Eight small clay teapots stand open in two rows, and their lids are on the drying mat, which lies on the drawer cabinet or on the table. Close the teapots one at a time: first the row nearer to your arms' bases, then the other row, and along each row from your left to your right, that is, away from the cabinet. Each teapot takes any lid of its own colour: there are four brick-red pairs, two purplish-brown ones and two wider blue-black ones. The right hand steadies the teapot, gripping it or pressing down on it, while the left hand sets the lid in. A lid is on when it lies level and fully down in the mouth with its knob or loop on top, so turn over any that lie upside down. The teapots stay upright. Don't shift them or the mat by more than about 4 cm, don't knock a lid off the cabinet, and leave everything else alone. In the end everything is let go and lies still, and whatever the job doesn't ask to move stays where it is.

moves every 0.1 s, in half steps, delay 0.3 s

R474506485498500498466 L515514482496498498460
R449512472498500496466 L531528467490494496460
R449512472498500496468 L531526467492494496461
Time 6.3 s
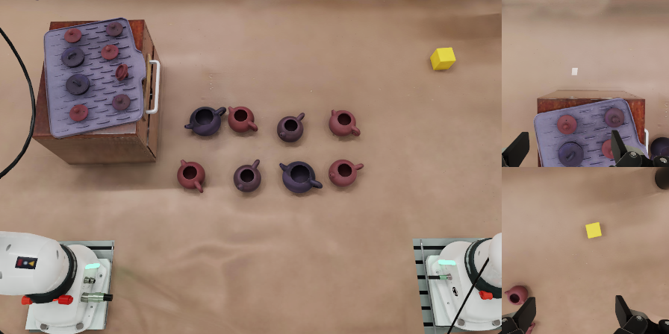C571 R646664414498600497599502488089e645600297 L391669424496599510600503505088e386603299

R439518462496502494484 L539538455488490494476
R437520454498502492500 L544544447484488494491
R434524446498504490500 L548554439480486491500
R451516455500502490500 L540540449484488494500
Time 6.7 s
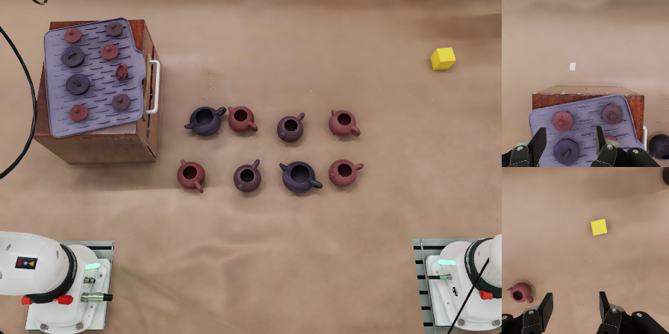C571 R640666412498600495599501490055e644599297 L393673422497600507600503506053e386603299

R449518454502502490500 L539542451484488494500
R447522452502502488500 L540548447484486494500
R437528448502502488500 L544556441480484493500
R451522457502502490500 L535546453484486494500
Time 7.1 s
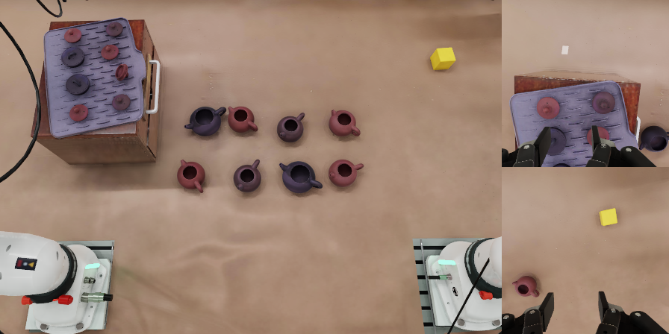C571 R629670407500600492599499490054e642599294 L398680416499600499599501511049e387603299

R449524456502500490500 L533544455484488496500
R449524456504500490500 L533542459484488496500
R441528452504500488500 L535546455484486496500
R455522461504502490500 L531536465488488496500
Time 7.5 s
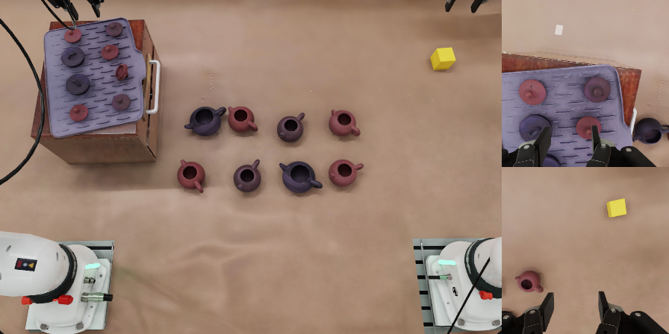C571 R620674402504599490599495490054e640598292 L403688409502600491599500517049e387603299

R451522459504500490500 L527534469488490496500
R449524458506500490500 L523532473490490496500
R441528454506500490500 L523536473490490498500
R455522461506500492500 L521528479492492498500
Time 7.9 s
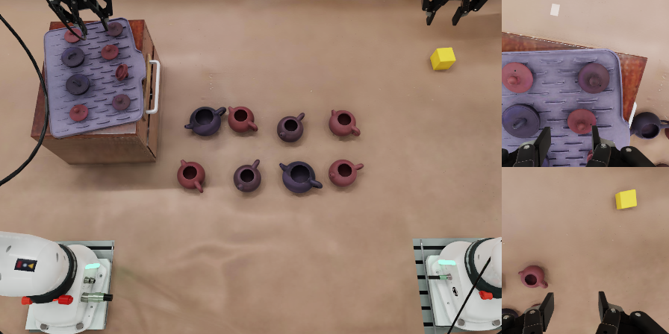C571 R610678396507599489599492491054e639597290 L406695404503599484598500522049e388603300

R453522459506498492500 L518526485496494498500
R451524459508498492500 L516526492
R443528454508498490500 L514528496
R455520463508498492500 L514522498
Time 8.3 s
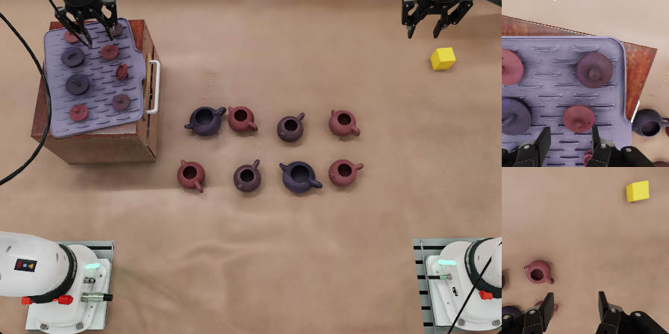C571 R601683391509599489599490493054e637597288 L407699401504598480597501525049e388604300

R453522461508498492500 L514520498
R451524463510498492500 L514518498
R443528458510496492500 L514520500
R457522465510498492500 L514516500
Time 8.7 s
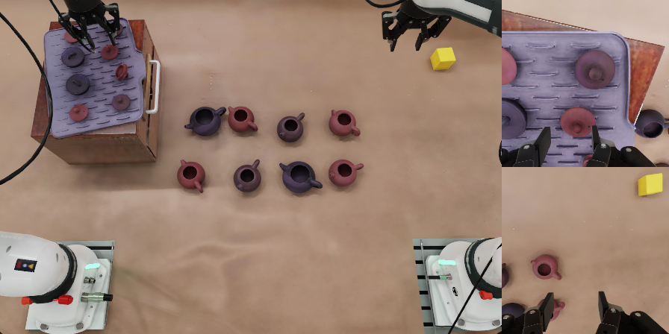C571 R592688386512599490599487495054e636597287 L408703400504598479597501525049e388604301

R453524463510496494500 L514514500
R451526465512496494500 L514512500
R441530460512496494500 L514510500
R455522469510498494500 L512508500
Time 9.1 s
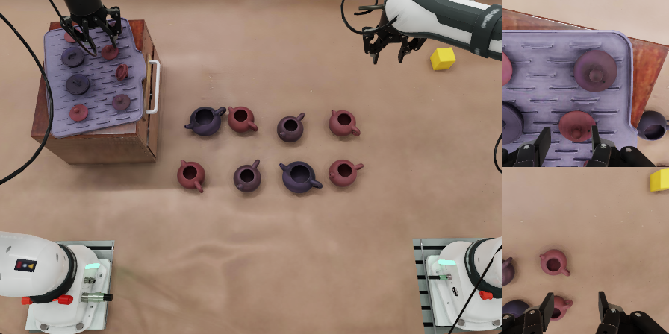C571 R583692380514599492599486497054e634597286 L408705400504598479597501525049e388604301

R451524467510496494500 L512506500
R447528470512496496500 L512506500
R437536466514494496500 L514506500
R451530475512496496500 L514504500
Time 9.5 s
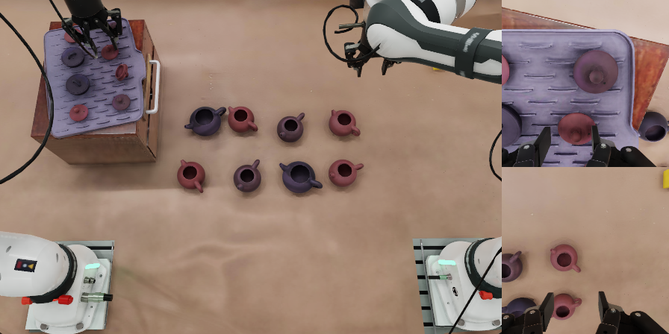C571 R574696375516599495599484499054e633597285 L408706400504598479597501525049e388604302

R447532472512494496500 L514504500
R443534472512494498500 L512502502
R435538470512492498500 L512502502
R449532474510496498500 L510502500
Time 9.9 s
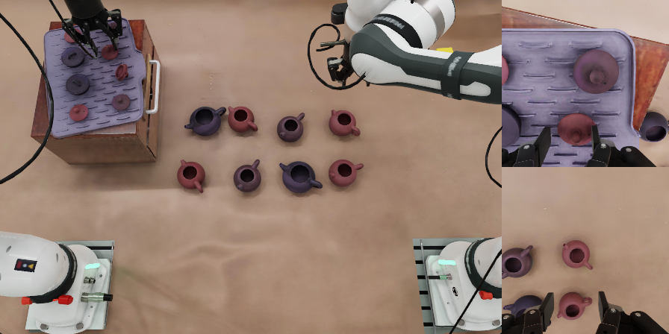C571 R565701369516599499599484502054e631597285 L408707399504598479597501525049e388604302

R445534474512494498500 L508502500
R441534474514494500500
R431538468516492500500
R447530472512494500500
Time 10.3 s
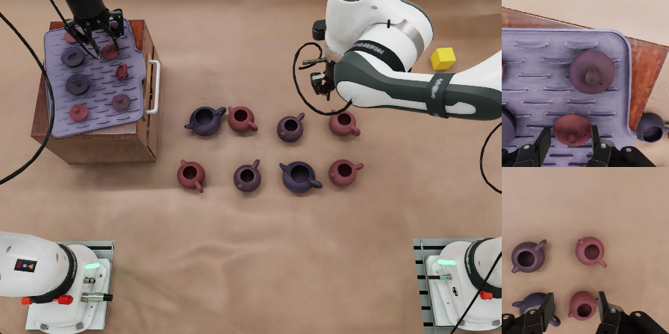C571 R556705364516599503598483506054e628598285 L409707400506598480596500526049e388604301

R443532470512494500500
R441534472514492502500
R431538470516490502500
R445532474514492502500
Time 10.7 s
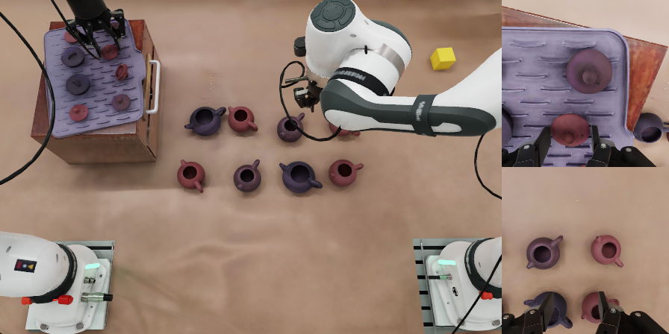C571 R547710359516598508598484509054e626599286 L410707400506598480596500527049e388604301

R443532470514492504500
R439534470516492504500
R429538466516490506500
R445530472514492504500
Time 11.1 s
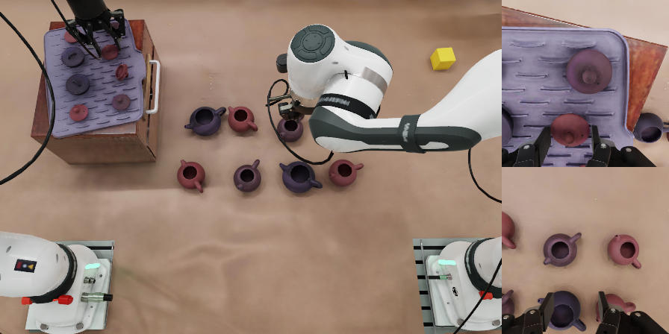C571 R538715354514598514598484514054e622600287 L410707400506598480596500527049e388604301

R441532470514492506500
R437534470514490506500
R427536466516488508500
R441530470512492506500
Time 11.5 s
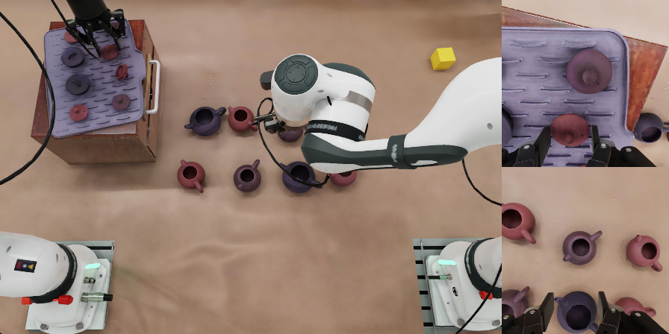C571 R529720349511597520597486518054e619601289 L410707400506598480596500527049e388604301

R437532470514490508500
R431532472516488510500
R419534468518486513500
R435528472512490508500
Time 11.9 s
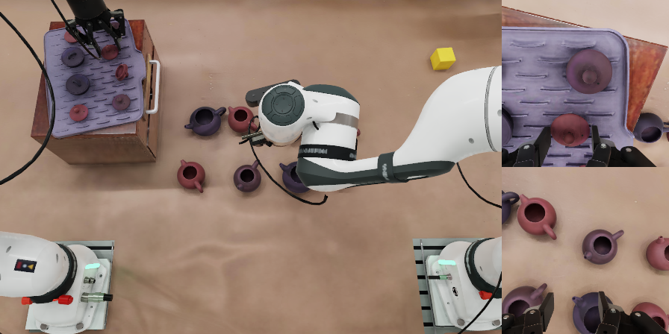C571 R520725344507596526596487523054e615603290 L410707400506598480596500527049e388604301

R433530470512490510500
R427530474514488510500
R415534471518486515500
R433528478514490510500
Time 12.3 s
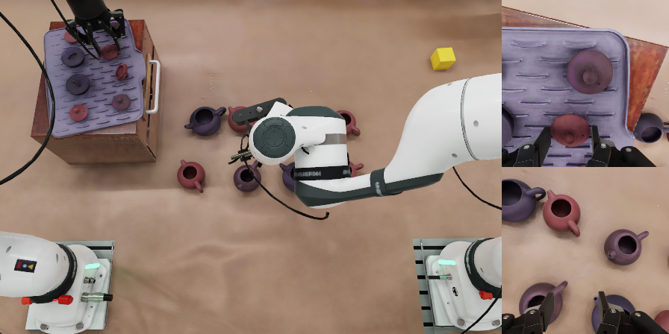C571 R511730338501594533595489529054e610606291 L410707400506598480596500527049e388604301

R429530476512488512500
R423530476514486514500
R415534473516484516500
R431528478514488512500
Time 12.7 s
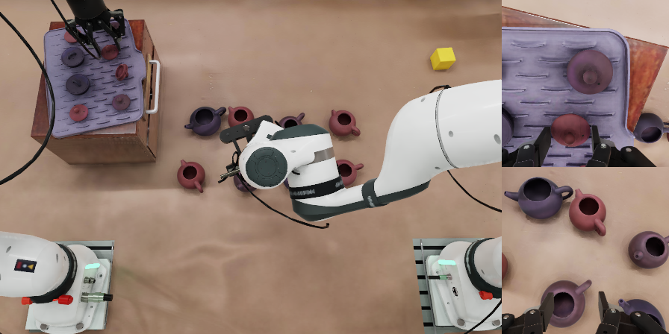C571 R502735333494592539593492535054e605609292 L410707400506598480596500527049e388604301

R429532474512488512500
R423532474514486514500
R413534469515482518500
R407540465517480519500
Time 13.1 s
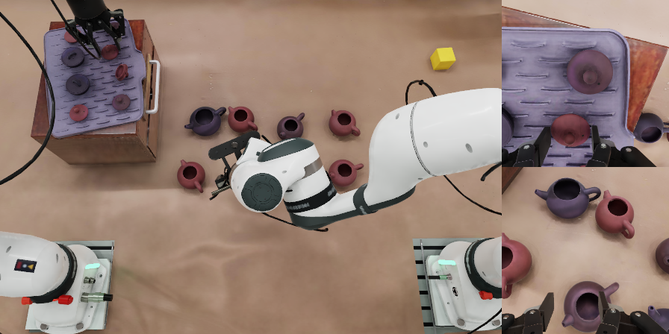C571 R493739328486589543590494542054e599613292 L410707400506598480596500527049e388604301

R407542463515478518500
R421536472514482516500
R429532478510486514500
R436526484510488512500
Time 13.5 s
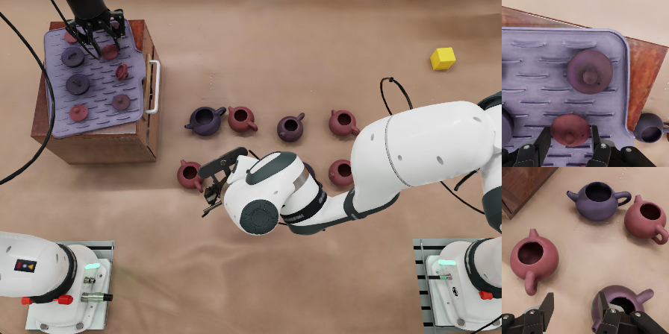C571 R483745323475584548586497551054e593618291 L410707400506598480596500527049e388604301

R442520488508490512500
R454520499506494510500
R464522507502496508500
R472520511502498506500
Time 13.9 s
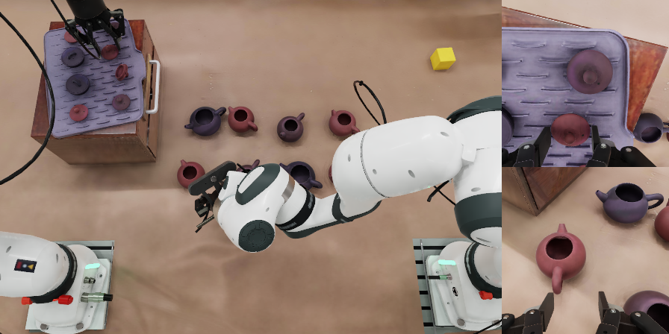C571 R475750319467580550582498557054e587624290 L410707400506598480596500527049e388604301

R478512511
R478510509
R480510507
R480510505
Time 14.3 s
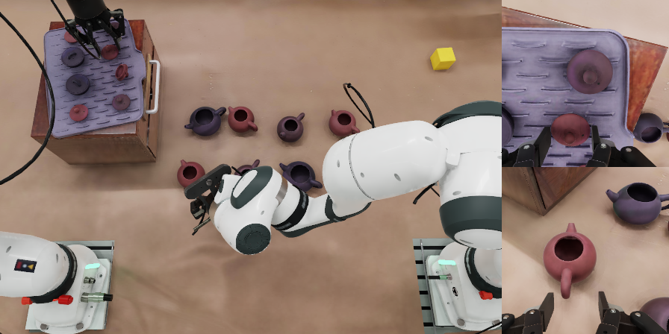C571 R471754319465579550581498559054e584627290 L410707400506598480596500527049e388604301

R482510505
R482510505
R482506505
R482504503
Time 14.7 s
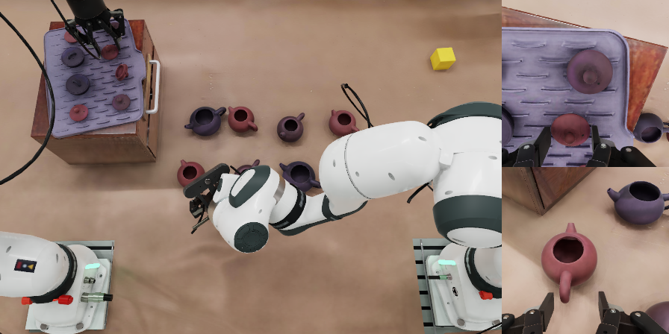C571 R470755320465579551581498559054e583629291 L410707400506598480596500527049e388604301

R484502504
R484500502
R486498502
R486496502
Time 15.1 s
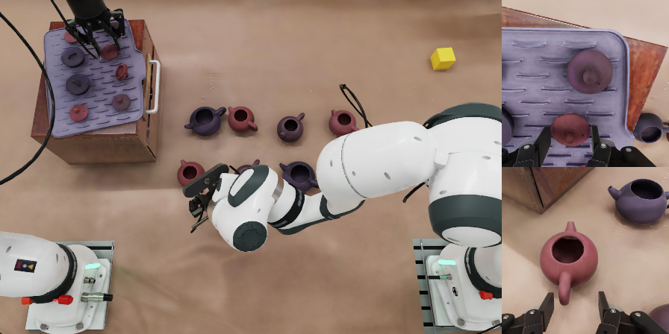C571 R470757321465579550581498559054e582630291 L410707400506598480596500527049e388604301

R488496500
R490498500
R492500500
R496500500
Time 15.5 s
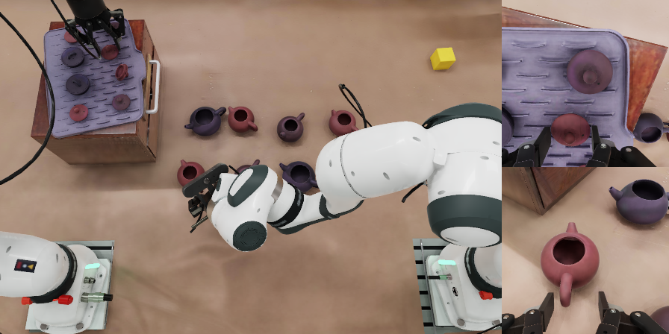C571 R469757321464578551581499559054e582631291 L410707400506598480596500527049e388604301

hold
hold
hold
hold
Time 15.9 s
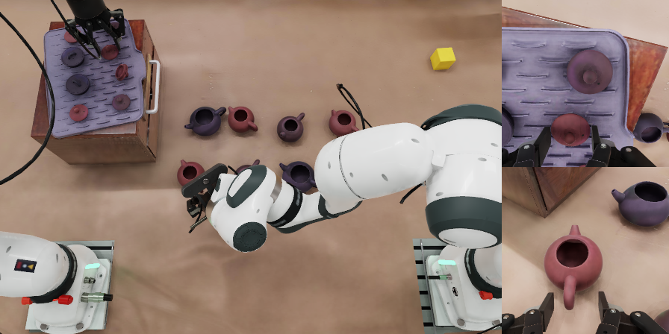C571 R468757321463578551581500559054e581631291 L410707400506598480596500527049e388604301

L498500498500502500460
L498500498500502500460
L498500498500500500460
L500502498498500500468
L500510498498500500483
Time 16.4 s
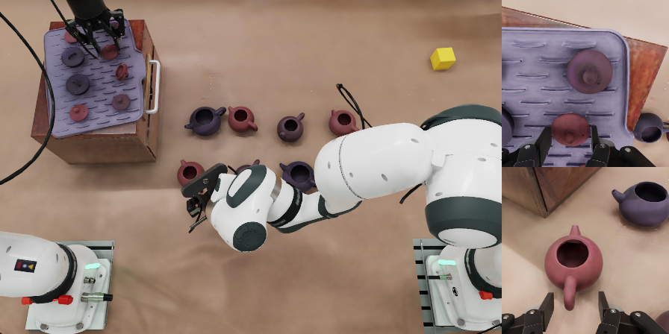C571 R468757321463578551581500559054e581631291 L410707400506598480596500527040e388604301

L500512498498500500488
L500510498498500500488
L500510498498500500488
L500510498
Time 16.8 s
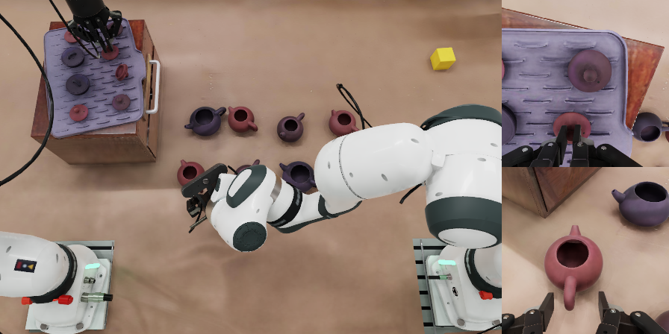C571 R468757321463578551581500559054e581631291 L409706400506598481596499526012e388604301

L500510498
L500510498
L500510498
L500510498
L500510498
L500510498
L500510498
L500510498
L500510498
L500510498
L500510498
R494498496500502500500 L508488496498502500490
R488498494500504500500 L518464493498504502490
R488498494 L535444481496512502490
R488498494 L553422476496516502490
R492502494 L557412478500518502490
R494504494 L559412470502520502490
R496504496 L559420462502522504490
R496504496 L559428452500524504490
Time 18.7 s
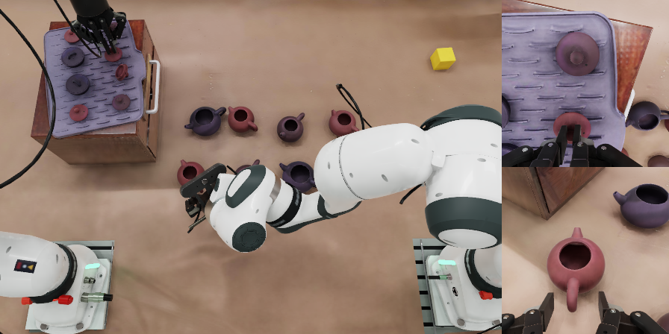C571 R467756321462577551581501559054e581631291 L414702396505597477598500522012e389603300

R496504496 L541444467502518504490
R496506496 L537460461502518506490
R496506498 L537472453502518506490
R498506500 L544478439502520506490
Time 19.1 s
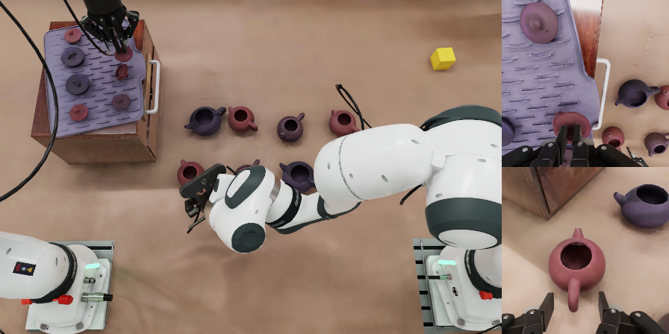C571 R467756320463577551581500559054e581631290 L424694389503597475599500512012e391601296

L531480451504516506490
L530488445504518506490
L526498439504518506490
L530508431504520506490
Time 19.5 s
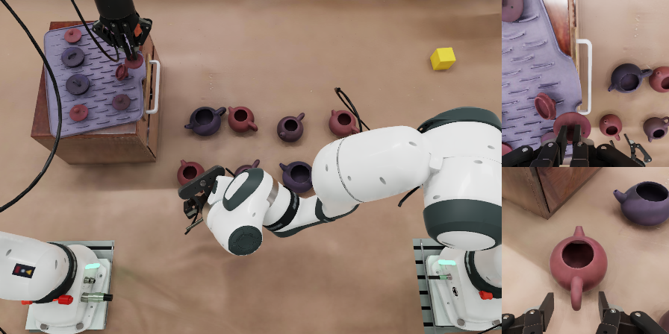C571 R466757320464578552582501557054e581632290 L432692383501596473600500503012e392600293

L522504449506516506490
L523514451508518504490
L523522453508520504490
L526530447508522504490
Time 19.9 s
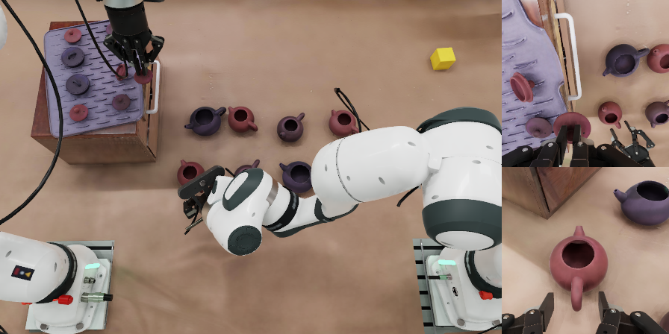C571 R466757320464578552582501557054e580632290 L438694373498595470600501495012e393599289

L517520460508516504490
R502498502500500498486 L517526460508518502490
R502498502500500500486 L515532460508518502490
R502498502500500500487 L519542455508522502490
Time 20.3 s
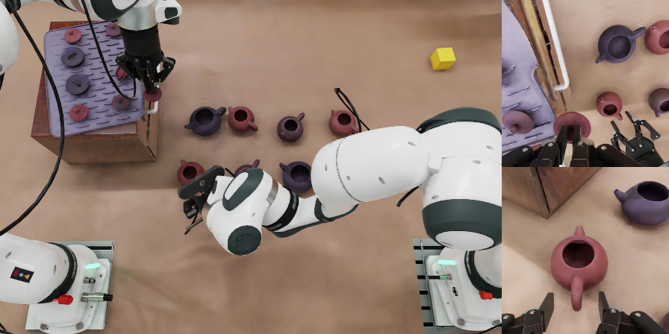C571 R466757320464578552582500557054e580632290 L443700364494595468599501486012e394598286

L515528466510516502490
R502498500500500500486 L515532466510518502490
R500498500500500500486 L515536466510520502490
R500498498500500500488 L515546460508522502490
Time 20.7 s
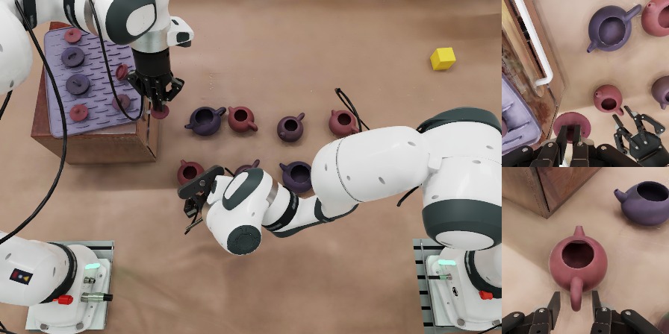C571 R466757320464578551582500557040e580632290 L446707356492594467598501478012e395598284

L511532472510518502490
R500498498500500500488 L511540474510520502490
R500498498500500500488 L513546476508522502490
R500498498500500500489 L515556472508524502490
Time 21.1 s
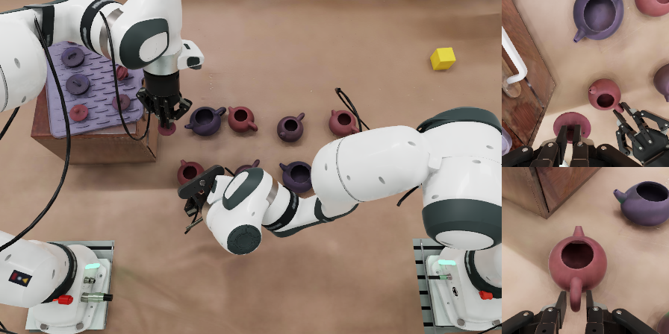C571 R466757320464578552582500557026e580632290 L449715348489594467595501470012e396598283

L512542484508518504490
R500498500500500500485 L514546488508518504490
R502498500500500500486 L514546494508518502490
R502498500500500500488 L516546496508518502490
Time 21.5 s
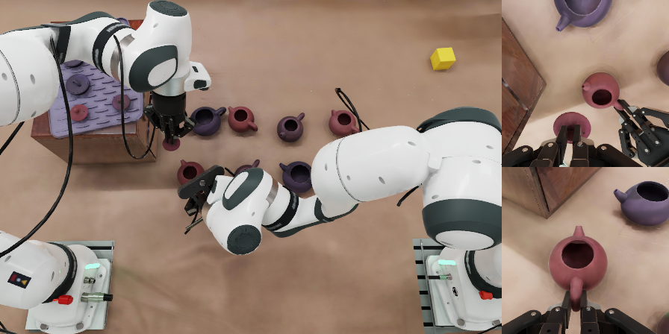C571 R466757320464578551582500557014e580632290 L451723341486594468593501462012e397598283

R502498500500500500488 L516544496506518502490
R502498500500500500488 L516536500506514502490
L516528506508512502490
L514520510508510500490
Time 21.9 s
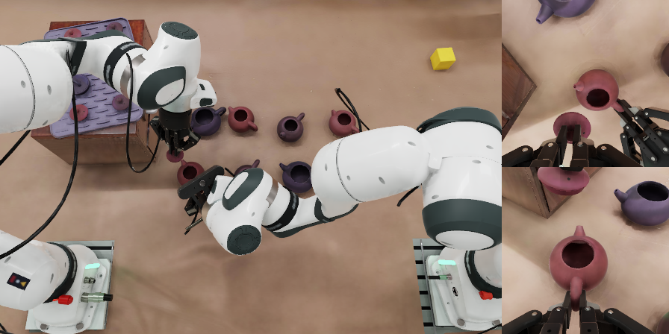C571 R466757320464578551582500557012e580632290 L452731337483593468590501456012e399599285

L514516512508508500490
L512514512508508500490
L512512512510508500490
L514514512510508500490
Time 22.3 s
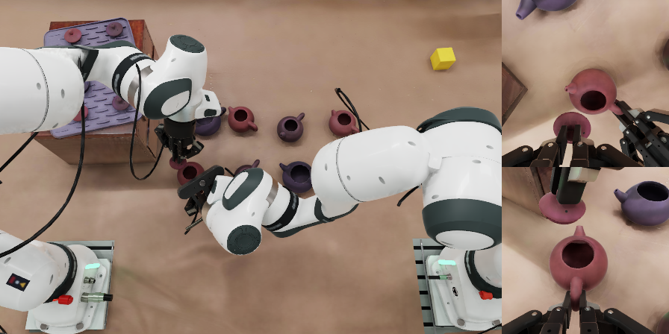C571 R466757320464578551582500557012e580632290 L453736334482593468588501453012e401600287

L514510512510506500490
L512506514508506502490
L509500518508504502490
L509498520508504502490
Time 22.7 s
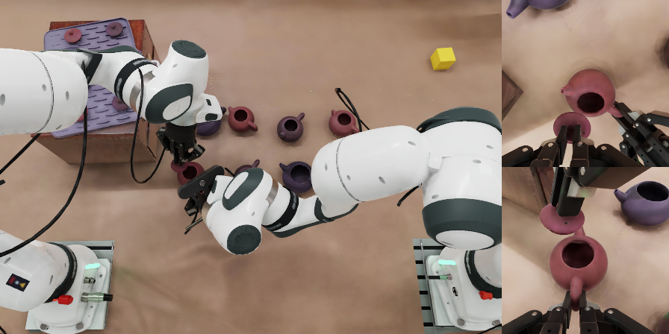C571 R466757320464578551582500557012e580632290 L454738333482593468588501452012e401600288

L509496522510504502490
L509496522510504502490
L511496518508502500490
L512496512
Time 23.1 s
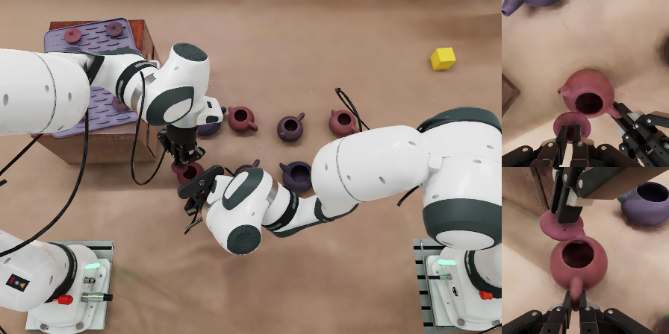C571 R466756320464578551582500557013e580632290 L454739333481593469587501451012e402600288

L508496508
L504498506
hold
hold
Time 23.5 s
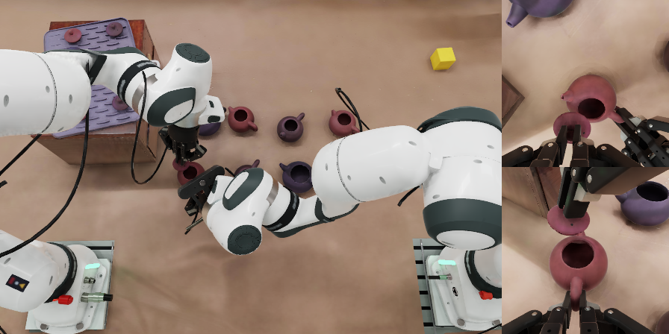C571 R466757320464578551582500557013e581632290 L455739335481594472587503450012e402601288

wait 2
L506512488
L515522478502500498490
L521528471
L521532467
L513526470
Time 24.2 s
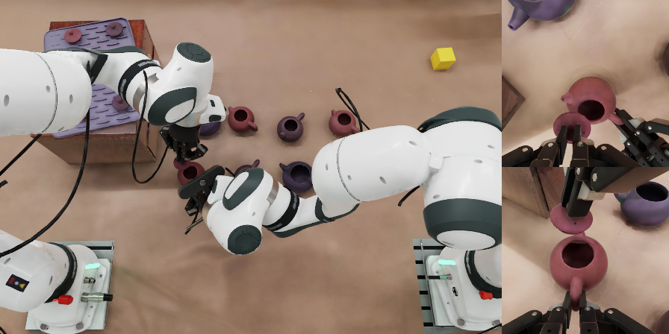C571 R466756320464578551582500557012e581632290 L456739335481594473587503450012e402601288

L505522478
L500520486
L496516490
L494516492
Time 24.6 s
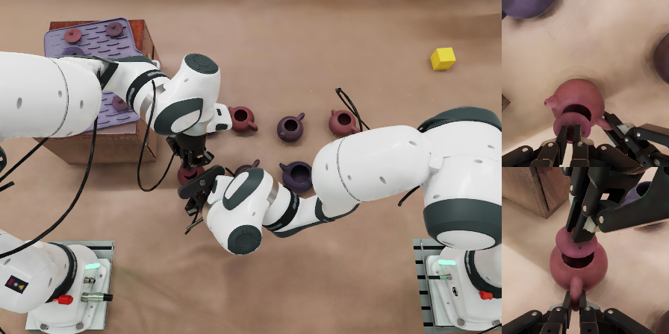C571 R466756320464578551582500557013e581632290 L459743331481595473587503450012e404602290

L494516492
L492518492
L492518492
L492516492
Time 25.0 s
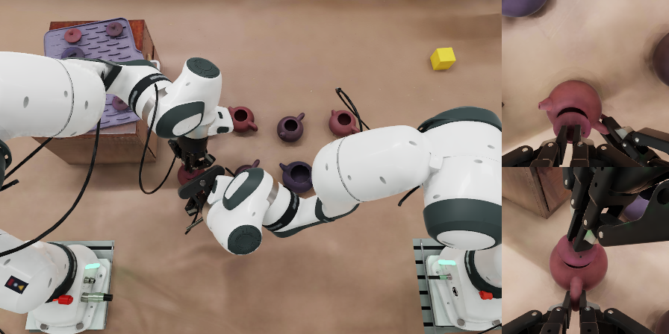C571 R466756320464578551582500557012e581632290 L460745331482595473587503450012e405602291

L490514492
L492512492
L492512492
L492512490
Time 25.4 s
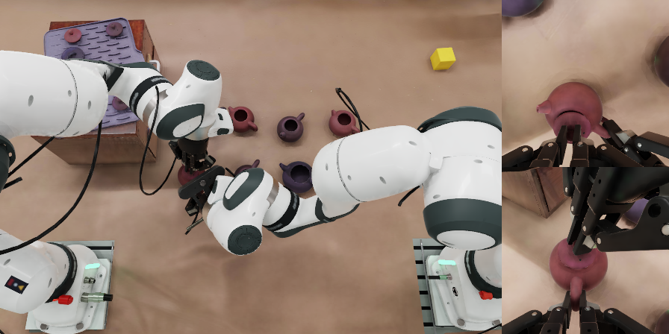C571 R467757320464578551582500557013e581632290 L460747331482595473587503450012e405603292

L490510490
L490508490
L490506490
L490506490
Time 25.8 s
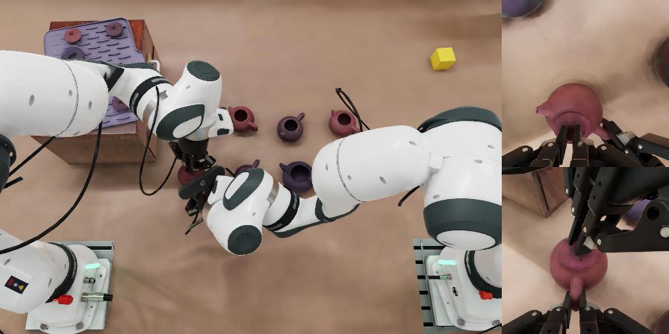C571 R467757320464578551582500557013e581632290 L460747331482595473587503450012e405603292

L490506490
L496506498
L500508506
L504508508500500498490
L508508512
L508506512504500494490
L508502512508500492490
L506504510510500488490
L502506506514500484490
R496498496 L498506500515500482490
R496498496 L496506496517500480490
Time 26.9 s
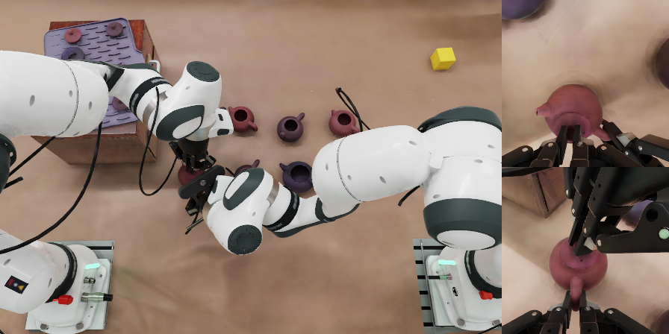C571 R467757320464578551582500557013e581632290 L460748331482595474587503450012e405603292

R496500494 L492506492513500482490
R496500494 L490508490508500486490
R496500494 L490506490502500488490
R496500494 L490506490500500492490
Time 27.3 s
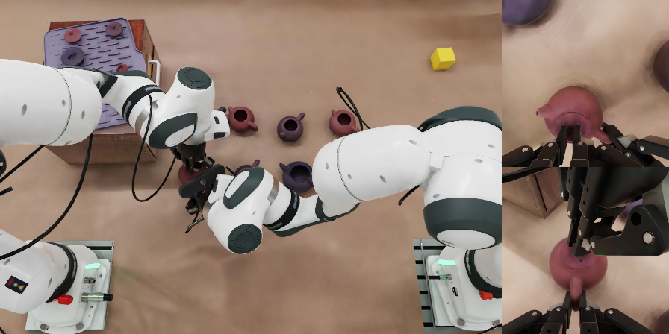C571 R467757321465578552582500557013e581632291 L460748332487597481587502450012e404601288

R496500494 L490506490498498494490
R496500494 L490506490496498494490
R496500494 L490506490496498494490
R496500494 L490506490496498494490
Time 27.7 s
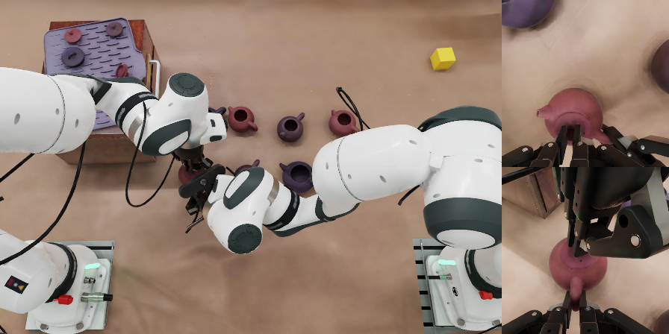C571 R467757321465578552582500557013e581632291 L460748332490598485587501450012e402600286

R496500494 L490506490496498494490
R496500494 L490506490496500494490
R496500494 L494506494498500498490
R496500496 L500508500500500500490
R496500496 L500508500500500500516
R496500496 L500508500500500500516
R496500496 L500508500500500500516
L500506500500500500507
R506504512
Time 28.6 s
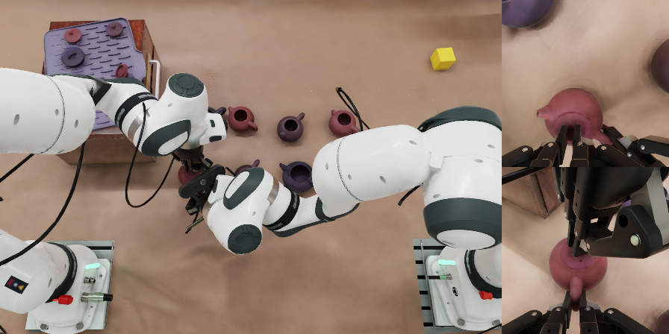C571 R467757320464578551582500557013e581632290 L460748331491598485587501450016e402600286

R507504518
R507504518
R507504518
R508504514
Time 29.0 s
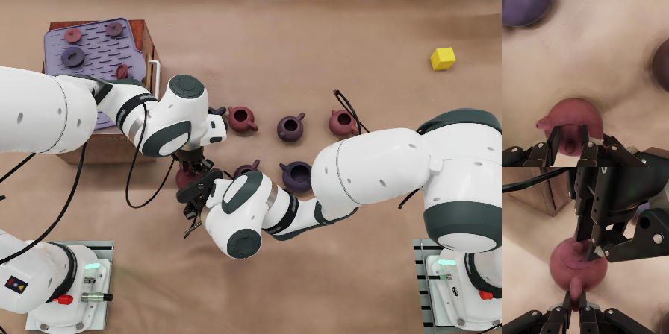C571 R465756317463578551581500558013e580632290 L460749331490598485586501450028e403600287

R506504510
R506504508 L496498498
R504504506 L496488498
R504504506 L496476498
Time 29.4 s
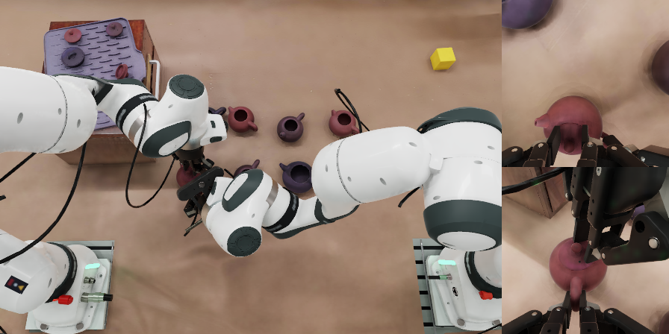C571 R466756319464578551582500558012e581632290 L460749332491599486586501450028e403600286

R506504506500502500532 L494460502
R506504504500500500532 L490442504
R504498496498500500532 L483418518502508500521
R504494486498498500520 L479400529506516498521
R503494480498498500508 L481412527504514498520
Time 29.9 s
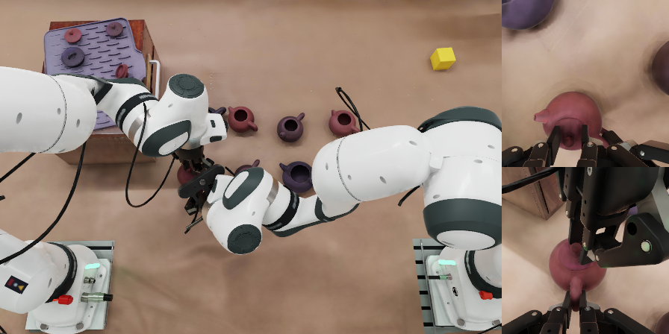C571 R466756321464578552582500557018e581632290 L460749332490598486586501450028e402600286

R505484472 L475406527506520498508
R507474466 L473404529508524498500
R511466464 L471402531508528498500
R523446453500494492500 L459386541512536500500
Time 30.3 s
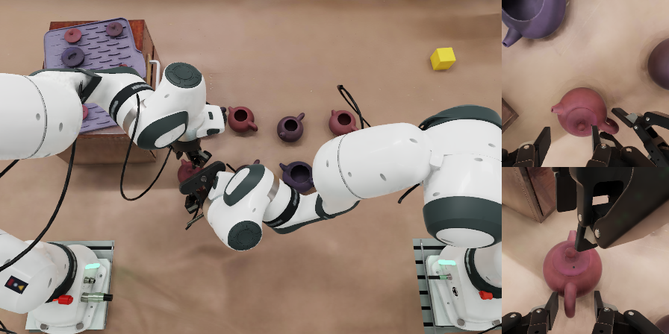C571 R467756323465578552583499556044e581632291 L459739335489599489584503445049e399598279

R536430443502490484500 L449370549514542502500
R552418439505484470500 L434362554516546502500
R562412438505478458500 L426358556516546504500
R572414442503474452510 L412366557516548504500
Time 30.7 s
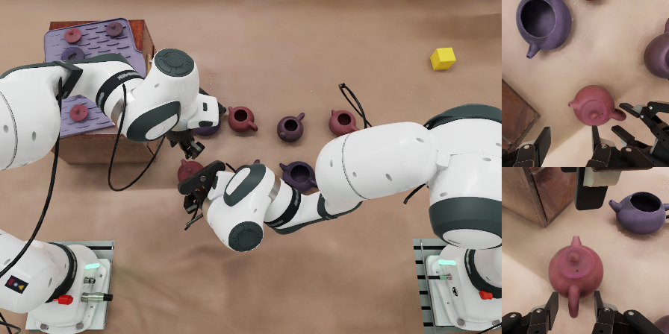C571 R467752322464577553582499557044e583629290 L456727339489599495575505435049e394596271

R578420446501470450510 L404376557516548506500
R577434454497470456509 L404400551512544506500
R577446458493472460500 L405420545510540506500
R569458462493474464500 L413440533508534506500
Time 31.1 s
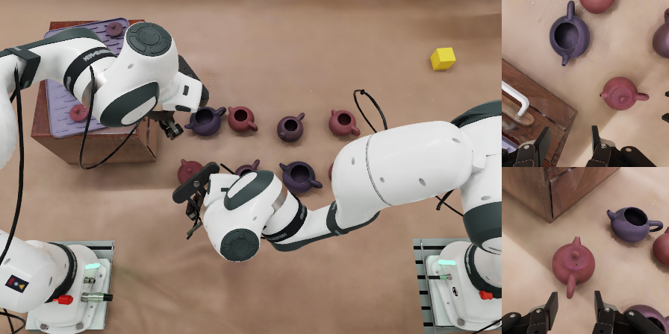C571 R472739316473580553575483564050e589621287 L447710349487599506559512420049e388595260

R573458462489472464500 L411458531508534508500
R577454460487468462500 L409468533508534508500
R563464462487474472500 L429478524506528506500
R567460466485470472500 L439496520506524504500
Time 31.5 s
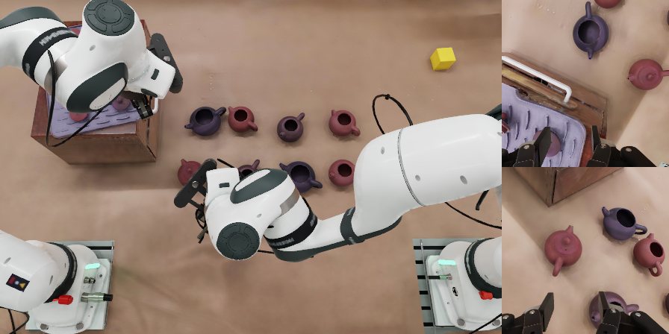C571 R481730314482585550561470573054e596614286 L435699357486598514542518411049e383595252

R575460464481466469500 L447510518508522502500
R585458466477460467500 L462526513506516502500
R591454471475458469500 L470534507504512500500
R593456479475456473500 L480530503504508500500
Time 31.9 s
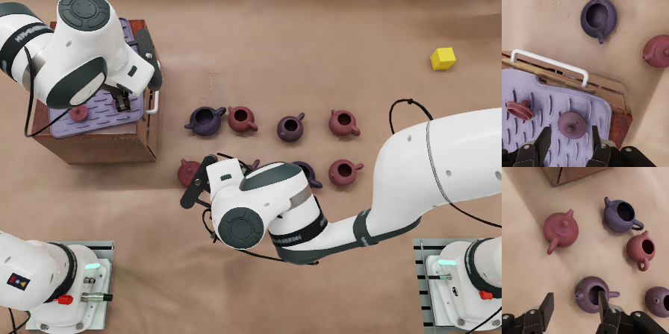C571 R489724313489589544547466582054e602609285 L425698361485597517530521407049e380596250

R595462483473454477500 L486526506502506500500
R590476495471452481500 L488518508
R584488502470452485500 L490514510
R568506514470452489500 L490508512
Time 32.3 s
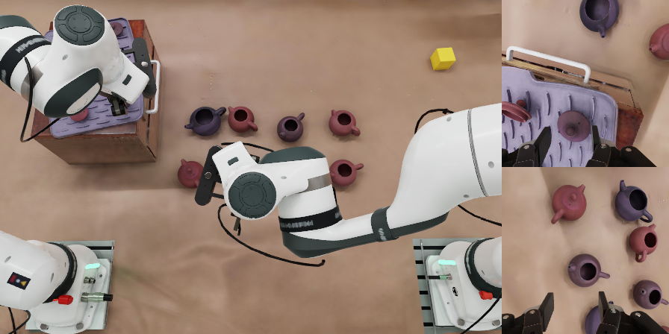C571 R500719313495595532525470592054e610604284 L422703362485597519526523406049e380596250

R549520519468452495500 L490506514
R529534523466452501500 L492502514
R513540524466450505500 L492500512
R499546526466450509500 L492498512
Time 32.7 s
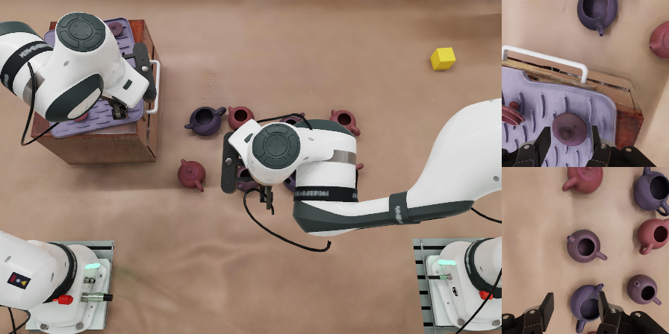C571 R512717318499598518501482598054e618600283 L422706362485597520526523406049e380596250

R485552524466450511500 L492496512
R475556521465452517500 L492496512
R465556521463452519500 L492498510
R457554521463454525500 L496498506
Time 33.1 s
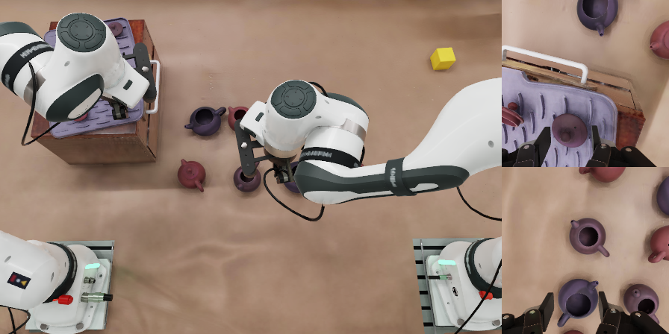C571 R518722326498600503478496597054e619601287 L422706362485597520526523406049e381595251

R453550521465454527500
R449550521467456531500
R447548520469456535500
R445548518469458539500
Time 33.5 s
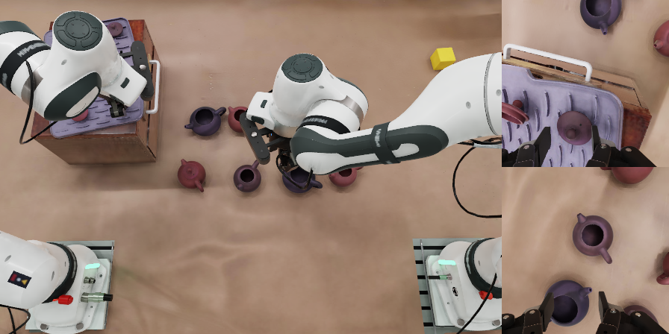C571 R520731333494599488456508589054e618605297 L421706363486597520525523406049e381595251

R443548516471460543500
R444550512473462545500
R442550510475464547500
R440548500479470543500
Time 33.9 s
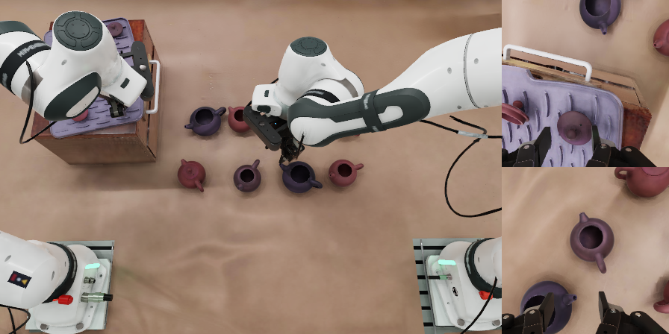C571 R519739339486595473437512576054e617612310 L421706363486597520525523406049e381595251

R440542492483476540500
R442526484487484532500
R445516474489492524500
R449508472491496518500
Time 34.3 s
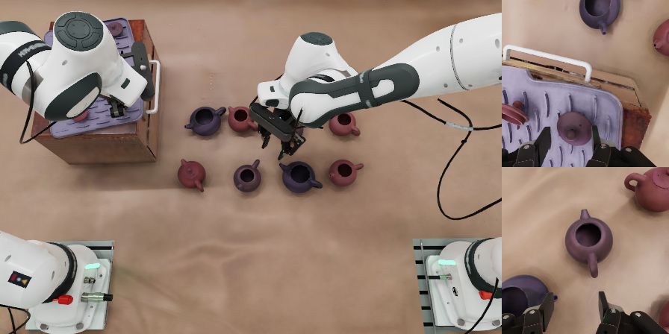C571 R517748343476589462423507563054e619621322 L421706363485597520524523406049e381596251

R453504471494498514500
R459498475494498512500
R461502475494498512500
R461504475496498510500
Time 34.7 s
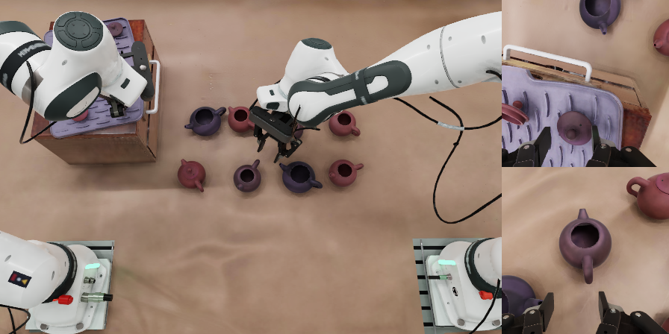C571 R514753343472586458420503559054e619627327 L421706363485597520524523406049e381596251

R461506475496498510500
R461508475496498510500
R463508477496498510500
R465506479496498510500
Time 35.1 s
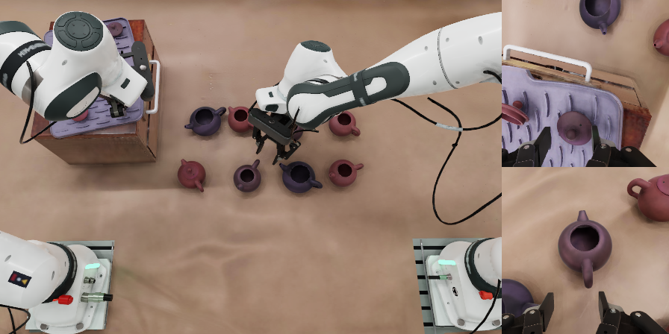C571 R513754342472586458420503559054e619628328 L421706363485597520524523406049e381596251

R467504481496498510500
R466502483496498508500
R468500485496498508500
R468498485496498508500
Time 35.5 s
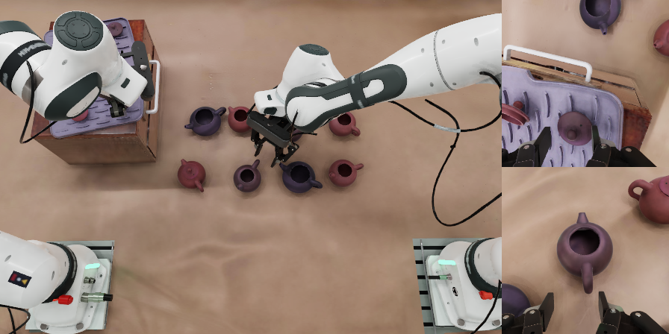C571 R512756340471586457420503559054e618629328 L421706363485597520524524406049e381595251

R468498485498498508500
R468498485498498508500
R470498487496500508500
R478498489496500506500
R488498496
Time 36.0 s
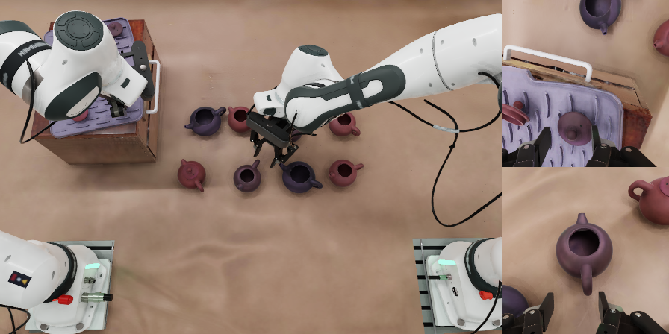C571 R511756340471585457419502559054e618629328 L421706363485597520524523406049e381595251

R496498500
hold
hold
R504498500
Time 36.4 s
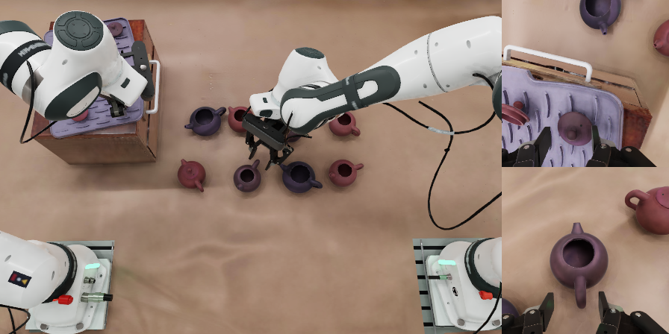C571 R508756338469584456419501559054e617631329 L421706363485597520524523406049e381595251

R504498498
R504498498
R504498498
R504498500
R504498500
R504500500
R504500498
R504500496
R504500496
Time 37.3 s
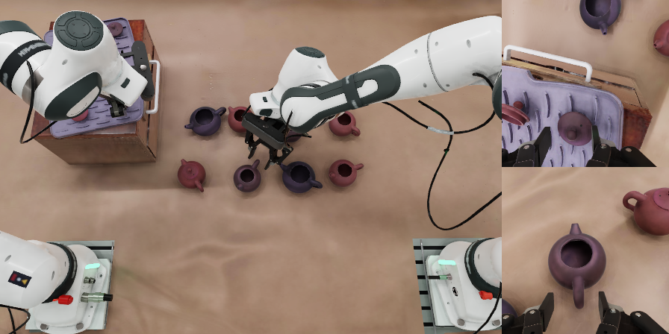C571 R507756339468584455419501559054e617631329 L421706363485597520524523406049e381595251

R504500496
R504500498
R504500498
hold
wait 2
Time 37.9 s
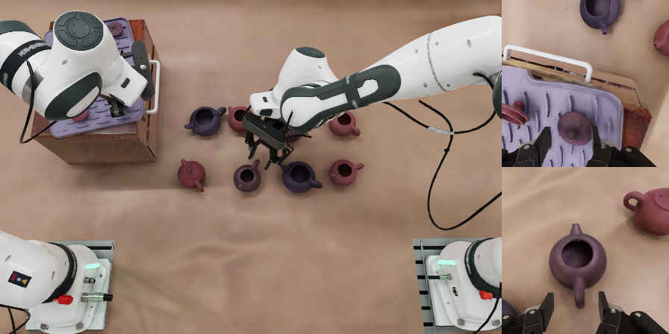C571 R508756338468584455419501559054e617631329 L421706363485597520525523406049e381595251

hold
L500504500500500500494
L500506500500500500494
L500510500500500500484
L500514500500500500490
L500512500500500500460
L500510500502502500468
L498510502502502500469
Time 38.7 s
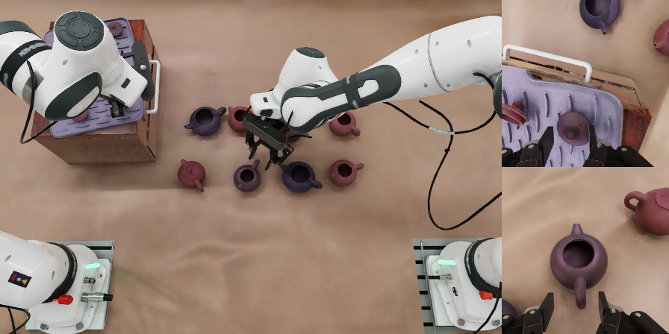C571 R508756338468583455419501559054e617631329 L421706363485597520525523406038e381595251

L496512500500500500484
L496516498500502500488
L496514498500502500488
L496514498500502500488
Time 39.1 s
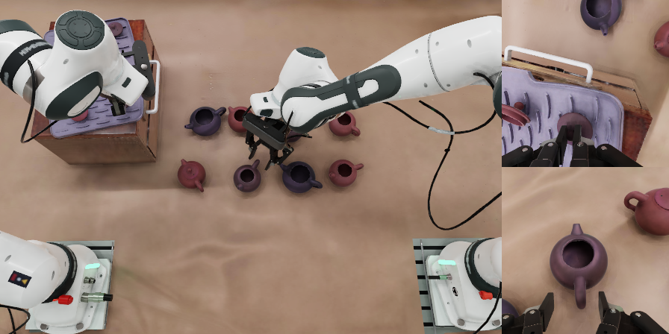C571 R508756338468584455419501559054e617631329 L421706363485597520525524406012e381595251

L496514498
L496514498
L496514498
L496514498
L496514498
L496514498
L496514498
L496514498
L496514498
L496514498
L496514498
L496514498
R494502502500498500500 L506492494500504498490
R490502504502496500500 L516470490498508498490
R490502504 L545466479494518496490
R490502504 L573460470490528492490
R490502504 L583460466490532492490
R490502504 L589472463490534494490
R490502504 L589486459490534494490
R492502504 L593498457490536494490
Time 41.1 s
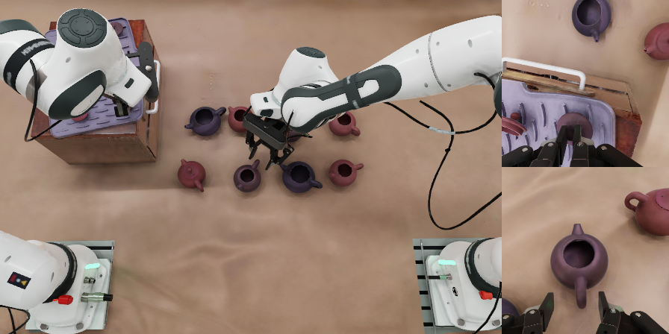C571 R508755338468584455419501558054e617630329 L426705362488598519519521404012e381595251

R496504504 L571498468490528496490
R500506504 L571506470492528498490
R502506502 L575514470492530498490
R502506500 L587522465492534498490
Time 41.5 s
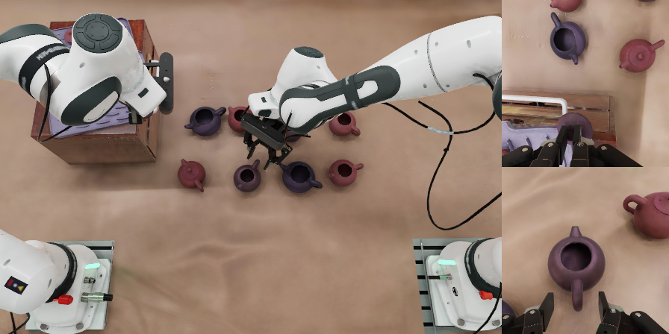C571 R507755339468584456418499557054e616630329 L438704356493598516504516401012e381595252

R498504498 L573514472494526496490
R498502498 L575518472494526498490
L575522470494530498490
L583526462496534498490
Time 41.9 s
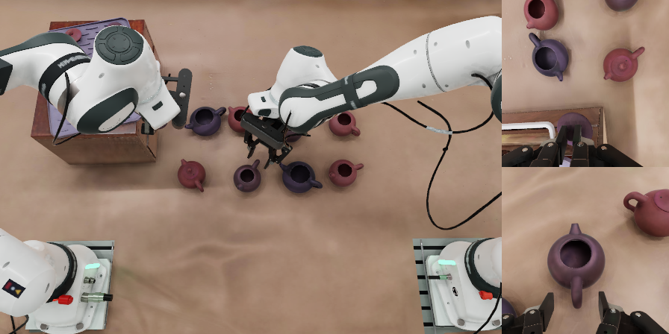C571 R507755339469584456418500557054e616631329 L447708350494599513491513401012e382595255

L571518470496526498490
R498498498498500500486 L571522468498526500490
R498498498498500500486 L573526466498530500490
R498498498498500500488 L579532462500534500490
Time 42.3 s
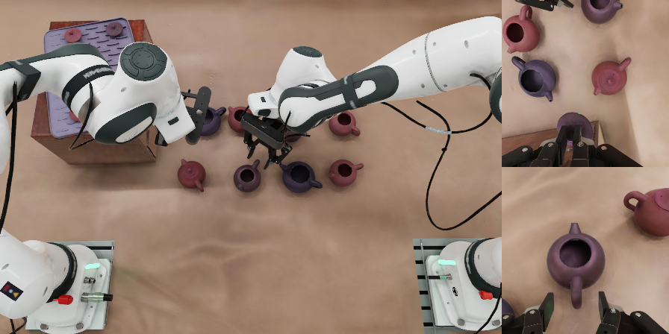C571 R507756339469584456418500557054e616631329 L455713345495599511478510403012e385595259

L563522472500528500490
R498498498500502500486 L565524470504528502490
R498498498500502500486 L565524472506530504490
R498498498500502500488 L573530466508536504490
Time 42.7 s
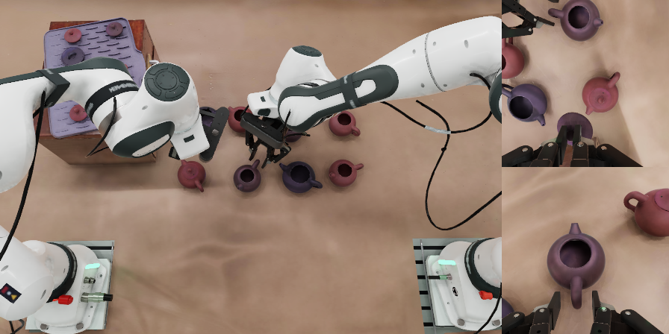C571 R507756339469584455418501557040e616631329 L464719339495599510467508406012e389595262

L561520476508528504490
R500500500500502500488 L565522476510528504490
R500500500500500500488 L571524476512528504490
R502500500500500500489 L581528470514532504490
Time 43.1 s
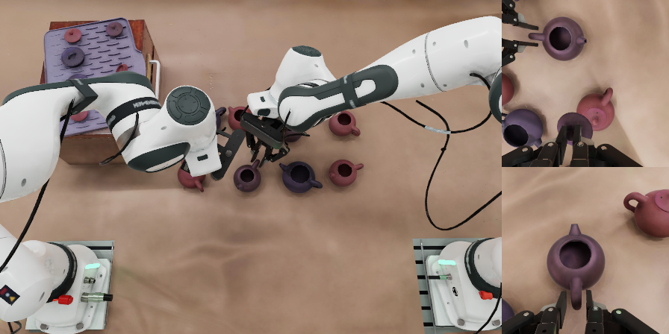C571 R507756339469584455418501557026e616631329 L471725332495599512454508411012e393595266

L567520476512524502490
R502500500500500500486 L569518480512524500490
R502500500500500500486 L566514488512524500490
R502500500500500500487 L564512492514524500490
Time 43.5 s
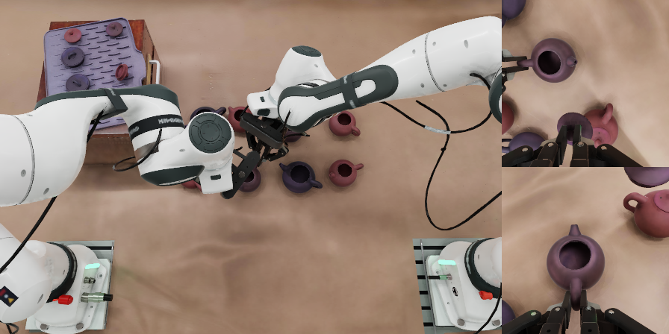C571 R507756339469584455418501557014e616631329 L479730327494598516442510419012e398596270

R502500500500500500487 L562510490512520500490
R502500500500500500487 L550504493510514498490
L544504503508512498490
L536504511508510498490
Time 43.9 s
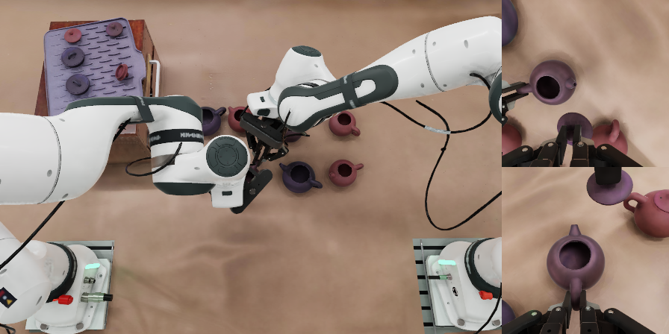C571 R507756339469584455418501557013e616631329 L486734323494598521434512426012e403598274

L534504515508508498490
L532504513506506498490
L532504513506506498490
L532504513506506498490
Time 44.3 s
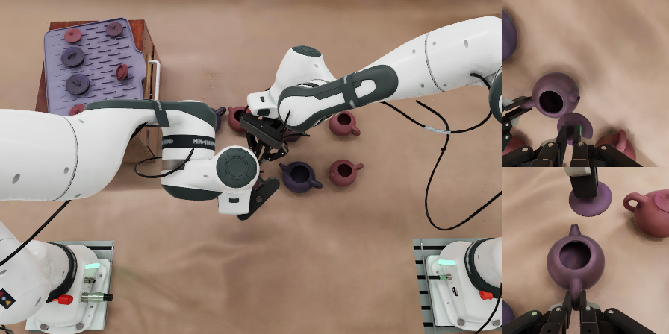C571 R507756339469584455418501557013e616631329 L491737322495597523430513430012e406599277

L534502513508506496490
L530500511508506496490
L526494511506504496490
L520490511506504498490
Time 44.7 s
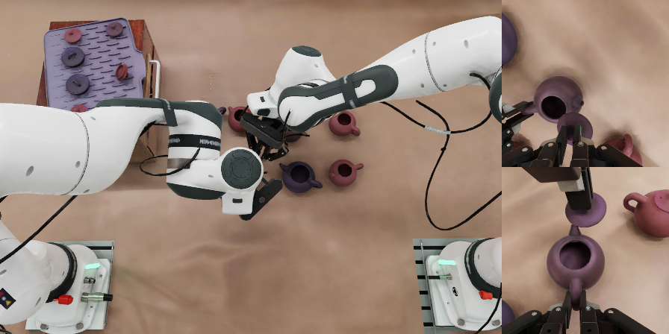C571 R507756339469584455418501557013e616631329 L493739323495597523429513431012e409600279

L518488511506504498490
L516486510506504498490
L516486510506504498490
L514488510506502498490
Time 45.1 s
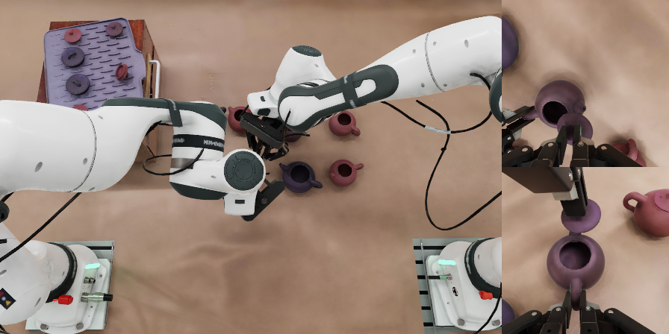C571 R507756339469584455418501557013e616631329 L494741323496597523429513431012e410601281

L508492506
L502496504
hold
hold
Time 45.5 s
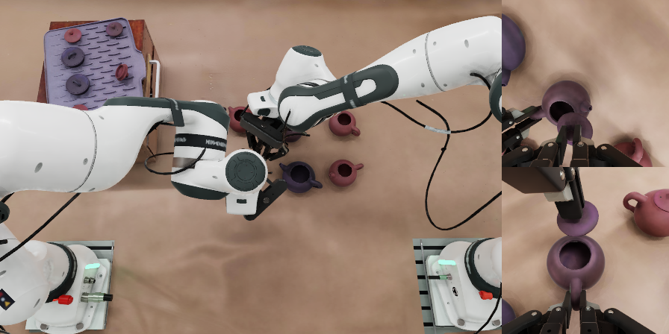C571 R507756339469584455418501557013e616632329 L496739324497597525428515432012e410601280

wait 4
L506510508
L513520518502500504490
L521528527
L525534529
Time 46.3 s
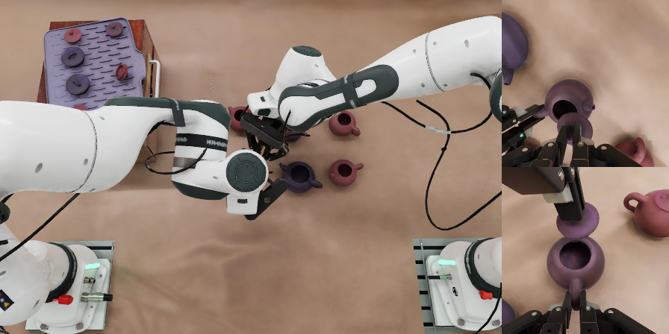C571 R507756339469584455418501557013e616631329 L496739324497596526428516432012e411601281

L521530521
L518528515
L512524508
L510520504
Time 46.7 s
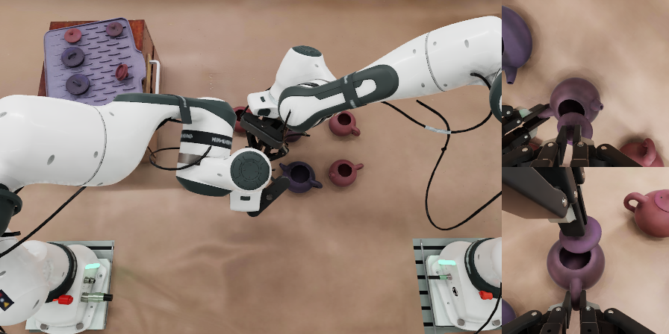C571 R507756339469584455418501557013e616631329 L498741328496596527428517433012e413603283

L506518502
L504518498
L502518496
L502518496498500500490
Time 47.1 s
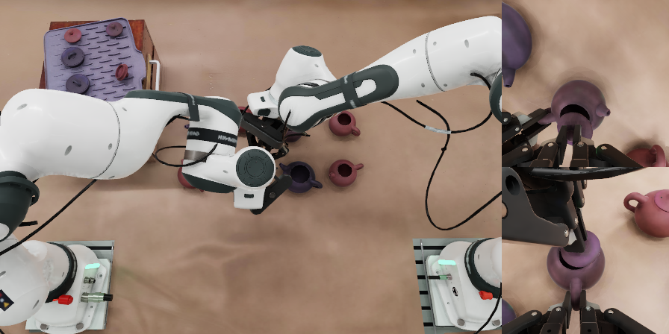C571 R507756339469584455418501557013e616631329 L499745329496596527428516433012e416605286

L502518494
L502518496
L502516496
L502516496
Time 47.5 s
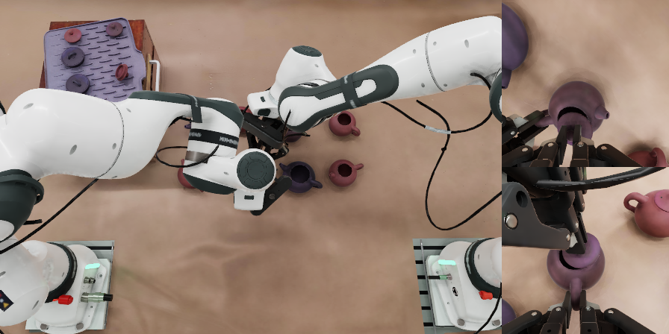C571 R507756339469584455418501557013e616631329 L499746329495596527428516433012e417605287

L502516496
L502516496
L502516496
L502516496
L502516496
L502518492
L502518486
L510518484
L517520482494500500490
L521520481494500498490
L521520481494500498490
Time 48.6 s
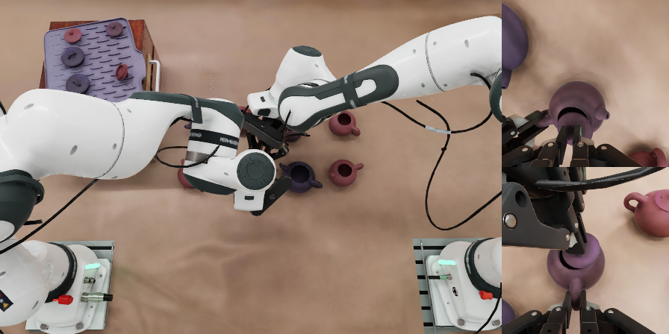C571 R507756339469584455418501557013e616631329 L499746329495596528428516433012e417605287

L516514486494500494490
L512506490494500490490
L508506492494500486490
L504508492493500480490
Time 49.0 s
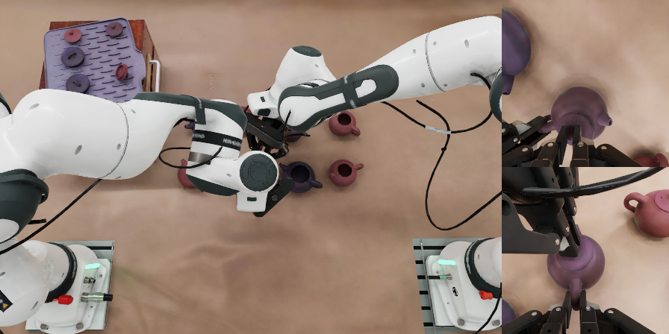C571 R507756339469584455418501557013e616631329 L501747328496596527428516433012e418606287

L500510492491500478490
L496510492491502476490
L492510494493502480490
L488510494492500484490
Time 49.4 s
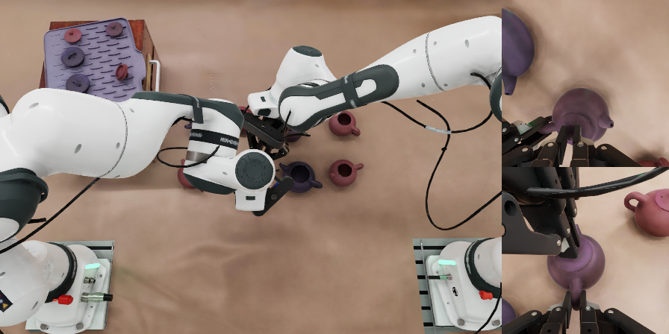C571 R507756339469584455418501557013e616631329 L501747329500596527429518432012e417606287

L488510494494500490490
L490510494496500494490
L490510494
L490508494
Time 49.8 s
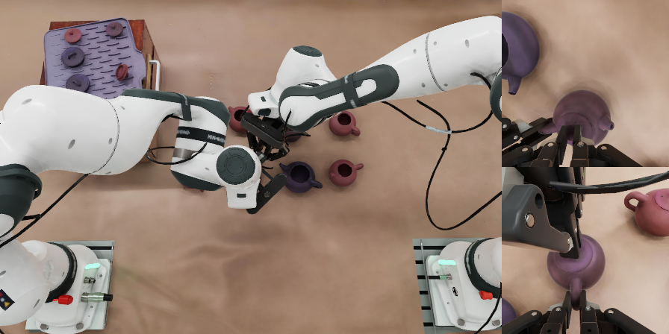C571 R507756339469584455418501557013e616631329 L501748329508597524430523432012e415605288

L490508494
L490508494
L490508494
L490508494
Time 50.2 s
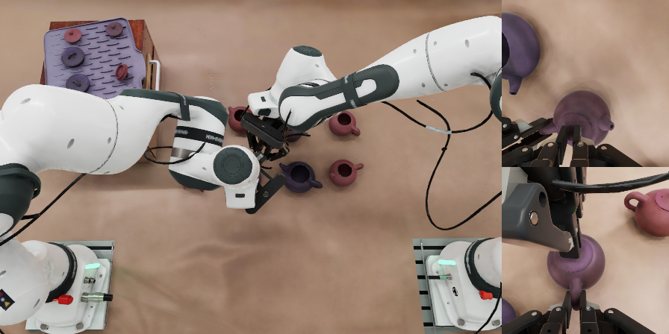C571 R507756339469584455418501557013e616631329 L501748329509597524430524432012e415605288

L490508494
L490508494
L490508494
L490508494
L490508494
L490508494
L490508494
L494508496498500500490
L498508500
L498508500500500500515
L498508500500500500515
L498508500500500500515
L498508498498500500507
R502502504 L498508498
R502502504 L498508498
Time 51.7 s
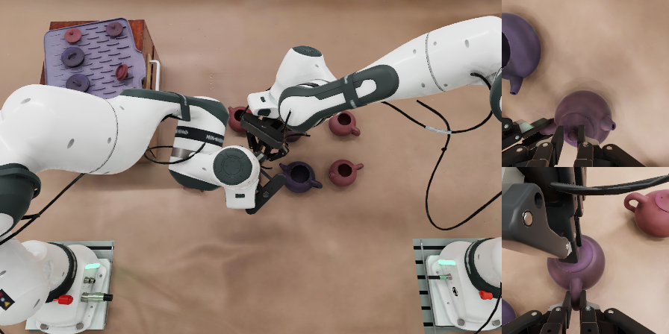C571 R507756339469584455418501557013e616631329 L501748329509596525430524433024e415605288

R502502504 L498508498
R502502504 L498508498
R502502504 L498508498
R502502504 L498508498
R502502504 L498508498
R502502504 L498498498
L498486498
R502500502500500500531 L494470494
R504500502500500500531 L492452490
R506496504500500500531 L468434495500498504529
R508492504500500500520 L442416504504496506529
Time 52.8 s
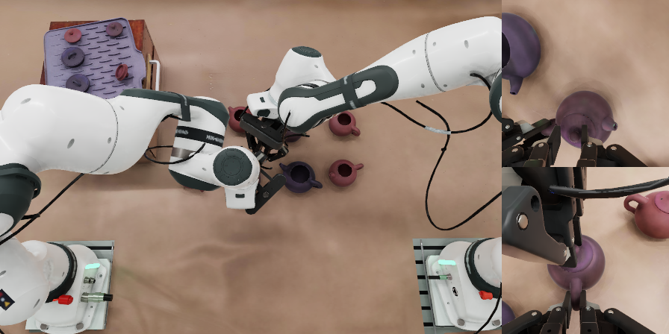C571 R506756338469584455418501557013e616631329 L501748329509596525430524433027e415605287

R506490504500500500508 L436424506506496508528
R510480506 L418424512508496508516
R512472510 L406426513508494510500
R516464512 L397428517508494512500
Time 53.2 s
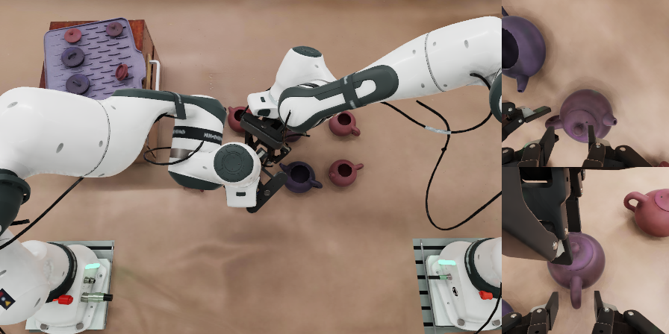C571 R507756339469584455418501557044e616631329 L501743329509597525431524432046e412603285

R522456511498496500500 L393426521506494512500
R526450507496492500500 L391426523506494512500
R526446503494488500500 L391428525506492512500
R530452495490480502500 L389430525506492512500
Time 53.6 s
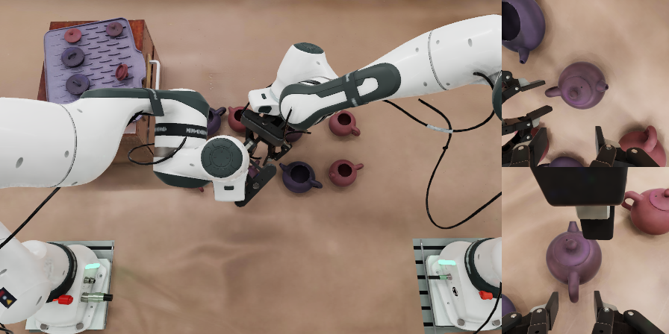C571 R507754341469585456418500558044e617630329 L491735332504596528432523431056e405599278

R532458489490470502500 L391432525504492512500
R534466487488466502500 L391434525502492512500
R534472485488462504500 L393434525502492512500
R537478483488462504500 L393436523502492510500
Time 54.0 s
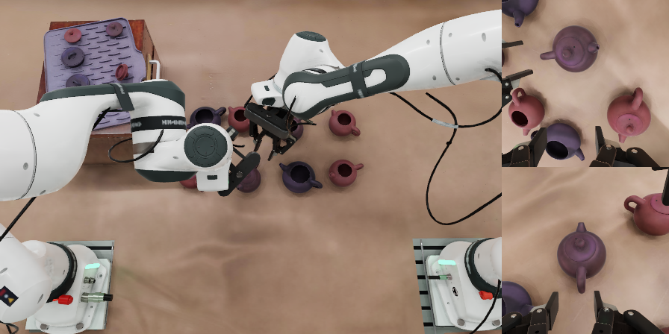C571 R511748342473584453416503554044e619628327 L479727337497595532433522429056e397596270

R537484483486460504500 L395438521500494510500
R535490481484460506540 L395440519498494508500
R533492481484460508540 L393440519498492508500
R529496483482462507540 L395442519498492508500
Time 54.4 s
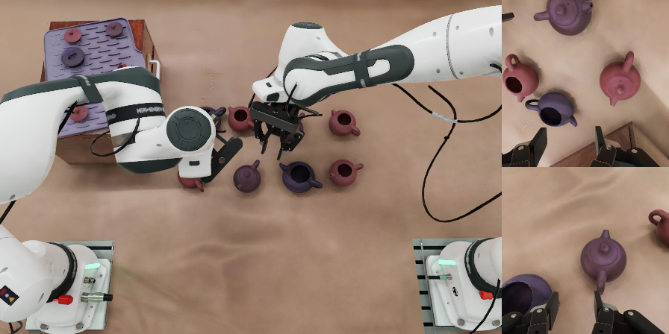C571 R517744340482582445408506539044e620628328 L467719344491594533435519427056e390595263

R531496483480462507530 L395444519496492508500
R530496485480462507518 L397446517496492508500
R528494485480464509506 L399448517494494506500
R528496485480464509500 L402450515494494506500
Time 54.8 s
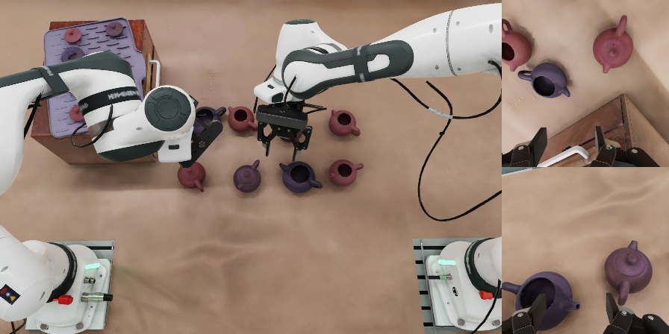C571 R523743337493578438403509521076e619630329 L454712350485593533437517424056e384595258

R531496483478464509500 L402450515492494504500
R531498483478464509500 L404450515492494504500
R528502485478464509500 L404450515492494504500
R527506483476464509500 L405450517492494504500
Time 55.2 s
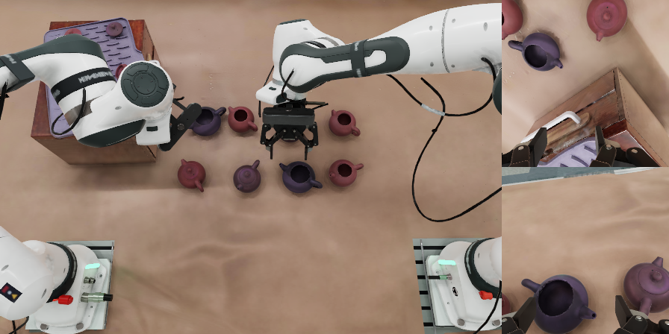C571 R529742334503572431400509504089e619634332 L441706356479592532440514421056e380595254

R527510483476466509500 L407450519492494504500
R519516483478470509500 L409452521492494502500
R512522484482474507500 L409454523492494502500
R510526486484476508500 L407456523490494502500
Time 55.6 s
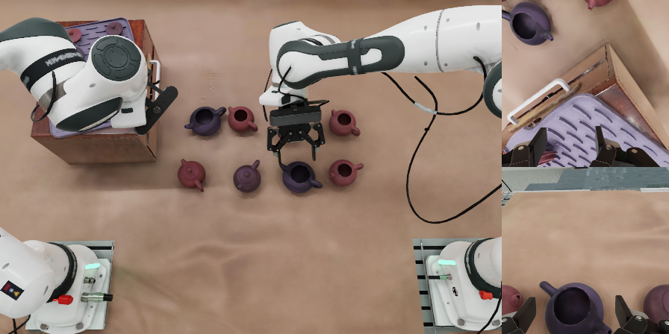C571 R535742331514565425401506488089e618638334 L427701361476593529443510419056e377596251

R506526488488482508500 L407460525490496504500
R504526490490488506500 L407464527490496502500
R502524492494492506500 L411470527492496502500
R504522494496492504500 L411484527492496502500
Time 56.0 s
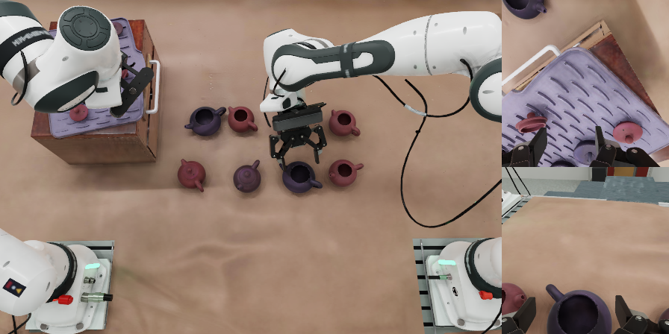C571 R537744329521559422403504477089e616644336 L414696366473593524446507416056e376596250

R504522496496494506500 L413496529490498502500
R502520496498494506500 L431502524492500504500
R502522496498494506500 L447518520492500504500
R502522496498494506500 L465530519494500502500
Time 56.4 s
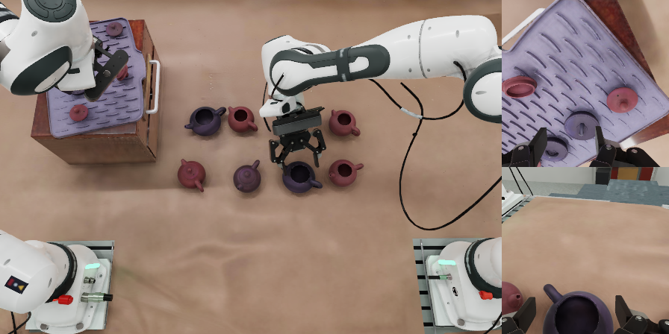C571 R538747327522557421403503475089e615647337 L402694371473594521450504414056e375596251

R502520498498494506500 L478530515
R500520498500496506500 L484532514
R500518498500496506500 L488528510
R500518498500496506500 L490526506
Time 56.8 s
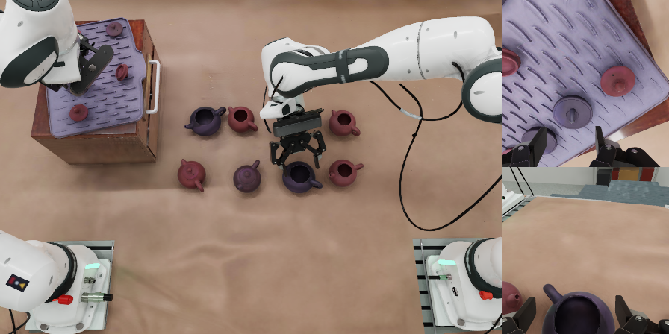C571 R538748326523557421403503474089e615648337 L394697374472594517452501412056e376595254

R502516498500494506500 L492518502
R502516498500494506500 L492516500
R502516498500494506500 L492514498
R502516498500494506500 L492516498
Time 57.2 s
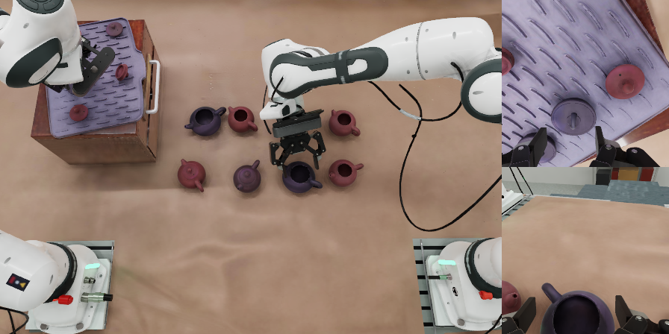C571 R538749326522557421403503475089e615648337 L392701375471595516452500412056e377595258

R500512496 L492516498
R500508496 L492518498
R500502496 L492514498
L494510498
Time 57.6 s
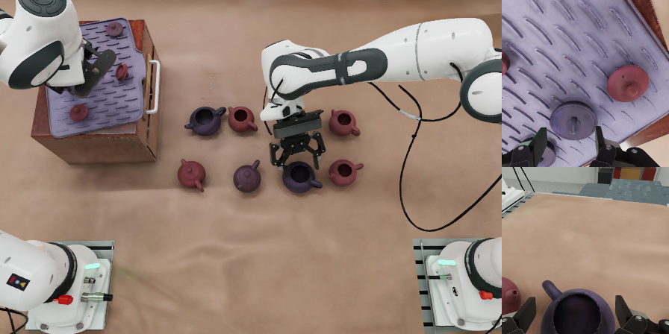C571 R538751326523557421404501473089e615649338 L392704376471595516451500413056e378595259

L494506498
R500496500 L494502496
L494500496
L494500496
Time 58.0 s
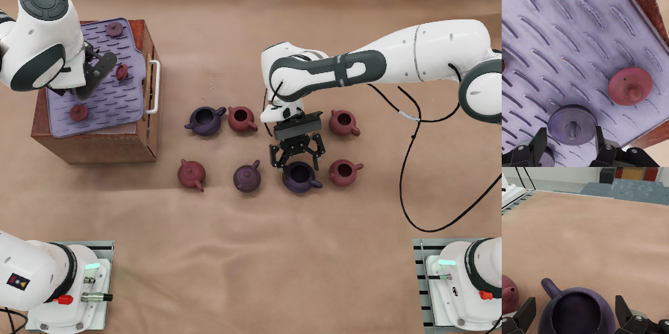C571 R538752326523557421404500472089e614649338 L392706376471595516451499413056e378595260

L494500496
L496498496
L500496494
L502494496
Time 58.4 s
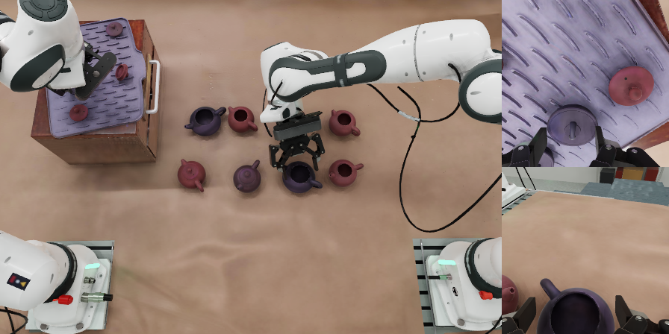C571 R538752326523557422404500472089e614649338 L391706376472595516451500413056e378595260

L502494496
L500494496
L498494496
L498496496
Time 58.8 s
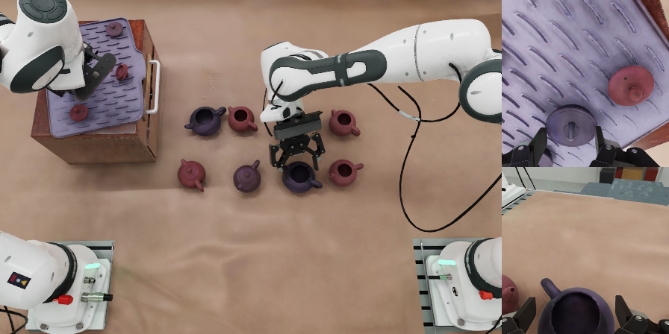C571 R538751326523557421404500472089e615649338 L391707376472594516451500413056e378595260

L498496496
hold
hold
hold
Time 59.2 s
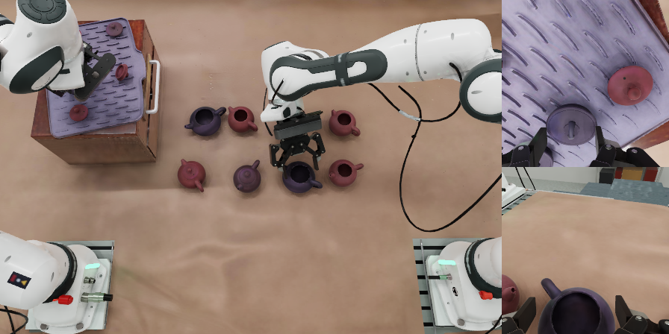C571 R538751326523557421404500472089e615649338 L391706376472594517451501413056e378595259

hold
hold
L500504500498500500494
L500508500498500500494
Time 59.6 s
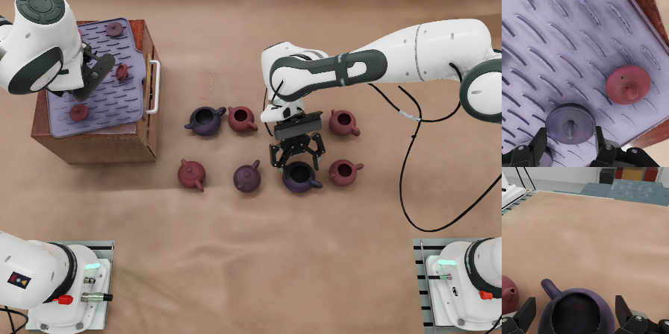C571 R538751326523557421404500472089e615649338 L391706375472594517450501413056e378595259

L500510500498500500484
L500512500498500500490
L500512502498500500460
L500510502498500500460
L500510502498500500461
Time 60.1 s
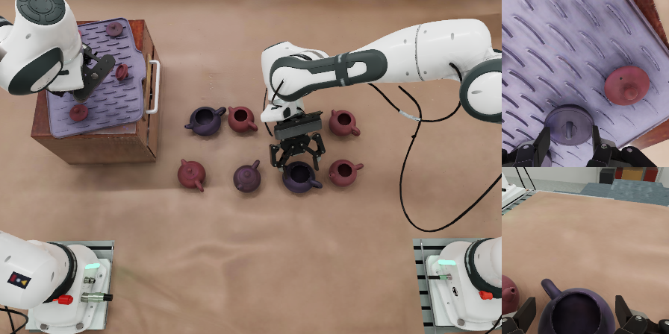C571 R538751326523557421404500472089e615649338 L391706375472594517450500413045e378595258

L498514498498498502476
L498514498498498502491
L498514498498498502494
L498514498498498502494
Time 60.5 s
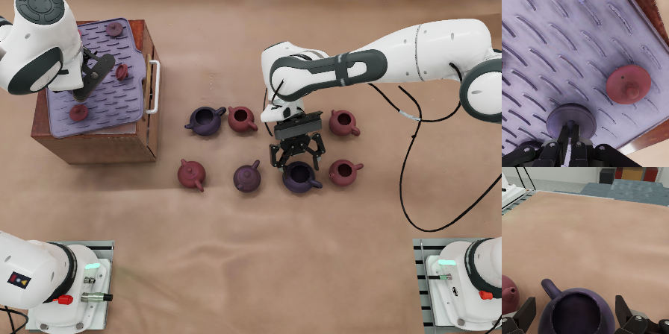C571 R538751326523557421404500472089e615649338 L391706376472594517450501414008e378595258

L498514498498498502494
L498514498
L498514498
L498514498
L498514498
L498514498
L498514498
L498514498
L498514498
L498514498
L498514498
L498514498
L498514498
R500506498 L516498488
R500510496 L535482481498500502494
R502514494500502500495 L559474468496502500494
R500518494500502500495 L583466458498504500494
R500520494 L597458455
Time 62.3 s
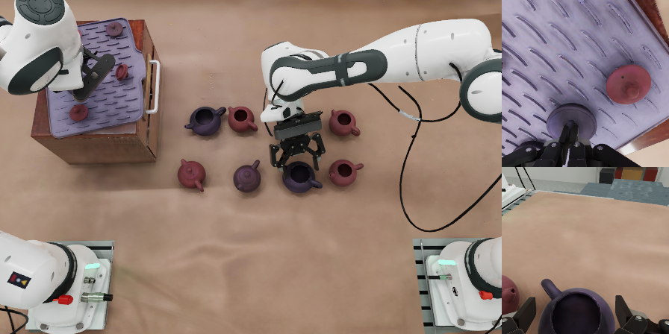C571 R539751326523557421404500472089e615649338 L392706376472594517449501414007e378595258

R500518498500502500495 L605456455500504494494
R500518500 L605454455500504492494
R500520500 L605454455500506492494
R500518502 L581460466502502492494
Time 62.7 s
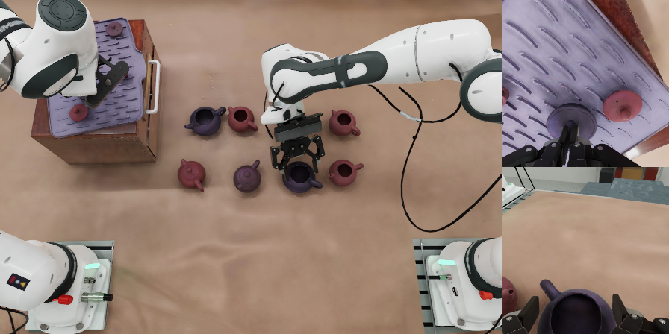C571 R539753325523557421404500472083e615649338 L400705371469594516447497415007e379595257

R498520502 L583462468502504492494
R498524502 L589466467500504492494
R498526502500500500500 L601466461500504492494
R498526502 L585468466500502494494
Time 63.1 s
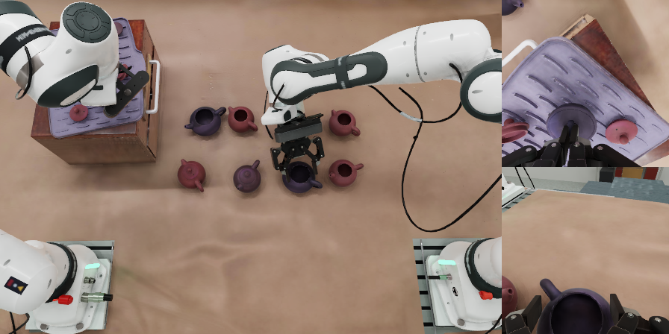C571 R539753325523558422404500472078e615649338 L412702365470594518443498418007e378595254

R496528502 L589468467500504494494
R496530502502500500500 L593472465498504494494
R496534502 L603474461498506494494
R496534502 L587476471498504494494
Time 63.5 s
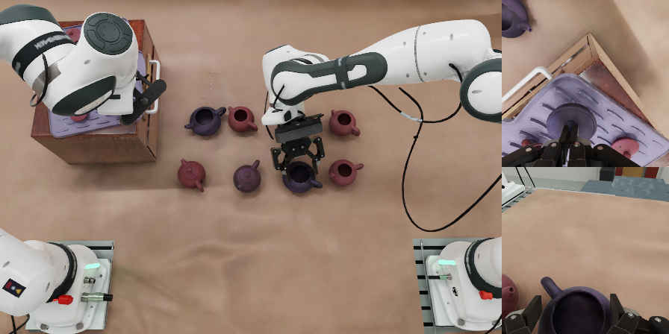C571 R539754325523558422404501472078e615649338 L422701360471594519440498420007e379595254

R496538504 L593480471498504494494
R496542504 L599486469496504494494
R496546506 L611490465496506494494
R496546506 L595490473496504496494
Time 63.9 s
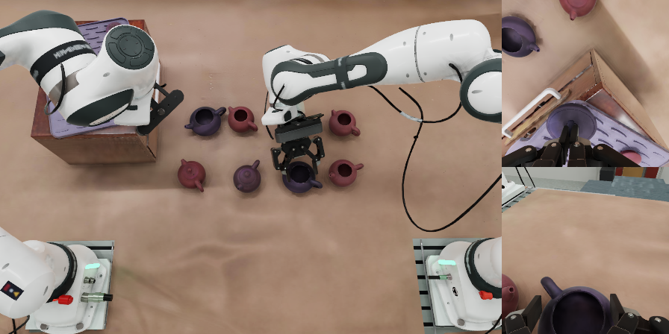C571 R539754325523558422404501472078e615649338 L432700356472594522437499422007e380595253

R496546506 L599492471496504496494
R496546506 L603494471494504496494
R496546506 L613494465494506496494
R496546506 L595494471494504496494
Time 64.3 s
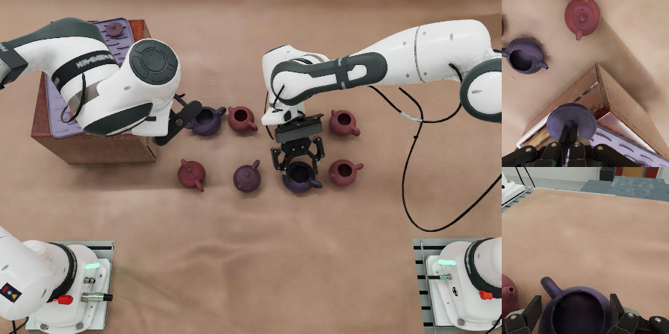C571 R539754325523558422404501472078e615649338 L442700351473593523433500425007e382595255

R496546506 L599496469494506496494
R496546506 L601498469494506496494
R496546506 L611500465496508496494
R496546506 L595498469496504496494
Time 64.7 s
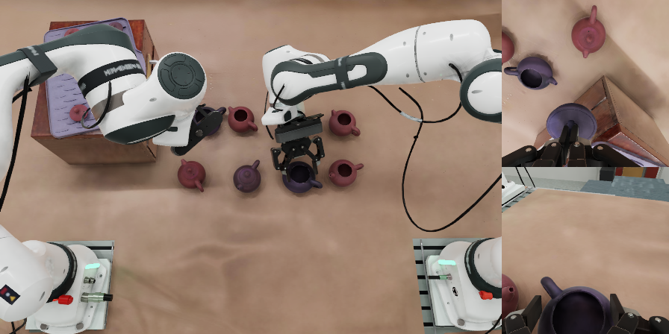C571 R539754325523558422404501472078e615649338 L453701348474593525430499429007e385595258

R496546506 L599500469496506498494
R496546506 L601502469496506498494
R496546506 L611504469496508500494
R496546506 L593500477498506500494
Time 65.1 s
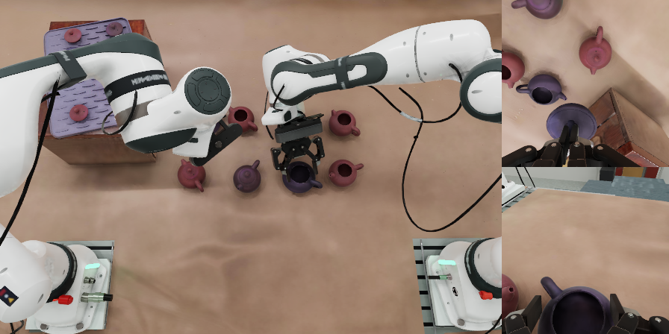C571 R539754325523558422404501472078e615649338 L464703343475593526426499432007e389595262

R496546506 L595504477498508500494
R496546506 L599506479500510502494
R496546506 L607508477500512502494
R496546506 L591502483502508502494
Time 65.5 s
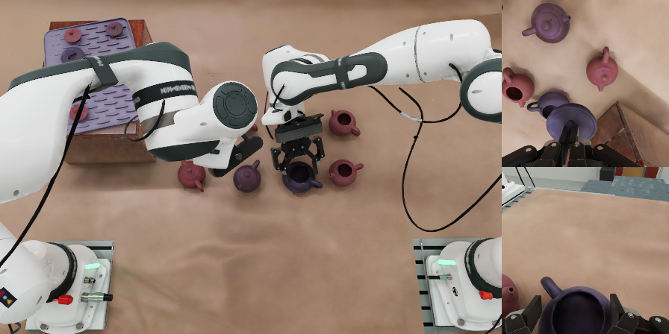C571 R539754325523558422404501472078e615649338 L475706339476594525423498436007e395595266

R496546506 L595506481502508502494
R496546506 L597510481502510502494
R496546506 L607514477502512502494
R496546506 L589508483500510502494
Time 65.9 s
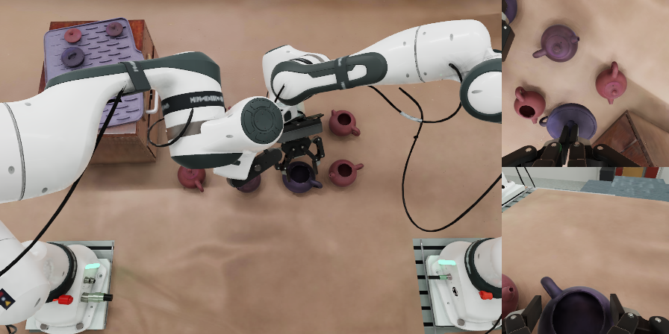C571 R539754325523558422404501472078e615649338 L485709335477594526420497441007e401597271

R496546506 L593512481500510502494
R496546506 L597516483500510502494
R496546506 L605520481502512502494
R496546506 L589514483502510502494
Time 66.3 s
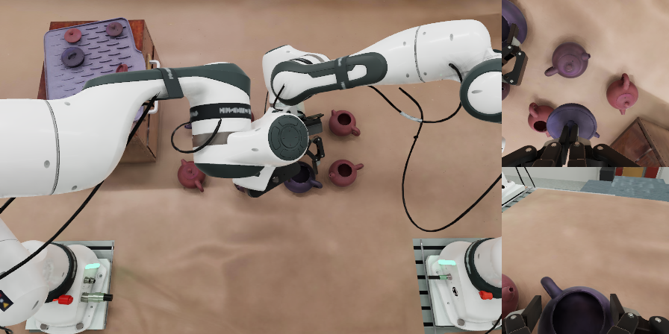C571 R539754325523558422404501472078e615649338 L496712332477593528416495446007e408599276

R496546506 L593520481502510502494
R496546506 L597522483502512502494
R496546506 L605526481502514504494
R496546506 L586518485500510502494
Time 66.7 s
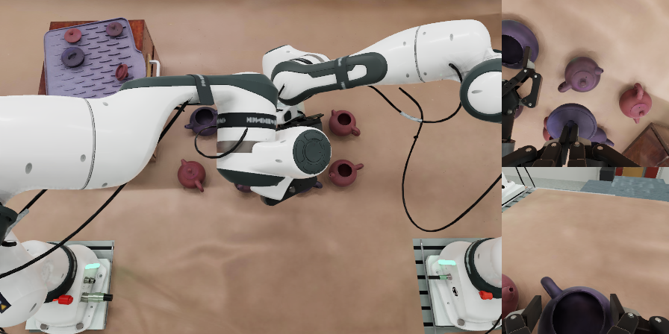C571 R539754325523558422404501472078e615649338 L506717329478593530412494452007e415603281

R496546506 L589526483500510502494
R496546506 L592532487500512504494
R496546506 L598536485502514504494
R496546506 L584526486502512504494
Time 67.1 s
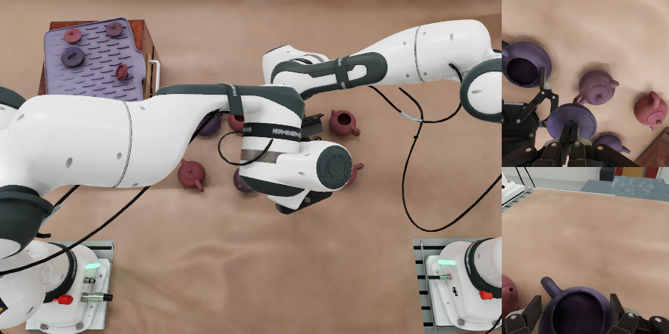C571 R539754325523558422404501472078e615649338 L516722326478592531409493459007e423609285

R496546506 L580532488500512504494
R496546506 L574532494500512504494
R496546506 L570530500500514504494
R496546506 L564526500500512504494
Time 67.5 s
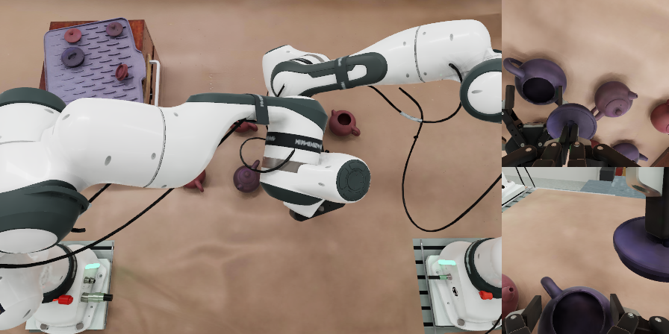C571 R539754325523558422404501472078e615649338 L525728324479592533407491464007e431615288

R496546506 L552514502502510504494
R496546506 L542510503502508502494
R496546506 L536508507502506502494
R496546506 L532506509
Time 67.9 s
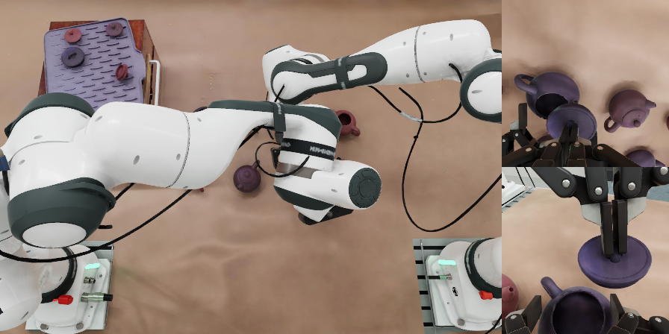C571 R539754325523558422404501472078e615649338 L532734324479592533405489470007e437621290

R496546506 L530506509
R496546506 L530508509
R496546506 L530508507502504500494
R496546506 L532508505502506500494
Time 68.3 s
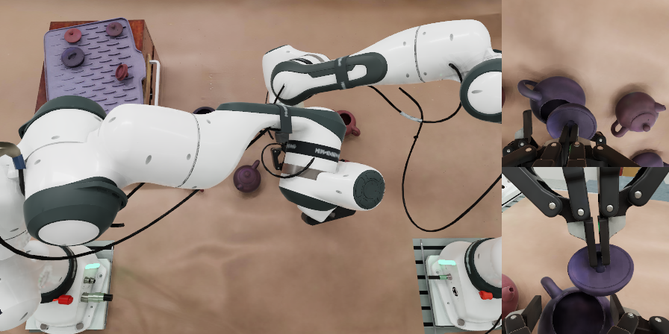C571 R539754325523558422404501472078e615649338 L534737324479592533405488471007e440624291

R496546506 L532504505502506500494
R496546506 L532500503
R496546506 L530496503
R496546506 L528492501
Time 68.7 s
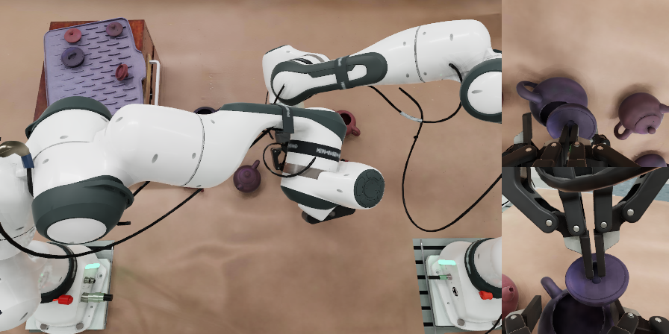C571 R539754325523558422404501472078e615649338 L534740325478592533405487472007e441626292

R496546506 L526490501
R496546506 L526490501
R496546506 L522492501
R496546506 L514496500
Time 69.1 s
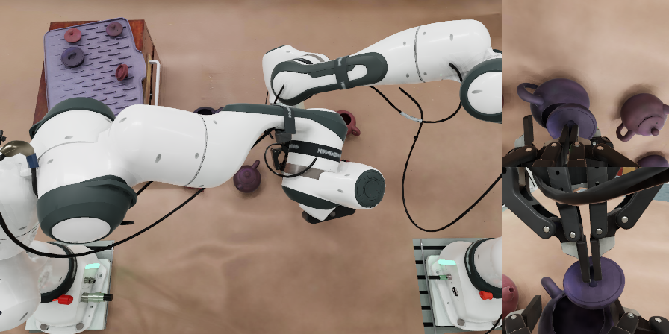C571 R539754325523558422404501472078e615649338 L535741325478592533405487473007e442627292

R496546506 L506500500
R496546506
R496546506 L496500502
R496546506 L496498502
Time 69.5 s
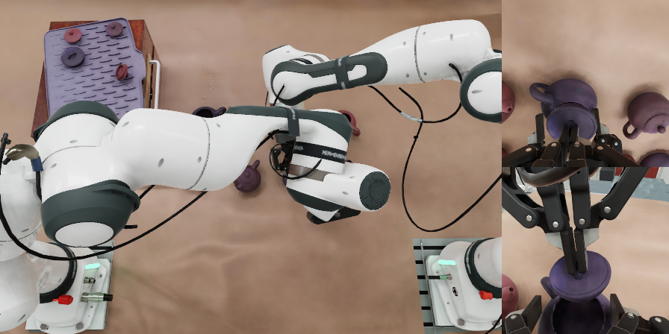C571 R539754325523558422404501472078e615649338 L539740325480592535404489474007e443628291

R496546506 L496498500
R496546506
R496546506
R496546506
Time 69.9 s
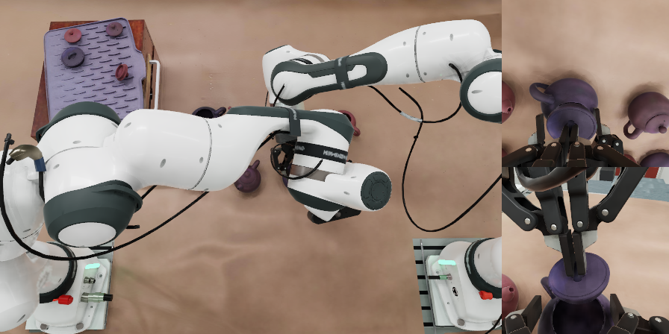C571 R539754325523558422404501472078e615649338 L539740326479591535404488474007e443628291

R496546506
R496546506
R496546506
R496546506
R496546506
R496546506
R496546506
R496546506
R496546506
R496546506
R496546506 L494508512
R496546506 L491520524502500502494
R496546506 L489528534
R496546506 L489534538
R496546506 L493530530
R496546506 L499530522
R496546506 L504528514
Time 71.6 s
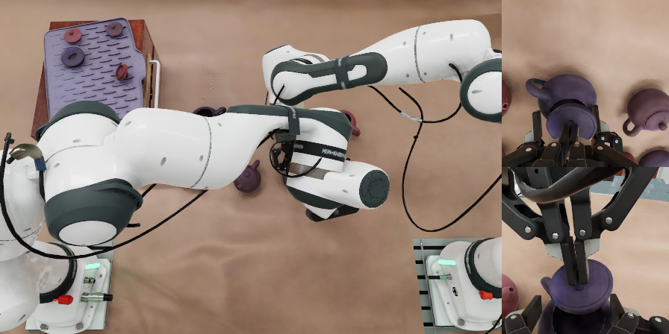C571 R539754325523558422404501472078e615649338 L537741328478591536404487473007e443629292

R496546506 L508528510
R496546506 L510530506
R496546506 L508534506
R496546506 L506538504
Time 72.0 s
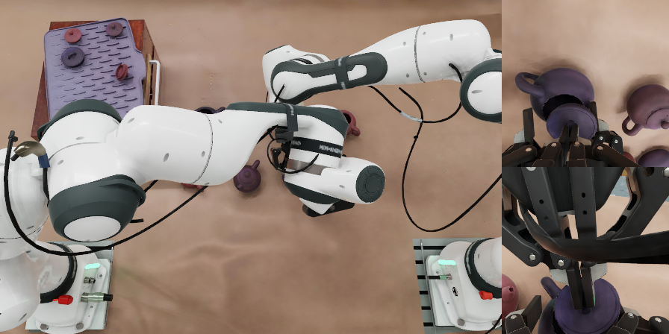C571 R539754325523558422404501472079e615649338 L535743331476590536405486473007e444630293

R496544506 L506538502496500496494
R498544506 L504536502
R498542504 L504530502
R498542504 L504526502
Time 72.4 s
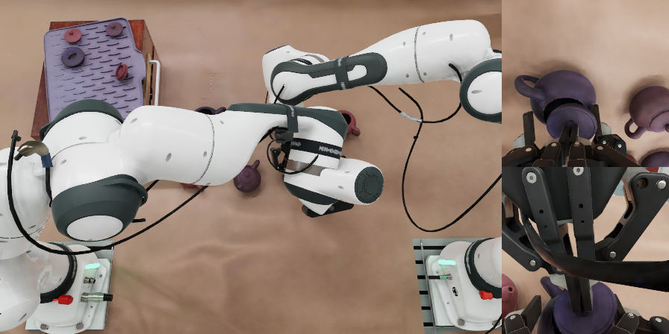C571 R539754325523558422404501472079e615649338 L536745331477591536405486474007e444630293

R500542504 L504522502
R500542504 L504522502
R500542504 L504520502
R500542504 L504520502
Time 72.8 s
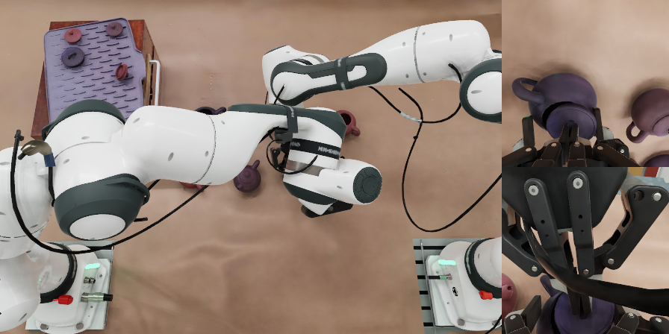C571 R539754325523558422404500472079e615650338 L536747331477591535405486474007e444631294

R500542504 L504520500
R500542504 L502520498
R500542504 L500518496
R500542504 L500518496
R500542504 L500518496
R500542504 L502520492
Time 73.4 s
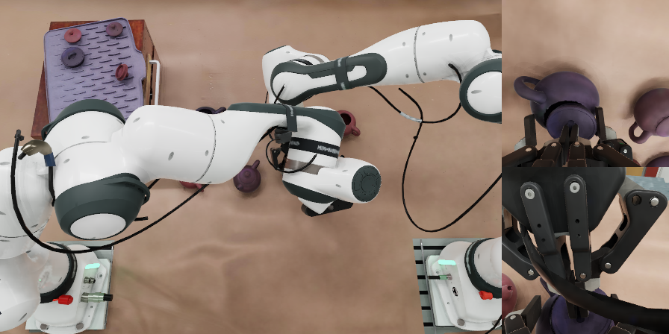C571 R539754325523558422404500472079e615650338 L536747331478591535404487474007e444631294

R500542504 L506520486
R500542504 L514522484
R500542504 L523522481496500496494
R500542504 L527522479
R500542504 L533524477496500494494
R500542504 L529522479496500492494
R500540504 L523518483496498488494
R500534504 L512516488496498486494
R500534504 L508518490495498482494
R500534504 L504520490493498478494
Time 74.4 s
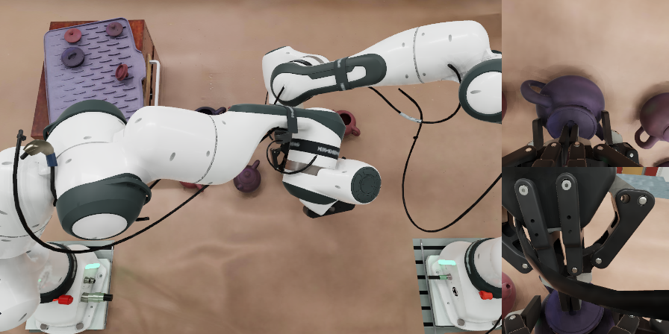C571 R539755325523559422404500472079e615650338 L538748330480592535404489475007e444632294

R500534504 L500520492493498478494
R500534504 L494520494495498482494
R500534504 L490520494494498486494
R500534504 L488520496496498490494
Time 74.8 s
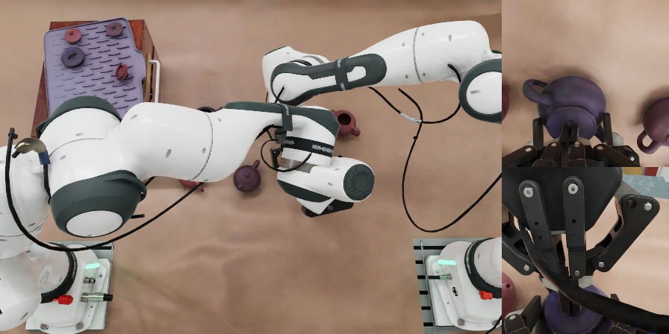C571 R539755325523559422404500472079e615650338 L538749331485593533404494474007e443630295

R500534504 L488518494498498494494
R500534504 L488518494
R500534504 L488518494
R500534504 L488518494
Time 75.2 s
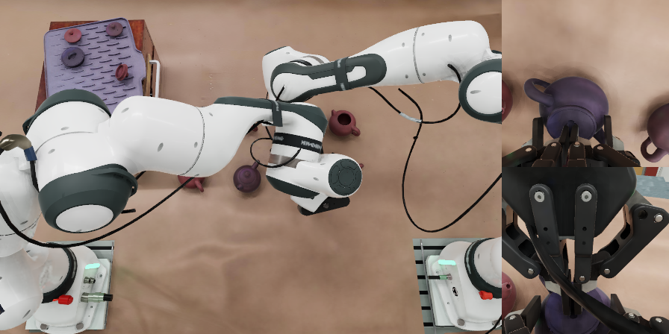C571 R539755325523559422404500472079e615650338 L538749331492595531403500474007e440627296

R500534504 L488518494
R500534504 L488518494
R500534504 L488518494
R500534504 L488518494
R500534504 L494512496
R500534504 L498508498500500500494
R500534504 L498508498500500500521
R500534504 L498508498500500500521
R500534504 L498508498500500500521
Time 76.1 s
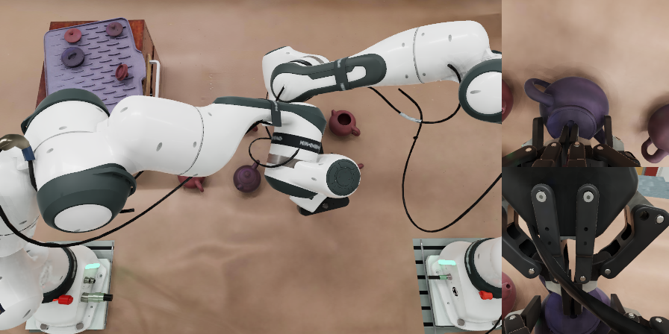C571 R539755325523559422404500472079e615650338 L538749331492595531403501474007e440627296

R500534504 L498508498500500500510
R500534504 L500506498
R500534504 L500506498
R500534504 L500506498
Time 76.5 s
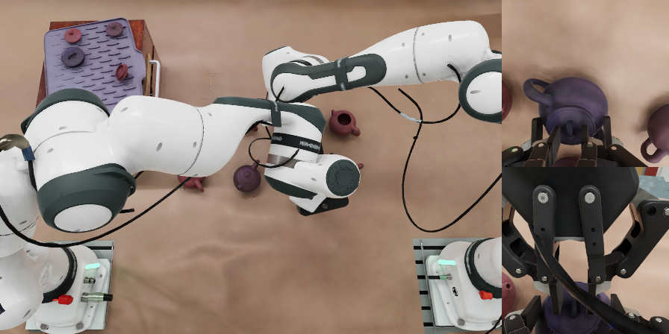C571 R539755325523559422404501472079e615650338 L538749331492595532403501474027e440627296

R500534504 L500506498
R500534504 L500506498
R500534504 L500506498
R500534504 L500506498
R500534504 L500496498
R500534504 L500484498
R500520502502500500509 L502468494
R500506500502500500509 L502452490
R500496504502500500508 L492424486498490500521
R496476504 L478398485498482500521
R494468504 L472400487498480502520
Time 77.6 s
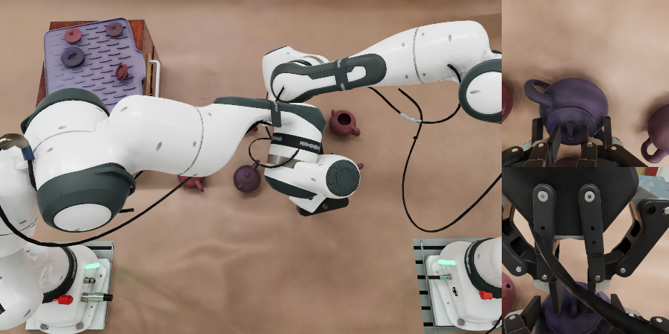C571 R539756326523559423404501472084e615650338 L538749330493595531403501475027e439626296

R492458510 L458394491498474502508
R490450516 L444396490496470502500
R489440520 L434396492496466500500
R490444514 L444416492496474500500
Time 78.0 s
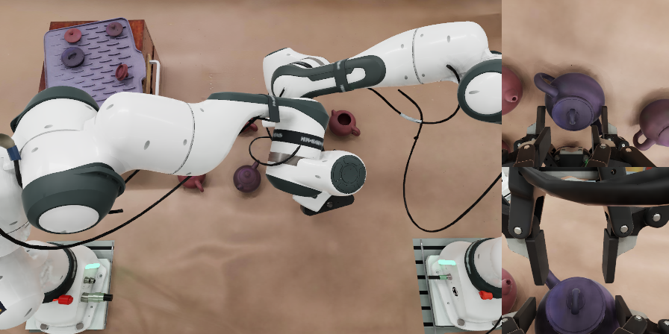C571 R540757326523559423404501472088e615650338 L538740329492595531405502470048e437623294

R490438514 L438416492496474500500
R490434514 L432416490494472502500
R487428518 L424410490494468502500
R488434514 L438424490494474500500
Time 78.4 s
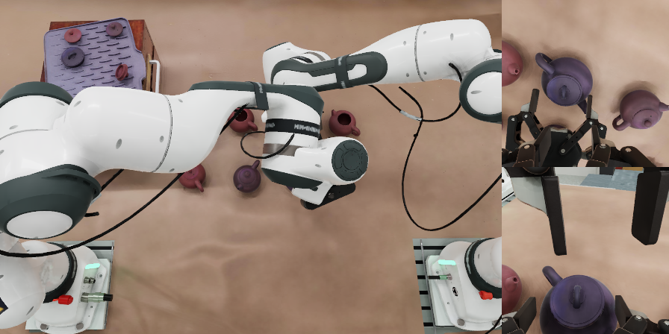C571 R539754328523561424404501472088e615649338 L532729330489595529409502458048e431617292

R490430516496506500500 L434422492496474500500
R492428514496510500500 L426422492494470500500
R494420516496512500500 L418416492494466500500
R494426510494512500500 L434428490494474500500
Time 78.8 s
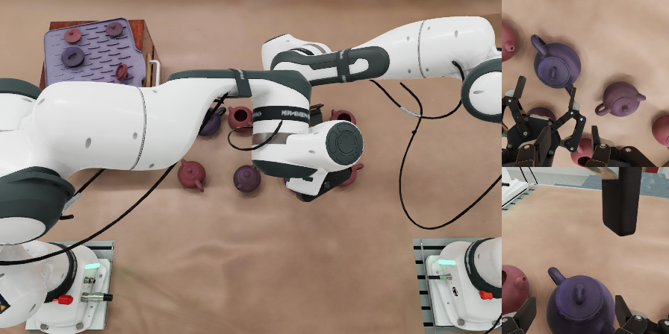C571 R539750331523561424404502472088e615648338 L525721331485595526415501447048e425611289

R502424508494518500500 L430426492496474500500
R506426508496526500500 L424428490494472500500
R514424506496532500500 L414424489494468498500
R514436500498526502500 L432436490494476498500
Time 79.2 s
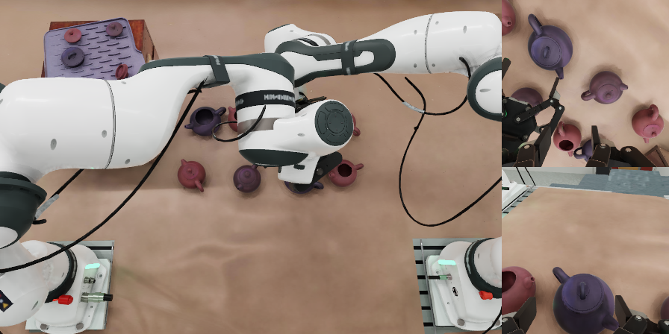C571 R539745335521562425403503476088e617645337 L516713333482596523423501436048e419607286

R522440497500526502466 L426434492496474498500
R526444493500530500466 L420436492494472498500
R530444493502534500468 L410432493494468498500
R524450489500526500484 L428442492494474498500
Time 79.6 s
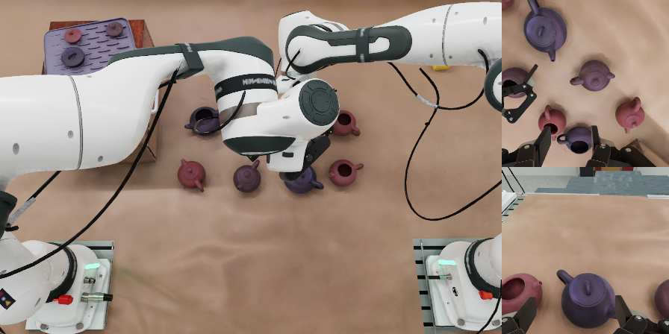C571 R541740339512563423401504488087e622641337 L507706335480596519431500427048e413603283

R530454489502528500500 L424442494494474498500
R532456489502530500500 L420444492494472496500
R534458489502534500500 L410442493494468496500
R528460489502528500500 L428450490494474496500
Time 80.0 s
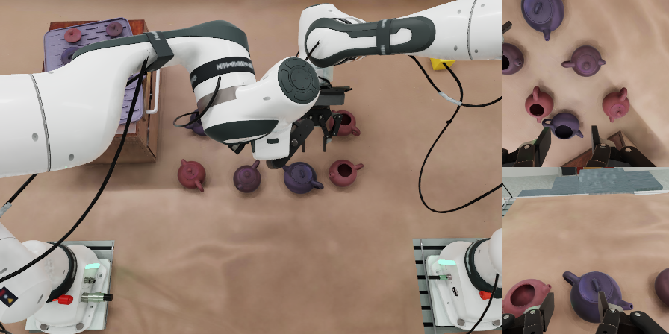C571 R546737341502564423400504501054e630633335 L497700337478596515441499419048e407600278

R532462489502528500500 L424450490494474496500
R532464489504532500500 L420452490494472496500
R534466489504536498500 L410452491494468496500
R528468489504528498500 L430458488494476496500
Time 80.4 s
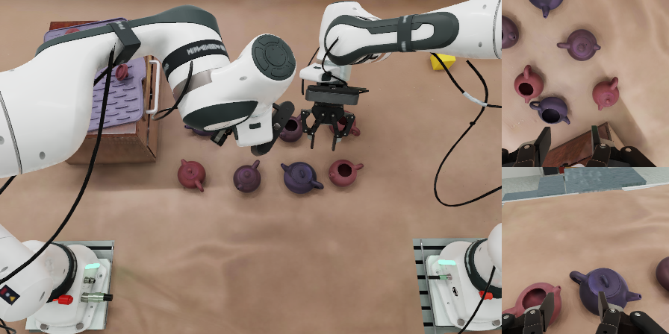C571 R551736341493565425401505514054e637626332 L486696339476596511452499412048e402597274

R532470491504528498500 L426458490494474494500
R530472491504530500500 L422460488494472494500
R532474491506534500500 L412460489492470494500
R526474491504528500500 L432464488494476494500
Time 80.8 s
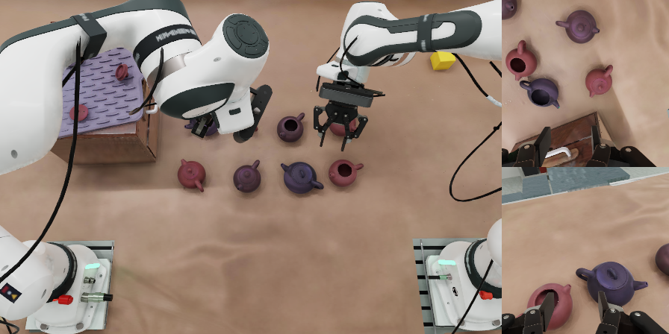C571 R557735342484567428404506527054e642620326 L475693342475596508463498407048e397596270

R530476493506528500500 L430466488494476492500
R530478493506530500500 L426468488494474492500
R532480495508532502500 L416470490492468492500
R526480495508524502500 L434470486494476492500
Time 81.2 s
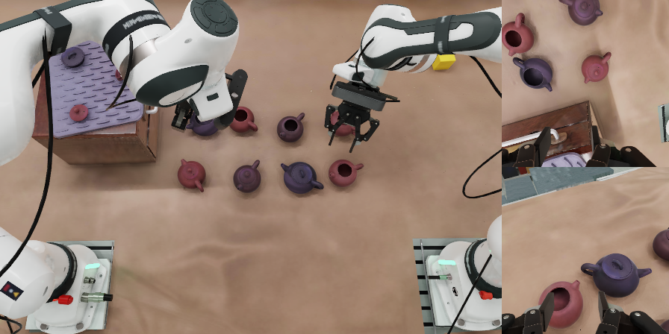C571 R563735342475568431409507540054e646614321 L463690344474596504475497403048e392595266

R530482495510524502500 L432472488494474492500
R530486497510528502500 L430476486494474492500
R532488497510532502500 L420478490492470492500
R526488499510524502500 L440478486494476490500
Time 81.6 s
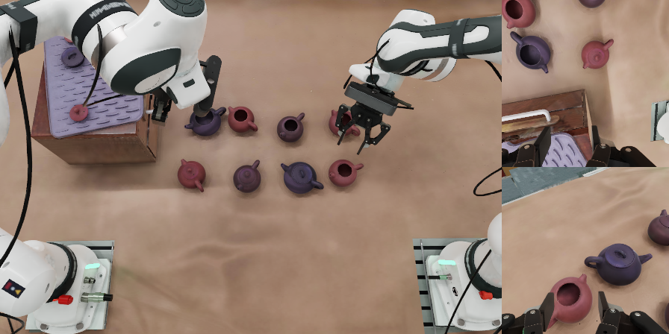C571 R568736342467570437416508553054e648609314 L451689347474597499488496401048e389595263

R528490499510524502500 L438480488494474490500
R526494499512526502500 L436482488494472490500
R530496501512530502500 L426484490494470490500
R524494501512522502500 L446482486494476490500
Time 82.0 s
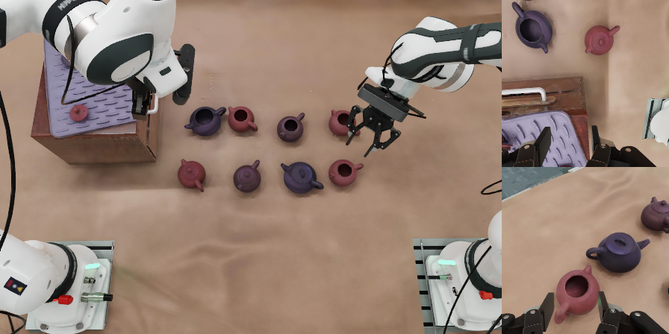C571 R574737341460572443424508564054e648605307 L439690349475597495500495400048e386595260

R526498501512524500500 L442484488494476490500
R522502501512526500500 L440488490496474490500
R524508501512530500500 L430490492496470490500
R518502503512522500500 L448488490496476490500
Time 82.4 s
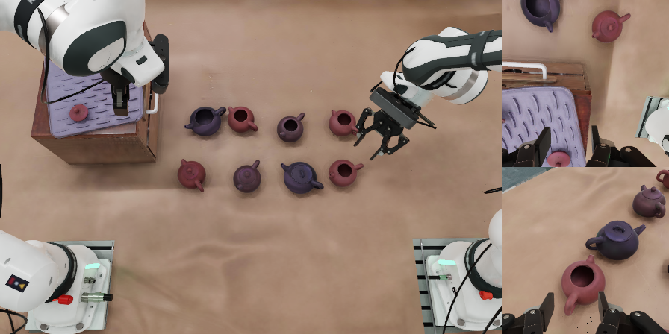C571 R579740341453573450433507574054e646602302 L428691351476597491513494401048e384595258

R516506502512524500500 L446490492496474490500
R510512504512526500500 L444494496498474490500
R510518502514530500500 L436498500498470490500
R502526500512528500500 L428504504498468490500
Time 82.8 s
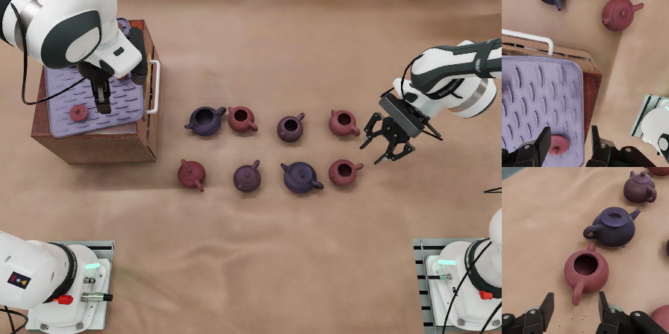C571 R584743339448575459443506582054e645600298 L417692353478597486525492404048e383595258

R492528500512526500500 L426508508498468490500
R486518504510520500500 L444506506500474490500
R474516503508512502500 L458512507502478492500
R466514505506506504500 L472516507502482492500
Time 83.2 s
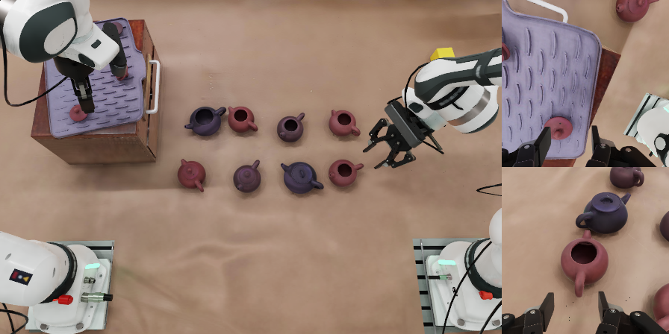C571 R586749338444577469456504590054e644599296 L405695354481596481539490408048e382595258

R462510509506502506500 L484514506502486494500
R460510509506502508500 L494518504500492494500
R462506509504502510500 L504520504500494494500
R464504511504502510500 L508520504502498494500
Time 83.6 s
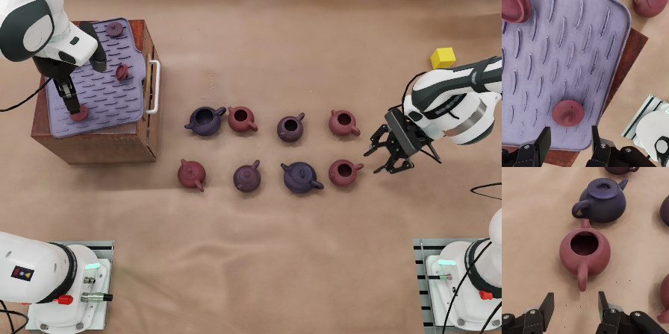C571 R587753337445580474462504592054e644599297 L396699355485597479549489413048e381595258

R466500513504502510500 L512512504502498494500
R468496515504502508500 L510506504
R465494517506502508500 L510504504
R465494519506502508500 L510504504
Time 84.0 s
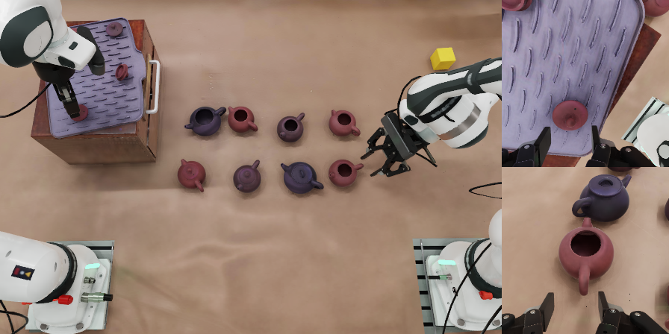C571 R585756336445579474462504592054e645601300 L394703354486597478551488415048e381595259

R465494519506502508500 L510506506
R467492519504502508500 L508506506
R467492519504502508500 L508502506
R469490521504502508500e512506512 L508498506
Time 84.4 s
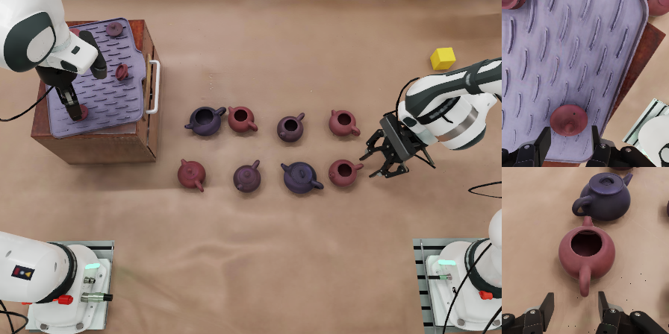C571 R585757335445579474462504592054e646602302 L394705354486597478550488414048e382595260

R469488521506502508500e510506510 L508494508
R469488521504502508500 L508492506
R473486521504502510500 L510492506
R477488519504502508500 L510492506
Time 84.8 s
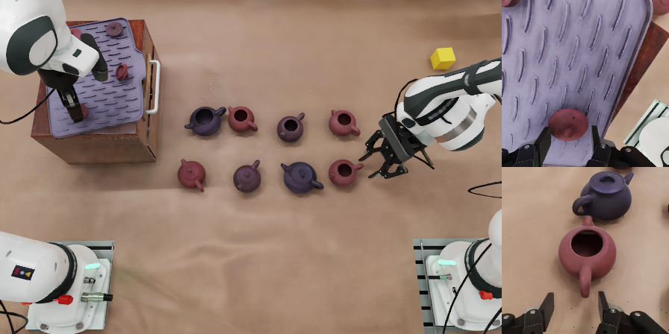C571 R584758335445580475462503592054e647602303 L394707354486597478550488414048e382595260

R484490516502502506500 L510492506
R492494508 L510492504
R496498502 L510492502
L510492502
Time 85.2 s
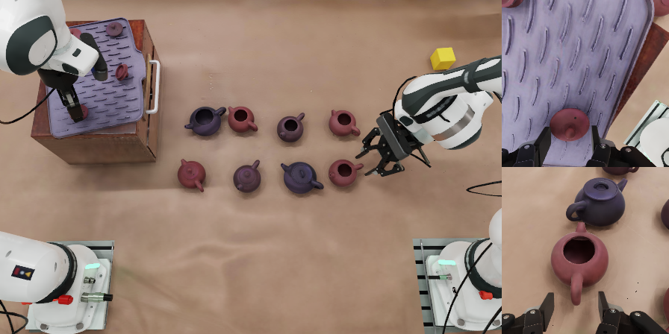C571 R582756337443579476462501593054e647603304 L394707354486597479551488415048e382595260

L508492500
L506494500
L504496498
L502498496
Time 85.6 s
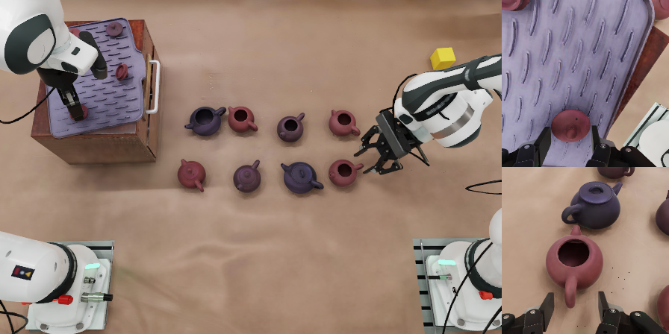C571 R581756338442578476463500593054e648603304 L395707355488597479551488415048e381595260

L502498496
L500498496
L500498496
L498498496
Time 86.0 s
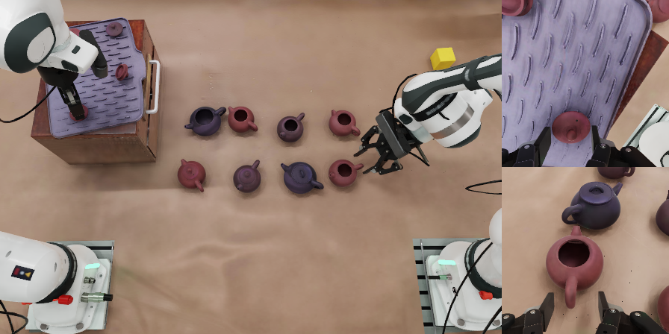C571 R581756338442578476463500593054e648603304 L395706355488597480551488415048e381595260

L498498496
L498498496
hold
hold
hold
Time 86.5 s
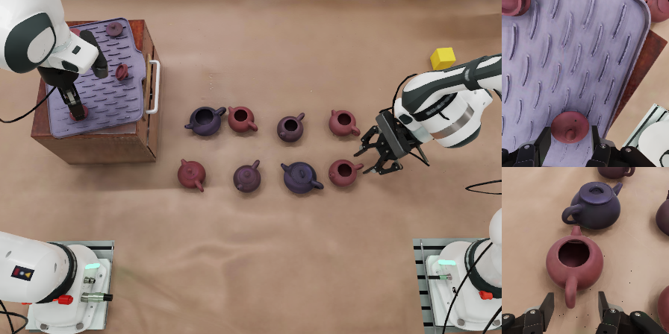C571 R581756338442578476463500593054e648603304 L395707355488597479551488415048e381595260

hold
L500498500500500500460
L500498500500500500460
L500500500500500500460
L500500500500500500468
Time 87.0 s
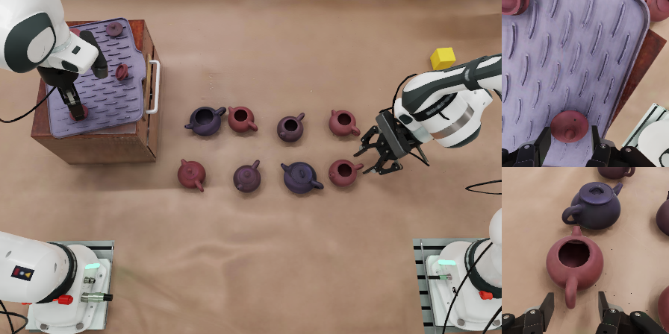C571 R581756338442578476463501593054e648603304 L395706355488597479551488415048e381595260

L500502498500500500483
L500508496500500500489
L500508496500500500489
L500508498500500500489
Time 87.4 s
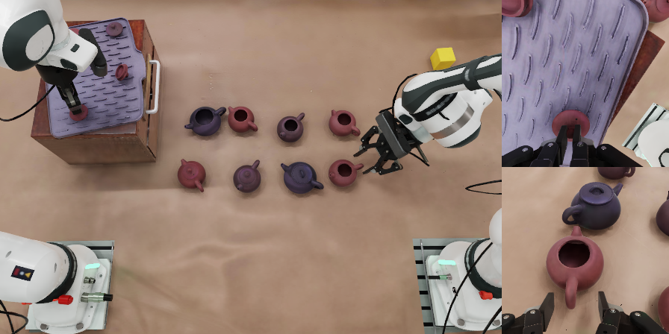C571 R581756338442578476463501593054e648603304 L395705355488597479551488415012e381595260

L500506500
L500504500
L500504500
L500504500
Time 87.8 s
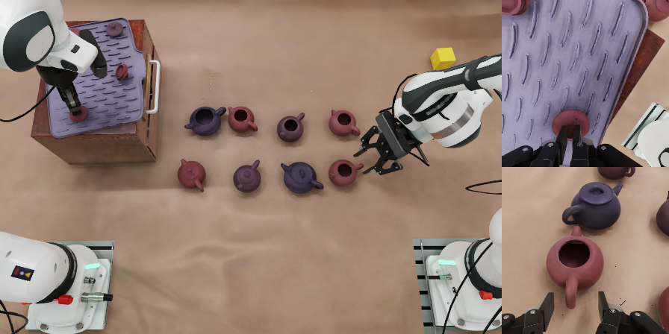C571 R581756338442578476463501593054e648603304 L395706355488597479551488415012e381595260

L500504500
L500504500
L500504500
L500504500
L500504500
L500504500
L500504500
L500504500
L512482500500496500490
R500498498 L526462499500492502490
L554452494502482502490
L576444490502472504490
L584444490502470506490
L590452489500468506490
L592462489500466506490
L594470489500464506490
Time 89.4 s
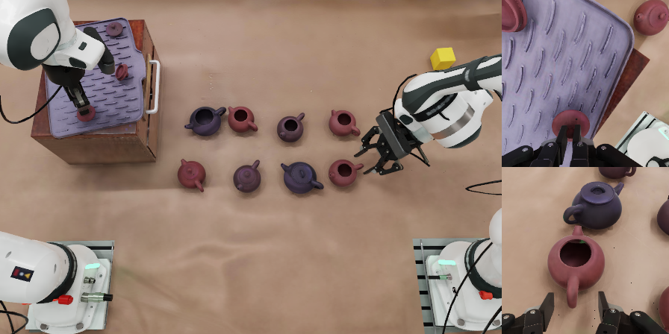C571 R581756338442578476463501593054e648603304 L402703354491597479558488419012e382595259

L566476494498472506490
Re512504506 L568482494498472506490
Re512504506 L576486494498470504490
L590490495498466504490
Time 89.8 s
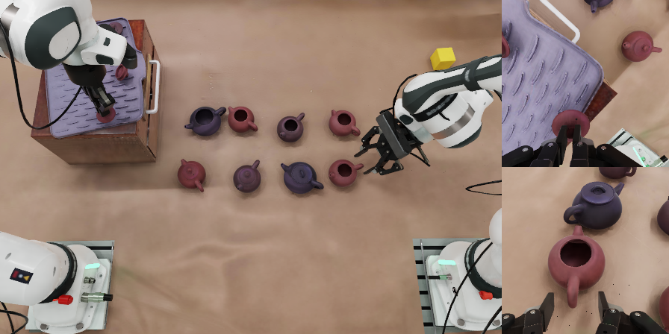C571 R581756338442578476463501593054e648603304 L416700351493597479570490429012e383595259

R504504504 L572490500496474506490
R506506506 L578494502498472506490
R504504504 L584498502498470506490
R500504502 L596500501498466504490
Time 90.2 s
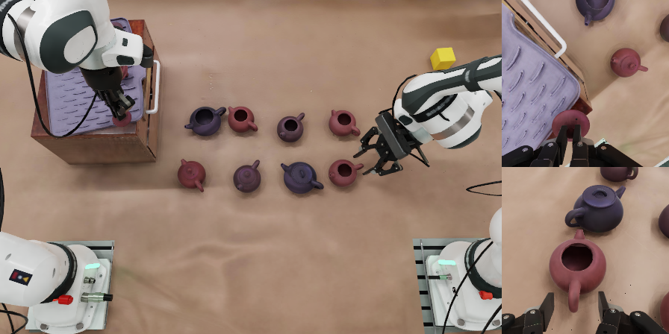C571 R580755337442578476462500592054e648602303 L426699348495598479579491439012e384595259

R498504500 L578500504498474504490
R496504498 L582502506498474504490
R496504498 L588504507500470504490
R496502500 L600506505500466504490
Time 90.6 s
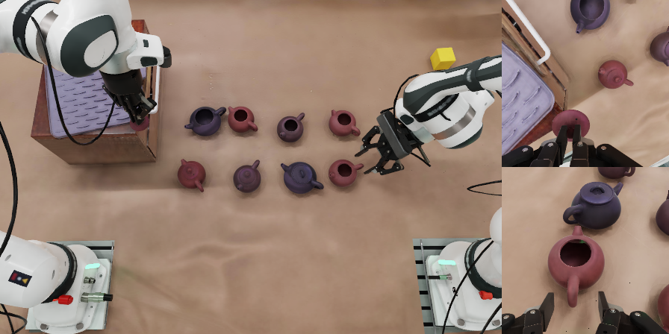C571 R581756338442578477463500593054e648602303 L437700345497597478587492451012e386595261

L582502506500474502490
L586504505500474502490
R498500504 L590506503500470502490
R498498504e512504504 L602508501500466504490
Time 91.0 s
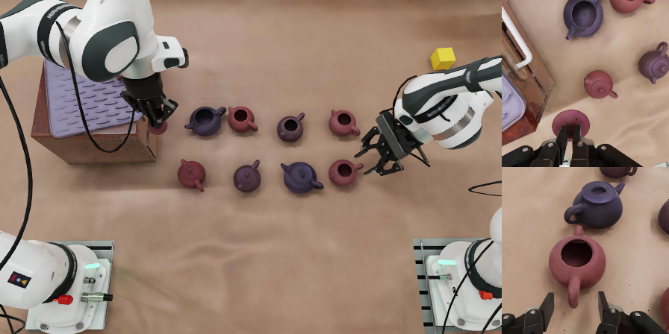C571 R581756337443578476463501593054e649603304 L448701344498598478593493463012e388595264

R498498504e512504504 L582506502498474504490
R498498504 L588508503498474502490
L592510503498470502490
L604512501498466502490
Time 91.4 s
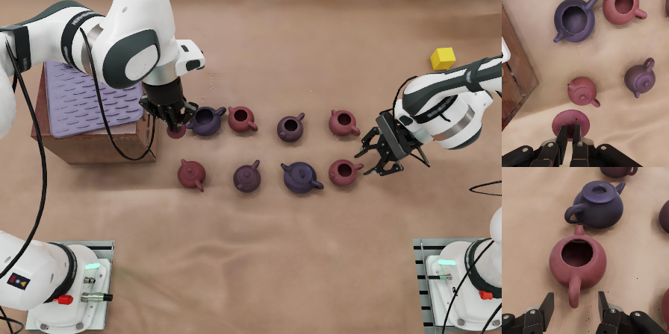C571 R581756337442578476463501593054e650603305 L459703342501598479597494476012e391595267

L584508502498474502490
L590510501498474502490
L594510501498470502490
L606514499498466502490
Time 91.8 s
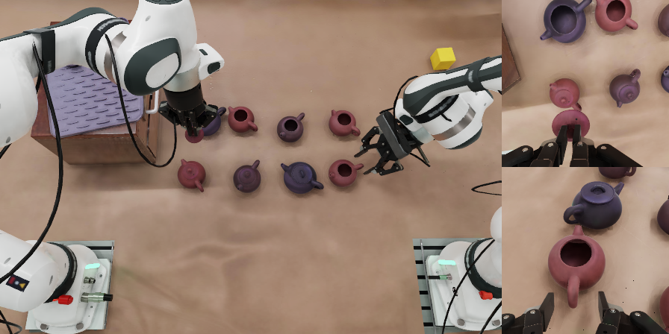C571 R581756337442578476463501593054e651603305 L469706340502598479599495490012e394596271

L588510501498474502490
L592512499498474502490
L596514501498470502490
L606516499500466502490
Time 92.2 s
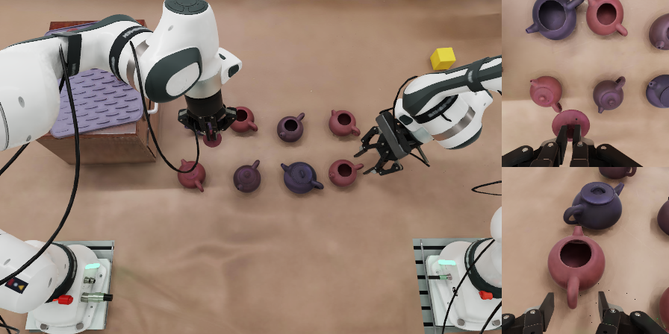C571 R581756338442578476463501593054e651603305 L480708338504598481600497504012e397597275

L586512503498474502490
L588514503500474502490
L590518505500472502490
Re512502504 L602520505502468504490
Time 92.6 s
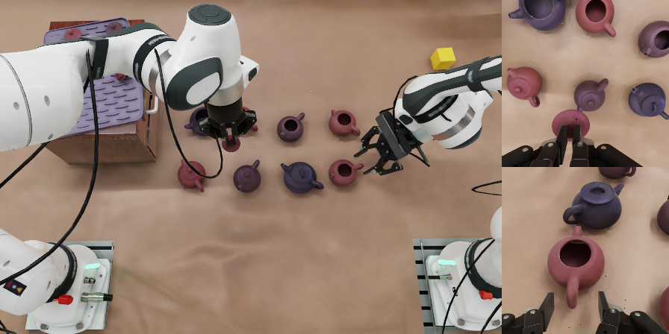C571 R581756338442578476463501593054e651603305 L492711336506598481598497518012e401598280

Re512502504 L582516506502476504490
L586520507502476506490
L590522509502474506490
R500502496 L600524509504468506490
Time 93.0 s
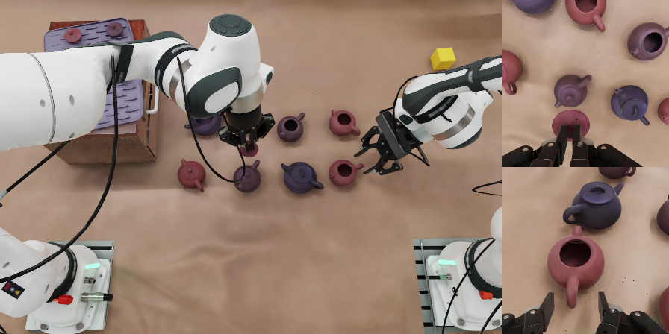C571 R581756338442578476463501593054e651603305 L503714334509598482595497532012e406601284

R500502496 L582520510502476504490
R502502496500498500486 L586522509502476504490
R502502498500498500486 L590526513504472504490
R502500498500500500488 L600528513504468506490
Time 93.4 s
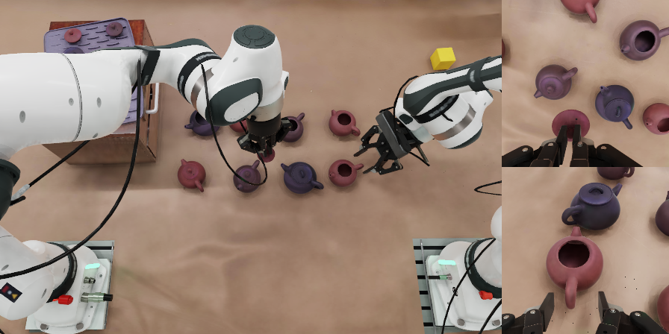C571 R581756338442578476463501593054e653604306 L514717332510598483590498544012e411604289

L582522514504476504490
R502500498500500500486 L586526513504476504490
R502500498500500500486 L588530517504472504490
R500500498500500500488 L598532515506466506490
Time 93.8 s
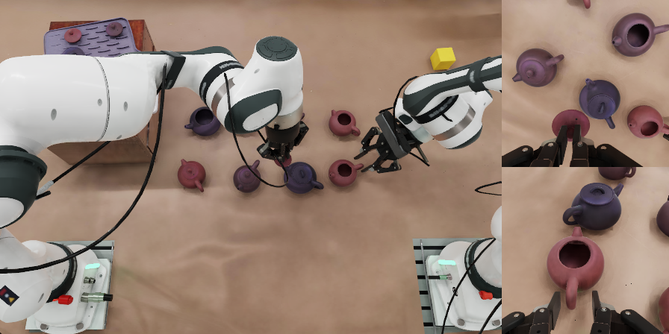C571 R580756338442578476462501593040e653604306 L524720330511598485583499556012e417608292

L580526516504474506490
R500500498500500500488 L586532515504474504490
R500500498500500500488 L590536517504472504490
R500500500500500500489 L597540519506468504490
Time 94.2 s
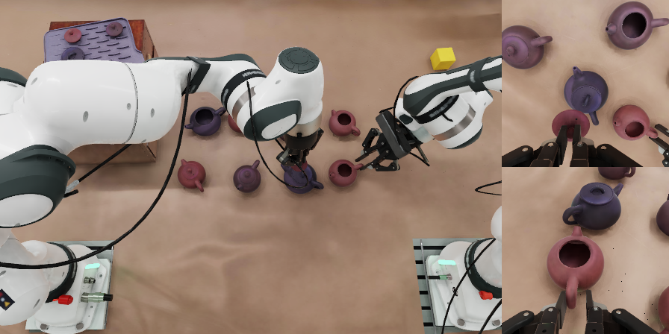C571 R581756338442578476463501593026e653604306 L535724328512598486574500567012e424613295

L579532520506476504490
R500500500502500500486 L579534520506476504490
R500500500502500500486 L573534522506476504490
R500500500502500500488 L569532526506476504490
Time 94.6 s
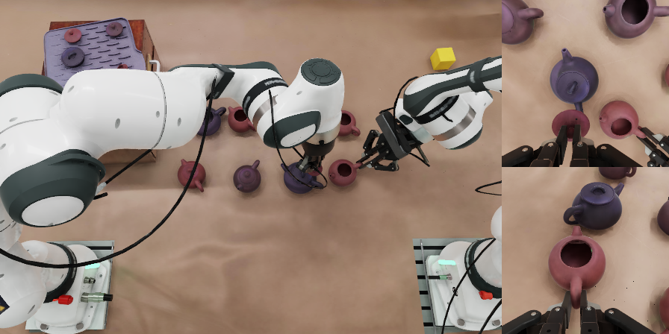C571 R581756338442578476463501593014e653604306 L545728327512598488565501576012e432619296

R500500500500500500488 L563530524506478504490
R500500500500500500488e508502502 L547522523506484504490
Re510502502 L537522525506488504490
L531520525504492504490
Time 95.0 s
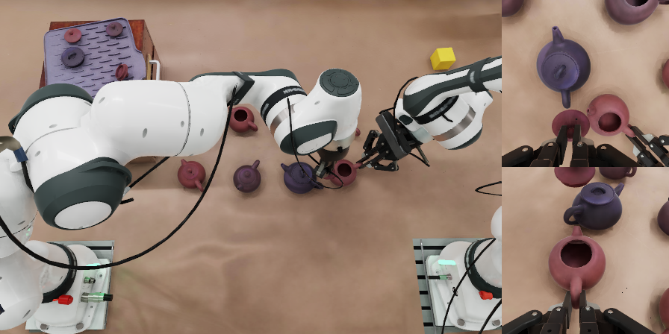C571 R581756338442578476462501593012e653604306 L554732326513599490556501583012e438626296

L527518527504492504490
L525518525504494504490
L525518525506494506490
L523518523506494506490
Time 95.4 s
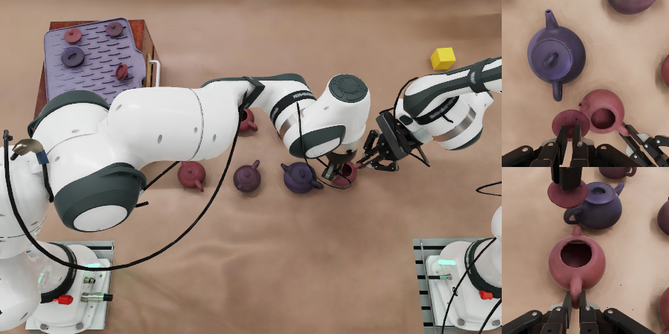C571 R581756337442578476463500593012e653604306 L559735326514599490552501585012e442630296

L523518521506494506490
L519516521504494506490
L513512520504494506490
L507508522504496506490
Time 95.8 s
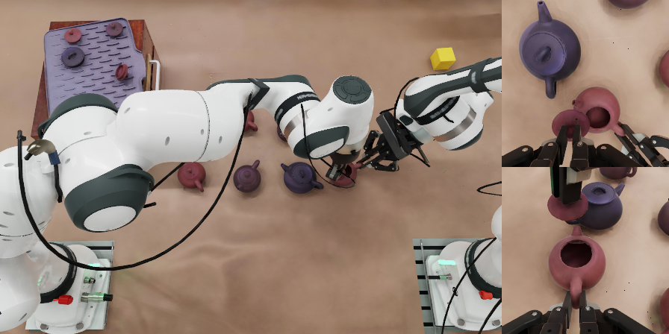C571 R581756337442578476462500593012e654604306 L562737327514599491551501586012e444633297

L503506522504496506490
L501504520504496506490
L501504520504496506490
L506502516504498504490
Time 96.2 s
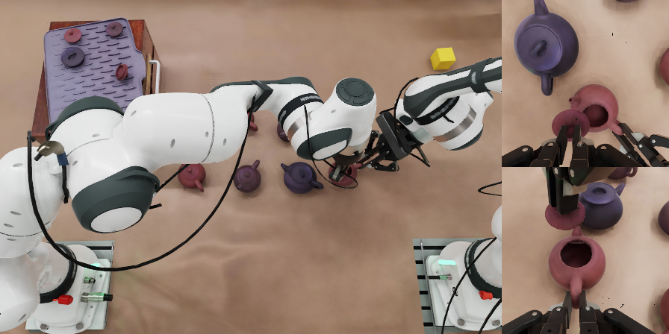C571 R581756337442578476462501593012e654604306 L563739327514599491550501586012e445635297

L508500512
L508498508
L506498502
hold
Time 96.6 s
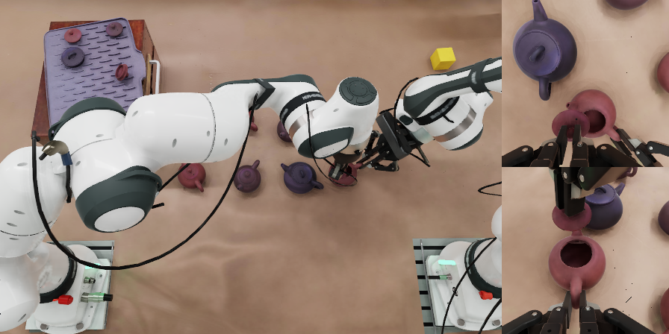C571 R581756337442578476462501593012e654604306 L563739329512599492549501587012e446637297

hold
hold
L496498500
L496498500
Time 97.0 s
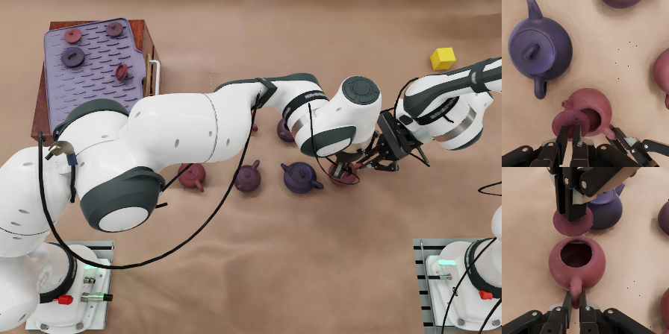C571 R581756337442578476462501593012e654604306 L564739330512599493549500587012e447638297

L496498500
L496498500
L496498500
L496498500
L496498500
L496498500
L496498500
L496498500
L496498498
L496498498
L496498498
L506508504498500502490
R502500498 L518520509
L526526513
L538532515
L538530513
L536532511
L532532509
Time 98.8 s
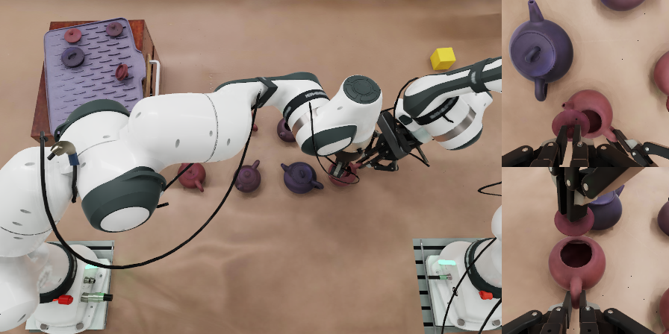C571 R581756337442578476462501593012e654604306 L564740330511599492549501587012e447639298

L526528507
L522526507
L518526505
L516528504
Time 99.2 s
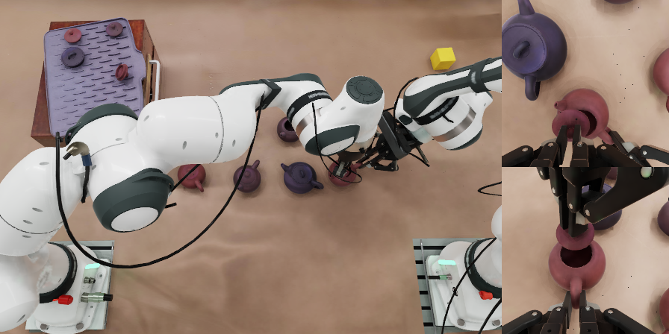C571 R581756337442578476462501593012e654604306 L566743331511599492549502587012e449643298

L516524504
L516524504500502500490
L516524504
L516524504
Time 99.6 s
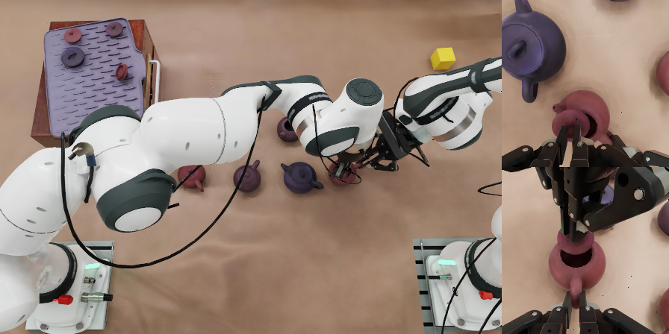C571 R581756337442578476462501593012e654604306 L566745331510599492548502587012e450645299

L516524504
L516524504
L516524504
L516524504
L516522504
L514522504
L512522504
L512522504
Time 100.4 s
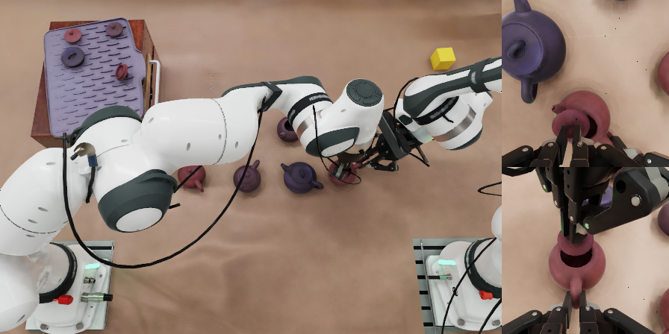C571 R581756337442578476462501593012e654604306 L566746331510599492548503587012e450645299

L512522504
L510522502
L508522502
L504522500
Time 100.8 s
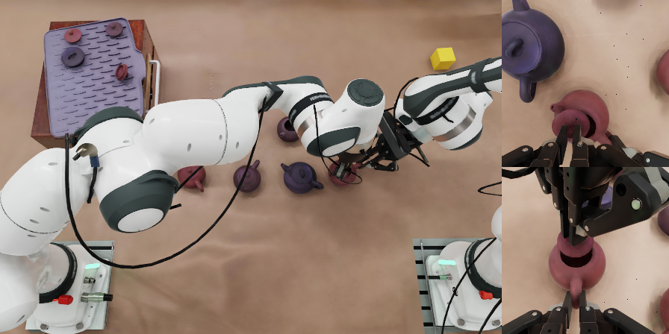C571 R581756337442578476463501593012e654604306 L567746331510599492549503587012e451646299

L500524498
L508524502
L516524506
L518524509500500498490
L520524511
L518520509502500492490
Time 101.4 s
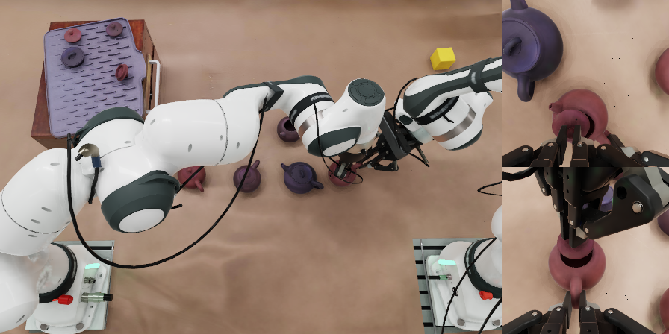C571 R581756337442578476463501593012e654604306 L567746332510599492549502587012e451647299

L514516506504500490490
L508516504506500486490
L500516502508502484490
L492514500511502482490
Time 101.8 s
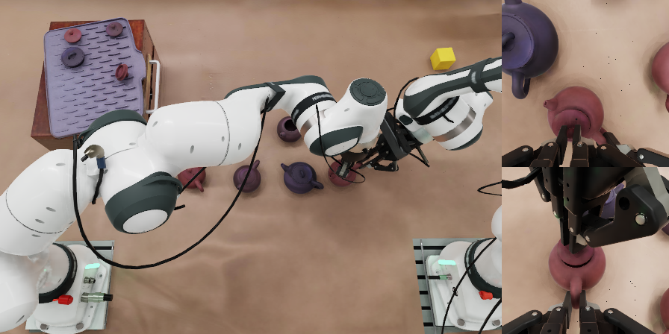C571 R581756337442578476463501593012e654604306 L569747332511599492548501588012e451648299

R494500500 L484516498511502482490
R490498500 L478516495508502484490
R490498500 L476516493506502488490
R490500500 L476516495504502492490
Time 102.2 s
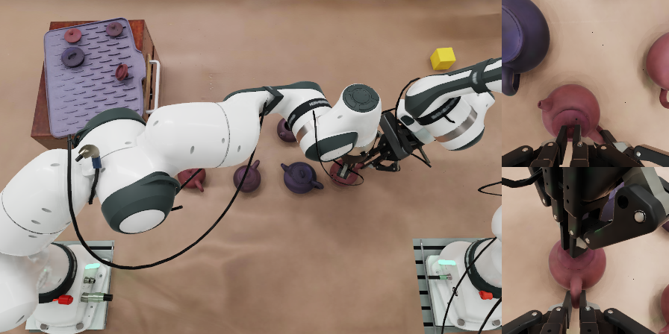C571 R582756337442578476463501593012e654604306 L571747333518598496548495588012e451646298

R490500500 L478516495
R492500500 L478516495
R492500500 L478516495
R492500500 L478516495
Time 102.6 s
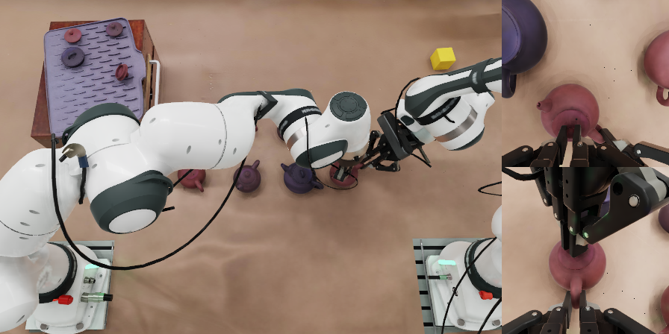C571 R582756337442578476463501593012e654604306 L571748332523597499548489587012e449641298

R492500502 L478516495
R492500502 L478516495
R492500500 L478516495
R492500502 L488512498
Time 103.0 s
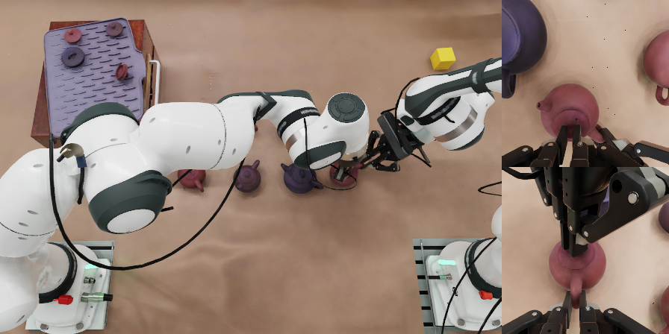C571 R582756337442578476463501593012e654604306 L571748332524597500548488587012e449641297

R492500500 L498508500
R492500502 L498508500500500500516
R492500502 L498508500500500500516
R492500502 L498508500500500500516
R492500502 L498508498500500500507
R494500504 L498504498
R494500504 L498504498
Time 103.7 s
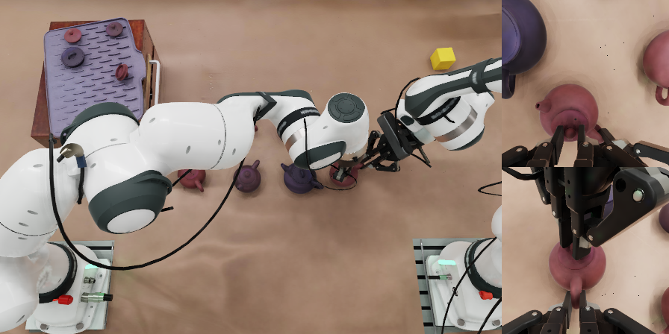C571 R582756337442578476462501593012e654604306 L570748332524597500548488587024e449641297

R494500504 L498504498
R494500504
R494500504
R494500504
R494500504
R494500504 L498492500
R494500504 L498482500
R496500502500500500532 L494464498
R498500502500500500532 L490448496
R502496502500502500532 L466430495500506500529
R510492506500502500520 L442416494498514502529
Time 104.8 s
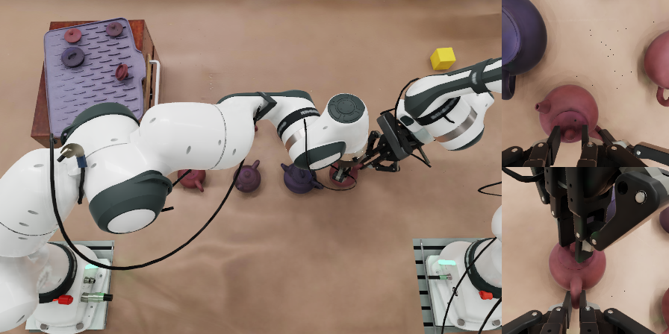C571 R581756337442578476462501593012e654604306 L570748332524597500548488587028e448641297

R514492508500504500508 L434422494498516502528
R520482511 L416422500496520502515
R524474513 L406426501496522502500
R530466517 L398430501496526502500
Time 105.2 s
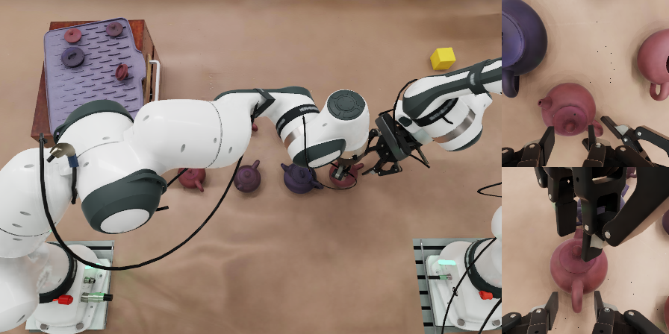C571 R580756336442578475461501592044e653604306 L569743333524597500551487585047e446637297

R532470517 L418442496494518502500
R523460519500502498500 L416444496494520502500
R515448518496500500500 L414444495492522502500
R509436520492498502500 L406442497492526500500
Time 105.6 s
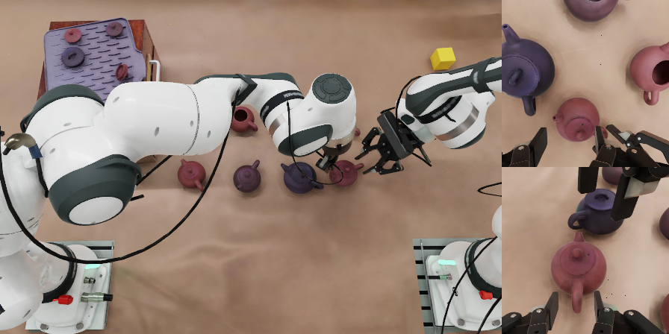C571 R581753337441577474461501592044e652602303 L558735336522597499560487579056e439628298

R513448520494502498500 L424448496492518498500
R497446520490498494540 L420446500494518498500
R480444515484496492540 L416446500494520500500
R464434515478492491540 L410444501494524500500
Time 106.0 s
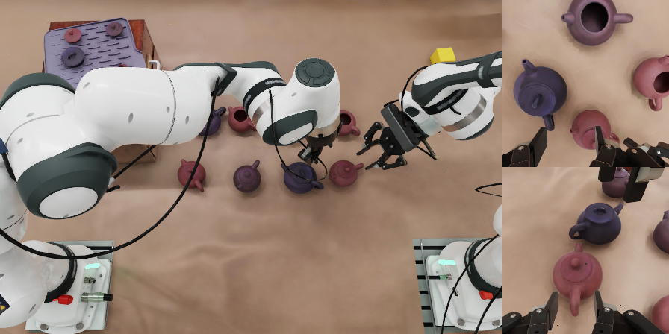C571 R580747338439574471459502591044e648599297 L548731338520598496569489572056e432621299

R473448517484494492530 L426450498494518500500
R468450515486496486518 L424450500494518498500
R460452509487496482506 L420450500494520498500
R450446505487494476500 L412448501494524498500
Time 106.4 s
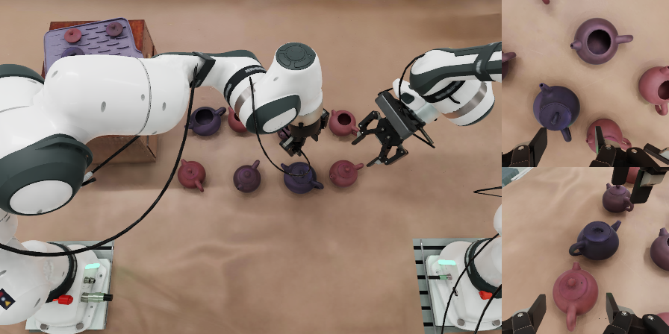C571 R575738339441572464456509589076e643598293 L537727341518598494576490564056e425616299

R462456507491496480500 L428452500494518498500
R458458509495500476500 L424450502494520498500
R456462511497504470500 L422450502494522498500
R448460510499504464500 L414448503494524498500
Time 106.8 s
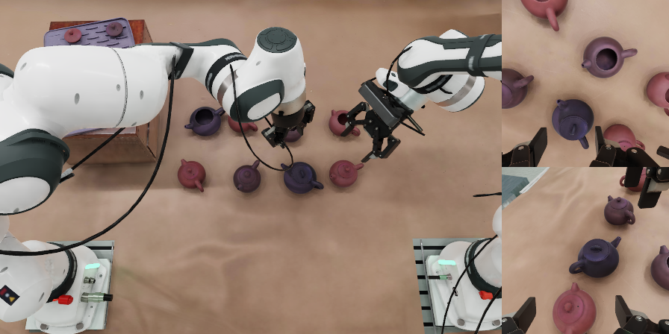C571 R566731338447573457453518587089e642598292 L527723345516598491583491556056e419611298

R462468513501504470500 L432454500494518496500
R459478521503508472500 L428454502496518496500
R459488531505514470500 L424454502496520496500
R451494541507518468500 L416452504494524496500
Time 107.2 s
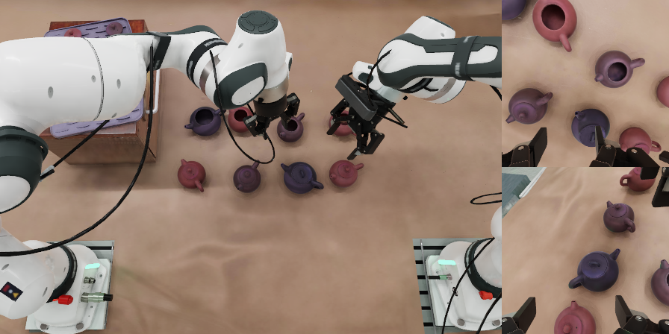C571 R556725337457578455456526586089e639598292 L516719348514598489588493546056e414608296

R459498537505516480500 L434456498494518496500
R457506543506518484500 L430454502496518496500
R462518553508520484500 L428454504496520496500
R460524561511524478500 L418454508496524496500
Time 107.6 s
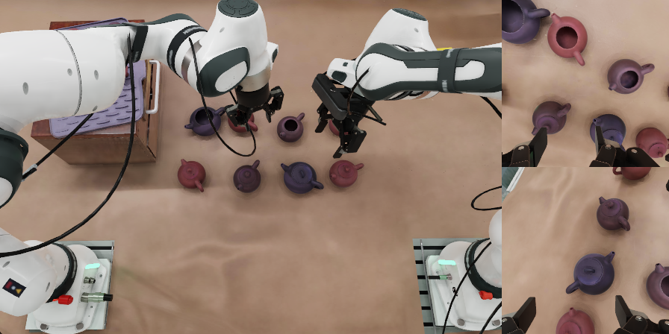C571 R548723338469586459463529588089e637598293 L505716352511598487593494536056e409605294

R468520551506520486500 L436458502496518496500
R466520551506522486500 L432458506496518494500
R468524557510524486500 L430458506496520494500
R466526565515528482500 L418456508496524496500
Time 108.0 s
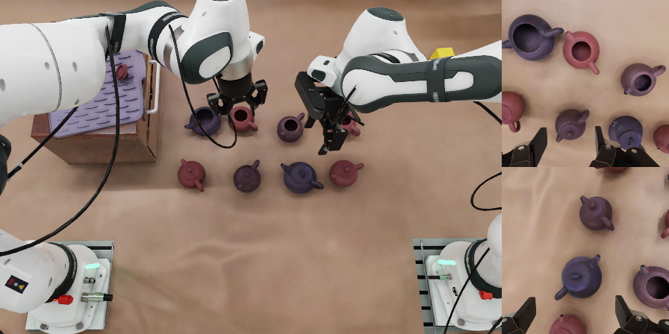C571 R541724341475591466473527592089e636601298 L495713356509599485597495526056e405603292

R474522553510522488500 L438460502496516494500
R472522551510524488500 L434458504496518496500
R474524557514526488500 L430460506496520496500
R472528565516532486500 L420458510498524496500
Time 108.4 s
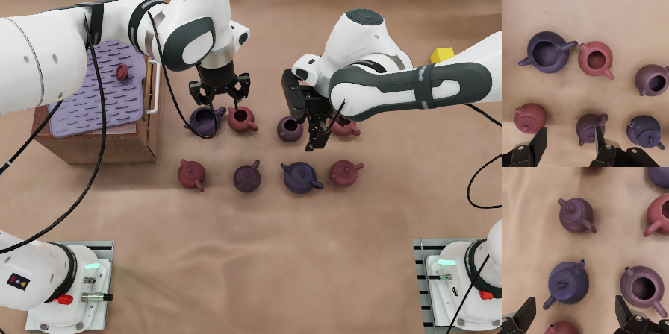C571 R535726345480594474483523596089e633603303 L484710360506599484599496515056e402601290

R480524555512524490500 L438464508498518496500
R478526553512526490500 L432462510500520496500
R478526557514528490500 L426462512500522498500
R474528563518532489500 L414460515500526498500
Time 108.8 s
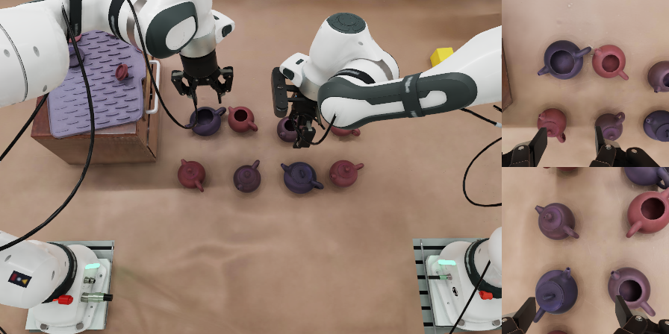C571 R529728349483597482495517598089e629605305 L474707363504598482600497505056e400600289

R480526555514524492500 L430466510502520498500
R480526553514526494500 L428466512502520498500
R480526559516528494500 L424466514502524500500
R478528565520532493500 L411464517502528500500
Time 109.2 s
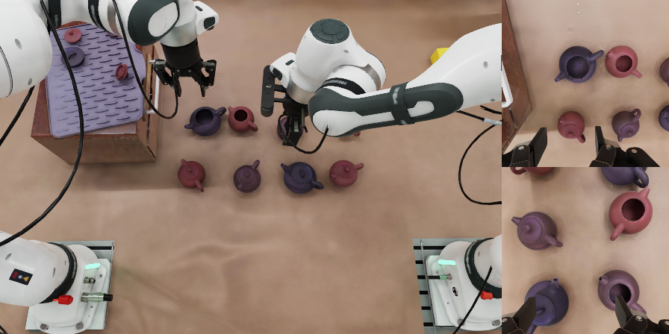C571 R525730352486599491507510599089e625607307 L464704367503598481600496495056e397599287

R484524556516526494500 L432466512502520500500
R480524553516526496500 L430466514500520500500
R480524557518528497500 L426464516500524500500
R478526563520532497500 L415464520500528500500
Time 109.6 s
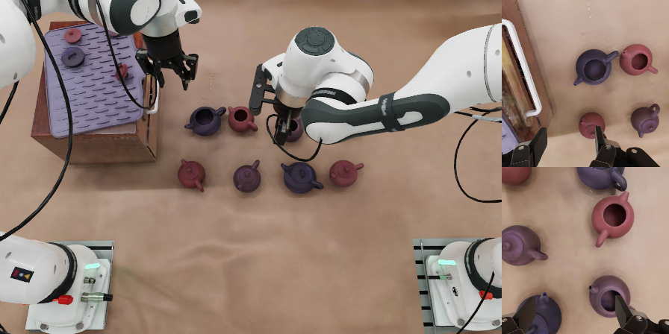C571 R520732356489599500519502598089e621609307 L453702371500598481599496484056e395599286

R484524556516526498500 L435466516502520498500
R482526554516526498500 L433464518502520498500
R482526558518528501500 L429462520502524500500
R478526563522532501500 L419460524500528500500
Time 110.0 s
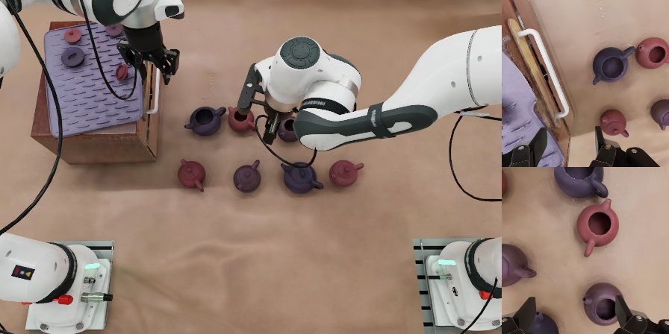C571 R515733358491599509530494595089e616611307 L442701374497598480596497473056e393598286

R484522556516526500500 L439464518500522500500
R482524556516526500500 L437464520500522498500
R482522558518528501500 L431466522500524500500
R480524563522532501500 L421466526500528500500
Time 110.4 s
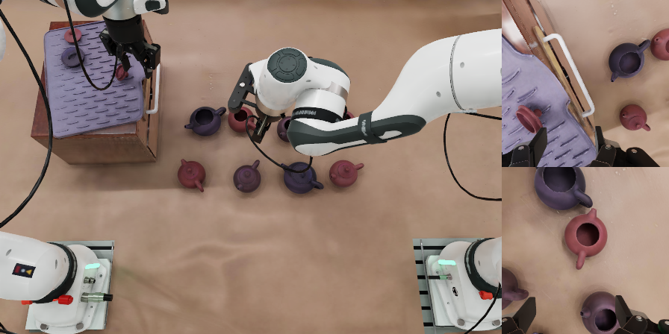C571 R511735361492598518541487590089e612613307 L431699378494598481593498463056e392598286

R488522556518524501500 L439468520500520498500
R486522556518524501500 L437468522500520498500
R484522558520528503500 L431470524500524498500
R482522564524532503500 L421470528500528500500
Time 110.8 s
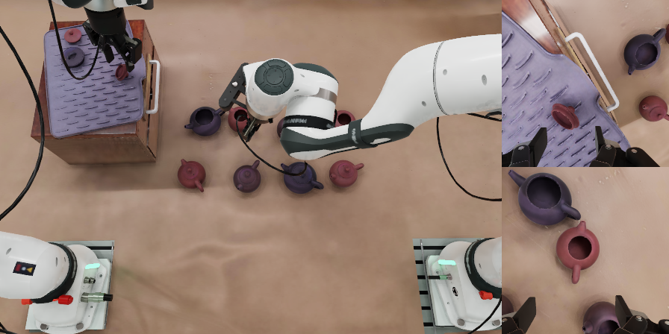C571 R506736364493596526552481583089e607615307 L421697382491598482588499453056e390598286

R490520556518526503500 L439472520500520500500
R488520556520526503500 L437476522500520500500
R486520560522528503500 L433480526500524500500
R484518564524530505500 L425482532500528500500
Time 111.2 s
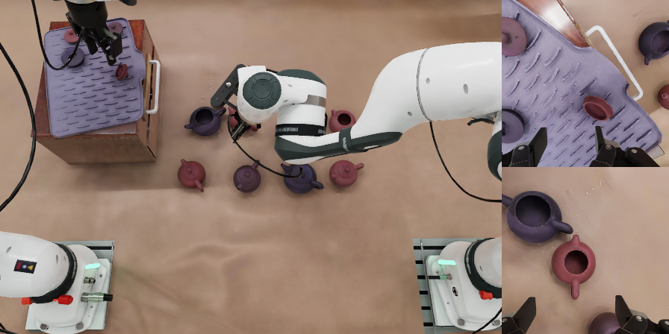C571 R501737366494594534562477575089e602618306 L410696386489598483583499444056e389598287

R476520563528534507500 L419490538500528498500
R468520563530538509500 L417498542500528498500
R476518561526532507500 L437500538502524498500
R470518561530534511500 L451516535502520498500
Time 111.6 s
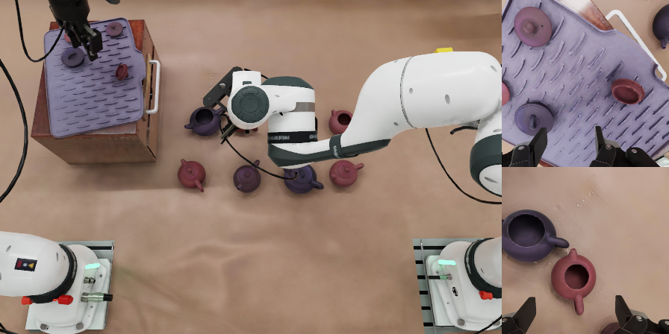C571 R496738369495591542571473565089e597621304 L399695389486598483576500435056e387598287

R466516565534536513500 L461528531502520498500
R462516567538540517500 L475536523502514498500
R454516565537540521500 L486544516502510498500
R450514561539540523500 L494540508502506498500
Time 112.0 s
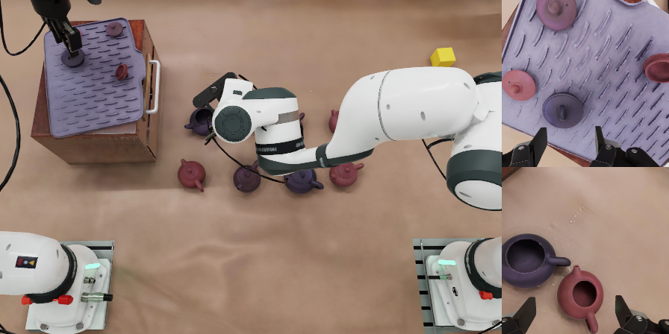C571 R490739371497585553582472550089e591626302 L388697393484597485569500427056e386599289

R448512561541538525500 L498532504502504496500
R446510558541536527500 L498520502
R446510554541534529500 L498512504
R446512550541532531500 L498506504
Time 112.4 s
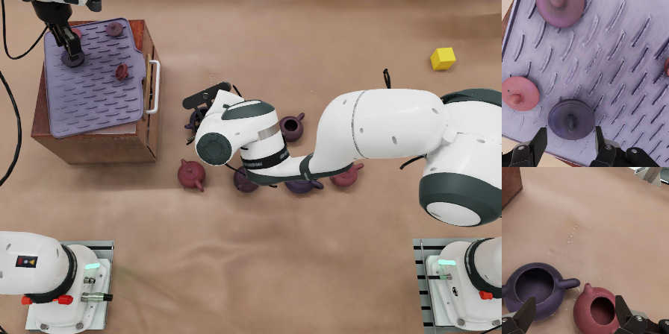C571 R481740373498576565592476530089e583633298 L385704395483597484566500425056e386600292

R449514547543530533500 L500502504
R461524545539524529500 L500498504
R473532543533518523500 L500496504
R489526546526512515500 L500496506
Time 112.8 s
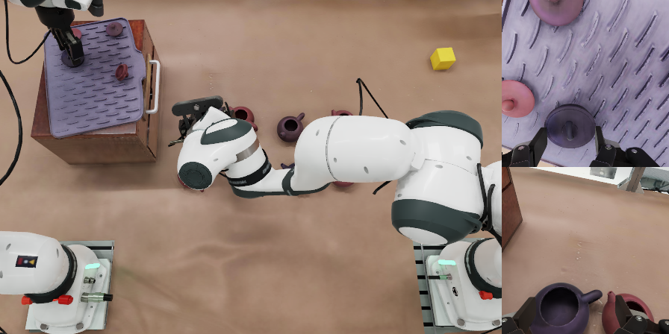C571 R472741373499564577599488511089e575644293 L385707395483597484566499425056e386600293

R503524548518508507500 L500496506
R511518550514506502500 L500496504
R515510550512506500500 L500496500
R517510549512504500500 L502496498
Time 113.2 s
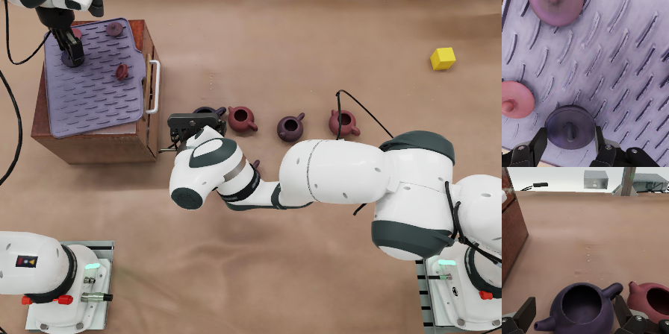C571 R466746372498555583600499503089e570653289 L385707395483597485565499424056e386600293

R519514545512504500500 L504496496
R519516545510504498500 L506496494
R519516543510504498500 L506496494
R517514543510502498500 L506496494
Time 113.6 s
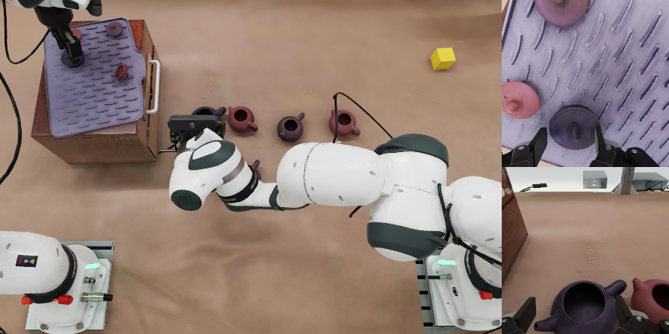C571 R465748373499554584600500502089e569656289 L384707396484598486565500424056e385600293

R517512545510502498500 L504496496
R517512545510502500500 L502496496
R517508545512502500500
R515506544512502500500
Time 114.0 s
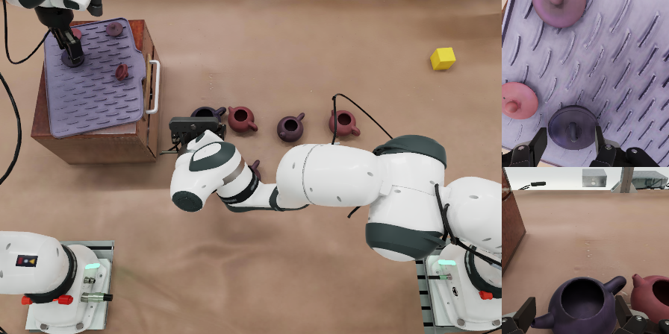C571 R466751373499554584600500501089e569658289 L385707396484598486564500424056e385600293

R515506542510502500500
R515504542510502498500
R513502542510502498500
R513502542510502498500
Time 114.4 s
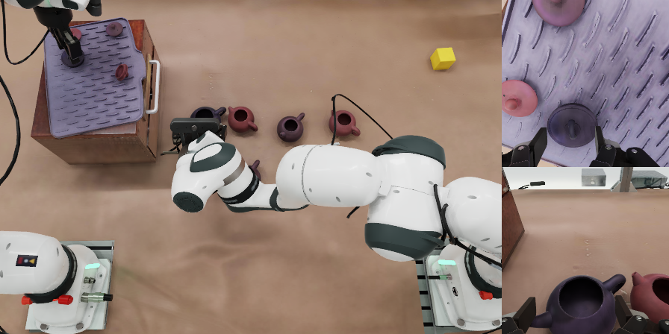C571 R466752373499554584600500501089e569658289 L385706395484598486565500424056e385600292

R513502536508502500500
R509504526
R506502514
R502500506
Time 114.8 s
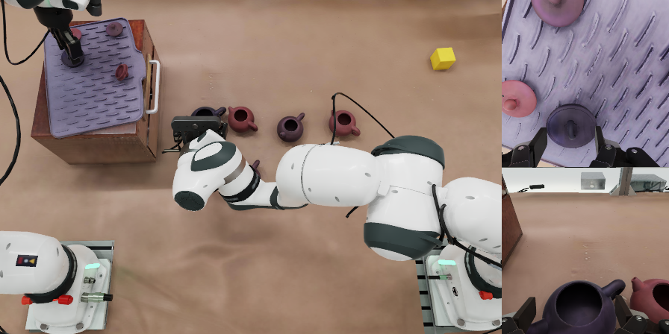C571 R467752376499552586600500501089e569659289 L385706395484598486565499424056e385600292

hold
hold
hold
R502500496
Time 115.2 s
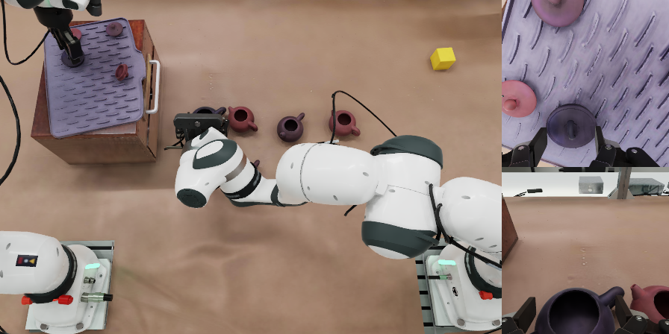C571 R468752379500550587600500500089e569661290 L385706395484598486565499424056e385600292

R502500496
R502500496
R502500496
R502500496
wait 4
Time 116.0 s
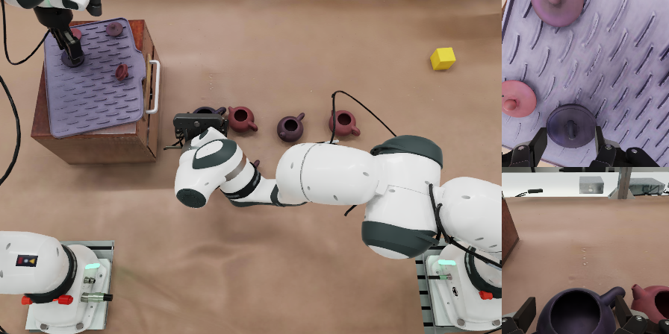C571 R468752378500550587600500500089e569661290 L385706395484598486565499424056e385600292

L500502502500500502460
L500502502500500502460
L500502502500500502460
L500502502500500502461
L500504498500500502475
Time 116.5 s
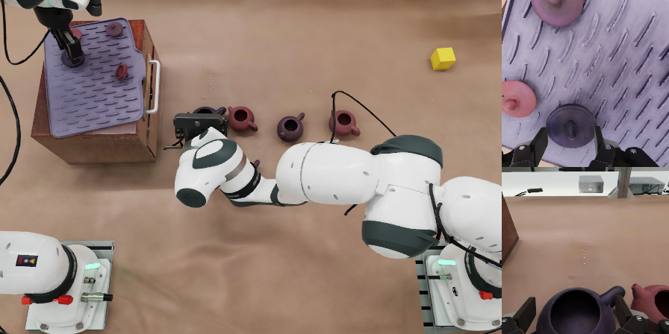C571 R468752378500550586600500500089e569660290 L385706395484598486565499424047e385600292

L500504498498500502486
L500506498498500502494
L500504498500500502494
L500504498500500502494
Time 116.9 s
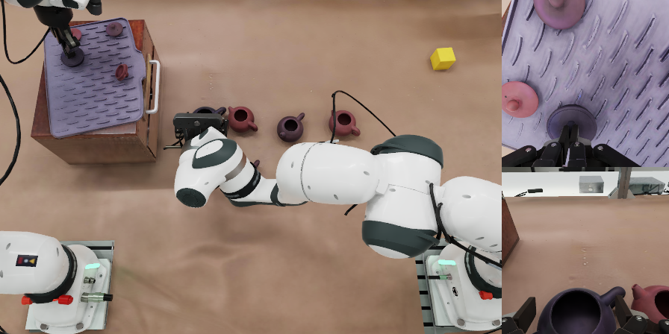C571 R468752378500550586600501500089e569660290 L385706396484598487565500424007e385600292

L500504498
L500504498
L500504498
L500504498
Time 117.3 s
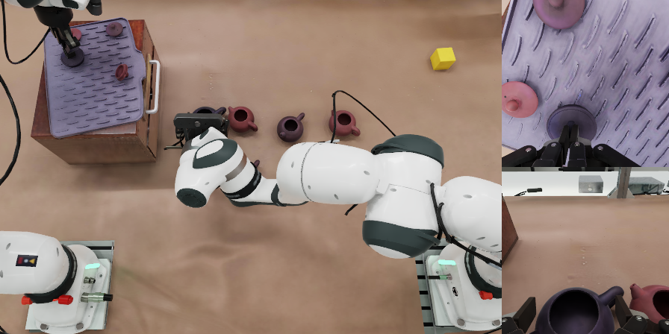C571 R468752378500550586600500500089e569660290 L385706395484598487565500424007e385600292

L500504498
L500504498
L500504498
L500504498
L500504498
L500504498
L500504498
L500504498
R498506506 L514482502500498500494
R498512510500496500500 L528462507500494500494
R496516514500496500495 L552444510500488500494
R496520516500496500495 L572428516500482498494
R494522516 L579418522500478496494
R492522512500494500495 L585422523500476494494
R490522510 L589432523498476494494
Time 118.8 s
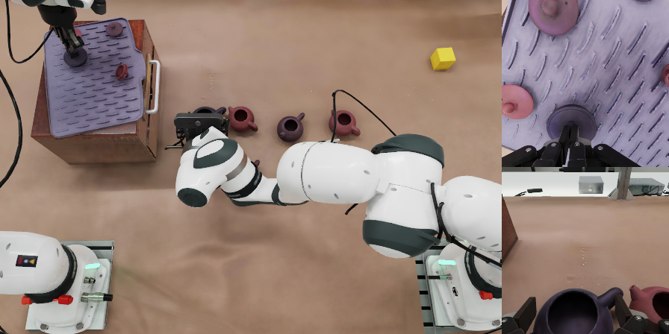C571 R468752379500550587600500501086e569660290 L389704395483598486567501425007e386600292

R490522506 L593440521498474494494
R492522506 L573454520498480494494
R494524506498498502500 L578462516498480494494
R496528504 L584466512498478494494
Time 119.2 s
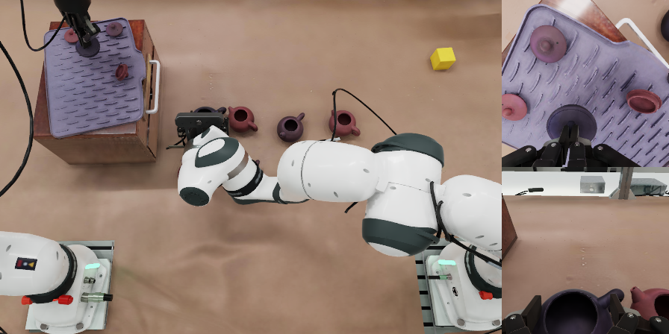C571 R469753380499550587600499502079e569660291 L401695396484598485574502433007e388600293

R496532504 L596468509496474494494
R496532504496498502500 L580468508498480494494
R498536502 L582478506498480494494
R498540500 L584486504496478494494
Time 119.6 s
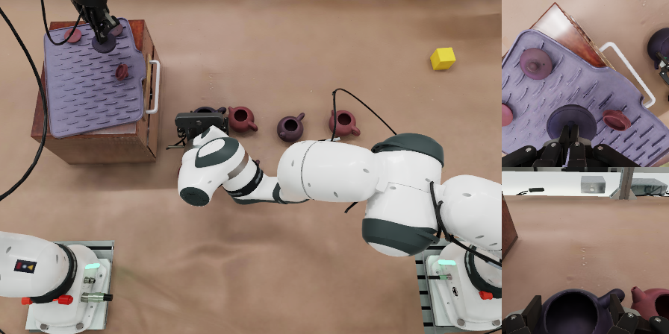C571 R468753380499550587600499502078e569660291 L412692397485597483580502440007e391602296

R500544500494500500500 L594492499496476494494
R500544500 L576490502496482494494
R500548498494500500500 L578498500496480496494
R502552498494500500500 L578506496496478496494
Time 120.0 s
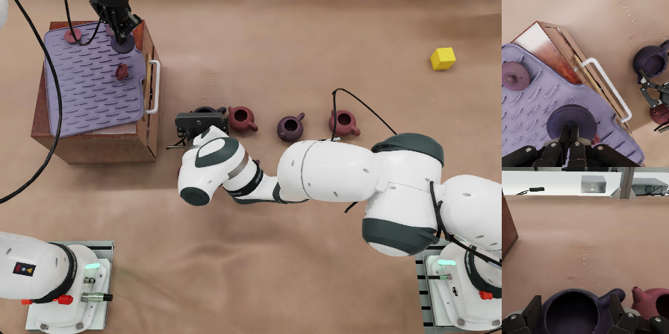C571 R468753380498550587600499502078e569660291 L424693396487597481586502449007e393603299

R502554496492500500500 L584514492496476496494
R502556496492500500500 L568508496496482496494
R502556496492500500500 L568518496496480496494
R502556496492500500500 L568524498496478496494
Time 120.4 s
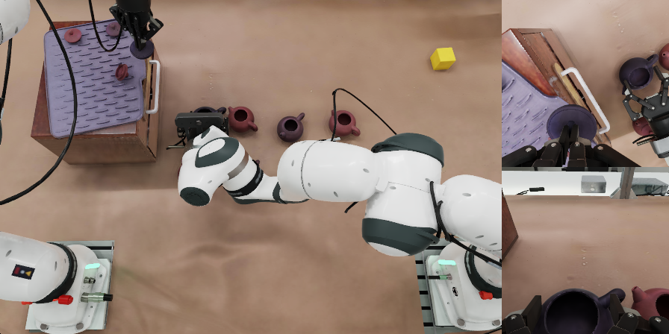C571 R468753380498550587600499502078e569660291 L435696394488597479590502457007e396606302

R502556496492500500500 L574534496498476496494
R502556496492500500500 L564526502500480496494
R502556496492500500500 L564532502500480496494
R502556496492500500500 L562538500498478496494
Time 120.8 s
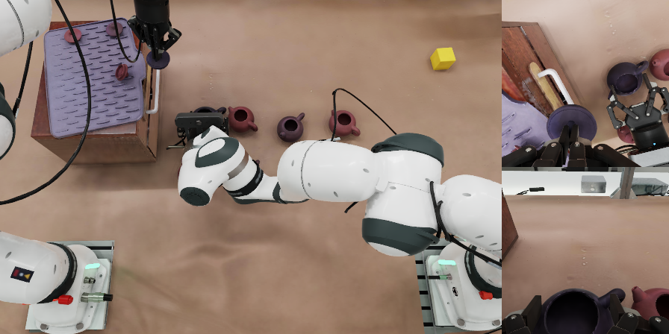C571 R468753380498550587600499502078e569660291 L444703391488596476594503465007e399608305

R502556496492500500500 L564546496498476496494
R502556496492500500500 L554534500498480496494
R502556496492500500500 L552540500498480496494
R502556496492500500500 L550546497498478498494
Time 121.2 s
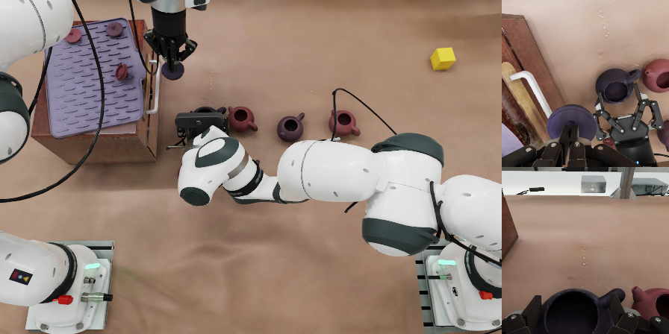C571 R468753380498550587600499502078e569660291 L451711388488596474596505474007e402611308

R502556496492500500500 L552554496498476498494
R502556496492500500500 L544540497500480498494
R502556496492500500500 L542544495500480498494
R502556496492500500500 L536540495500482498494
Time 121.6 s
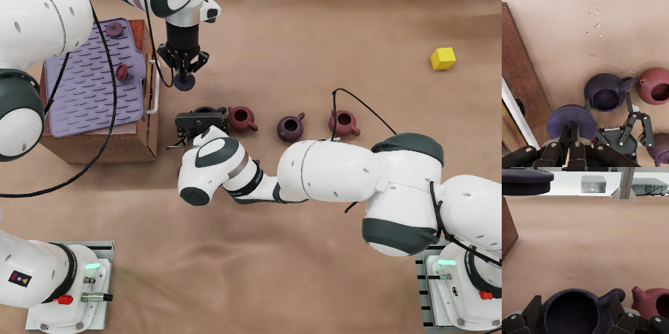C571 R468753380498550587600499502078e569660291 L457721386488595471598507483007e405614312

R502556496492500500500 L532536495500482498494
R502556496492500500500 L528532497498482498494
R502556496492500500500 L522514501500486496494
R502556496492500500500 L518508503500490496494
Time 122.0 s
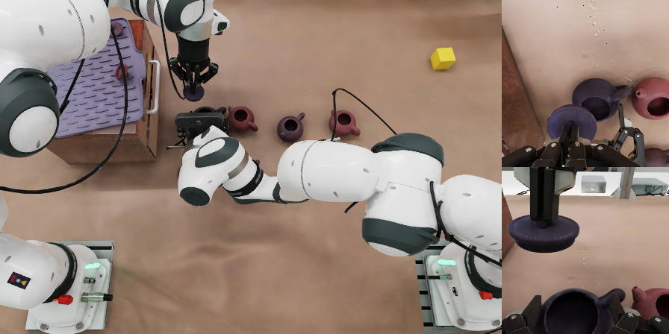C571 R468753380498550587600499502078e569660291 L462731383488594469599510491007e408618315

R502556496492500500500 L516504504502492494494
R502556496492500500500 L516502504502492494494
R502556496492500500500 L514502502502492494494
R502556496492500500500 L514502502502492494494
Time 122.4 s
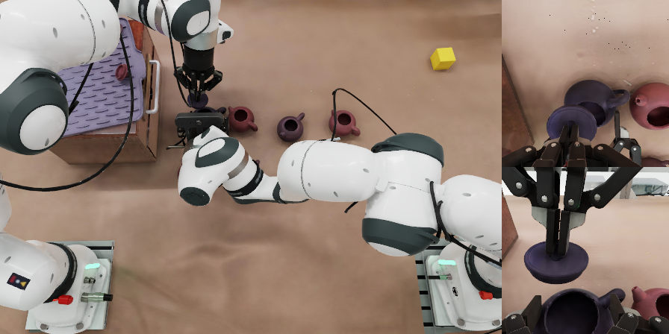C571 R468753380498550587600499502078e569660291 L464737381488594468599511495007e410620317

R502556496492500500500 L512502502502492494494
R502556496492500500500 L512502502500492494494
R502556496492500500500 L512500502500494494494
R502556496492500500500 L512494506502494494494
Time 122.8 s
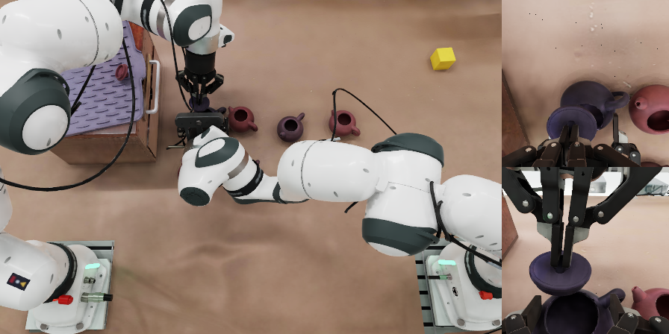C571 R468753380498550587600499502078e569660291 L465739380488594468599512497007e410621317

R502556496492500500500 L512490508502494494494
R502556496492500500500 L512484510502494494494
R502556496492500500500 L510482510502496494494
R502556496492500500500 L510482512502496494494
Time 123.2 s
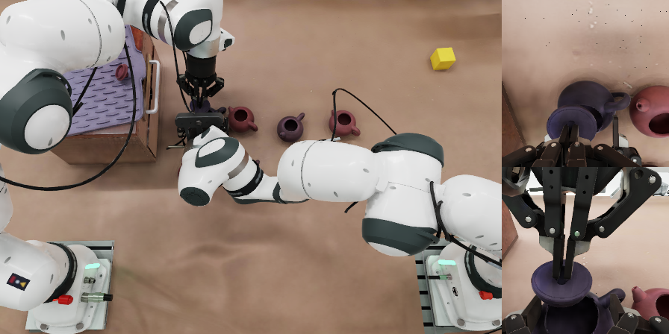C571 R468753380498550587600499502078e569660291 L465742379488594467599512497007e411621317

R502556496492500500500 L510482512502496494494
R502556496492500500500 L508482510502496496494
R502556496492500500500 L504482510
R502556496492500500500 L502484506
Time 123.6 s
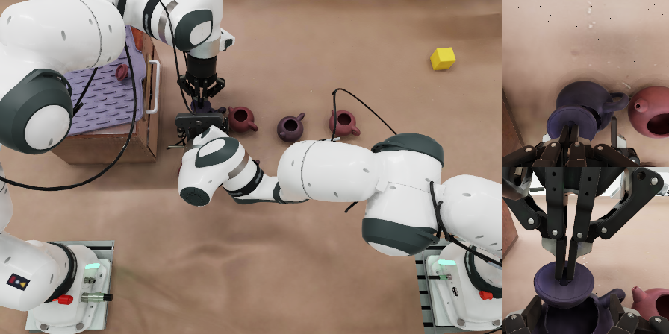C571 R468753380498550587600499502078e569660291 L466742379489594467599511498007e411621317

R502556496492500500500 L500490502
R502556496492500500500 L500496498
R502556496492500500500 L498500496
R502556496492500500500 L496502496
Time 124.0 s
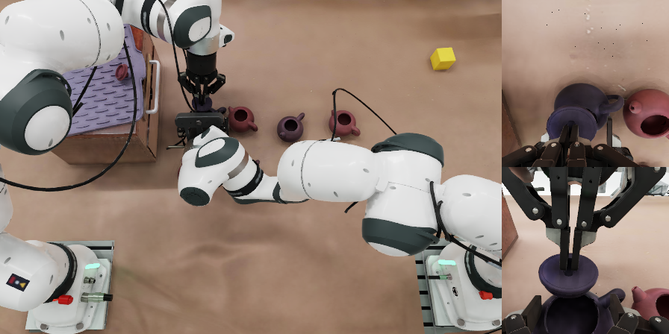C571 R468753380498550587600499502078e569660291 L467740381491594468600510500007e411621317

R502556496492500500500 L496502496
R502556496492500500500 L496502496
R502556496492500500500 L496502496
R502556496492500500500 L498502496
R502556496492500500500 L498502498
R502556496492500500500
R502556496492500500500
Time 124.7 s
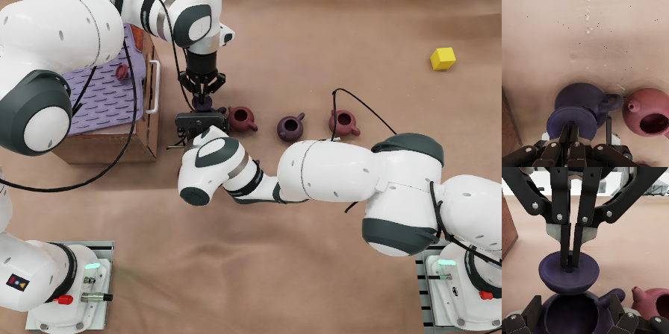C571 R468753380498550587600499502078e569660291 L467739381491594468600510500007e411621316

R502556496492500500500
R502556496492500500500 L500512486496500492494
R502556496492500500500 L501522474492498484494
R502556496492500500500 L501530466494498484494
R502556496492500500500 L497530470498498488494
R502556496492500500500 L499520476500498494494
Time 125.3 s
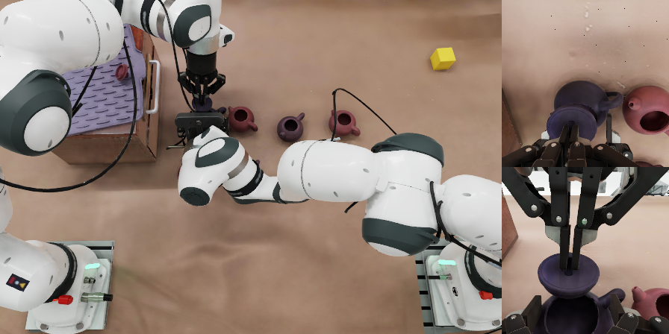C571 R468753380498550587600499502078e569660291 L467740379492594467600508499007e411621316

R502556496492500500500 L503512482
R502556496492500500500 L506506486
R502556496492500500500 L506508494504498496494
R502556496492500500500 L504510496504498496494
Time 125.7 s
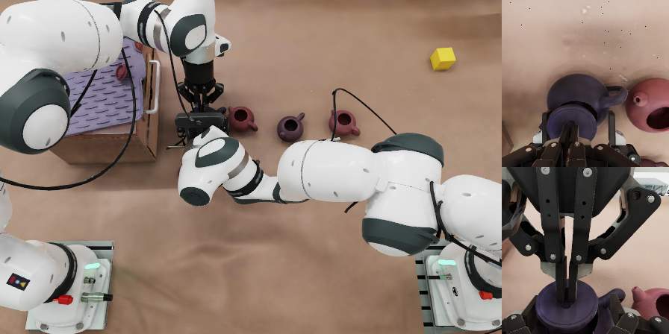C571 R468753380498550587600499502078e569660291 L466745375496593463600504500007e410621317

R502556496492500500500 L504512498504498496494
R502556496492500500500 L504512500504498496494
R502556496492500500500 L502514500
R502556496492500500500 L500516500
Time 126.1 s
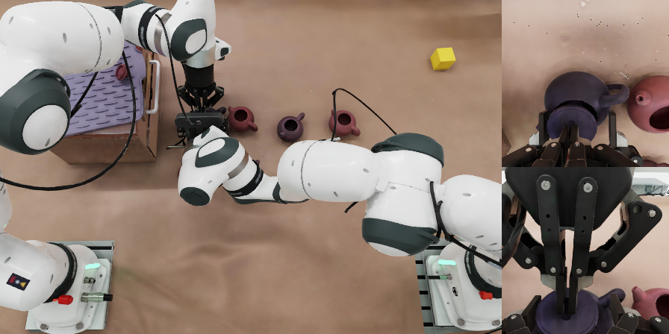C571 R468753380498550587600499502078e569660291 L467747374496593463600504499007e410621317

R502556496492500500500 L500514500
R502556496492500500500 L500514500
R502556496492500500500 L500514500
R502556496492500500500 L500514500
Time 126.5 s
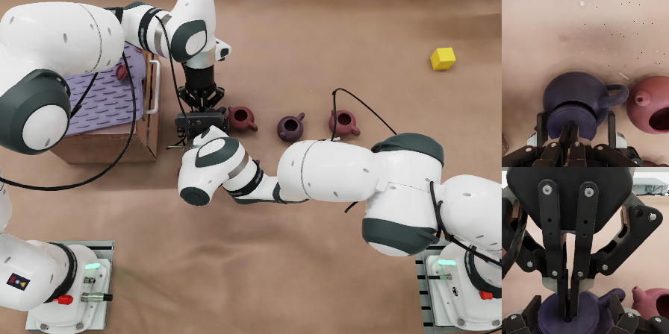C571 R468753380498550587600499502078e569660291 L467747373496593463600504500007e410621317

R502556496492500500500 L498514500
R502554496492500500500 L498514500
R502554496492500500500 L498514500
R502554496492500500500 L498514500
R502554496492500500500 L498518504
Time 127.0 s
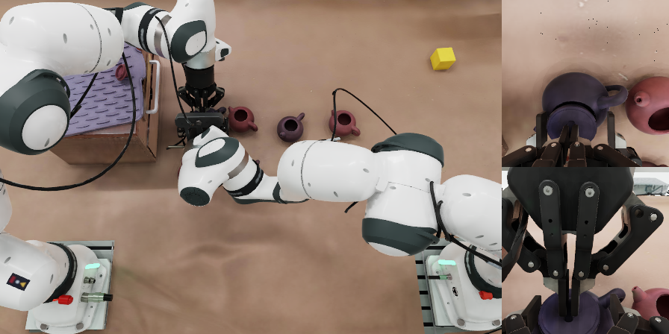C571 R468753380498550587600499502079e569660291 L467748374497593464600503500007e410620317

R502554496492500500500 L498520508
R502554496492500500500 L500522516
R502556496492500500500 L501522524504498498494
R502554496492500500500 L503522528506498496494
R504554496492500500500 L503522532508498496494
R504554496492500500500 L503518526510500496494
R504554496492500500500 L503514520512500496494
R504552496492500500500 L502516516516500494494
R504550496494500500500 L500518510520500495494
R504544498494502500500 L494518502522502495494
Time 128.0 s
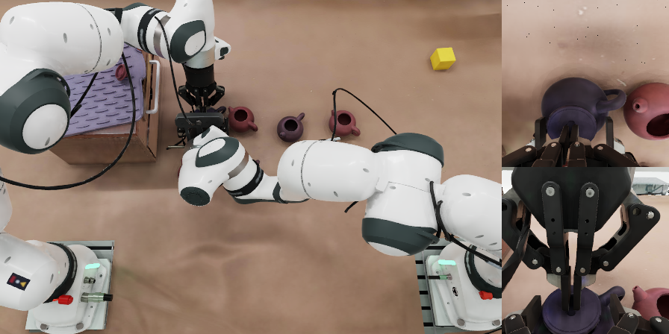C571 R468754380498550586600499503079e569660291 L467748375498594465600502501007e410620317

R504544498494502500500 L492520498522502495494
R504544498494502500500 L490520494520502497494
R504544498494502500500 L490520488514502500494
R504542498494502500500 L488520488510502502494
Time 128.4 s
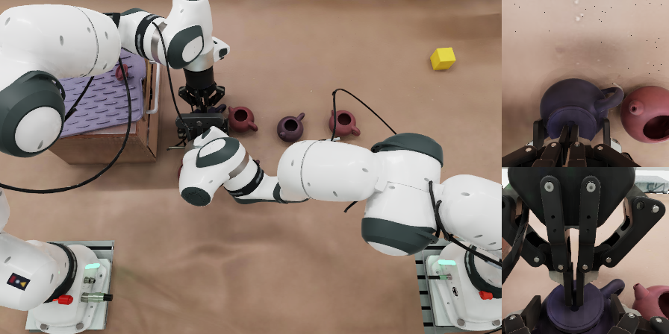C571 R468755380498551586600499503079e569661291 L468749376501596472600499501007e409618315

R504542498494502500500 L490518488506502502494
R504542498494502500500 L490518490504504504494
R504542498494502500500 L490518490
R504542498494502500500 L490518490
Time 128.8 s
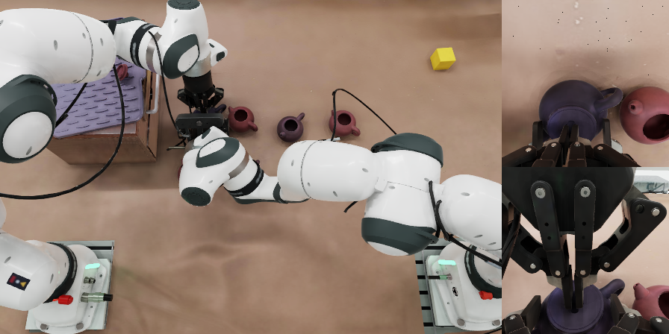C571 R468755380498551586600499503079e569661291 L468749376504597478600497502007e408615312

R504542498494502500500 L490518490
R504542498494502500500 L490518490
R504542498494502500500 L490518490
R504542498494502500500 L490518490
R504542498494502500500 L494514494500502502494
R504542498494502500500 L498510500500500500494
R504542498494502500500 L498510500500500500521
R504542498494502500500 L498510498500500500521
R504542498494502500500 L498510500500500500521
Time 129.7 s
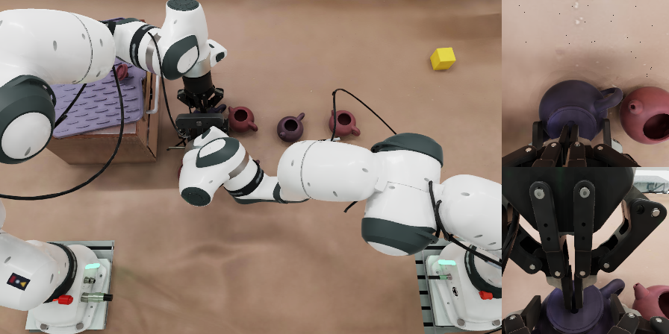C571 R468755380498551586600499503079e569661291 L468749376504598478600497502007e408615312

R504542498494502500500 L498508500500500500510
R504542498494502500500 L500508502
R504542498494502500500 L500508502
R504542498494502500500 L500508502
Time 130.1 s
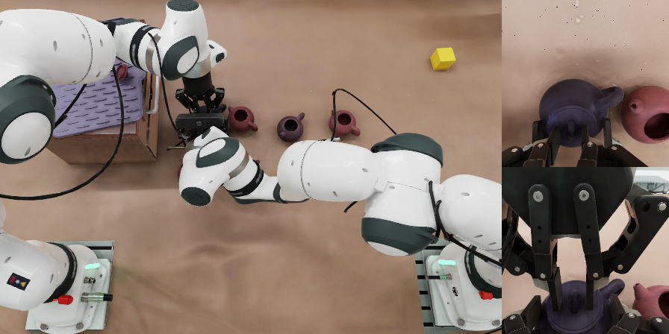C571 R468755380498551586600499503079e569661291 L468749375504598478600497502028e408615312

R504542498494502500500 L500508502
R504542498494502500500 L500508502
R504542498494502500500 L500506502
R504542498494502500500 L500506502
R504542498494502500500 L500496502
R504542498494502500500 L500484502
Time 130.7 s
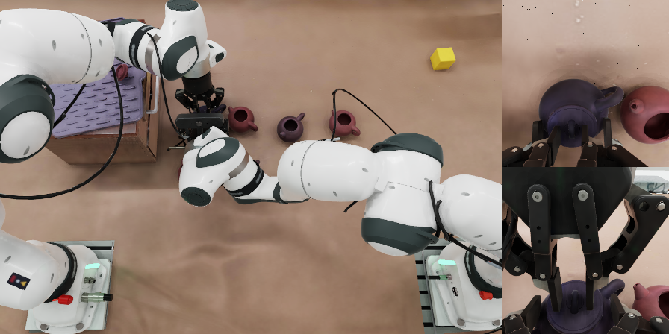C571 R468755380498551586600499503079e569661291 L468749375504597478600496502028e408615312

R502524498494502500509 L500468508
R502506500494502500509 L500452512
R502496496494502500509 L491424522498506502521
R498474494 L485398530496512500521
R496468492 L483396528496512500520
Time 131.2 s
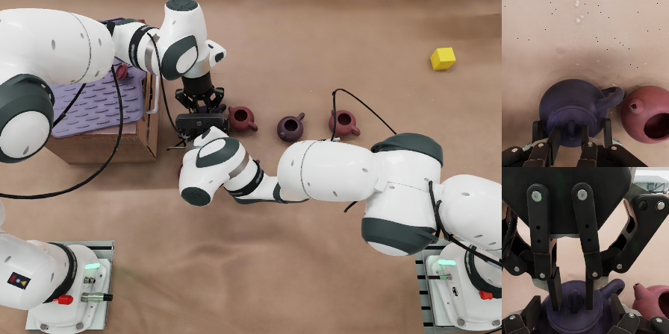C571 R468756379498551586600499503084e569661291 L468749375504597478600496502028e407615312

R496458488 L475390527494514500508
R499450482 L467390521494516500500
R501444478 L463388519492520500500
R503446482 L472408513494516500500
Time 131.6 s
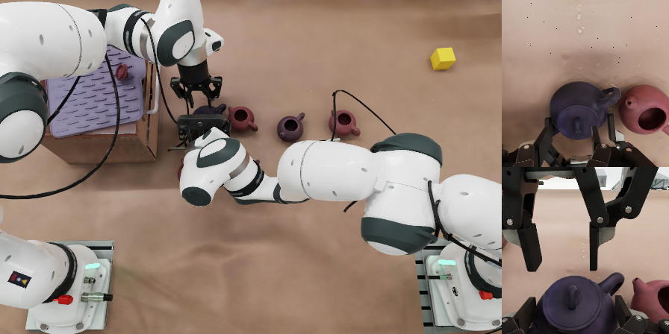C571 R469757379498552585600499503088e569661292 L466741379504597477600495499049e405614311

R505442480 L468406515496516500500
R507438478 L462406515496518500500
R509432474 L451398517494520500500
R511438476 L460412513496518502500
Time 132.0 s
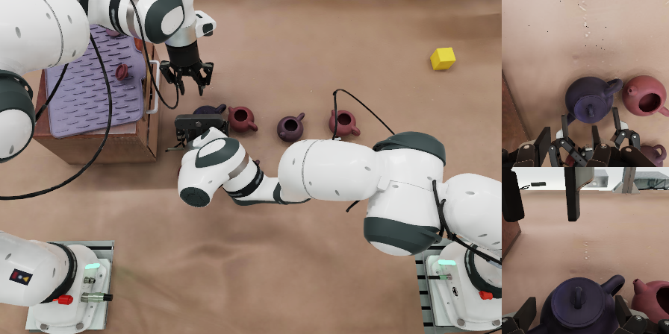C571 R468754377497553585600500503088e569659291 L461730382504596473599494491049e403611309

R519436477498500496500 L451412517498518502500
R527436477498498494500 L445412518498520502500
R531434475496496492500 L435406520498522502500
R527440479496496494500 L445418516500516504500
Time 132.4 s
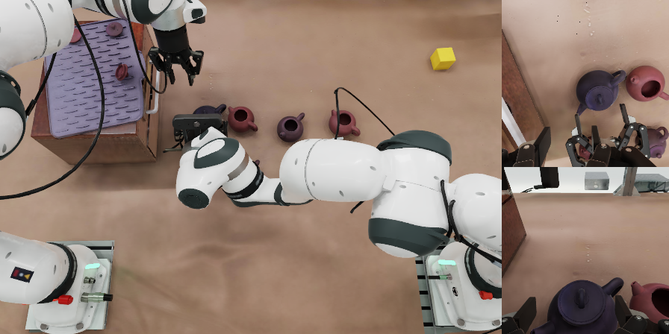C571 R467749375496553585600500504088e570654290 L455721385503596471598492484049e400610308

R533446481492490492500 L439418520500516504500
R541454483490484490500 L433420520500518504500
R548458485486478488500 L425416522500522504500
R544458491490482490500 L439428518502518502500
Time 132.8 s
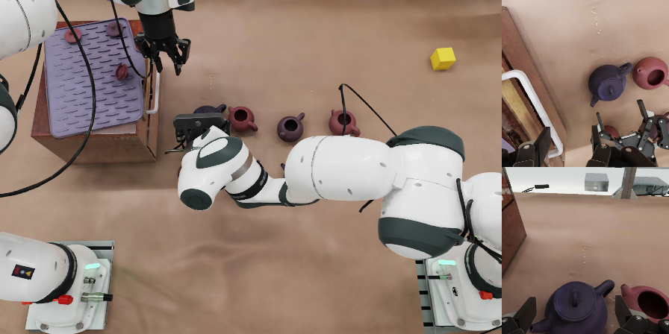C571 R469745372496555584600498506088e572647289 L447713388502595469597490476049e398609307

R548458495490480490466 L433428520502518502500
R550460495490478490466 L427430520502518504500
R552464494488474488468 L417428524502522504500
R544464497490480492484 L433436518502516504500
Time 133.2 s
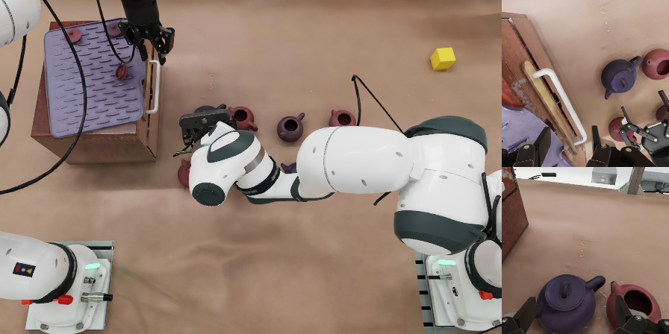C571 R474743370492560579599493515087e576639290 L439706392500595469594490468049e395608307

R546464497490478492500 L429438520502518504500
R548466495490476492500 L425442522502518504500
R552470496490472492500 L415442526504522504500
R544470497492478494500 L431446520502516504500
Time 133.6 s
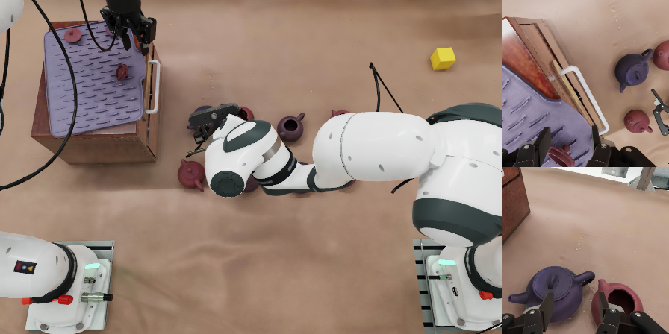C571 R480743369488566574596490525054e581632292 L429701396498595470591489461049e393608307

R546470499492478494500 L425450520504516506500
R548470497492476494500 L421454522504518506500
R550472497490472494500 L413454525506522506500
R544472501492478496500 L431458520504518504500
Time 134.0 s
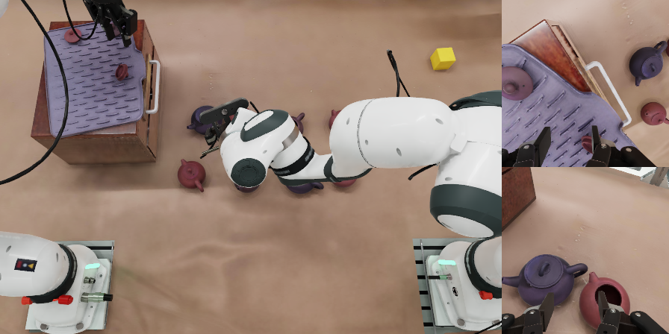C571 R485743368482571568592488537054e586626294 L418698400496596472588490453049e391608307

R546472501492478496500 L427462524506518504500
R546474499492474496500 L423468528508518506500
R550478497492470496500 L415474534510520506500
R542476501494478498500 L435474526508516504500
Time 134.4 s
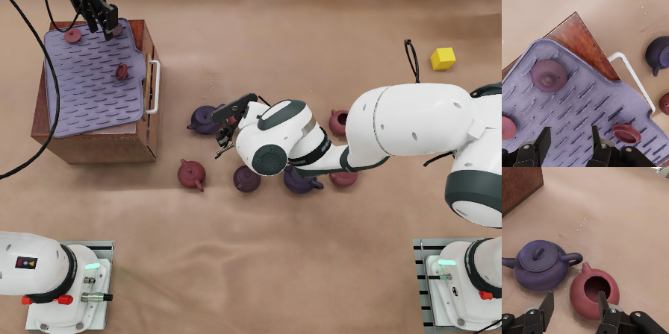C571 R491744367476576560587488549054e591622296 L407697404493596474583491445049e389608307

R548480503494476500500 L433484526508516504500
R552482502492470500500 L429494530510518506500
R548482501492472500500 L435496526510518506500
R558492506490468500500 L439510522508516506500
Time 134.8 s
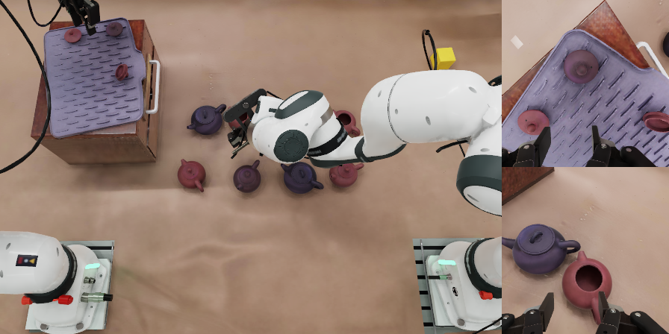C571 R497745366470580552579490560054e595620299 L396696408491597477579493439049e387608308

R560498508490464502500 L443518518508514506500
R546494507494470502500 L460510513506512506500
R532504513494474504500 L474514507504508506500
R516512514496478504500 L486514502502506506500
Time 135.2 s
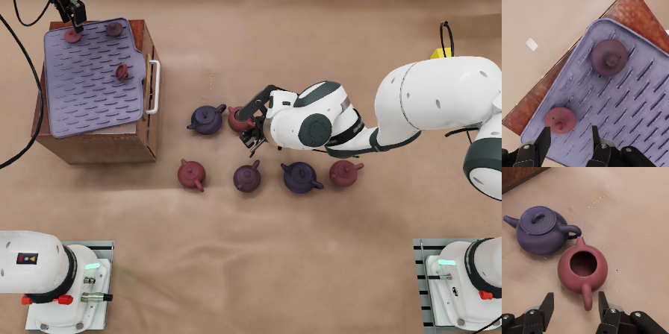C571 R503748364463583541569495572054e599619303 L387699412489598482574496433049e385608308

R502512512498482504500 L492508502502504506500
R494518516500488502500 L492506502502502506500
R483516522504494502500 L492500502502502506500
R477510525506496502500 L492498504504502506500
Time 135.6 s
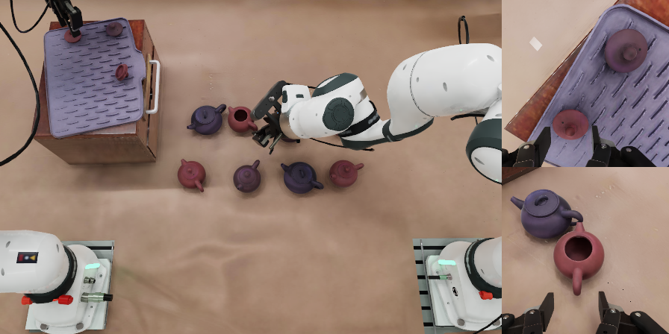C571 R509750364457585531559500581054e602620308 L384704413488598483572497430049e384608308

R477502529506498502500 L492492504504502506500
R477500531506500502500e484518504 L492490504504502504500
R477500529 L492490502
R479498529 L492490500
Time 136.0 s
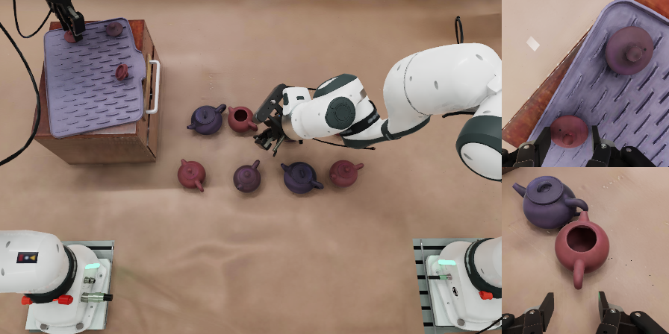C571 R509755364456585528555501583054e601622310 L384708413487598484571497430049e384608309

R479498527 L492490500
R479498527 L492488502
R481496525504504504500 L492484504
R481494525504504504500 L492482504
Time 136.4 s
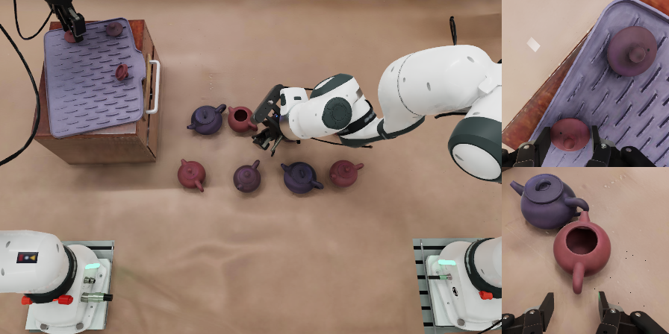C571 R508756365456585528555501584054e599625311 L383709413487598484571498430049e384608309

R483490524504502502500 L492482504
R485488526506502502500 L494482504
R487486526506502502500 L494482504
R487486524506502502500 L496482502
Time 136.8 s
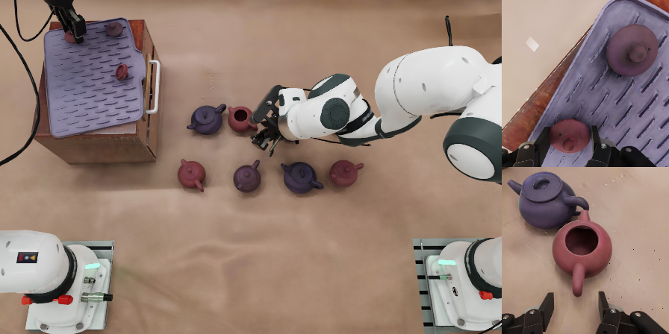C571 R507758365456585528555501583054e598626311 L383710412487598484571498430049e384608309

R487488522 L500482502
R492492514 L500486500
R496498506 L502492498
L502498496
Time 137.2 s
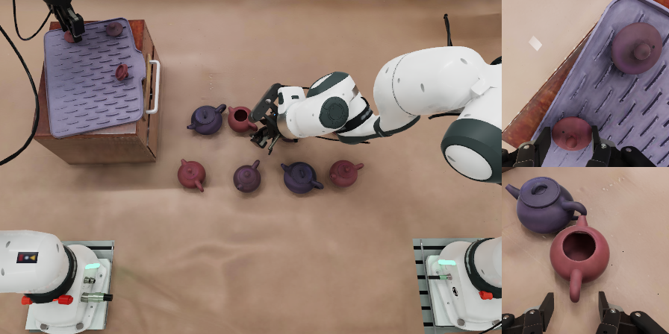C571 R506757367455585529556500583054e598626311 L382709413486598485571499429049e384608309

L502502496
L500502496
L498502496
L498502496
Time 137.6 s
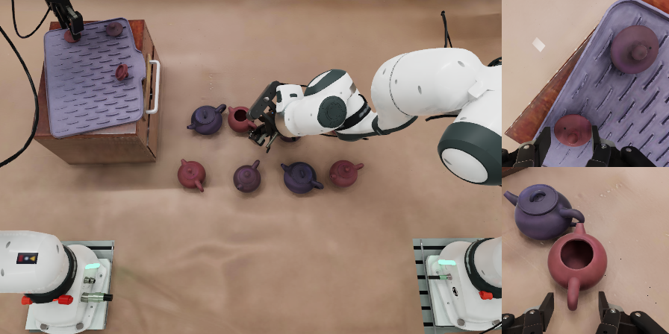C571 R505756368455584531556500583054e597627311 L383707414486598486570500429049e384608308

hold
hold
hold
hold
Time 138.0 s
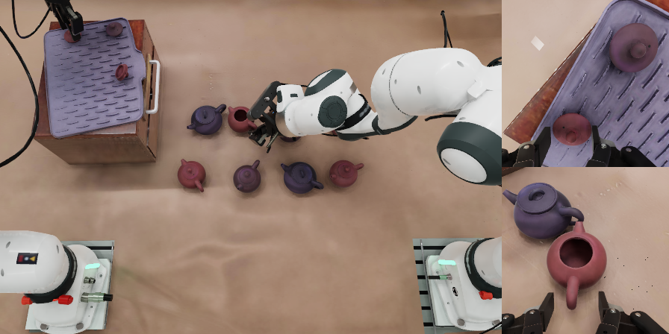C571 R506757368455584530556500583054e597627311 L382707413486598485571500429049e384608308

L502502502500498500460
L502502502500498500460
L502502502500498500460
L502502502500498500468
L500510500500498500483
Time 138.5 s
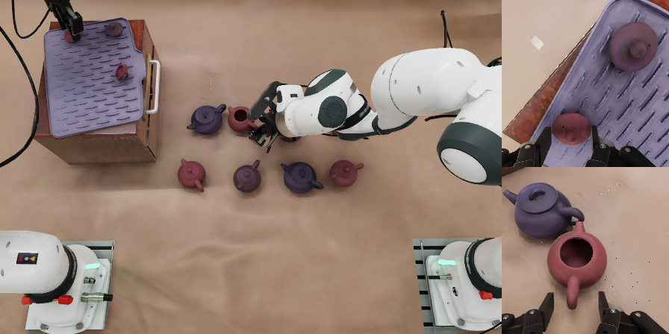C571 R505757368455584530556500583054e597627311 L382707413485598485571500429040e384608308

L500512498498498500489
L500510498500498500489
L500510498498500500489
L500510498
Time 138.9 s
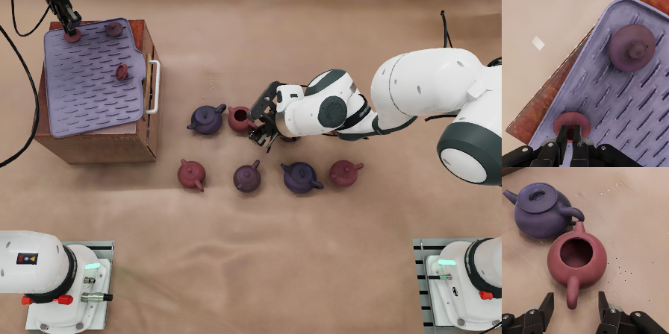C571 R505757368455584530556500583054e597627311 L383706413485598485571500429012e385608308

L500510500
L500510500
L500510500
L500510500
L500510500
L500510500
L500510500
L500510500
L500510500
L500510500
L500510500
L510488500498496500490
L522464501498492500490
L544446499498482502490
L566428502500474502490
L578422504502472502490
L592430503502470500490
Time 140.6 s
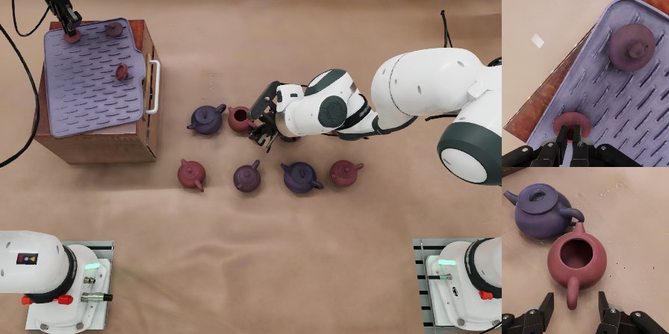C571 R505756368455584530556500583054e597627311 L383705412485598484573500431012e385608308

L598440499500468498490
L604448497500464496490
L580462500500474494490
L582470498500474494490
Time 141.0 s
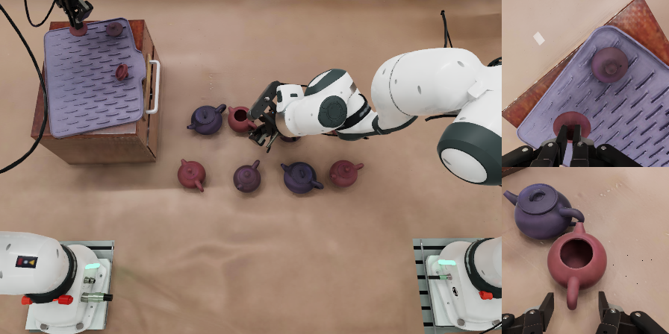C571 R505756368455584530556500583054e597627311 L392696411483597482581503442012e388608308

L588476495500472494490
L600478489500466494490
L584478492500476494490
L586484489498474496490
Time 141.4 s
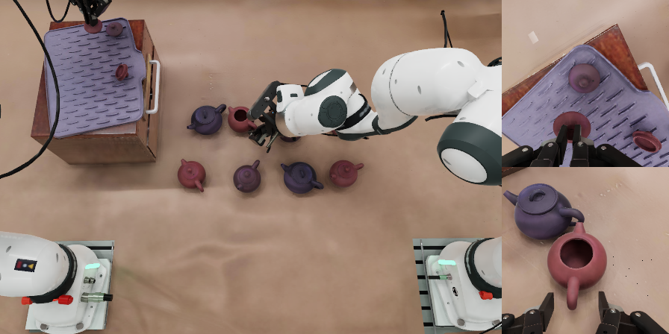C571 R505756368455584530556500583054e597627311 L403693410484597480589505455012e391609309

L590488487498472496490
L603492483498466496490
L584492488500476494490
L584496486500476494490
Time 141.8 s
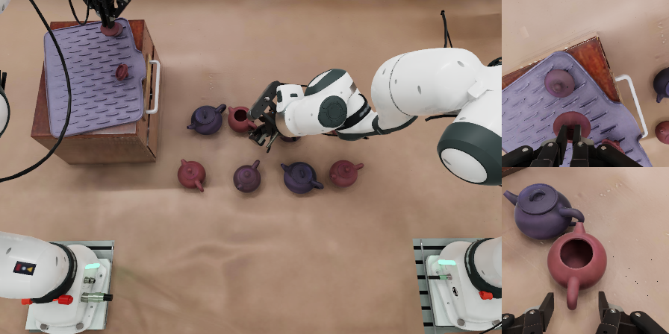C571 R505756368455584530556500583054e597627311 L414692407486596478594507468012e393610310

L587500483500472494490
L597504479500466494490
L580500486500474494490
L582508484500474494490
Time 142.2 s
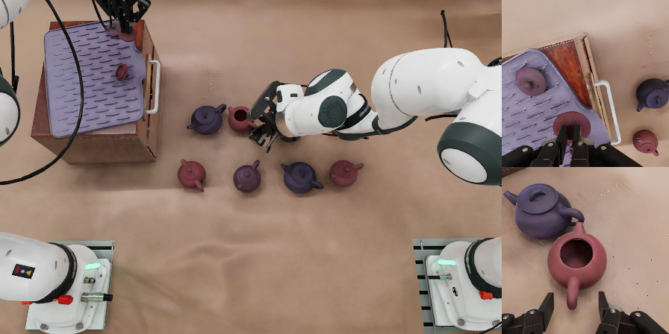C571 R505756368455584530556500583054e597627311 L425694405487596476598508481012e396611311

L586514485500472494490
L597520483502468494490
L578514488502476492490
L580518486502474494490
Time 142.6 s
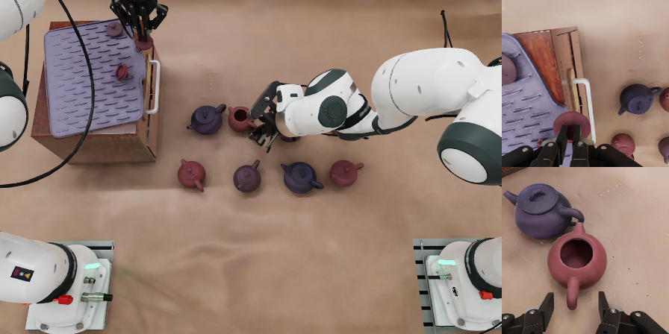C571 R505756368455584530556500583054e597627311 L435698401489596474599510495012e399612311

L583522482502472494490
L589530477502466494490
L573520480502474492490
R500500500500500500486 L573526478502474494490
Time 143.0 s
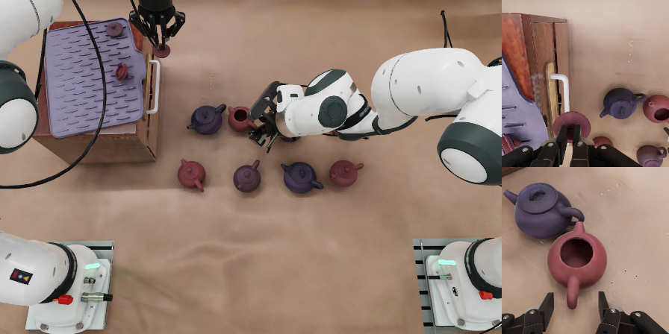C571 R506756368455584530556500583054e597627311 L446702398491596472599512509012e402614312

R500500500500500500486 L575528476502472494490
R500500500500500500487 L585534472502466494490
L571524478502474492490
R500500500500500500486 L571528476500474494490
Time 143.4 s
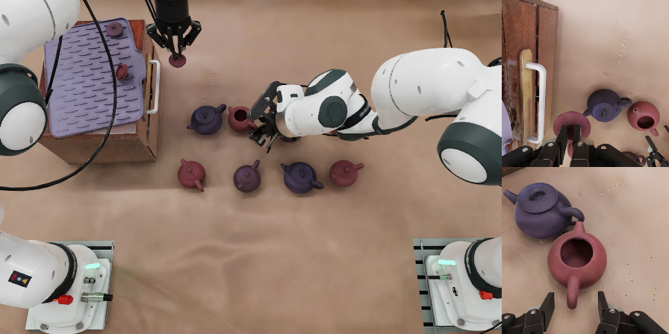C571 R506756368455584530556500583046e597627311 L455708395493596472597513522012e405615313

R500500500500500500486 L571530474500470494490
R500500500500500500488 L579538472500466494490
L565528478502474494490
R500500500500500500488 L567532476502472494490
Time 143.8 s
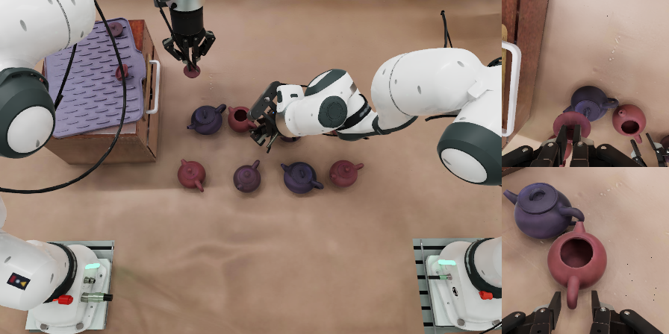C571 R506756368455584530556500583032e597627311 L464715391496596471593514535012e407616313

R500500500500500500488 L569534474502470494490
R500500500500500500489 L577540472500464494490
L561528478500474492490
R500500500500500500485 L559530478500474494490
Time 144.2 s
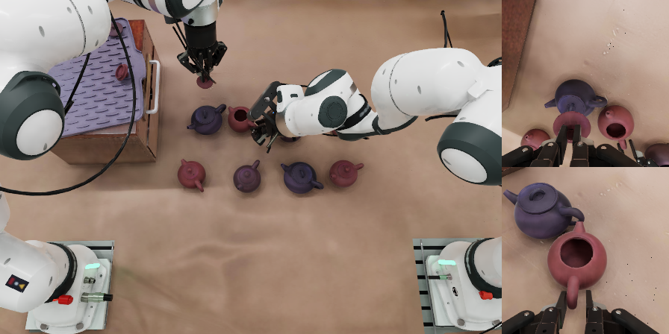C571 R506756368455584530556500583019e597627311 L472723388498596472587516548012e410618314

R500500500500500500486 L555526482502474494490
R500500500500500500488 L555524482502474494490
R500500500500500500488 L553522484500476492490
R500500500500500500488 L540508487500484492490
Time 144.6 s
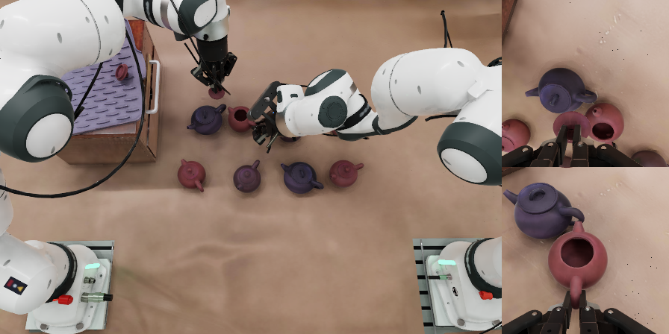C571 R506756368455584530556500583012e597627311 L479730384501596471579517559012e413620314

L534504491500488492490
L530500495502490492490
L532500495502490492490
L532500493502492492490
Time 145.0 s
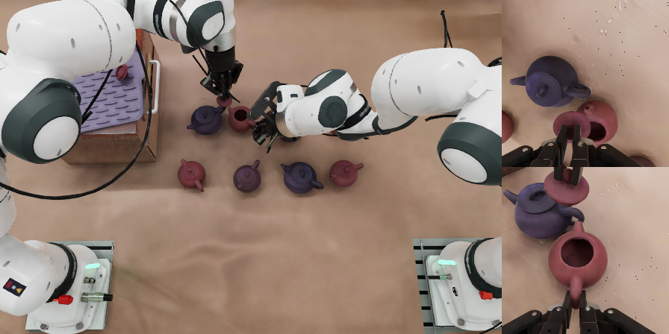C571 R506756368455584530556500583012e597627311 L484736381503596472574517565012e415621315

L532500493500492492490
L530500493500492492490
L530500493500492490490
L528496495500492490490
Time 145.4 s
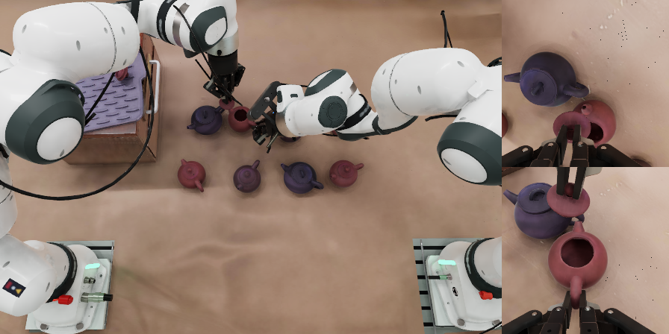C571 R506756368455584530556500583012e597627311 L485739380503596472572517567012e416622315

L526492497502494492490
L522486499502494492490
L522484501502496492490
L520482501502496492490
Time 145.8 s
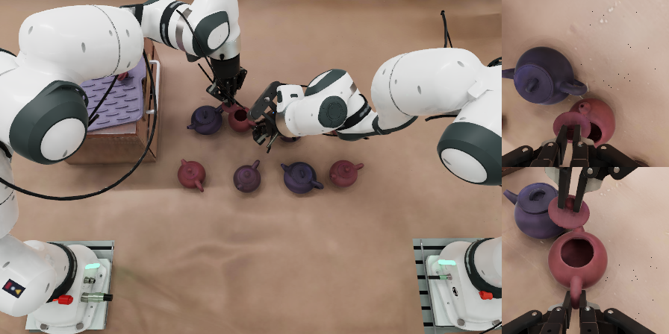C571 R506756368455584530556500583012e597627311 L487741379503596472571518568012e417623315

L518482501502496492490
L516484500500496492490
L510484498
L502486498
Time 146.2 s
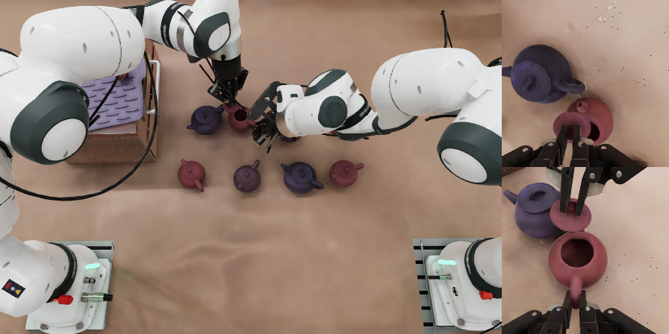C571 R506756368455584530556500583012e597627311 L488741379505596472570517569012e417623315

L498490498
L496494496
L494498496
L496502496
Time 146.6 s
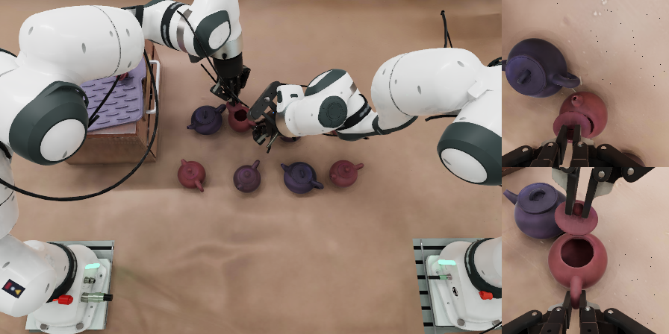C571 R506756368455584530556500583012e597627311 L490740380508596473569515570012e417622315

L496502498
hold
hold
hold
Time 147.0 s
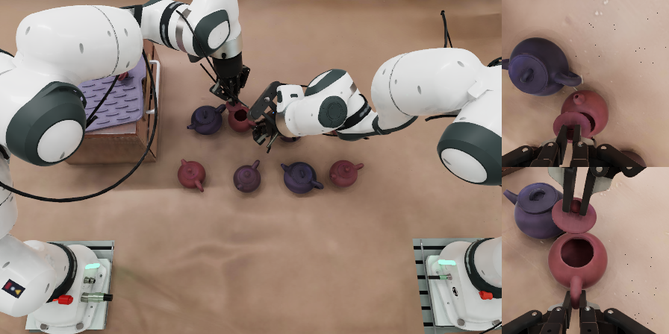C571 R506756368455584530556500583012e597627311 L490739379508596473569515570012e416622314

hold
hold
hold
hold
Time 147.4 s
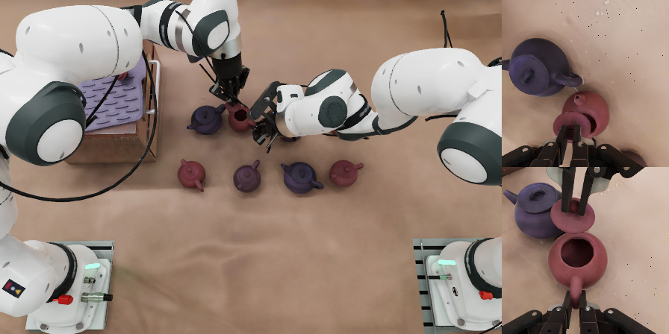C571 R506756368455584530556500583012e597627311 L489739379508596472570515570012e416622314

hold
L510512492500500498490
L521522483500500494490
L527530477
L525532475
L519526483
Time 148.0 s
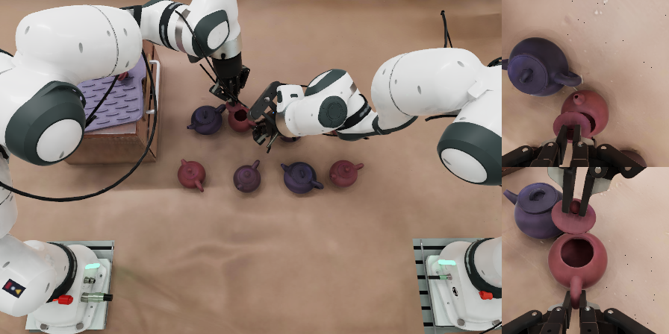C571 R506756368455584530556500583012e597627311 L490739379509596473570514570012e416622314

L514524490
L512524496
L510526500
L510530502
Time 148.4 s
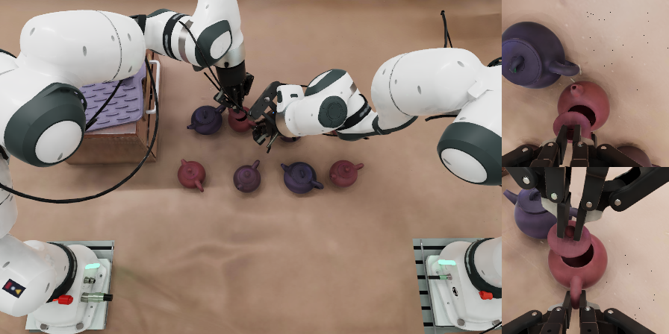C571 R506756368455584530556500583012e597627311 L493742375511596472570512570012e417622314

L510532502
L508534502
L508532502500500504490
L508530500
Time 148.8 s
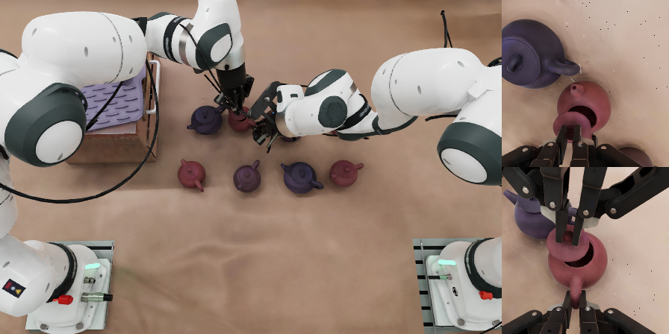C571 R506756368455584530556500583012e597627311 L493744375511596473570512570012e417622314

L508526502
L508522504
L508522504
L508522504
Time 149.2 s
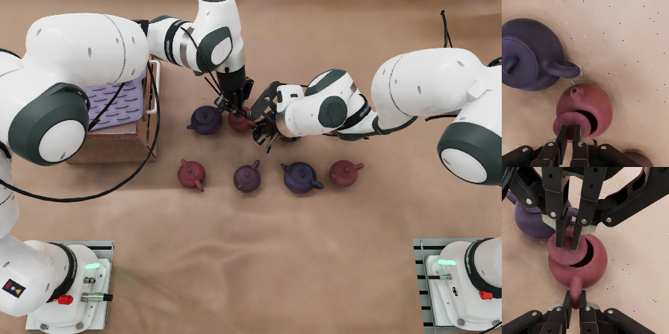C571 R506756368455584530556500583012e597627311 L493746374511595472570513570012e417623315

L508522504
L508522504
L504520506
L502520506
L502520506
L502518506
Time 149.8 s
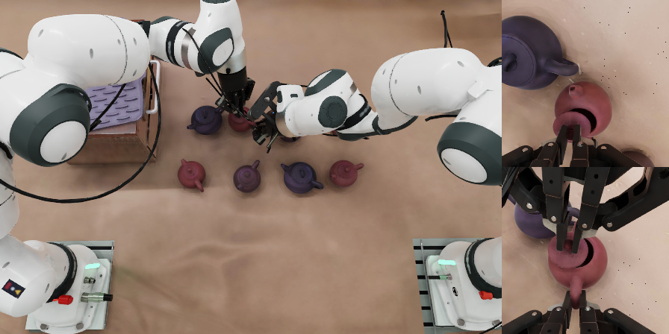C571 R506756368455584530556500583012e597627311 L494746374511596473571512570012e418623315

L500518508
L500516512
L503518518
L507518526502498502490
L507518526
L507518526502498500490
L503514520506498498490
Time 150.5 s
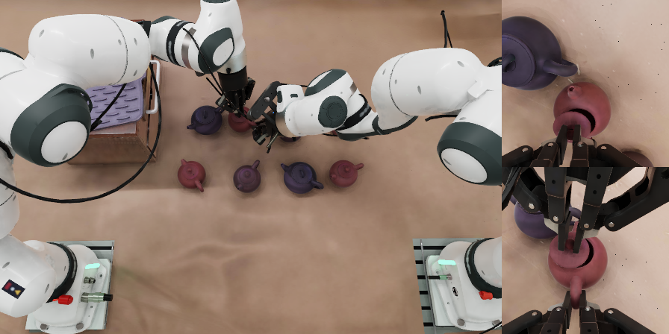C571 R506756368455584530556500583012e597627311 L494746374511596473570512570012e418623315

L504510514510500496490
L500510510514500494490
R498500496 L498512506516500492490
R496500494 L492514500518500493490
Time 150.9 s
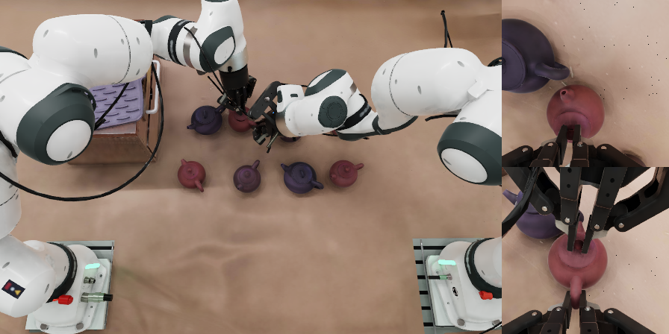C571 R506756368455584531556500583012e597627311 L495747376512596474570511571012e419624316

R494500492 L490514496518500491490
R494500492 L488514492516500492490
R494500492 L486516488512502494490
R494500492 L486514488508502496490
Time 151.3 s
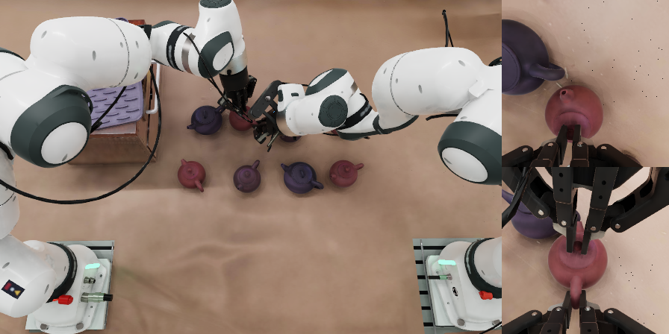C571 R506756369456584531556499583012e597627311 L496748377514597480570505571012e418622314

R494500492 L486514488
R494500492 L486514488
R494500492 L486514488
R496500494 L488514490
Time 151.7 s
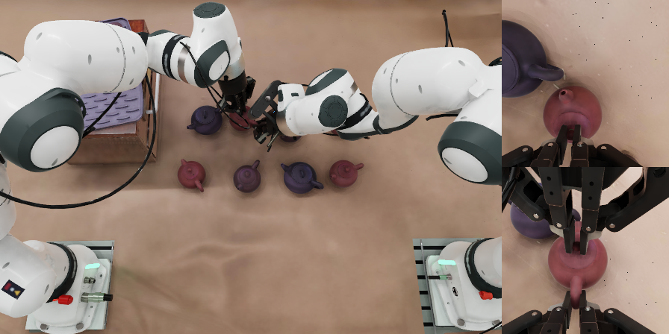C571 R506756369456584531556499583013e597627311 L496748377517597485570498571012e417620312

R496500494 L488514490
R496500496 L488514492
R496500496 L488514492
R496500496 L494512496
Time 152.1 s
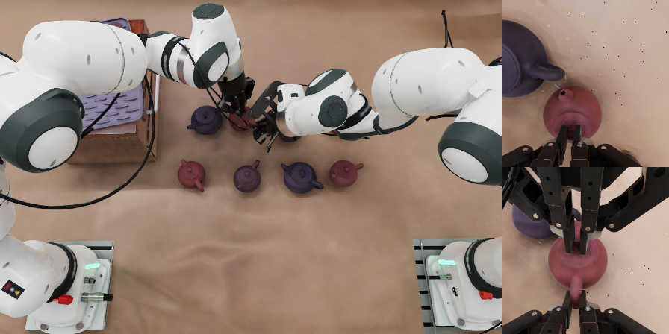C571 R506756369456584531556499583012e597627311 L495748376517597486570498571012e417619311

R496500496 L500510500
R496500496 L500510500500500500516
R496500496 L500510500500500500516
R496500496 L500510500500500500516
L500508500500500500506
R504500508 L500508500
R504500508 L500508500
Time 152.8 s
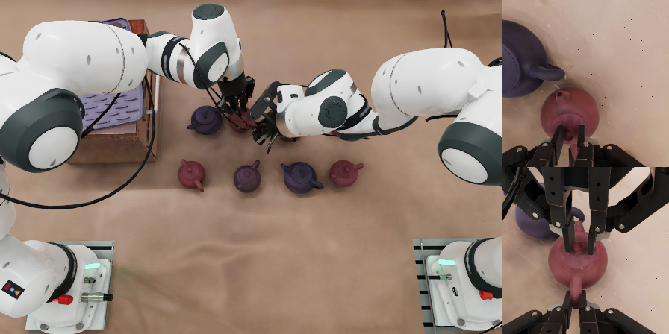C571 R505756367455584530556500583013e597627310 L495748376517597486570498571024e417619312

R504500508 L500508502
R504500508 L500508502
R504500508 L500508502
R504500508 L500508502
R504500508 L500508502
R504500508 L500496502
R504500508 L500486502
R504500508500502500532 L496468504
R506500508500502500532 L492452508
R506496508500500500532 L471432519500492500521
R506492504500500500520 L451416527500482500521
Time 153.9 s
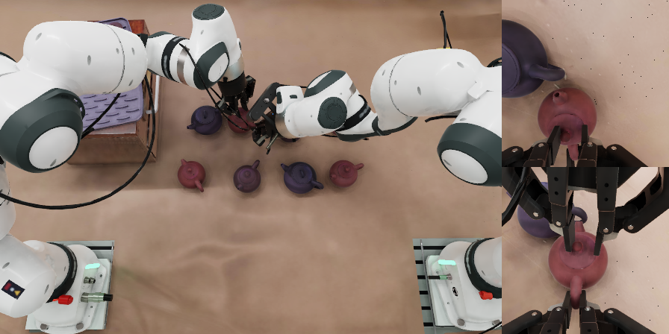C571 R505756367455584530555500583012e597627310 L496748376517597486570498571027e417619311

R504492500500500500508 L451422521500482502520
R506482492 L437420518498476502508
R510476486 L428424514498470502500
R513470480 L422426512498466500500
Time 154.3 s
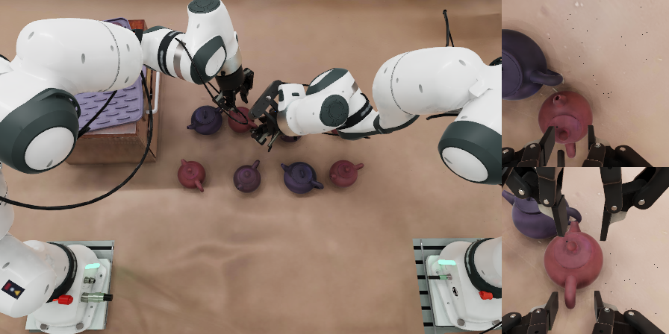C571 R506756369455584530556500583044e597626311 L494744380518598488568496574044e415618310

R527452473506496492500 L403420517498460500500
R537436467512494488500 L391412523500454500500
R545432463519494479500 L389412523500454500500
R549430459523494473500 L395416519500456500500
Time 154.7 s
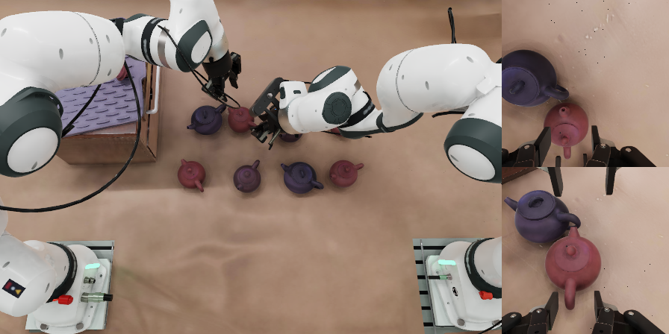C571 R506753369454583530556501583044e599624310 L486736386519598492557495582048e411613307

R547440457523492469500 L408426511500460500500
R551446453519490465510 L414432509500460498500
R553450456513488462510 L418434510500460498500
R553454460509488462509 L420438512500462498500
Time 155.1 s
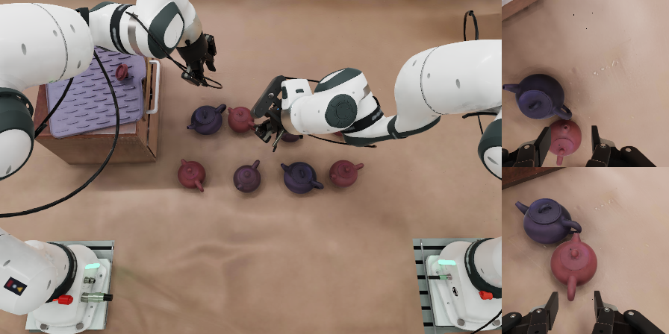C571 R509743366458583537553490584044e606616306 L471726393520598498538494592048e405608302

R553456458505486462500 L418436516502462498500
R555456458501486462500 L415436518502462498500
R553460456497484462500 L418438516502464498500
R553460456491482464500 L414440515502464500500
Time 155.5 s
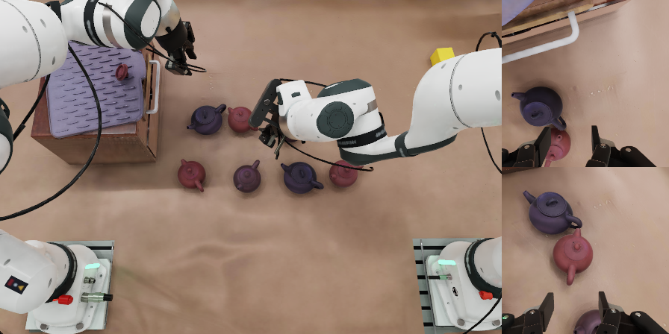C571 R513734362469586542546475585054e612608298 L460719397520598502520493598048e400604298

R555462454487480466500 L412440515502462500500
R553466456485480468500 L414442515502464500500
R559472464483476471500 L411442517502464502500
R563478470479476473500 L407444517502464502500
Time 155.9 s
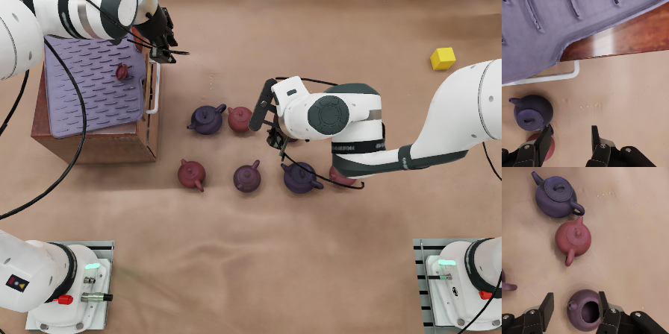C571 R519727358481590540535468588054e618603292 L449713403520598507503492600048e397602295

R563484476479474475500 L410446515502464504500
R560496490477474479500 L405448517502464504500
R554506498473472481500 L403448517502464504500
R548514501472472485500 L407450517502466504500
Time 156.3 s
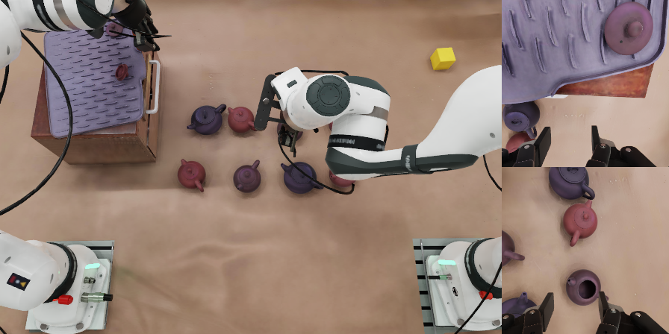C571 R525722356489594532522471593054e622600288 L438707408520597512484491598048e393601292

R540522509468468489500 L405452521502464504500
R532526515466466493500 L403456525502464504500
R516526510470472495500 L423462520502470504500
R508534514466468499500 L431478520502476504500
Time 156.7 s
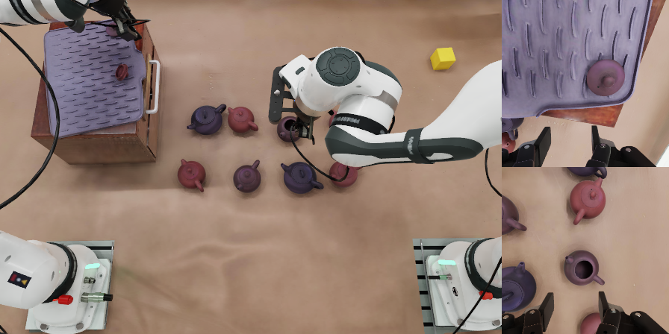C571 R534722359494598521508479597054e624599288 L426702413518597516467490594048e391600291

R502544516462464503500 L439492520502478504500
R499550520458458509500 L456508515502484506500
R497554528458456513500 L470524511502488506500
R493554528459456519500 L482532505500494506500
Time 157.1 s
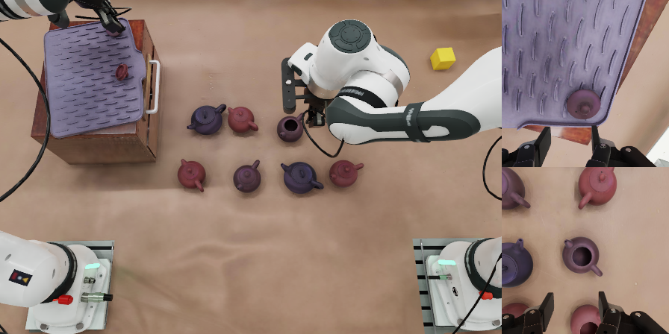C571 R541724363495599509494490599054e625600292 L415700416515597519454490588048e389599291

R489554524459456525500 L488534502500496506500
R483552520461458531500 L490524502
R481550517463458535500 L492514500
R478548515467458539500 L494504500
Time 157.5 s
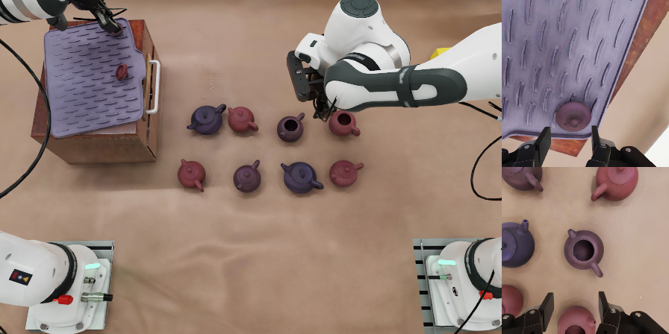C571 R545730370491599492475505597054e624605301 L412704418514597521450489586048e389600292

R476548513471460541500 L494498498
R472546511473462545500 L496494498
R470546509475462547500 L496492496
R466544507479464549500 L496492496
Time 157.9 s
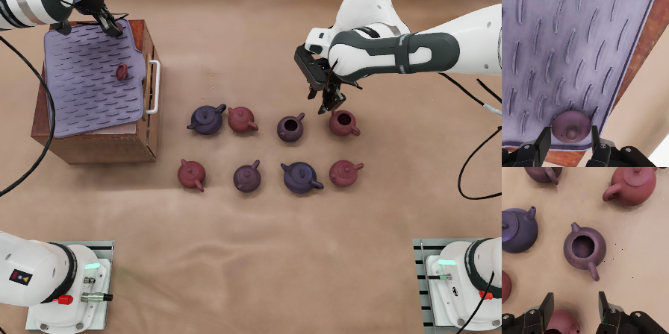C571 R548737375481595476455513588054e626611313 L412707419513597520449489586048e390601294

R464544505480466553500 L496492496
R458542497483472550500 L494492496
R456538491485476546500 L494492496
R454522487487484534500 L494492496
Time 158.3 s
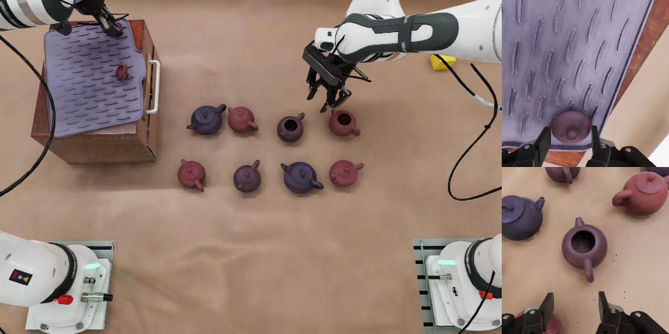C571 R549745379470589465438510578054e630619324 L412708419513597520449489586048e390601294

R453516479489488524500 L494492496
R453510475491492518500 L494492496
R453506473492494516500 L496494496
R459504475492496514500 L496494496
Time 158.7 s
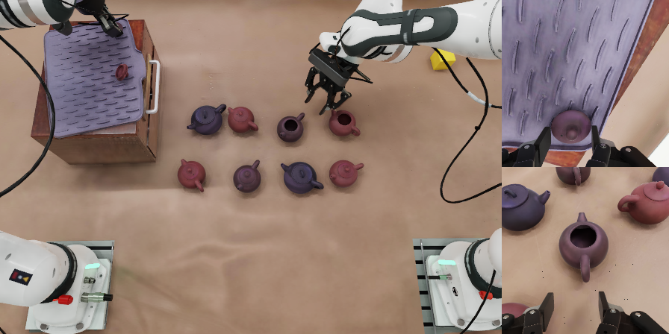C571 R549752381461582459430503572054e634626331 L412707419512597521449488585048e390601294

R461508479494496512500 L500498494
R463512479494496512500 L500500494
R461512479494498512500 L500502496
R461514481496498512500
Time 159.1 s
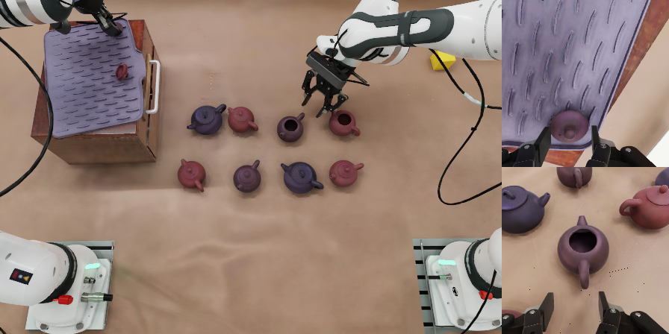C571 R547753379460581457429503570054e634628333 L411706419511597521449487585048e389601294

R461514481496498512500
R463510481496498512500
R465508481496496512500
R467506481496496512500
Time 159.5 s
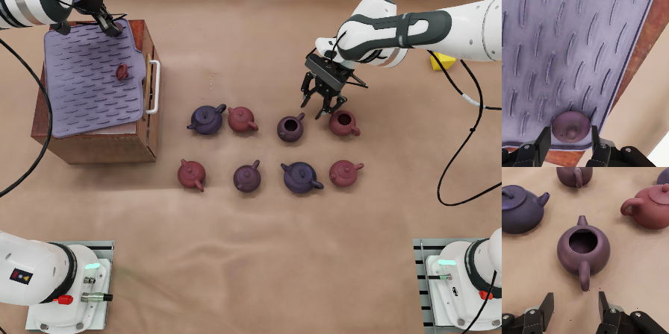C571 R546755379460581457429503570054e634629333 L411707418512597521449488585048e389600293

R466504483496496512500
R466502483496496512500
R466502483496498512500
R470502487496498510500
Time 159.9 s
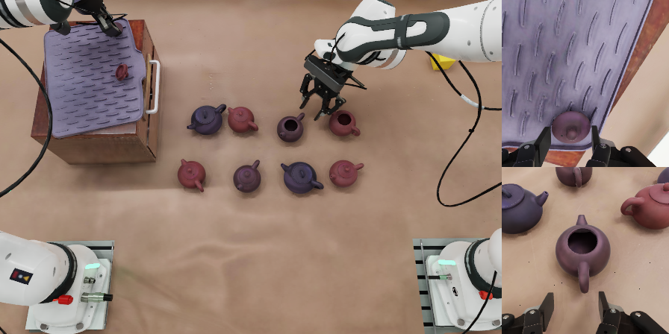C571 R546756378460581457429503570054e634630334 L411707418512597521449488585048e389600293

R480502493496500506500
R490500500
R496498502
hold
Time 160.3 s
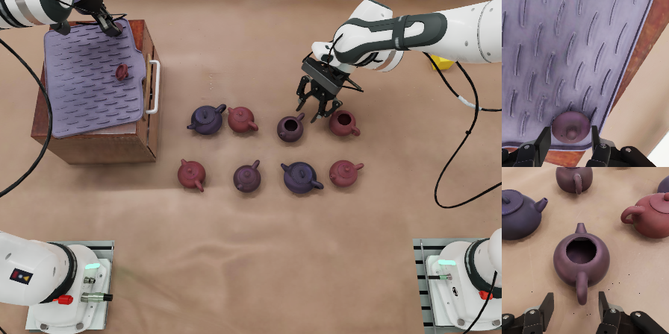C571 R542756376457578455428501569054e633631334 L411707418512597521449488585048e389600293

R502496498
R502496496
R502498496
R502498496
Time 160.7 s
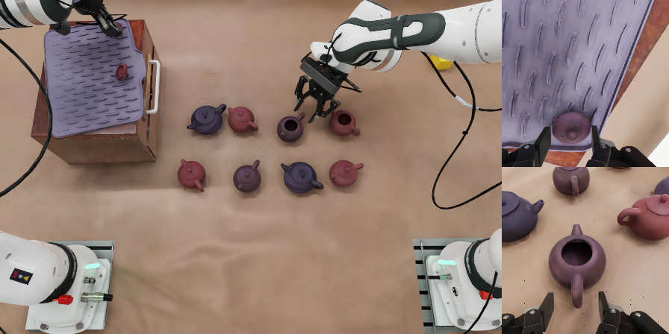C571 R541757377456578455428500570054e633632335 L411707418512597521449488585048e389600293

R504498496
R504498498
R504498500
hold
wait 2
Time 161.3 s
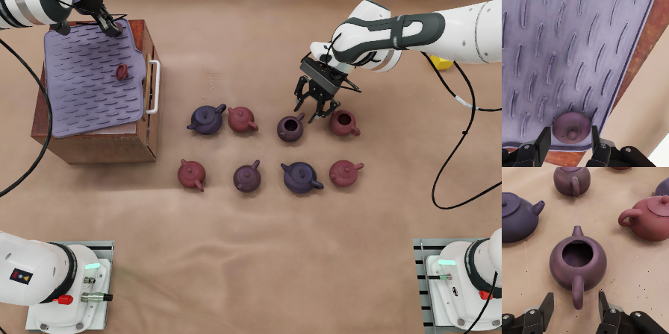C571 R541756376456577454428501570054e633632335 L411707418512597521449488585048e389600293

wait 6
L500504500500500500494
L502508500500500500494
L502510500500500500484
L502514500500500500490
L502512500500500500460
L502512500500500500468
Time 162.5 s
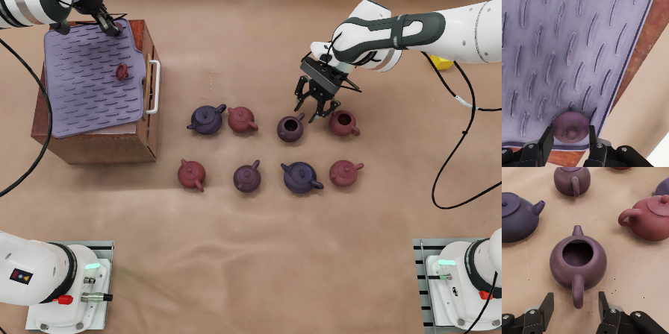C571 R541756376456577454428501570054e633632335 L411706418512597521449488585042e389600293

L500512500500500500469
L500518500500500500484
L500522498500500500488
L500520498500500500488
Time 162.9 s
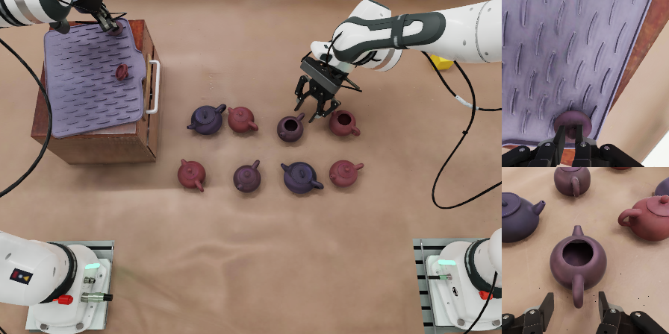C571 R541756376456577454428501570054e633632335 L411706419512597521449488585015e389600293

L500520498500500500488
L500520498
L500520498
L500520498
L500520498
L500520498
L500520498
L500520498
L500520498
L500520498
L500520498
L500520498
L500520498
L508498492500502500490
R502498500 L516476488498504500490
L541466475498512502490
L565456462498518502490
L577450460500520502490
L585454456500522502490
L587462453500522502490
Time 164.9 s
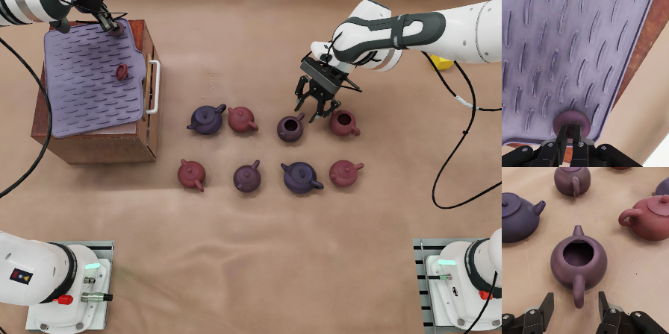C571 R541756376457577454428501570054e633632335 L413705417512597519451489586012e389600293

L587472451500524502490
L590482449500524504490
L588488447500524504490
L588492447498524504490
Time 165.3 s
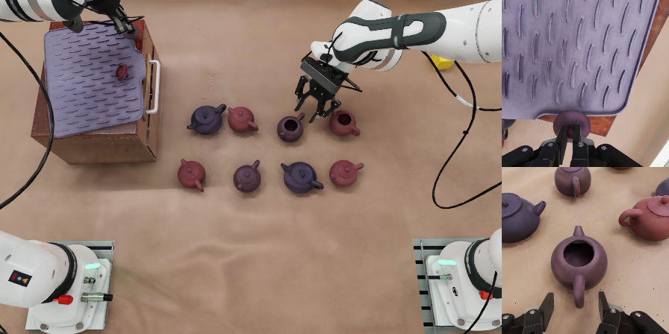C571 R542756376457578454428501570054e633631335 L425701412514598517460490591012e391599290

L586496444498524502490
L586498446500526502490
L584502448500526502490
L586506448500526502490
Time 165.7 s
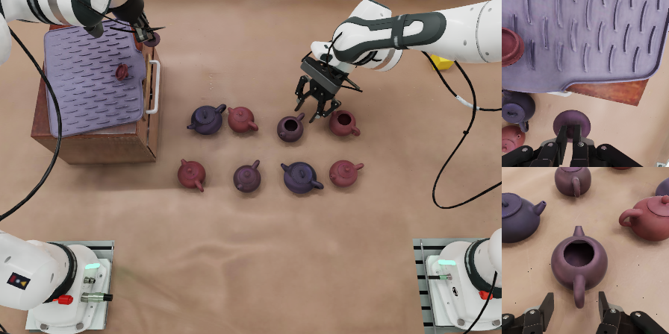C571 R542756376457578454428501570054e633631335 L439702406514598514471491595012e393599289

L586510448500524502490
L587514451500524502490
L587518453498524502490
L587520457498524502490
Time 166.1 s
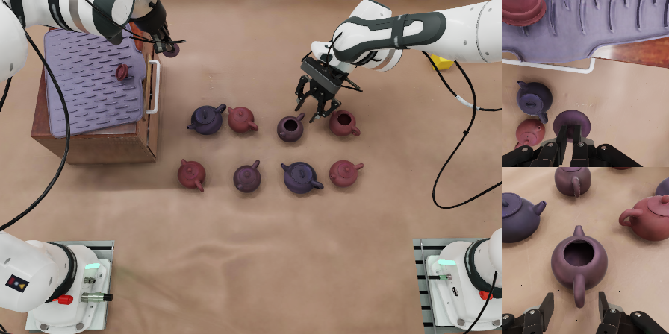C571 R542756376457578454428501570054e633631335 L452703399515598511482492598012e395599288

L587520459500524502490
L589520461500524502490
L593520465500526502490
L595520469500526500490
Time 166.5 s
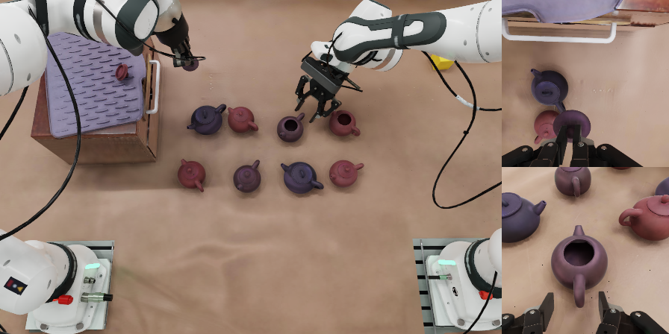C571 R542756376457578454428501570054e633631335 L464707390516599507494494600012e398600289

L595522471500524500490
L595524471500524500490
L595524471500524500490
R498500500502500500486 L595526471502524500490
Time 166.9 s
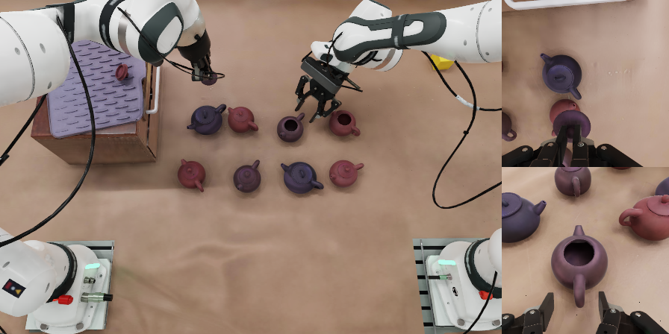C571 R542756376457578454428501570054e633631335 L477711383515599503505496600012e401601290

R498500500500500500486 L595526471502524500490
R498500500500500502488 L595528471502524500490
R498500500500500502486 L597528471500524498490
R498500500500500502486 L597530473500524498490
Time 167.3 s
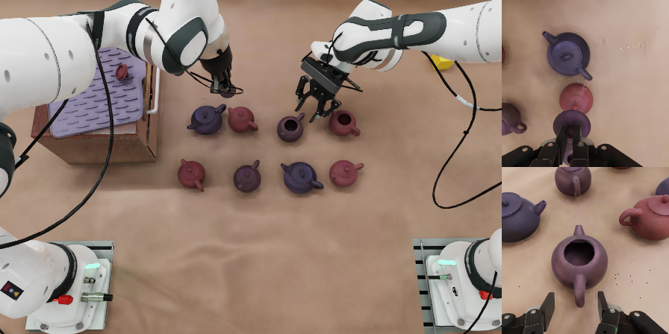C571 R542756376457578454428501570046e633631335 L489716376515599499516498599012e406604293

R498500500500500502488 L597532473500524498490
R498500500500500502488 L597536475500524498490
R498500500502500502488 L597538475500524498490
R498500500502500502489 L597540477500524498490
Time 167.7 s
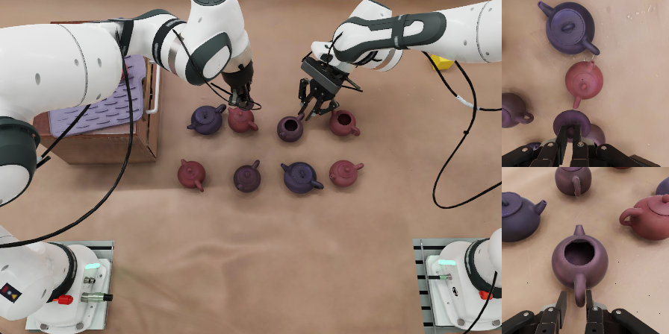C571 R542756376457578454428501570025e633631335 L501722370515599496527500596012e412607297

R498500500502500500487 L591540481500522498490
R498500500500500500486 L582536486500520498490
R498500502500498500486 L572532492500518498490
R500500502500500500488 L562524496500516500490
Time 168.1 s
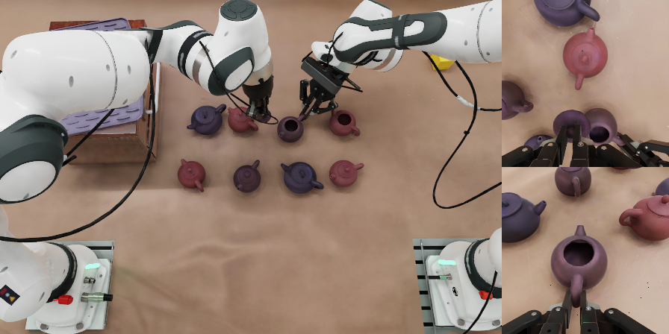C571 R542756376457578454428501570013e634631335 L512728364515599492538502593012e418612301

R500500502500500500488 L544512499502512500490
R500500502500500500488 L538508503502508500490
L532506505502506500490
L530504505
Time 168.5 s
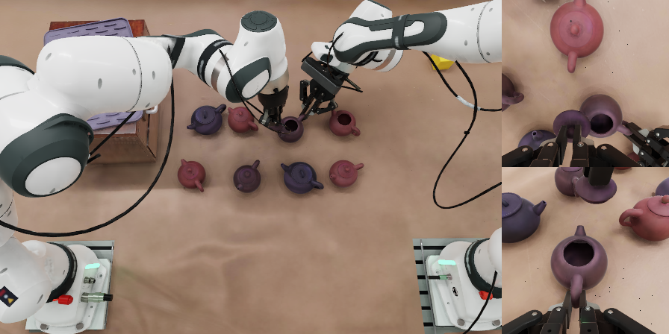C571 R542756376456578454428501570012e634631335 L521735362514598490545503589012e423618304

L528506503
L528506503502506500490
L528506503502506500490
L530506503
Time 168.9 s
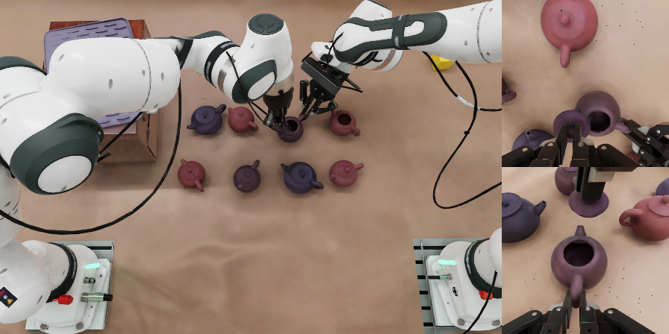C571 R542756376456578454428501570012e634631335 L523737362514598490546503589012e426621306

L526504503
L522500501
L518494501
L516492500
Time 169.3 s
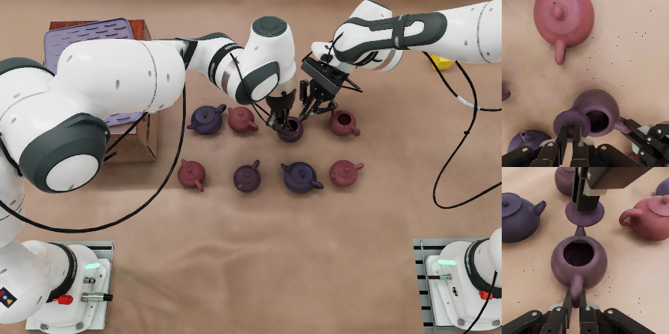C571 R542756376456578454428501570012e634631335 L525739363514598489547503588012e427623307

L516490502
L514490500
L512492500
L508496500
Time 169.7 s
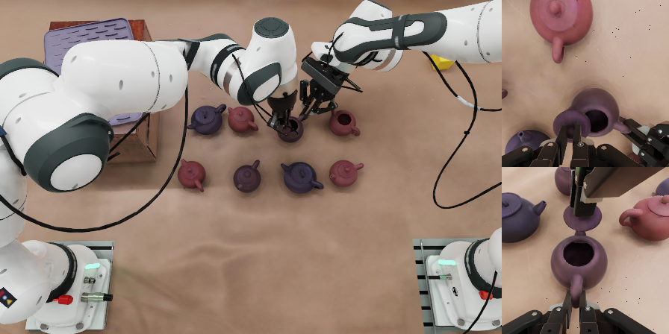C571 R542756376456578454428501570012e634631335 L526740363514598489547503588012e428624307

L504498500
hold
hold
hold
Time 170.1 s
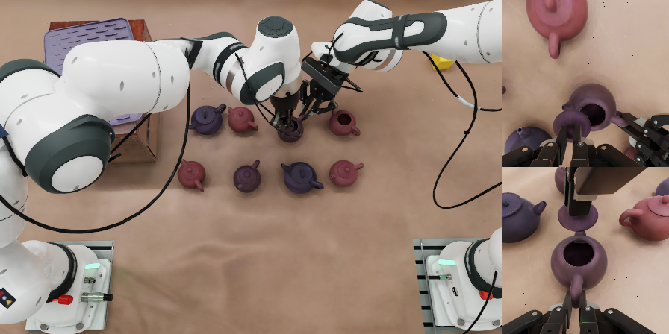C571 R542756376456578454428501570012e634631335 L528739363514599490549502587012e428624307

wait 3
R500500498 L508510510494500506490
R502500498 L517520519490500512490
L521520521490500512490
L531526525494498506490
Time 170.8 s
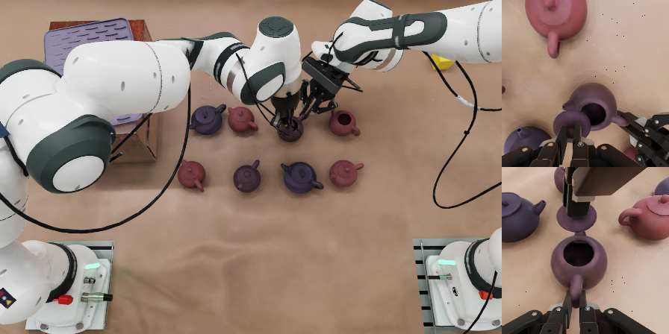C571 R542756376456578455428501570012e634631335 L528739362514599490549502587012e429625308

L533530523
L526524517
L520520511
L514516508
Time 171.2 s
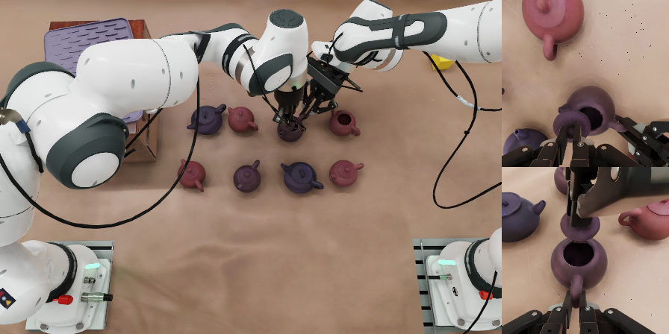C571 R542756376456578455428501570012e634631335 L529741365509599485549509587012e432630310

L510514504
L506514502
L504516500
L502518500
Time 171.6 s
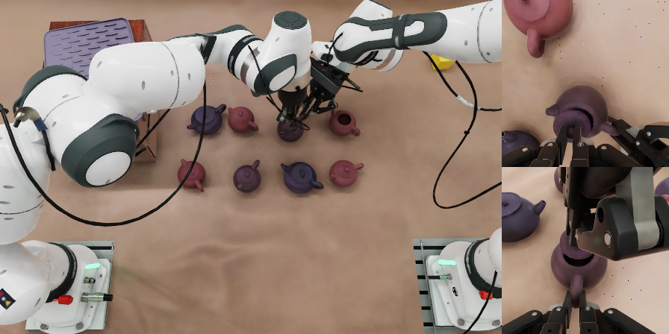C571 R542756376456578455428501570012e634631335 L532745367509598485549509587012e434635312

L502518500
L502520498500500502490
L502520498
L502520498
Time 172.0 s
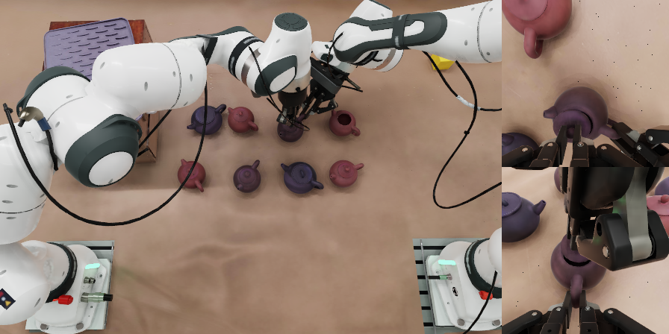C571 R542756376456578455428501570012e634631335 L532746367509598484549509587012e434636313

L500520498
L500520498
L500520498
L500520500
L498520500
L498520500
L496518500
L496518500
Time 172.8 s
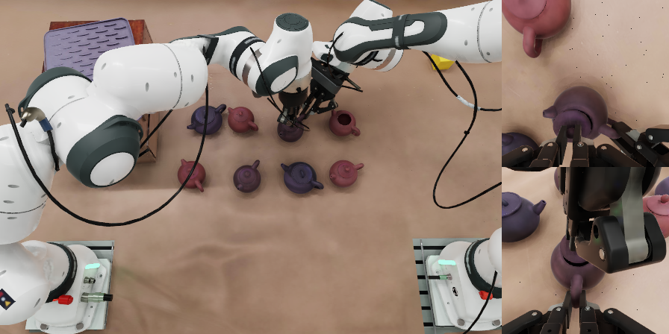C571 R542756376456578455428501570012e634631335 L532747367508598485549509587012e435636313

L498518502
L500518504
L502518506502498500490
L506518510
L506518512
L508518514504498498490
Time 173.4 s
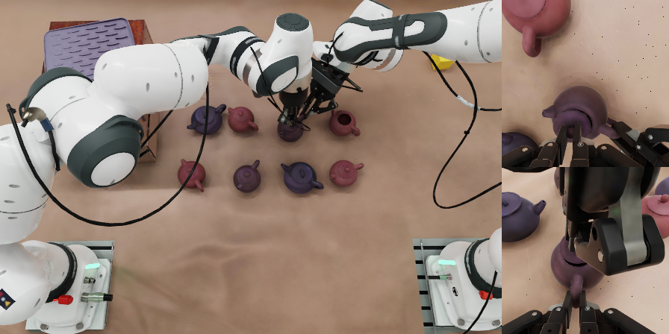C571 R542756376456578455428501570012e634631335 L532747367508598484549510587012e435637313

L506516512506498494490
L504510510508498492490
L500510506512500488490
R496500496 L496512502514500486490
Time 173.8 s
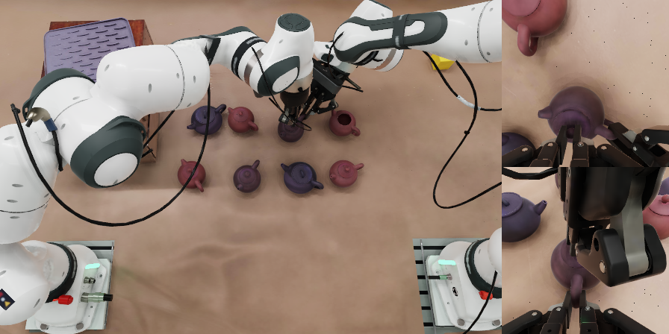C571 R542756376457578454428501570012e634631335 L533747368508598485549509587012e436638313

R492498494 L490514498516500484490
R490498492 L486514496518500485490
R490498492 L482514491516502486490
R490498492 L480516489512502488490
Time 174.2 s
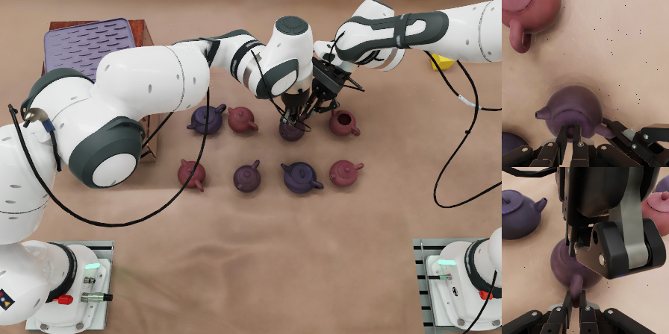C571 R543756377456578455428501570012e634631335 L534748368512599488548504587012e435637312

R490500494 L480516491508502490490
R492500494 L482514491506504494490
R492502496 L482514493504504496490
R492502496 L482516493
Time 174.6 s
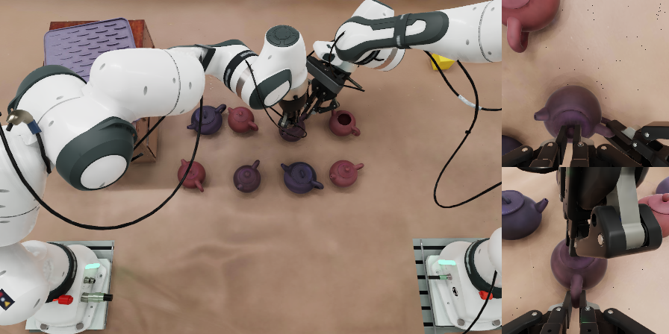C571 R543756377456578454428500569012e634631335 L534748368517598494548497588012e433632310

R492502496 L482516493
R492502496 L482514493
R492502496 L482516493
R492502496 L482514493
R492502496 L490512498500502498490
R492502496 L500510500500500500490
R492502496 L500510500500500500515
R492502496 L500510500500500500515
R492502496 L500510500500500500515
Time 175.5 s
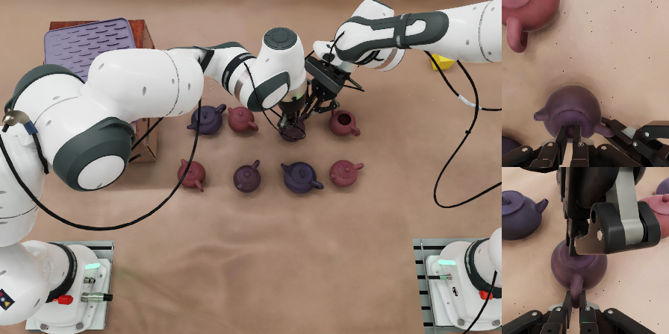C571 R543756377457578455428500569012e634631334 L534748368518598496548495588012e433631310

R494502500 L498510500500500500507
R498500508 L498508500
R498500508 L498508500
R500500508 L498508500
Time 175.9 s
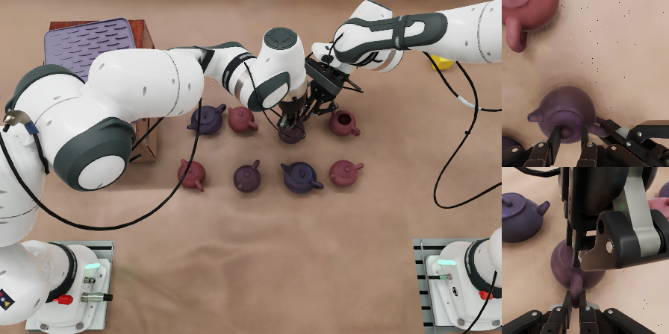C571 R542756375457577454427501569012e634631334 L534748368518598495548496588027e433632310

R498500508 L498508500
R498500508 L498508500
R498500508 L500508500
R498500508 L500508500
R498500508 L500498500
R498500508 L500486500
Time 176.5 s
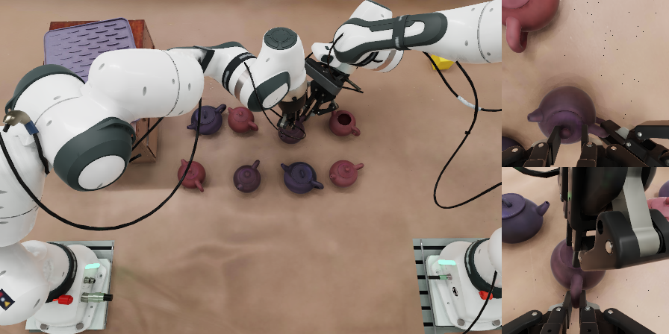C571 R542756375457577454428501569012e634631334 L534748368517598495548496588027e433632310

R502500508502500500532 L496470496
R504500510502500502532 L492452492
R508496510502500502532 L468436491502498502540
R512490508500498502520 L444420488504494506540
R512490508500498500508 L436424488504494506540
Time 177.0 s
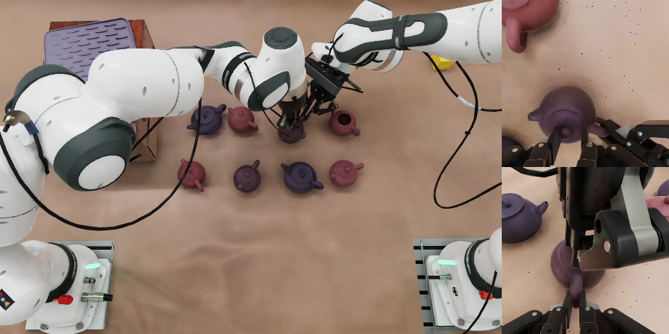C571 R542756376457578454428501570018e634631334 L534748368517598495548496588027e433631310

R516482508 L416424488506492508534
R520474509 L404428487506490508522
R524466509 L392430489506488510510
R522470505 L410442485504490508500
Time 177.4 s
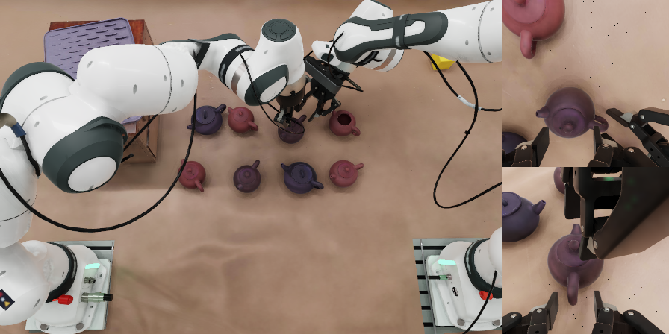C571 R542756377456578455429500570044e634631334 L531741369516599497546495589058e431627308

R524464507492500500500 L408442487504490508500
R526458509488504502500 L404442487504490508500
R528450511486508502500 L396440491506488508500
R524458509488508502500 L412448489504490506500
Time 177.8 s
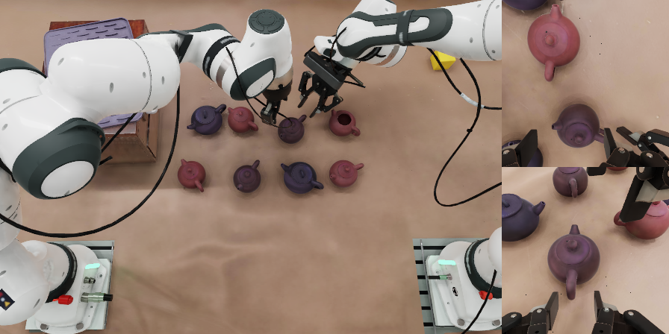C571 R543752379456578456429500571044e635629334 L520734370512599500542495590074e425619304

R520460507484512504500 L408446489504490506500
R516460502478516503500 L402444489504488506500
R516458502474518503500 L394442493504486506500
R514466502478514503500 L410450489502488504500
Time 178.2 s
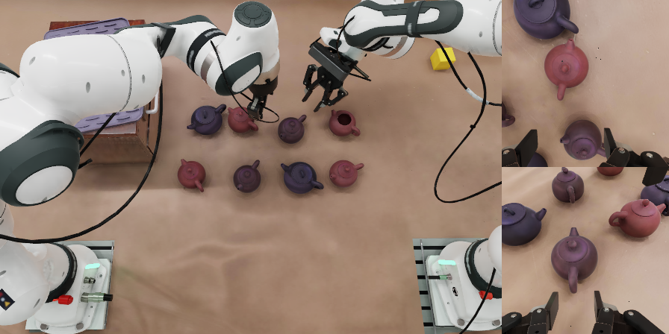C571 R546747381454577455433503574044e637628333 L510728371508600503538495592074e421613300

R514464506478516503500 L408448489502488504500
R510462506476518505500 L404448489502488504500
R510458506474520505500 L396446491502486504500
R510466504480514505500 L412454489502490502500
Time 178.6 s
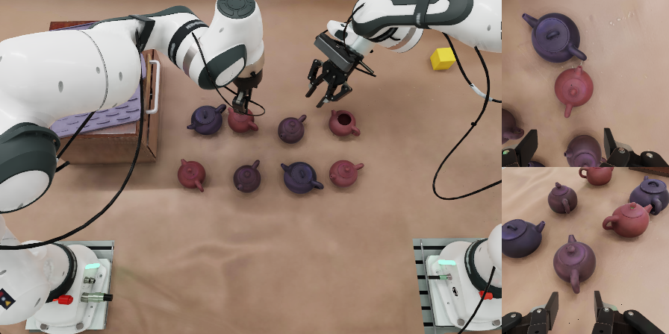C571 R547743382450572452440511579044e639628333 L500723373504600504533495594074e415609296

R512466506478516505488 L408452489502490502500
R510462506476518505488 L404452487502488502500
R510458506474520505490 L396448489502486502500
R508464506480514505500 L414456487502488502500
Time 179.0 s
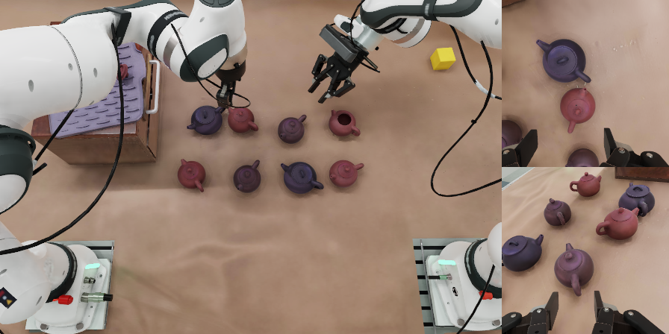C571 R548739384445567451448518583043e641628333 L489718375502600505528495596074e410605293

R510464506480516505500 L410456487500488502500
R508460506476518505500 L408456487500488502500
R508456508474520505500 L398454489500486502500
R510462506480516505500 L416460488500490500500
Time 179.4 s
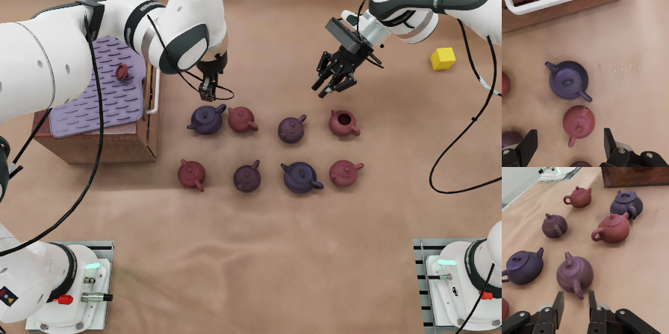C571 R549735385440562450456527586031e643628333 L478712377500600505522495597074e405602289

R510460506480516505500 L412460487500490500500
R510458506478518505500 L410460485500490500500
R510454506476520505500 L400458489500488500500
R510460504480514505500 L418464486500492498500
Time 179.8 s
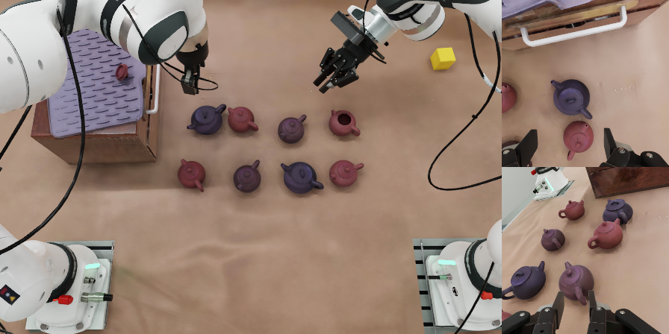C571 R549731386434557450465535587031e645628333 L467708379498600505516496599074e400599286

R512460502480516505500 L414464487500492498500
R510458502478518505500e508484488 L410464485500492498500
R510454504476520505500e510480484 L400464487498492498500
R512462498482514503500 L418470486500494496500
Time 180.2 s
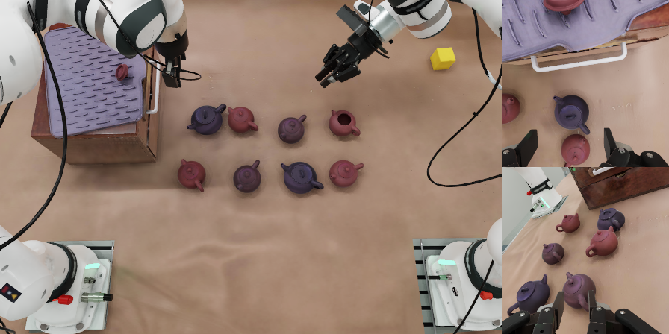C571 R550727388429551452473544586031e647627333 L456704381497600504509496599074e396598283

R516464498482516501500 L416472486500494496500
R516462498480518501500 L414474485498494496500
R516458498476522501500 L404474485498494496500
R518468495482516501500 L424478484498496496500
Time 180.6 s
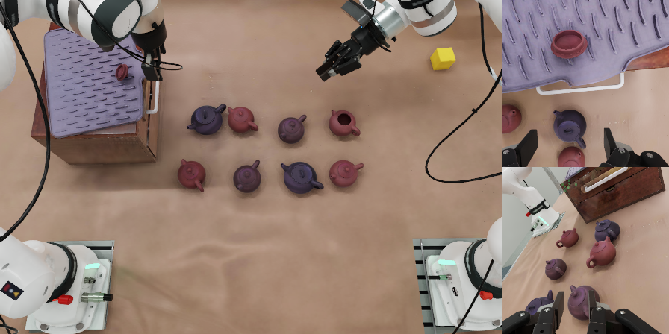C571 R549722390424545454481552583031e648626332 L445700383497600503503497600074e392597280

R516462496480518501500 L422488484498496494500
R514456496476522503500 L420496484498494494500
R512458496476522503500 L431500482498496494500
R512450498472526503500 L440518482498496492500
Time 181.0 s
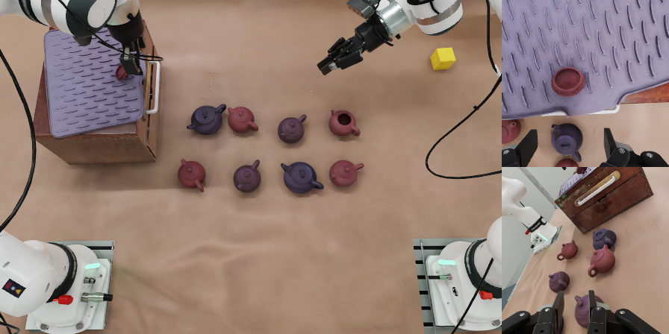C571 R549717392419541458489561579031e649625331 L433698385497600502498498600074e389596278

R508444500470530503500 L455534479498496492500
R504438502466534503500 L475544477500498492500
R500436502464536501500 L491548480502500492500
R496438502464538499500 L500544484502502490500
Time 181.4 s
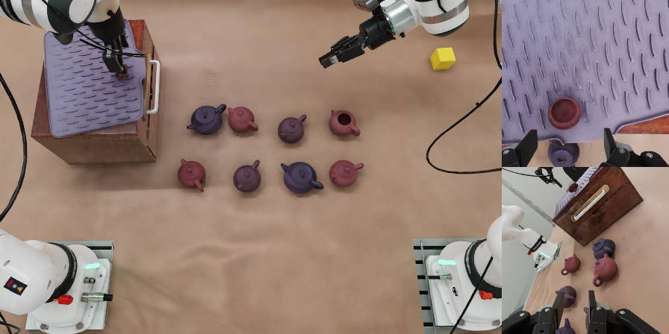C571 R548711394414535463498571571031e650622328 L423699386496600500494500600074e387596278

R492440502464538499500 L504538488502502490500
R488444500464538499500 L504530490502502490500
R486446500466538499500 L506524492502502490500
R482450499466540497500 L506516492502502490500
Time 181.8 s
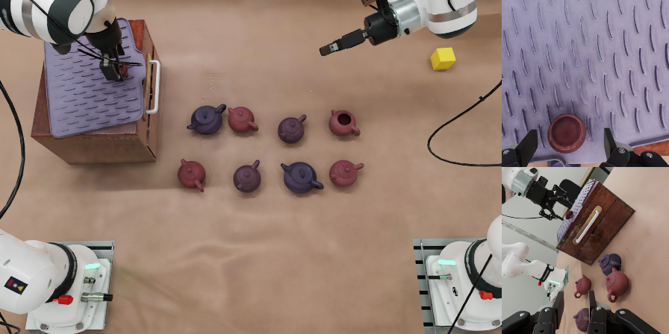C571 R546702396407527473509583554031e650617324 L420706384496600499493501600074e387596278

R480450499466540497500 L506512492502502490500
R474454497464540497500 L506508492502502490500
R474458495466538497500 L506506490502502490500
R484470496476528497500 L506504490502502490500
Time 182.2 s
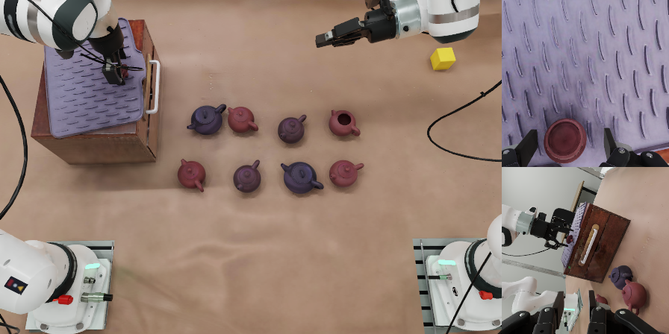C571 R542694397403522487517592534031e649611317 L420709384496600499493500600074e387596279

R486478496480524497500 L506504490502502490500
R486482498482522499500 L506502490502502490500
R484484502484522500500 L506502492502502490500
R484484500486520500500 L504502490500500492500
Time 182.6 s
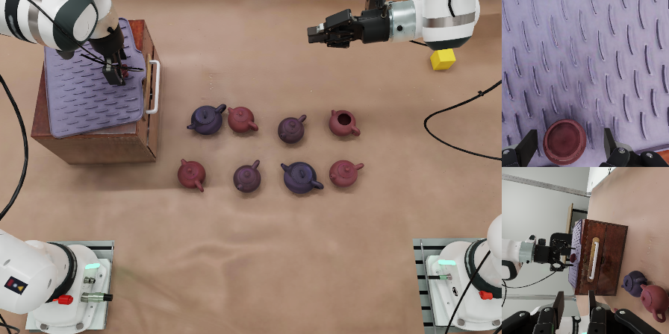C571 R536689397402522500522597514031e645606311 L420709384496600499493500600074e388596279

R486488498488518498500 L502498490
R488492498490516498500 L502494490
R488494498490516498500 L504492492
R488496500490516500500 L504492494
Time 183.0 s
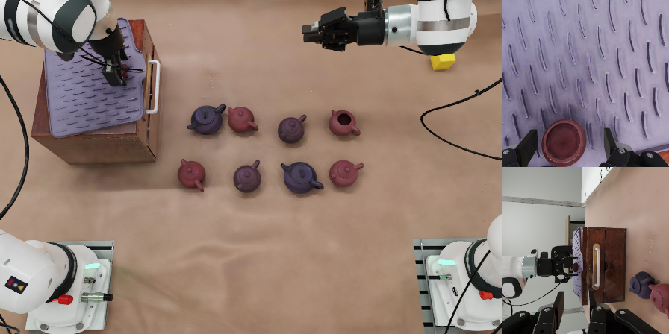C571 R533688397403522507522597502031e643605308 L420711384499600499494501600074e387596279

R492494500492512500500 L502494496
R498492500496508500500
R502490502
R506488504
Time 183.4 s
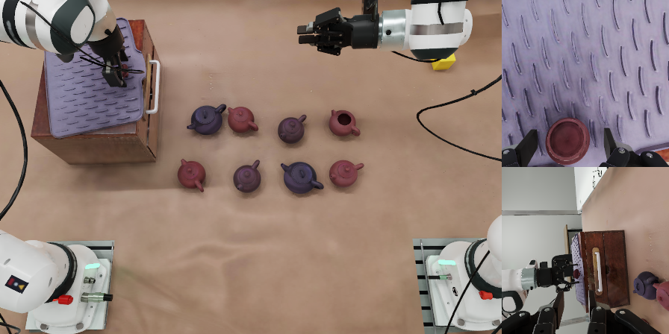C571 R530688397403523512522597493031e642604306 L420710384500600500494500600074e387596278

R506488502
R506488502
R506490500
R504494500
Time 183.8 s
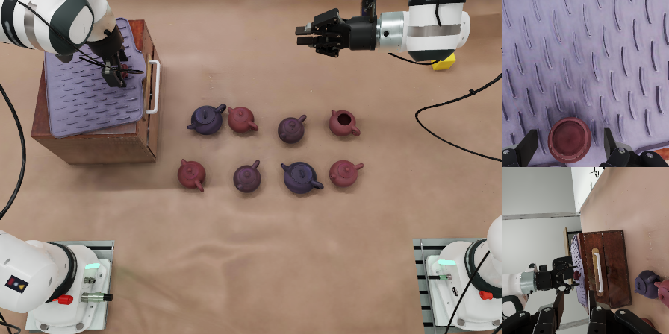C571 R529688397404523513522597490031e641604306 L420710383500600500494500600074e387596278

R504496500
hold
hold
R502504502
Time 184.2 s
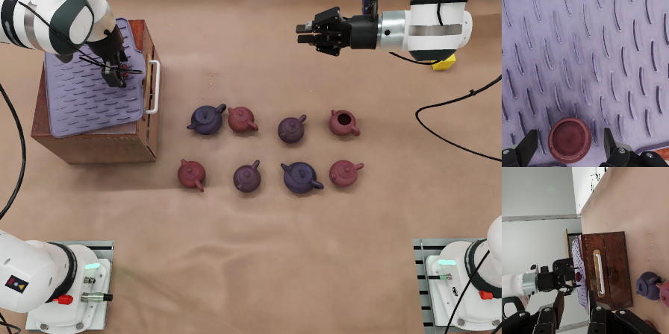C571 R529687397404523515522597491031e641603304 L420710383500600500494500600074e387596278

R502504502
R500502502
hold
hold
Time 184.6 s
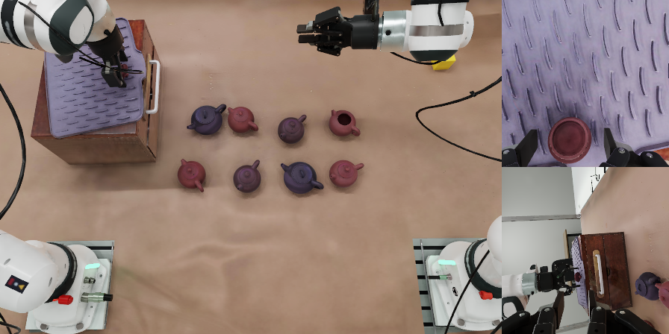C571 R530687397404524515523597491031e640602303 L420710383500600500494500600074e387596278

hold
L500500502506488502500
L498500502512478502500
L498500504518470505500
L494500500522466507500
L490496496524466509500
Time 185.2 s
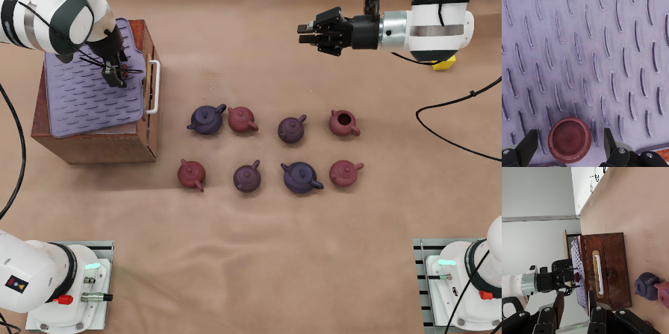C571 R530687397404524515523597491031e641602303 L421710383500600500491500600074e387596278

L488490494524466509500
L486488492520476507500
L486490492514488504500
L486490492510496502500
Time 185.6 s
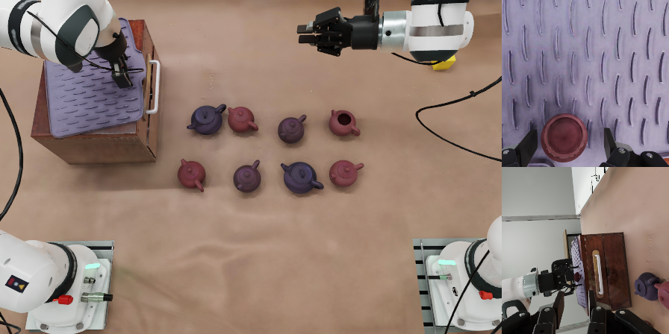C571 R530687397404524515523597492031e640603303 L422711385498600508473492596075e387596277

L486492494508500504500
L488492496506500504500
L488492496506502504500
L490492496506502502500
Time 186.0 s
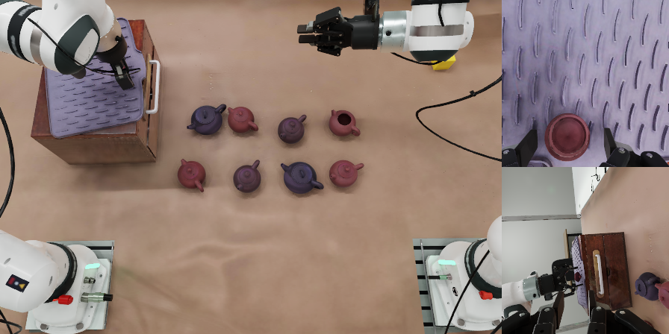C571 R530687397404524515523597492031e641603304 L421711385496599512465488593075e386595274

L492494496
R498498502 L496494496
R498498502 L498496498
hold
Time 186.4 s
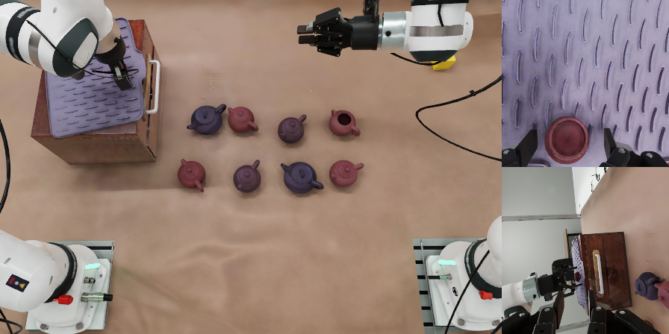C571 R530687397404524515522597491031e641603304 L420710384495599514465485593075e385595273

hold
L502502504
L502502504
L502502504
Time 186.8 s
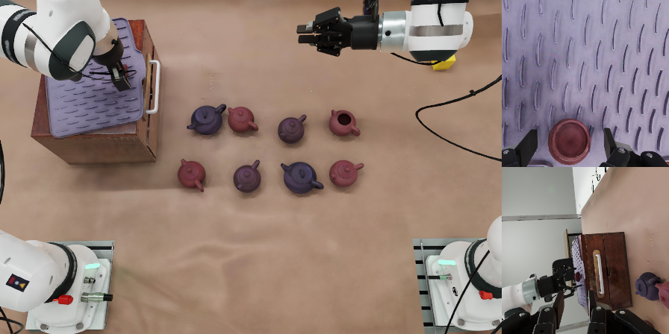C571 R530687397404523515522597492031e641603304 L420709384495599515466484593075e385595271

L502502504
L502502504
L502502504
L502502504
L502502504
L502502504
L502502504
L502502504
L502502504
L502502504
L502502504
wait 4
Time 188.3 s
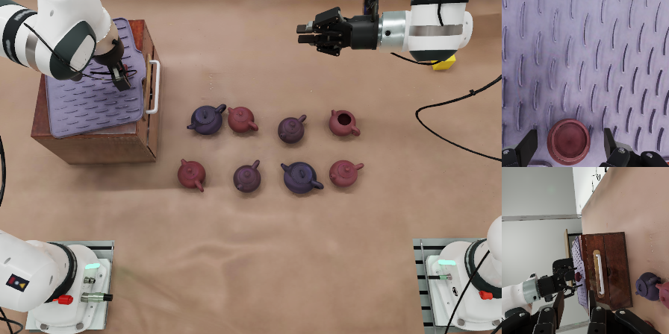C571 R530687397404523515522597491031e641603304 L420710384495599515466484593075e385595272

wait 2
L500498496490514498500
L500500496482528497500
L500500494472540495500
L500500496468544491500
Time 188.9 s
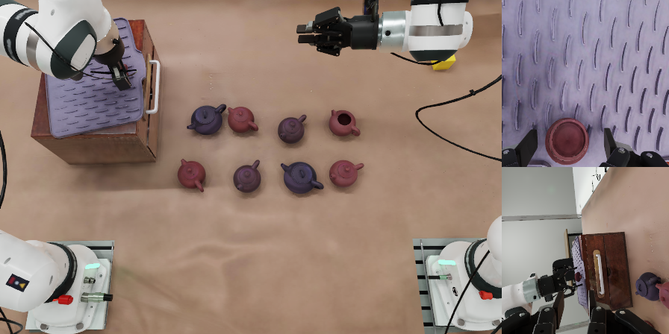C571 R530687397404523515522597491031e641603304 L420710384495599515466484593075e385595272

L502500498474532491500
L506502498484520494500
L510502496490510494500
L512500490492506494500
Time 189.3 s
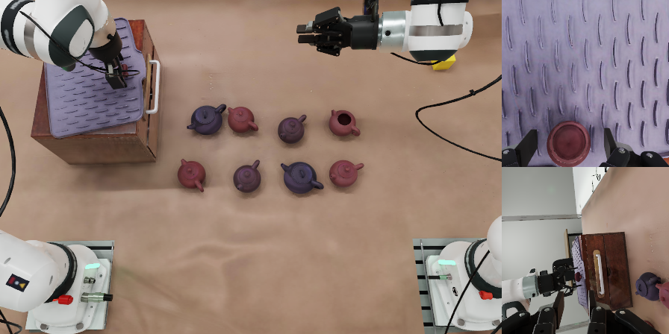C571 R530687397404523515522597491031e641603304 L419710384497600506482494598075e386595275

L510498486492504494500
L510496486492504494500
L508496490494504496500
L504498494
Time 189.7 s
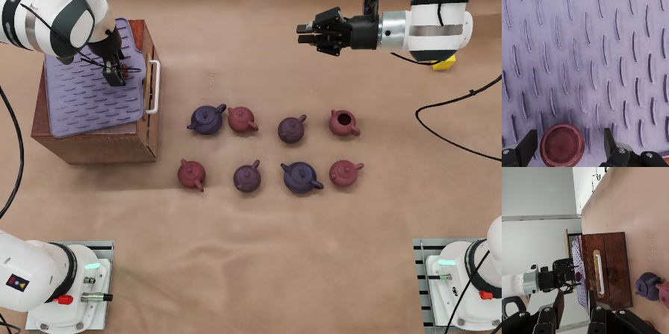C571 R530687397404523515522597491031e641603304 L419710385498600503487497599075e387596278

hold
hold
hold
hold
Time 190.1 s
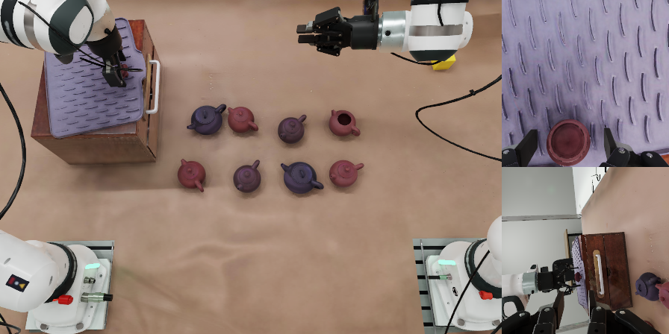C571 R530687397404523515522597491031e641603304 L420710383500600500489500599075e387596278

hold
L500500500502500500460
L500500500502500500460
L500500500502500500460
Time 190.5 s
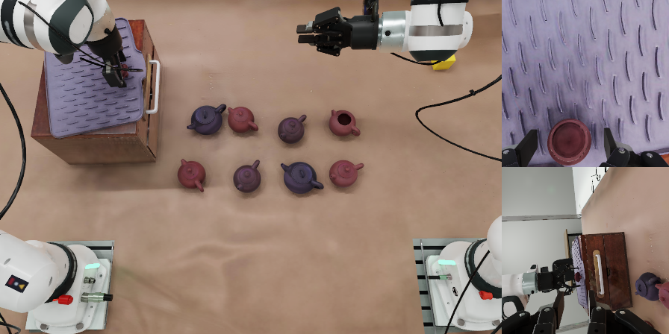C571 R530687397404523515522597491031e641603304 L420710383500600500489500599075e387596278

L500500500502500500460
L500500500502500500460
L500500500502500500460
L498500500502500500460
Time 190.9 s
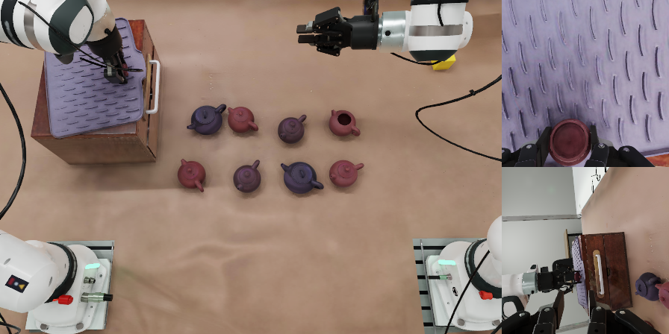C571 R530687397404523515522597491031e641603304 L420710383500600499489501599046e387596278

hold
hold
hold
hold
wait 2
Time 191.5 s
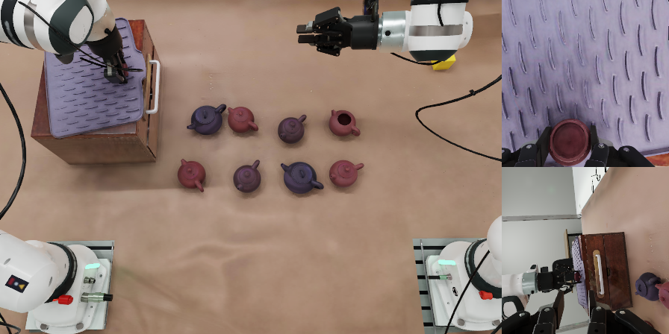C571 R530687397404523515522597491031e641603304 L420710383500600500489500599046e387596278

hold
hold
L518488501500500498490
L538476505498500494490
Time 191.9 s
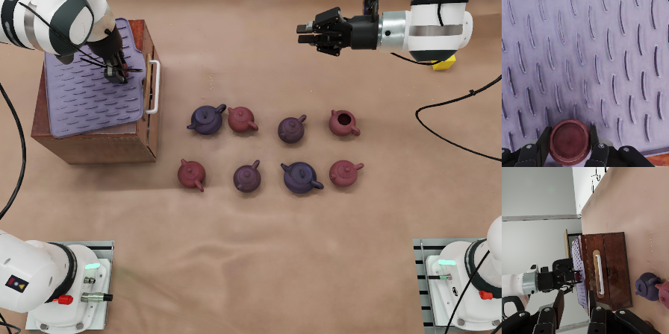C571 R530687397404523515522597491031e641603304 L420710383500600500489500599046e387596278

L568470508498498484490
L592464513497498474490
L590468513497498472490
L592472515495500470490
L595476519495500468490
L597480521495500468490
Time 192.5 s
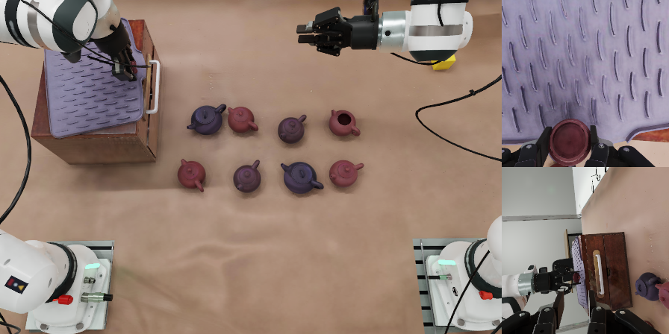C571 R530687397404523515522597491031e641603304 L428707384508600500488501599045e387596278

L603484525495500466490
L609488529495500466490
L607492531495500466490
L609492533495500466490
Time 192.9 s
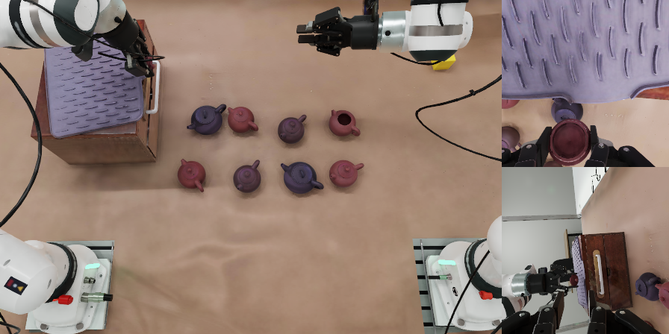C571 R530687397404523515522597491031e641603304 L441703384524597499487504599045e388596278

L611492533495500466490
L609492533495500468490
L611492533495500466490
L613490533495500466490
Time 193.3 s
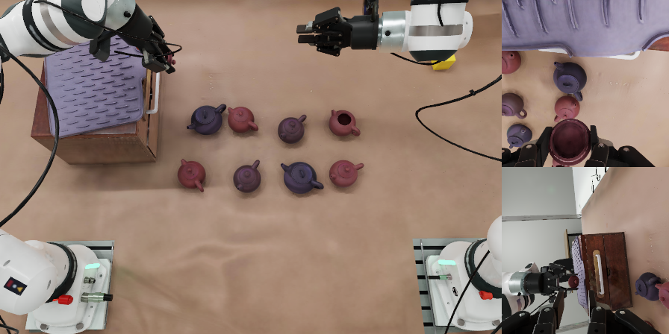C571 R530687397404523515522597491031e641603304 L455700385541591498488508599045e390597281

L609492533497500466490
L611492533497500466490
L613490533497498464490
L611490533497498466490
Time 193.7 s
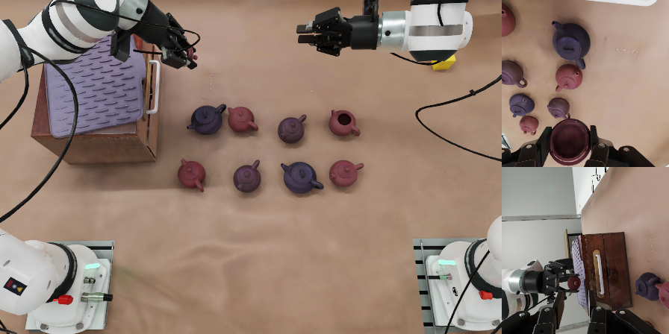C571 R530687397404523515522597491031e641603304 L469698387556583496489512599045e393598286

L613492533497500464490
L615490533497500464490
L611492533497500464490
R484504500 L613490531495500464490
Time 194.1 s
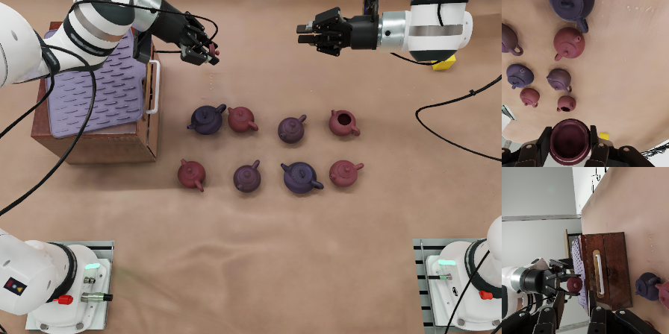C571 R530687397404523515522597491031e641603304 L483696389570572496490515598045e397600290

R470508499 L611488531495500464490
R462508499 L597488529495502468490
R454512499 L589488527497502470490
R456514501 L579488526497502474490
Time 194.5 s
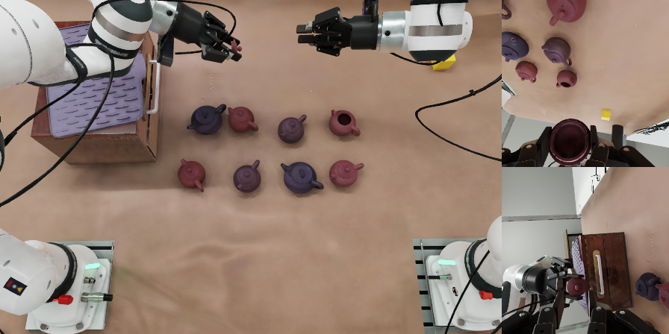C571 R529687397404524515522597491031e640603304 L497695391580559497491517598045e400603296

R458514503 L571486524497502476490
R470512505 L555488522497502480490
R472512505 L539488519498502484490
R474510505 L528490517498502488490
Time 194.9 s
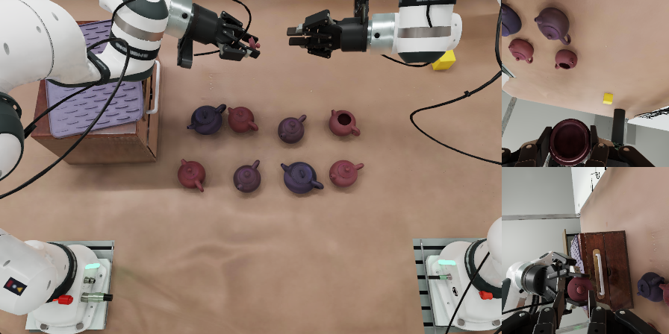C571 R523688396404524515523597492031e639604306 L507694393587550497492519598045e404606300

R474510505 L522490515498504490490
R480508505 L520490513498504490490
R480508505 L520490513498504490490
R480508505 L516494512498502492490
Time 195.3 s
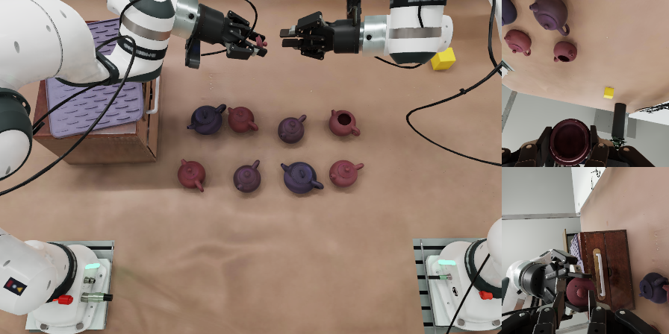C571 R520689395404524515523597491031e639605308 L511694394588547497493520598045e405608302

R480508503 L512498510
R480508503 L506500506
R482508503
R486506504
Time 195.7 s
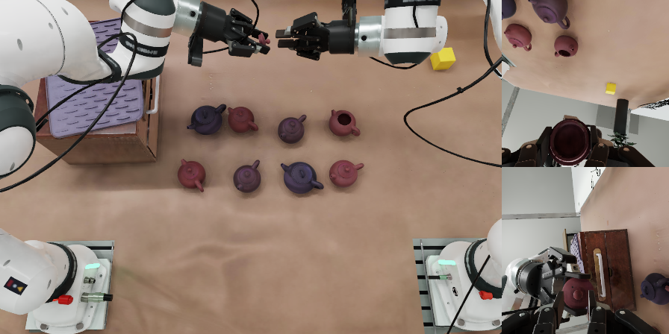C571 R517690395404524515523597491031e638606310 L513693395590544496495520598045e406609304

R490506506 L498496496
R494506506 L498498496
R496506506 L498498496
R496506504 L496498496
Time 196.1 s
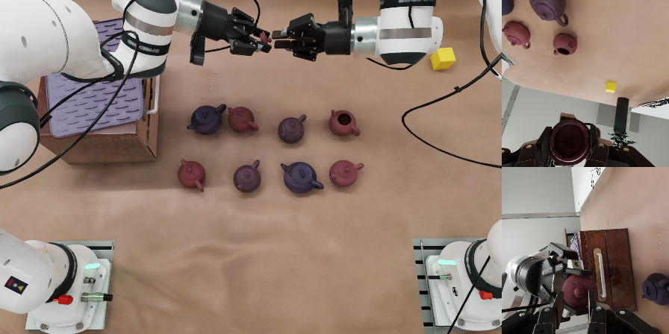C571 R515690395404524515523597491031e638607311 L514693396590543495495521598045e406610305

R496504504 L496498496
R496504504 L496498496
R496504504 L496498496
L496498496
L496498496
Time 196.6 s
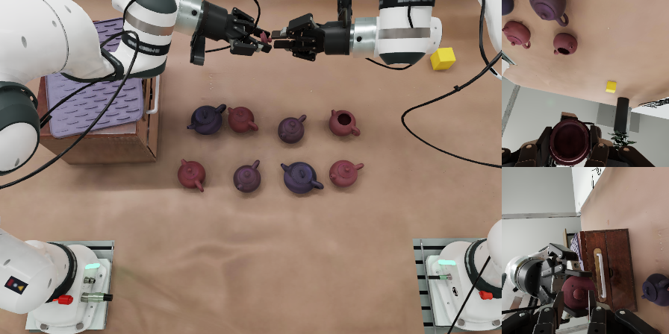C571 R515690395404524515523597491031e638607311 L514693396590543495495521598045e406610305

L496498496
L496500496
L496500496
L496502496
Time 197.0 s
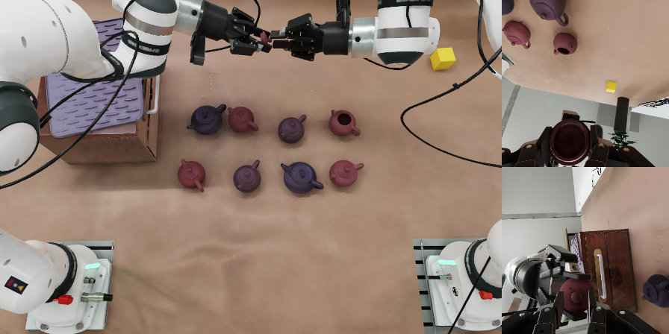C571 R514691396404523515522597491031e638608313 L514693396590543495495521598045e406610305

L498502498
hold
hold
hold
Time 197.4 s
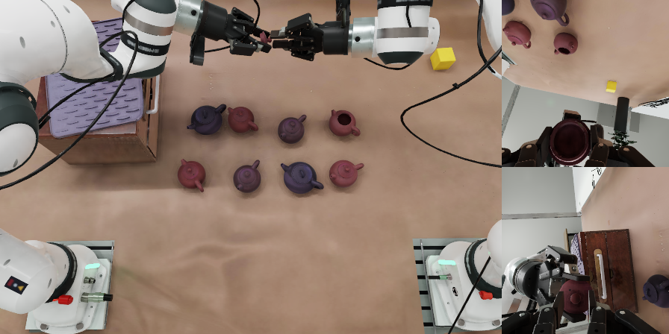C571 R514691396404523515522597491031e638608313 L514693396590543495495521598045e406610305

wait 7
R498500498502508508500
R496502498501514518500
R490506494502512516495
R488512490500506512495
R488508492500500508500
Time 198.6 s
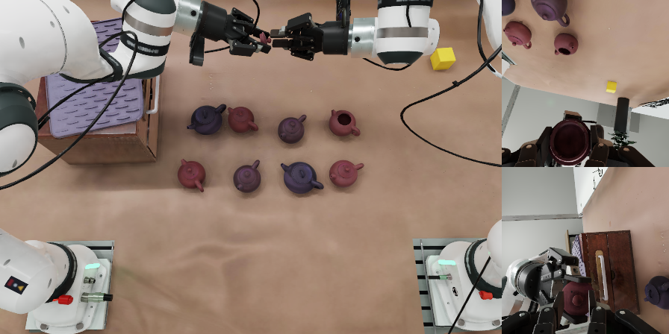C571 R514690397404521517520598491031e638608313 L513693395590543495495521598045e406609305

R486504496500498508500
R486502498500498506500
R488500500500500506492
R490500502500500506492
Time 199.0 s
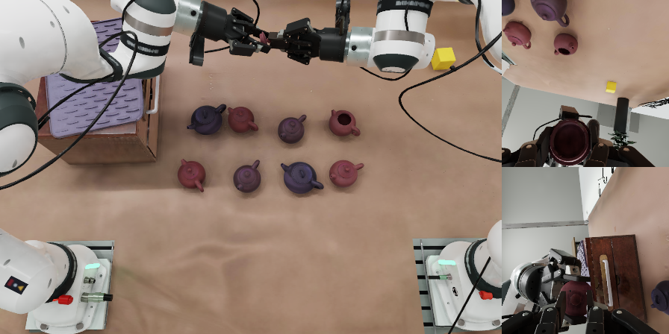C571 R513691396404518522516598491027e637608313 L513693396590543495495521598045e406609305

R492500504500500506493
R494500504
R494500506
R494500506
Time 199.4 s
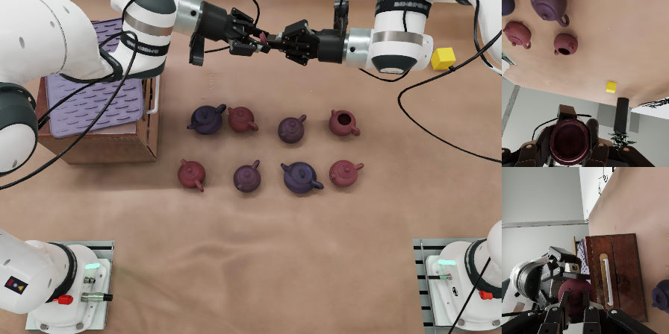C571 R512691395404517521516598492018e637609313 L513693396590543495495521598045e406609305

R496498504
R496498504
L504500496
L504500496
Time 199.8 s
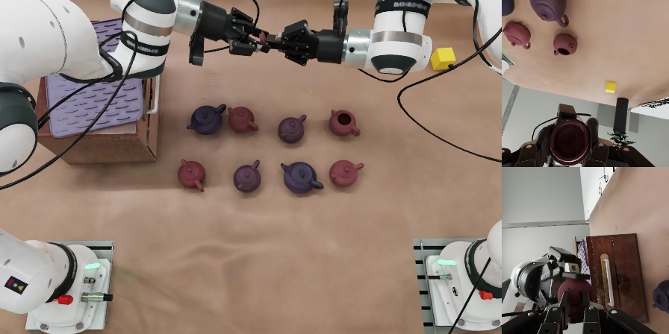C571 R512692395404516522515598491018e637609314 L513693396590543496495521598045e406609305

R500498500500500500481 L506498494
R500498500500500500481 L506498494
R500496500500500500483 L506498494
R500498498500500500488 L506498494
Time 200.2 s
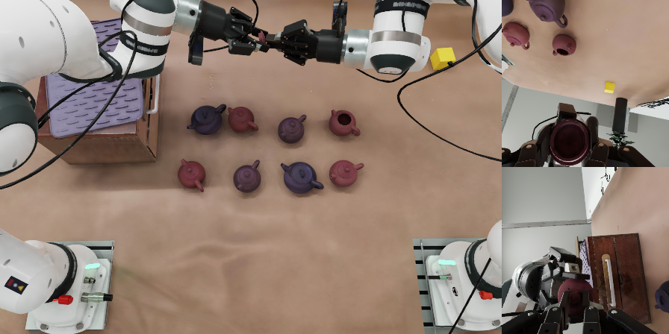C571 R511692396403515521514599491018e637610315 L513693396590543496494520598045e406609305

R500498498500500500489 L506498494
R500498498500500500489 L506498494
L506498494
L506498494
L506498494
L506498494
L506498494
L506498494
L506498494
L506498494
L506498494
L506498494
L506498494
L506498494
R500500498 L506498494
R502500500 L506498494
L506498494498502500520
L506498494498502500520
L506498494498502500520
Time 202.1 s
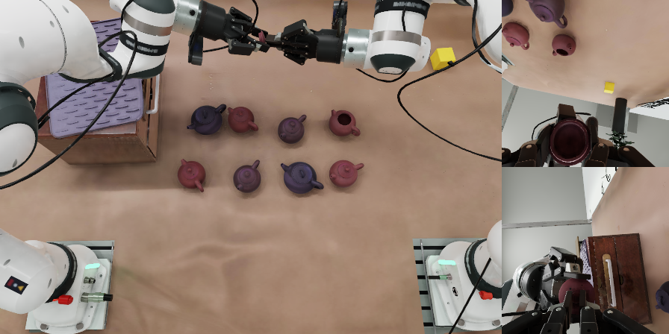C571 R511692396403515521513599491012e637610315 L513693396590543496494520598045e406609305

L504498496500502500514
R504502500 L494500506
R504502502 L486502514
R504502502 L484502514
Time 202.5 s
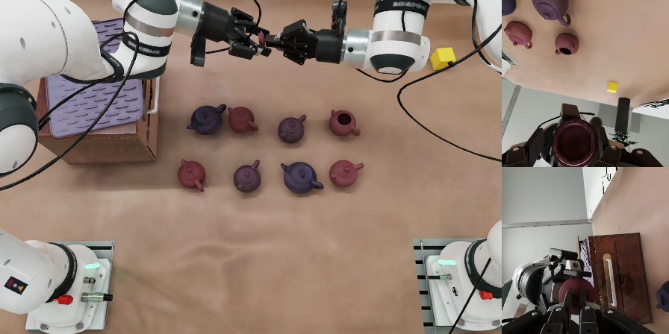C571 R511691396403515521513599491012e637610315 L515693394590543495496521598064e406609305

R504502500 L486502512
L490502508
L496502504
R500502496
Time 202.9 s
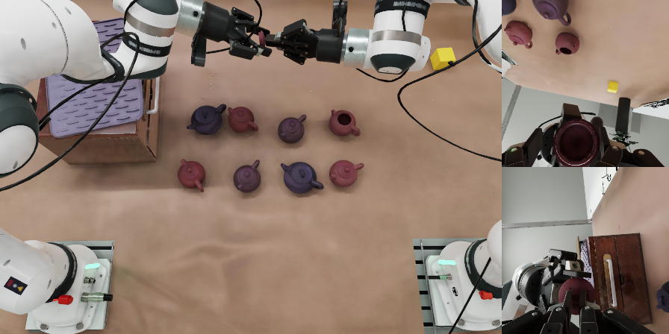C571 R511691396403515521513599491012e638610315 L514693395590543495496521598065e406609305

R500502496
R508502496 L496502496
R516500496 L490504496
R530498499 L476504495
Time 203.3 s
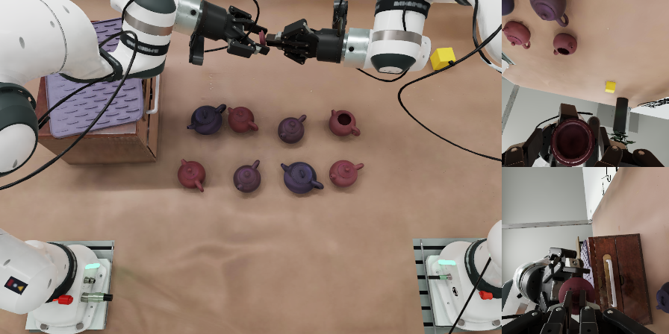C571 R511691396403515522513599491012e638610315 L513693396590543496495521598065e406609305

R542496497 L462506495
R544510495504496492490 L446522496502500508500
R544526493506492484490 L432536496504500516500
R534542489513484472490 L424552498505500528483
R524554491517478462490 L422562502507498538483
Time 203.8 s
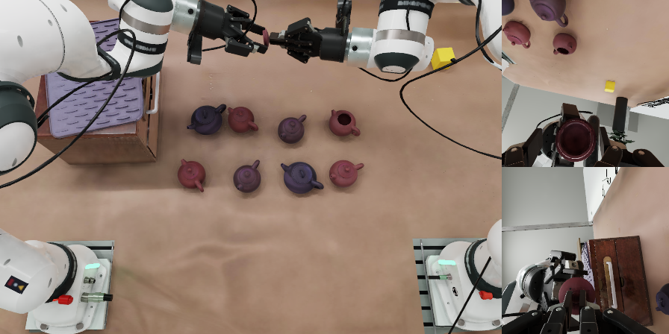C571 R514692398404514523512599491012e639610315 L511693397590543496494521598065e405609305

R518562495517476454490 L426570508509496546484
R510562502517478452490 L432574510511494550500
R500542508511486464490 L454554503509496536500
R496542512511486466490 L458556503509496536500
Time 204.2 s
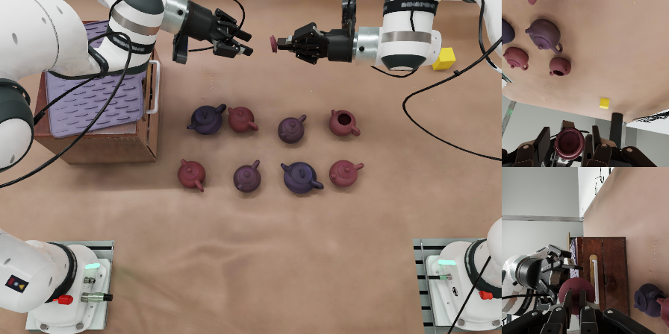C571 R519698397404523517523597499012e640610315 L501701399584554496492519598049e404609305

R498552514513484462490 L454566507511496540500
R500544516509488468490 L460554505509496534500
R497548520511488466490 L460562509509496536500
R495552522513486464490 L456574513509496542500
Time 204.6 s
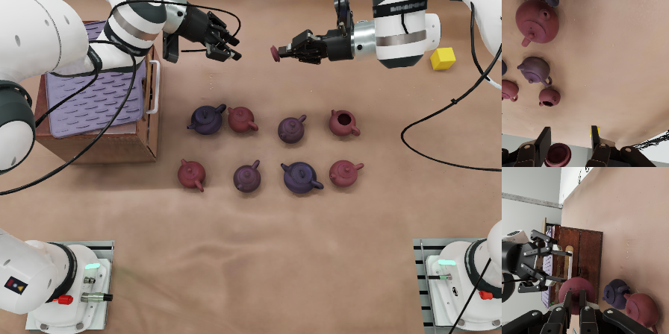C571 R520705396408539510540591511012e637610316 L493709401572570500488513598048e405609304

R497542522511490470490 L466564513507496534500
R495544522511490468490 L472566513509496532500
R495550522515488464490 L474570515509496534500
R497558524517484456490 L480556511507498528500
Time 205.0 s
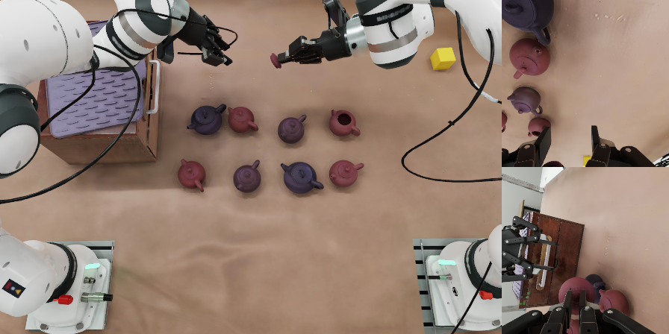C571 R521712396415552505552583521012e634612317 L487717403558581503485507599048e407609304

R493562526519484455490 L492538508505498518500
R491562526521484455490 L500520508506500508500
R491560528523484455490 L500510508506500506500
R493560530523484455490 L500508508506500504500
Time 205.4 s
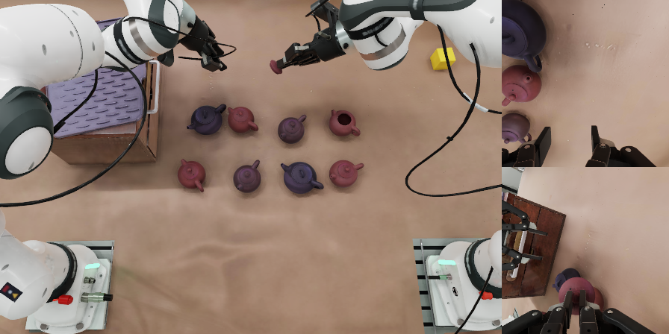C571 R521721397425566502563571532012e630614319 L483725404546589505482503598048e410611305

R493558532523484457490 L500508508504500504500
R493556532523484457490 L502508504
R493554532525484457490 L502508502
R491554532525482457490 L502506502
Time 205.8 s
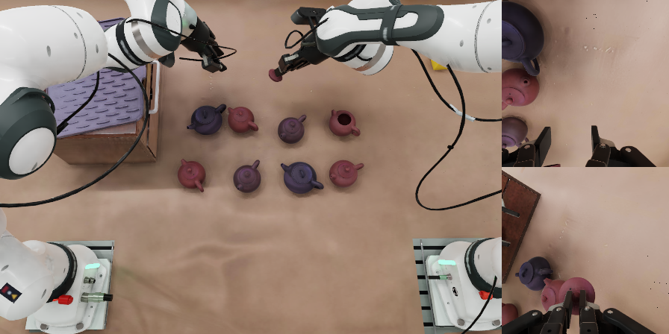C571 R521731398441581501572552546012e622617319 L483726404544589506482502598048e410611305

R491552532523482455490
R491550530523482455490
R491548532523484455490
R491544532523486463490
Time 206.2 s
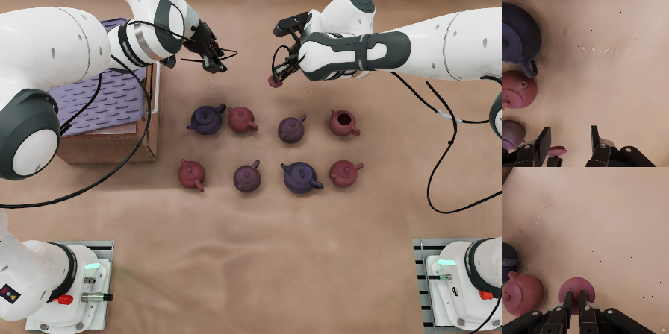C571 R521741399459591505575530559012e613622319 L483727405543590507482500598048e411612305

R491540532521488469490
R495520532517494478490
R497514530512500486490
R499508530508502490490
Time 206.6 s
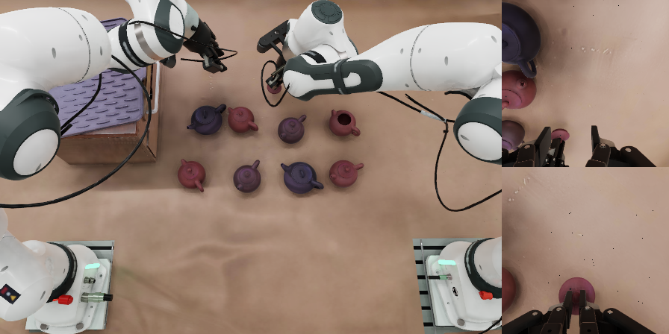C571 R521751400477597510571510569012e603627318 L483727405543590508482500598048e411612305

R501506528508504492490
R499498526508504494490
R497498524508504494490
R495496522508504494490
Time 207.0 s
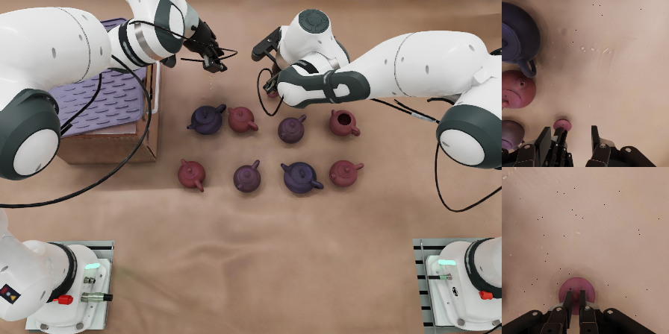C571 R520757400482598511569504572012e599631318 L483727405543590508482500598048e411612305

R495498522510504496490
R495494522510504496490
R497498522510504496490
R497502522510504496490
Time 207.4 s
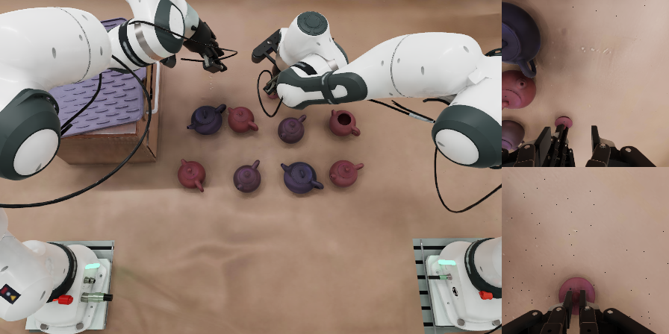C571 R521760401483598511569504572012e599633319 L483727405543590508482500598048e411612305

R497504522510504496490
R497506522510504496490
R497506520508504496490
R497504520508504494490
R497504520508504494490
R497504520508504494490
R497504520508504494490
R499504518508504494490
R500504516508504496490
R500504512506504498490
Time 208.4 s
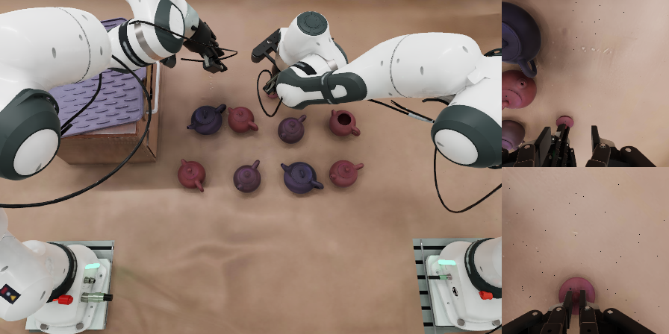C571 R520760401483598512569504572012e598633319 L483727405543590507482500598048e411612305

R502504510
R502504508
R502504506
R502504506
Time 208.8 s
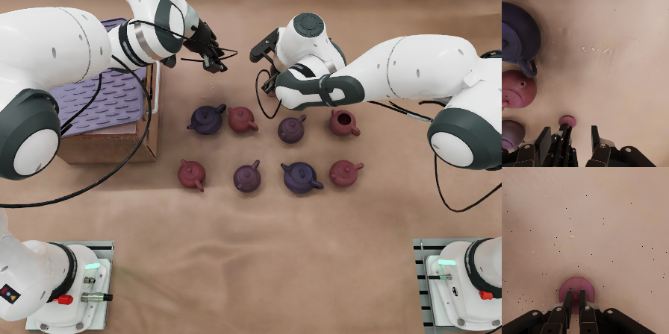C571 R520760403484598514570501571012e597634318 L483727405543590507482501598048e411612305

R502504506502500498521
R502504506502500498521
R502504504502500498521
R500498506502502500510
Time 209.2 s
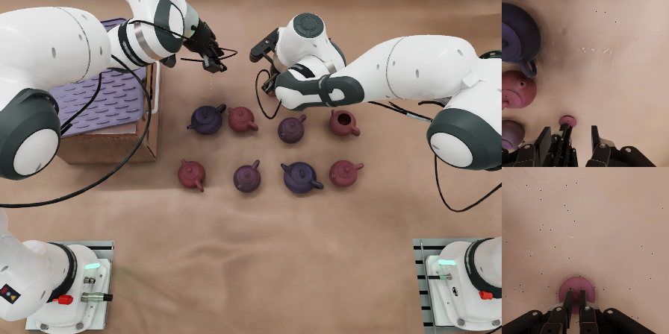C571 R520760403484598515570501571012e597634318 L483727405543590507482501598048e411612305

R498494502
R498494502
R498494502
R498494502
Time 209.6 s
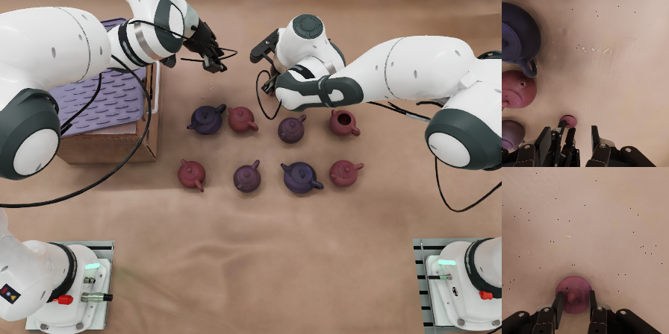C571 R520761403485598515570500571033e597635319 L483727405543590507482501598048e411612305

R498494502
R498494502
R498494500
R500488500
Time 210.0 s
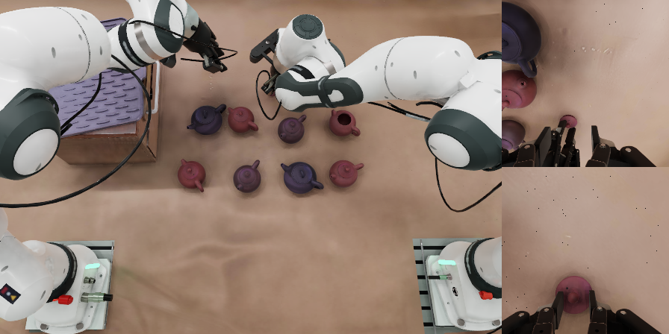C571 R520761403485598515571500571033e597635319 L483727405543590507482501598048e411612305

R500484500
R500470500
R502456498
R506430488498496502500 L526506501
R513408476494494506500 L554514500
R517420470492492504500 L552514500
R529418455490488508522 L564530502
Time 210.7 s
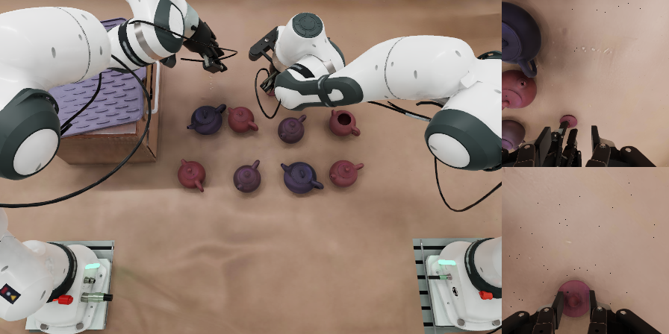C571 R519759405484597517571500571033e597634318 L483727405543590507482501598048e412612305

R538422439488484512522 L570544506
R542420427485482518520 L580554506
R538432433486486516507 L566546508506498502500
R546432429490486516500 L568548510506498502500
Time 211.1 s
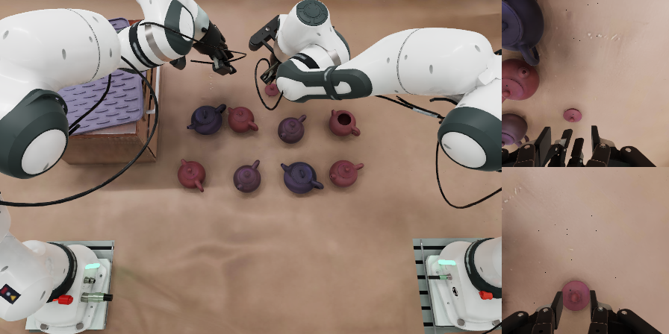C571 R519748405482597517570501572040e600629316 L490729404544590505483502599048e414614307

R550434425491486518500 L570550510506496502500
R554432418493484520500 L576554510506496502500
R550444429496486516500 L562544510506496502500
R562444428498488516500 L562546510
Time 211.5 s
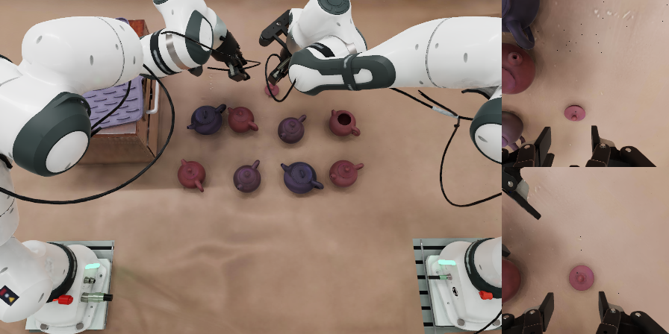C571 R523740400475596512566508575054e608621314 L500736403544590505484502599048e420620310

R568446426502490516500 L560548512
R576448420501488518500 L562548512
R590452419506490516500 L556550512
R598456419508490516500 L550550509
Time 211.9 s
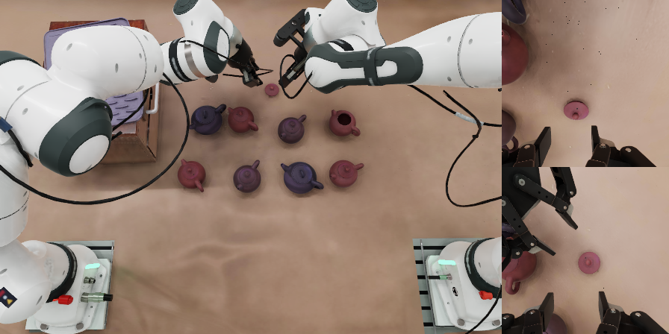C571 R529733394468594509562514577054e616613309 L509743403544590505483502599048e425626313

R602462421510492514500 L544546509
R604472421512494512500 L532540509
R606480423512496508500 L522534511
R606484425514496506500 L514528508
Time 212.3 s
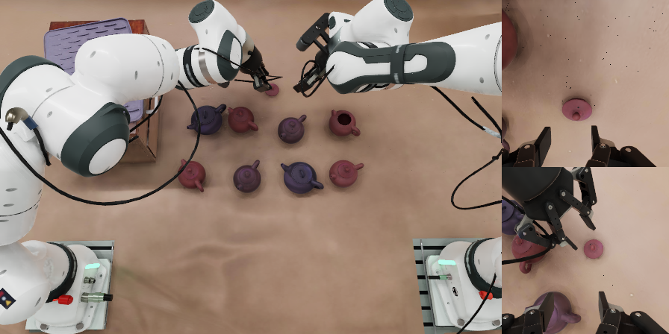C571 R538728387459591510559518579054e623605302 L516750403544590505483502598048e429633315

R606494429514496504500 L510524508
R606500431516498504500 L510522506
R604504433516498502500 L510520506
R602514435516500500500 L510518504
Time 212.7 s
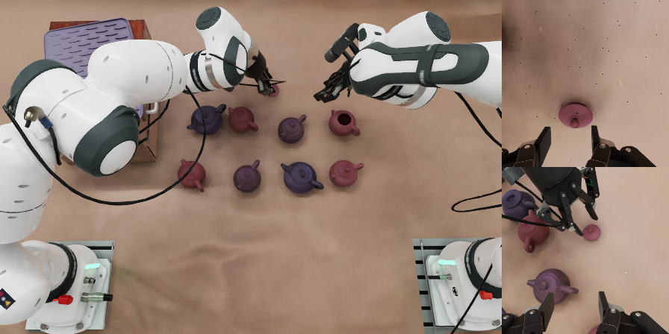C571 R551726380454588514557517580054e629600293 L519755403543590506483502598048e431637317

R600520437516500498500 L508516504
R596524441516500496500 L508514504
R590534443514500494500 L508512506
R586540446514500494500 L508510506
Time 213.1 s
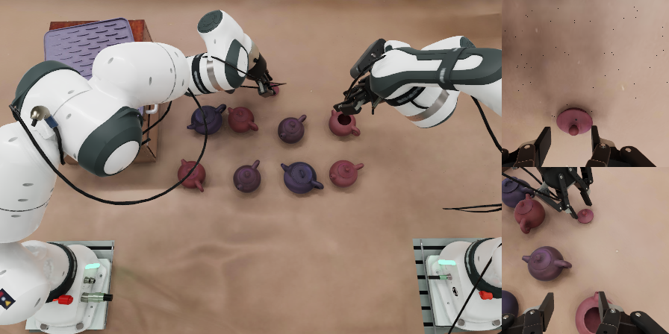C571 R565729373453586519558514580054e632597285 L519758403543590506482502598048e432639317

R577542450512500494500 L508510506
R565554456512500492500 L508508504
R553562464510502490500 L508508504
R539558473508500490500 L506506504
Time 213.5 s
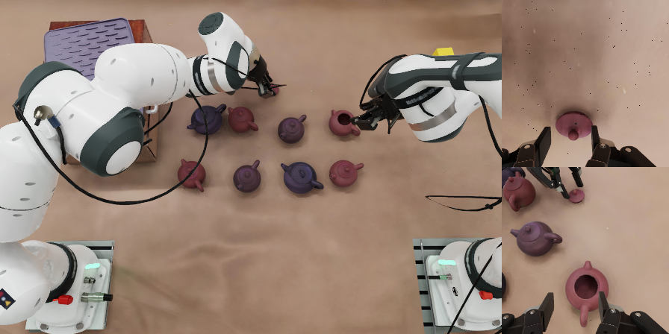C571 R577736367455586525560508580054e633596283 L519759403543590506482502598048e433640318

R518562485504498492500 L506504504
R502556498502498494500 L506502504
R496548508502500494500 L506502504
R494542512 L506502502
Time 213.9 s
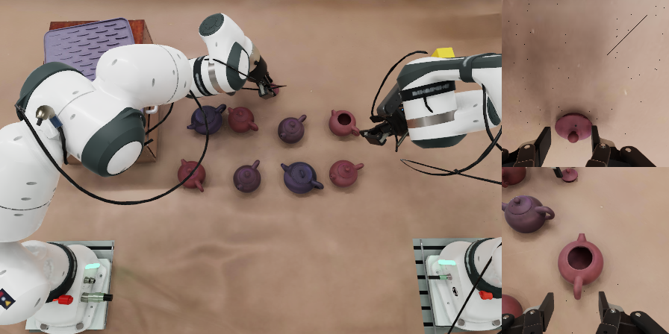C571 R584744362458586530562503579054e632597286 L519760403543590506482502598048e433641318

R492534514 L504502500
R492528512
R492518506
R492514504
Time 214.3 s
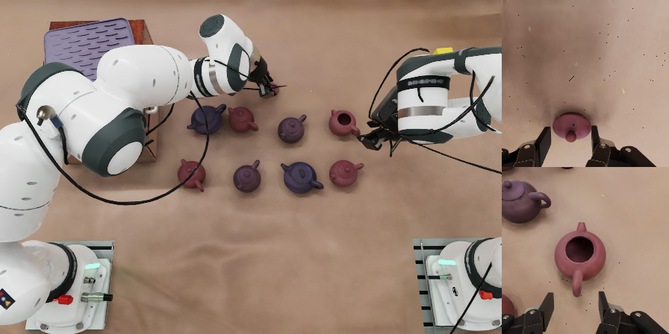C571 R584751362460587530562501578054e630600294 L520760404543590508482500598048e433641318

R490512502
R490510500
R490510500
R492512500
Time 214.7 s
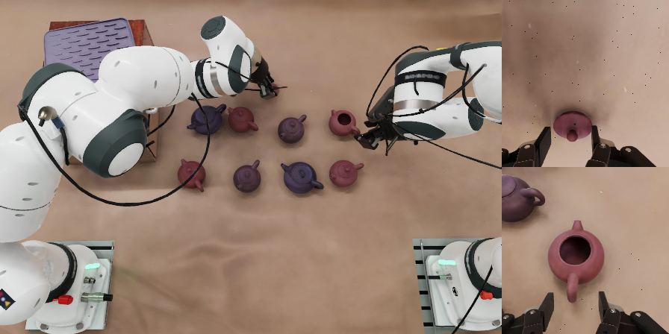C571 R583754364461587530562502578054e628602299 L520760404543590508482500598048e433641317

R494510500e484504500
R494508498e484502496
R492502496
R488498494
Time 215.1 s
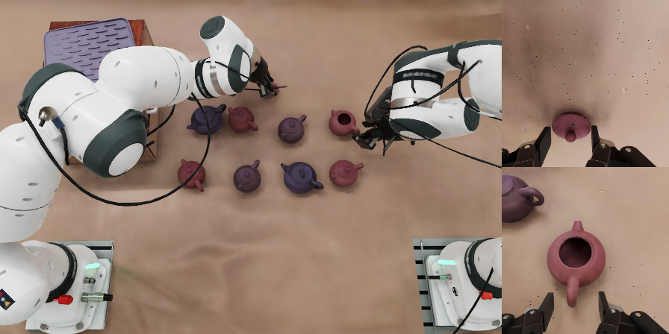C571 R582756364461587530562501578054e627603301 L520760404543590508482500598048e433641317

R488496494
R492496496
R494496496
R496496498
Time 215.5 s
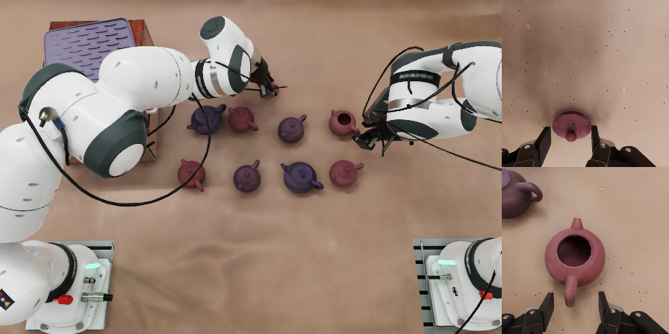C571 R583757364462588530562500579054e625604301 L520760404543590508482499598048e434641317

R498496498
hold
hold
hold
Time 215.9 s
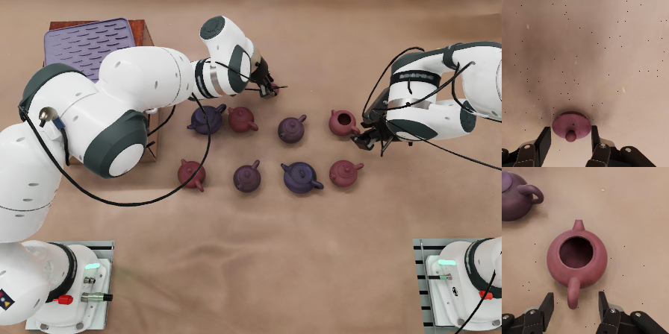C571 R582757364461587530562501578054e625604301 L520760404543590508482499598048e434641317

hold
hold
hold
hold
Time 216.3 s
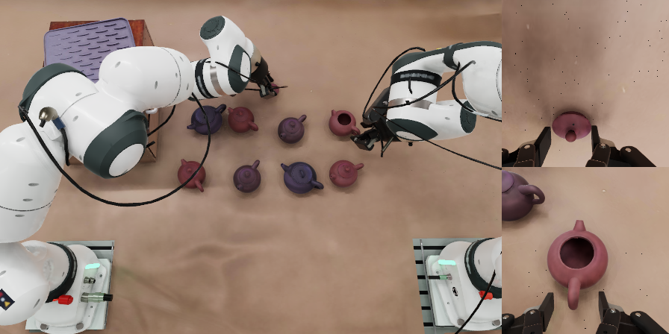C571 R582757364461587530562500579054e625604301 L520760404543590508482499598048e434641317

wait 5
R502500496
hold
hold
hold
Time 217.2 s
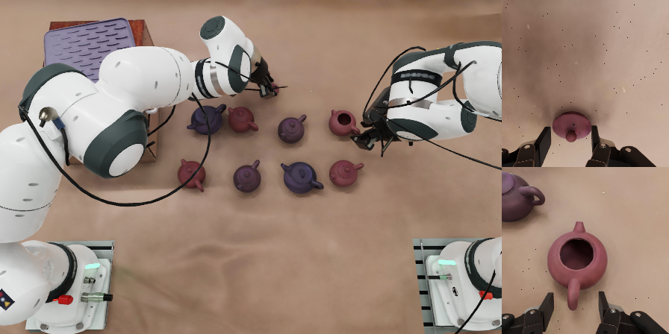C571 R582756364461587531562500579054e625604300 L520760404543590508482500598048e434641317

hold
hold
L500500500500500500460
L500500500500500500460
L500500500500500500460
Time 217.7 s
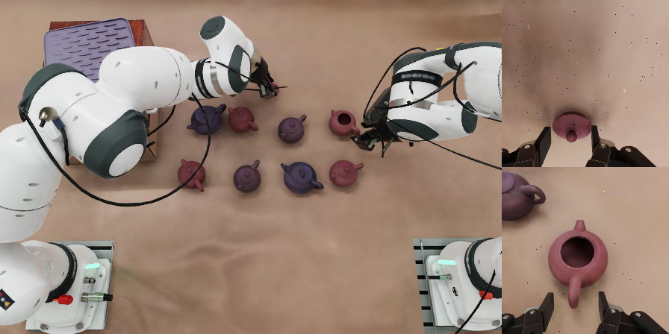C571 R582756364461587531562500579054e626604300 L520760404543590508482500598048e434641317

L498502500498500500468
L496508498498500500483
L496510498498500500489
L496510498498500500489
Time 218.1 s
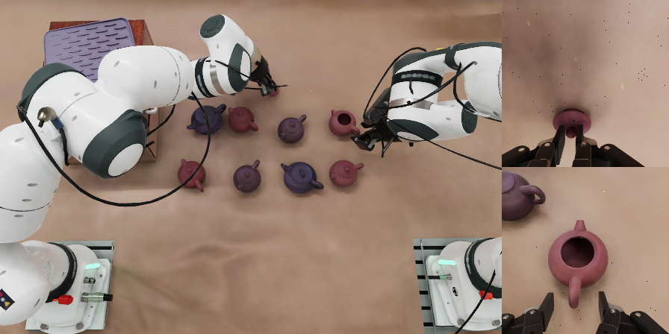C571 R582756364461587531562500579054e626604300 L520759404543590508482500598015e433641317

L496510498498500500489
L496510498
L496510498
L496510498
L496510498
L496510498
L496510498
L496510498
L496510498
L496510498
L496510498
L496510498
L496510498
L510494490
R502500500 L523478483
L545464469496500502490
L567452460494498502490
L567446466
R502500500500500500486 L575442470498494502490
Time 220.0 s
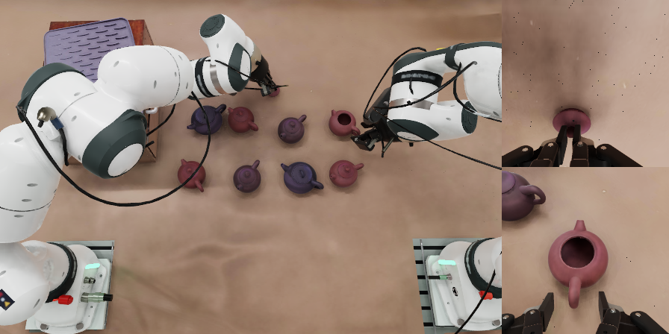C571 R582756364461587531562500579054e626604300 L521759403544590507482501598012e434640317

R500500500500500500486 L575442474498494502490
R500500500500500500488 L575444476498494502490
R500500500500500500486 L579444476498494502490
R500500500500500500486e490498492 L583446474498494504490
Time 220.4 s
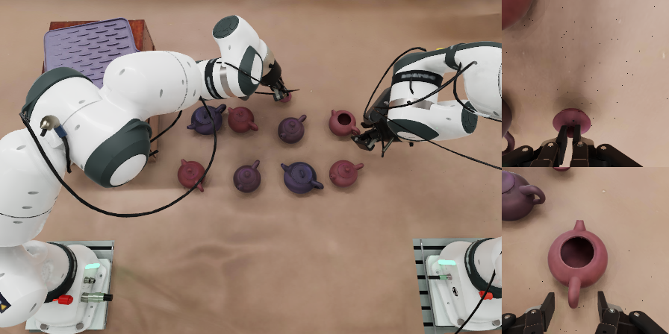C571 R582756364461587531562500579046e626604300 L530754395544590504481506598012e437639313

R500500500500500500488e490498492 L583450474498494504490
R500500498500500500488 L587454475498494504490
R498500494500500500488 L589458477498494502490
R498500496498500502489 L587466481500494502490
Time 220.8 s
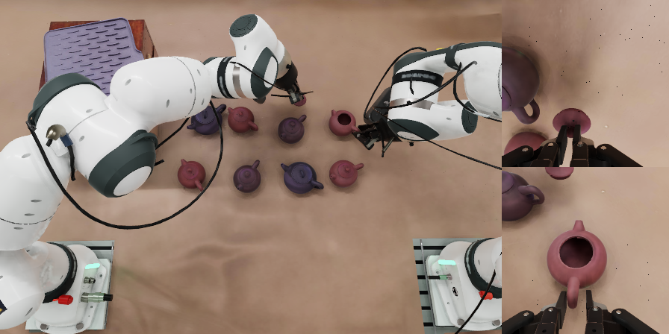C571 R582756364461587531562500579025e625604300 L541748389544590501479510597012e440639310

R500498498500502502487 L584472484500494502490
R502498500500502502486 L578478490502494504490
R502500500500500500488 L570482494502496504490
R500500500500500500488 L560484500504496502490
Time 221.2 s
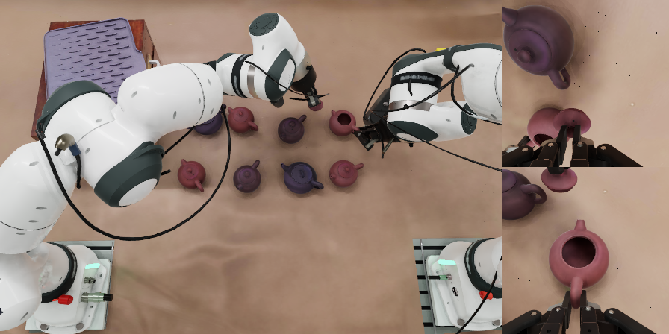C571 R582757364461587531561499579013e624603299 L552742382544590497477514596012e443641306

R498498500500500500488 L544486507506496502490
R498498500 L538490509506496502490
L534492509506496502490
L534492507506496502490
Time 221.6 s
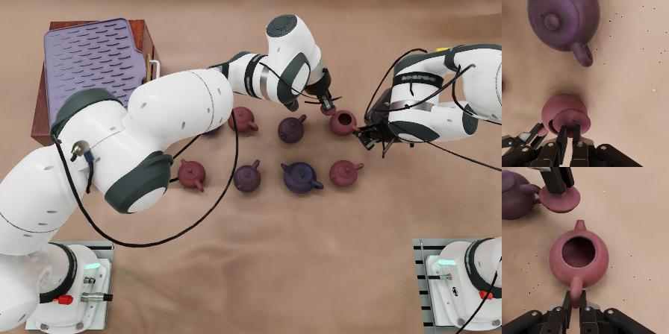C571 R582757364461587531561500579013e624603299 L560740378544590496476517596012e446644305

L534492507506498502490
L534492507506498504490
L534492507506498504490
Re492500494 L534490507508496502490
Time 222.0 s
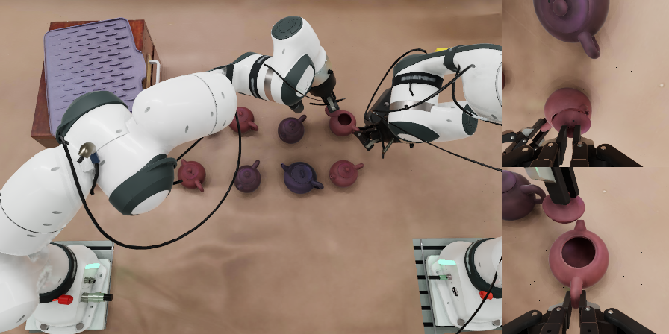C571 R582757364461587531562500579013e624603299 L563740376544589495475517595012e447646305

Re490500494 L530492511508496502490
L524492513508496502490
L520490515508496502490
L516490516508498502490
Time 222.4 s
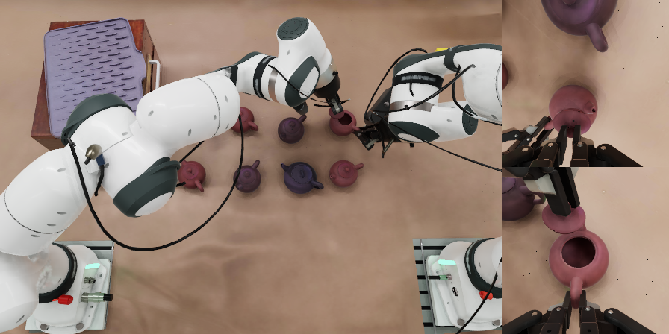C571 R582756364461587531562500579013e624603299 L565740375544590494475518595012e448648305

R504502502 L516490516508498502490
R504502504 L516490516508498502490
R502502504 L514490512506498502490
R500500502 L512494508
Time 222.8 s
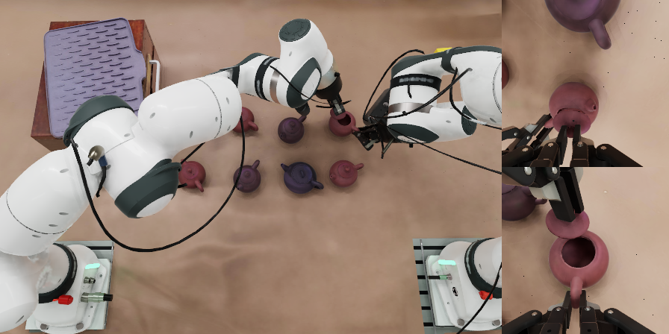C571 R582756363461587531561500579013e623603298 L566740375544590495475518595012e448649305

L506498504
hold
hold
hold
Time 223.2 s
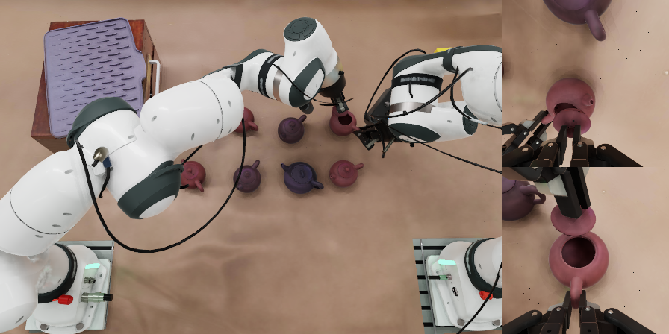C571 R582756364461587531561500579013e623603298 L568739376543590498474515595012e449651305

hold
hold
hold
hold
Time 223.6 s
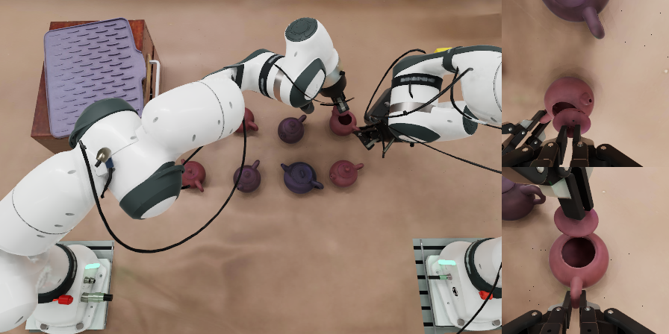C571 R582756364461587531561500579013e623603298 L568739377543590498474514595012e449652305

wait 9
L510508490
L521518481
L529526473
L535532471
L533530477
L530528487
L528526497
L524526503
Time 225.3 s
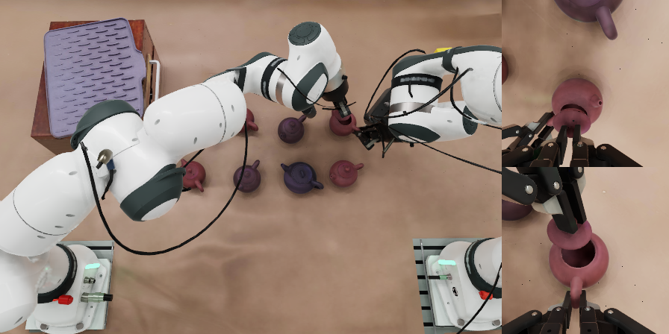C571 R582756364461587531561500579013e623603298 L570741373542591496474516595012e450652304

L520526507
L518528505
L516528504504498498490
L518524507
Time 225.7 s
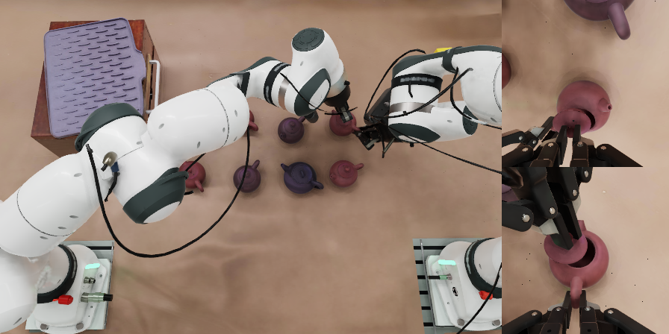C571 R582756364461587531561500579013e623603298 L571744371541591496474516595012e451654303

L516526504
L514530504504498498490
L514530504
L514530504
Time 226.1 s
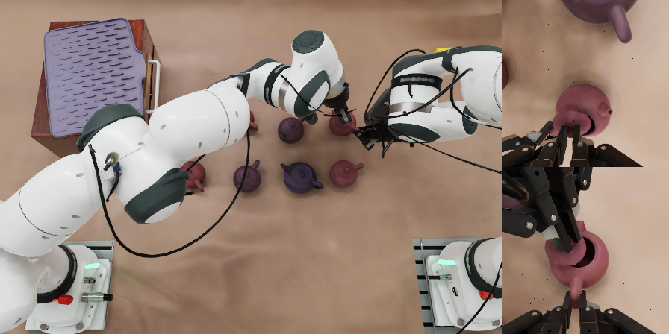C571 R582756364461587531561500579013e623603298 L571745371541591496474516595012e451655303

L514530504
L514530504
L514530504
L512530504
L508528502
L502526502
L500526500
L500526500
L498524504
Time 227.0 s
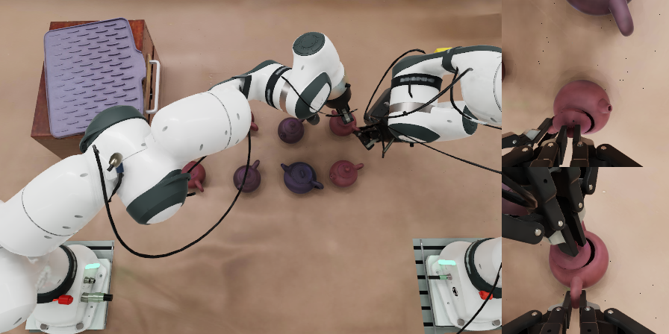C571 R582756364461587531561500579013e623603298 L572746372542591497474515595012e452657304

L496522508
L496524516
L493524522504500502490
L493524526
L491524528
L491520524508498502490
L492516516510498500490
L492516510516500500490
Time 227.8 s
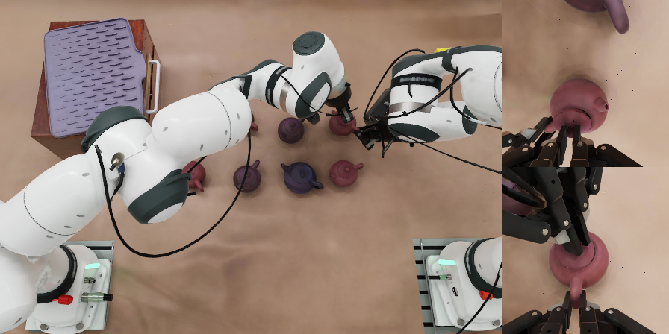C571 R582756364461587531561500579013e623603298 L573746373542591498474515595012e452658304

L492518506520500501490
R500504496 L488518500522500503490
R494502494 L482520495522500503490
R492502494 L480520489520502505490
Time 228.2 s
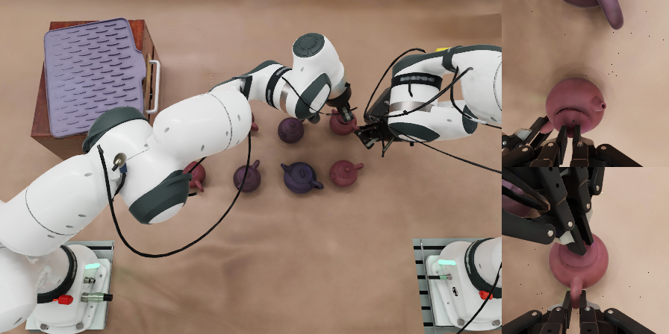C571 R582756365461587531562500578013e623603298 L573747374543590501473512596012e452659304

R490502494 L480520485516502504490
R490502494 L480518487510502504490
R490502494 L480518487506502504490
R490500494 L480518487504502504490
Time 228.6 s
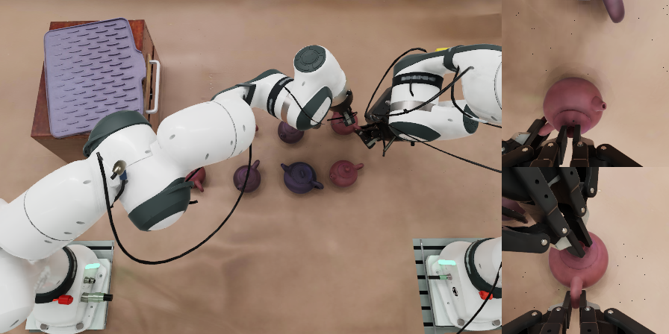C571 R583756365462587532563499578013e623603298 L574747374544589510473503596012e453657301

R490500494 L480518487502504506490
R490500494 L480518487502504506490
R490500494 L480518487502504506490
R490500494 L480518487502504506490
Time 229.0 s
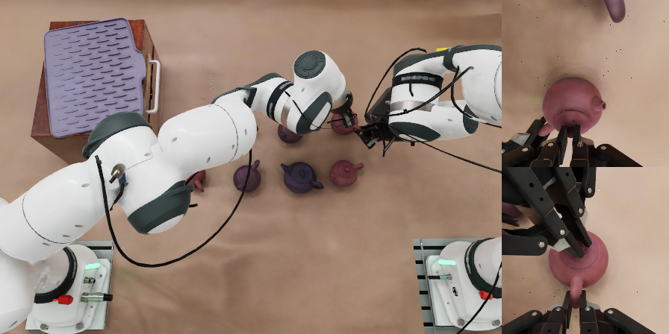C571 R583756365462587531563499578013e623603298 L574747374544589512472501596012e454656299

R490500494 L480518487502504506490
R490500494 L490512494500502502490
R490500494 L498508500500500500490
R490500494 L498508500500500500516
R490500494 L498508500500500500516
R490500494 L498508500500500500516
R494502496 L500506500500500500507
R504502500
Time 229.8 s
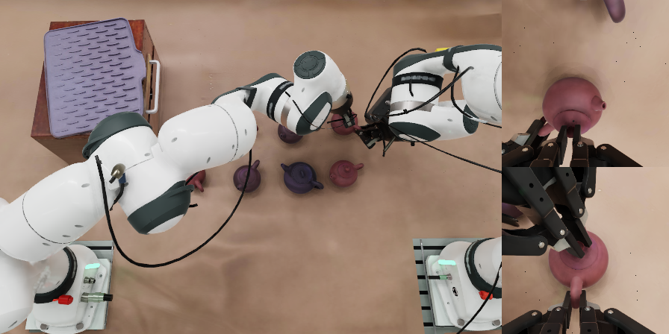C571 R583756365462587531562499578013e623603298 L574747374544589512473501596016e454656299

R508502502 L500504502
R508502502 L500504502
R508502502 L500502502
R508502502 L500502502
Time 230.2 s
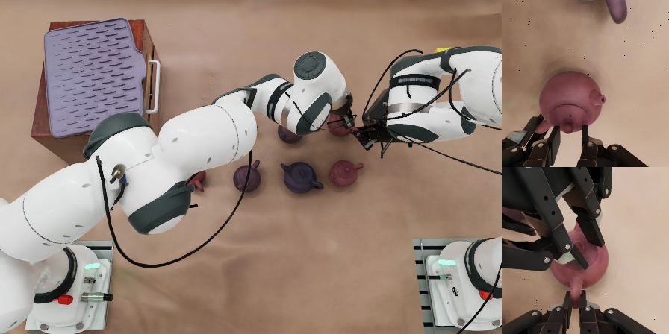C571 R581756364461587531561500579013e623603298 L574748374544589512473501596028e454656299

R508502502
R508502502
R508502502 L500492502
R508502502 L500480502
R512502504500502500532 L496464506
R514500504500502500532 L492448508
R516496504500502500532 L474428495
R516492502498502500520 L457410479
R514492500498500500508 L453414471
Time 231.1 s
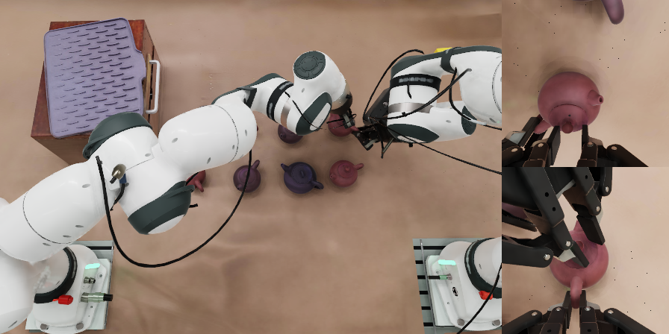C571 R581756364460586531561500579018e623603298 L574747375544589513472500596028e453655299

R512482494 L437412454
R510472488 L428414442
R510464484 L420416432
R506464484 L432432438
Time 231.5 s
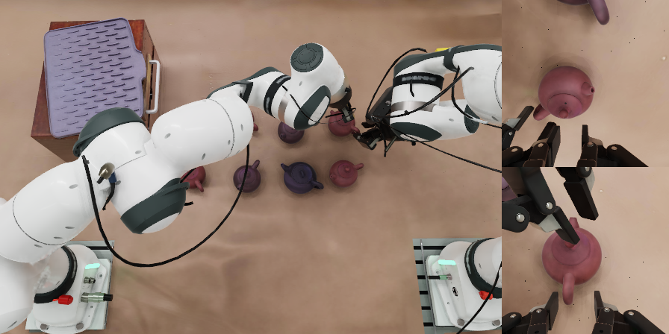C571 R584756365461587531561499579044e624603298 L572740375544589514472500596028e452649298

R512454484 L428430436
R520448487 L426428434
R526442487 L420424430
R522450489 L432434438
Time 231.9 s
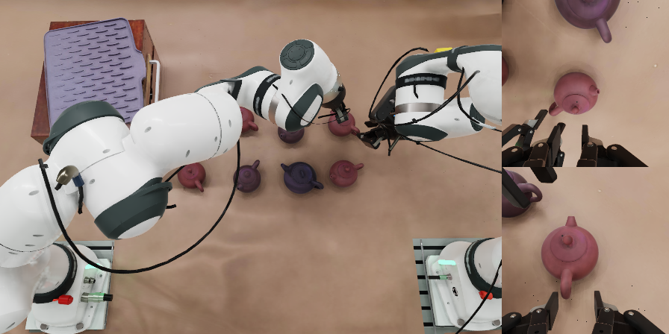C571 R585754365461587531560499580044e626602296 L565732370544589513471500596028e447636294

R538432493 L418422424
R554418498 L407410413
R566406504 L395402403
R548422499502506502500 L412420417
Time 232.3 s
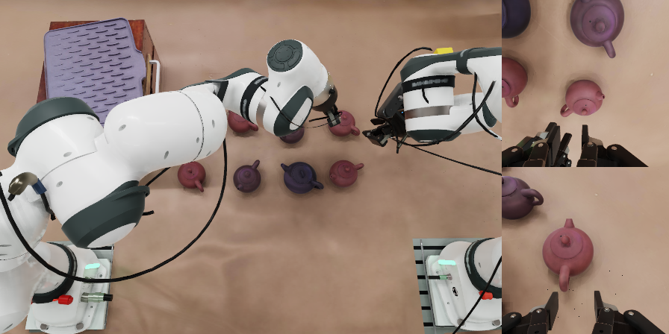C571 R589749364460587530560500580044e630599291 L558725364544589513471500596028e441625289

R550422501504506504500 L408420415
R538440499502504504500 L422440432
R532452501 L436452444
R522464501500506502500 L447464454
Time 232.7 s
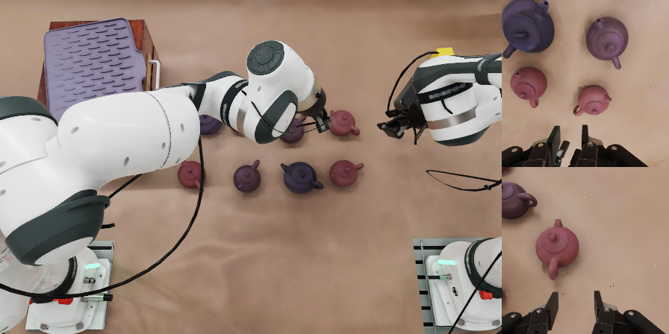C571 R597740366461587530560499580044e637595281 L549714356544589513471501596028e432614283

R516470502 L457470461
R512474502 L465472465
R510474504 L467472467
R512474506 L469470467
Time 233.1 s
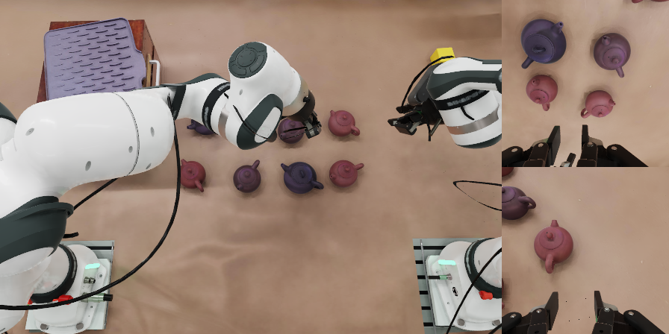C571 R602734366461587530560499580044e642594274 L542710350544589512472501596028e424608280

R510474506 L469470469
R506476504 L473472471
R504478504 L477474475
R500480502 L479476477
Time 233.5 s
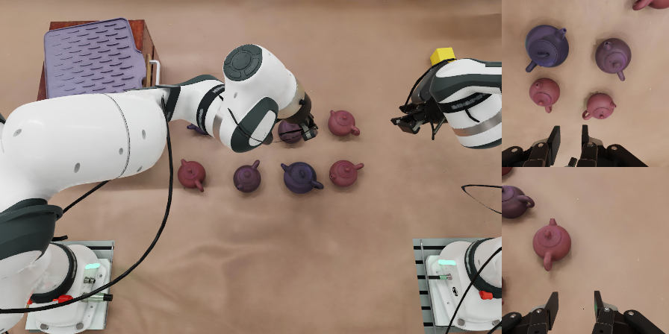C571 R603733366461587530560499580044e643594272 L540709348544589512472501596028e422606279

R500482502 L481478479
R500482504 L483478479
R500484502 L485478482
R500488502 L486482486
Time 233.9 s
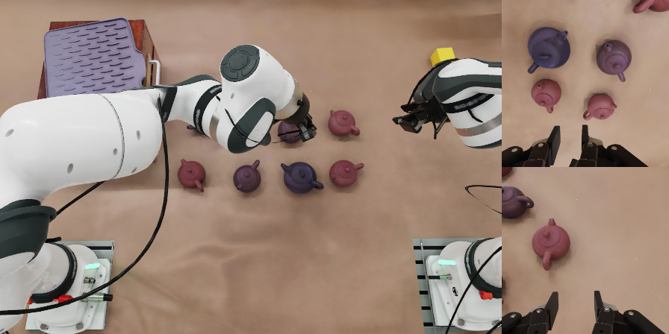C571 R604733366461587530560499580044e644594271 L539708347544589512472501596028e421605278

R500494500 L490490492
L496498498
L502504502
L506504504
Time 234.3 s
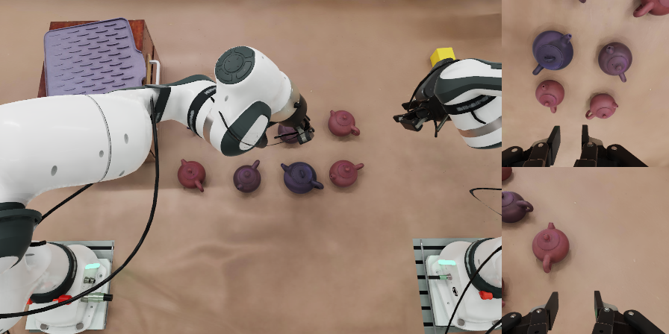C571 R604730367461587531562500579044e645594270 L537705345544589512473501596028e418603277

L508504504
L508504504
L508504504
L508504506
L508504506
L508504506
L508502504
L506500504
L506498504
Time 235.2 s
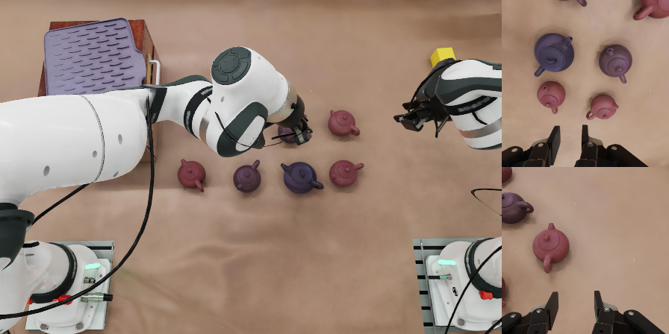C571 R604730367461587531562500579044e645594269 L536705344544589512473501596028e416603277

L504498502
hold
hold
hold
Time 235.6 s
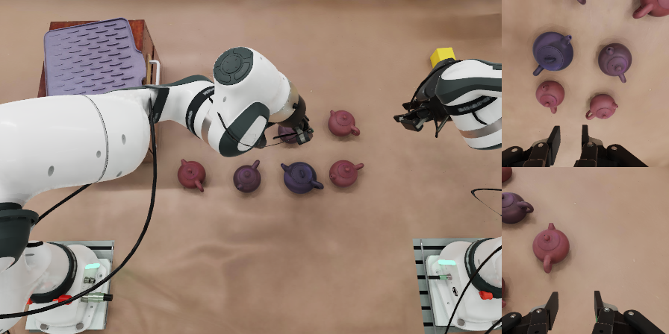C571 R604730367461587531562500579044e645594269 L537705345544589512473500596028e417603277

hold
hold
R500498504
R500498504
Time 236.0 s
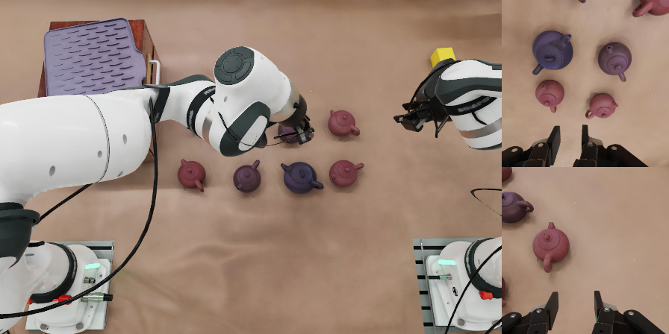C571 R604731366461587531562500579044e645594269 L537705345544589513472500596028e417603277

R500498504
R500498504
hold
hold
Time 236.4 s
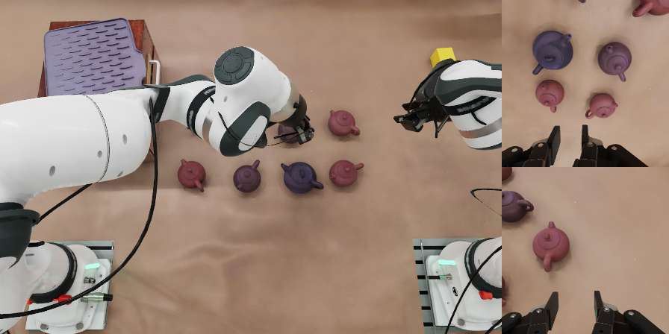C571 R604731366461587531562500579044e645594269 L537705345544589513472500596028e417603277

hold
hold
hold
hold
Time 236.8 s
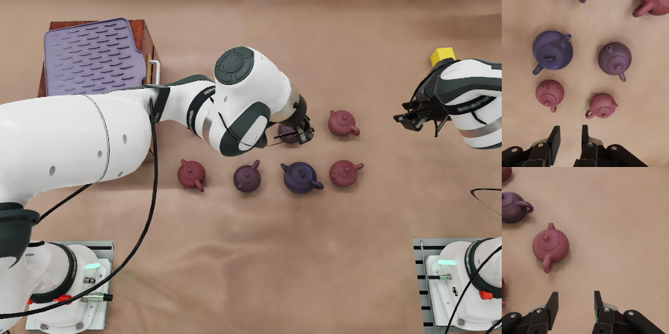C571 R604730367461587531562500579044e645594269 L537705345544589513472500596028e417603277

hold
hold
hold
hold
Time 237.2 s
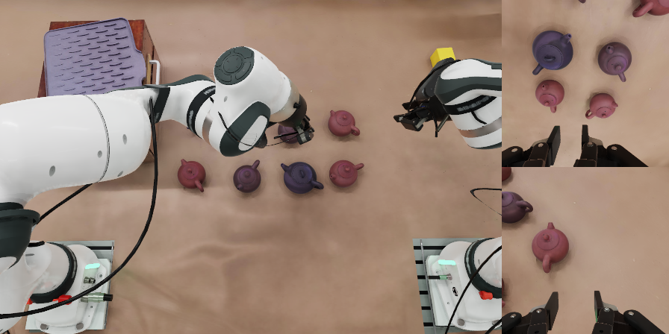C571 R604731367461587531562500579044e645594269 L537705345544589512472500596028e417603277

hold
hold
hold
hold
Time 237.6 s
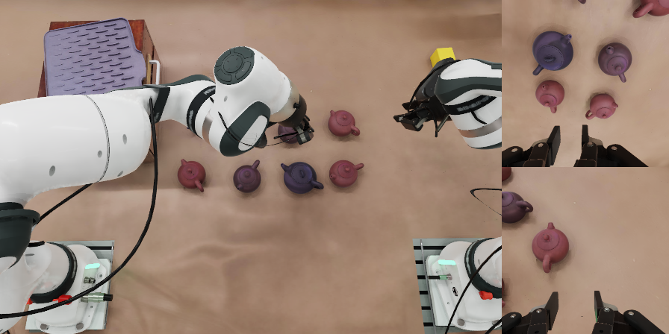C571 R604730367461587531562500579044e645594269 L537705345544589512473500596028e417603277

done
